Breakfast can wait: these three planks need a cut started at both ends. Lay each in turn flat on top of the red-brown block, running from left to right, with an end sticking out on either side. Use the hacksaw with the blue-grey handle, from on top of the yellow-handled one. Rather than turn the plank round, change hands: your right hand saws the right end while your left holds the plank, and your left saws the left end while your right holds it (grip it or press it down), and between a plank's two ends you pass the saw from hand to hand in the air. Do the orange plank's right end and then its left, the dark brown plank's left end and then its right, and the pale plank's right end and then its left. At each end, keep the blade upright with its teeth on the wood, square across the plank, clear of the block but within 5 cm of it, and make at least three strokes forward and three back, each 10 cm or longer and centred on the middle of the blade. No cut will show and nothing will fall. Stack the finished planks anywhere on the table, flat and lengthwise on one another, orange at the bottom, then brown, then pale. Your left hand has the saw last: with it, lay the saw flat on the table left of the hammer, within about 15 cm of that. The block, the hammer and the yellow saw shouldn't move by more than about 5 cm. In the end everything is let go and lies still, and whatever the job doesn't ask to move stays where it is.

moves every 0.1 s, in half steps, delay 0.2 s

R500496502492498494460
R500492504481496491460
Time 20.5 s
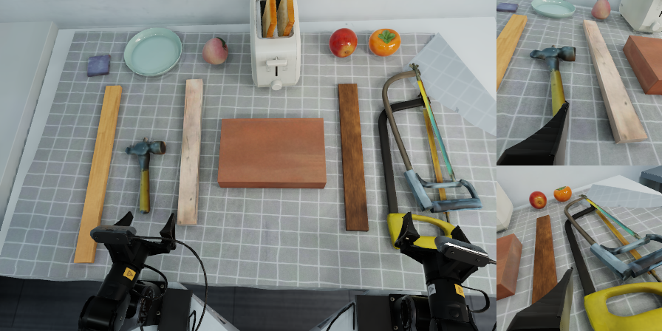C567 R580685297514537592596516479100 L428689301512545589599488492100

R501484514467490482464
R501478524457484476483
R504480538453480475494
R506486546450476473500
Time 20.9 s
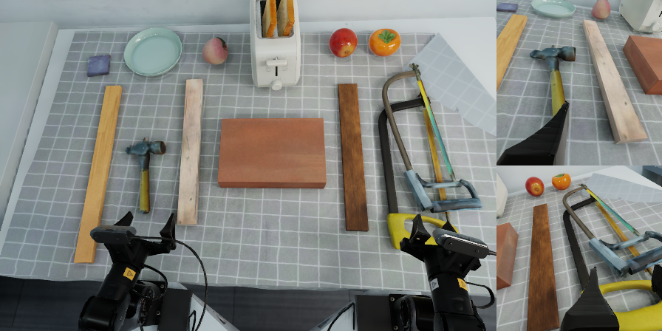C567 R580684298513550585598507481050 L428689301512545589599488492100

R509498558449472477500
R510506566449470481500
R510522574449466487500
R514534579451464489500
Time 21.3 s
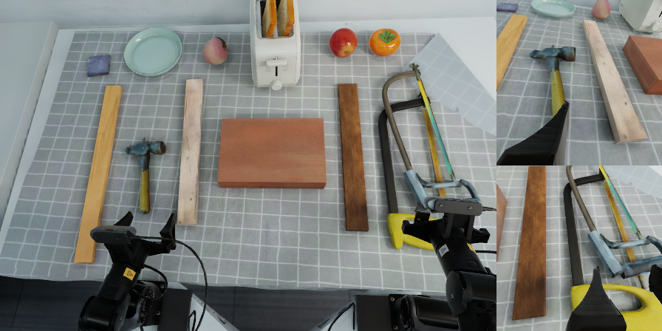C567 R581683306509572569599490497050 L428689301512545589599488492100

R519554583452462493500
R519568585454460497500
R518566569462468500500
R515556553472474502500
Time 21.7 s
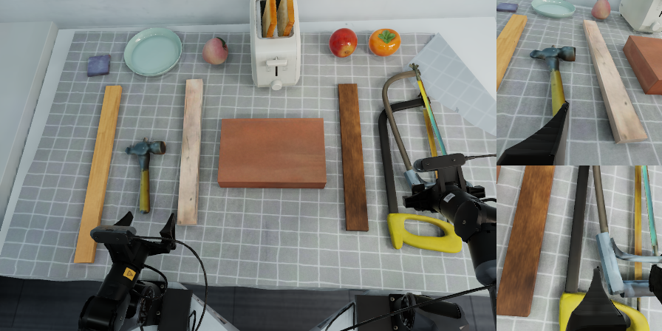C567 R583692319501589545597488521050 L428689301512545589599488492100

R510532530484484501500
R507516514492492500500
R504506504
R504502502
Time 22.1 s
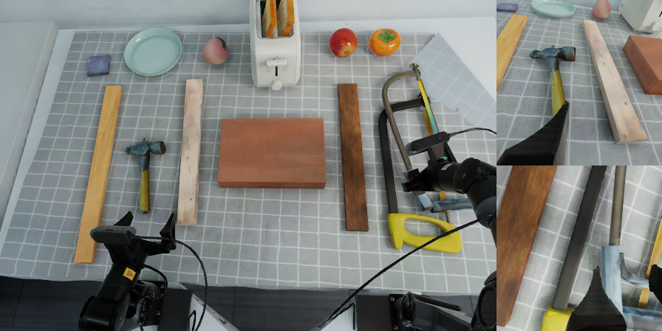C567 R584699325496594534594492534050 L428689301512545589599488492100

R504500502
R504500502
hold
hold
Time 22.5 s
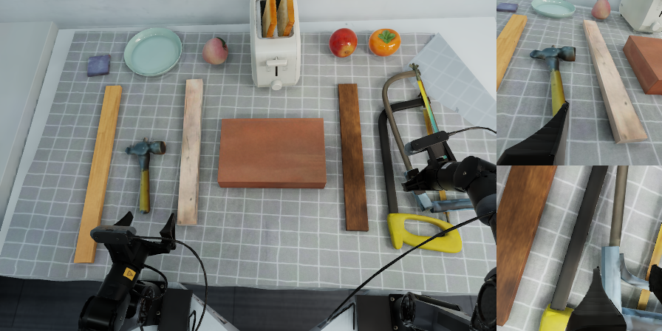C567 R584699325496594534594492534050 L428689301512545589599488492100

hold
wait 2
R500514506
R501526510502502500500
R501544520
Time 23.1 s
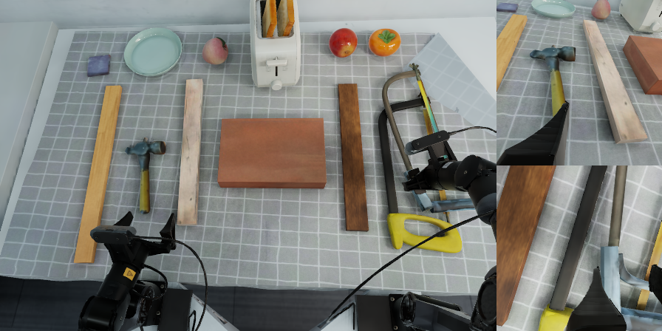C567 R584700325496594533594493534050 L428689301512545589599488492100

R499560524504502496500
R497562522
R497558520
R497544516
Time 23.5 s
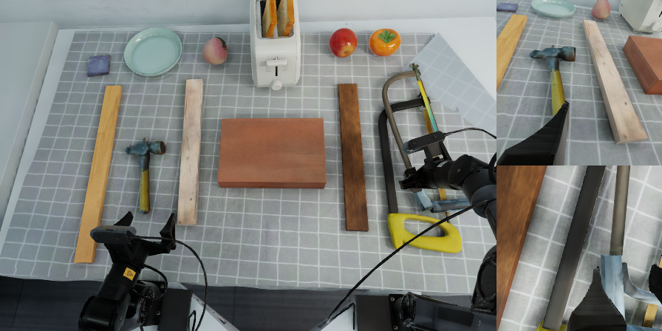C567 R585708328497594534594492532050 L428689301512545589599488492100

R497534512
R496520506
R496510500
R496504498502500500460
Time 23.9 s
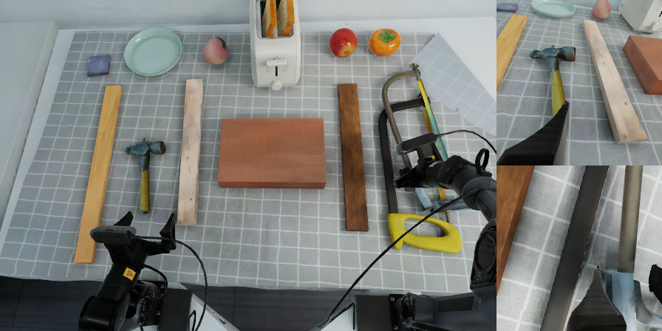C567 R585713331497594534594491532050 L428689301512545589599488492100

R496504496502500500460
R496504498500500498467
R498504498500500498469
R498502498500502500469
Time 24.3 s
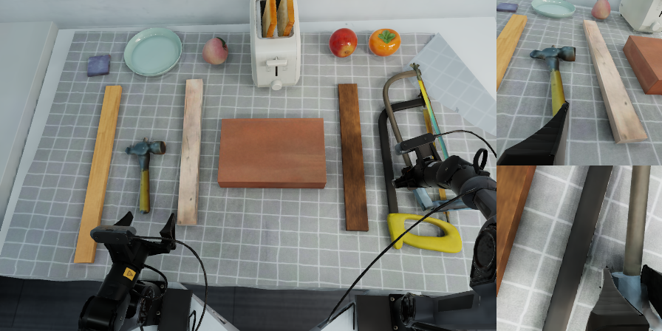C567 R585714331497594534594491532033 L428689301512545589599488492100

R500502498500500500469
hold
hold
hold
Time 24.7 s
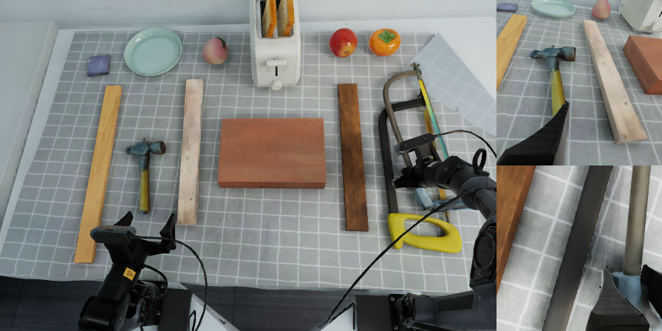C567 R585714331497594535594491532033 L428689301512545589599488492100

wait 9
R498492498
R498482498
R498464496
R498446498
R496422498
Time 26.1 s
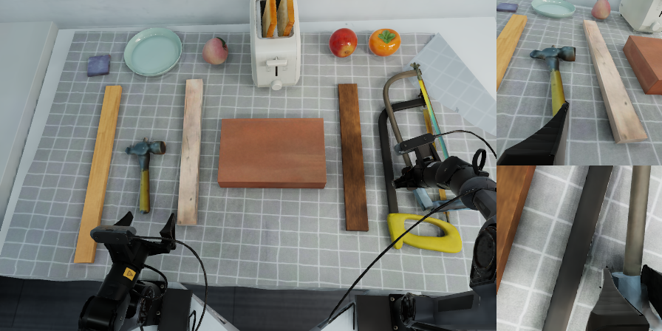C567 R584714330497594533594492532032 L428689301512545589599488492100

R496402504510500495490
R497400510512498495490
R501406518516498493490
R505426526518498493490
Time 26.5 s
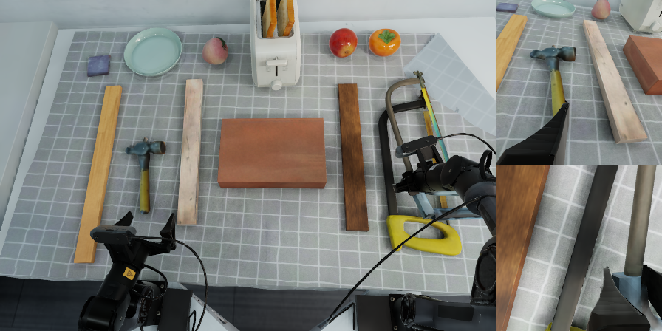C567 R582706324495596527595497531032 L428689301512545589599488492100

R508442530518498493490
R510452532516498493490
R510454534516498493490
R510454534518498493490
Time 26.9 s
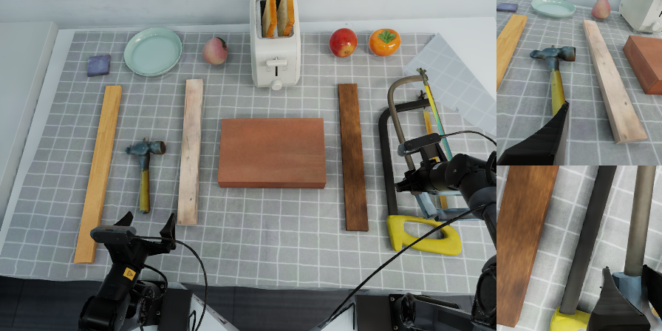C567 R581703323495596527595497531032 L428689301512545589599488492100

R510456534518498493490
R510462530516498493490
R507476520510498495490
R505488512506498498490
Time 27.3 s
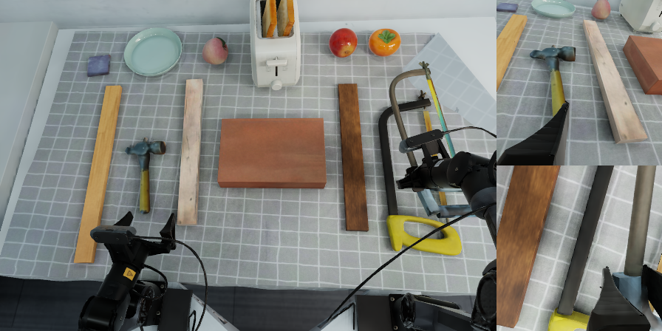C567 R582699326496595531595493531032 L428689301512545589599488492100

R502496506
R500498504
hold
hold
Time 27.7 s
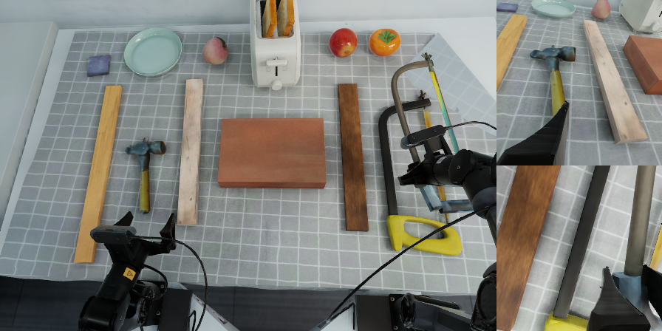C567 R582697327497594533594492532032 L428689301512545589599488492100

hold
R486486499506502504490 L506498498495498490500
R474472495513504509490 L512496497491498480500
R443446489523508519490 L528490492480494461500
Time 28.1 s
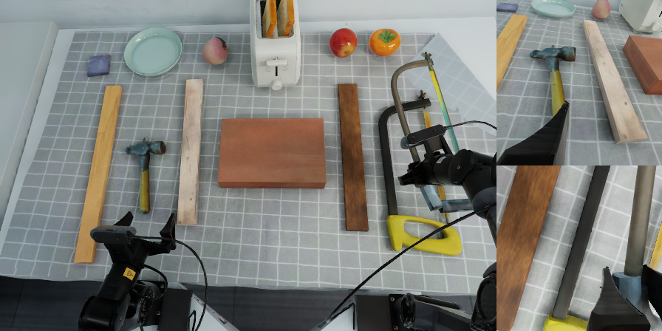C567 R582697328497594534594491532032 L428689301512545588599488492100

R419428482530510528490 L540482490471490443500
R403418479534510536490 L551474489466488432500
R397412480534508542490 L559472487462488428500
R395412480533506546490 L563470487458488428500
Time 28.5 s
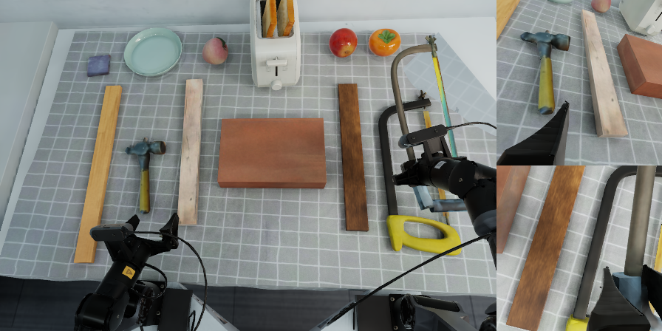C567 R571684327488586550596497528032 L433688300520552583593463500100

R393412480531502548490 L565468486456488428500
R393412480525498553490 L567464486454486430500
R393412482521496555490 L569460486452486432500
R391412482513494555490 L571456486450486435500
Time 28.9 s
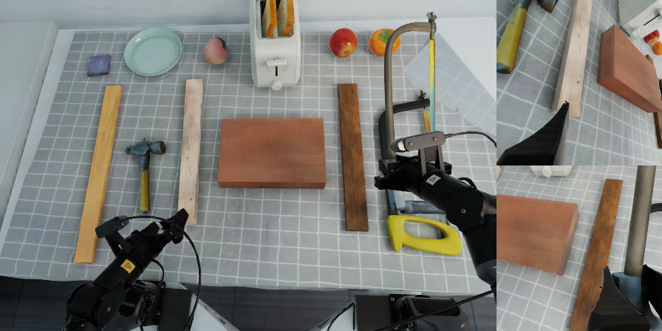C567 R553668323469569565594516529032 L444684297537559572571432519100

R389410480509490558490 L573452486448488435500
R391408482503488558490 L575448486446488437500
R391406484501486558490 L575446486446488437500
R391406484495486558490 L577442486445490439500
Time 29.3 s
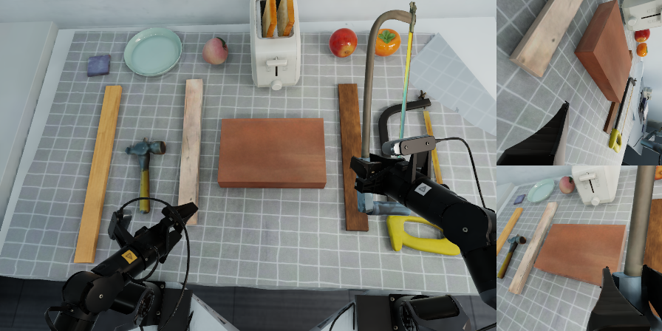C567 R534654319446553566584541535032 L456677294553561559542420544100

R391410482491484557490 L577438488441490439500
R391416484483482555490 L577432488439492441500
R391424484477480553490 L578430490439494443500
R391428484473480552490 L576426490437494443500
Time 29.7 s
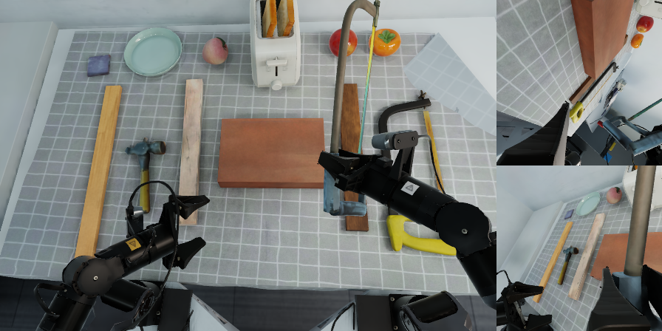C567 R517639316427535559564565541032 L468668291569556545512429569100

R391430482471480550490 L576424492435496445500
R403438483470482542490 L574420494433496448500
R417448484472484536490 L572416496433498448500
R445466489479488523490 L570414498433500450500
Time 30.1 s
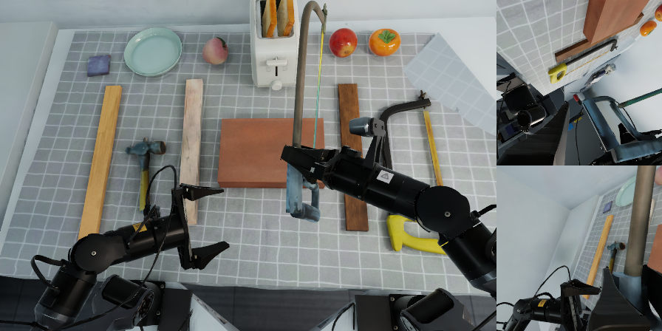C567 R500627313414522546541584536032 L480655290583546530491456590100

R468482492487492515490 L566414500433502452500
R482492495492494508490 L554428497446504461500
R488494497494496506490 L542442498456504468500
R490496497496496504490 L526464497475504481500
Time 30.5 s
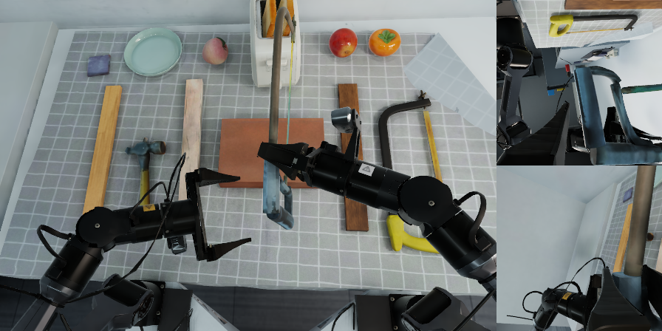C567 R494623312411517542532590531032 L490642291593531519483492598100

R490496497496496504490 L516480497485504489500
R490496495496494504490 L510488497494504494500
R492496494498494502490 L508490498494504496500
R494496492 L508490496496504496500
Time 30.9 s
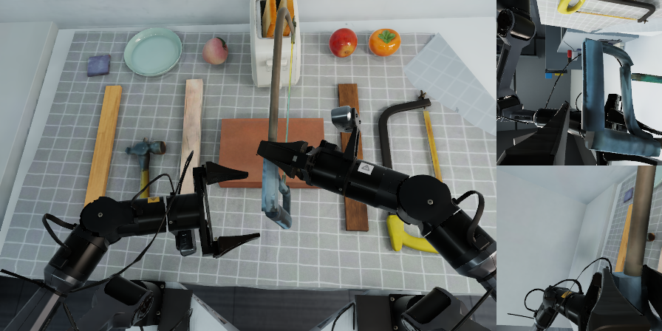C567 R493623312411517542531590530032 L492639291595526516482503598100

R496498494 L508490496496504496500
R498500496 L506494498
L504496498
hold
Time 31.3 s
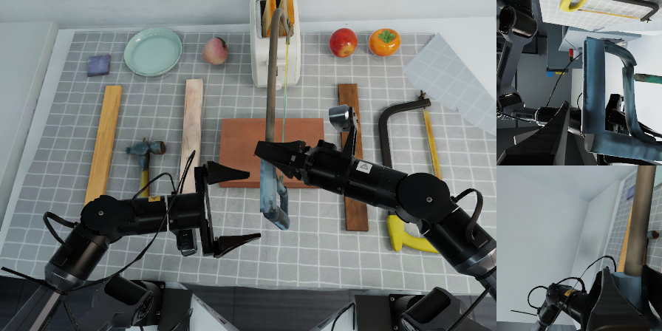C567 R492622311410516540530591530032 L493638291596526515484504599100

hold
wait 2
L512502501
L524506503
L541510510504498500500
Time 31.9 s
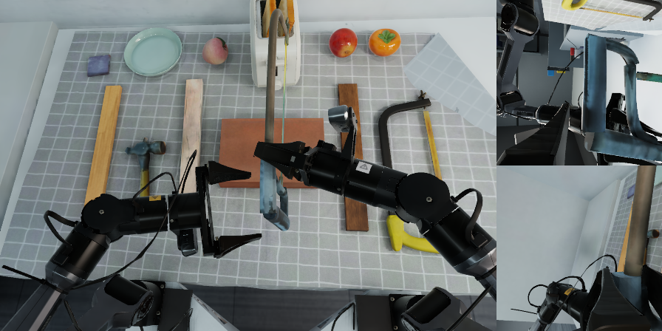C567 R492622311410516540530591530032 L494638289596525512486506599100

L553512519506494498500
L553512521506494498500
L547512521506494500500
L535508518506496500500
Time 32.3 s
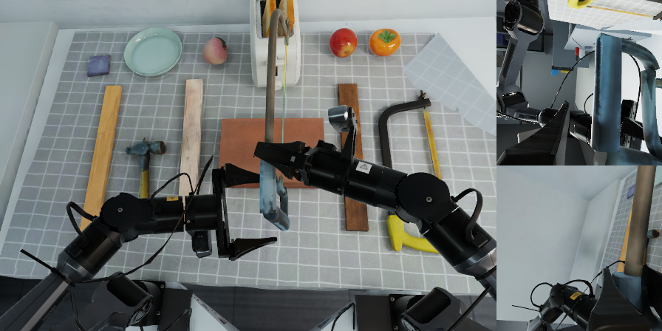C567 R492622311410516540530591530032 L502639290596524512486506599100

L527508513506496502500
L513502511506496502500
L506500508
L504500502504500500460
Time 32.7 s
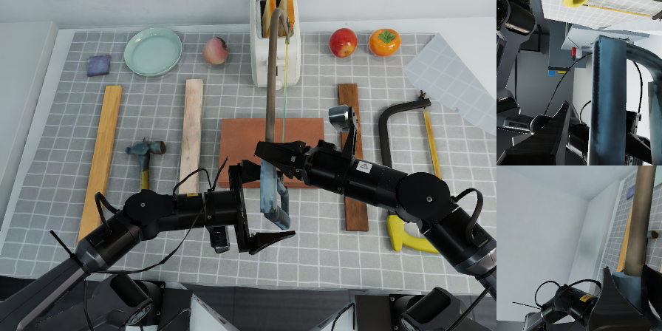C567 R493623312410516541531590531032 L507641293596525514484506599100

L502502500502500500460
L502502496502502500460
L500502500502502502460
L500502500502502502460
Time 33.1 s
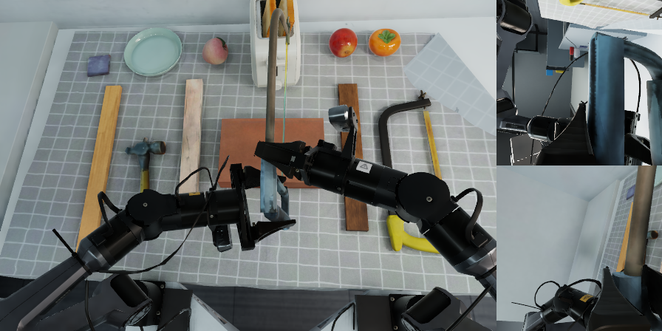C567 R493623312410516540530590531032 L507641293596524515484505599071

L500502498502502502460
hold
hold
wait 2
R500500500498500502522
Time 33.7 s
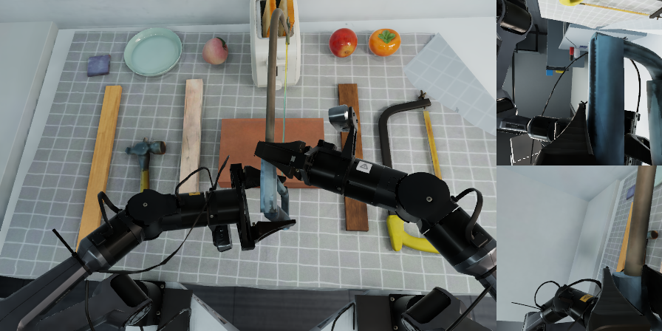C567 R493623312410516540530590531032 L507641293596524514484505599071

R500500500498500502522
R500500500500502500517
R502508500 L498492498
R500508500 L498492498
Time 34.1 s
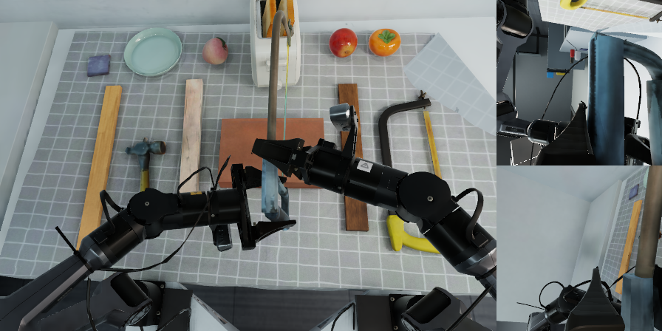C567 R492621312410515541528591530052 L508642293596526514484505599071

R500508500 L498492498
R500508500 L498494500
R512506495 L500494500
R522502491 L500494500
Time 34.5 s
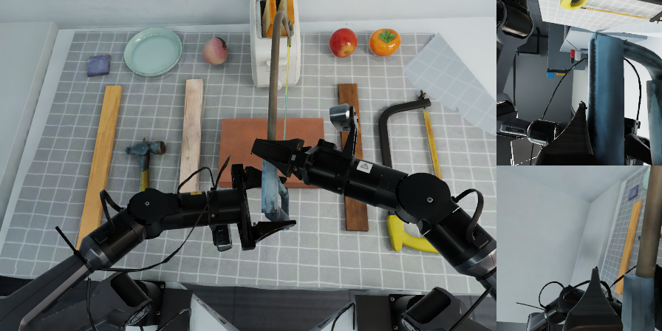C567 R492621312410515541529591530052 L508642293596526514485505599071

R539500484 L498494500
R551498477 L498494504
R569498478505504490500 L501498510500492500490
R579510484511510477500 L503496514502492500490
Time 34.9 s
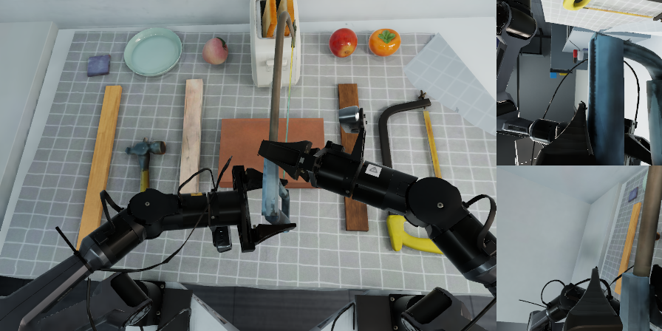C567 R497618309410513542528591532053 L508643292596526512486505599071

R594520495520520457500 L518510533506480508490
R603526506525528441500 L533522550513472517490
R601532515526530428500 L548534570517460523490
R597536517526528422500 L551536587523452525490
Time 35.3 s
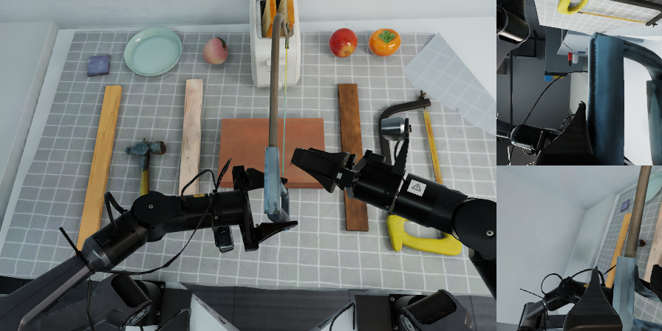C567 R513616306418524553549577541053 L511648296592533521477502597071

R579550520524522419500 L549532589531450524490
R563560519522516417500 L547528590535450522490
R539572520524508417500 L545522586539450518490
R521580523526502418500 L544516582545452516490
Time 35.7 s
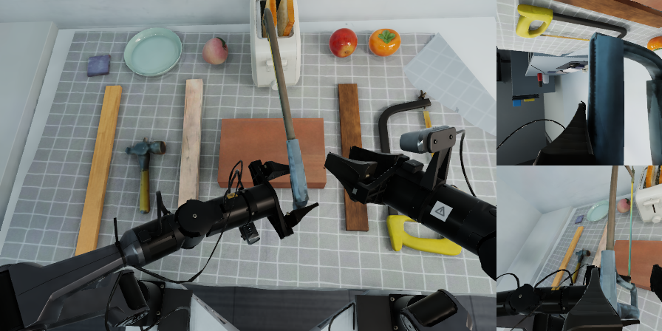C567 R523621306436543564576547544053 L519658307579543545456488589071

R502580530526498428500 L538504572545460512490
R488584537523496439500 L529492562542466508490
R482576541512498457500 L516476543532478502490
R484562539505500476500 L508466530524488499490
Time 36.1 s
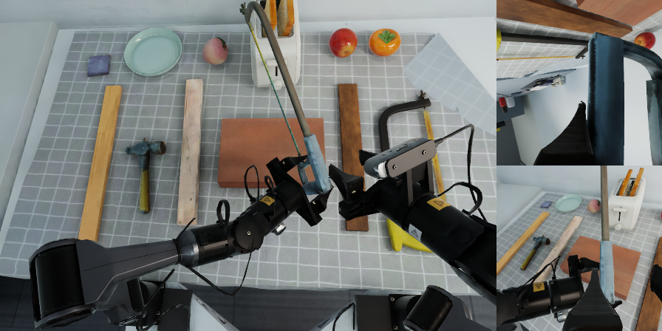C567 R525631309454553571586506551053 L526668318560542568440468573071

R488542529501500488500 L503460520520494495490
R493530520502500492500 L503460516518496495490
R499526516499502490500 L503462516516496495490
R501526514499502490500 L501462514516496497490
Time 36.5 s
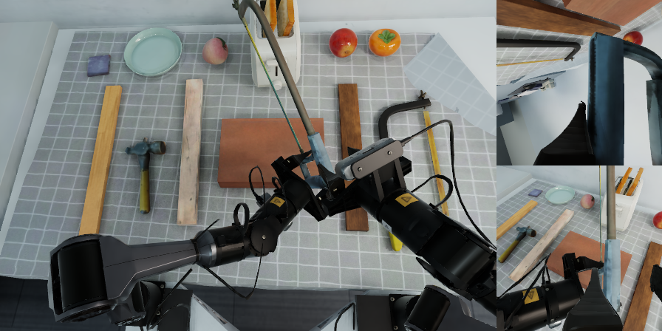C567 R522635311455554571585502552053 L526668319559540570438466571071

R503526514499502490500 L501468512514496497490
R503524512499502490500 L500478508510498499490
R503520510500502492500 L500488504
R500512506 L500496500
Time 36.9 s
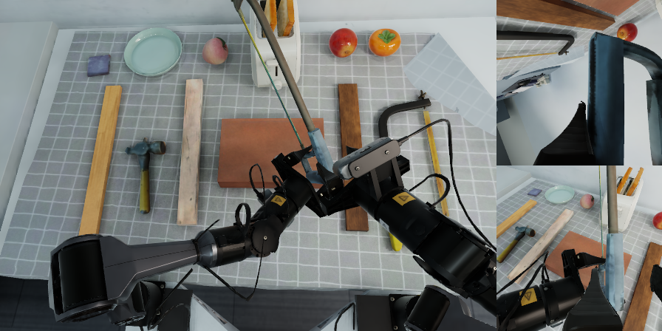C567 R523636312457555571585500552053 L526664321558535574437462568071

R500506504
hold
hold
hold
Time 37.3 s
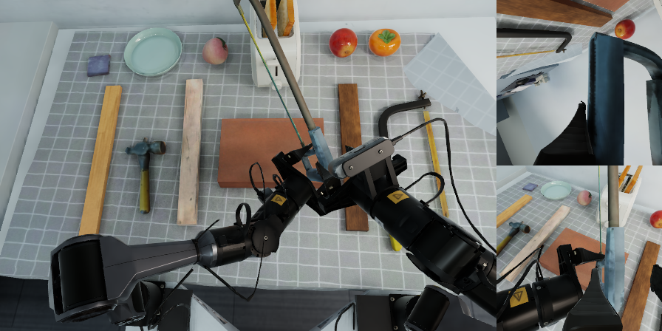C567 R523638313458556572586497552053 L527663321558534574437461567071

R496508508500500502490
R491514519500500502490
R484526535500500504495
R476534543
R474534543
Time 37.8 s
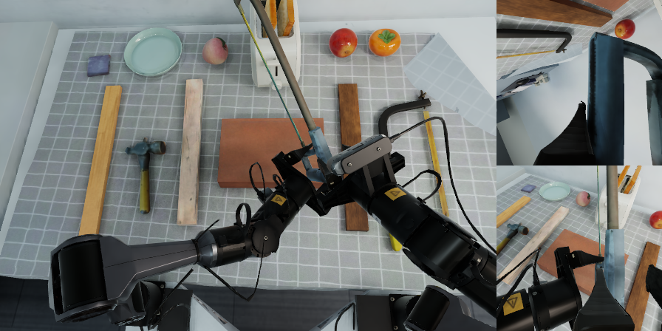C567 R522640316459555572586498551044 L527663321558534574437461567071

R474532539500496504500
R479522527
R483514519
R489506511
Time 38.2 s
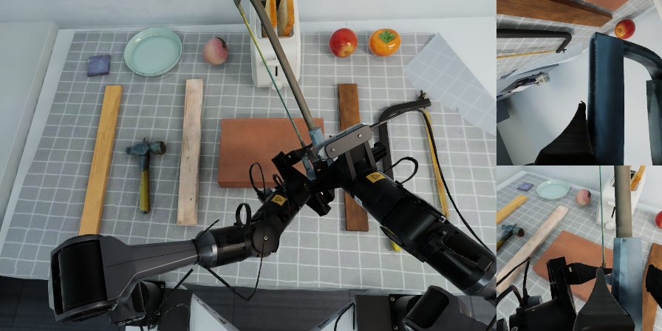C567 R518647323458556572586499551044 L527663321558534574437461567071

R494502504
hold
hold
hold
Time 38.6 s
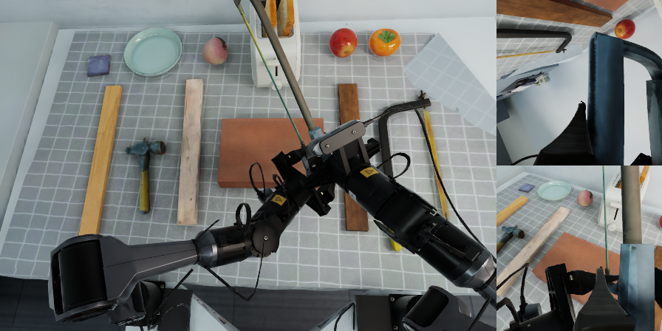C567 R517648325457555572586499552044 L527663321558534574437461567071

hold
R498500500
R498502504502498502500
R500502504
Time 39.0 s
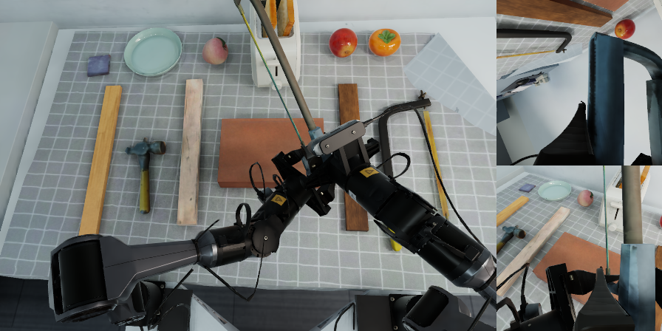C567 R517648325457555571586500552044 L527663321558534574437461567071

hold
hold
hold
R500500500500500500460
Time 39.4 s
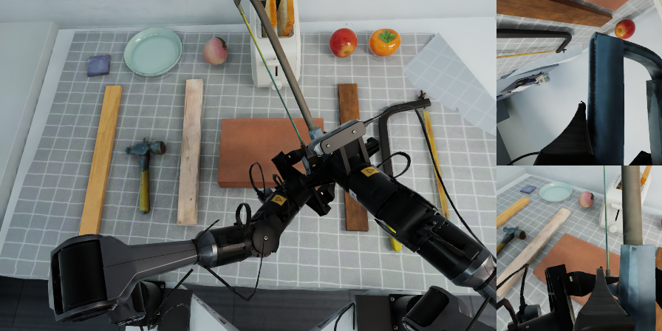C567 R517648325456554572585500552044 L527663321558534574437461567071

R500500500500500500460
R500500500500500500473
R504500502502500498481
R502500502502500496481
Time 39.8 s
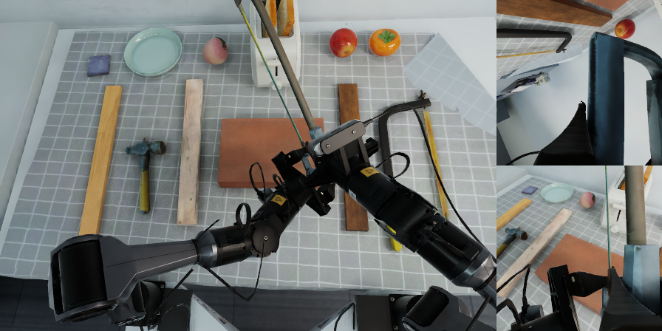C567 R516648325455554571585501552021 L527663321558534574437461567071

R502500500502500496481
hold
hold
hold
hold
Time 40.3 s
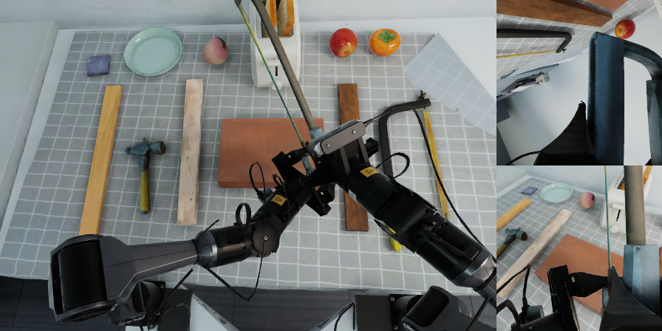C567 R516648325456554572585501552021 L527663321558534574437461567071

L500500500500500498530
L500500500500500498530
L500502500498500498524
R494482500504500508490 L498516502494498500505
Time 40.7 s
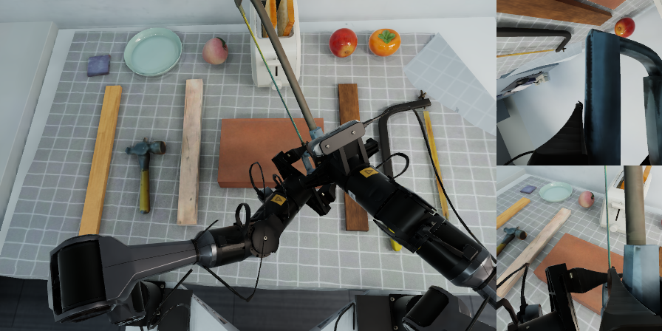C567 R517651325458557571585498552021 L527661321559532574438460567095

R490470503507498512490 L496520504494496500500
R490472503507498512490 L496518504494496500500
R490472501507498510490 L496518504494498502500
R492474500505500510490 L487512491
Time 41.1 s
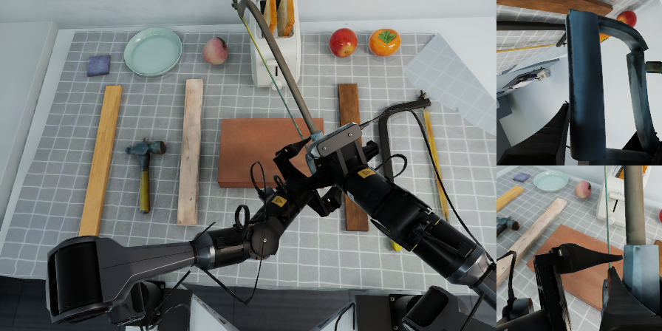C567 R518652325459558570585497552021 L527660321560531574438460567100

R494478500503500510490 L481506475
R494480500502500508490 L465496452
R498486500 L450488435
R504494500502502500490 L457492438
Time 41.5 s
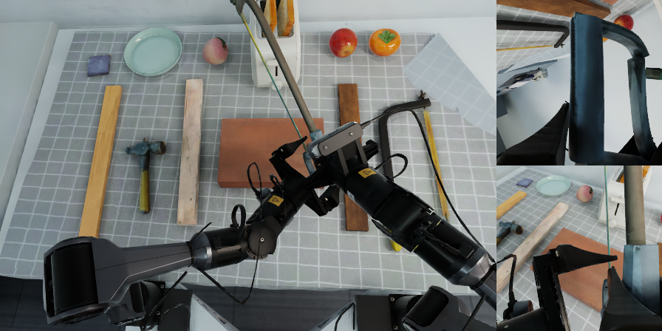C567 R517650325457556571585500552021 L523658318558532575436462567100

R508500498502506500490 L467498452
R531512488500520500490 L457514474509510520477
R551524477496534498490 L441528489518518535477
R570536470494544496490 L410540501529528555490
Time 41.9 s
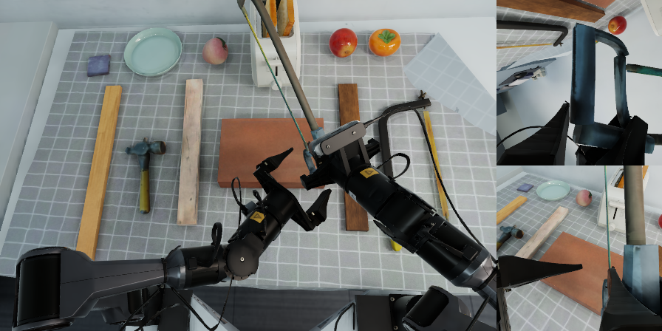C567 R518648325459554573587499549021 L517656312558532575436461566088

R582542469494552496490 L392546506536536566500
R587540471492554494490 L382548506540538572500
R587536475490552493490 L382550504542536574500
R573520486477540489490 L382550504540532576500
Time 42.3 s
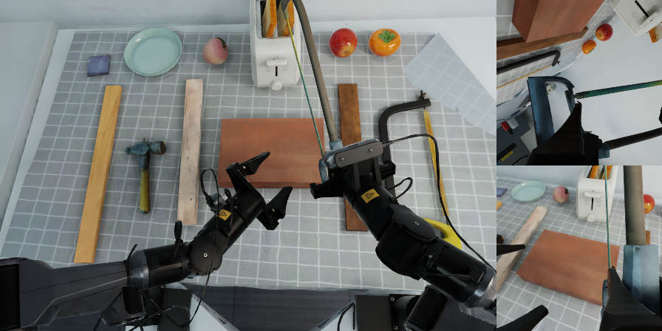C567 R529653319479557580597503524021 L495662316556536574464430561078

R560508493467528486490 L380552505540528576500
R544498500459516486490 L380554505536524578500
R534498500453508485490 L380554505532520578500
R526508499459504484490 L380554507526516581500
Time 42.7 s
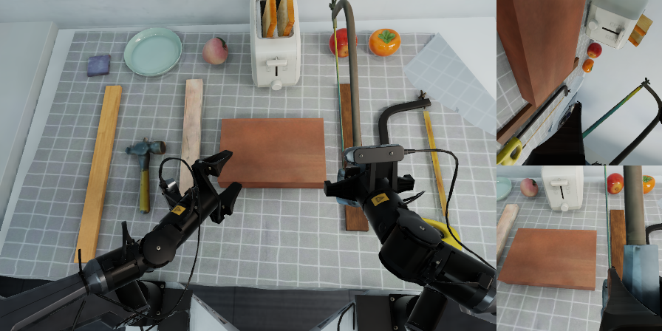C567 R537651318489569572599505510021 L471668320548540578501411545078

R520516497469502486490 L380554507523512583500
R514520495481502487490 L380556507513510585500
R512520497487502489490 L380556507505508586500
R510518497491502490490 L380556505495510584500
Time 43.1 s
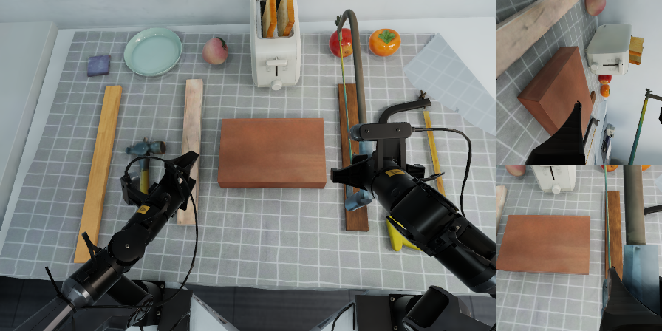C567 R538651318491578562599504509021 L450673324532545584536413533078

R510518499493502490490 L380556505484510581500
R510518499493502490490 L380558505474516576500
R508514500494502492490 L382552510468518570500
R508510500496502494490 L386552512461528562500
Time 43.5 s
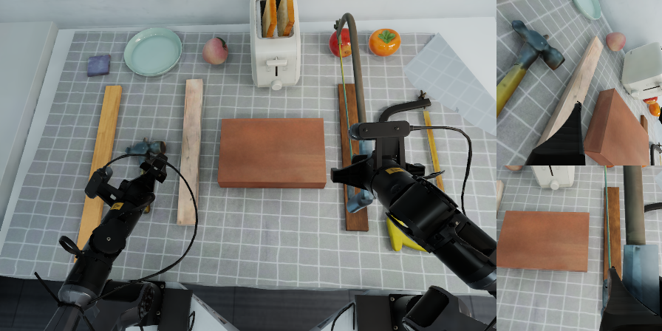C567 R539652318493579561600502509021 L426679326507556582570438536078

R506504500 L387552514457530552500
L384554512456540546500
L384554512454546541500
L386554512458556534500
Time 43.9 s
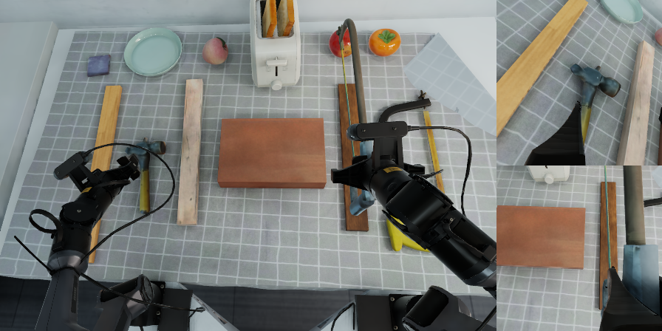C567 R540653318495580559600500508021 L400686330493574567591477535078

L388552512459560528500
L415560517467556520500
L439566519475548513500
L475564519484532505500
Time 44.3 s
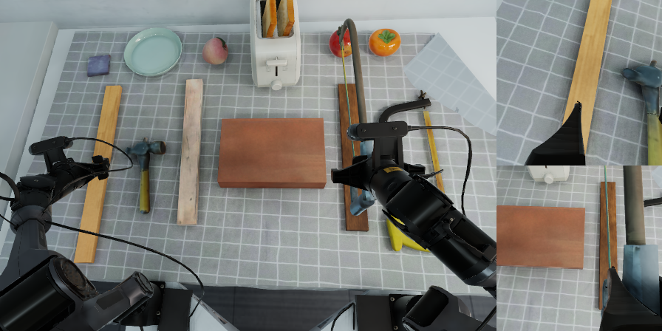C567 R540653318495580559600500508021 L379693334495584554599499511078

L501558518490520499500
L513538509494510494500
L512522507498504494500
L514512505498504494500
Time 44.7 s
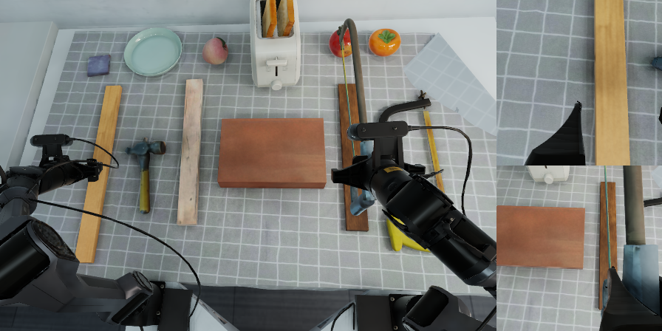C567 R540653318495580559600500508021 L376699336498587550600502502078

L514512503498504494500
L516512501498502494500
L516512501498504494500
L514510501498504496500
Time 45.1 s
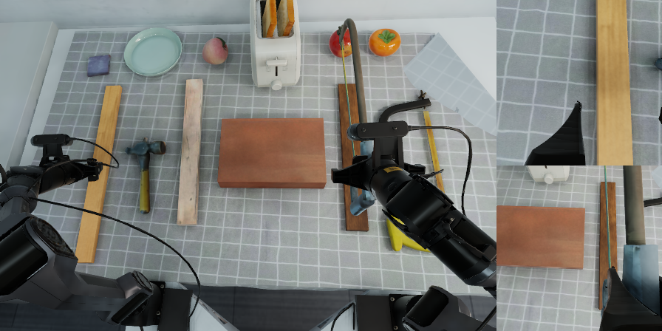C567 R540653318495580559600500508021 L376700336498587550600501502078

L512510499
L510506497
L506504498
L506504496
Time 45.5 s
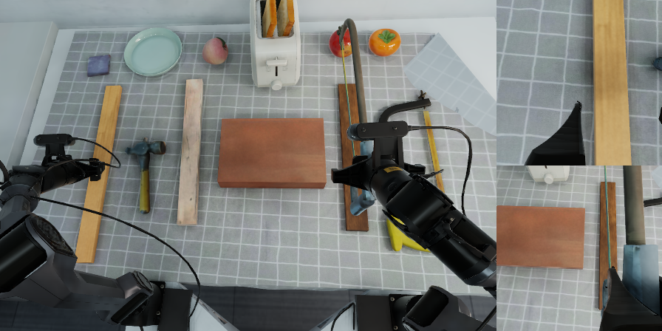C567 R540653318495580559600500508021 L377700337499587550600501501078

L504504498
L504504498
L502502498
hold
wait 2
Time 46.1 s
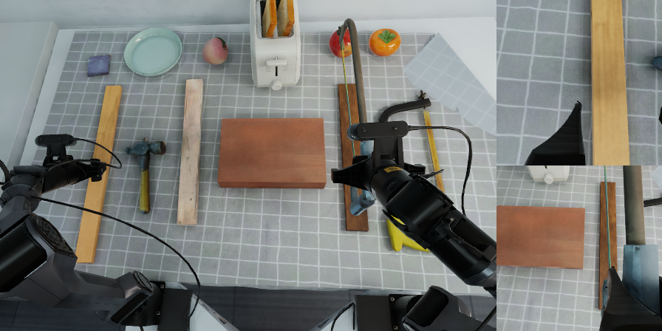C567 R540653318495580559600500508021 L377701336500587549600500500078

hold
L500510506
L501520512
L501538522
L498548528502500500500
L496548528
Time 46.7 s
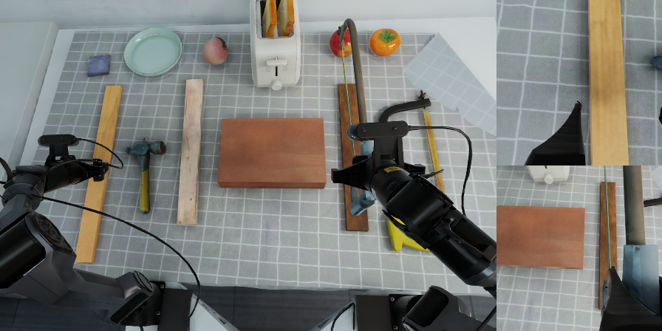C567 R540653318495580559600500508021 L378705338501587549600499500078

L493542526
L495530522
L493522518
L493510514
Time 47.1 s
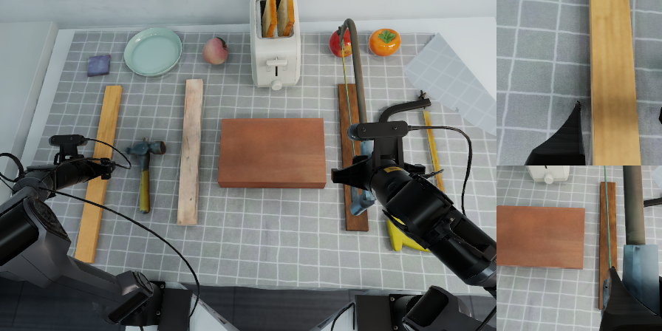C567 R540653318495580559600500508021 L379712342502587549600498499078

L491502511
L490496509
L490494509
L492494506502500504460
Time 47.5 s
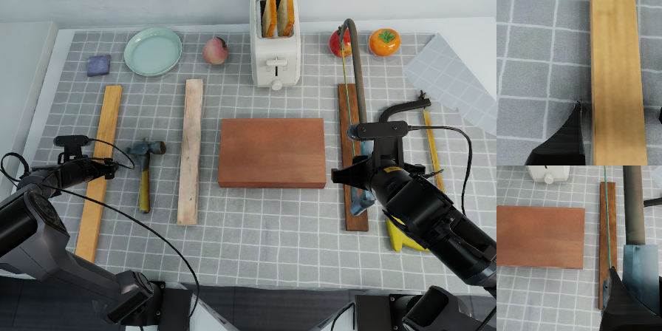C567 R540653318495580559600500508021 L379714342502587549600497500078

L490494507502500504460
L492494506502500504460
L494496506502500502460
L496496504502500502460
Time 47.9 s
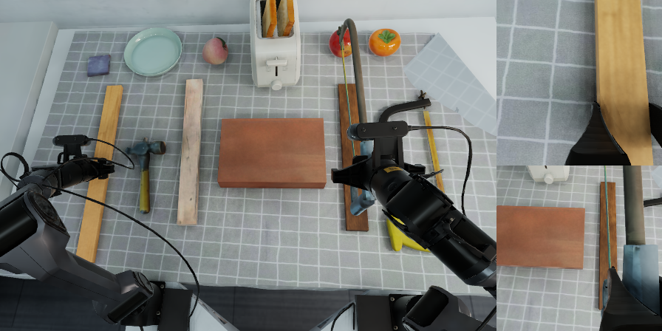C567 R540653318495580559600500508021 L378714343501587549600499500046

L498496504502500502460
L498496502
L498496502
hold
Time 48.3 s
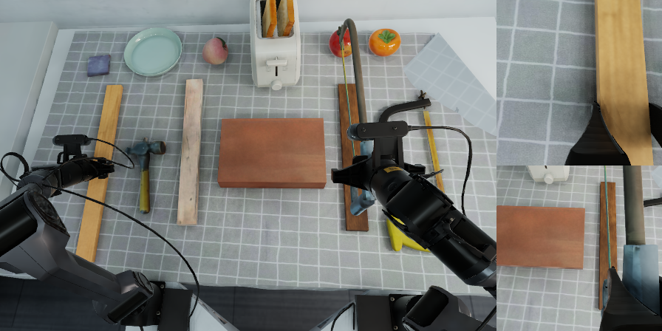C567 R540653318495580559600500508021 L378714343501587550600499500046

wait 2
L500484500
L500472500
L500442500
L500416500
L510406497500504498490
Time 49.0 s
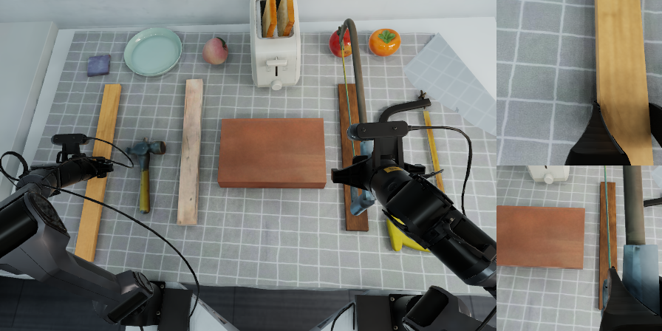C567 R540653318495580559600500508021 L377709344499586550600501500046

L518408493498506498490
L551434487496516498490
L581458482496526498490
L611480480496538498490
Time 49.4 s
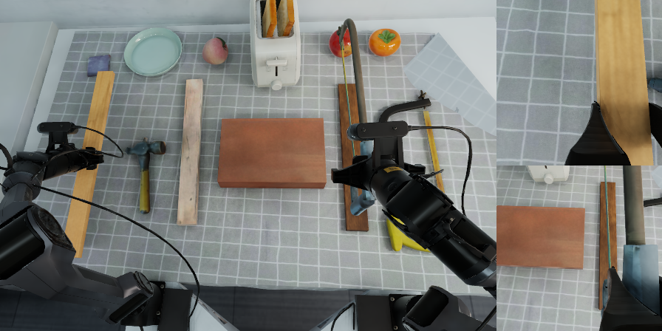C567 R540653318495580559600500508021 L379696344501586551600500497046

L627496475496546498490
L635502477496550498490
L637502479498550498490
L635500485498548498490
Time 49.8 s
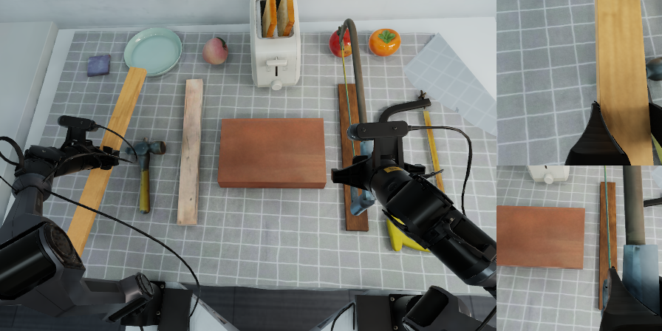C567 R540653318495580559600500508021 L398694343513587548596501473046

L635500487498546498490
L634500489498546498490
L634500491498546498490
L632500493498546498490
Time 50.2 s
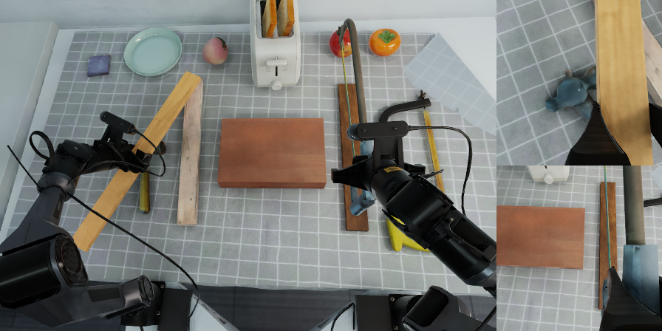C567 R540653318495580559600500508021 L423693343527587542583501445046

L632498497496546498490
L628498505496548498490
L629500509496548500490
L627502509496548502490
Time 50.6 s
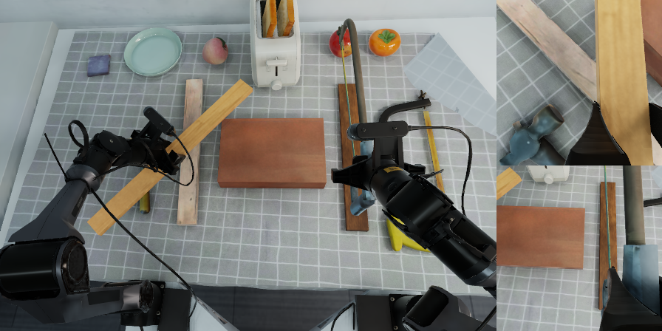C567 R540653318495580559600500508021 L446693344538586533565500424046

L627502511496548502490
L625502515496548502490
L623502517496548502490
L623502519496548502490
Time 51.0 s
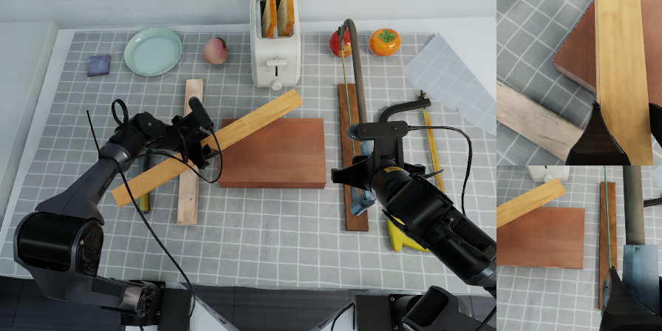C567 R540653318495580559600500508021 L466692348545586523545501411046

L623502521496548502490
L615504522496546504490
L607506522496544504490
L573512514496532504490
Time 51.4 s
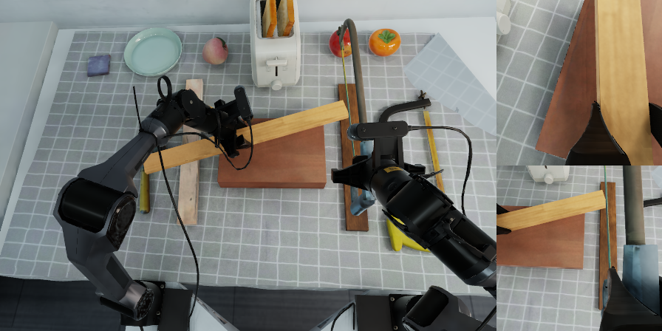C567 R540653318495580559600500508021 L488692354550586510519500402046

L544516506496520504490
L516512499496510504490
L502506498498506504490
L496502496
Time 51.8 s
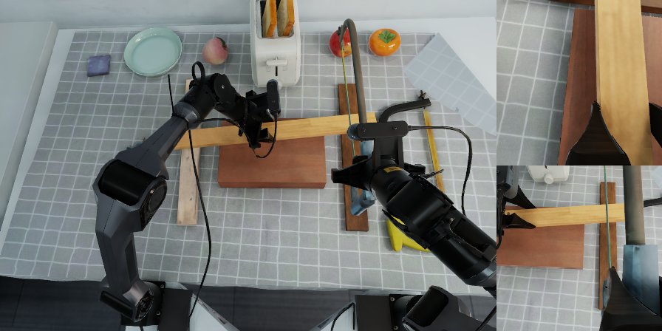C567 R540653318495580559600500508021 L500694356550587502505499400046

L496500496
L496502494
L496502494
L496502496
L498500496
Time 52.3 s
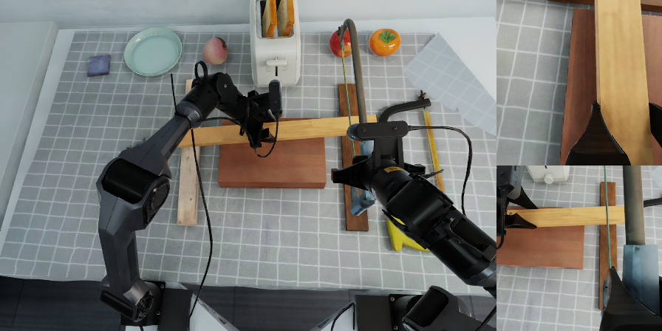C567 R540653318495580559600500508021 L499694356549587501504499400046

hold
hold
hold
hold
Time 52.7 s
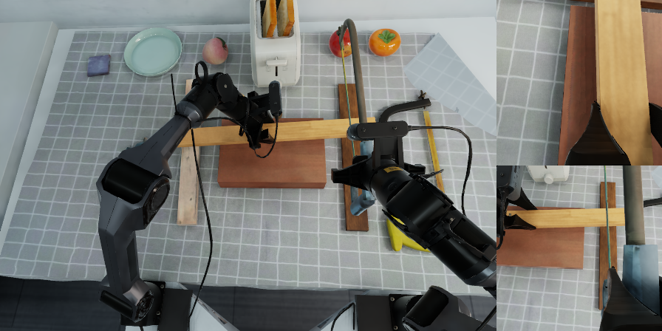C567 R540653318495580559600500508021 L499695356549587501503499400046

R500516502496500500490 L502506498
R498530504492500500490 L502516498
R496556506484500501490 L504528496502500498490
R494578506478498501490 L506538494
R492588506474498501490 L506538496
R492586506474498501490 L506532500
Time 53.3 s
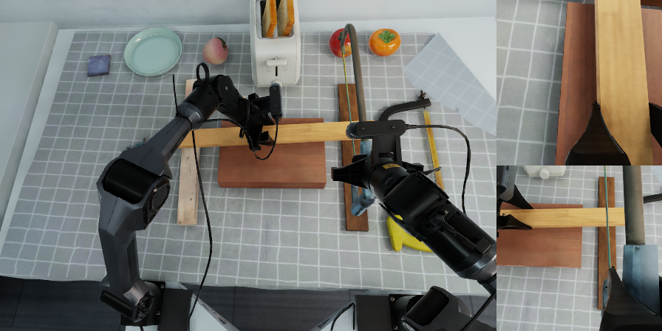C567 R540659319497584554600499507021 L499698355548588500502499400046

R492560504482498503490 L504524502
R492536500490500505490 L504520502
R492516496496500504490 L502514500
R494508496 L502512500
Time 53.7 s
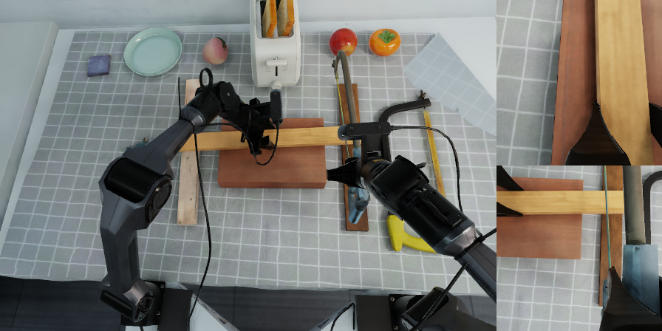C567 R540670320497589545600499508021 L500701354549587501502500400046

R494508496 L502512500
R496508494 L500512500
R496508494 L502512500
R496506494 L500512500
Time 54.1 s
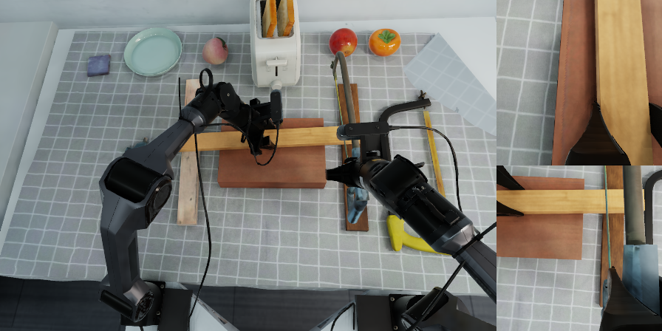C567 R540670320497589545600499508021 L500701354549587501502500400046

R496504496 L500510500
L500510500
L500510500
L500508500
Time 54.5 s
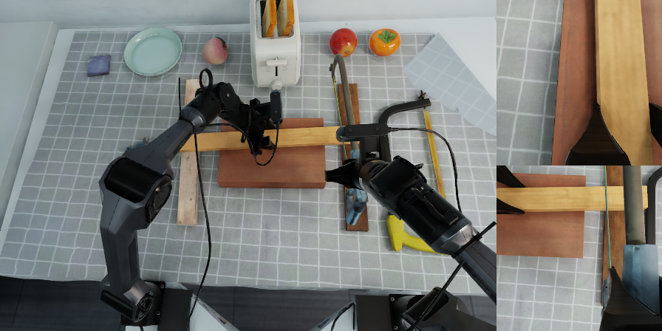C567 R540671320496590544600500508021 L500701354549587501502500400046

L500508500
L500508500
L500508500
L500508500
L500508500
L500508500
L500508500
L500508500
R499512480500502502508 L500508500
R496524460 L500508500
R499526438 L500508500
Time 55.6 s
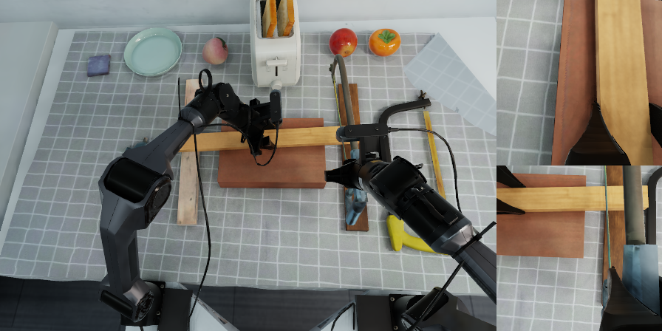C567 R539672318495590544600501507021 L500701354550587501502500400046

R504522424 L500506500
R506516432 L500506500
R511516443 L500508500
R514512465498504496500 L500506500
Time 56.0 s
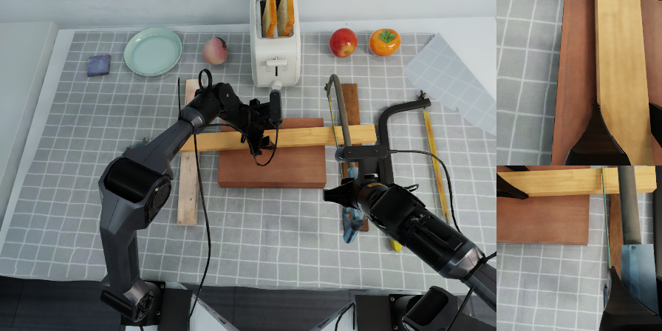C567 R538675309493589546600504508021 L500701354550587501502500400046

R517512481498504494500 L500506500
R516510501496502494500 L500506500
R515510515496502492500 L500506500
R512512545496502494500 L500506500
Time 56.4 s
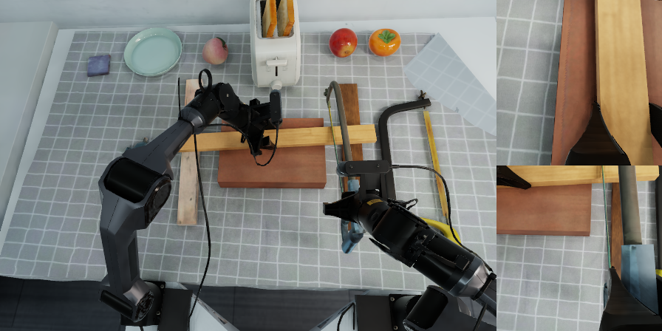C567 R538675306492588546600505507021 L500701354550587501502500400046

R508512572496502494500 L500506500
R503512594 L500506500
R500510606 L500506500
R500510604 L500506500
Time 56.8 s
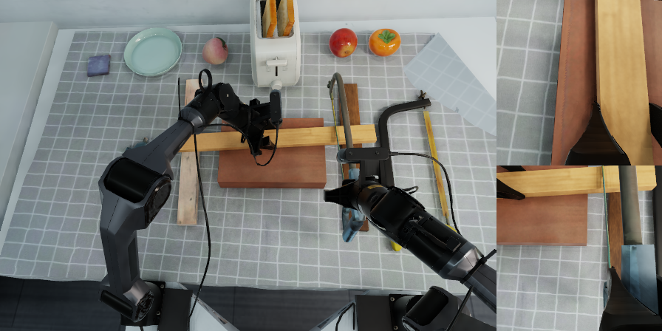C567 R539676316494589546600503506021 L500701354550587501502500400046

R499510598 L500506500
R502508572 L500506500
R503508552 L500506500
R503506514 L500506500
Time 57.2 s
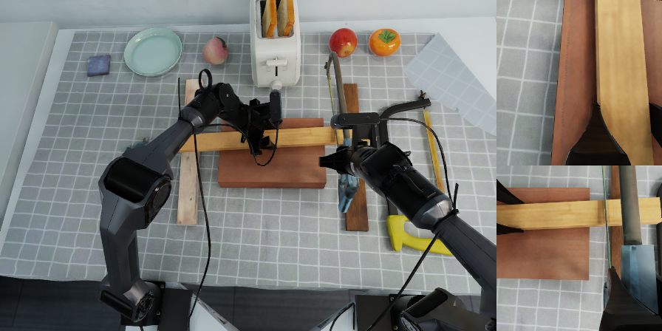C567 R538678333495589545600503506021 L500701354550587501502500400046

R503504488 L500506500
R505502450 L500506500
R508500421 L500506500
R508500395 L500506500
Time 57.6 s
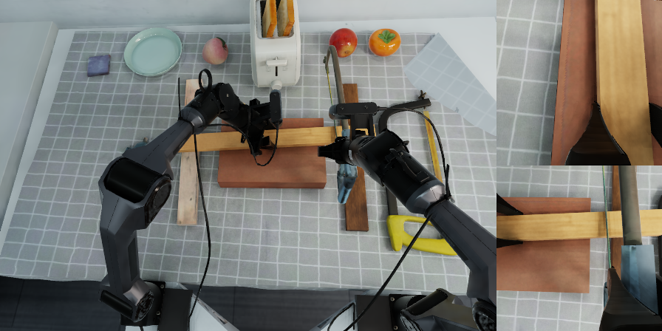C567 R538678333494589545600503507021 L500701354550587501502500400046

R510500383 L500506500
R514500387 L500506500
R516500393498502496500 L500506500
R518500419498502494500 L500506500
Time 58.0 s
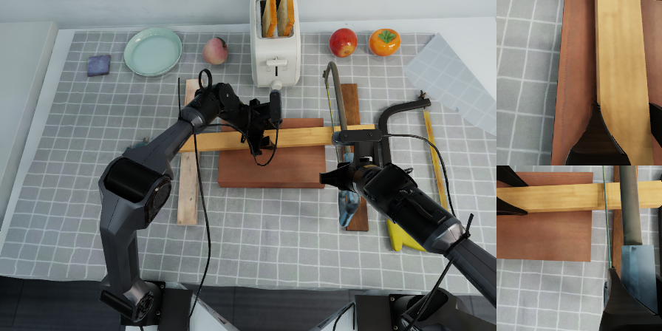C567 R537677316492589546600504508021 L500701354550587501502500400046

R517502439496504494500 L500506500
R515504479496504494500 L500506500
R514506507498504494500 L500506500
R512508543498502492500 L500506500
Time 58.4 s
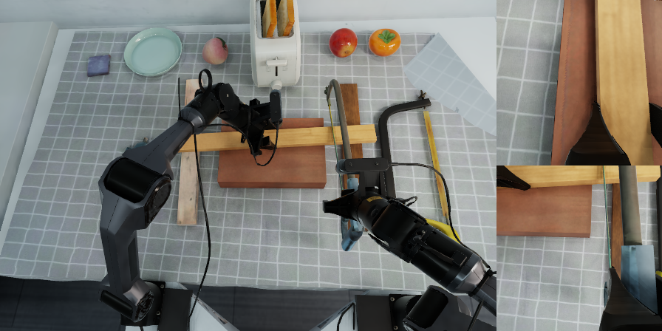C567 R537676306492589546600505507021 L500701354550587501502500400046

R510510572498500494500 L500506500
R503506596 L500506500
R500504606 L500506500
R500500604 L500506500
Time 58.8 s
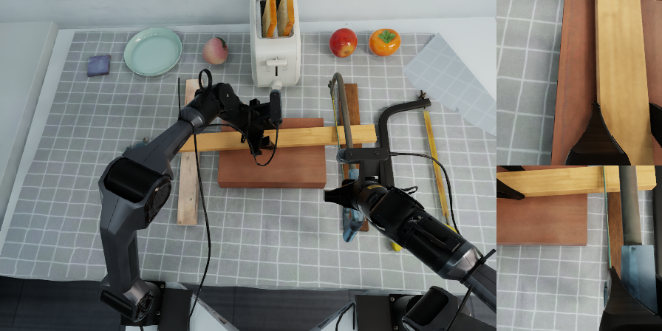C567 R539677316494589545600503506021 L500701354550587501502500400046

R499498598 L500506500
R500496576 L500506500
R499492556 L500506500
R500492532 L500506500
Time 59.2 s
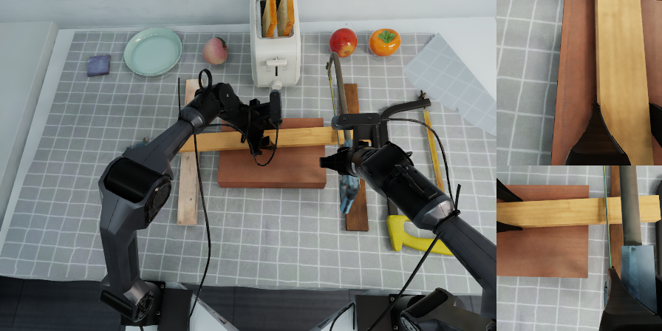C567 R538677333495590544600503506021 L500701354550587501502500400046

R501492516 L500506500
R500492508 L500506500
R502492506 L500506500
R502492504 L500506500
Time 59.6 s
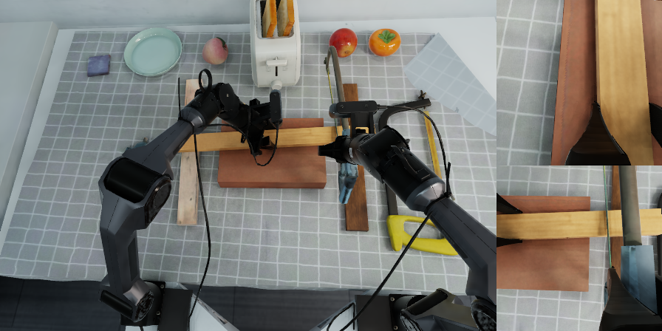C567 R538677335495590544600503507021 L500701354550587501503500400046

R502494504 L500506500
R502494502 L500506500
R500496502 L500506500
L500506500
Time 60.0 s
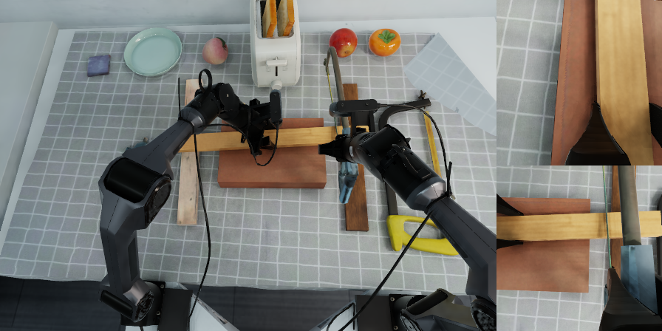C567 R538677336494589544600503507021 L500701354550587501503500400046

L500506500
L500506500
L500506500
L500506500
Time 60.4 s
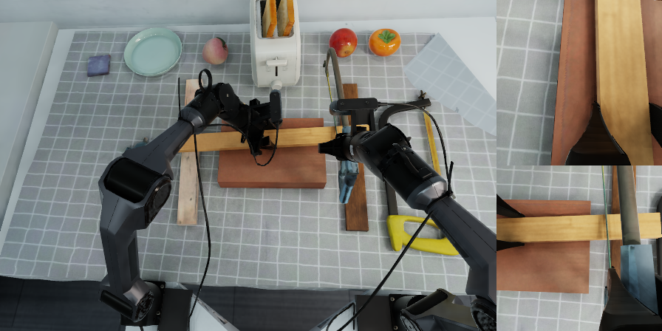C567 R538676336494589545600503507021 L500701354550587501503500400046

L500506500
L500506500
L500506500
R501510486 L500506500
R503518474 L500506500
R503516444 L500506500
R504512418 L500506500
R504508394 L500506500
R508506381 L500506500
R510506383 L500506500
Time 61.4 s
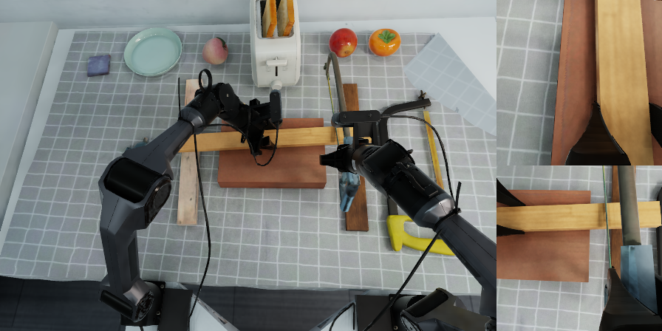C567 R538677326493589546600504508021 L500701354550587501503500400046

R512504393 L500506500
R512504419 L500506500
R511504441 L500506500
R509506479 L500506500
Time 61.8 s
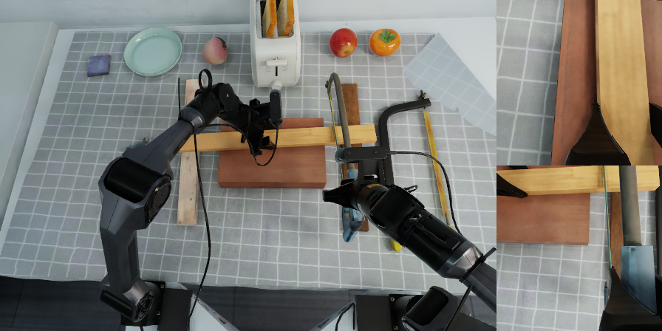C567 R538676308493589545600504508021 L500701354550587501503500400046

R508508508 L500506500
R506508546 L500506500
R504510574 L500506500
R497510598 L500506500
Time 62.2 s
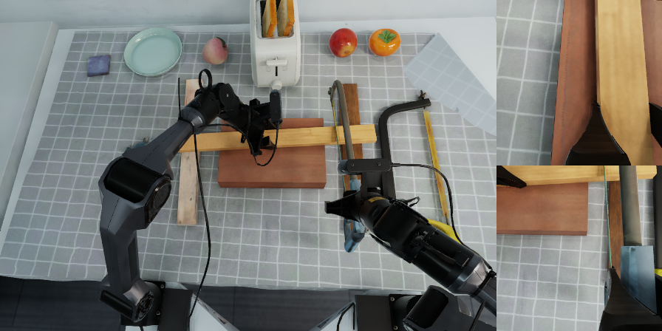C567 R539676308494589545600503506021 L500701354550587501503500400046

R494510608 L500506500
R492508607 L500506500
R493506601 L500506500
R494506576 L500506500
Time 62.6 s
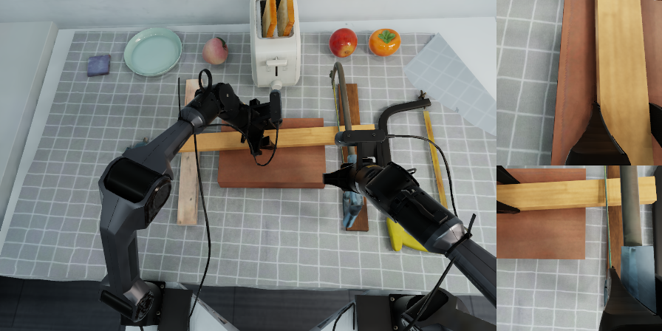C567 R539678325495590544600502506021 L500701354550587501503500400046

R495504556 L500506500
R495502518 L500506500
R495500490 L500506500
R498500454 L500506500
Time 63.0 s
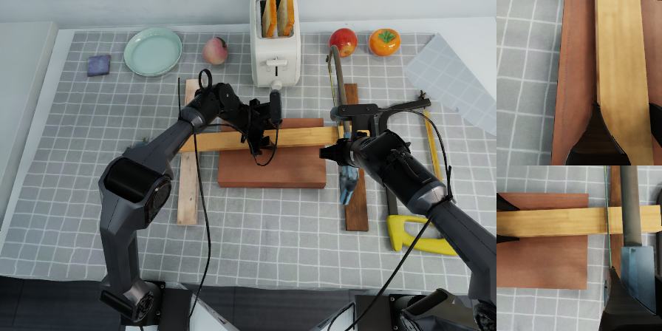C567 R539678335495590544600502507021 L500701354550587501503500400046

R500498426 L500506500
R501498400 L500506500
R504496388 L500506500
R508496389 L500506500
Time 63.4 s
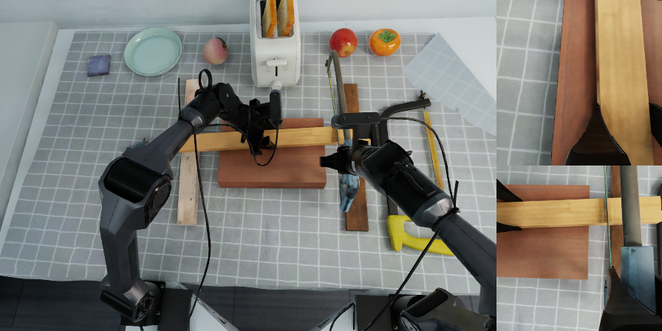C567 R538678325494590544600503507021 L500701354550587501503500400046

R508496397 L500506500
R510498425 L500506500
R509500447 L500506500
R507504484 L500506500
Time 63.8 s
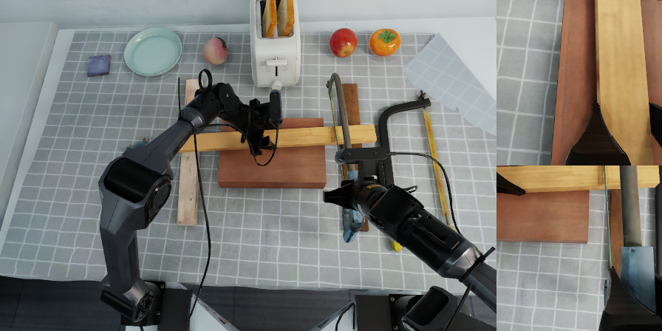C567 R538676308493589544600504507021 L500701354550587501503500400046

R509506510 L500506500
R506508544 L500506500
R502508574 L500506500
R497508598 L500506500
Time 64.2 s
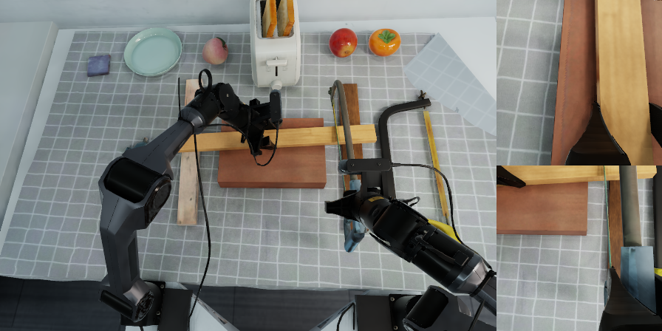C567 R539676310495589544600503506021 L500701354550587501503500400046

R494508610 L500506500
R492508607 L500506500
R491508601 L500506500
R492506577 L500506500
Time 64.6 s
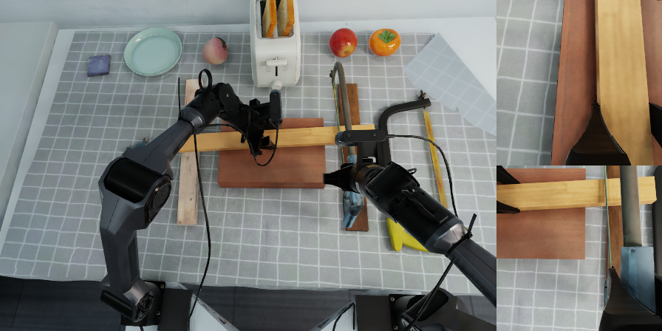C567 R539678327496590544600502506021 L500701354550587501503500400046

R495504556 L500506500
R497502518 L500506500
R498500492 L500506500
R498498456 L500506500
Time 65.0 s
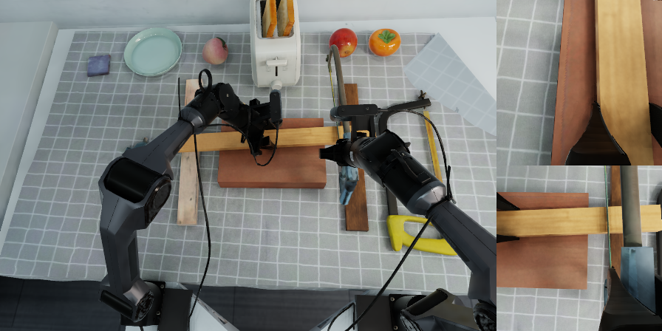C567 R539678334495590544600502507021 L500701354550587501503500400046

R500496426 L500506500
R501496400 L500506500
R504496388 L500506500
R506496392 L500506500
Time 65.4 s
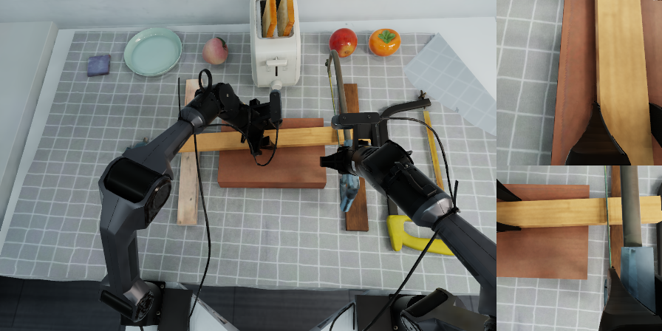C567 R538678325494590544600503507021 L500701354550587501503500400046

R508496397 L500506500
R508496425 L500506500
R509498447 L500506500
R506500472 L500506500
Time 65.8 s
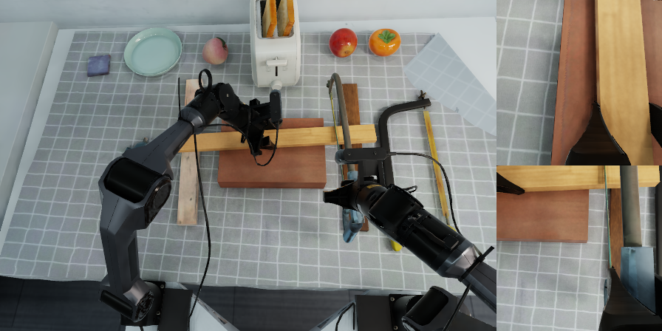C567 R538677308494590544600504507021 L500701354550587501503500400046

R507500488 L500506500
R506502496 L500506500
R506502500 L500506500
R506502500 L500506500
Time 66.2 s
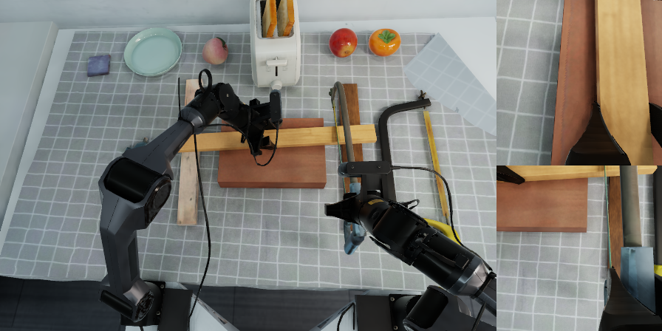C567 R539676305494590544600504506021 L500701354550587501503500400046

R506502500 L500506500
R506502500 L500506500
R504500500 L500506500
L500506500
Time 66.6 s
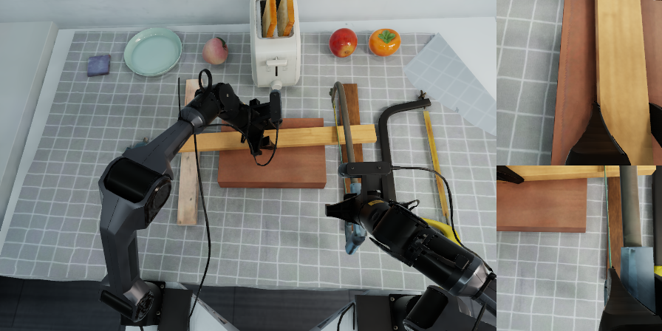C567 R539676305495589545600503507021 L500701354550587501503500400046

L500506500
L500506500
L500506500
L500506500
R500494502500500500490 L500500500
R500486506 L500496500
R501476510 L500496500
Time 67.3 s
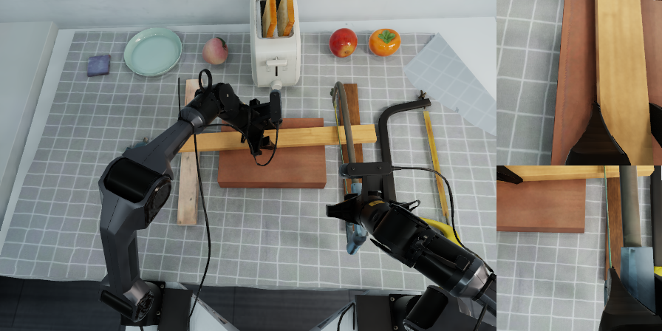C567 R540676305495589545600502507021 L500701354550587501503500400046

R499466514
R497466514 L500492500500500502535
R497472512 L500488500500500502535
R495480510502500500490 L492476498500500502528
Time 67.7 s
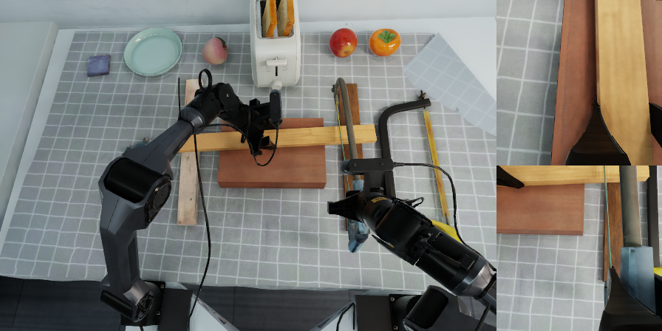C567 R540671306495589546600502507021 L500701354550587501503500400062

R495484512506500500490 L482458497502502502508
R493482516514500501490 L470438498502500500500
R491474521522500503490 L460416494500496500500
R489468523526498505490 L469414482492470492520
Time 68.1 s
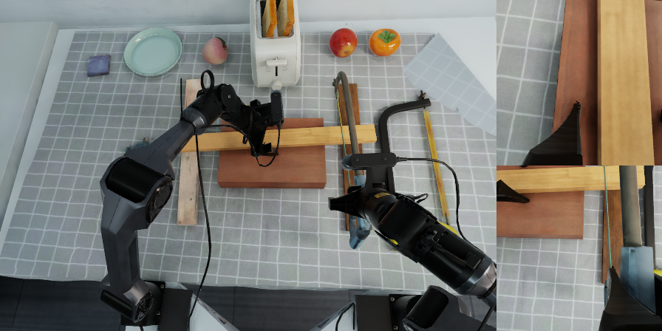C567 R540669307496587549600501507021 L500699355550587503506500400080

R489466525528498504490 L482422469481446485520
R489466525528496504490 L498434458473422475509
R489468525530496504490 L514436459468408468500
R489466523530496504490 L522436457466402460500
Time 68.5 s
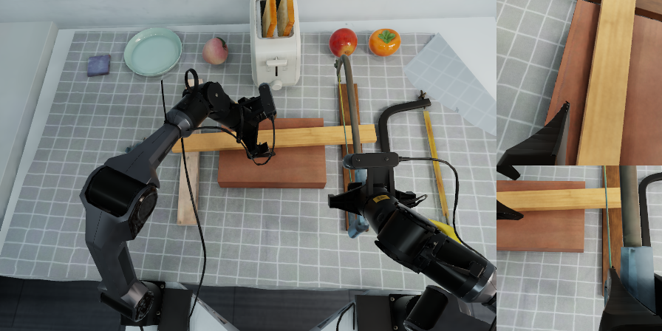C567 R539665310495581559600501507021 L496692350553585508531490405100

R489466523530496504490 L526434457466402456500
R489464525530496504490 L526432457463404452500
R491464525530496504490 L526432459463406448500
R485462525528492504490 L526432457461410444500
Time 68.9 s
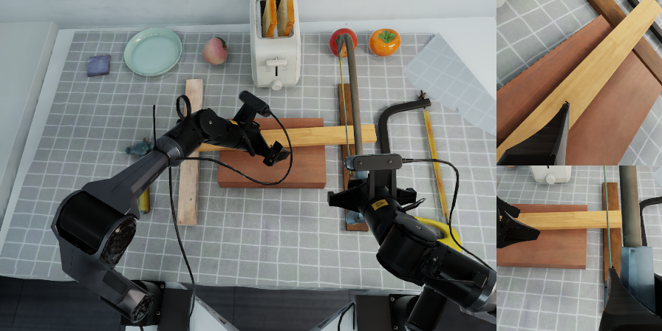C567 R538661313493571570600501508021 L499687342559577524572463442100

R479460523528490504490 L524432457461412440500
R457458526522476505490 L526432455458416436500
R439454527518462505490 L526432455458420432500
R424452530516452503490 L526432455456424428500
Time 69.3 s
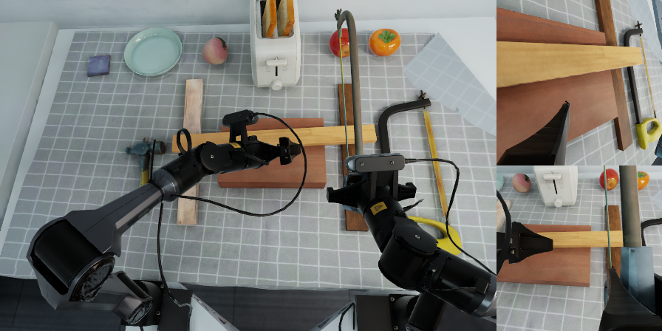C567 R535655317486560579599503516021 L505680332563565543571430502100

R416446531516446503490 L524432455456426424500
R415448529514448505490 L524432455456430420500
R419450526514452505490 L525432453454432418500
R439460519512466505490 L527430450453436414500
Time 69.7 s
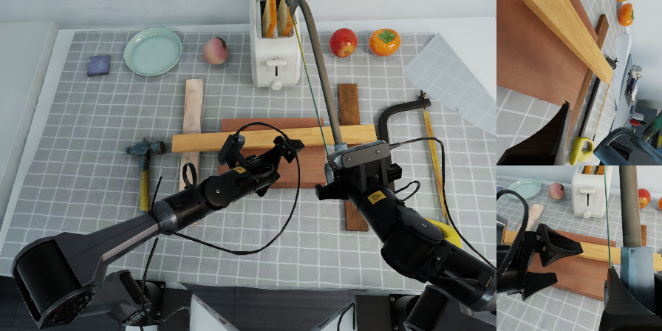C567 R523650321465557575591502541021 L510674324563553557529416546100

R459466514510478507490 L525430451455440412500
R475470511509490510490 L523432453453442410500
R481470511507494510490 L523434453451442409500
R483468511509496510490 L520442461460454424500
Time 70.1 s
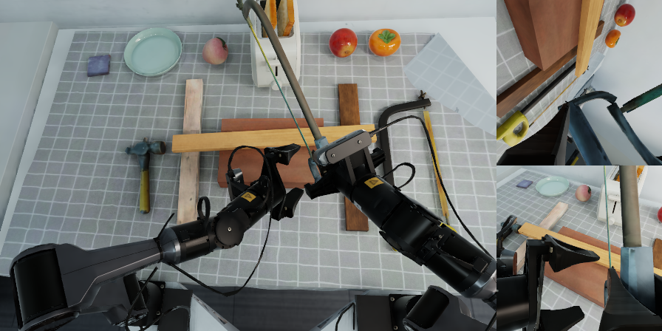C567 R519650321458557571586500551021 L515666316561541568471432567100

R483468511509496510490 L518446471468464436500
R482470509509496512490 L515458485484482461500
R484474507507496510490 L514468493493494478500
R490482505504498506490 L514474497497502488500
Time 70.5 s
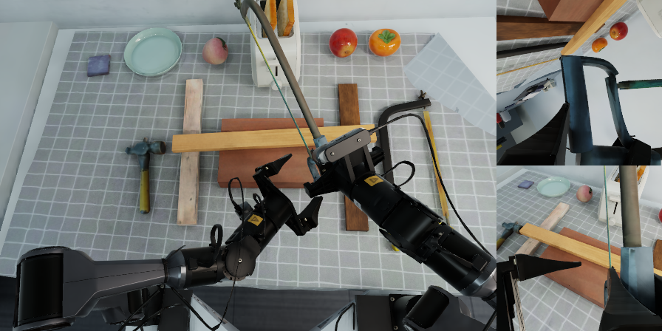C567 R518648322457555571586501551021 L517661311557535575440456566100

R494490502 L516476495500504492500
L516474495502504492500
L516474497502506494500
L512480497502504496500
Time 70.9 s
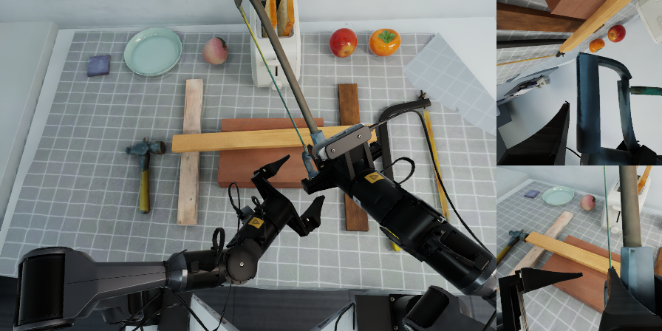C567 R517646323455553572585502552021 L517661311556535575438458566100

L508486498
L504492498
L504494498
L502496498
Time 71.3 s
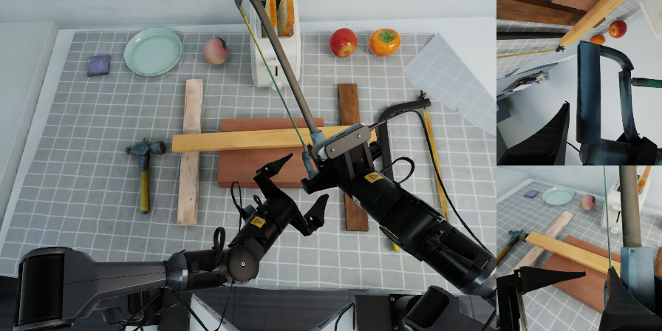C567 R517646323455552572585502552021 L518659311557533575437459566100

L500494500
L498496500
hold
hold
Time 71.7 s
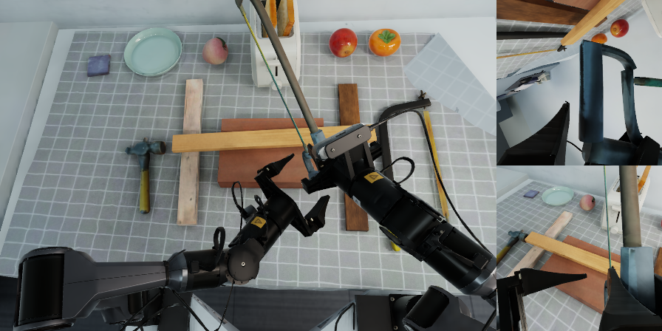C567 R517646323455552572586502552021 L519659311558533574438459567100

hold
hold
hold
hold
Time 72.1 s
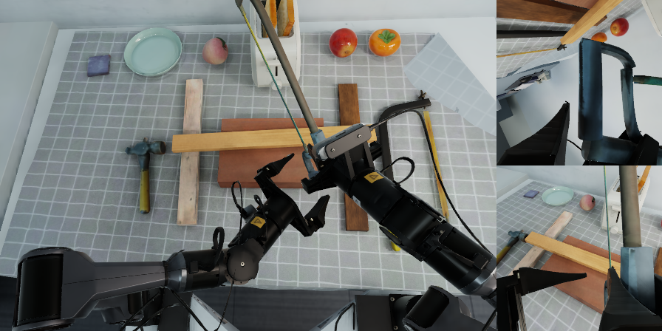C567 R517646323455552572586502552021 L519658311559532574438459567100

L510504507
L519506513500502498500
L533512522
L542520530
L542524534
L536524534
L527522527
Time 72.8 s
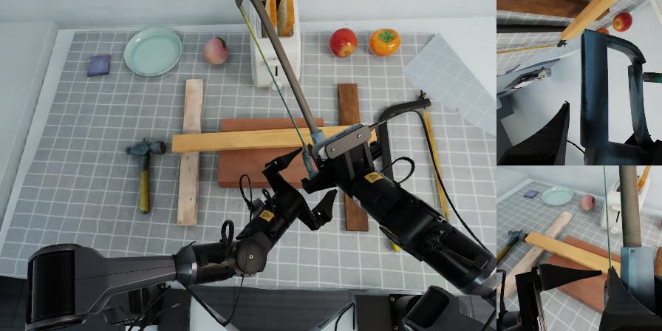C567 R517646323455553572586502552021 L524659315560532574439459567100

L521520521
L515516511
L508514508
L506512504498500498460
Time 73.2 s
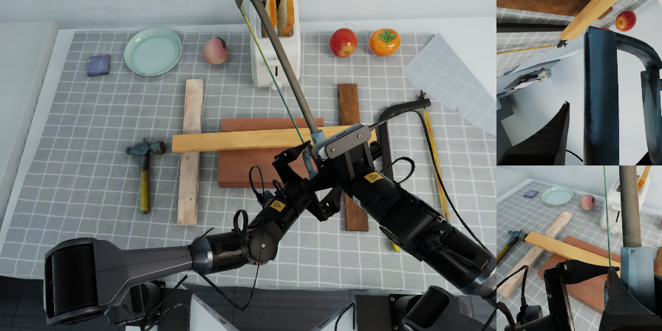C567 R517646323455553572586502552021 L527660319560532574439459567100

L506512502498500498460
L504512502498498500460
L500514504498498502460
L500512504498498502460
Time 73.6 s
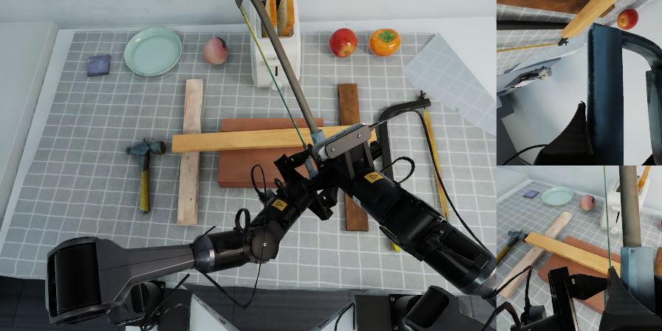C567 R517646323455553572586502552021 L528660319561531573439459568071

L500512504498498500460
L500510502
L498508502
L498506502
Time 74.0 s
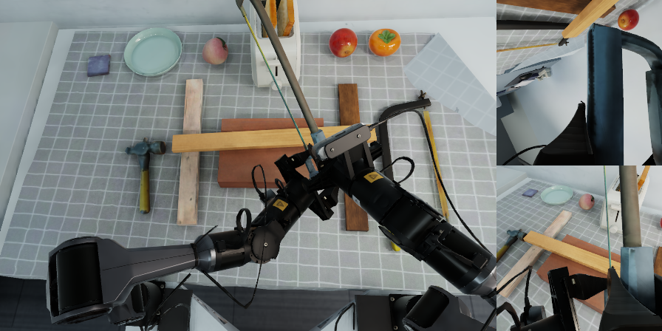C567 R517646323456553572586501552021 L528661319561531573439460568071

L498506502
L498506502
L498504502
R498496500 L498504502
R500496500 L498504502
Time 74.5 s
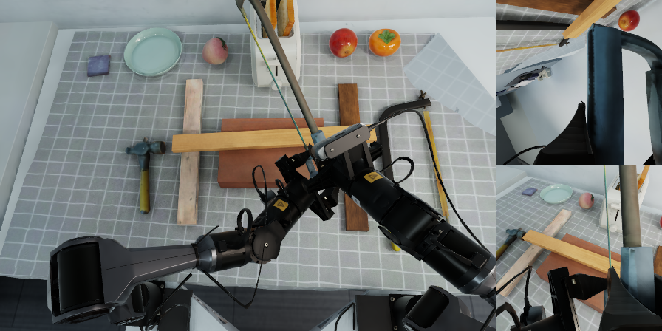C567 R517647323456554572586501551021 L528661319561531573438460568071

R500496500 L498502502
R498496500 L498502502
R498496500
R500496500
R500496498
R500496498
L498502502500500502518
L498502500500500502518
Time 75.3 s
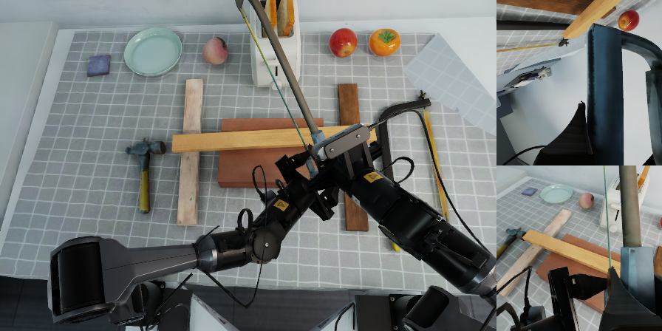C567 R517647323456553572586501552021 L528661319560531573438460568071

L498502500500500502514
L502490494
R502504502 L502490494
R502504502 L502490494
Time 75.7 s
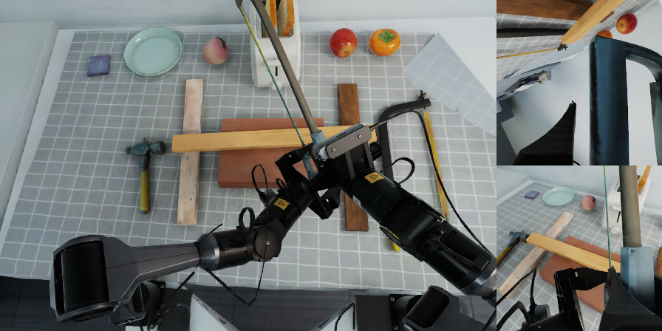C567 R517646323454552572585503552021 L528663320559532574439458567088

R502504502 L502494496
R502504502 L500498498498500494500
R502504502 L500500500498498494500
L500502500498498494500
hold
L498504500
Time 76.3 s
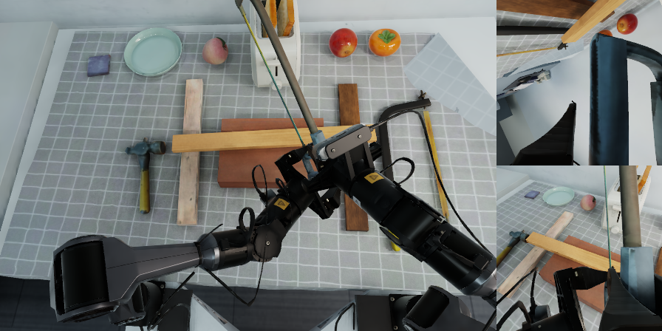C567 R517646323455552572586503552021 L528663320559532574437460567088

L498504500
L500506500
L500504500
L500504500
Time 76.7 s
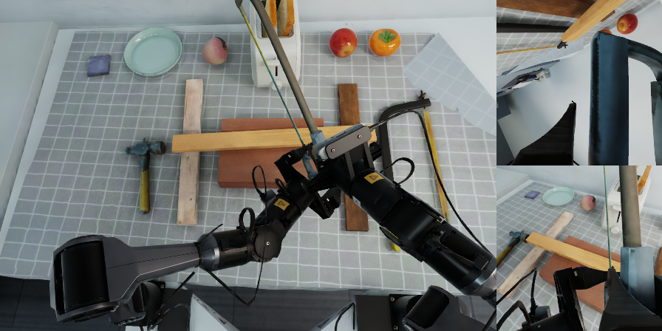C567 R517646323455552572585503552021 L528662320559532574437461567088

L500504500
hold
hold
hold
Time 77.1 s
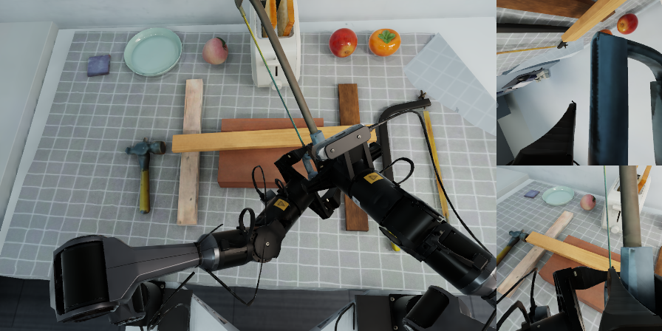C567 R517646323455553572585503552021 L528663320560532574437461567088

L496500496500500502500
L492496494500502504500
L492496496
L494494496
L496494496498500500460
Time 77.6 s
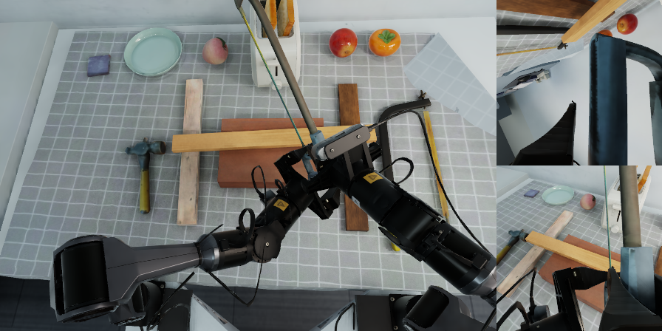C567 R517646323455553572585502552021 L528663320559532574438459567088

L496492496498500500460
L498492498498500498460
L498492498498500498460
L500492498498500498460
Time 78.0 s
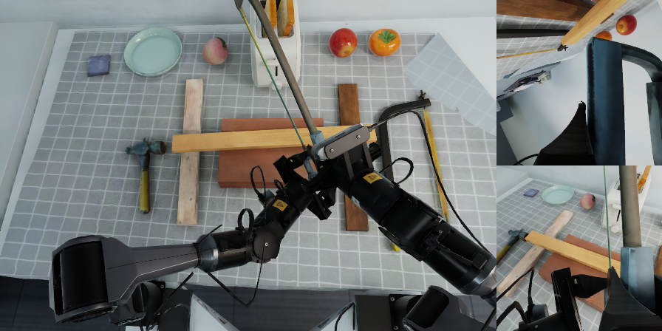C567 R517646323455553572586503552021 L527663320559533574439459567071

L500492498498500498460
L500494498
L502494498
L502494500
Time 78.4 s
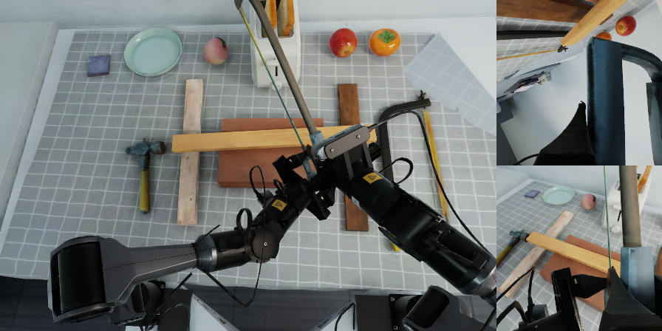C567 R516646323455553572586503552021 L527663319559533574439458567071

L502494500
L502494500
L502494500
L502494500
L502494500
L502496500
L502496500
hold
R502500500500500500528
R502500500500500500528
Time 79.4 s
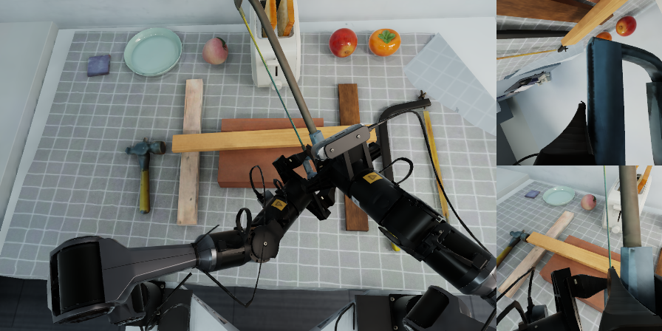C567 R516646323454553572585503552021 L527663319559533574439459568071

R502512498496502500518 L498496502
R502542494484504497500 L498484508514502507490
R502546494484504497500 L499480510516502507490
R502542496486504497500 L499480510514500505490
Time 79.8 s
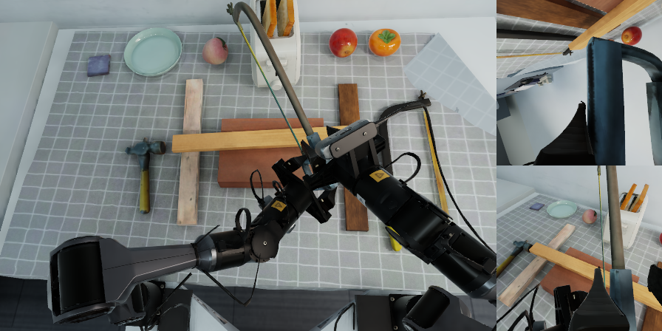C567 R516640323452546575584500554048 L527665318559537572437465570071

R502534496488504497500 L498484508510500501490
R507512486492502498500 L500488506
R513494473 L502492502
R523472453 L502494500
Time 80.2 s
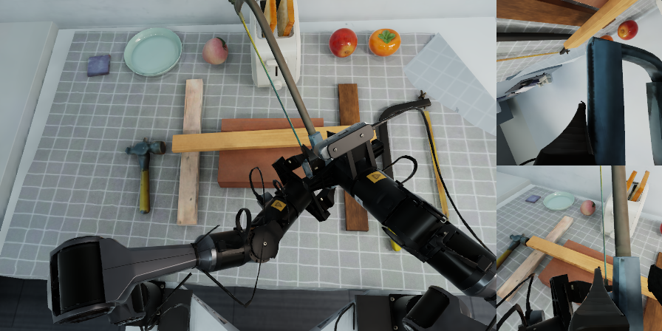C567 R517644323455551573586502552048 L527664319559534573439460568071

R535454438 L502496500
R533456444 L496496498498502498490
R528462458 L490496497498504500490
R515470479 L463500484490518507490
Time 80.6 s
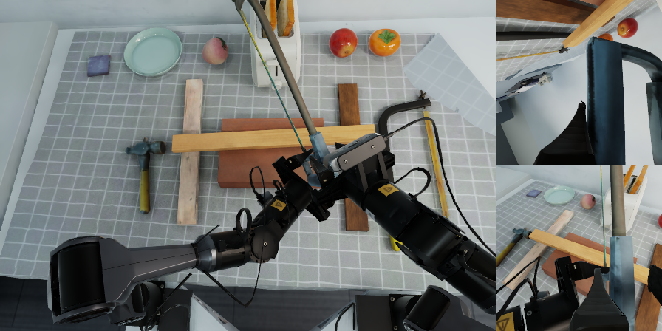C567 R521641314455553572585503552048 L527664319559534573439460568071

R508476492 L436504469485532511490
R504480498 L408514457479544515490
R504480500506500502500 L395522448477550517490
R497494512504490498530 L387530444477550515490
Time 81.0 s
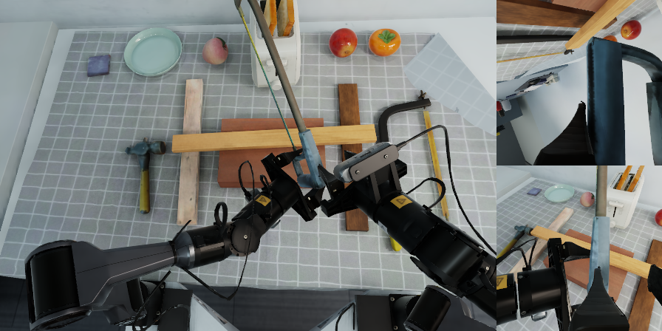C567 R523640312455554571585503552048 L517663317566540564448463577071

R489514527500480494530 L383536440477550513490
R474542541495466486516 L383540442476542507490
R470540540497466490500 L427528450482530501490
R463554554495458486500 L429526450478526497490
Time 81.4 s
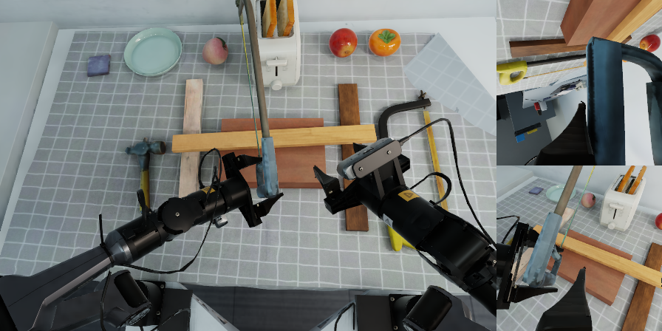C567 R523641314451556567581500558077 L495667311574552543470469590071

R472540546497470490500 L460512460482518495490
R467552558497460486500 L442520461473514485490
R462570570491452482500 L426530458463510480490
R456588582491440476500 L422534458454504468490
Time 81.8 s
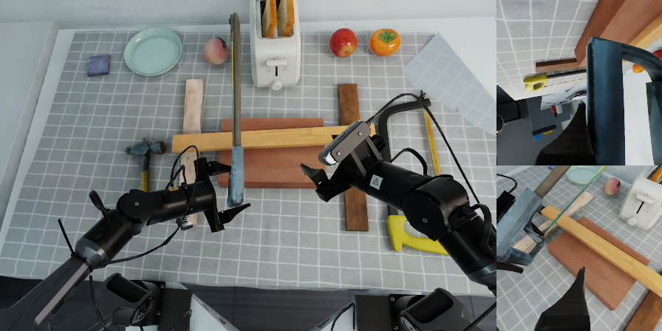C567 R518651321444563554567497574077 L482671309575557534477474594071

R454596583489436475500 L436526457450500459490
R456598582489436475500 L466528466460500460490
R458598582487436475500 L490532470470502462490
R460598580485436475500 L511522475482504469490
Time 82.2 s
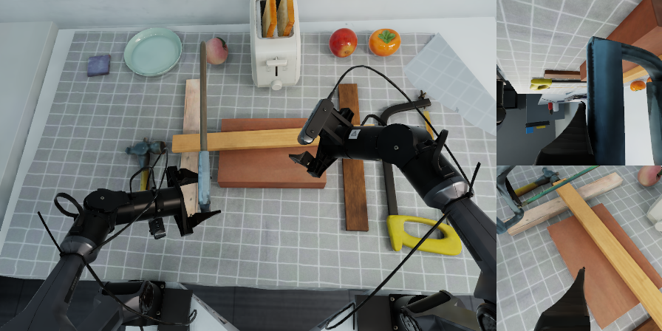C567 R511667335440575528537495593077 L466679306578556526470498595071

R464600580485436473500 L523508481488504471490
R475586563491448476500 L529488486492504472490
R483570547497462482500 L529478488494502472490
R489540523499478490500 L527474488495502474490
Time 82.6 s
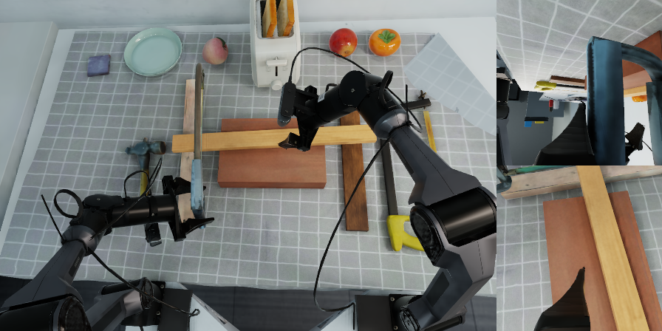C567 R504684350447585501502500600077 L464686304580556522471503596071

R494516508500488496500 L527474488495502474490
R498504498500494498500 L527474486493502474490
R498502496 L527474486493500474490
R498504496 L525474487493502476490
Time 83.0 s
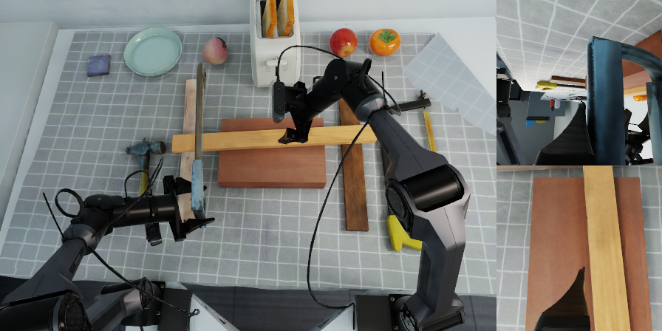C567 R504688353450586499496499600077 L465686304581554522471504596071

R498502496 L521476489495502480490
L516482491497504486490
L510488493500502492490
L504494496
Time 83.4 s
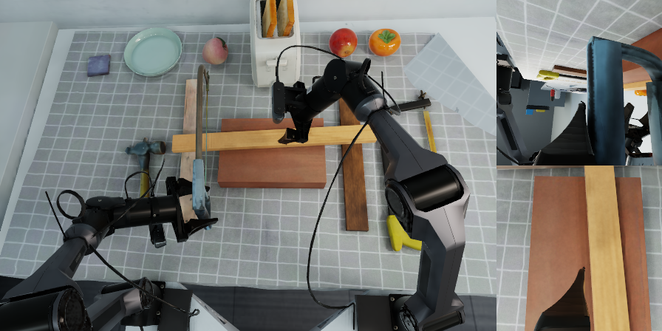C567 R504688352450587498495499600077 L467683303585548521472509596071

hold
hold
hold
R492514498498498502500
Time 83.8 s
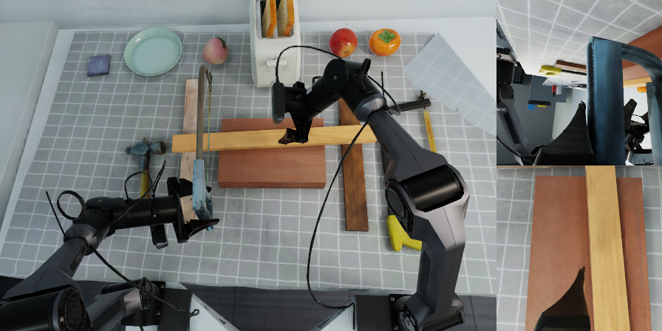C567 R504688352450587498494499600077 L468683303586547520472510596071

R484524497
R474542497496496502500
R466554496
R466554500
R468550504
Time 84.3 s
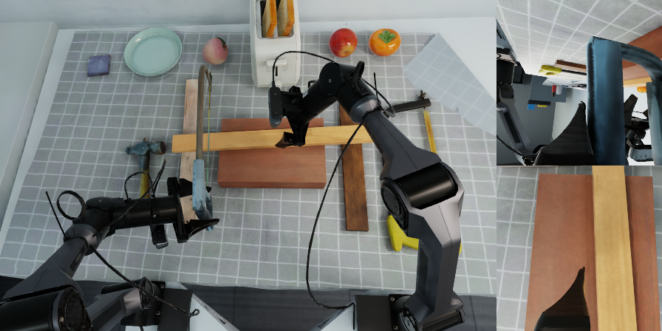C567 R501693351450586494491502600077 L468683303586547520472510596071

R476538505
R482528505
R490516505
R494506504
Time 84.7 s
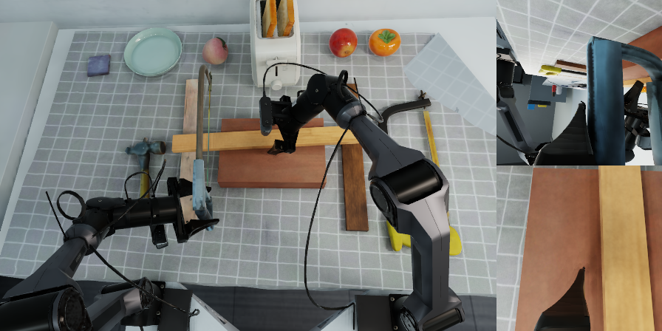C567 R496700350450586494491502600077 L468683303586547520472510596071

R498502504
R498502504
R498502504500502500460
R498502504500502500460
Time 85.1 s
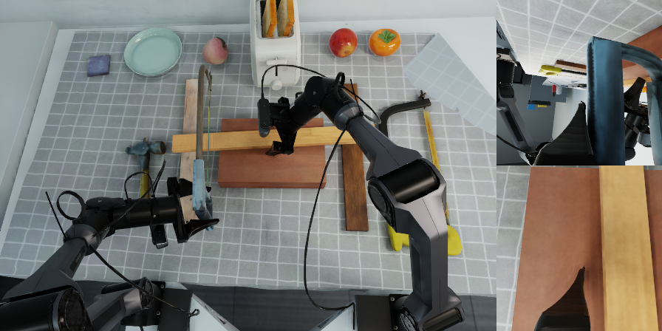C567 R496701350450586494491502600070 L468682303586547520472509596071

R498502504500502500460
R500500502500500500460
R500498502500500500460
R500498502500500500460
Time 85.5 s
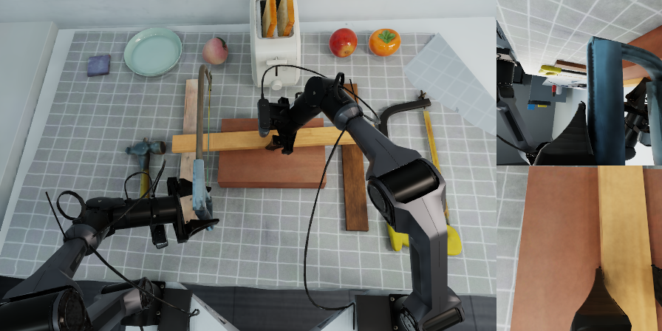C567 R496702351450586494491502600046 L468682303586547520472509596071

hold
hold
hold
hold
L503512478
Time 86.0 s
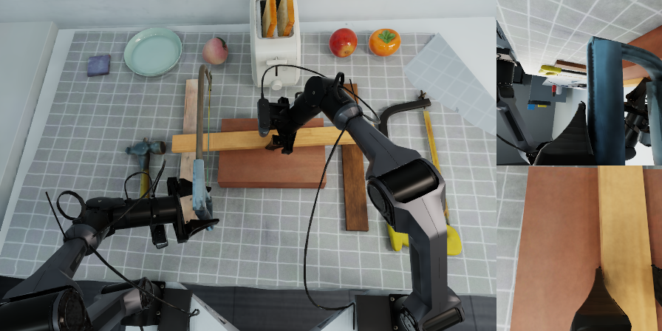C567 R496702351450586494491502600046 L468682303586547520472509596071

L504524458504500498490
L506528434
L506524426502500500490
L505516436498500502490
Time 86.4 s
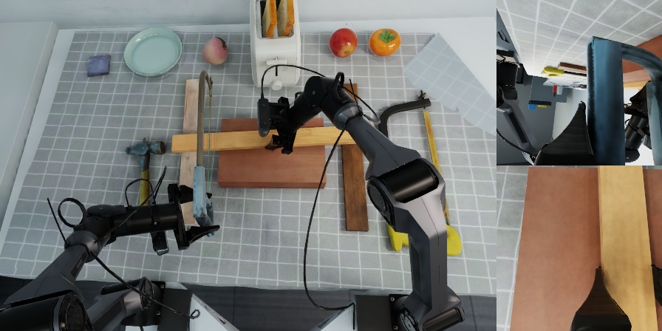C567 R496702351450586494491502600046 L468686297586546521472509596071

L505512448
L502510468492502500490
L501508484490502501490
L500506506492502500490
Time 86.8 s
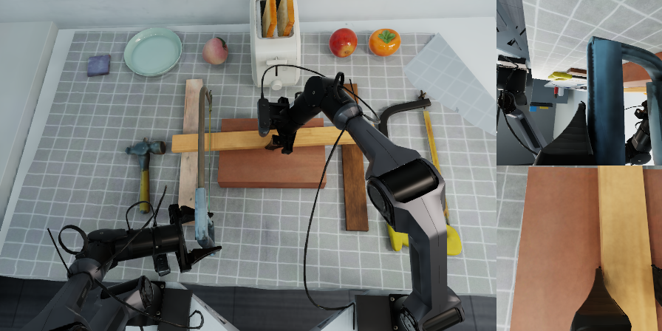C567 R496702351450586494491502600046 L469688288586547521472509596071

L499506520494500500490
L495506552
L492508581
L492510607
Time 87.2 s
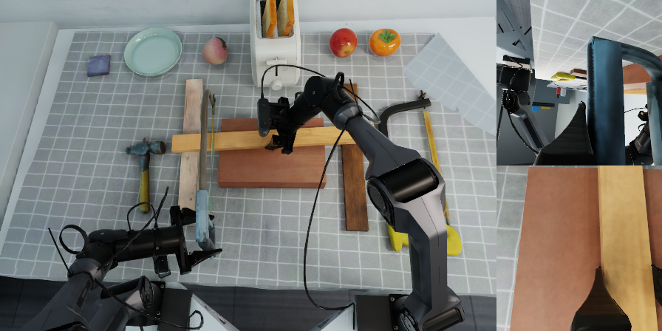C567 R496702351450586494491502600046 L469687289586547519474510596071

L490510619
L492512615496496502490
L494510606
L496508580
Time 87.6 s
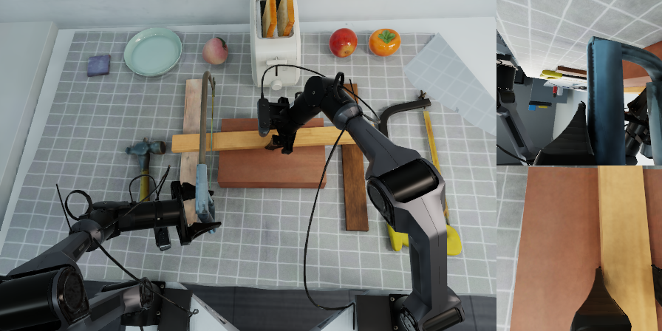C567 R496702351450586494491502600046 L468688307586547520473510596071

L497508558
L499506520
L502506492
L504506456
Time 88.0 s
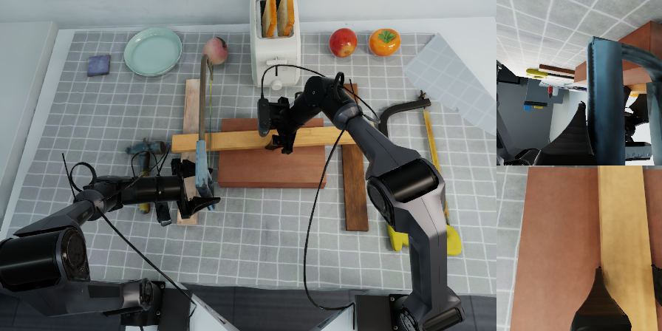C567 R496702351450586494491502600046 L467689317586547520472511595071

L506506426496500502490
L505504402
L504504390
L504504390
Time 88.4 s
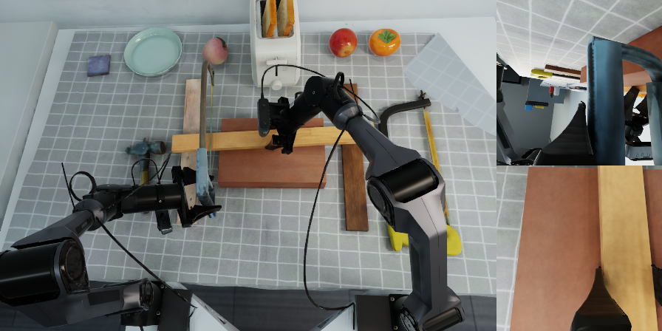C567 R496702351450586494491502600046 L468688308586547520472511595071

L506502394494504500490
L506502418494504500490
L505502438492504500490
L503504476494502500490
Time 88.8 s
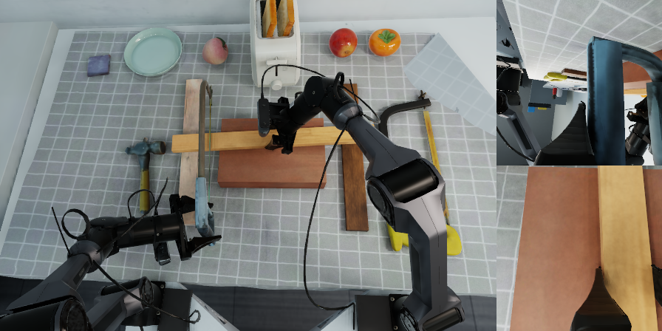C567 R496702351450586494491502600046 L468688291586548520472509596071

L500504506494500500490
L498506542494500500490
L494508574
L492510605
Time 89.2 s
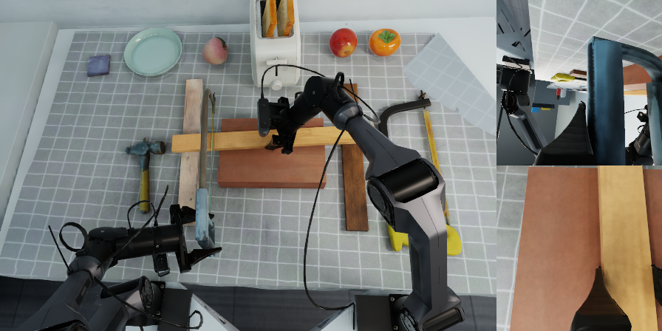C567 R496702351450586494491502600046 L469688289586548518474510596071

L490512619496496502490
L492512615494494502490
L494512606496496502490
L494510580
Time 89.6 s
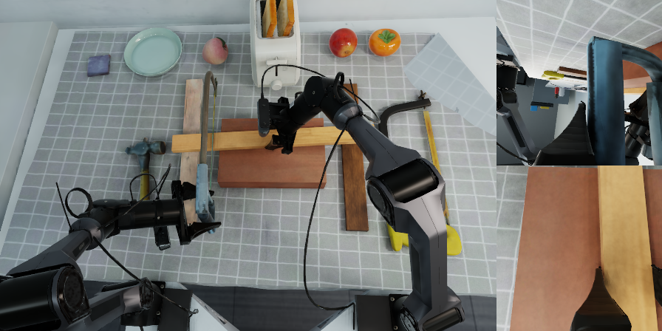C567 R496702351450586494491502600046 L468688309586547518474511596071

L497510558
L498508532
L501506516
L501506510
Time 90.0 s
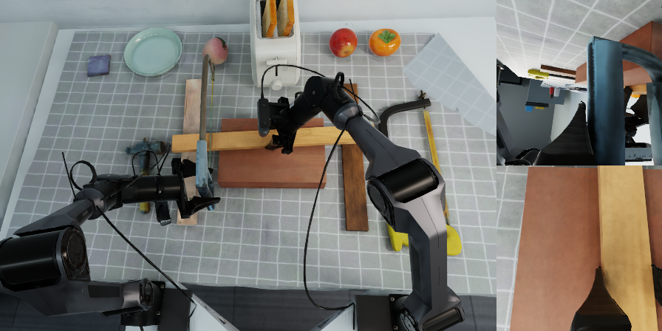C567 R496702351450586494491502600046 L467689317586548518473511596071

L500506508
L500506508
L500506506
L500506506
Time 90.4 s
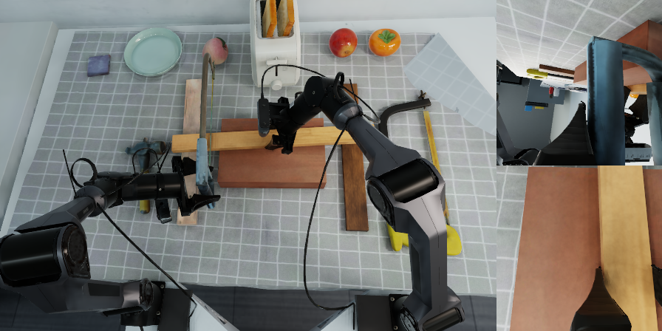C567 R496702351450586494491502600046 L467689318586548518473512596071

L498506504
L498506502
L498506500
L498504500
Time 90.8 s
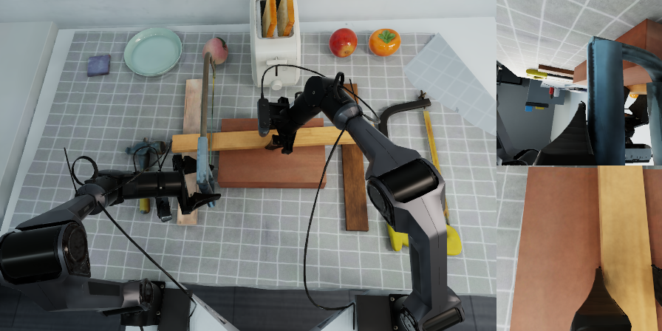C567 R496702351450586494491502600046 L467689318586548518473511596071

L498504500
L498504500
L498504500
L498504500
L498504500
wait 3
L499504488
L501504476
L501502446
L503502416
L508498387
L511498373494504498490
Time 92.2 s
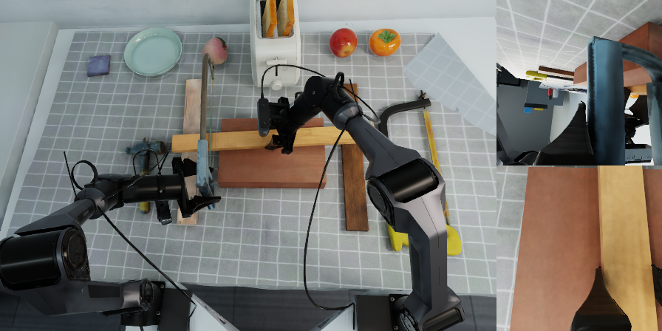C567 R496702351450586494491502600046 L467689312585549521471510595071

L511496373494506498490
L511496377494506498490
L513494399494506496490
L514494419494508494490
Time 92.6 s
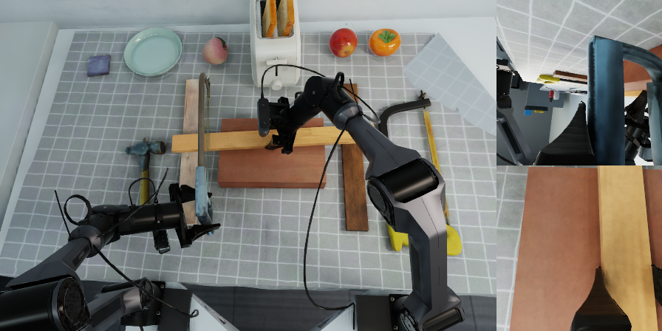C567 R496701351450586494491502600046 L467689297584550522470509595071

L512496457494508494490
L511496487494506494490
L507498526494506494490
L505498556496506494490
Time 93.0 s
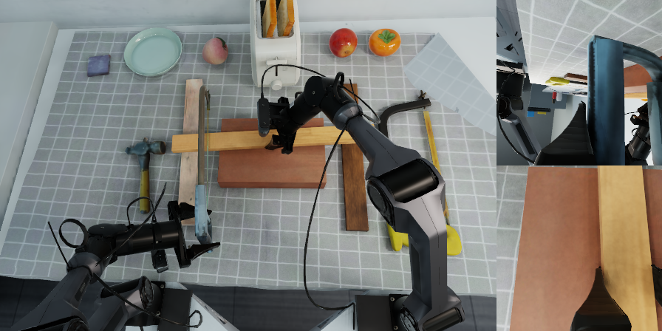C567 R496701351450586494491502600046 L467689291584551521471509595071

L503498584496502496490
L499500600
L499502600
L499502594494498498490
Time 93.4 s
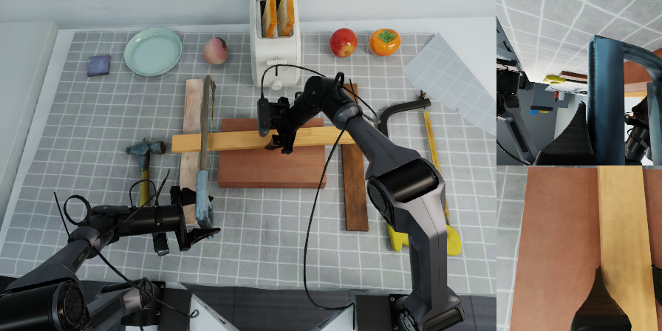C567 R496701351450586494491502600046 L467689306585550518474510596071

L500500570
L501500548
L503500510
L505500482
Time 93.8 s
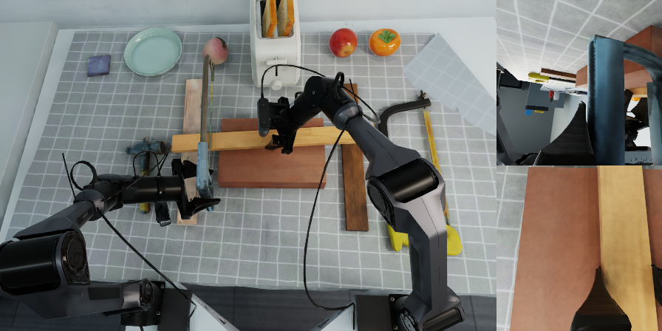C567 R496701351450586494491502600046 L467689318585550518473511596071

L507500446
L507500415
L508498387
L511498371496504498490
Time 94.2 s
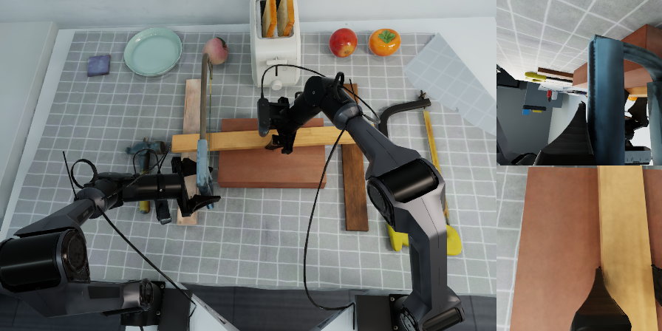C567 R496701351450586494491502600046 L467689314584550520471511595071

L511496371496506498490
L513494375496508496490
L513494399494508494490
L514494421494508494490
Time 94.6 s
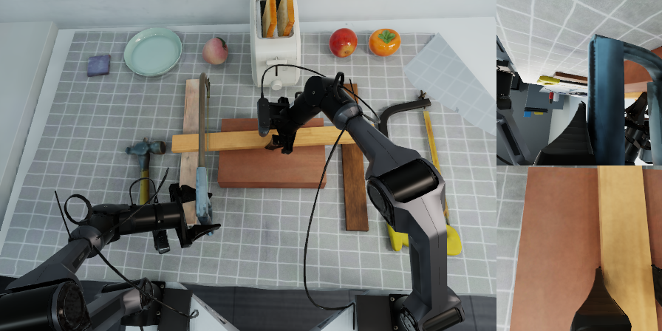C567 R496701351450586494491502600046 L467689295583551521470509595071

L512494459494508494490
L509496487494506494490
L507498524494506494490
L505498556496506494490
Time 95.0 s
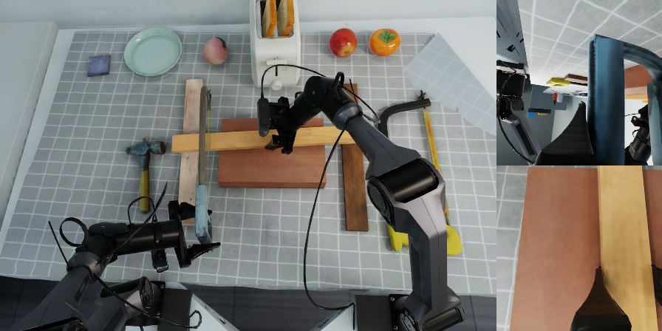C567 R496701351450586494491502600046 L468689291583551520471509595071

L503500586496502496490
L500500602
L498500602
L497502594
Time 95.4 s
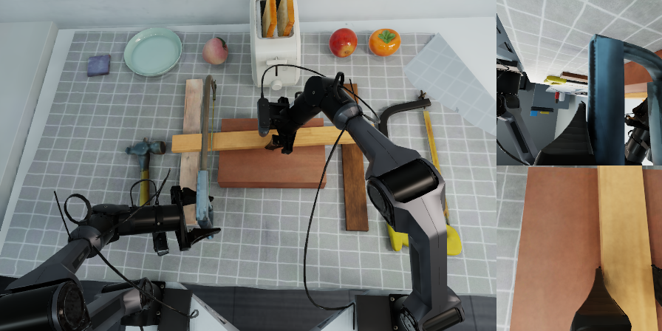C567 R496701351450586494491502600046 L468689304585550517474511596071

L500502568
L501500548
L503500510
L505500482
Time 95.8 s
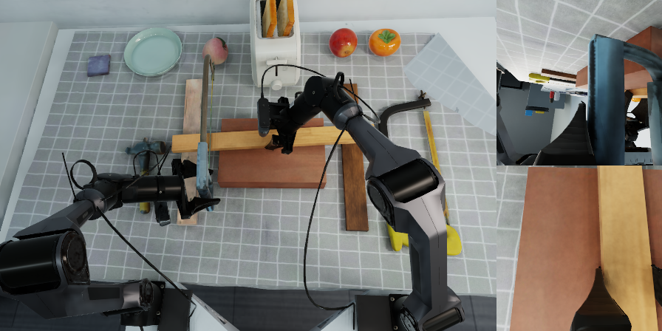C567 R496701351450586494491502600046 L467689318584551518473511596071

L507498446
L507498415
L510498387496504498490
L511498373496506498490
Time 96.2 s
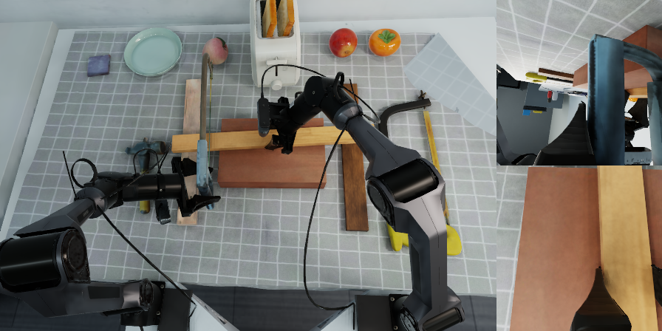C567 R496701351450586494491502600046 L467689314584551519471511595071

L511496371494506498490
L511496375494508496490
L513494399494508496490
L514494419494508494490
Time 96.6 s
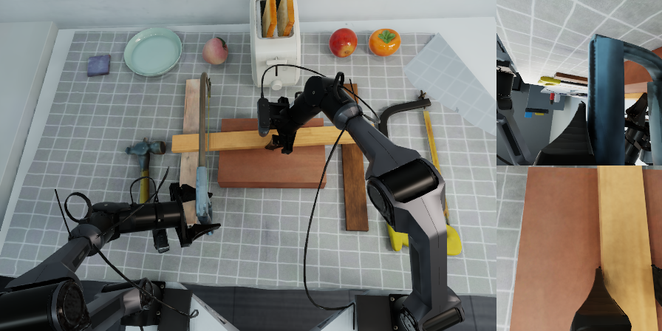C567 R496701351450586494491502600046 L467689296583552520471510595071

L511494447494506494490
L512496461494506494490
L510496471494506494490
L511496473494506494490
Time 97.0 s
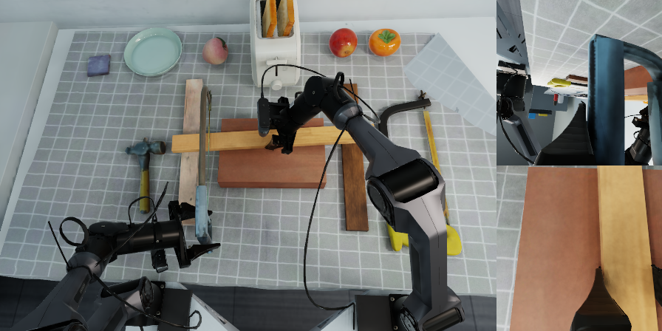C567 R496701351450586494491502600046 L468689290583552519472510595071

L509496475494506494490
L509496475494506494490
L509496477494504494490
L507498482494504496490
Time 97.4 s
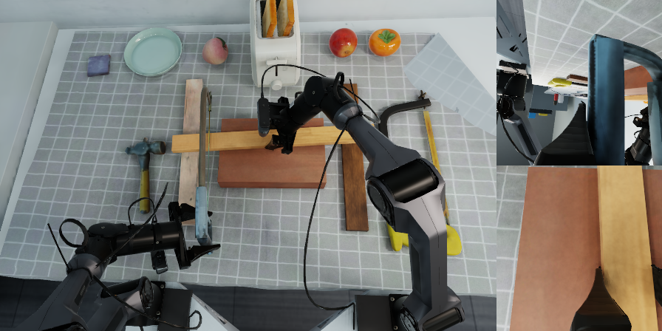C567 R496701351450586494491502600046 L468688289584551519472511595071

L505500488496502498490
L504502492
L502502494
L502502496
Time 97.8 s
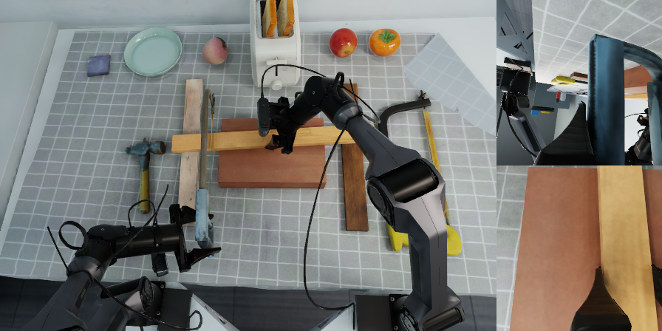C567 R496701351450586494491502600046 L469688288584550518473511596071

L502502496
L502502496
hold
hold
hold
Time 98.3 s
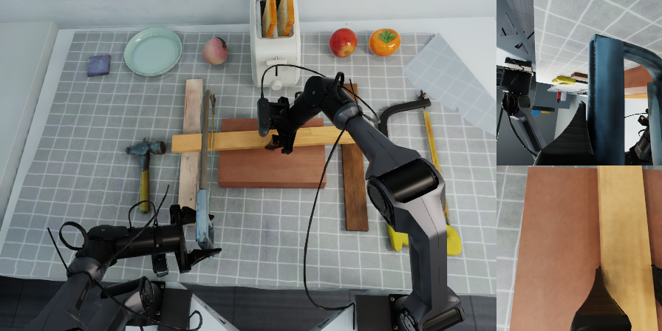C567 R496701351450586494491502600046 L469688288585550517473512596071

hold
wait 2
L499486510
L499468518
R500490498 L498434542508498498490
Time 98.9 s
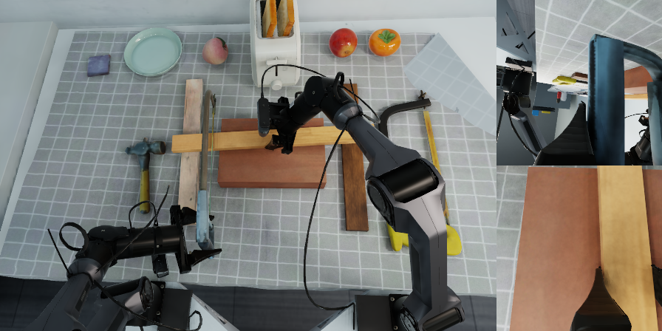C567 R496701351450586494491502600046 L469687288585551517473512596071

R500482498 L495406564518498497490
R498470472 L492394579532496498490
R499460446500502500490 L491386591548496499490
R497464410 L494404578550498501490
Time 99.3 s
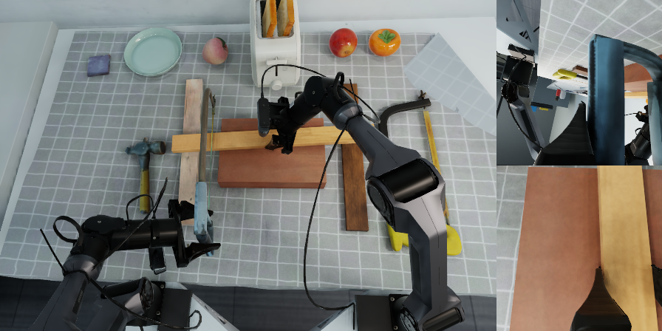C567 R496701350450586494491502600046 L469679292585550515471520594071

R492474388502504502490 L497424560544500500490
R491482376504506502490 L498444544538502500490
R489486374504508504490 L498452538536502500490
R489484374504508504490 L498456536534502500490
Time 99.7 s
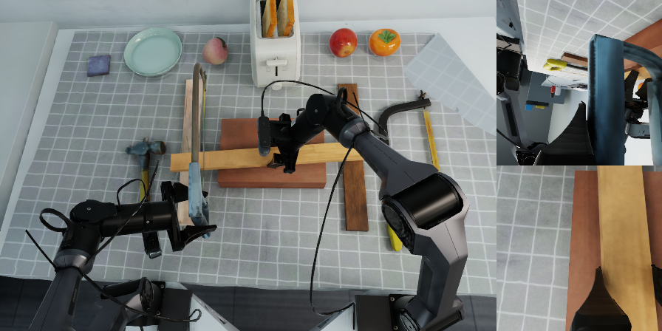C567 R496698331452587492491504599046 L468672297585550520470513595071

R489484376502508504490 L498456536534502500490
R491486376502508504490 L498458536534502500490
R491488374502508504490 L498458536534502500490
R491490376502510504490 L500464530532502500490
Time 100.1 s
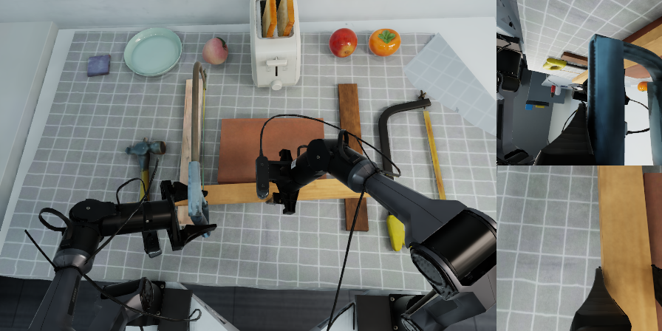C567 R496697308452588493492503600046 L468671298585549521470511595071

R491490378502510504490 L499476520524502501490
R495506406502508504490 L497490512516500501490
R496522432502508504490 L496498506508500504490
R496544468504506504490
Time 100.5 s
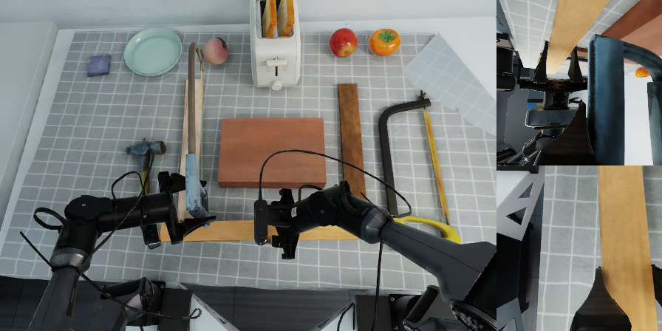C567 R495697286452588494495504600046 L468667301585546525471501596071

R494556492504506504490 L498502502
R492550504504504504490 L498502502
R494542506 L498502502
R496522506
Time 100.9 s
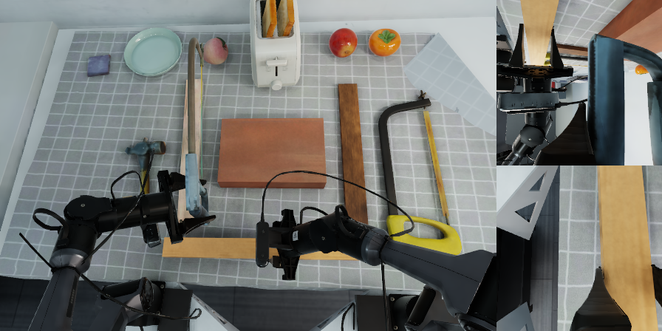C567 R495706282451587496497503600046 L468667302585546526471499596071

R496510504
R496504504
R498502504
hold
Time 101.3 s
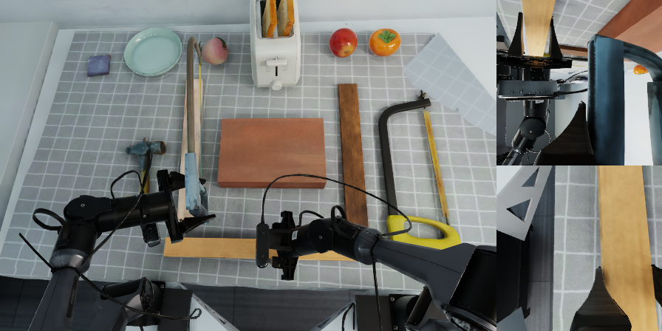C567 R495708282451587497497502600046 L468667302585546527471498596071

hold
hold
hold
hold
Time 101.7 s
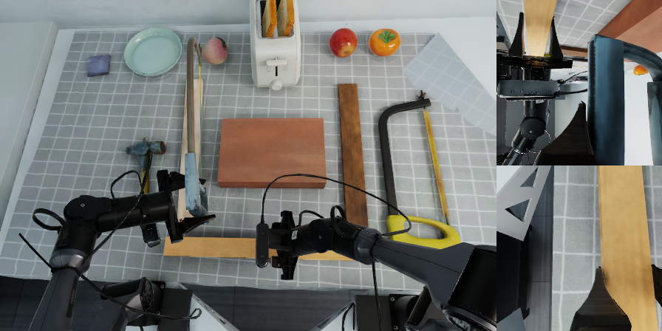C567 R495708282451587497497502600046 L468667302585546526471499596071

R500508498
R500516498
R500524498
R500528498
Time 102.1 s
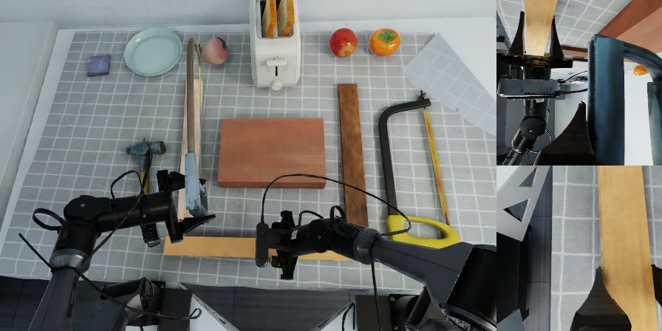C567 R495710282451587497498502600046 L468667302585546526471499596071

R500522498
R500516500
R500508500
hold
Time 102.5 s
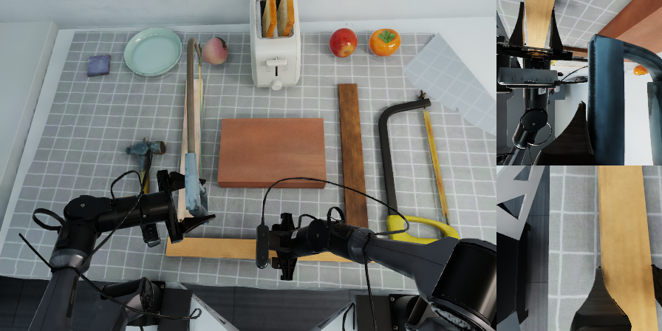C567 R495713282451587498498502600046 L468667302585546526471499596071

hold
hold
hold
R500498498
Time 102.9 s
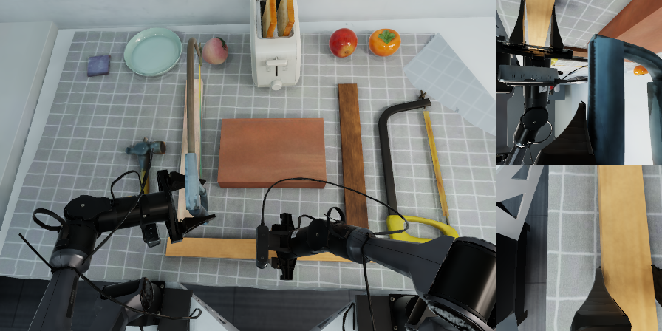C567 R494714282450587498498501600046 L468667302585546526471499596071

R500496498
R500494500498498500535
R500492500498498500535
R506478498500498500529
R514464499500500502509
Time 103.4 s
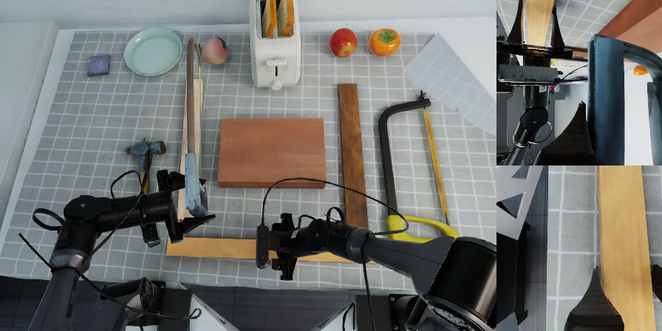C567 R495714282451587497497502600075 L468667302585546526471499596071

R528440500
R540426500
R557432517498516496505
R568440536500532494505
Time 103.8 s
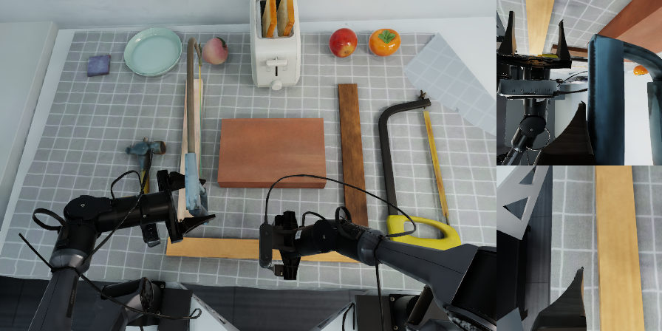C567 R498705282449586498498501600080 L468667302585546526471499596071

R575452562500552494500
R580462580502566496500
R585470588502574496500
R585476590502578498500
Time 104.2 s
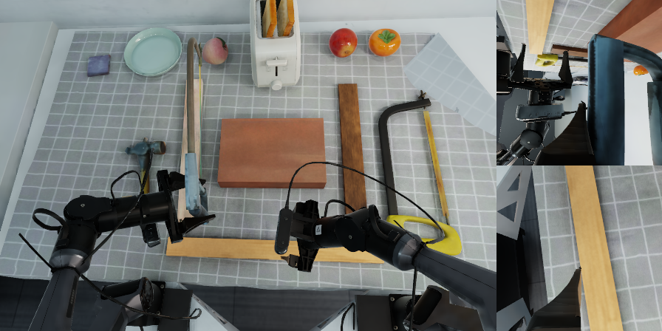C567 R508697291452587510521501598084 L468667302585546526471499596071

R585480592502578498500
R585482594504580500500
R583482598506580502500
R582480602508580504500
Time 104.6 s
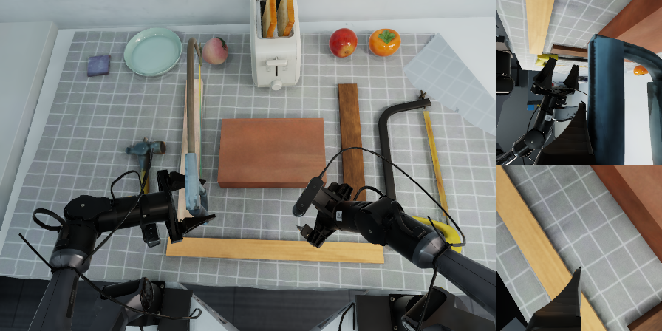C567 R522695305464589528561500579084 L468667302585546526471499596071

R584486604508578504500
R586494604506578504500
R588504605508578504500
R588508605508578504500
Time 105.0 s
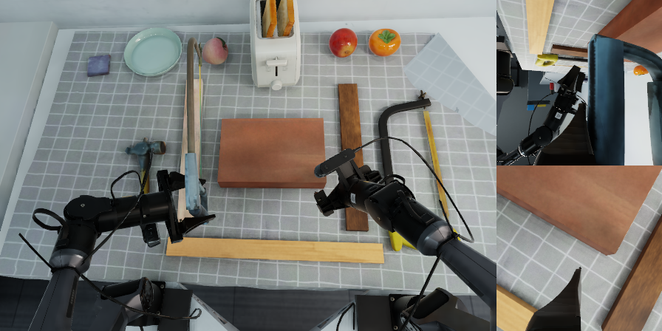C567 R536693321480588543590499544084 L468667302585546526471499596071

R573520596508564506500
R557530587508548504500
R532534566508526504500
R515532549506512502500
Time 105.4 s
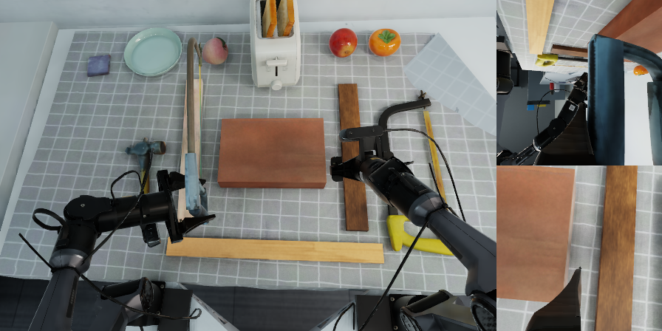C567 R548698337497587550600500507084 L468667302585546526471499596071

R506516530506504502500
R503504520
R503496514
R503496510
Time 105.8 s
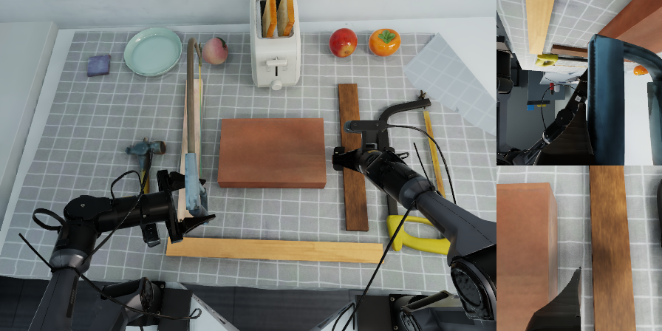C567 R550702342499586551600500502084 L468667302585546526471499596071

R503496510
R503496510
R500496508
R500498506
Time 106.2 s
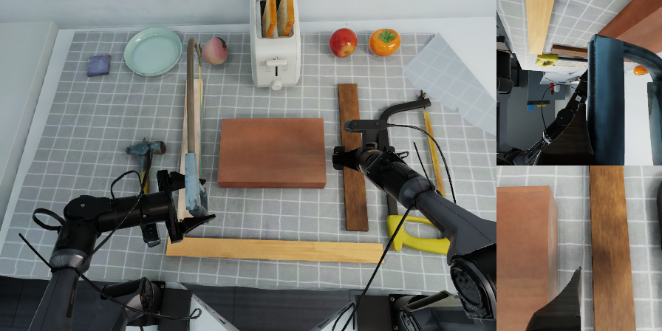C567 R550702342499586552600500502084 L468667302585546526471499596071

hold
hold
hold
hold
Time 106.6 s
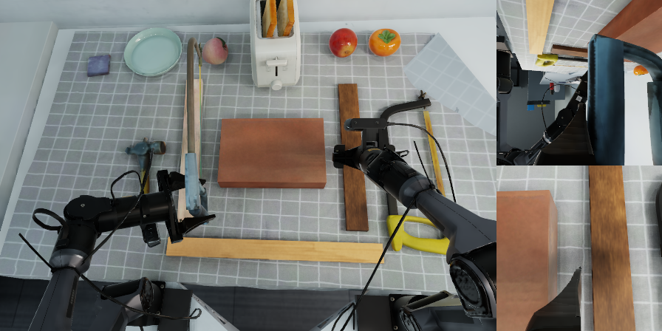C567 R550702343499585552600500502084 L468667302585546526471499596071

R500510508
R501522516
R500538528
R500548536500502502500
R500548534
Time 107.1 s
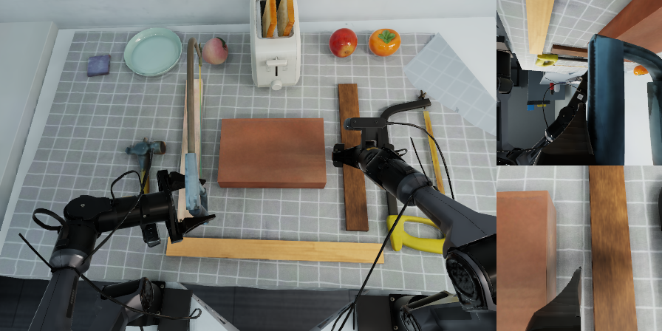C567 R550705345499585552600500501084 L468667302585546526471499596071

R500544532
R499534524
R499526518
R501514510
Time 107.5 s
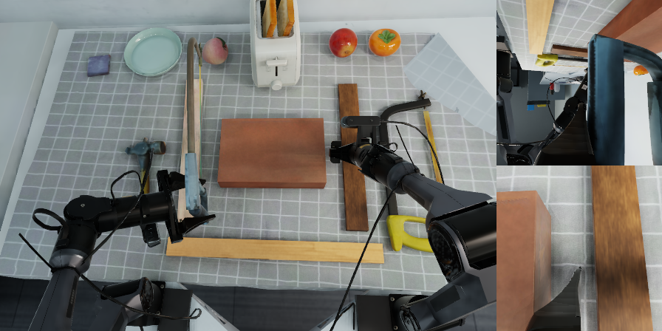C567 R550714351499585552600501501084 L468667302585546526471499596071

R500506504
hold
hold
R502500500500500498460
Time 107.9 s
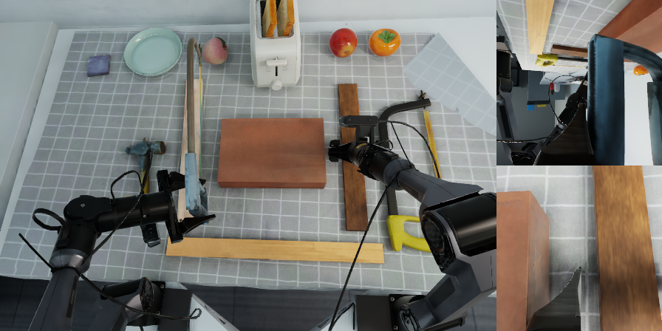C567 R550715352499585552600501501084 L468667302585546526471499596071

R502500500500500498460
R502500500500500500460
R502500498500500500460
R502500498500500498460
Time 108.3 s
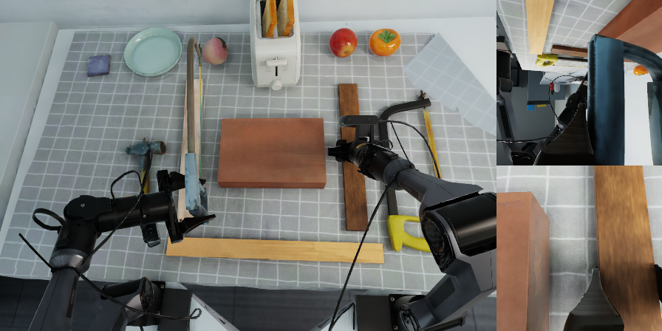C567 R550715352499585553600501501052 L468667302585546526471499596071

R502500498500500500460
hold
hold
hold
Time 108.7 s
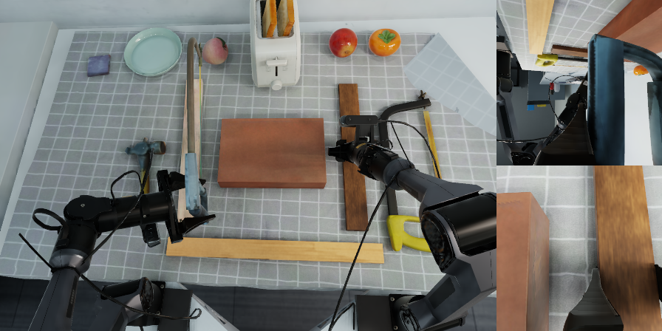C567 R550715352499585553600501501052 L468667302585546526471499596071

hold
R500486498
R500474498
R500444498
R500416502
R494398504
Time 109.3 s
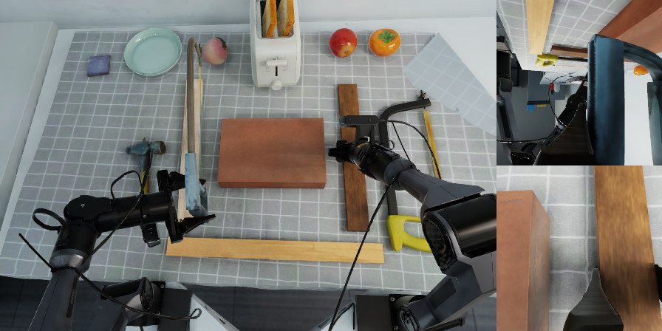C567 R551713351499586551600500501052 L468667302585546526471499596071

R488394505504496502490
R473416491504482502490
R459440478504470502490
R442462469504460502490
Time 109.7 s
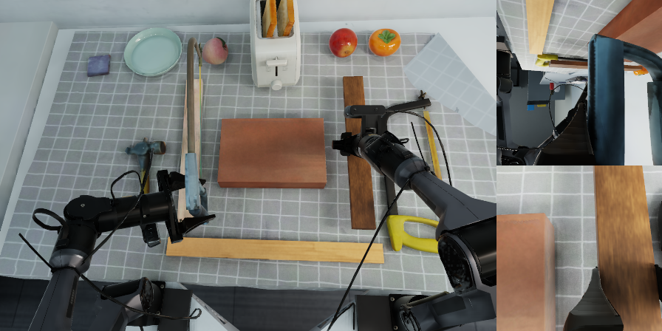C567 R551700350499586550600500502052 L468667302585546526471499596071

R434476464504454502490
R430482464504450502490
R428482470506448504490
R429478478508448506490
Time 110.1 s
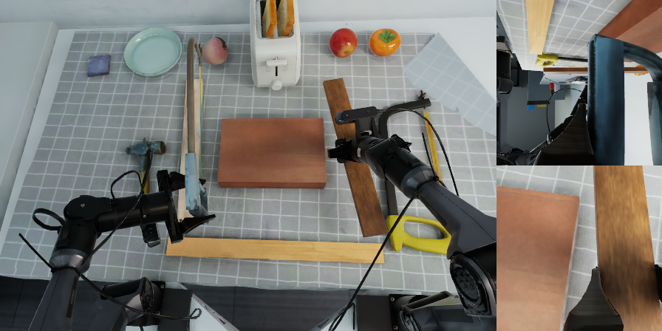C567 R543697343488587547597500525052 L468667302585546526471499596071

R429476482508450506490
R429476488508450506490
R429478490506450506490
R430478494506450504490
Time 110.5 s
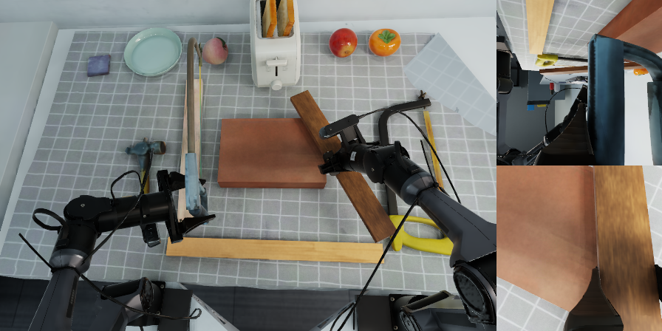C567 R533697338474587542586501551052 L468667302585546526471499596071

R428478500506450504490
R430480506504450504490
R430482510504450504490
R431482514504448506490
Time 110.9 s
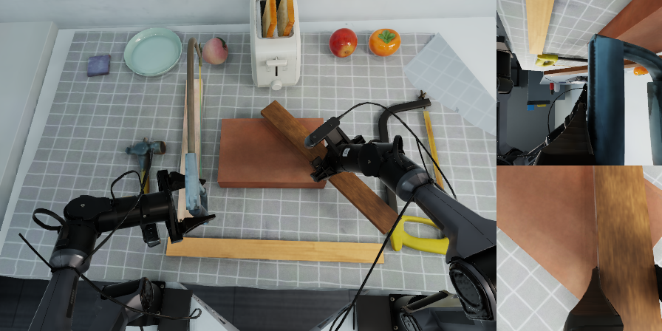C567 R524696336463587533569502573052 L468667302585546526471499596071

R431482516504448506490
R431480520502448506490
R431480524502450504490
R434480530502450504490
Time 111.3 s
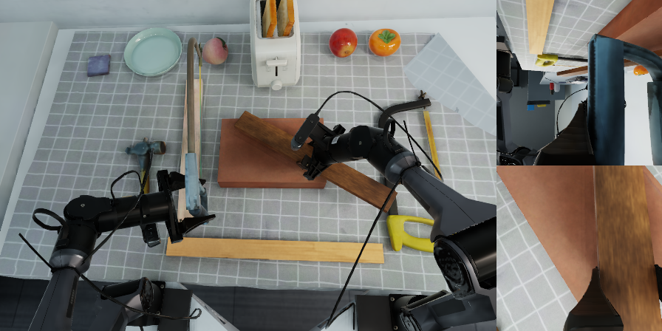C567 R515696338454586521545502589052 L468667302585546526471499596071

R434480532502450504490
R434480536502450506490
R434480538500450506490
R438482537500450504490
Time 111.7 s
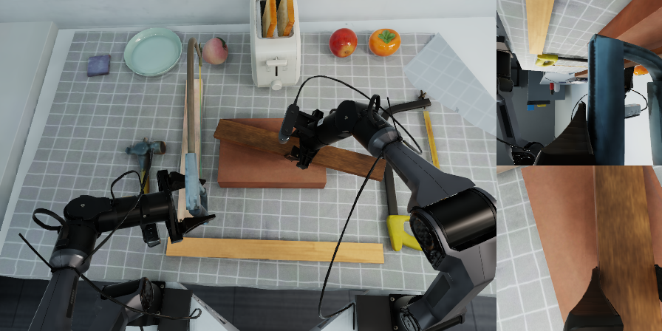C567 R507695344450586508520503598052 L468667302585546526471499596071

R442484537500452504490
R455492524500464504490
R467496512500476504490
R478492499500486504490
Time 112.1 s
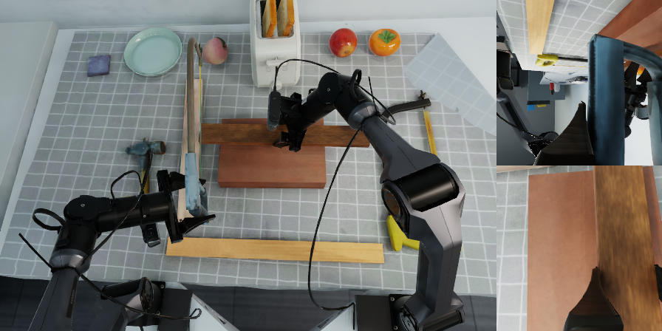C567 R500696352448586495497503600052 L468667302585546526471499596071

R482486495502490504490
R484480493502494504490
R484480495502494504490
R484480495502496504490
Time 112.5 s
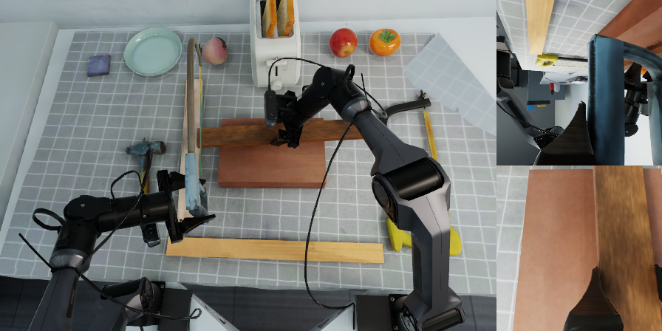C567 R499698352449586493493504600052 L468667302585546526471499596071

R484480495502496504490
R486484495
R490486497
R494488498
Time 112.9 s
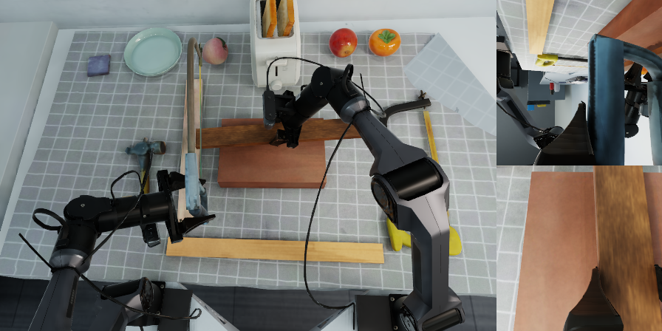C567 R498697352449586492491504600052 L468667302585546526471499596071

R496490500
R498492500
R498494500
R498496500
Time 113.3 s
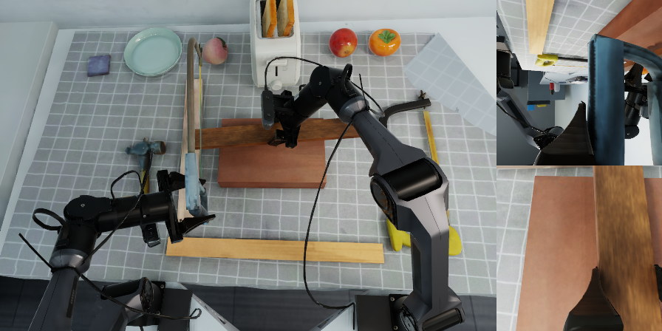C567 R497696352448585492490504599052 L468667302585546526471499596071

hold
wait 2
R496508500502500502490 L498518500498500498490
R492516498 L498532502494500498490
R488528499504500502490 L498562502486502497490
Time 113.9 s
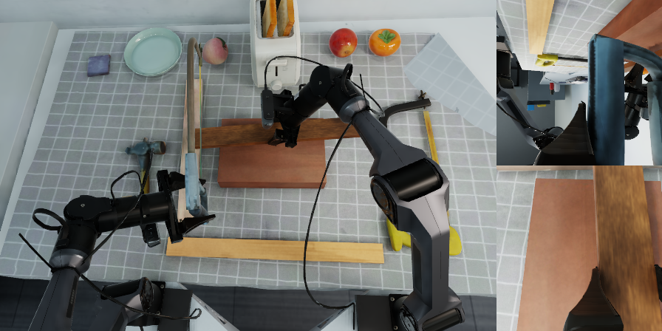C567 R497695352448585492490503599052 L468667302585546526471498596071

R486538499 L498586502478500495490
R490538501 L498588502476498495490
R496536502 L498578500480498495490
R500534502 L502548498486500495490
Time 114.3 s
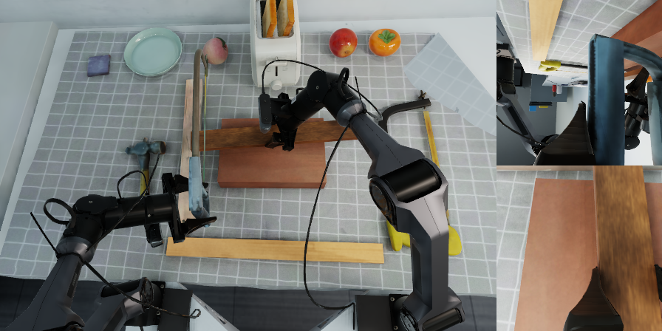C567 R495698351447584493489501599052 L467678303585548522472506596071

R502534502 L504524492492502494490
R502530500 L505508490494502494490
R502524500 L507504486496502494490
R502520500 L507504486494502494490
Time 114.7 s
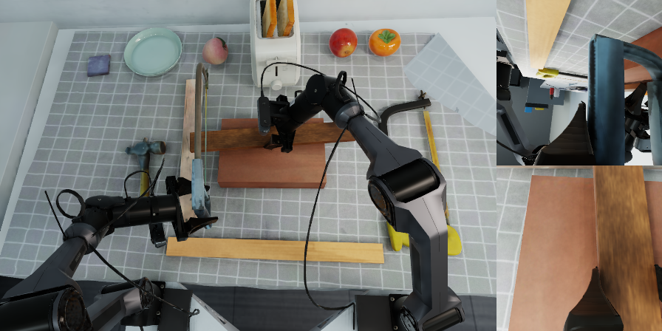C567 R494700351447584494490500599052 L467683304585549521471509595071

R502520500 L507504486494502494490
R502520500 L505504488494502494490
R502518498 L504500492496502496490
R502512498 L504498494
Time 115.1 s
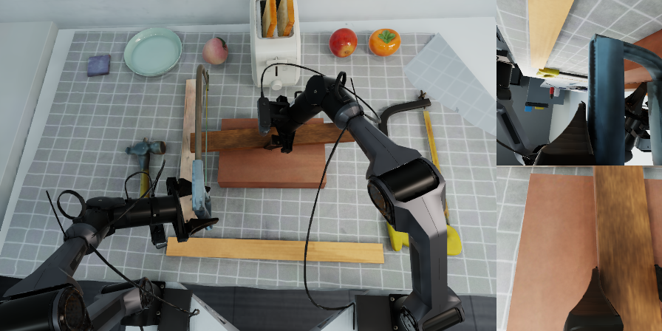C567 R494701351447584494490501599052 L467684303585548520471512595071

R502510500 L502498496
R502508498
R502508498
R502508498
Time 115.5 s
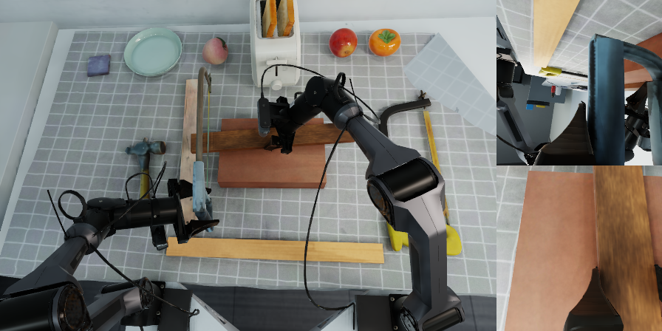C567 R494702351447584494490501600052 L468684302586547519472512595071

R502506498
R502506498
R502506498
R502506500
R500506498
R502504500
R502504500
R500504500
R500504500
R502504500
R500504500
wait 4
L505508480
L508516458502500500490
L507520436
L506518426506500504490
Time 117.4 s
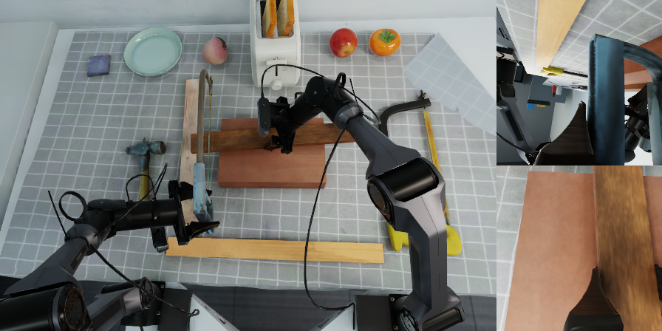C567 R494702351447584494490501600052 L468685299586547518473515595071

L503512440504500504490
L503510450498500502490
L502506470
L501506484492500500490
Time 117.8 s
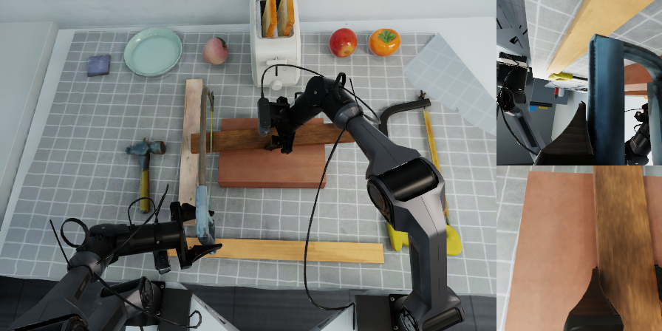C567 R494702351447584494490501600052 L469688288586548519472512595071

L500506504492500500490
L499504518492498500490
L495506550494498500490
L492508579494496502490
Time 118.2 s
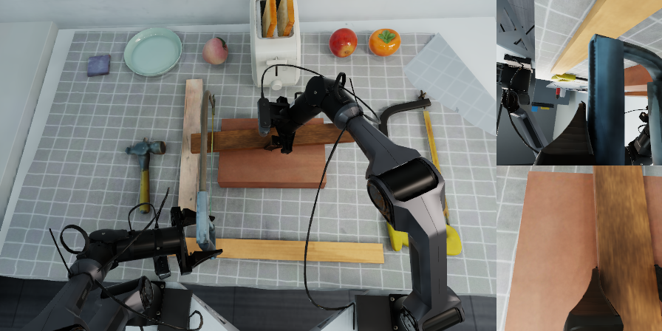C567 R494702351447584494490501600052 L469688288586547518474512596071

L490510605494494502490
L488510617494494504490
L490512615494492502490
L492510607494492502490
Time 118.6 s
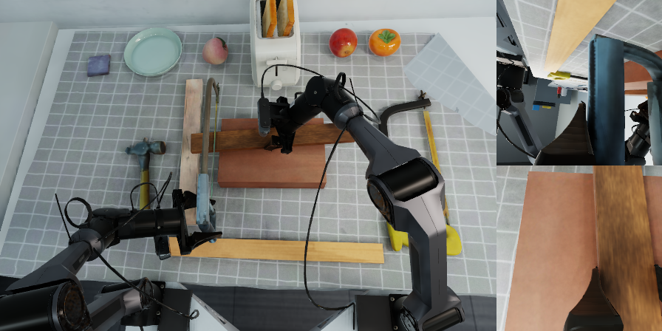C567 R494702351447584494490501600052 L469688301587547516475513596071

L492510581494494502490
L493508560494494504490
L497506522494494504490
L498506494494496504490
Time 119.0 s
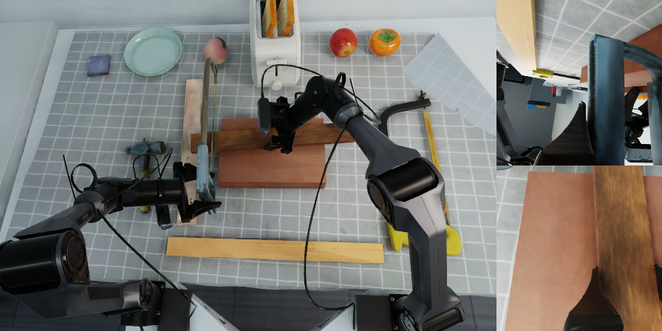C567 R494702351447584494490501600052 L468689316587547517474514596071

L500508458494496502490
L502508428494496502490
L503506400494496502490
L504504388492496504490
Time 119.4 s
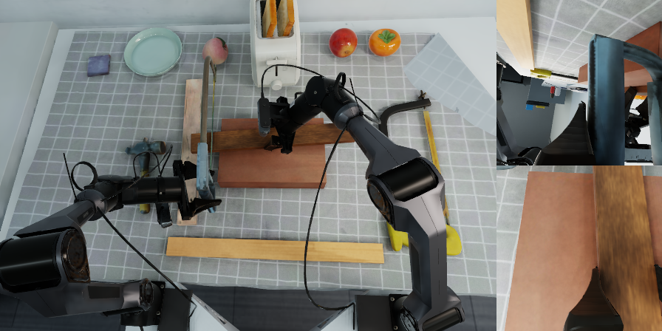C567 R494702351447584494490501600052 L468688310586547517473513596071

L504504388492498502490
L504504394492500502490
L503504416492500500490
L503504436492500500490
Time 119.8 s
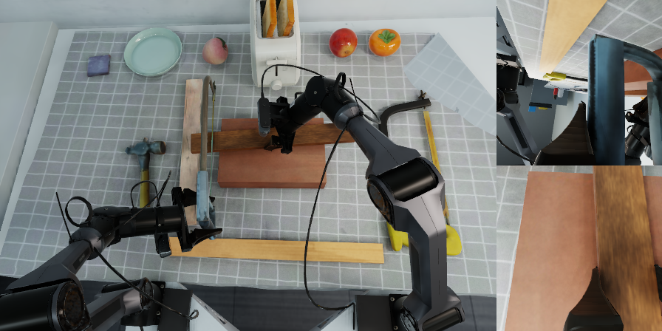C567 R494702351447584494490501600052 L469688293586548518473512596071

L501504474490498501490
L500506504490498501490
L496508542490496501490
L494508574492496502490
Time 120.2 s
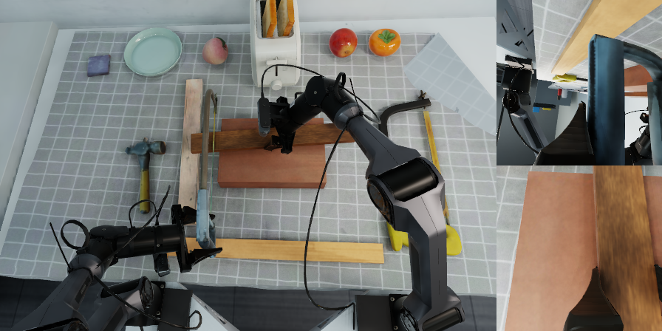C567 R494702351447584494490501600052 L469688288586548517474512596071

L492510603494494502490
L488512617494492504490
L488512615494492504490
L490512607492492504490
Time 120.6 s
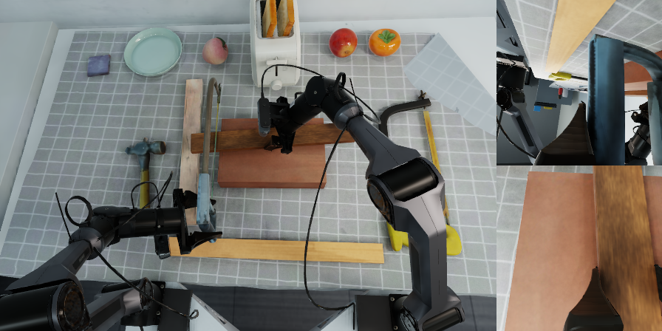C567 R494702351447584494490501600052 L469688304587548515476513596071

L492510581492492502490
L493510560492494502490
L496508534492494502490
L497508518492494502490
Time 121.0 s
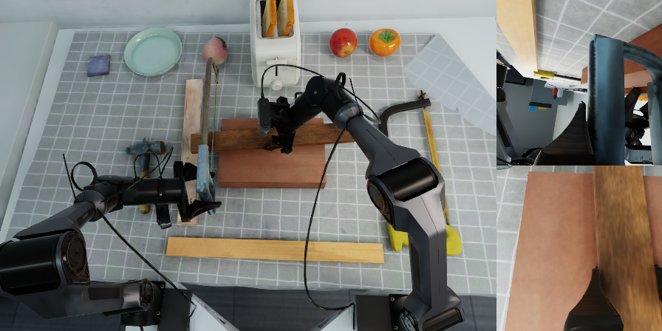C567 R494702351447584494490501600052 L468689316586548516475514596071

L498508508494494504490
L496508506494494504490
L496508506494494502490
L496508506494494502490
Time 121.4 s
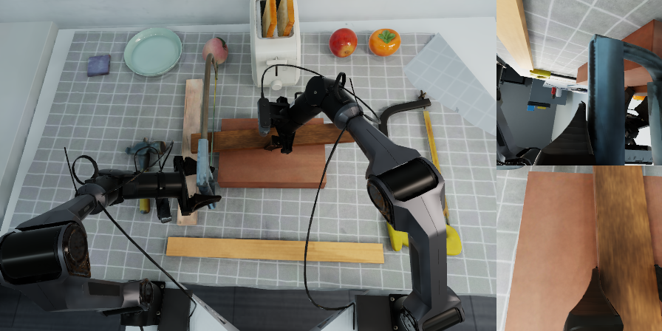C567 R494702351447584494490501600052 L468688317586548516475514596071

L496508506494496504490
L496508504494496504490
L496508502494496502490
L496508500496496502490
L496508500
L496508500
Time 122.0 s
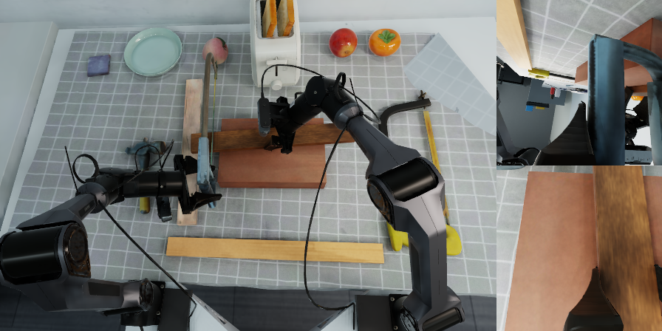C567 R494702351447584494490501600052 L468688318586548516474514595071

L496506500
L496506500
L498506498
L498506498
L498506498
L498506498
L500504496
L500504496
L500504496
L500502496
hold
L501502486
L501502474
L503500446
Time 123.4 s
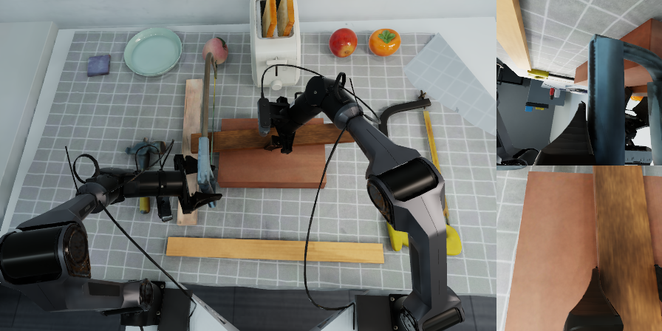C567 R494702351447584494490501600052 L468689318585549517473514595071

L504500420
L508498393496506498490
L513498375496508498490
L515496373496510496490
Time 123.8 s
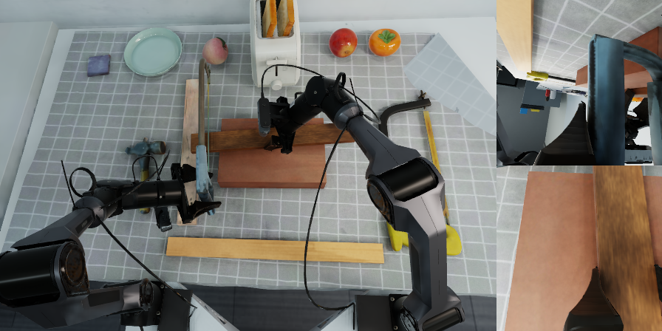C567 R494702351447584494490501600052 L467689308584550522468512594071

L517496375494510496490
L517494399494512494490
L518490419492512492490
L516488455493512490490
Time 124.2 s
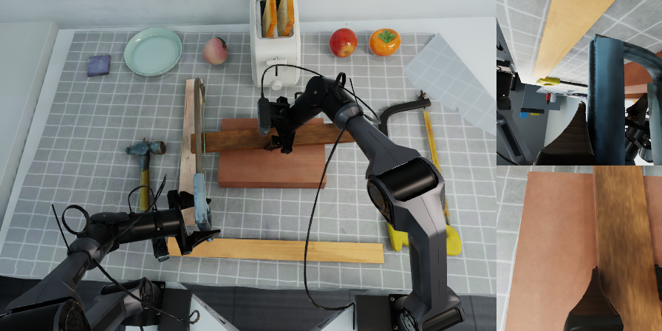C567 R494702351447584494490501600052 L467689294582553523467510594071

L515488483491512490490
L513490519493512490490
L512492545491512490490
L510494576491508490490
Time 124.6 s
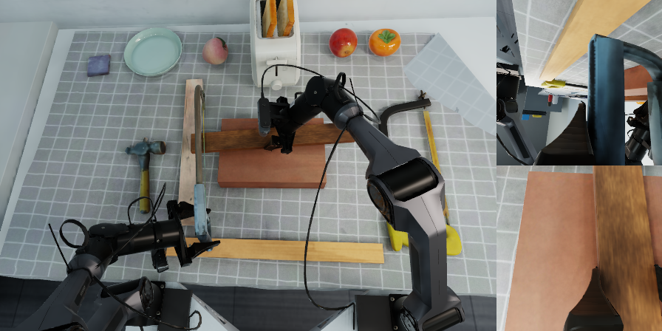C567 R494702351446584494490501600052 L467689293582553522469510595071

L507496596492504492490
L503498600494502494490
L501498598494502494490
L500498574496502496490
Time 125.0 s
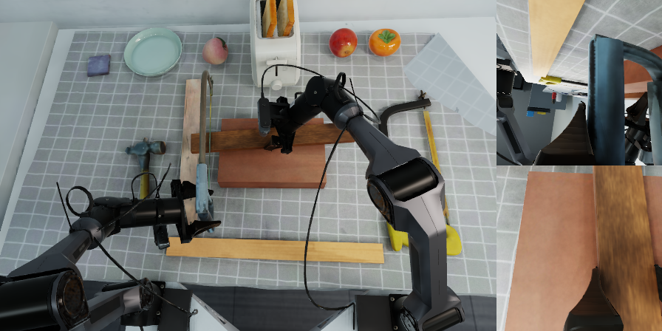C567 R494702351446584494490501600052 L468689307584551518473512595071

L503498554
L505500514494502496490
L505502486494502498490
L507502450
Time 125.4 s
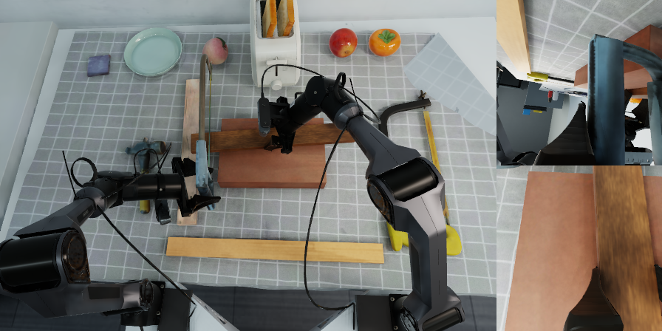C567 R494702351446584494490501600052 L467689317584551517472514595071

L508500423
L512498391496504496490
L515496373496508496490
L517496373496510494490
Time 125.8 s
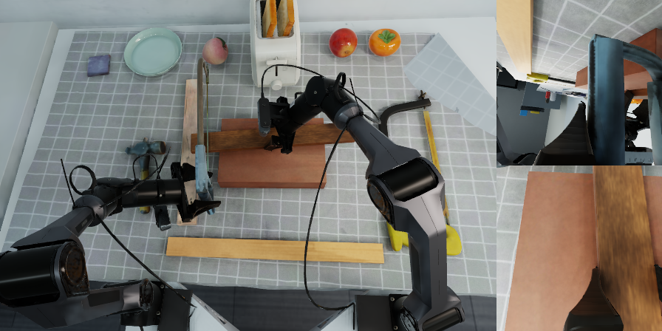C567 R494702351446584494490501600052 L467689308583552521468513594071

L517494375494510494490
L516492397494512494490
L518490417492512492490
L518488455491512490490
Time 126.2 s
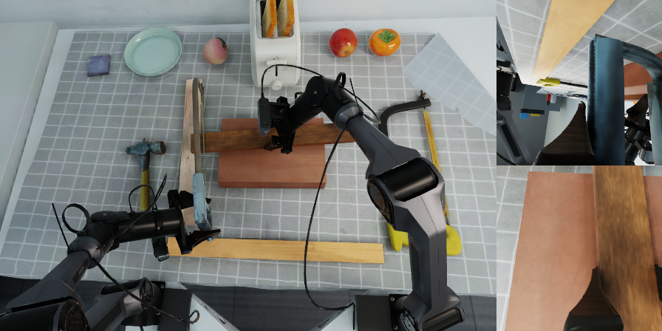C567 R494702351446584494490501600052 L467689295582553523467510594071

L515488483491512490490
L513490519493512490490
L512492545491512490490
L510494576491508490490
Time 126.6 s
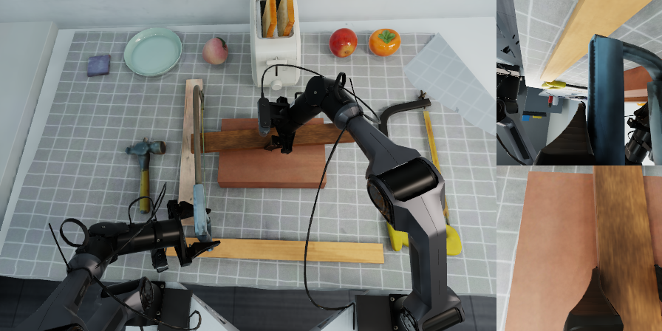C567 R494702351446584494490501600052 L467689293582554521469510595071

L507496596492504492490
L503496600492502494490
L501498596494502494490
L502498574494502496490
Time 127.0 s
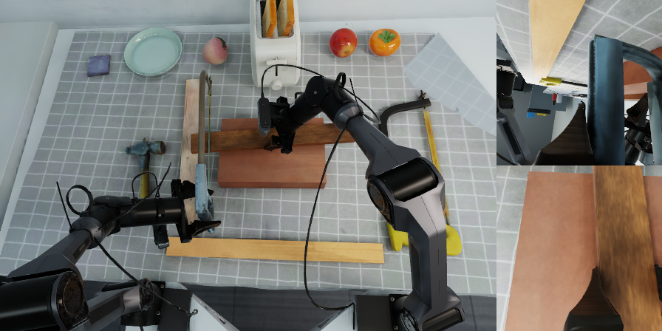C567 R494702351446584494490501600052 L467689307584552517473513595071

L503498554496502496490
L505500514494502496490
L507502486494502496490
L507502450496502496490
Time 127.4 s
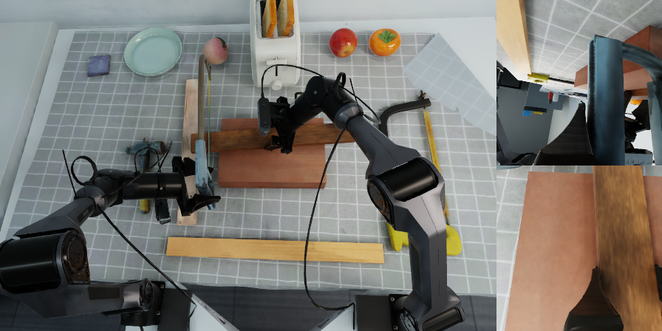C567 R494702351446584494490501600052 L467689318584552517472514595071

L510500421
L512498389496506498490
L515496373496510496490
L515496373494510496490
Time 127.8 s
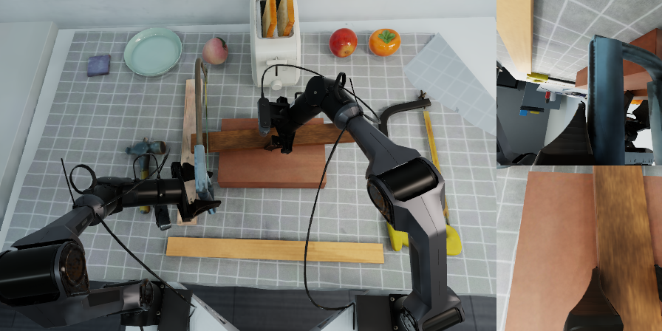C567 R494702351446584494490501600052 L467689311583552520469514594071

L517494375494512494490
L518492395494512494490
L517490415492512492490
L517490441491512490490
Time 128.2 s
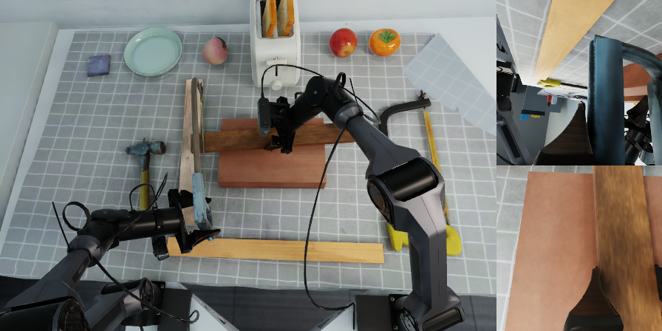C567 R494702351446584494490501600052 L467689294581554521468511594071

L516488459491512490490
L516486467491512488490
L516488469491510490490
L516486469493512490490
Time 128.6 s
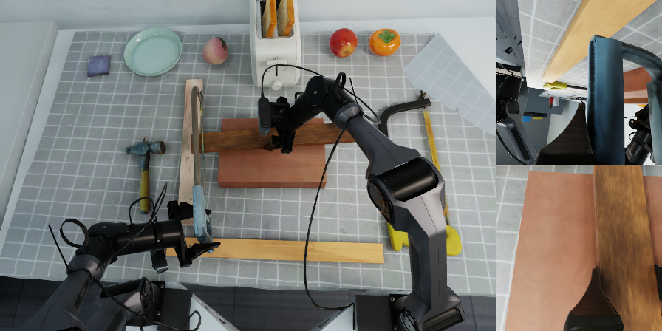C567 R494702351446584494490501600052 L467689291581554521468511594071

L516488469493512490490
L515488473493510490490
L515490475494510492490
L511494479496508494490
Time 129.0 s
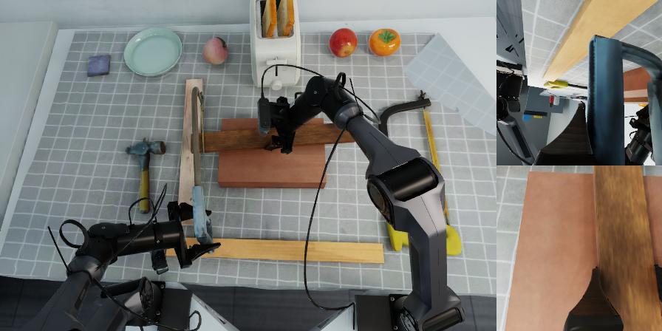C567 R494702351446584494490501600052 L468688290583553520470512594071

L507498486496506496490
L505500490
L504500494
L502502496
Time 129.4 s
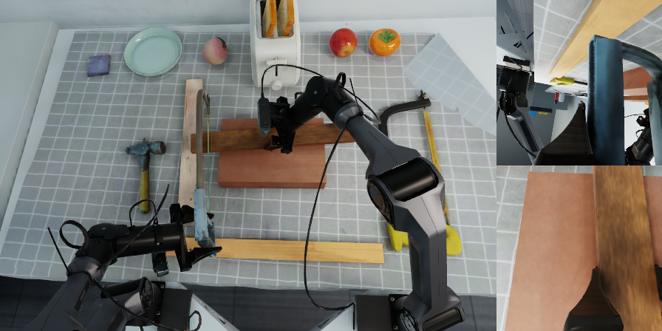C567 R494702351446584494490501600052 L469687288584551517472514595071

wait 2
R500498500 L500494502
R500494500 L500486504
R500494500 L501476510
R500494500 L501468514
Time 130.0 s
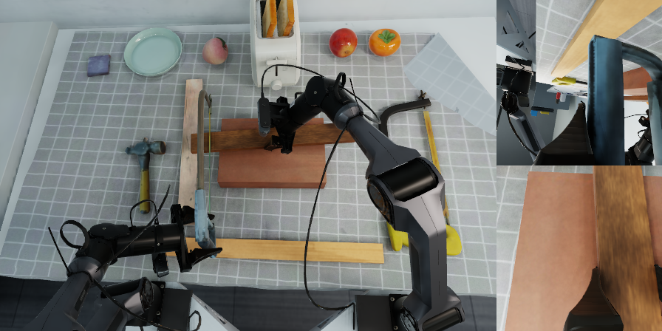C567 R494702351446584494490501600052 L469687288584551516473514595071

R500490500500500500529 L499468514
R500486500500500500529 L499470514
R508474500502500500524 L499474514
R518458505504502502505 L499478514508500500490
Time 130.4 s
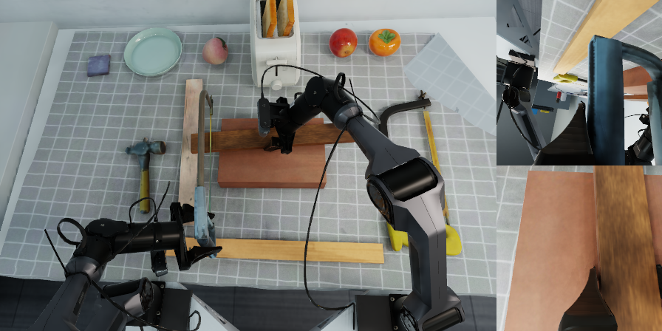C567 R494703350447584493489502599075 L470684288585552514473519595071

R534434502 L499476516510500499490
R546412500504506504500 L499474518510500499490
R559384479506520508500 L499470520510500499490
R564368456511534513500 L499468522512500501490
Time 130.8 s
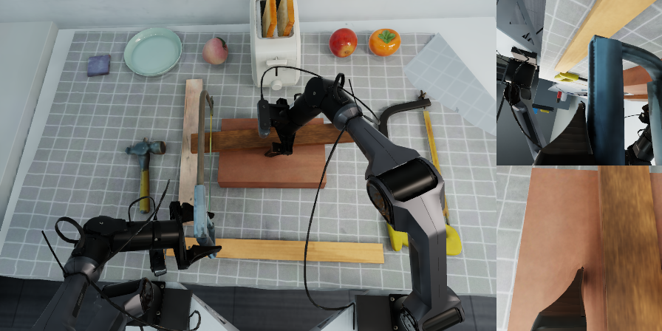C567 R496700350448585493490501599080 L470682288585552513473521594071

R563364439515546519500 L499466522514500501490
R561362437517556523500 L499466522514500499490
R557368441517556523469 L499464524516500499490
R553374443517554521469 L499460526518500499490
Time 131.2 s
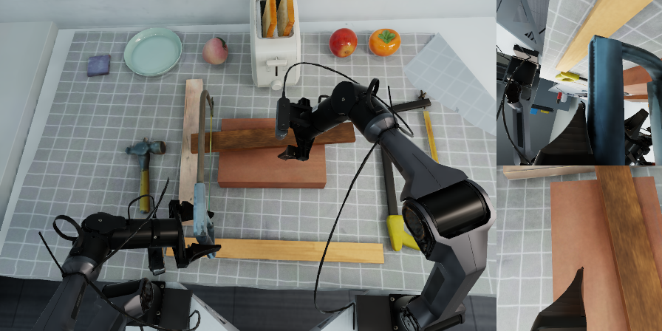C567 R506684340444582508510497599080 L470681288584553511473523594071

R551382445515550521482 L516454531530506504490
R549388445515546521500 L530450534540514508490
R549394443515544519500 L559442549557518511490
R549396441515544517500 L580430568573516512490
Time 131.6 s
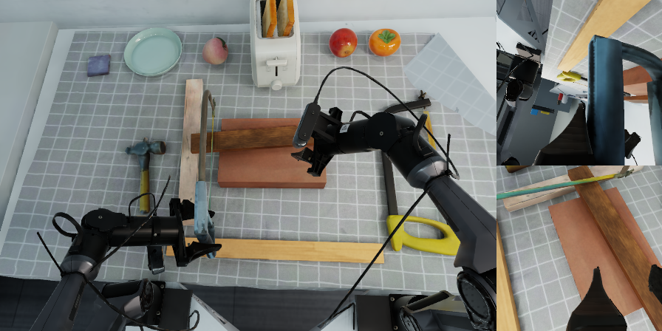C567 R515667331442575532541493591049 L473679286583556505478524595071

R549396439515544517500 L601416593583506508490
R549398439515544517500 L616400616588494499490
R551400439515546517500 L627390631586478491490
R553400437515546517500 L632386637579468486490
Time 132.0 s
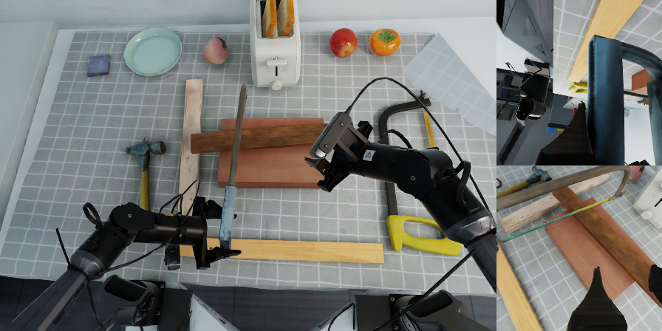C567 R521654321447569550562491578049 L488679289577563508486505599071

R557402439515546519500 L630386641575458484490
R559404437513548519500 L628384641571450482490
R547422447511542517500 L618384640569444482490
R538432464511540515500 L610384638567440482490
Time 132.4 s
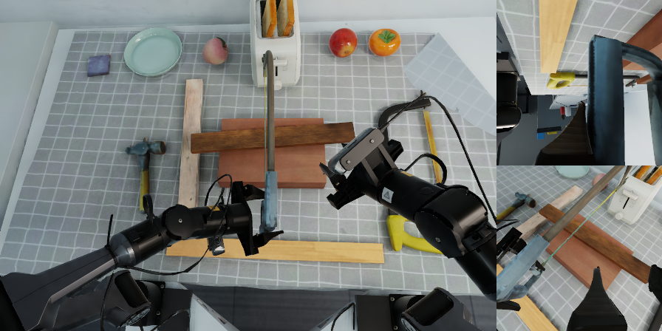C567 R526643313455563563576491564049 L507677299574560529473488596071

R508460492509528512500 L589384627565444482490
R483482513507520512500 L568382616563450487490
R475494519507512510500 L535382594555464489490
R475498519504508508500 L508384578548476491490
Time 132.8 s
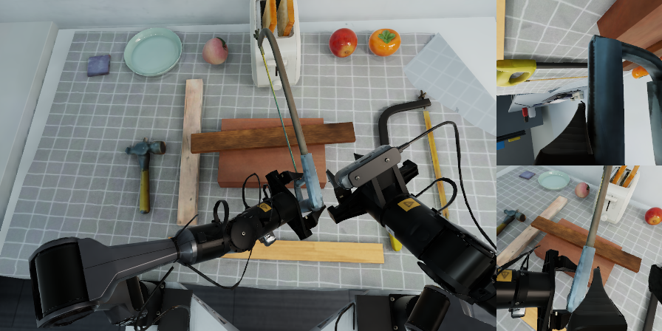C567 R525639311462558572585492551049 L527678312564552557448475582071

R491490513504504506500 L493386564542484494490
R504486506504504506500 L491386559540486494490
R510482501504504506500 L491384559540488494490
R514480501504504506500 L491384559540488494490
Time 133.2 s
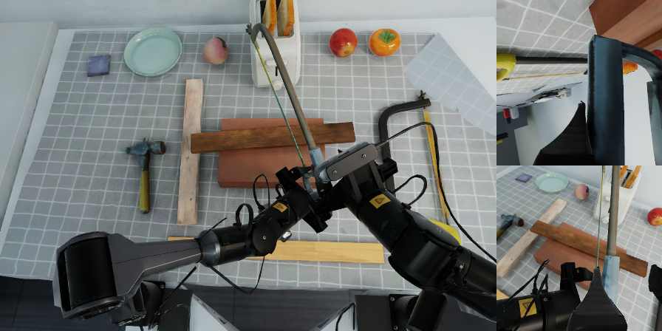C567 R520642313463559572586492551049 L528677314562550560444474579071

R514480501502504506500 L489396553540490498490
R516480501502504506500 L486418543534492502490
R514482499502504506500 L486448531526494507490
R512482499502504506500 L487476519519498509490
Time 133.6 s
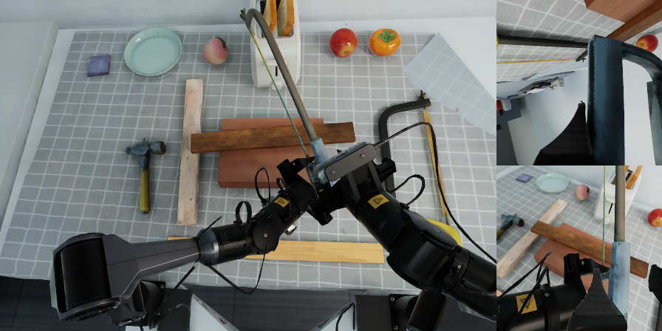C567 R520641313463558572586492551049 L529666318563540567440470574071

R508488500 L492494508513500509490
R506492502 L498502502506502508490
R504496502 L500502500504502506490
R504498502
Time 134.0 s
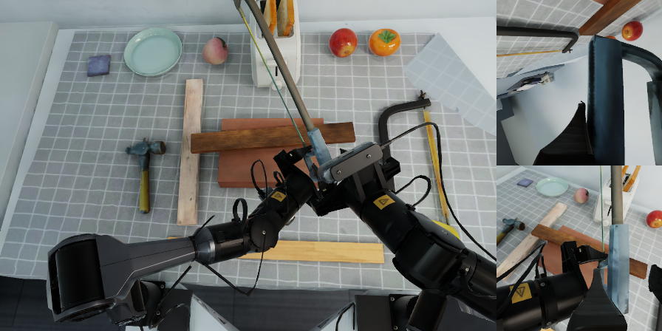C567 R521640313462557573586493550049 L527663321560537571439464571071

hold
hold
hold
hold
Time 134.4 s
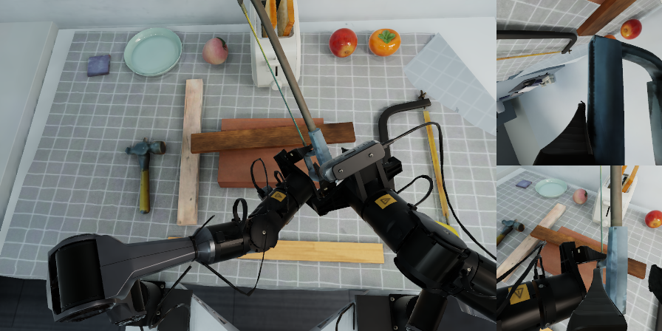C567 R522639313463557574587493549049 L527663321560537571440462571071

R496506508500500500494
R493512518502500502494
R484522533502498504500
R474536543502496506500
R472540544
R472544540
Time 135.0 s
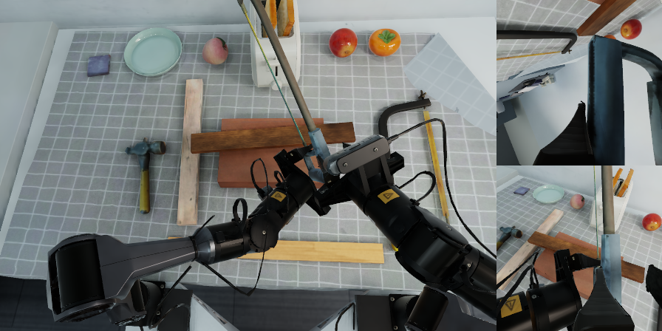C567 R521640319462553576588496547044 L527663321560537571440462571071

R476538529
R479528521
R485522511
R488520505
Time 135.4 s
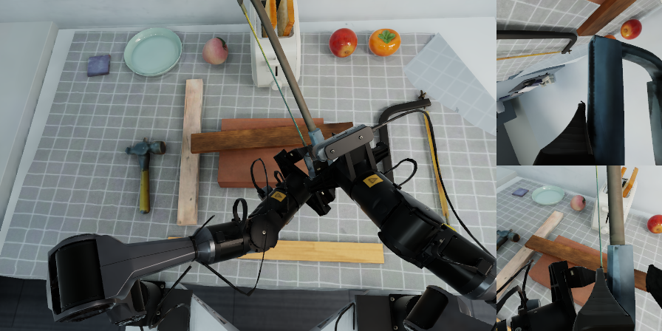C567 R519644323461553576588496548044 L527663321560537571440462571071

R490516501
R492516500
R492518500
R492516498
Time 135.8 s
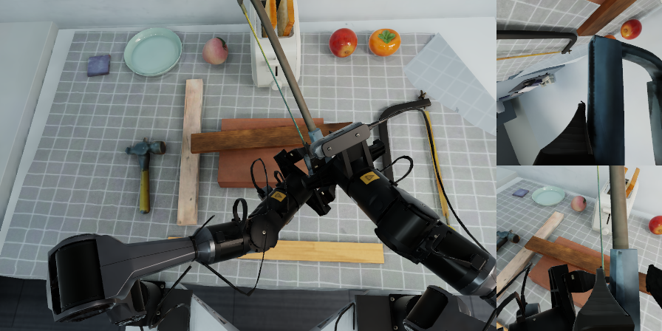C567 R518644324461553576588496548044 L527663321560537571440462571071

R492514498
R496508498
R496504498
hold
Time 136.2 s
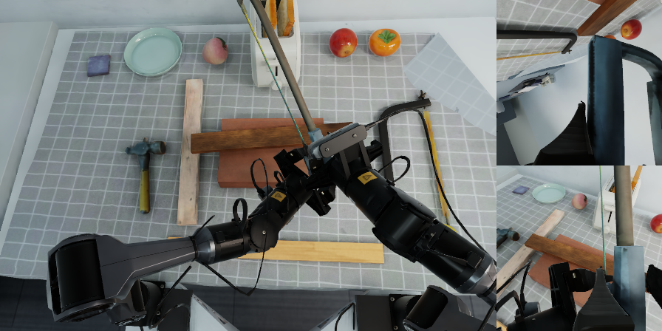C567 R518646324461554575587495549044 L527663321560537571440462571071

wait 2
R496506504
R494512508502498498500
R496510508
R500504506
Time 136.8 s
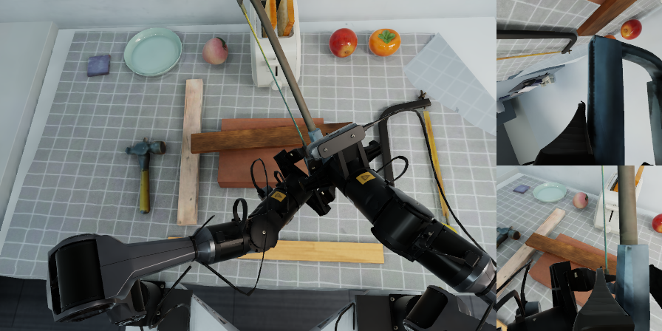C567 R517647324460554574587495550044 L527663321560537571440462571071

R504498504
R504498504
R504498504502502500460
R504498504502502500460
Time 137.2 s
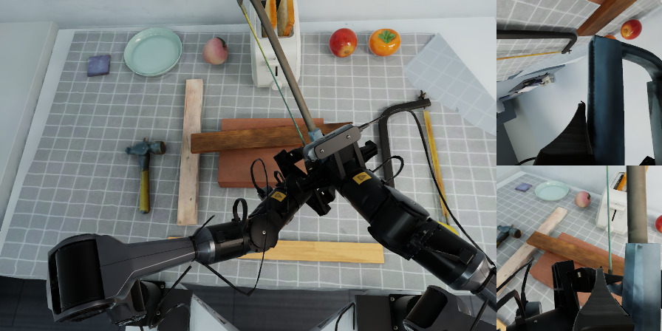C567 R516648324460554574586495551044 L527663321560537571440462571071

R502498502500502500473
R504500502500500498481
R504500502500500498481
R504500502502500498481
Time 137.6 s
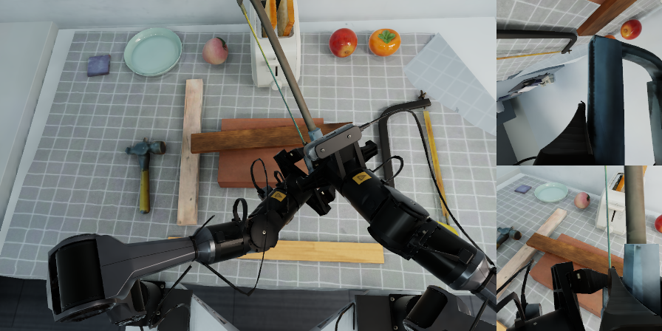C567 R516648325460554574587496550021 L527663321560537571440462571071

hold
hold
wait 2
L500500500500502500530
L500500500500502500530
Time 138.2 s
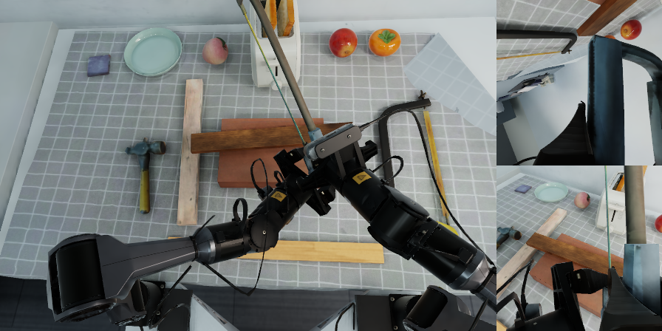C567 R516648325460554574587496550021 L527663321560537571440462570074

L500502498500502500524
R494480500502498506490 L498514496
R490474501504498508490 L498514496494498500500
R490474501504498508490 L498514496494498500500
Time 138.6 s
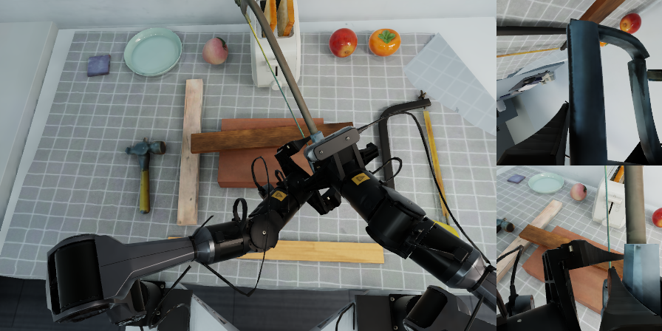C567 R518652325463557573587493549021 L528661321561535571441460570100

R492476500504498508490 L498514498
R492478500504498508490 L487508485
R492480498504498506490 L479502473
R492484498502498506490 L461492454
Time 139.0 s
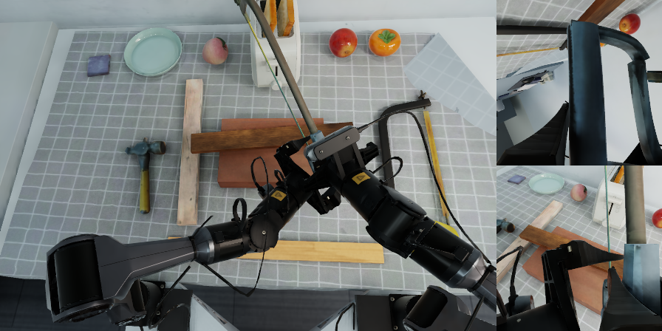C567 R518651325463557573587493549021 L527661321561535571440461570100

R494490498 L450484437
R502496496500502504490 L459488444
R508500494500506502490 L470498458
R533512484498522502490 L487508475498504506500
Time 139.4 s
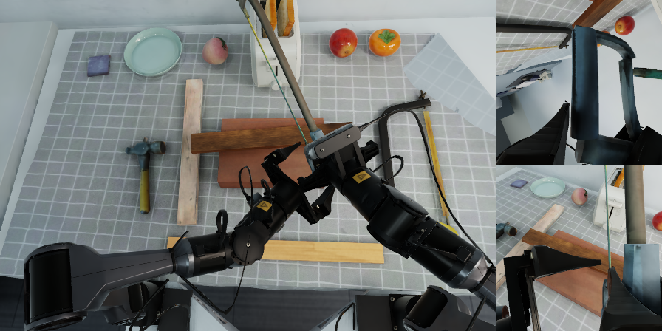C567 R518649325462555574587494549021 L519656314560534572438462569100

R557528475496536502490 L495514484498504506500
R578540470494548502490 L490522501511516523484
R590544469492554500490 L483530511522528539484
R589544473488550499490 L473540525537544562493
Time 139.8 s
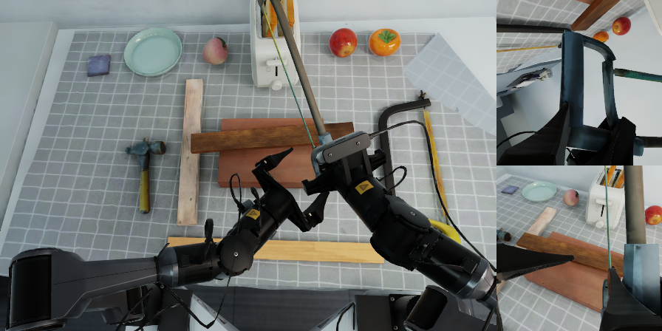C567 R523651322471555578593498536021 L517656312560535572440460569092

R583544479484546495490 L468546534548556577500
R562546495471530490490 L468548536553566587500
R544550504459518488490 L468550536555570589500
R531550512449508487490 L470550536555572587500
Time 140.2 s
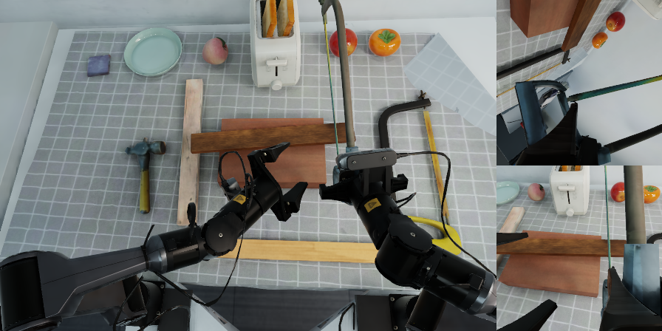C567 R535656318488561578599503513021 L510661320563541567477428566085

R523552515445502487490 L470552534553574587500
R519560511449500487490 L474554533551578585500
R516566507453498489490 L478556537549582583500
R512562501468500492490 L482556539546588580500
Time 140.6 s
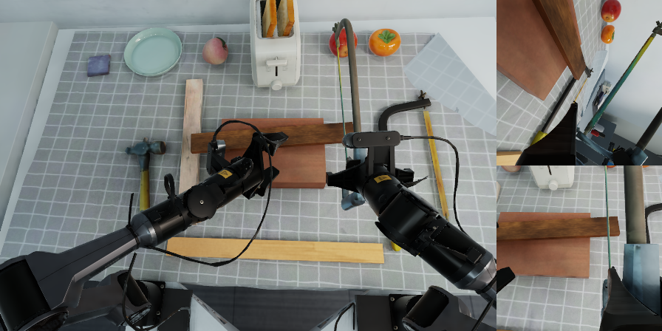C567 R538662321492579560600503509021 L502667328564551557535414537085

R510554495480500493490 L482554537544590574500
R506536494488500495490 L484554537542596570500
R506528494492500494490 L486554535542598566500
R506524496492500494490 L488552533539602560500
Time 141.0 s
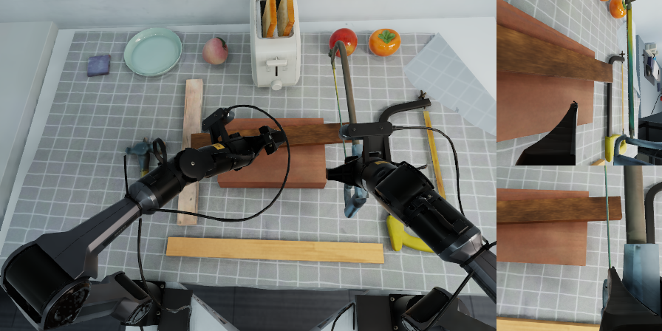C567 R539667321493586551600502509021 L496674339563566541576438482085

R506524496494500496490 L488552533537604556500
R506524494494500496490 L488552531535606550500
R504524494494502496490 L488552531533608548500
R504518494494502496490 L492550529532610542500
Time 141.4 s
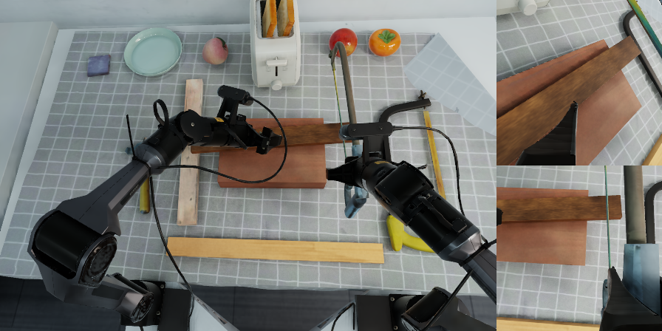C567 R539668321493586551600502510021 L494679347560576526569467435085

R504512496 L491550527530610540500
R502506496 L493544518524594531500
R502504498 L493540510517578525500
L496530498505548516500
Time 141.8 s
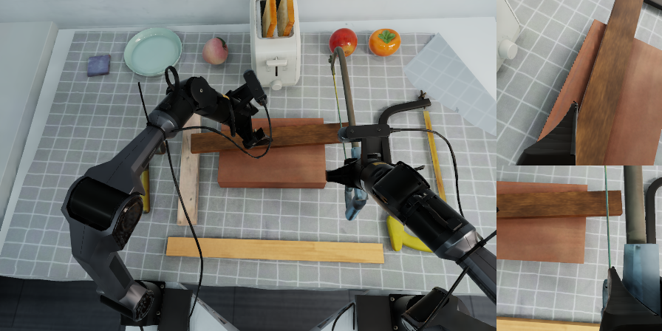C567 R540670321494587549600501510021 L493684355553584510524496403085

L498522492498524508500
L499518488494510504500
L501516488492506502500
L501516488492506502500
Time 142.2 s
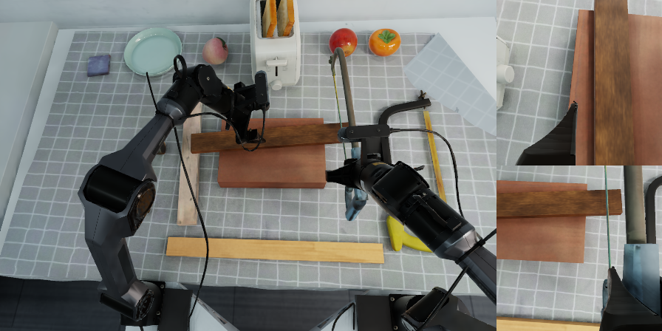C567 R540670321495587548600501509021 L493686357549587505506503400085

L501516488492506502500
L501512490494504502500
L500506494
hold
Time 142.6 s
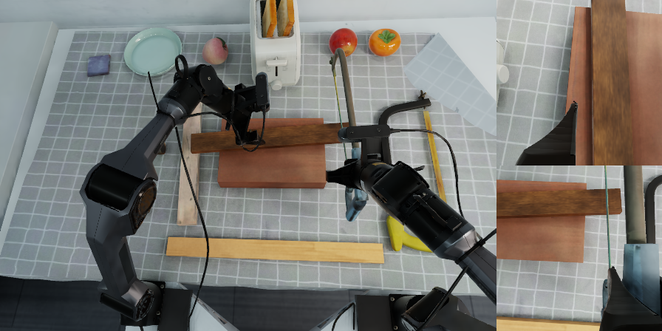C567 R540670321495587548600501509021 L492687356549587502505500400085

hold
hold
hold
L506512500
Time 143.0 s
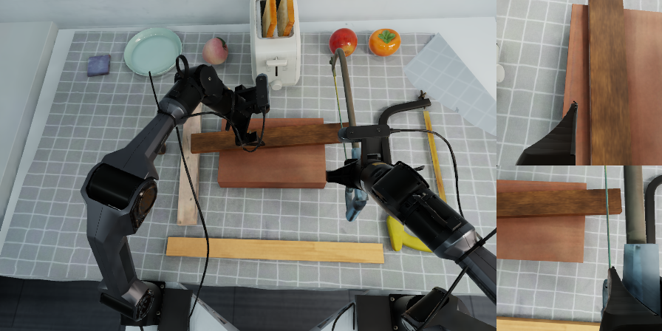C567 R540671321495587548600501509021 L492688355548588501504499400085

L512524497502500498500
L522542499
L530556496
L536556496
L534550498
L528538498
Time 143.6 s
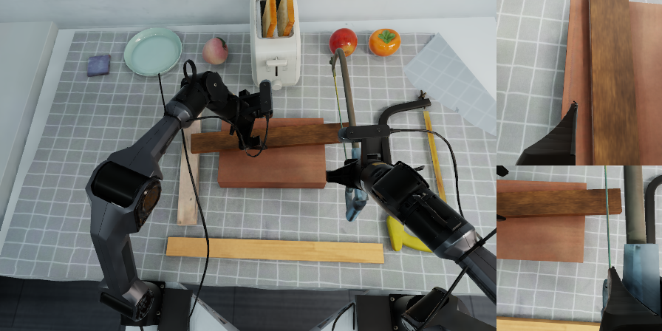C567 R540671321495587548600501509021 L495695355548588501503500400085

L522530499
L516518497
L510510497
L508506498
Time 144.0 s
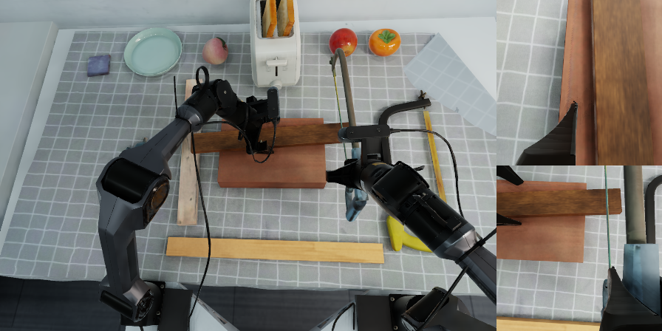C567 R540671321495587548600501509021 L498700355548588502503500400085

L508504498
L506504496500498498460
L508504496502498498460
L506502498502498498460
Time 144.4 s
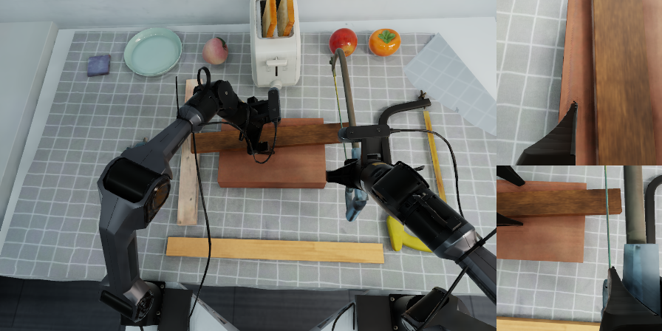C567 R540671321495587548600501509021 L498700355548588502503500400069

L504498500502498498460
L504498500500500498460
L504498500500500498460
hold
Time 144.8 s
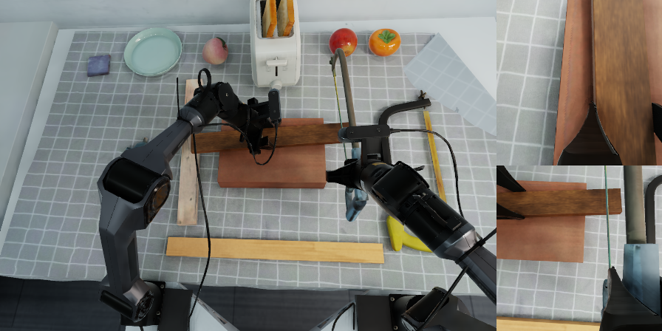C567 R540671321495587548600501509021 L499701355548587502504500400052

hold
hold
hold
hold
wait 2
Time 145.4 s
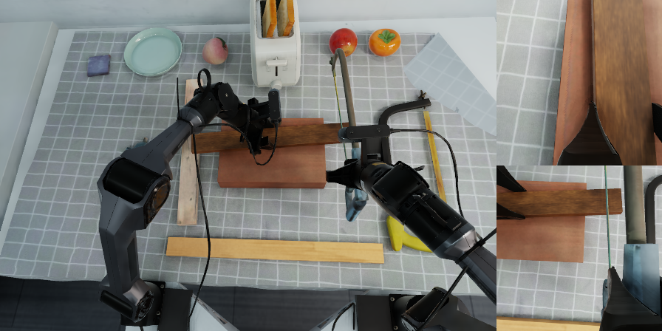C567 R540671321495587548600501509021 L499701355549587502504500400052

hold
R503516482494498500508
R504534466490498503500
R505536442492498502500
R502526424
R498516432
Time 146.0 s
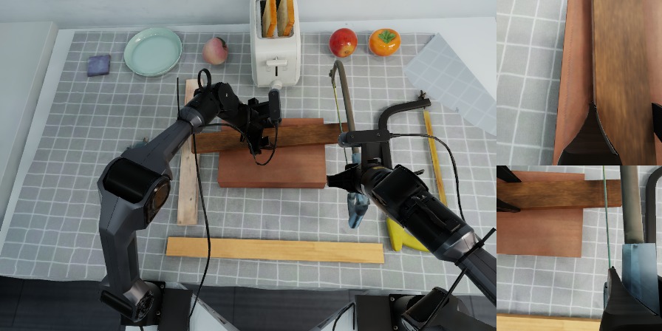C567 R541675316495589545600500510021 L499701355549587502504500400052

R503514444
R508512466
R509510479
R508510500
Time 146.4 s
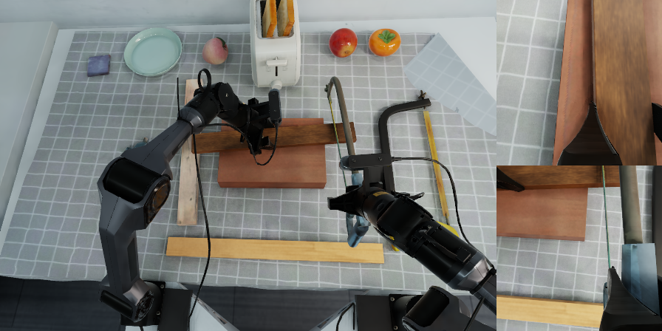C567 R540676308492588546599503511021 L499701355549587502504500400052

R507510514
R504510542
R500510570
R495508592
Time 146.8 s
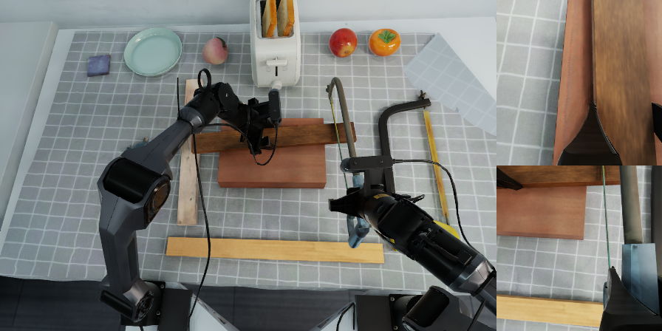C567 R541677310494589546599502510021 L499701355549587502504500400052

R492508607
R490508605
R491506599
R492506575
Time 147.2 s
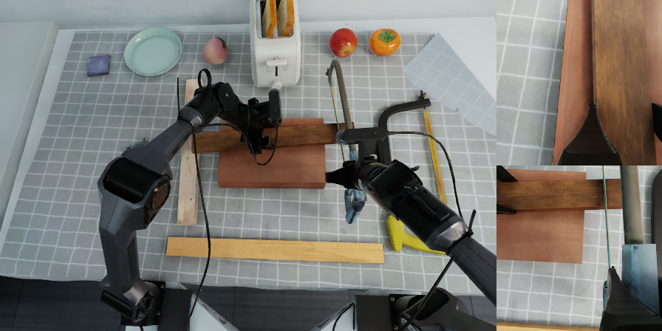C567 R540678329495589545600501510021 L499701355549587502504500400052

R495504552
R497504514
R499502486
R501502450
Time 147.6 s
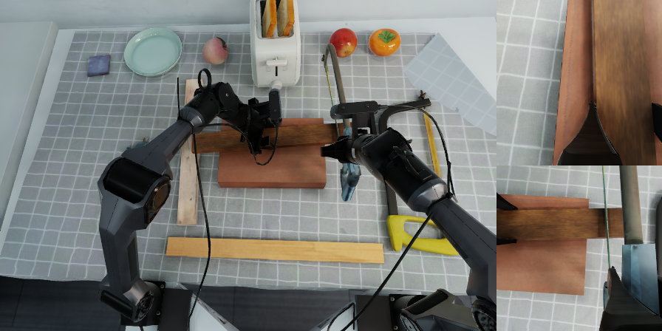C567 R539679337494589545599501510021 L499701355549587502504500400052

R504500422
R506500396
R508498383
R510500385
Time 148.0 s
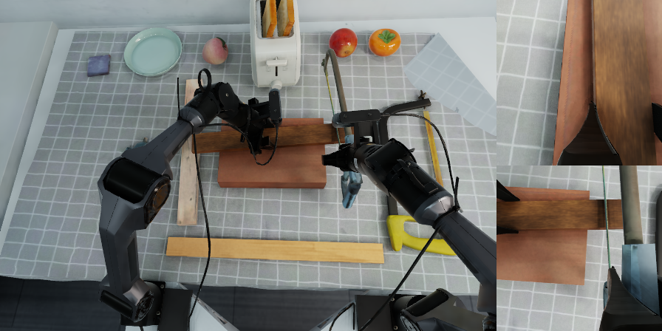C567 R539678325493588546599502511021 L499701355549587502504500400052

R512500393
R512502417
R513502439
R511504475
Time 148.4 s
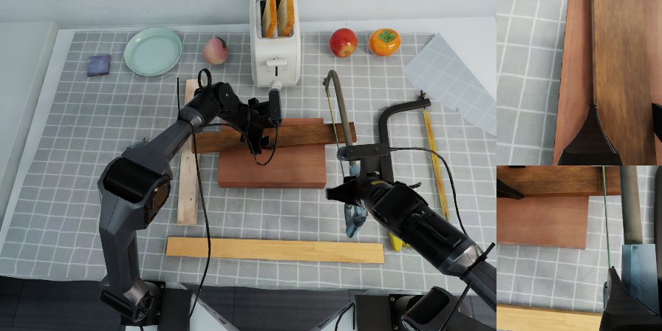C567 R540677311492588546599503511021 L499701355549587502504500400052

R508506504
R504510540
R502510568
R495506594
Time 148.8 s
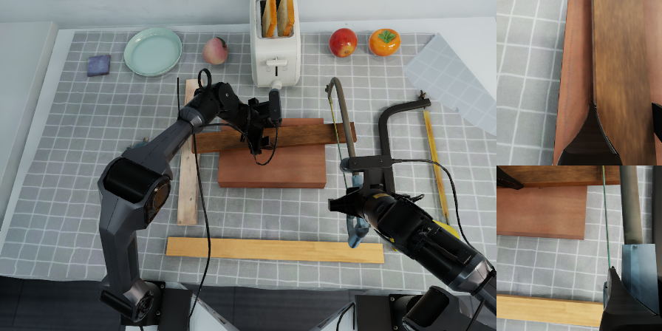C567 R541677312494589546600502510021 L499701355549587502504500400052

R492502607
R490498605
R491498599
R494496574
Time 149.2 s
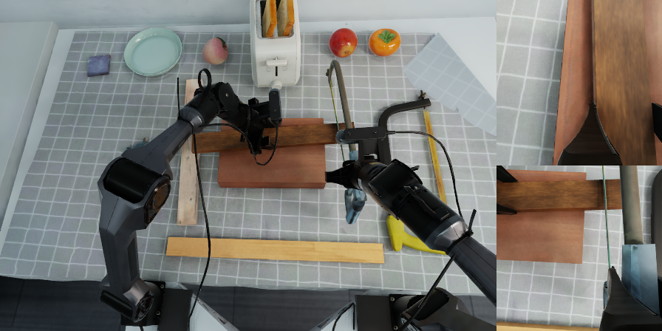C567 R540677327495589545600501509021 L499701355549587502504500400052

R495496552
R495496526
R497498512
R498498504
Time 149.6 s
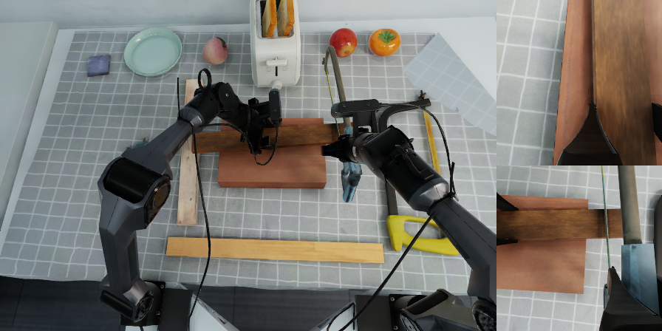C567 R539677337495589545599501510021 L499701355549587502504500400052

hold
hold
hold
hold
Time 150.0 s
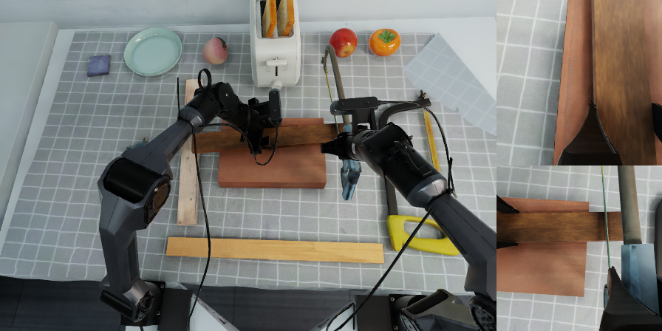C567 R539677337494589545599501510021 L499701355549587502504500400052

hold
hold
hold
R499508488
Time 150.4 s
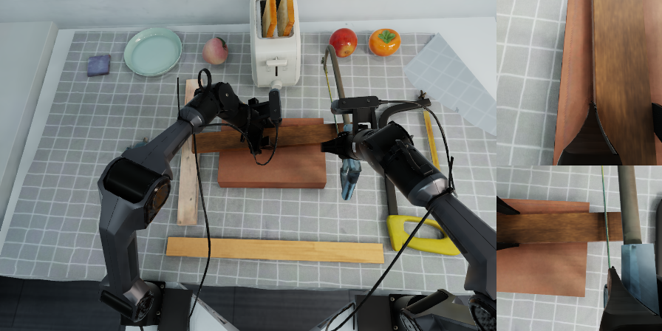C567 R539677337494589544599502510021 L499701355549587502504500400052

R501516476
R503514446
R506510418
R508506391
R510504381
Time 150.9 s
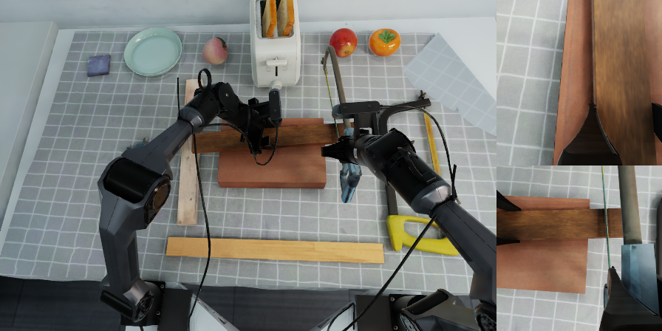C567 R539678332493589546599503510021 L499701355549587502504500400052

R514504385
R514504393
R514506419
R515506439
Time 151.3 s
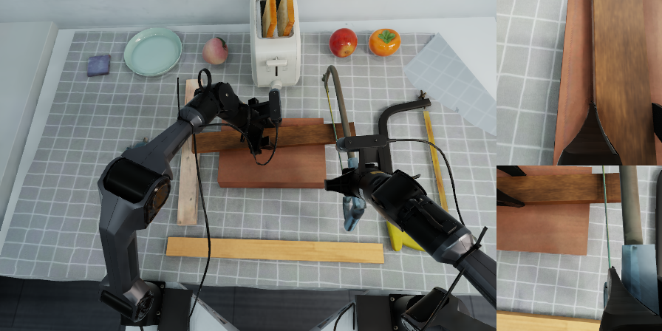C567 R539676312492589546599504511021 L499701355549587502504500400052

R513508477
R510508505
R506510542
R504512572
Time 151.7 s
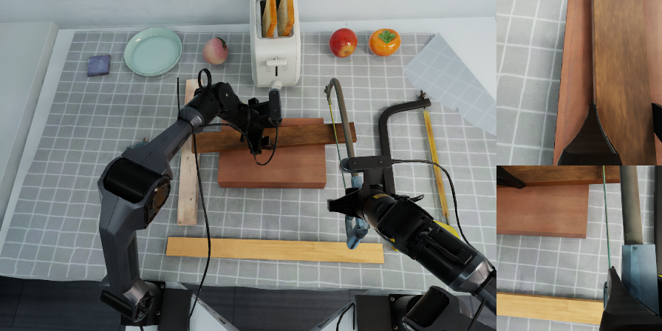C567 R540676309493589545599503510021 L499701355549587502504500400052

R497510596
R494510608
R494510606
R493508601
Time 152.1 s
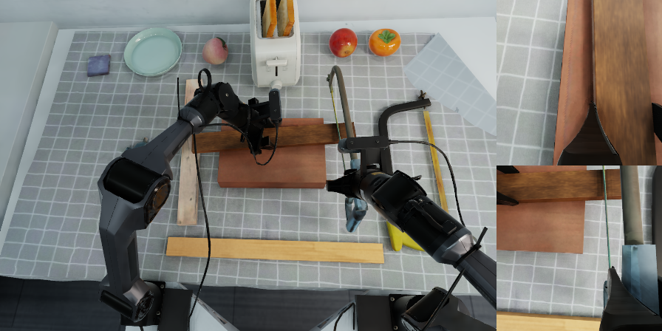C567 R540677322494589545600502509021 L499701355549587502504500400052

R496508574
R497506552
R499506514
R501506488
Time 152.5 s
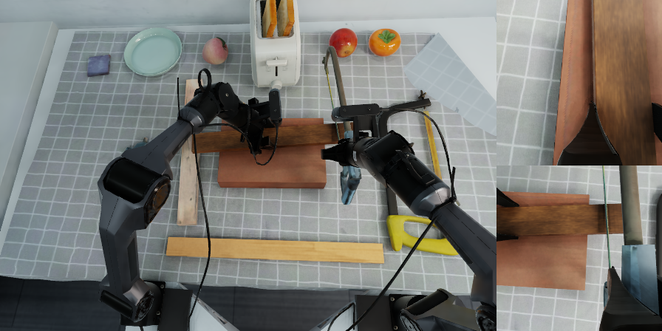C567 R539678336494589545600502510021 L499701355549587502504500400052

R503504452
R506504422
R506502396
R510502383
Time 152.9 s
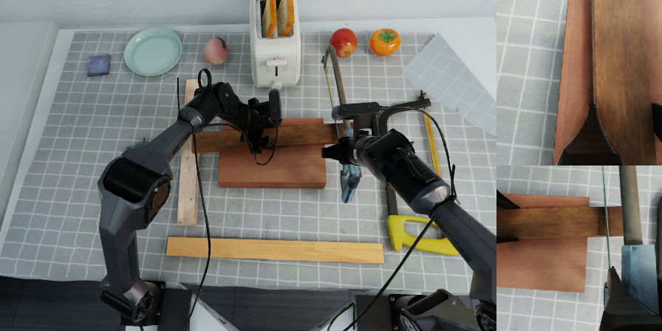C567 R539678332493589545599503510021 L499701355549587502504500400052

R512502385
R514504393
R516504417
R515506439
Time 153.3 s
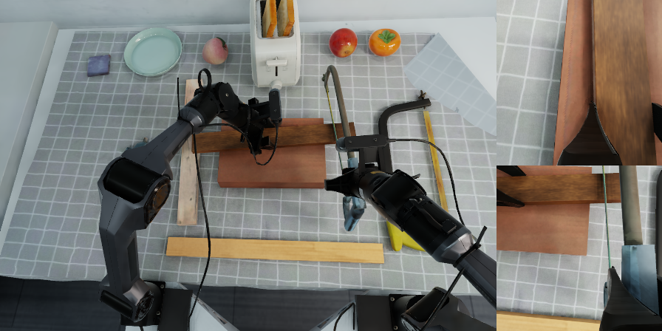C567 R539676314492589546599504511021 L499701355549587502504500400052

R513508477
R510510505
R506510542
R504510572
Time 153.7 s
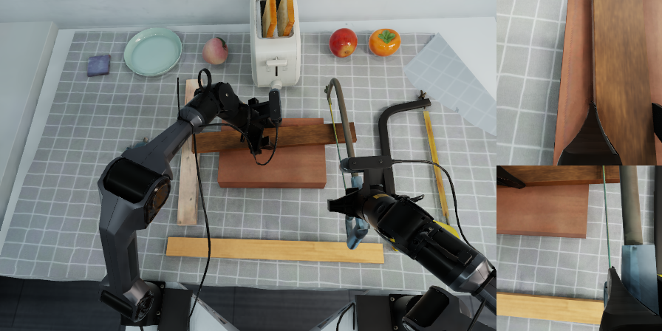C567 R540676309493589545599503510021 L499701355549587502504500400052

R497510596
R494510608
R494510606
R493508601
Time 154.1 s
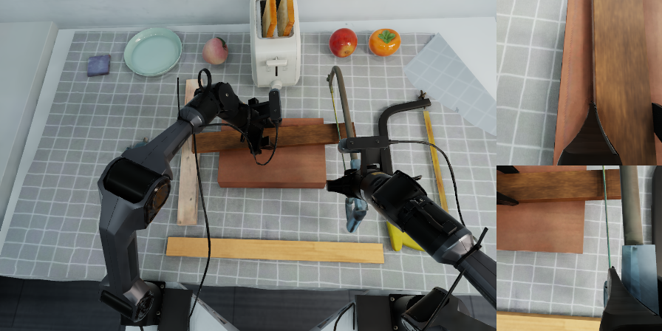C567 R540678324494589545600502509021 L499701355549587502504500400052

R494508574
R497506552
R499506516
R501506488
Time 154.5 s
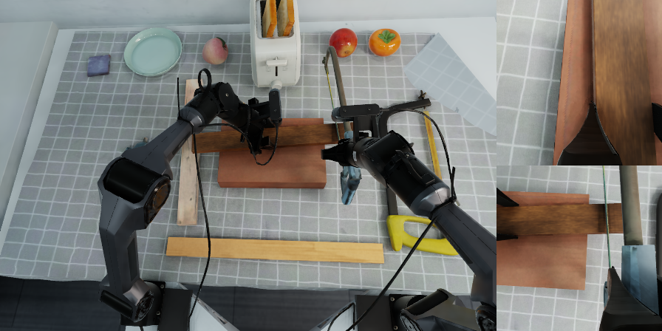C567 R539678336494589545600502510021 L499701355549587502504500400052

R503504452
R504502422
R506502396
R510502383
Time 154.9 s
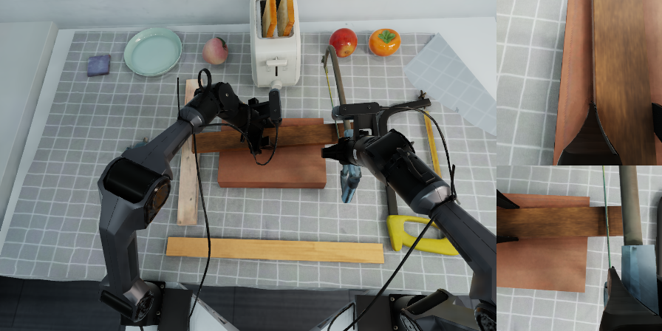C567 R539678332493589545599503510021 L499701355549587502504500400052

R514502385
R516504393
R516504419
R513506441
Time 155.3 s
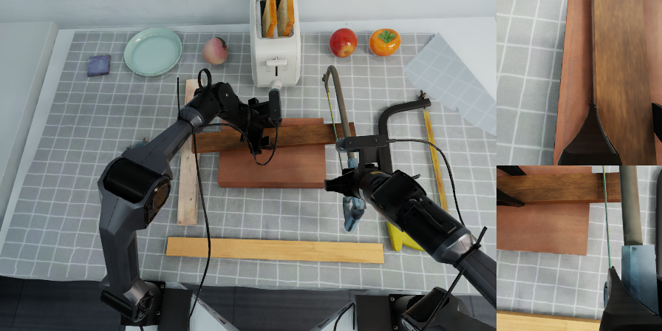C567 R539677314492589545599504511021 L499701355549587502504500400052

R512506467
R511506481
R511508489
R510508491
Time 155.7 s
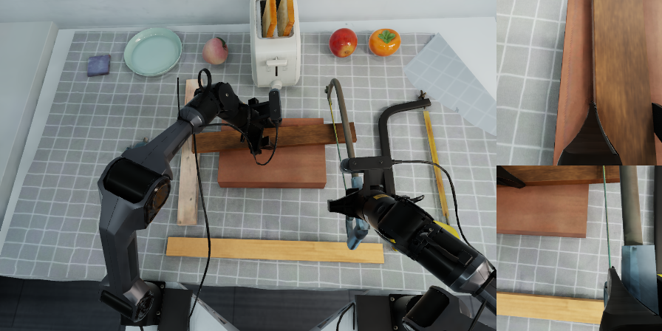C567 R540676307492589545599504510021 L499701355549587502504500400052

R510508493
R510508493
R510508495
R508506496
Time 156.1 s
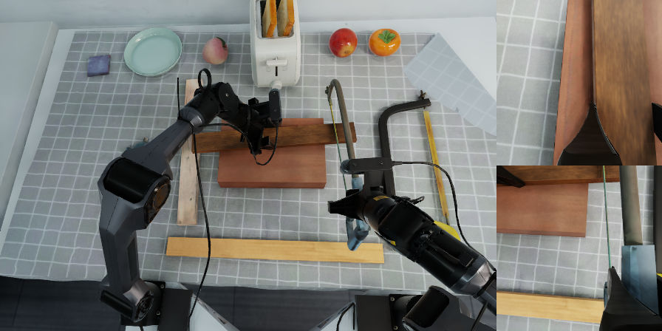C567 R540676307492589546599503510021 L499701355549587502504500400052

R506504498
R504502498
hold
hold
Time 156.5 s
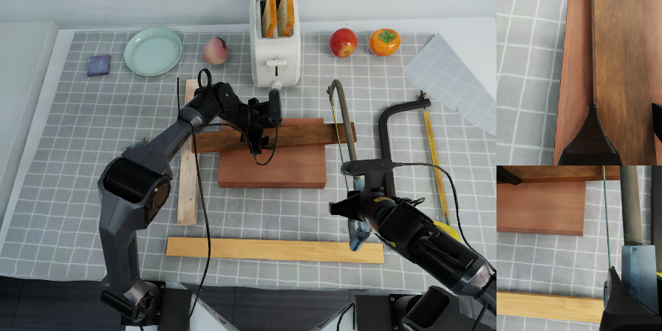C567 R541677306494589545599502510021 L499701355549587502504500400052

hold
hold
R500482508502500500490
R501466516
R498424534510500501490 L500490496
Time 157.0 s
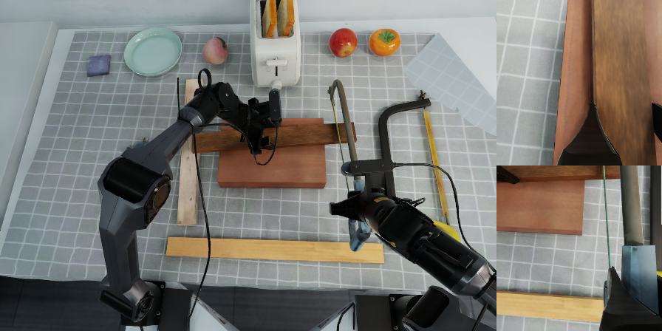C567 R541677306494589545600502510021 L499701355549587502504500400052

R491388555518500503490 L500478494
R483372563526498507490 L498470466
R483372563530498504490 L497460436
R489406549526498503490 L498466396500502500490
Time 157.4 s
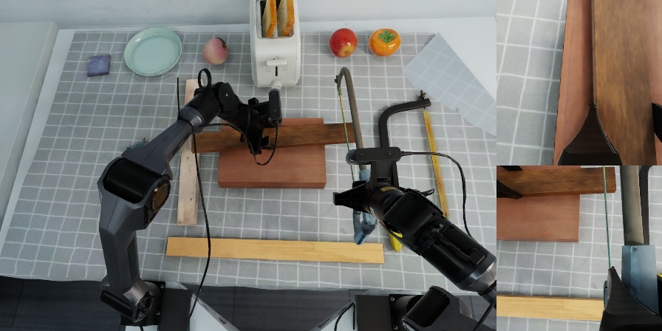C567 R541664311495587549600502507021 L499700354549587502503500400052

R494436536520498501490 L501480374
R493464524512498501490 L501490364500502498490
R491476519508496502490 L502492362
R491480517508496502490 L503490364502500496490
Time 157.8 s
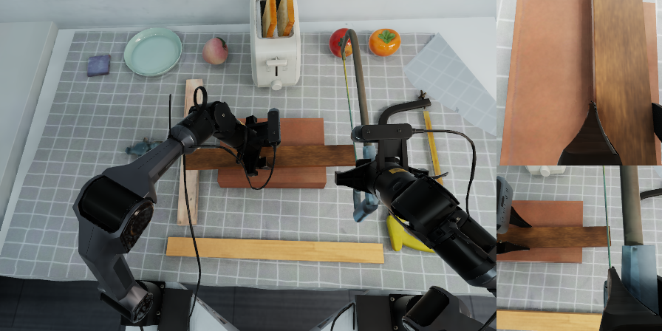C567 R541654316495583556600502506021 L497697333547588499500499400052

R491478517510496501490 L503490364502500496490
R489478517510496503490 L501492364
R489478519510496503490 L501494364500498496490
R489482517508496504490 L499498372
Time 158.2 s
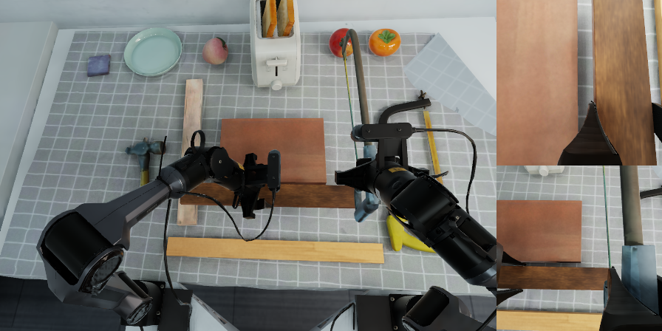C567 R541654316496583556600501506021 L496696309547588498496500400052

R491486513506496502490 L499504380498496496490
R494492508 L500524418
R500496504 L499544452
L503546482
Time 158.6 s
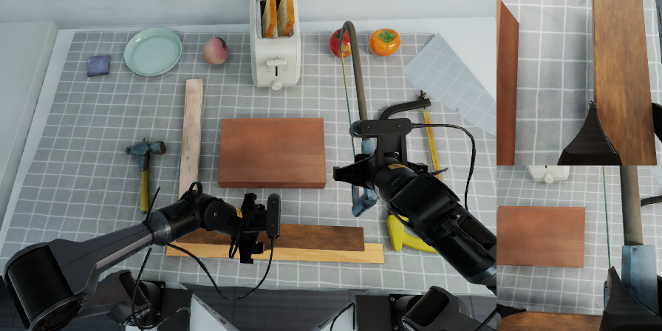C567 R540651318494581558600502508021 L496698288547588496494499400052

L506540496
L506526502
L504514502
L502506502
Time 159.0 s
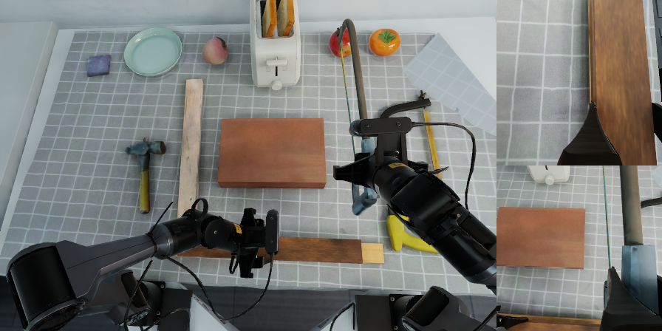C567 R540651318494581558600502508021 L496704286548587498495500400052

L500506500
L500506500
L500506500
L500506500
hold
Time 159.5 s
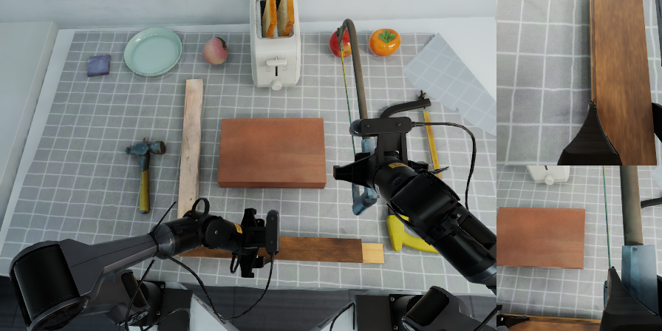C567 R540651318494581558600501508021 L496704286549587498496500400052

hold
hold
hold
L502506502500502498490
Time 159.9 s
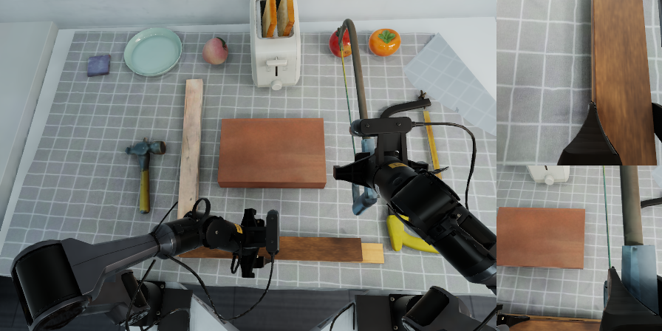C567 R540651318494581558600501508021 L496705286548587498497500400052

L504514502502500496490
L504520504
L504522506
L504518504
L502514502
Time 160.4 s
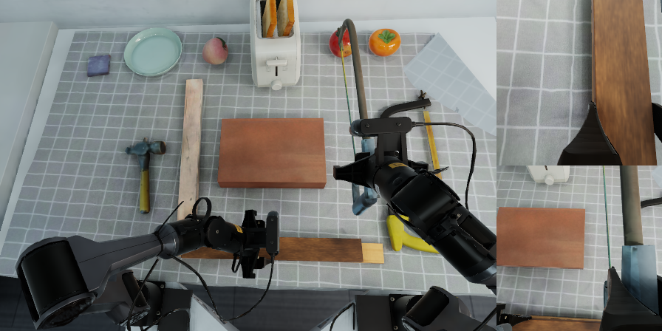C567 R540651318494581558600501508021 L497708286550587499497500400052

L500506500
hold
hold
hold
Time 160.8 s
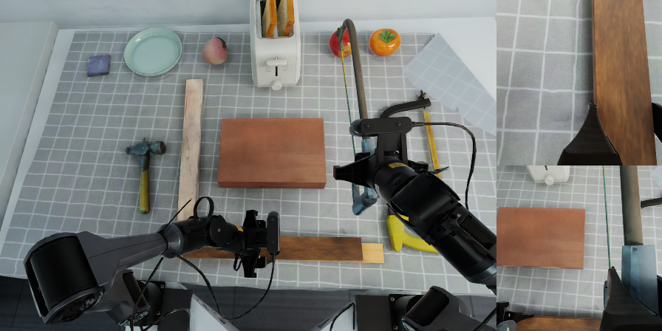C567 R540651318494581558600501508021 L497709286550586499498501400052

L500498498
L500496498
L500494498500502500529
L500492500500502500529
L492478500500500498523
L484464501
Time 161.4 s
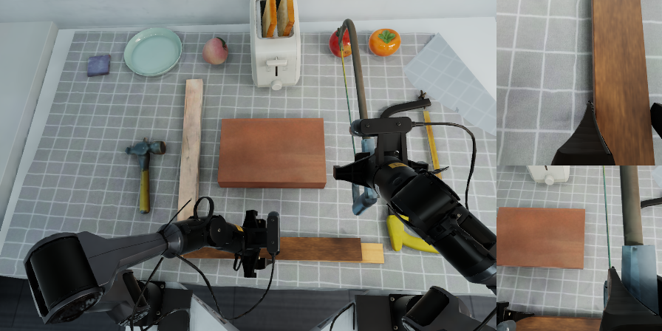C567 R540651318494581558600501508021 L497709286550587499498501400076

L470442500
L456430498
L443432519500484504490
L434440542500468504490
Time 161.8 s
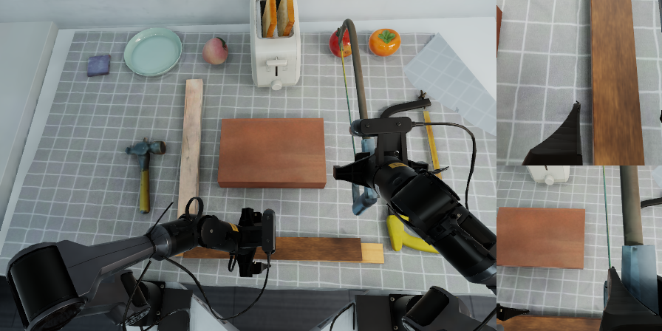C567 R540651318494581558600501508021 L493701286552586500498501400080

L430454570502446504495
L427464588502432504500
L423472596502424504500
L421476600502420504500
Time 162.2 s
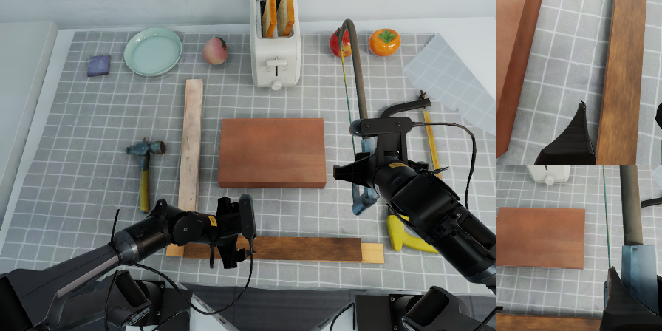C567 R540651318494581558600501508021 L482693295548587512522501403070

L421478602502420502500
L422480604502420502500
L422484608504420500500
L420490611502420500500
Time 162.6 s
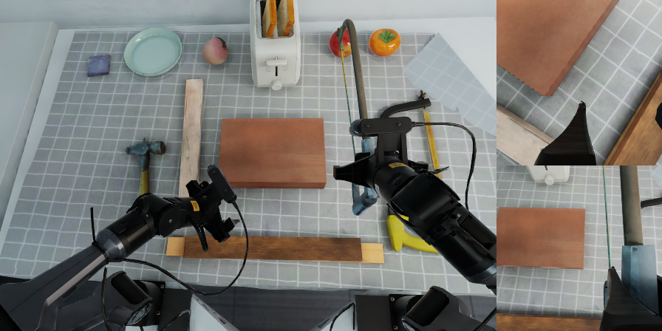C567 R540651318494581558600501508021 L468691310536588531563501422070

L418500613502420500500
L416504613502420500500
L414510615504420500500
L412514615504420500500
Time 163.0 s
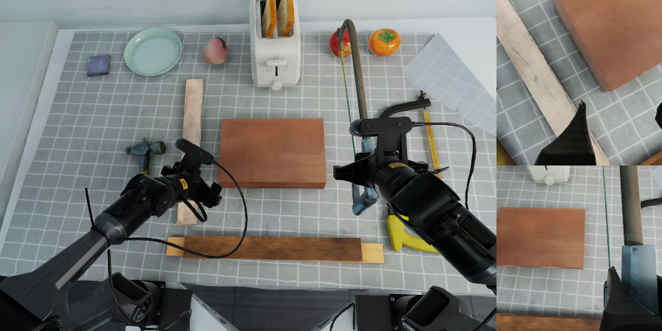C567 R540651318494581558600501508021 L455691326518589543591502458070

L426526604506434500500
L441536593506450498500
L466538568506472500500
L483534549504488500500
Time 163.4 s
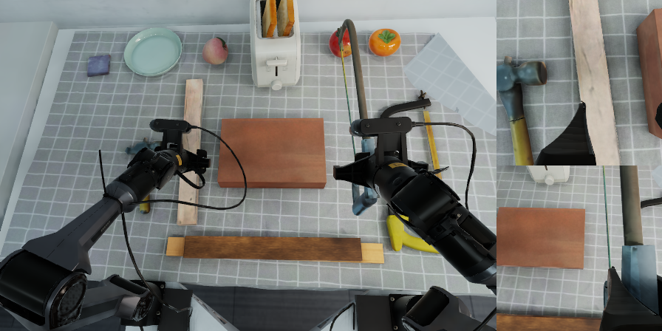C567 R540651318494581558600501508021 L443696341500588547600502497070

L492518530
L495506520
L497498514
L497496512
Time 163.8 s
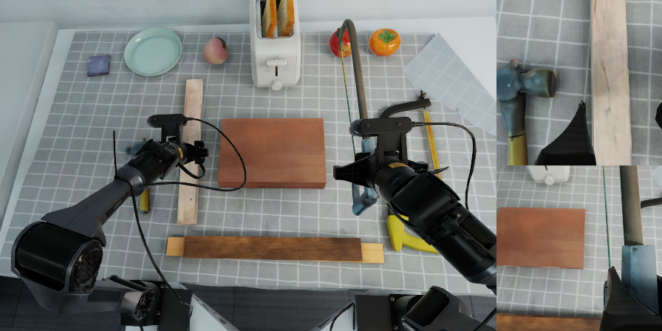C567 R540651318494581558600501508021 L441701346498588547600502502070

L497496512
L497496512
L497496510
L498498506
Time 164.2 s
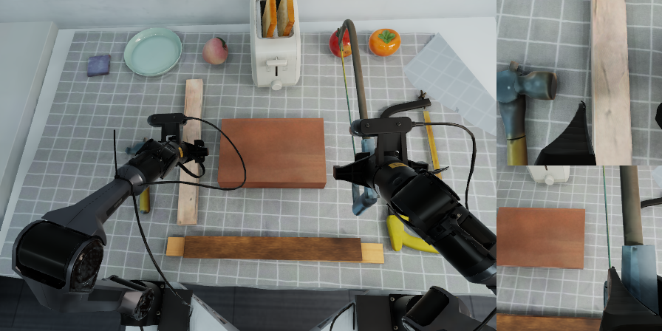C567 R540651318494581558600501508021 L441700347497588548600502502070

hold
hold
hold
hold
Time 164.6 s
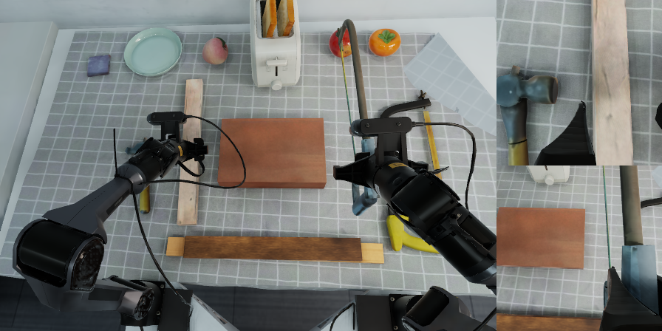C567 R540651318494581558600501508021 L440700348497588548600502502070

L500510506
L501522514502500500500
L503536526502502498500
L504546532
L504546532
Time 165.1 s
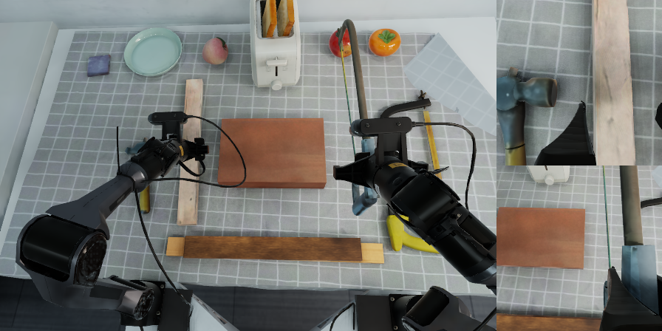C567 R540651318494581558600501508021 L440703350497587548600502502070

L502542528
L501530522
L501524516
L501512510
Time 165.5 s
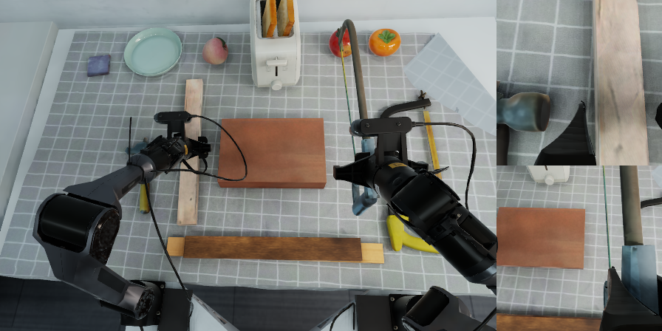C567 R540651318494581558600501508021 L441711354498587548600502501070

L500504504
hold
hold
L500500500502500500460
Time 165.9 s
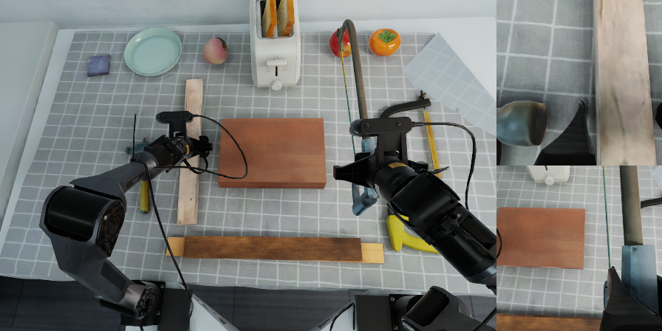C567 R540651318494581558600501508021 L441713356498587549600501501070

L500500500502500500460
L500500498502500500460
L500502496500500500460
L500502496500500500460
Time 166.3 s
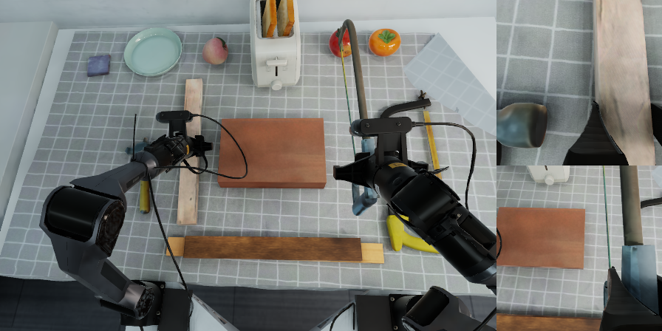C567 R540651318494581558600502508021 L441712356498587550600502501048

L502502496500502500460
L502502496
hold
hold
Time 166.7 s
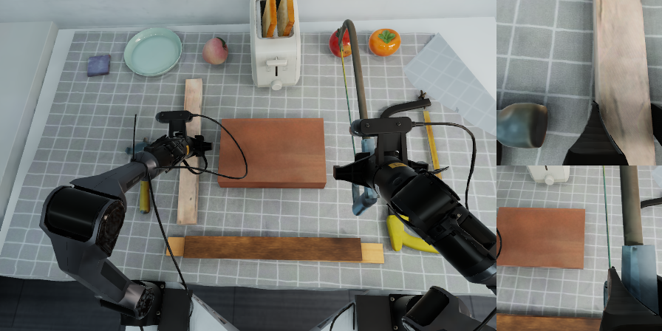C567 R540651318494581558600502508021 L441712356498587550600501501048

hold
hold
hold
hold
hold
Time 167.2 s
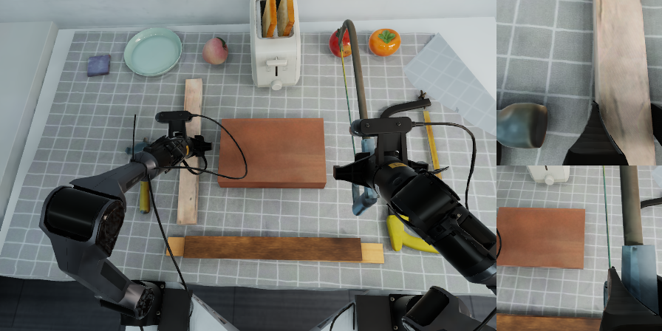C567 R540651318494581558600502508021 L441712356499586550600501501048

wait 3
L498488498
L498474498
L498444500
L498416504
L506396506
L515384511506502496490
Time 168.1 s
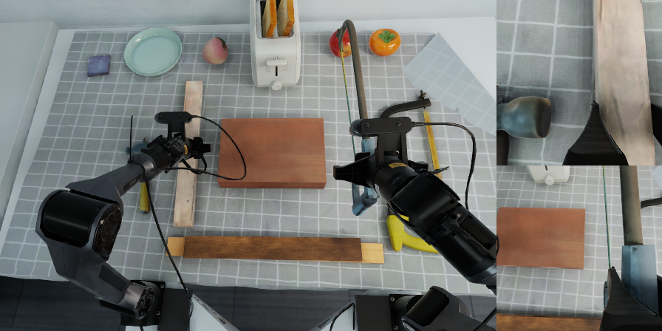C567 R540651318494581558600502508021 L439709353497588546600504500048

L532406494508516494490
L547430477508528494490
L562454463508538494490
L568470454506544496490
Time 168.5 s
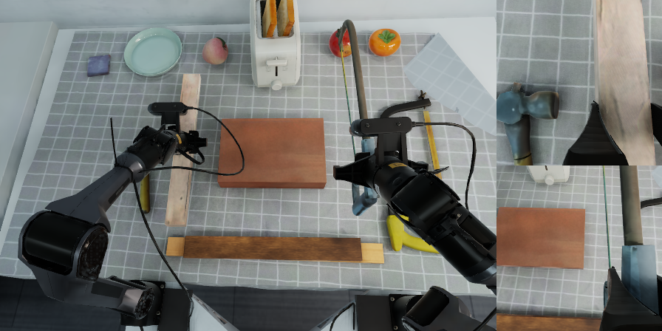C567 R540651318494581558600502508021 L442697351501588547600503493048

L570474458506546496490
L572474466506548494490
L573470476508548494490
L575472480508548494490
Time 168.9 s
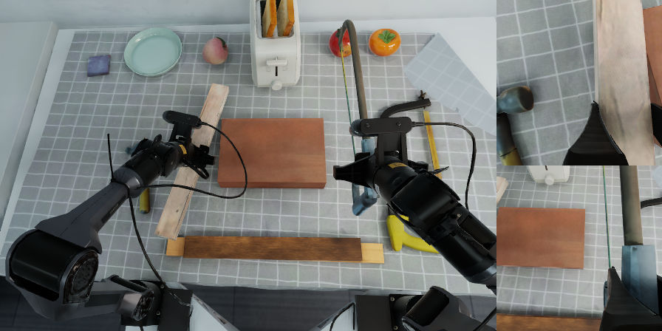C567 R540651318494581558600502508021 L451697342513590543594502467048

L573472486508546494490
L573472488506546494490
L574472496506548494490
L576472506506548494490
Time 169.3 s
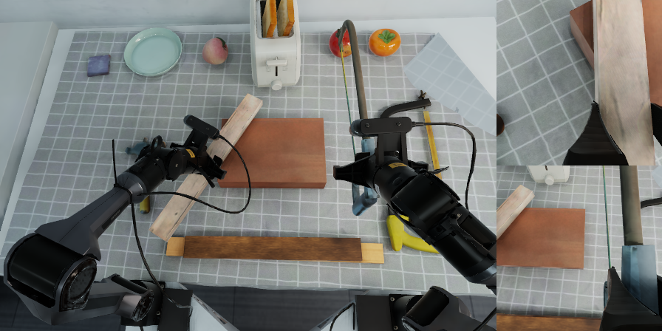C567 R540651318494581558600502508021 L462696337525589537582501442048

L577474516506548494490
L577474522506548492490
L578474528504548492490
L580474532504548492490
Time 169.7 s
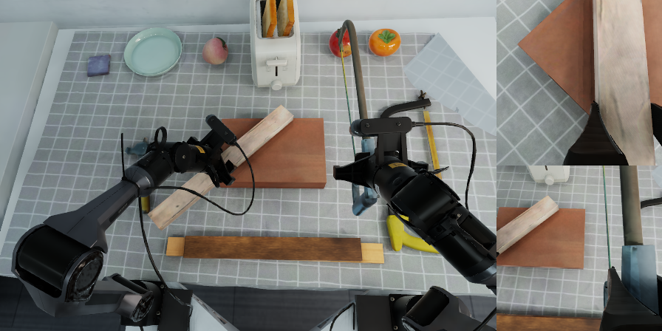C567 R540651318494581558600502508021 L472696337535589528562501422048

L580474538504548494490
L578474542502548494490
L579472550502548494490
L577472552502548494490
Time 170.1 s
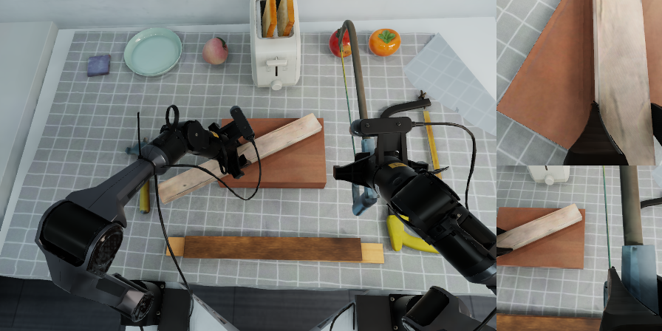C567 R540651318494581558600502508021 L484695344542589516535500406048

L575474554502546492490
L571478554502542492490
L556484539502532492490
L541486526500520494490
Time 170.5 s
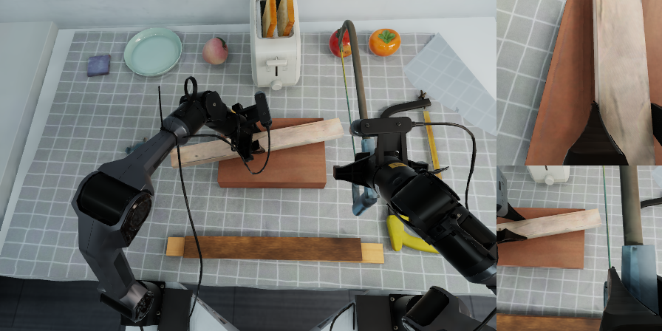C567 R540651318494581558600502508021 L494696353545589505511499401048

L529484510500512494490
L522478505502506492490
L518474503504502492490
L518472505502502492490
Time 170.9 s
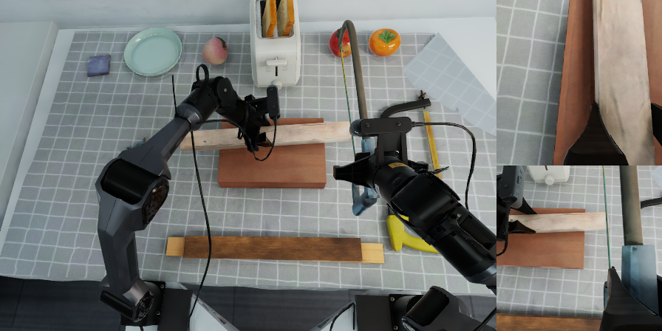C567 R540651318494581558600502508021 L497698355545589501505498400048

L518472503502500492490
L518472503502500492490
L514476503502500494490
L510482501
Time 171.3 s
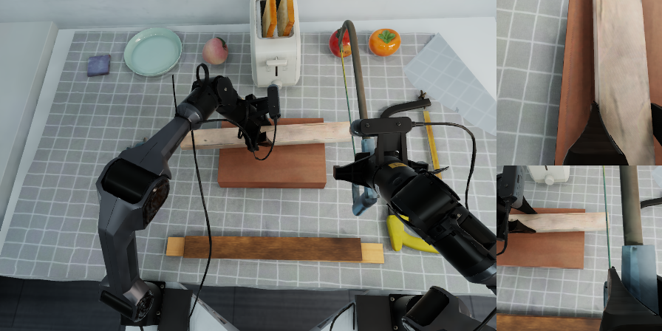C567 R540651318494581558600502508021 L498697355547588501504499400048

L506488502
L502492500
L500494500
hold
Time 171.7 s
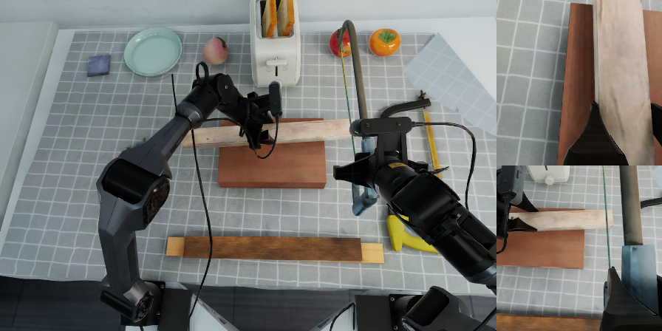C567 R540651318494581558600502508021 L499695356548588501504499400048

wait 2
R498514502498500500490 L502504498
R498526504494500500490 L504512496504500498490
R498550506490500499490 L506522496
R500572508484500497490 L506530494506502500490
R500586508480500497490 L504530498
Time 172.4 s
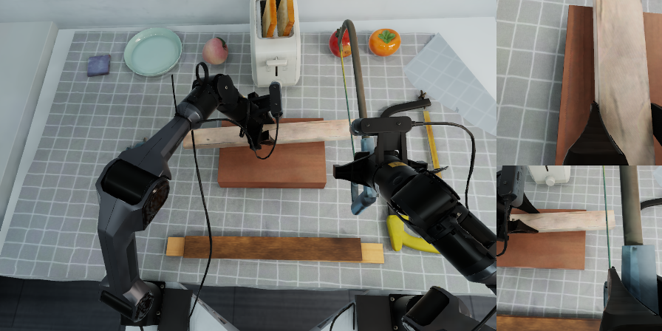C567 R540653319493581558600503508021 L499695354549587501504499400048

R500588508480500497490 L502528500
R498570504484500499490 L500522502
R498554502488500499490 L498520504
R500532500492500498490 L498518502
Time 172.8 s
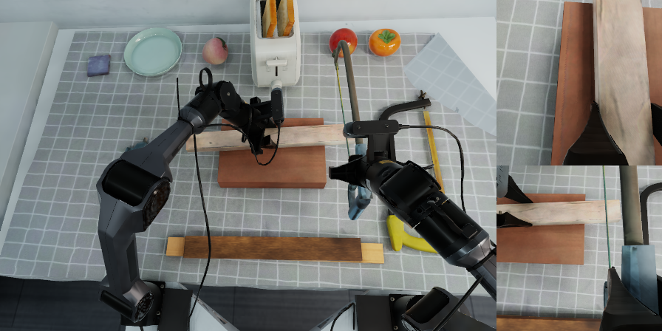C567 R540666320495587550600502507021 L500698354549587502503501400048

R500520498 L498518500
R502514496 L496518500
R502512494 L496518500
R502512494 L498514500
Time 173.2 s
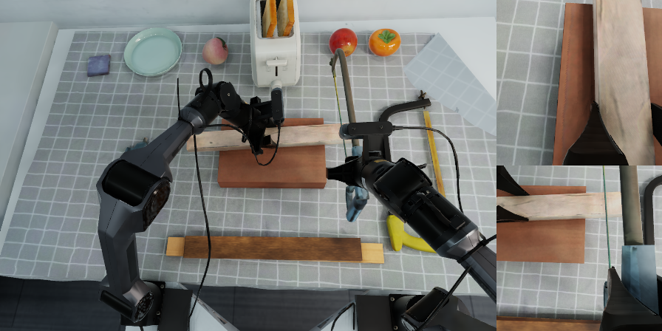C567 R540668321495587548600502507021 L500698354549587503503502400048

R502512494 L498512500
R502510496 L498510500
R502508496 L498508500
R502504498 L498506500
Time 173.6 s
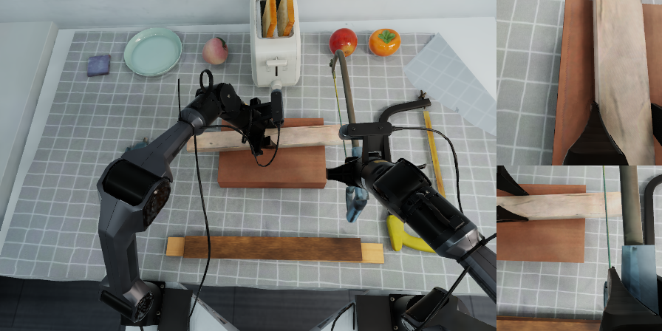C567 R540669321495588547600502507021 L500699354549587503503502400048

L498506500
L498506500
L498506500
L498506500
L498504500
L498504500
L500504500
L500504500
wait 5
R499512480500500502508
R498524460
R499526436
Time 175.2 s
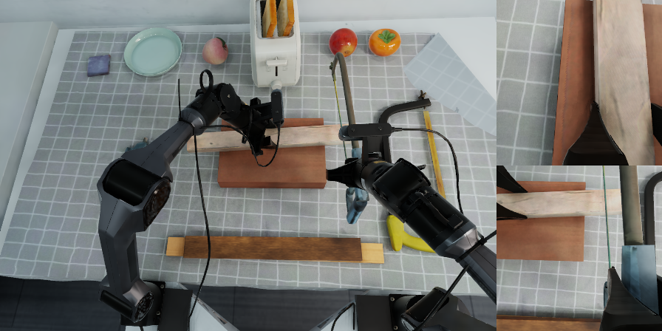C567 R540670320495588547600501507021 L500699354549587503503502400048

R500520424
R502514432
R507512444
R510510465
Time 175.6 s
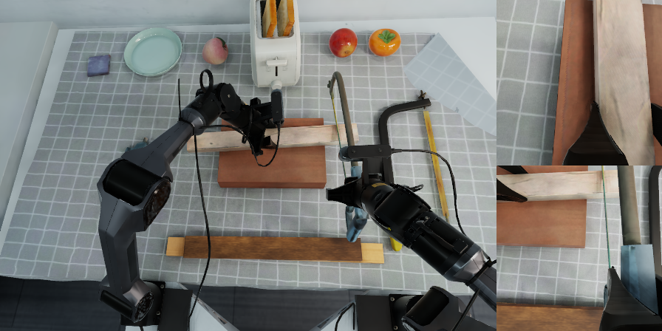C567 R539674310493588548600503508021 L500699354549587503503502400048

R511508481
R508508502
R507508516
R504508546
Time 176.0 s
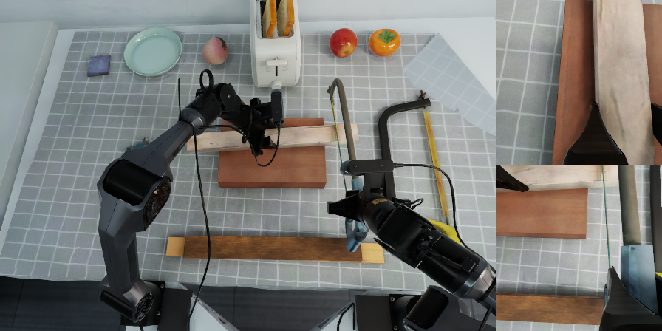C567 R539674306493587548600504508021 L500699354549587503503502400048

R502508572
R497508594
R492506607
R492504605
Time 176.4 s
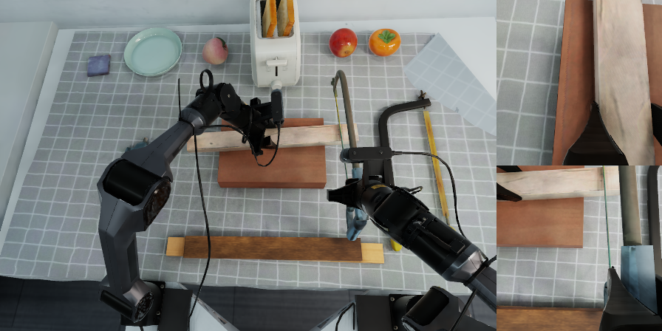C567 R540676316495588547600502506021 L500699354549587503503502400048

R491504601
R492500577
R493500554
R495500516
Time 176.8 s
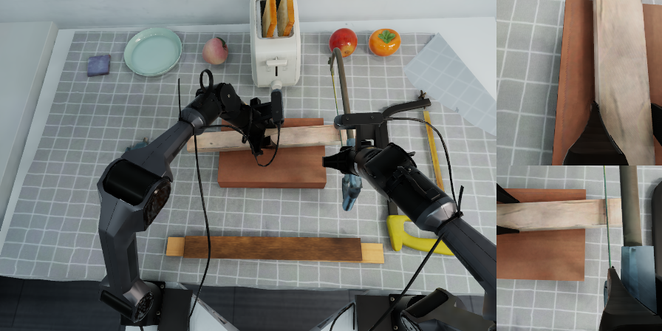C567 R539677333495588547600502507021 L500699354549587503503502400048

R495498488
R497496452
R500496424
R502494398
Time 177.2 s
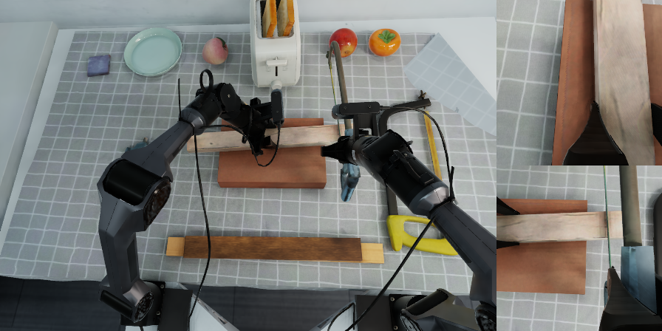C567 R539677334495588547600502508021 L500699354549587503503502400048

R506492386
R508492389
R508492397
R508494423
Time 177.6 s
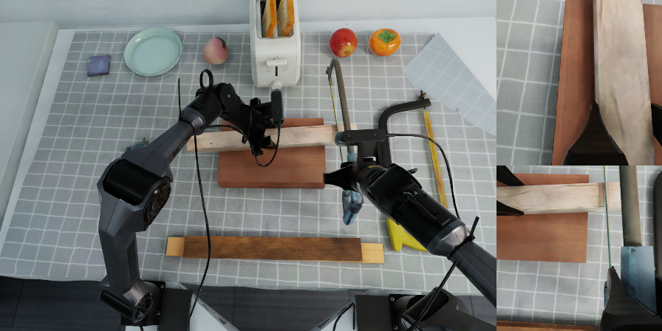C567 R539676316494588547600503508021 L500699354549587503503502400048

R509494443
R507496482
R507500510
R504502546
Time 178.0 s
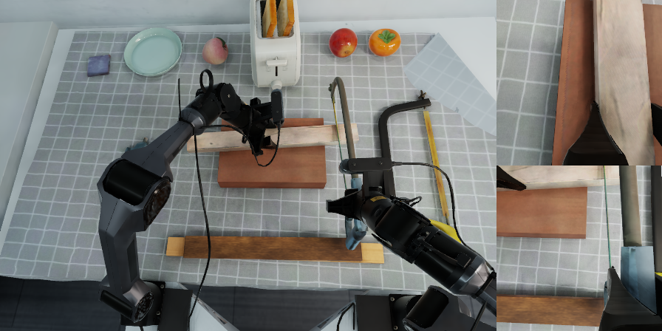C567 R539675307493588547600504507021 L500699354549587503503502400048

R502504572
R495500596
R492498609
R490494607
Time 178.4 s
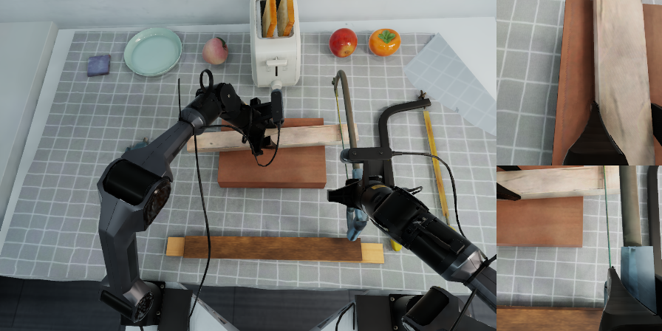C567 R540676316495588547600502506021 L500699354549587503503502400048

R491492601
R492490577
R493488556
R492488530
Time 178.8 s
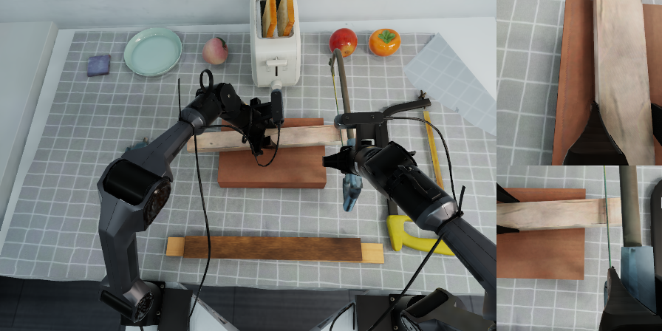C567 R540676333496589545600501507021 L500699354549587503503502400048

R493488516
R494488508
R494488506
R494488506
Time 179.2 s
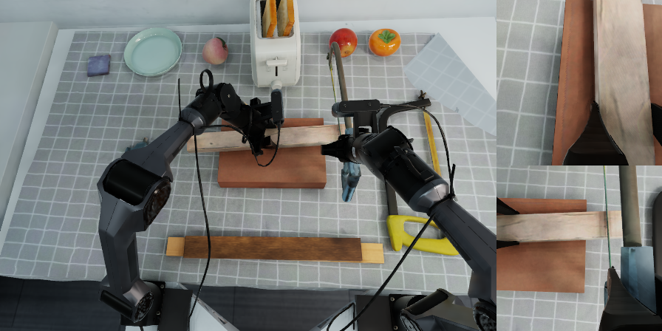C567 R539676336496589545600501507021 L500699354549587503503502400048

R494490506
R494492504
R496494502
R498496502
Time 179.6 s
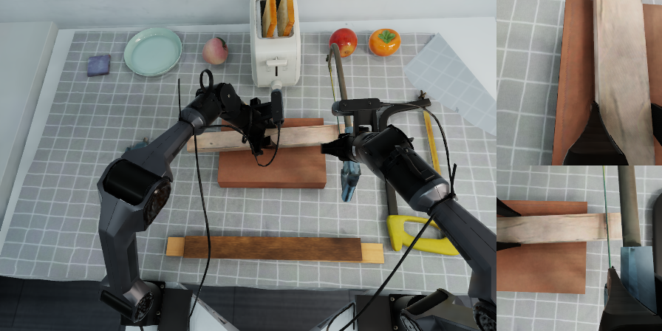C567 R539676336495589546600502507021 L500699354549587503503502400048

R498496502
hold
hold
hold
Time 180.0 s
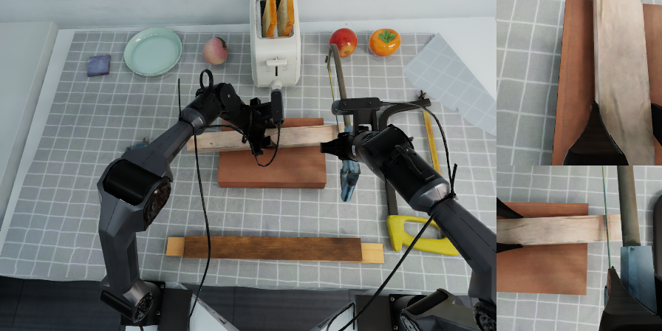C567 R539675336494588546600502507021 L500699354549587503503502400048

hold
R501508486
R501516474
R503514446
R506510420
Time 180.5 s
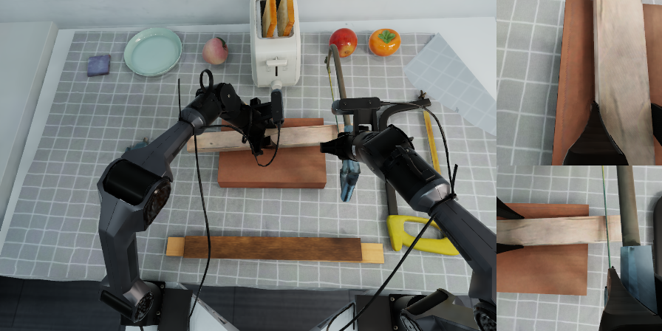C567 R539675336494588547600503507021 L500699354549587503503502400048

R508508395
R512508383496502496500
R514508383494504496500
R518508391494504494500
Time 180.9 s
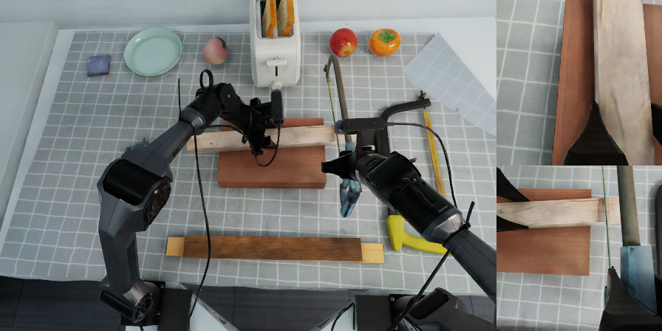C567 R538674322491587549600505508021 L500699354549587503503502400048

R518510417496504494500
R519512439496502492500
R517512477496502492500
R516514505495502490500
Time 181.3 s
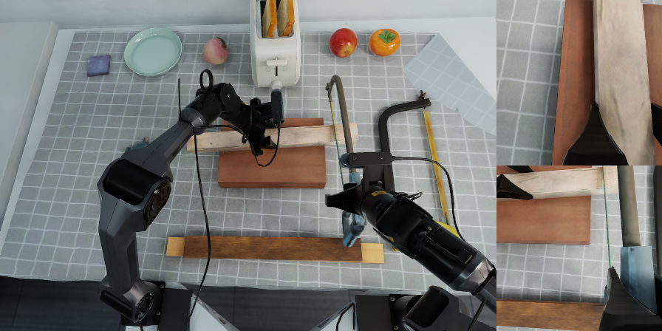C567 R538673308490587549599507507021 L500699354549587503503502400048

R514516541495502490500
R510516570496502492500
R503518592496500494500
R500518604498498494500
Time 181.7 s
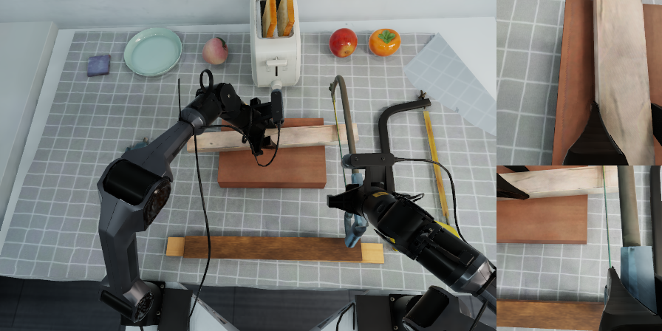C567 R539674313493587548600505506021 L500699354549587503503502400048

R498516602498498494500
R499514598
R500514572
R501512550
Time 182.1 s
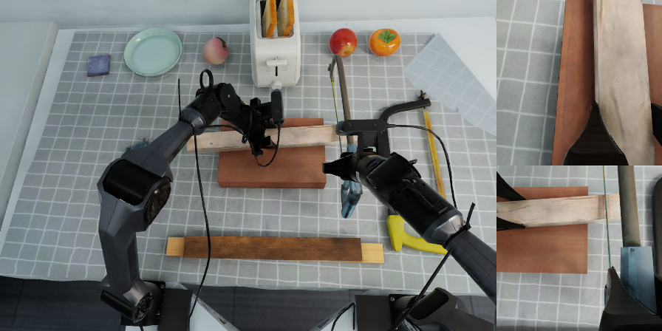C567 R539675330494588548600504506021 L500699354549587503503502400048

R503512512
R503510486
R505508450
R506506420
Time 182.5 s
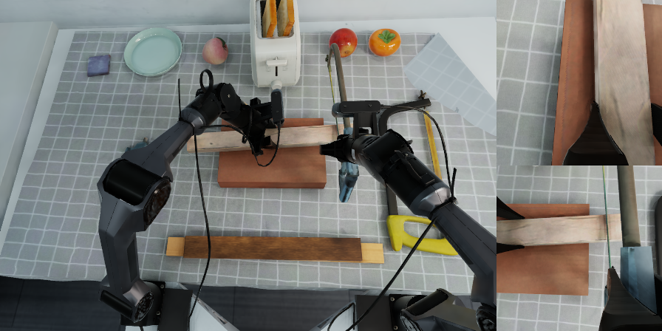C567 R538676336494588548600504506021 L500699354549587503503502400048

R508506395
R512506383496500496500
R516506385496502496500
R518508391496502494500
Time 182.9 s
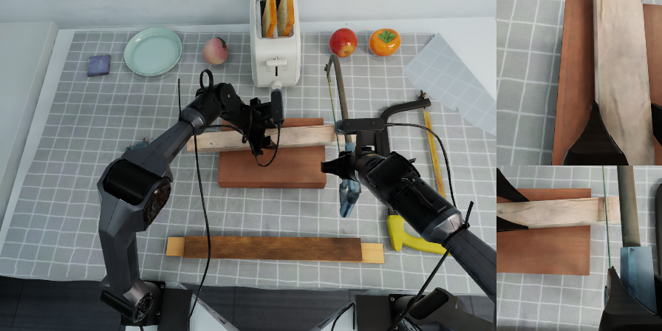C567 R538674320491587549600505508021 L500699354549587503503502400048

R518510417496502492500
R519510439496502492500
R517512477496504492500
R516514505495504490500
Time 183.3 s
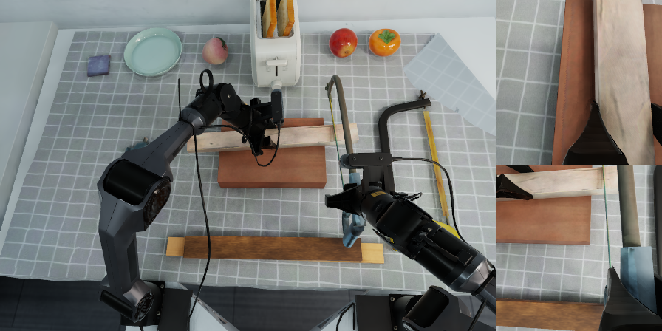C567 R538673308490587549599507508021 L500699354549587503503502400048

R514516541495502490500
R512518569495502490500
R505518594496500492500
R500516604496498494500
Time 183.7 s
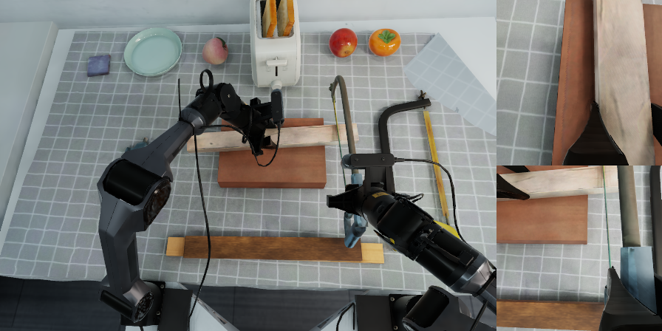C567 R539674313493587548600505506021 L500700354549587503503502400048

R498516602
R499516596
R500514572
R501512552
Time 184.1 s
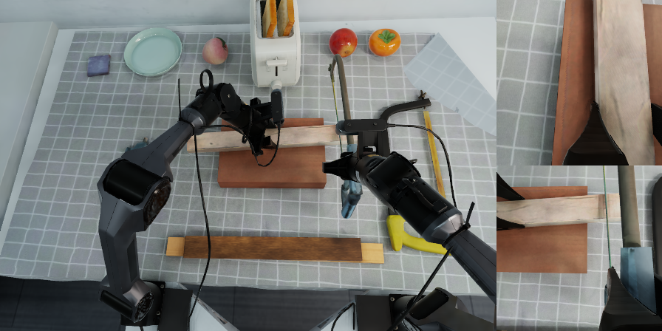C567 R539675330494588547600504506021 L500700354549587503503502400048

R501510514
R503508486
R505508450
R506506420
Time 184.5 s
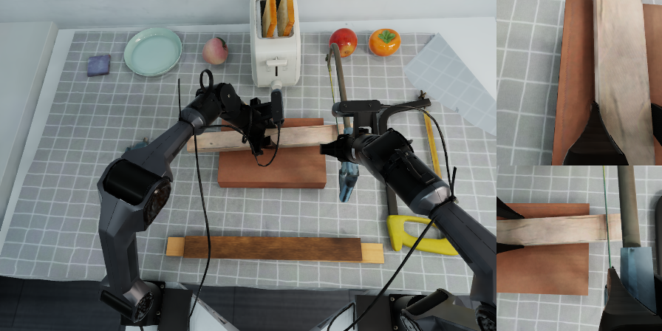C567 R538676336494588547600504506021 L500700354549587503503502400048

R506506394
R512504383
R516506385496502496500
R518508393496502494500
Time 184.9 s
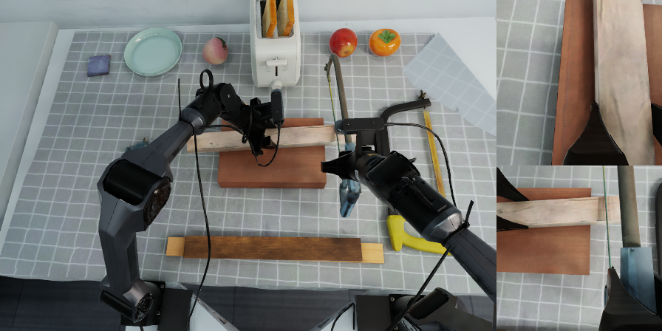C567 R538675322492587548600505508021 L500700354549587503503502400048

R518510417496502494500
R517510439496502492500
R516512465496502492500
R517512481497504490500
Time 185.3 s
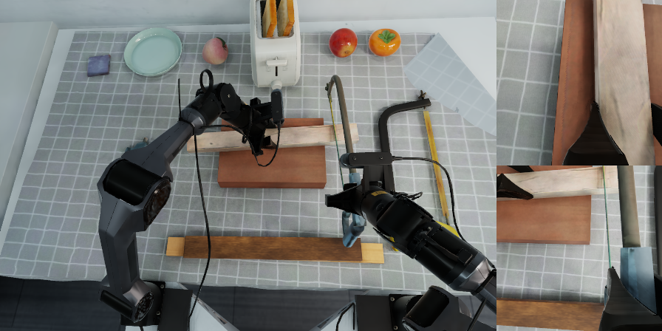C567 R538673307490587548599507508021 L500700354549587503503502400048

R517514489497502490500
R518514491497502490500
R518512493495502490500
R516512493495502490500
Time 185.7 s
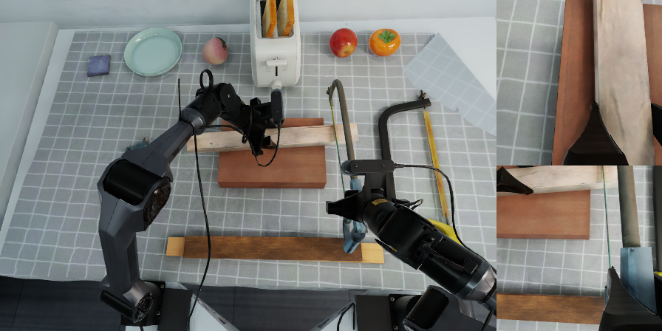C567 R538673306491587549600506507021 L500700354549587503503502400048

R514512493496502492500
R512510493496502494500
R508510496
R506508496
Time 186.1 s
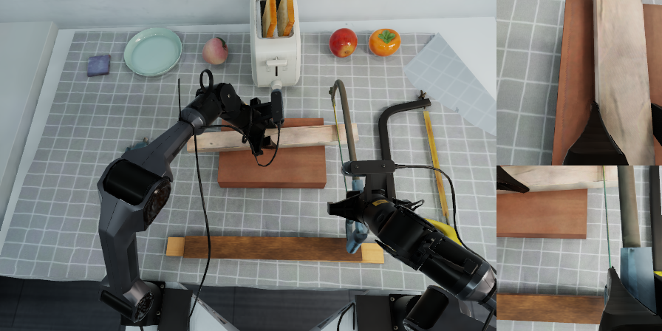C567 R540674306493587548600504507021 L500700354549587503503502400048

R504506498
hold
hold
hold
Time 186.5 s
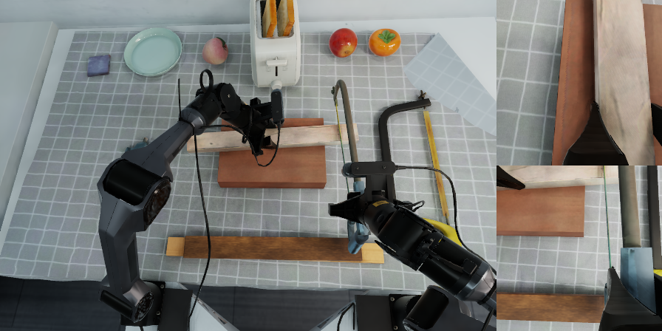C567 R540675305494588547600503507021 L500700354549587503503502400048

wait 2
R498492504500500500490 L500498500
R498486506 L500494500
R499474510 L500494500
R499466514 L500496500
R497464516 L500492500500500500533
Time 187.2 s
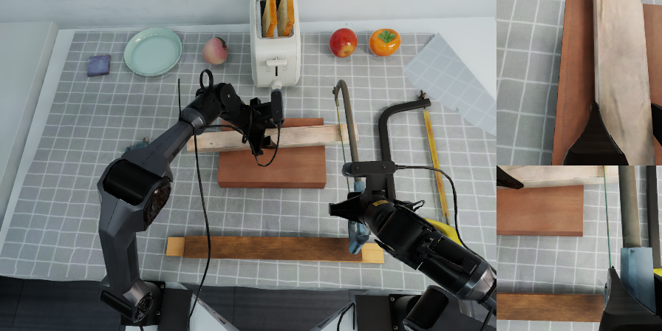C567 R541674305496589546600502506021 L500700354549587503503502400048

R493464516504498504490 L500488500500500500533
R491466517510496503490 L492474498500500500527
R489468519514496503490 L486450497500500496507
R487464523522496505490 L476426493500496496500
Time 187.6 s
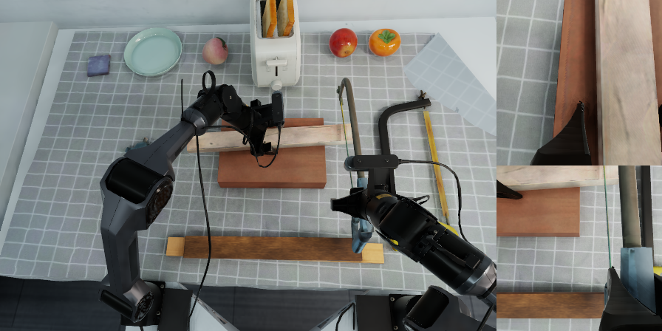C567 R541671306496589545600502505021 L500702355548588502503501400080

R485458527530494506490 L468404492500494494500
R484454529534494508490 L475400479491466486520
R484452529536494508490 L488410469481442479520
R484450529536494508490 L506424456470418470509
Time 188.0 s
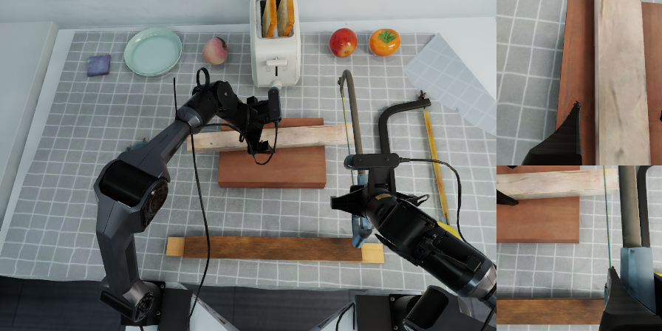C567 R541669308497585552600500506021 L497695354549587504508500400091

R483450527536494508490 L518430455468404462500
R481450527536494508490 L527430452464398456500
R481450527536492508490 L527428452463398452500
R483450527536492508490 L527428452461400446500
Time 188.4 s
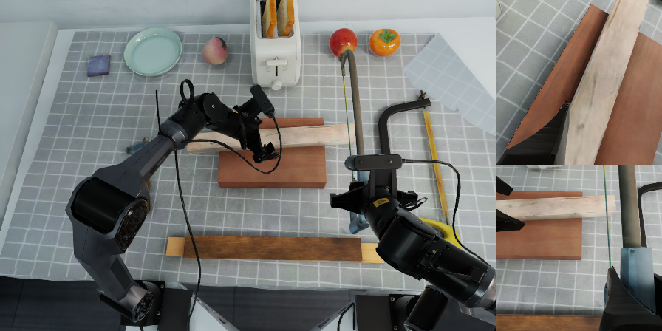C567 R540664312496576564600500506021 L497689347555582516554480418100

R483448527536492508490 L525428453461402442500
R477446525536490508490 L525428453459406438500
R473444525534486506490 L525428453458408434500
R451440527530472508490 L523428453456412430500
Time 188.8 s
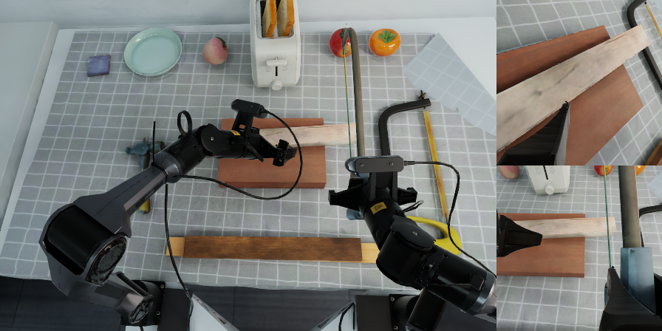C567 R539660315494566575600500507021 L502684338561572533579450465100

R434436530525458509490 L523430451454414426500
R418434531522448507490 L521430451452418423500
R412428531522444507490 L521430451452422421500
R411430529520446507490 L519430451450426419500
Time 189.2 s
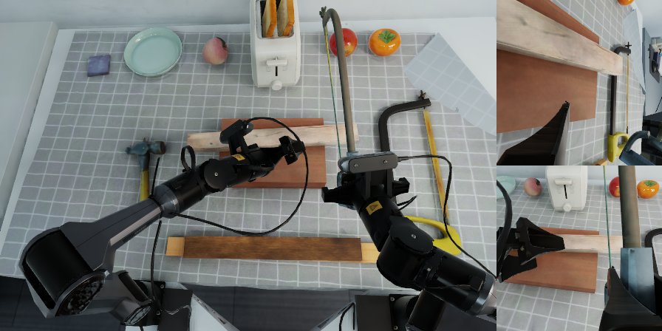C567 R531656319480558579597502523021 L508678329564560548560422517100

R415430525519448509490 L517432451449430415500
R437438517517462509490 L517434449449432411500
R455444510517474511490 L517436449449436409500
R470448508515486511490 L515436451449438409500
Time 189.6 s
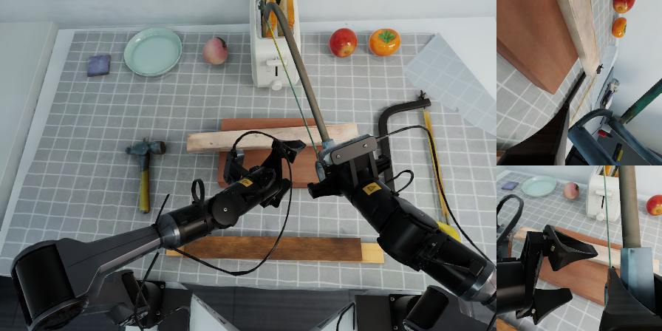C567 R521652322461557573589501546021 L513671321563548561510417555100

R476448507515490513490 L513438451447440407500
R478448507515492513490 L508444460454450420500
R478448507515492513490 L508450470462460434500
R478446507517492513490 L505462484478476457500
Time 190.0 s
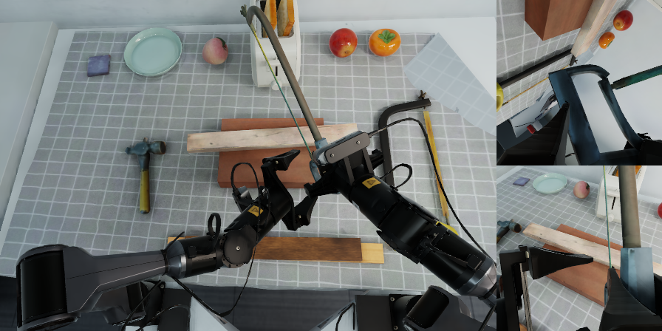C567 R520652322460558571587501549021 L518663312560537571455443568100

R478446507517492513490 L502474494489488475500
R480452507515494513490 L502478498493496486500
R488466505511496509490 L502480498495500490500
R496480500506498504490 L504478498498502492500
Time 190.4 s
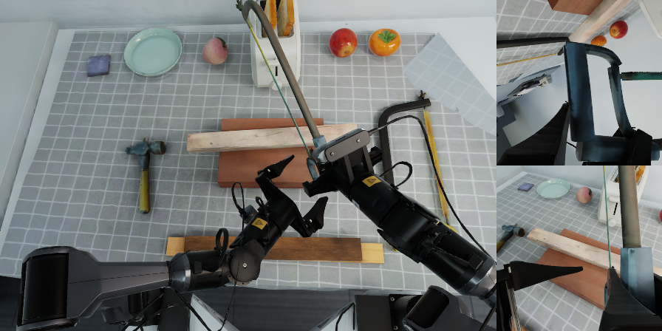C567 R517648323455552573586502551021 L518661311557534575439456566100

R502492500 L502478498498502492500
R502496500 L502482498498502494500
L502484496498502494500
L500488498
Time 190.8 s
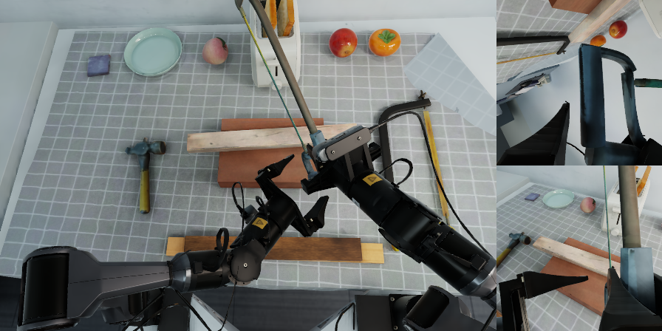C567 R517646323454550573585502552021 L519660311557534575439457566100

L500492498
hold
hold
hold
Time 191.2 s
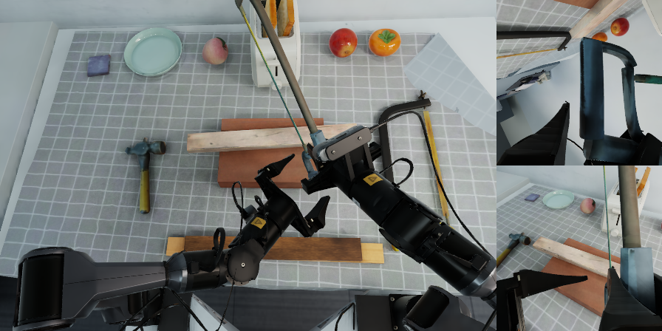C567 R517646323454550573585502552021 L519658311558533574438459567100

hold
L508504508
L517510515
L529518524
L540528534500502500500
L540528536
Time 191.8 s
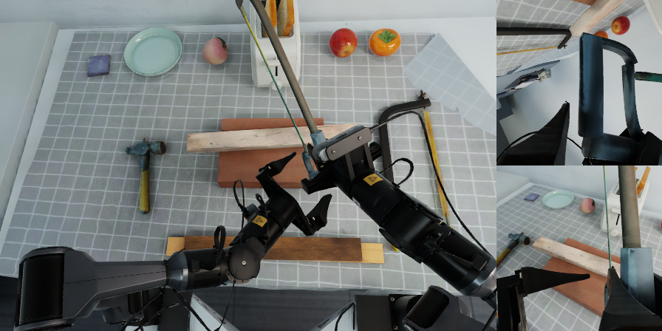C567 R517646323454550573586502552021 L521659313559533574438460567100

L536526534
L527522527
L523518521
L515516513
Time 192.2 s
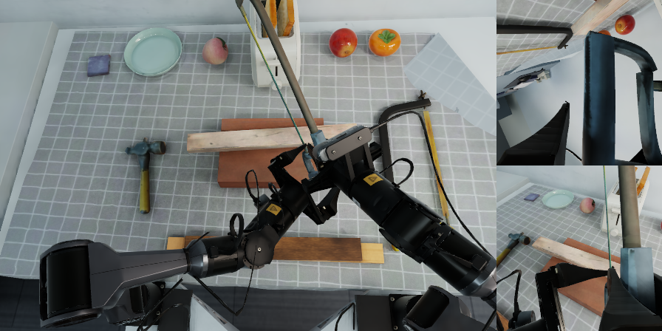C567 R517646323454550573586502552021 L526661318559532574438461568100

L508514508
L504512504502500504460
L504510502502500504460
L504512502502500504460
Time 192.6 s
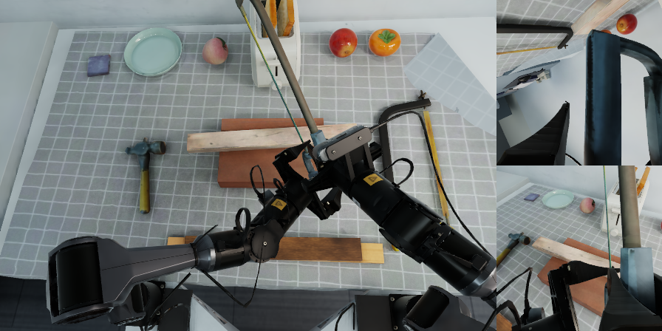C567 R517646323454550573586502552021 L527662319559532574438461568085

L502508502502500504460
L500508502502500504460
L500508502502500504460
L500506502
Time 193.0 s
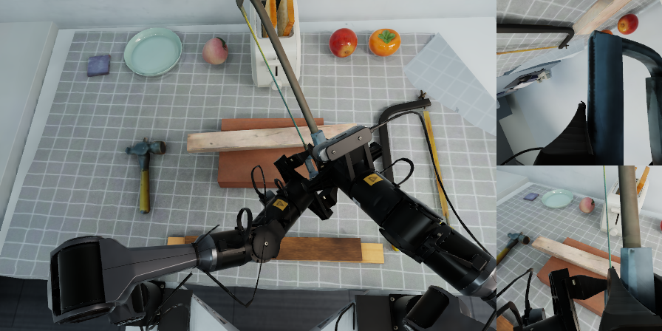C567 R517646323455551574586501552021 L528662319560532573438461568071

L500506502
L498506500
L498506500
L498506500
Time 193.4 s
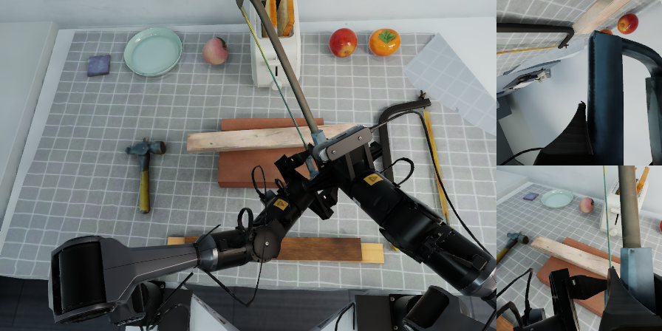C567 R517646323455550574586501552021 L528662320559532574438460567071

L498506500
L498506500
L498506500
L498504500
L498504500
L498504500
L500504500
L500504500
R500500498500500502528 L500504500
R500500498500500502528 L500504500
R502510498498500498518 L502494498
R512546499489502487500 L502450504501496482490
R514550499487504485500 L501430510505494478490
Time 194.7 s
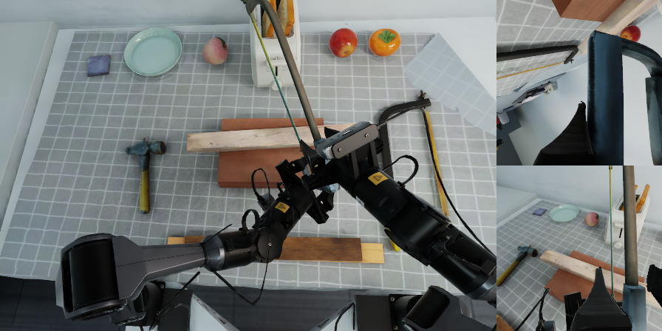C567 R515638323450542576584505554047 L527673318557541571445456570071

R512546499489504487500 L501436510505494480490
R508536500491502490500 L500452508505496486490
R511514489496502494500 L500474504504498494490
R517494477 L502492502
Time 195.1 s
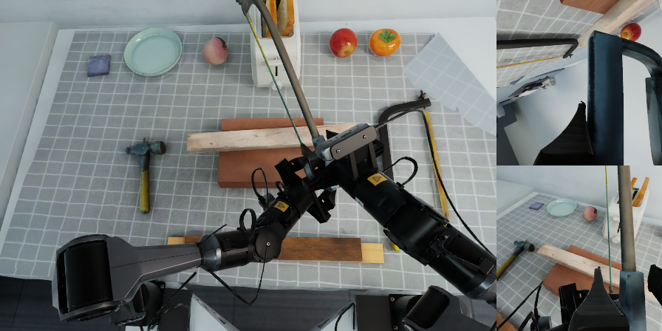C567 R516643323453548574585503552048 L528665319559535573439460568071

R528474454
R537456438
R535458446 L496504496498504502490
R530464460 L492504492498506504490
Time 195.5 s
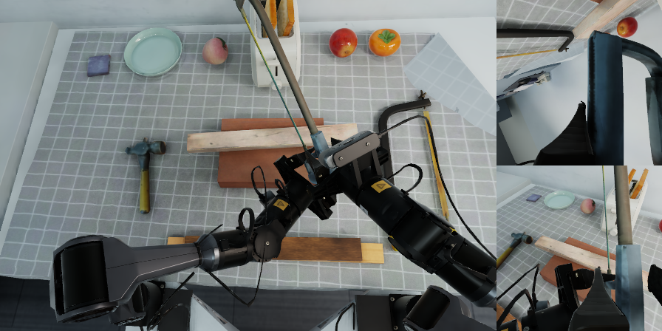C567 R520642317454550573585502552048 L528664320559533574438460568071

R517472479 L463506480490520509490
R507476490 L436510469483532513490
R504480496 L408518457477542515490
R502480498 L393522450475548515490
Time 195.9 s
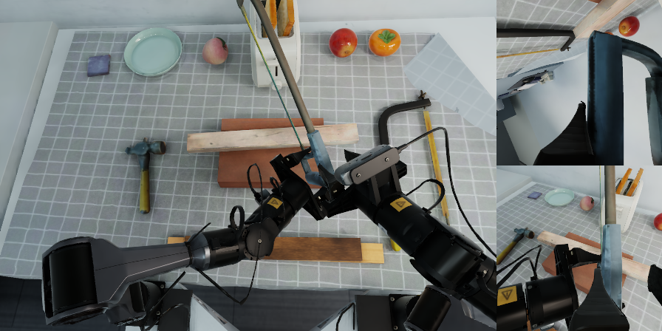C567 R523640312455551573585501552048 L522662318563537568444462573071

R497494512502490500533 L383530444475548513490
R489510525500482496533 L381534442475546511490
R474534537495468488518 L381540442472540508490
R470532540495468490500 L427530454478528503490
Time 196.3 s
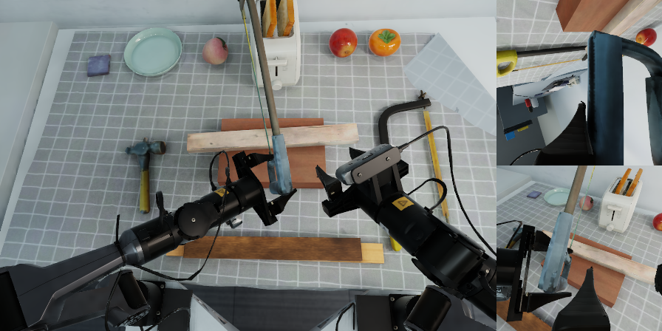C567 R524640313453552572584500555078 L501664312574548547464469588071

R465548552495460486500 L429530454476524499490
R470532546498468492500 L460518462480516495490
R465544560497458488500 L438524463471512490490
R460562572493450482500 L422532462461508482490
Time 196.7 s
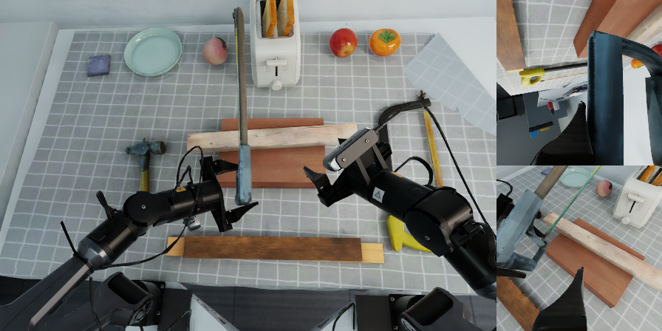C567 R519650319445561557571498571080 L486668308576555535475475594071

R456582582491438474500 L416534463452502473490
R454590583489436475500 L430530460448498463490
R456590582489436475500 L464532464458500464490
R456590582489436475500 L490538470468502466490
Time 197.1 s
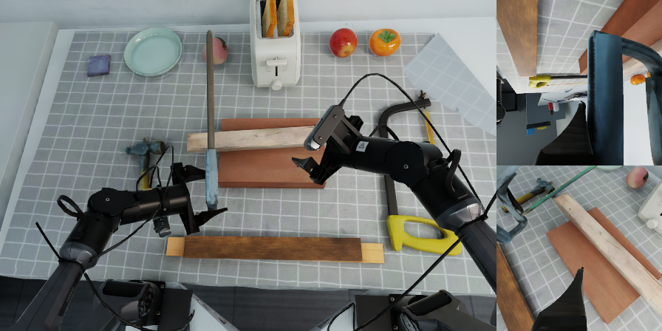C567 R512665333439573531541495591080 L468675306578556527469496595071

R458592580486436473500 L511526477480504471490
R462594580486436471500 L521512483486504473490
R474580566493448476500 L525492489491504474490
R481564547497462482500 L526482491493502474490
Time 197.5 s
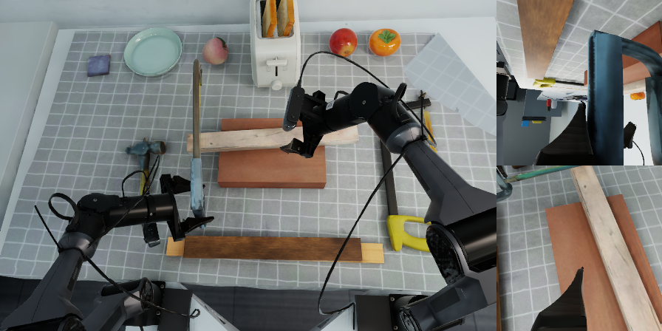C567 R505679346443582508510498599080 L464682303579556523470504595071

R487534523499478490500 L526480491491500474490
R492510508502488496500 L526478491491500474490
R496498498 L527480488489500475490
R496496496 L527480488489500475490
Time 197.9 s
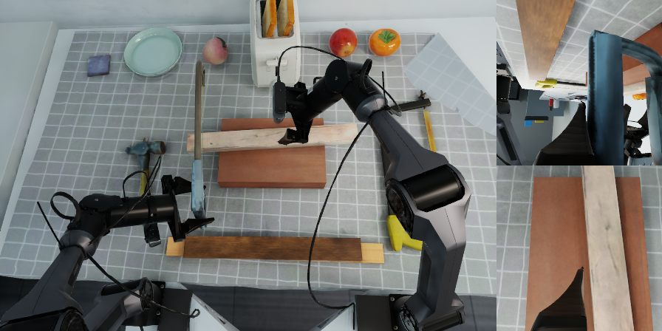C567 R504688353450586498495499600080 L465683304580556523471503596071

R496496496 L523480489491502478490
R498496498 L520480491495502482490
R498496498 L514486493497502488490
L508492494500502494490
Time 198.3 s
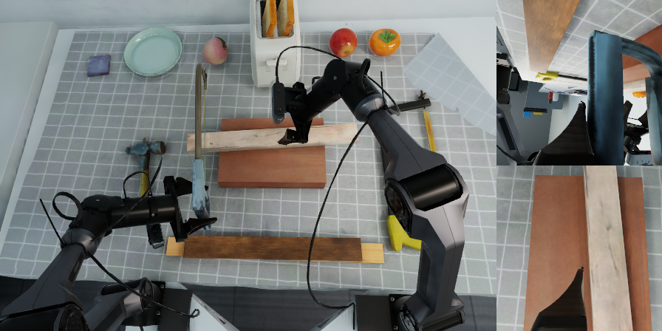C567 R504688352450586498494499600080 L467681303584550521470510595071

L502496496
L500500498
hold
hold
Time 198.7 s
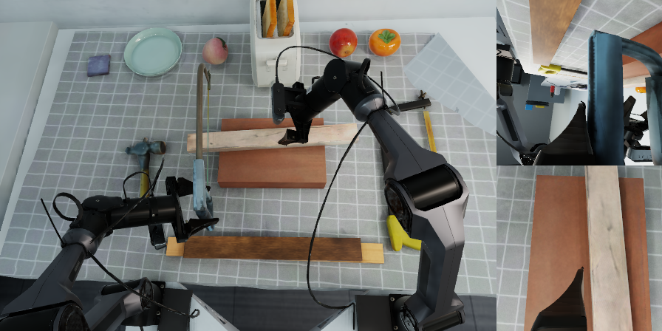C567 R504688352450586498493499600080 L468680302585548520471511595071

hold
R508514498498498504500
R516528497496496506500
R508546496494496506500
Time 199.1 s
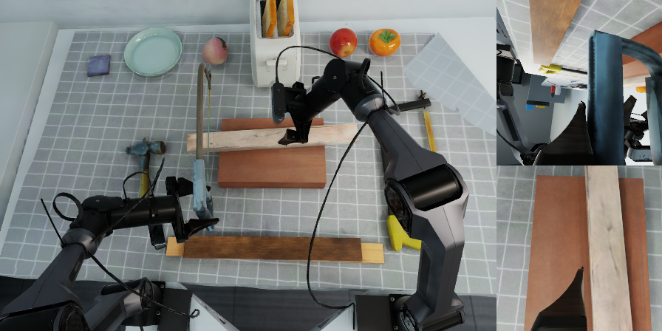C567 R503688352449586497492499600080 L468680302585548520471511595071

R502556500494500506500
R490558503
R484556505
R484544505
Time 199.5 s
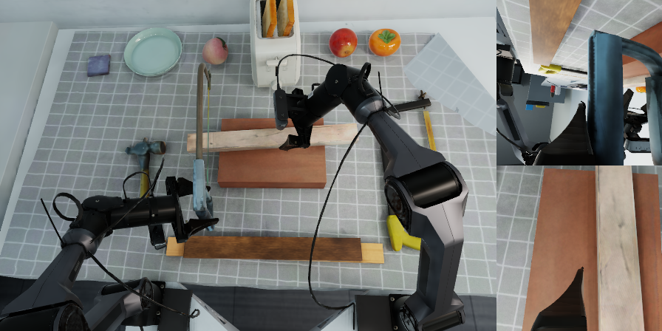C567 R503695350447584493489501599080 L468680302585548521471511595071

R484536503
R490524501
R496516500
R500512500
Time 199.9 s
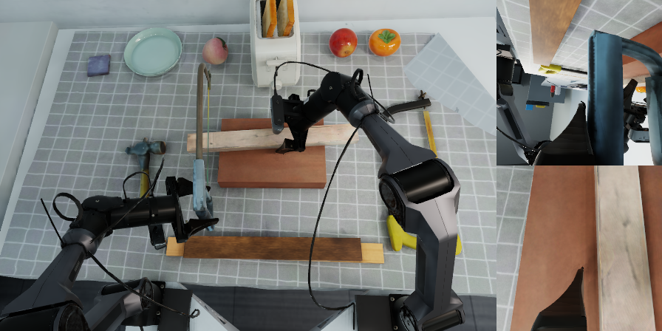C567 R501699351446584494490501599080 L468680302585548521471511595071

R500510500
R500510500500502500460
R500506500500500500460
R500502500500500500460
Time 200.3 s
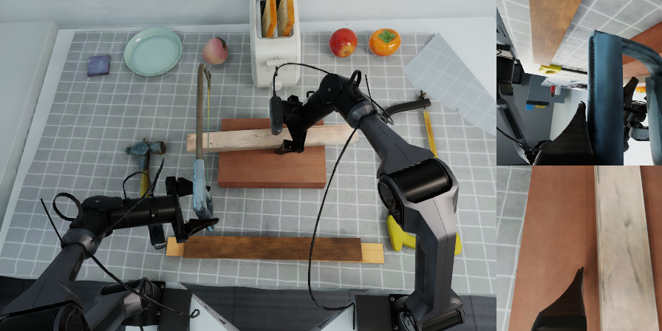C567 R501701351446584494491501600065 L468680302585548521471511595071

R500500500500500500460
R500500500500500500460
R500500500500500500460
hold
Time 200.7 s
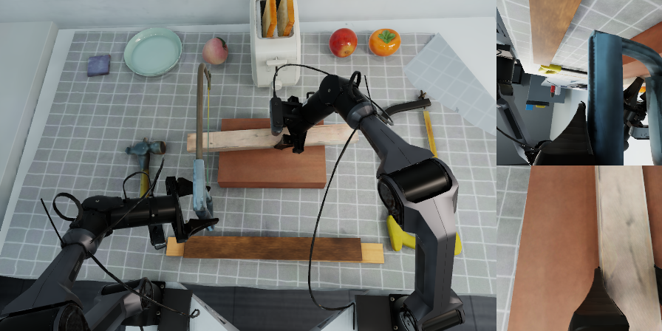C567 R501701351446584494491501600048 L468680302585548521471511595071

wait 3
L505512478
L512524455500498500490
L512528433
L510522427502496502490
L507512440502496502490
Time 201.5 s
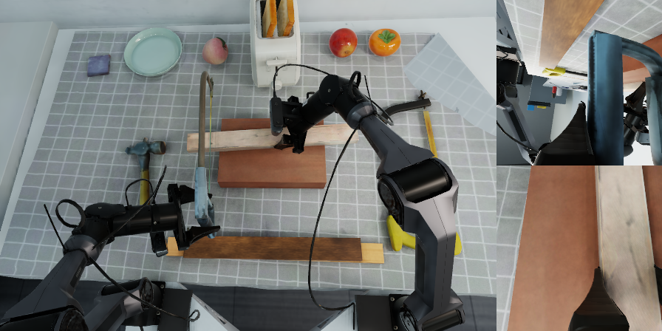C567 R501701351446584494491501600048 L469684294585548520471512595071

L503508454498498502490
L503504474
L501502488492498500490
L500502506492498498490
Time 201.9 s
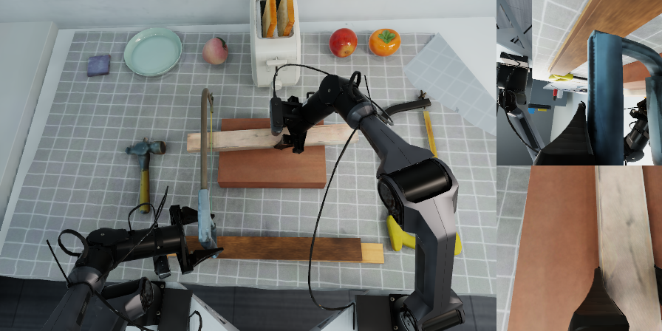C567 R501701351446584494491501600048 L470685287584549521471510595071

L499502520492498498490
L497502550494498500490
L494504578494496500490
L490506605494494500490
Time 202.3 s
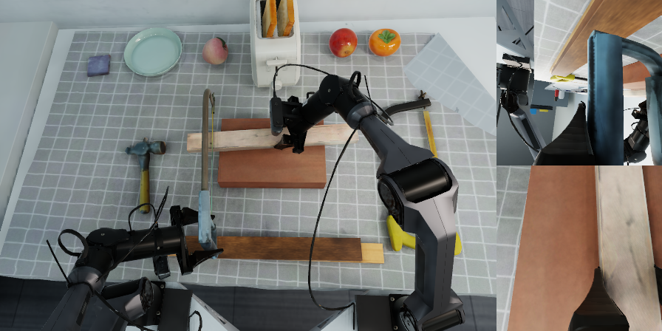C567 R501701351446584494491501600048 L470685290585549519473511596071

L488506619494492500490
L490506617496492500490
L490506607494492500490
L492506581494494500490
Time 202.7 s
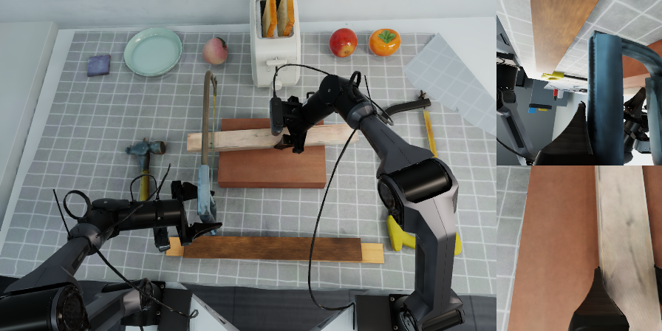C567 R501701351446584494491501600048 L468686308585549519472512595071

L495504558494496500490
L501504520494496500490
L504502492494496500490
L506502456494496500490
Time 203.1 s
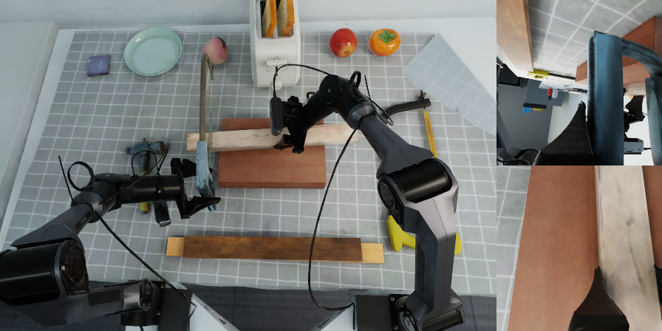C567 R501701351446584494491501600048 L467686316585549519472512595071

L508502425494496500490
L509500399494498500490
L508500389494498500490
L508500389494498500490
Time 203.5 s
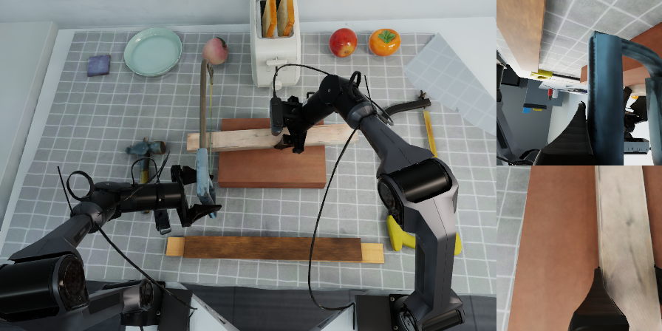C567 R501701351446584494491501600048 L468686307585550520471512595071

L510498393494500500490
L510498417494500498490
L507498438492500498490
L503500478492500498490
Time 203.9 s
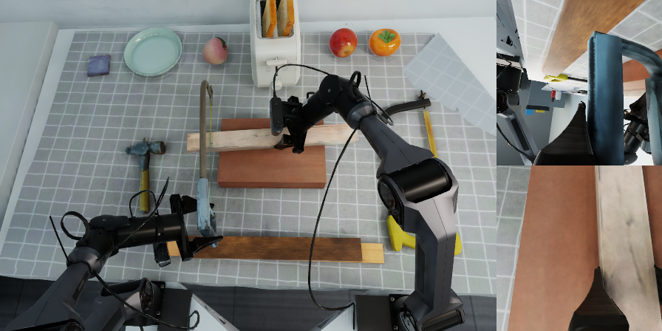C567 R501701351446584494491501600048 L470686290584550520471511595071

L500502506492498498490
L496504544494498500490
L494502574
L492504603496494500490
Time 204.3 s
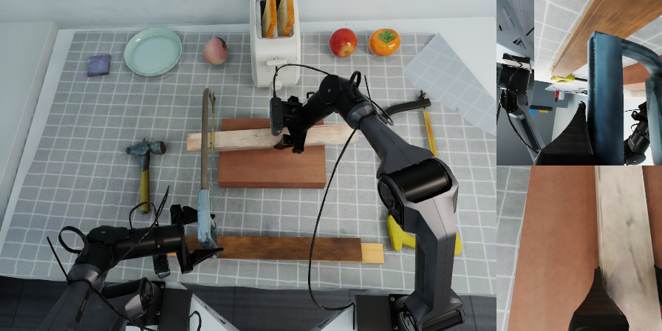C567 R501701351446584494491501600048 L470686291585550518473512596071

L490506619496492500490
L490506617496494500490
L490506609494494502490
L492504581494494502490
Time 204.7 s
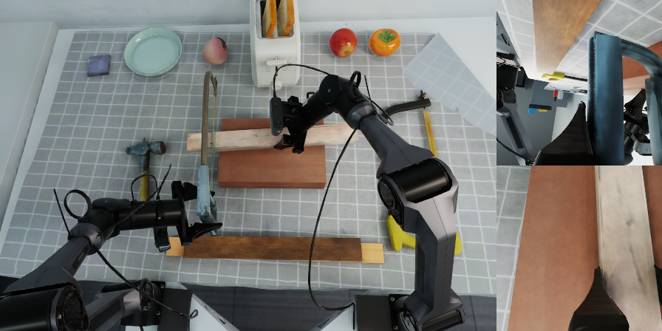C567 R501701351446584494491501600048 L469686306585550518473513595071

L495504558494494500490
L498502532496496500490
L501502518
L501500510
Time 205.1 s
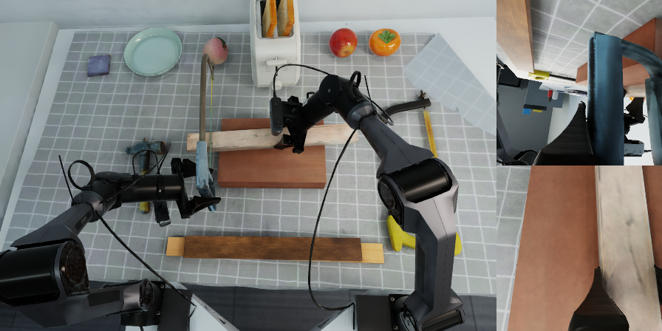C567 R501701351446584494491501600048 L467687317584551518472513595071

L500500508
L500500506
L500500506
L500502506
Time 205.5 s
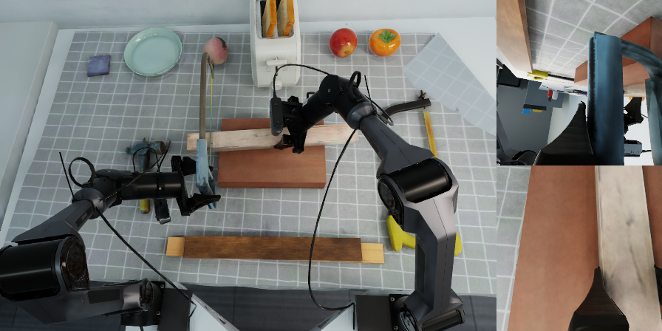C567 R501701351446584494491501600048 L467687317584551518472514595071

L500502504
hold
hold
hold
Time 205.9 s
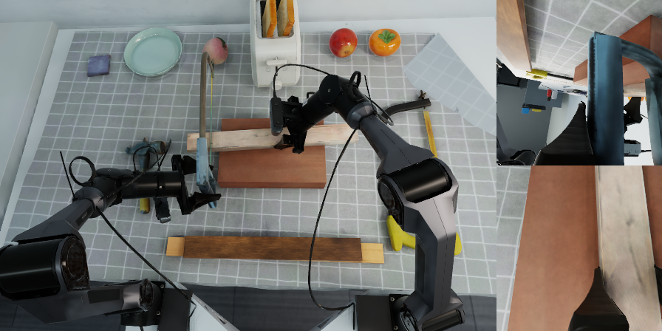C567 R501701351446584494491501600048 L468686318584551518471514595071

L499502488
L501502476
L503502446
L506502418
L508500391
L509500377
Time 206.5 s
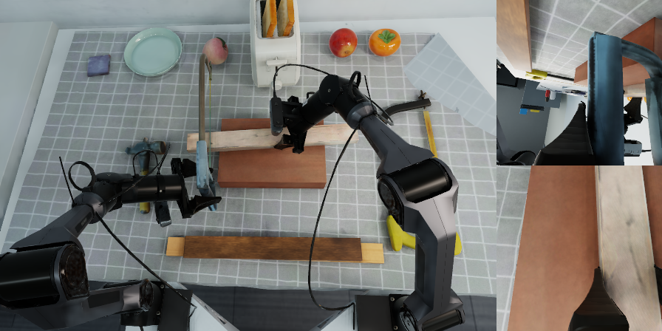C567 R501701351446584494491501600048 L468686311584551520469513594071

L509498379
L512498383496506498490
L511498405496506498490
L510498425496506498490
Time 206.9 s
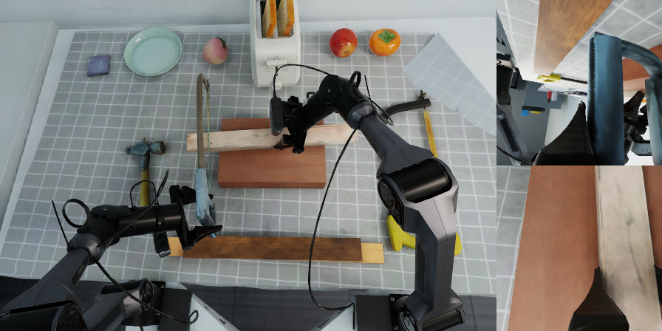C567 R501701351446584494491501600048 L469686296583552521468513594071

L506500466496506498490
L504502494496504498490
L502502532496504498490
L497502562
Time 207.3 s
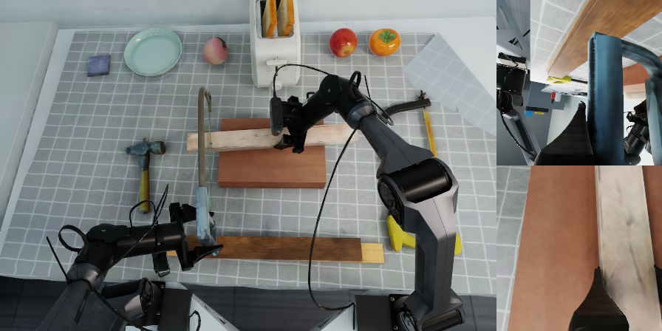C567 R501701351446584494491501600048 L469686290583552520470513594071

L495504592
L492506607
L492506607
L491506599
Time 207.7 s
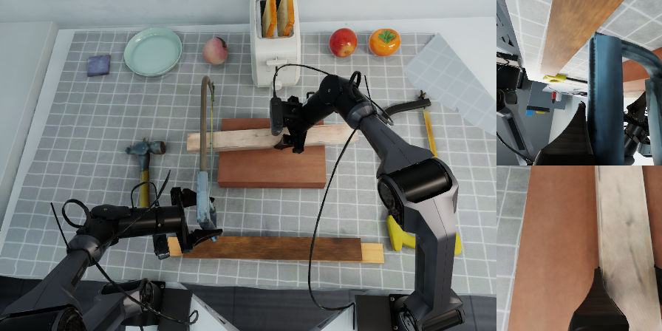C567 R501701351446584494491501600048 L469686305584551518471514595071

L494504570
L497502550
L501502512
L501502484
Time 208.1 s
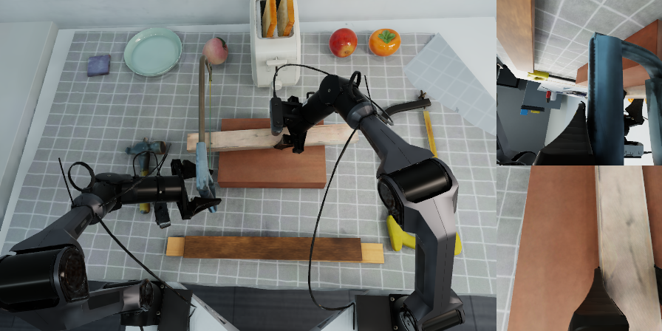C567 R501701351446584494491501600048 L467686317584552519470515594071

L505502448
L508502417
L508500389
L509498377
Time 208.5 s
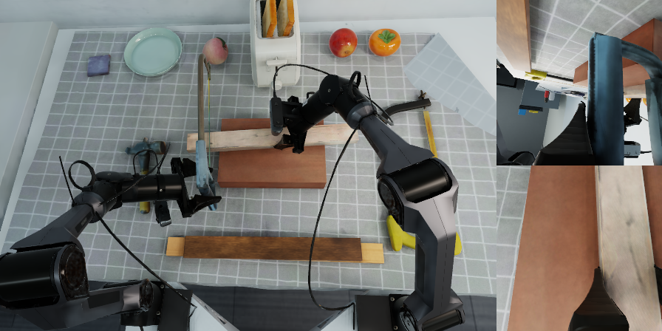C567 R501701351446584494491501600048 L468686311583552520469514594071

L509498377496506500490
L512498381496506498490
L511498405496506498490
L510500427496506498490
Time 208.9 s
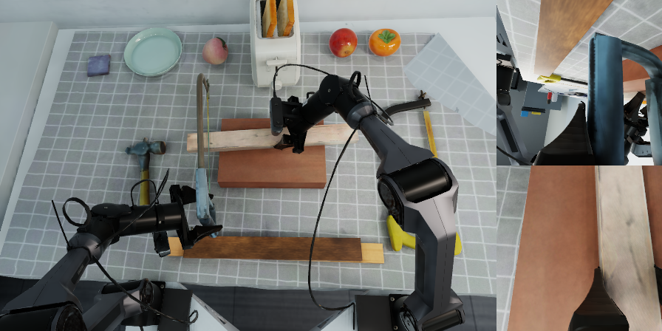C567 R501701351446584494491501600048 L469686296583553520468513594071

L506500466496506498490
L502502494496506498490
L500504530496504498490
L497502560
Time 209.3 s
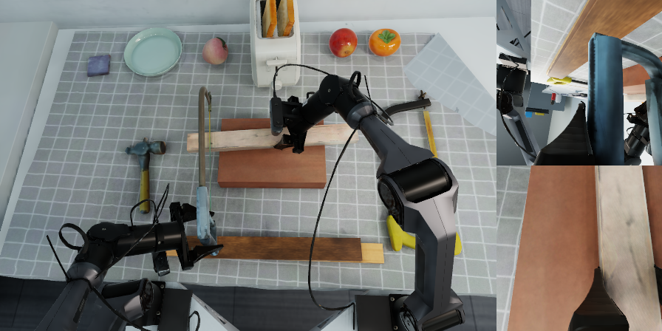C567 R501701351446584494491501600048 L470686289583553519469513594071

L495504590
L492506607
L492506607
L491506599
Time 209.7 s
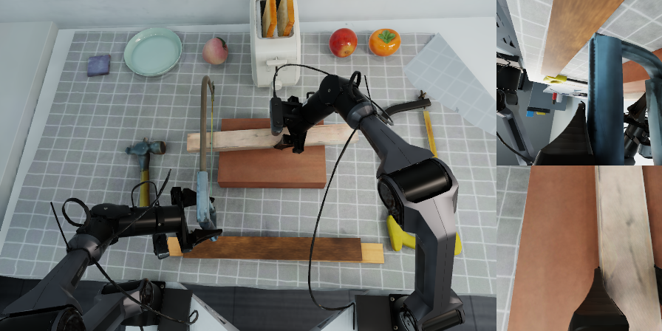C567 R501701351446584494491501600048 L469686305584552517472515595071

L494504570
L497504548
L501502512
L503502484
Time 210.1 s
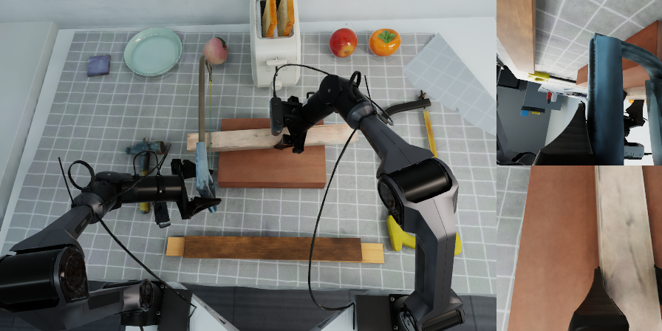C567 R501701351446584494491501600048 L467687317583552518470515594071

L505502448
L508502417
L510500391498504500490
L509500377496504500490
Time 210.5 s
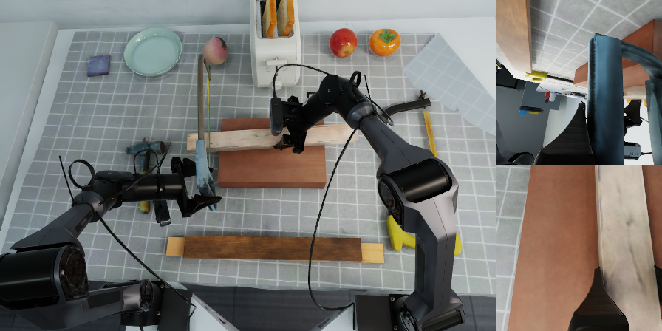C567 R501701351446584494491501600048 L468686313583553519469515594071

L509500377496504500490
L510498381496506498490
L509498405496506498490
L510500427494506496490
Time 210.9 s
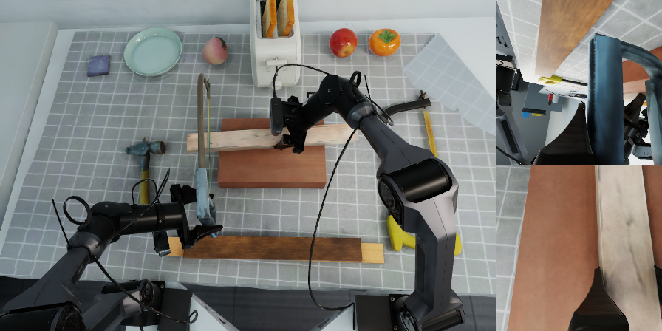C567 R501701351446584494491501600048 L469686296582553520469513594071

L507500454496506498490
L504502470496504498490
L503502478496504498490
L503502480496504498490
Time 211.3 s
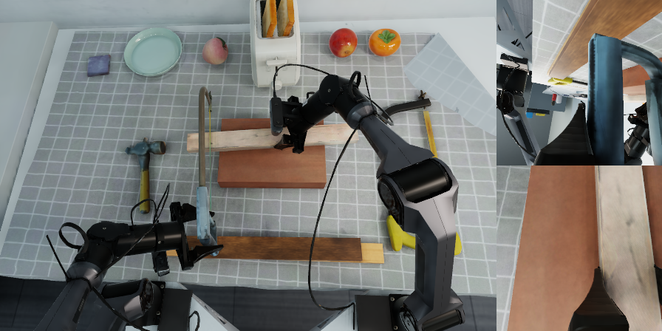C567 R501701351446584494491501600048 L470685289583553519470514594071

L503502482496504498490
L505502482496504498490
L505502484496504498490
L503502488
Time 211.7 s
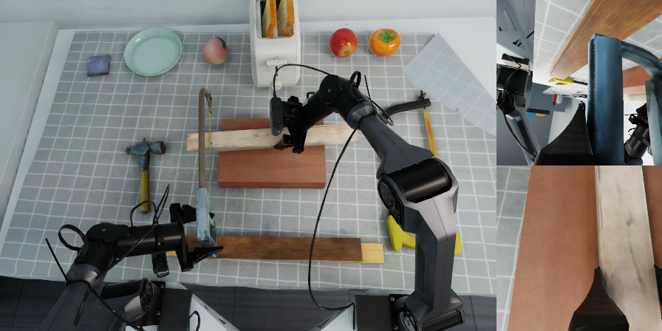C567 R501701351446584494491501600048 L470685288583553518470514594071

L501502490
L502504492
L502504492
L502504494
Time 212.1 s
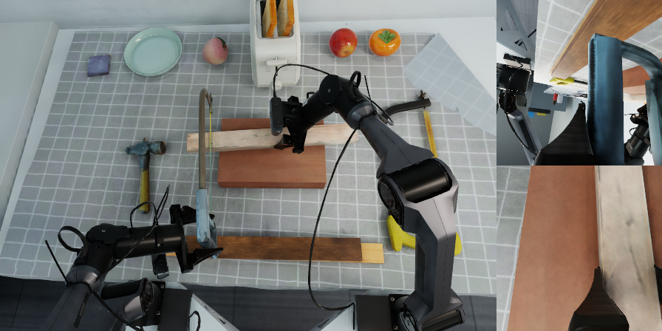C567 R501701351446584494491501600048 L470685288583553518471514595071

L502502496
L502502496
L502500496
hold
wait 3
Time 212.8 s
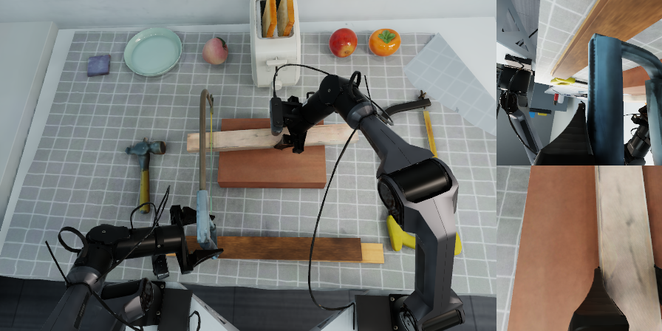C567 R501701351446584494491501600048 L470685287583553518471514595071

hold
hold
L500486506
L501472510
L497444524500498502490
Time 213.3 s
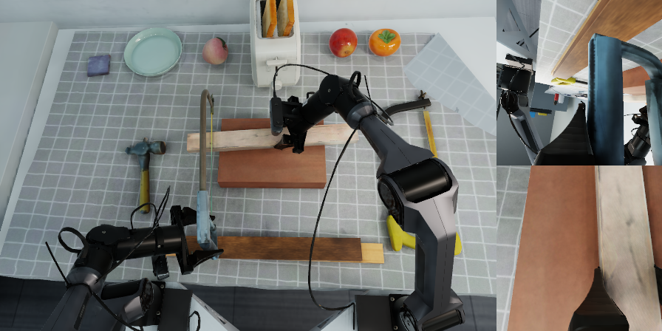C567 R501701351446584494491501600048 L470685287583553517471514595071

L494422538504498504490
L469432554517490515490
L446446569534486528490
L416470583551482545490
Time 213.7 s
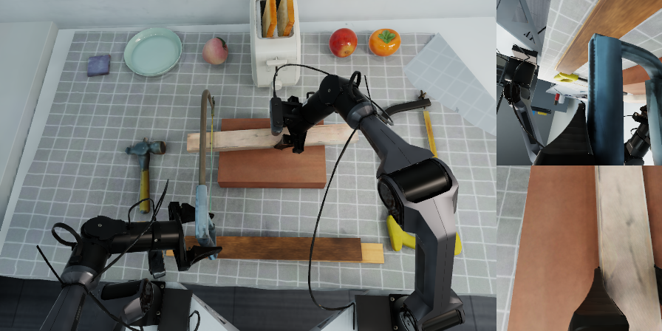C567 R501701351446584494491501600048 L470678287582555512471523593071

L395482594557480557490
R500490498 L375490597556482565490
R500480496 L359492600554484571490
R500470470 L347490594548490577490
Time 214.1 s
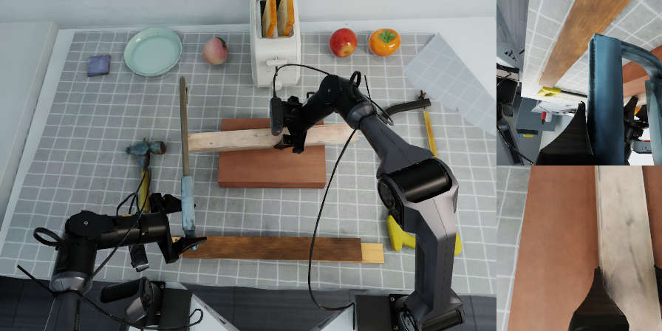C567 R501701351446584494491501600048 L457679294565571525461504592071

R499458444500502500490 L339490589544494582490
R495462404 L330490581537498582490
R492468382504504500490 L326488574531500584490
R489474370506506502490 L321486562525504583490
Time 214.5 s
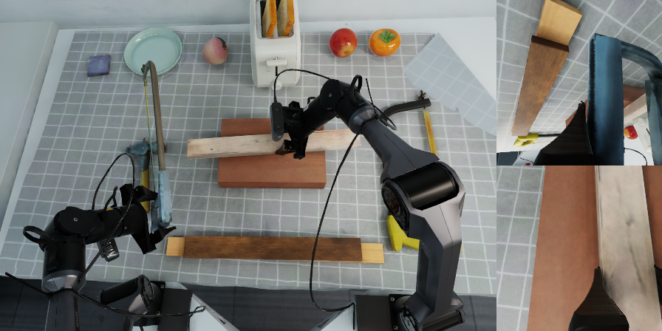C567 R502699339448585491490504599048 L433685301531589534463479590071

R487476369504508504490 L319482554521504583490
R487478371504508506490 L316480544514506579490
R487478373504510506490 L316478536510508578490
R489478370504510504490 L315474524504510576490
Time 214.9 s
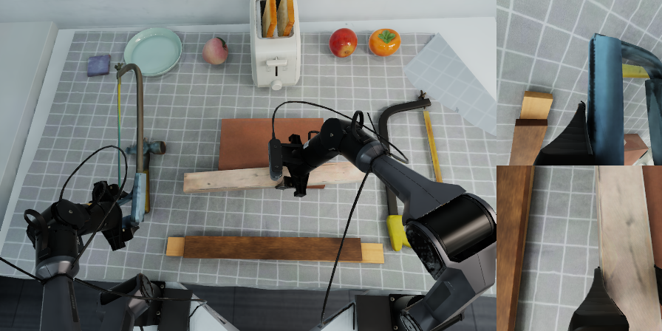C567 R501698314449586492491504600048 L409691300500596528474473593071

R489480370504510504490 L317472516500510572490
R489486378504510504490 L318470506496510566490
R490492386504510506490 L322470498493512562490
R492506422504508506490 L338478499495512556490
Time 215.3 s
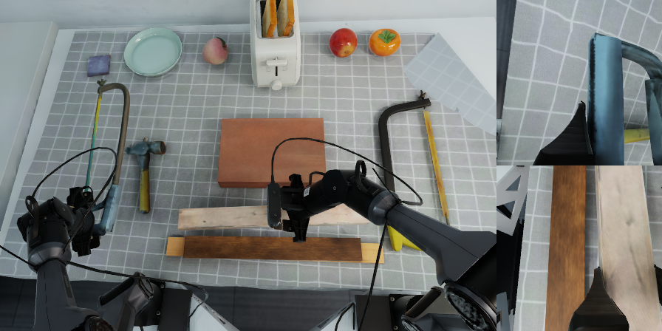C567 R500697293449586494494504600048 L388694294477596516483480596071

R494518454504506504490 L354486502495514552490
R493514488504506506490 L391506518500514544490
R492504504504506506490 L424524530506514536490
R490496509504504506490 L450522539513512525490
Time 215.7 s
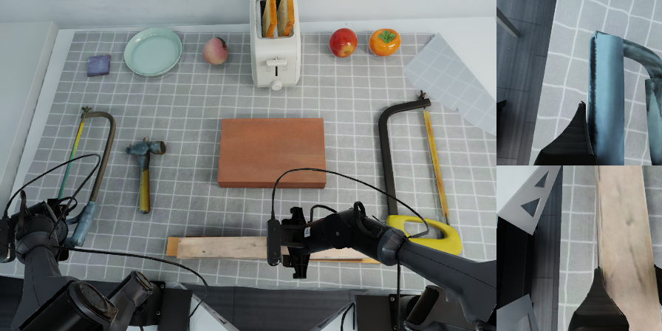C567 R500701281450586495496504600048 L369698287459591503488491599070

R492494508504502504490 L468522536511514517490
R494494506 L478508531509514512490
R494494506 L483498527506514508490
R494494506 L485492525504514506490
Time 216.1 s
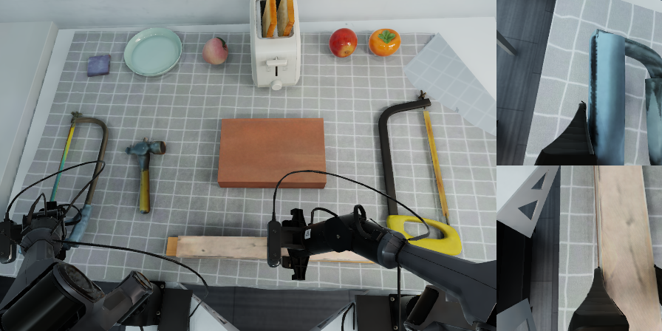C567 R500701281448586496497503600048 L364703289451587507488486598070

R494494506 L485492525504514506490
R496494506 L485492525504514506490
R496496504 L487492523504514506490
R496496504 L487490521502514506490
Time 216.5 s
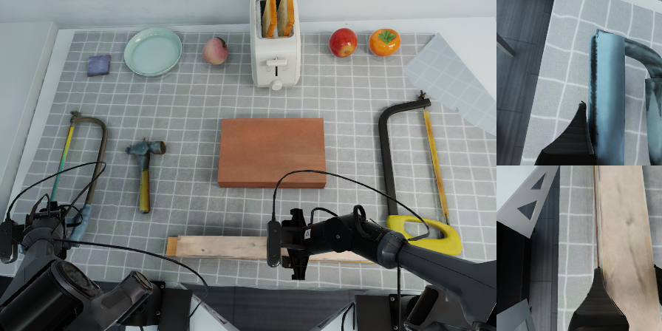C567 R499701282448585497497502600048 L364704290451587507488485598070

R498496504 L489490519502512506490
R498496502 L491490515502510504490
R498496502 L493492510502506504490
R498496502 L496492508
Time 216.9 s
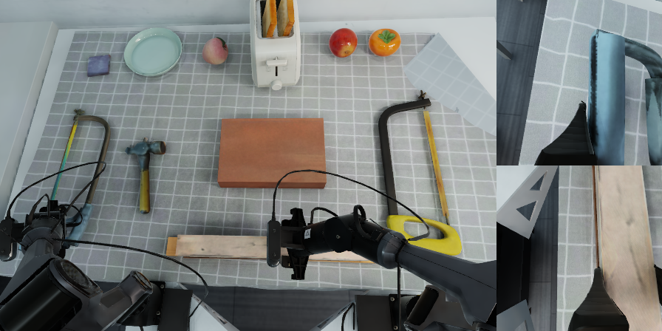C567 R499701282448585497497502600048 L363703291450586509493486599070

R498496502 L498494506
L498496502
L498496502
L498496502
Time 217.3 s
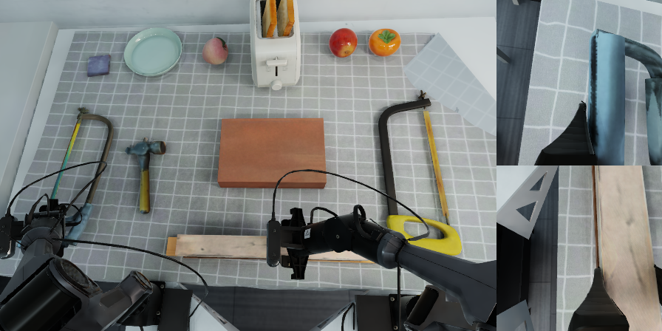C567 R499701282448585497497502600048 L363703291450586510496486599070

L498496502
L498496502
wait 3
R496508502500500502490 L500504502504498498490
R490514505500500504490 L500510502506498496490
R488524505 L502522502510498491490
R492532504498502502490 L506532504513498487490
R500530502 L508534504513498487490
R504526498 L512534499509498487490
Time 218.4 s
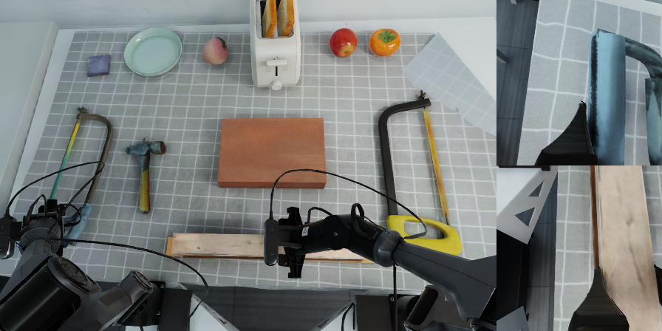C567 R496702283445583498497501600048 L362704292451586513496482598070

R508520498 L512526495504498492490
R510518497 L512520495502498494490
R510516495 L512516495
R510514495 L510514495
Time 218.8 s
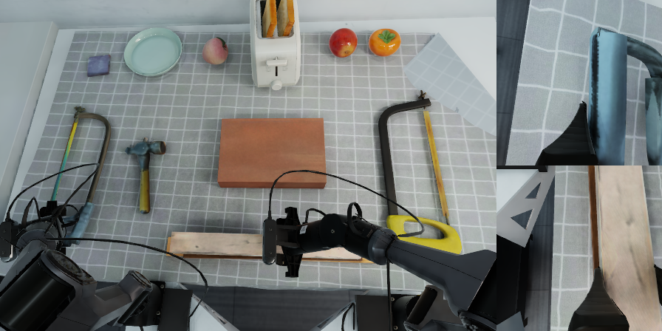C567 R496703283444583498497501600048 L362707293454587516494479597069

R510514495 L510514495
R510514495 L510514495
R508512498 L508512496
R506508498 L506508496
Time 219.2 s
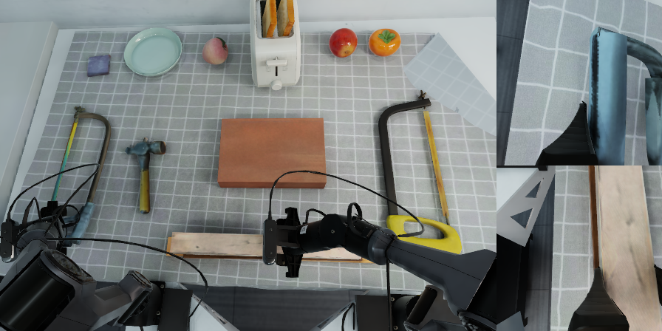C567 R496704283445583497498502600048 L363708293455588517493478597069

R502504500 L504506496
L504504496
L504504496
L504504496
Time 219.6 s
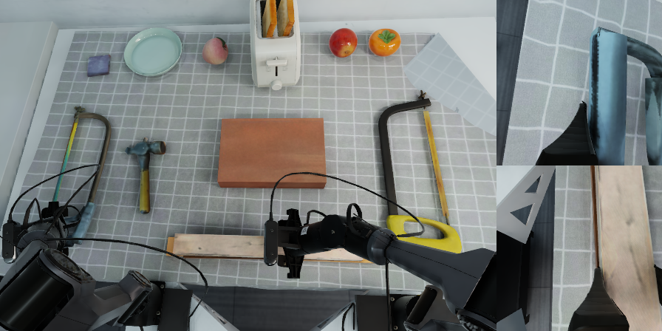C567 R497705283445584497498502600048 L363708293455588517492477597069

L502504496
L502502496
L502502496
L502502496
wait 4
R500498500
R500496500
R500494500500500500534 L500500500498502500522
R500492500500500500534 L500500500498502500522
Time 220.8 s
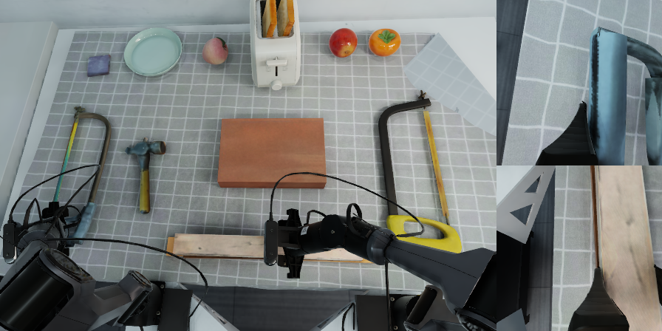C567 R497705283445584497498502600048 L363708293455588517492477597069

R508480500502498500527 L500488500498502502517
R516472499502498500507 L498472504
R528456496 L498446504502498506500
R538444494 L496426506502498506500
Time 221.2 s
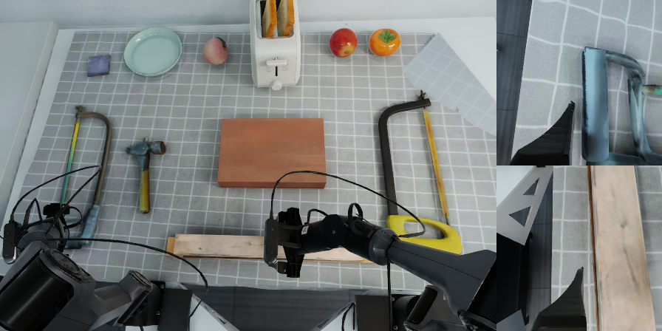C567 R497703284445583499499501600080 L364708291456588515495481598090

R544436492 L498416506
R548436491 L502416508504498498500
R542448492 L503428510508498496500
R534460492 L502442508508498496500
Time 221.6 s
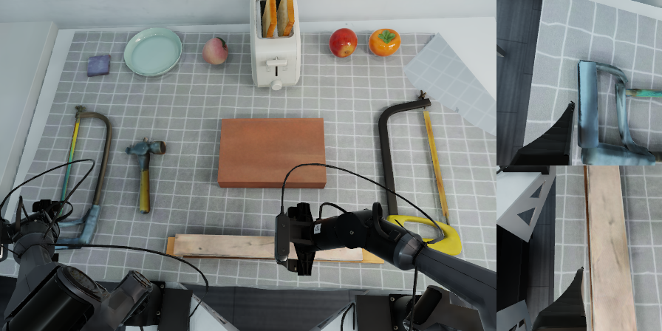C567 R504691284444583499498500600080 L363695291455588514495482598090

R522478493 L502464506508496498500
R514492493 L500478504506496500500
R508498496 L498486504506496502500
R506500496 L496488506506496502500
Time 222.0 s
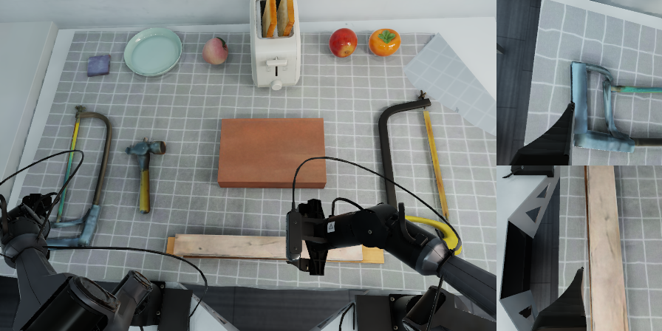C567 R507688283444583498498501600080 L364690291457589515494481598090

R506500496 L496488506506496502500
R504500498 L496488506506496502500
R504500498 L496490506
L498494504
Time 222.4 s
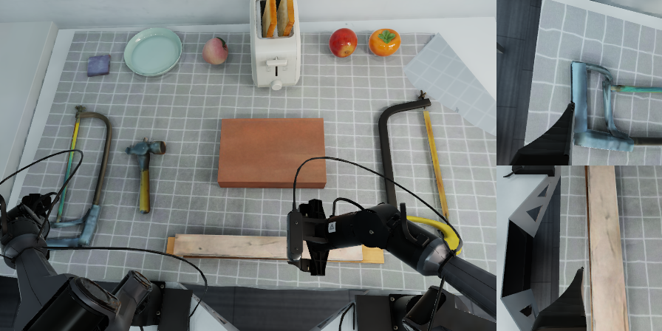C567 R507688283445583498498501600080 L364689292456589516494480598090

hold
hold
hold
hold
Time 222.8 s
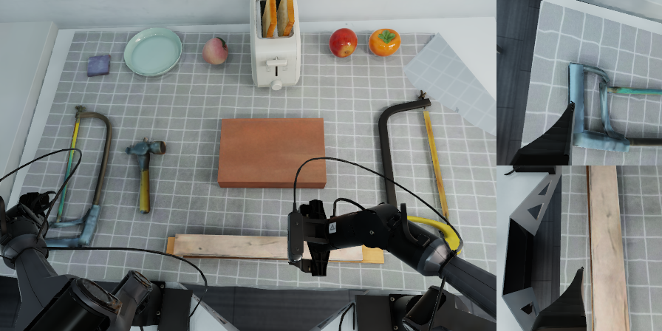C567 R508688283445584498497501600080 L364689292456588516493478597090

hold
hold
hold
hold
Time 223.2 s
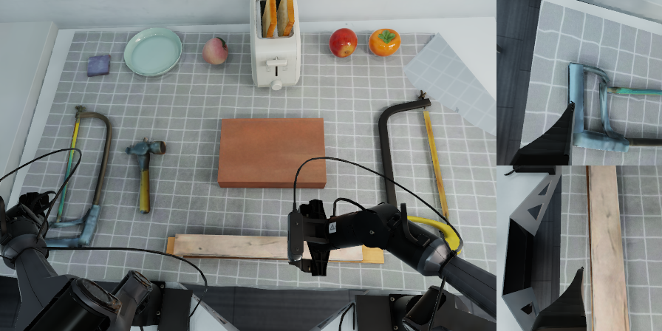C567 R508687283445584498497501600080 L364689292456588516493478597090

hold
hold
hold
hold
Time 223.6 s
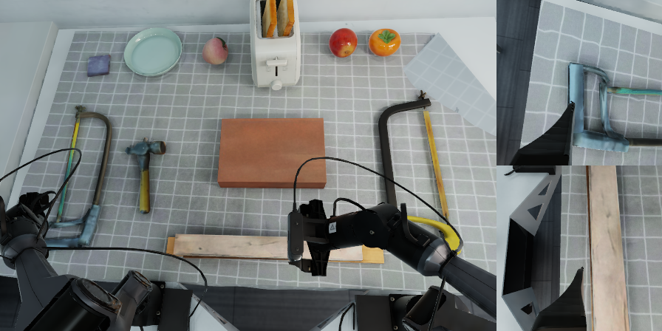C567 R508687283445584498497501600080 L364689292456588516493478597090

hold
hold
hold
hold
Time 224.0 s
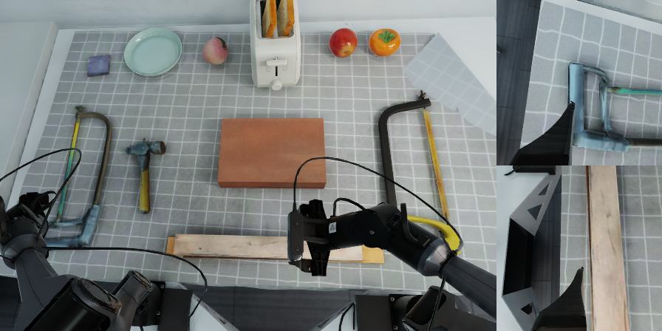C567 R508687283445584498497501600080 L364689292456588516493478597090

done
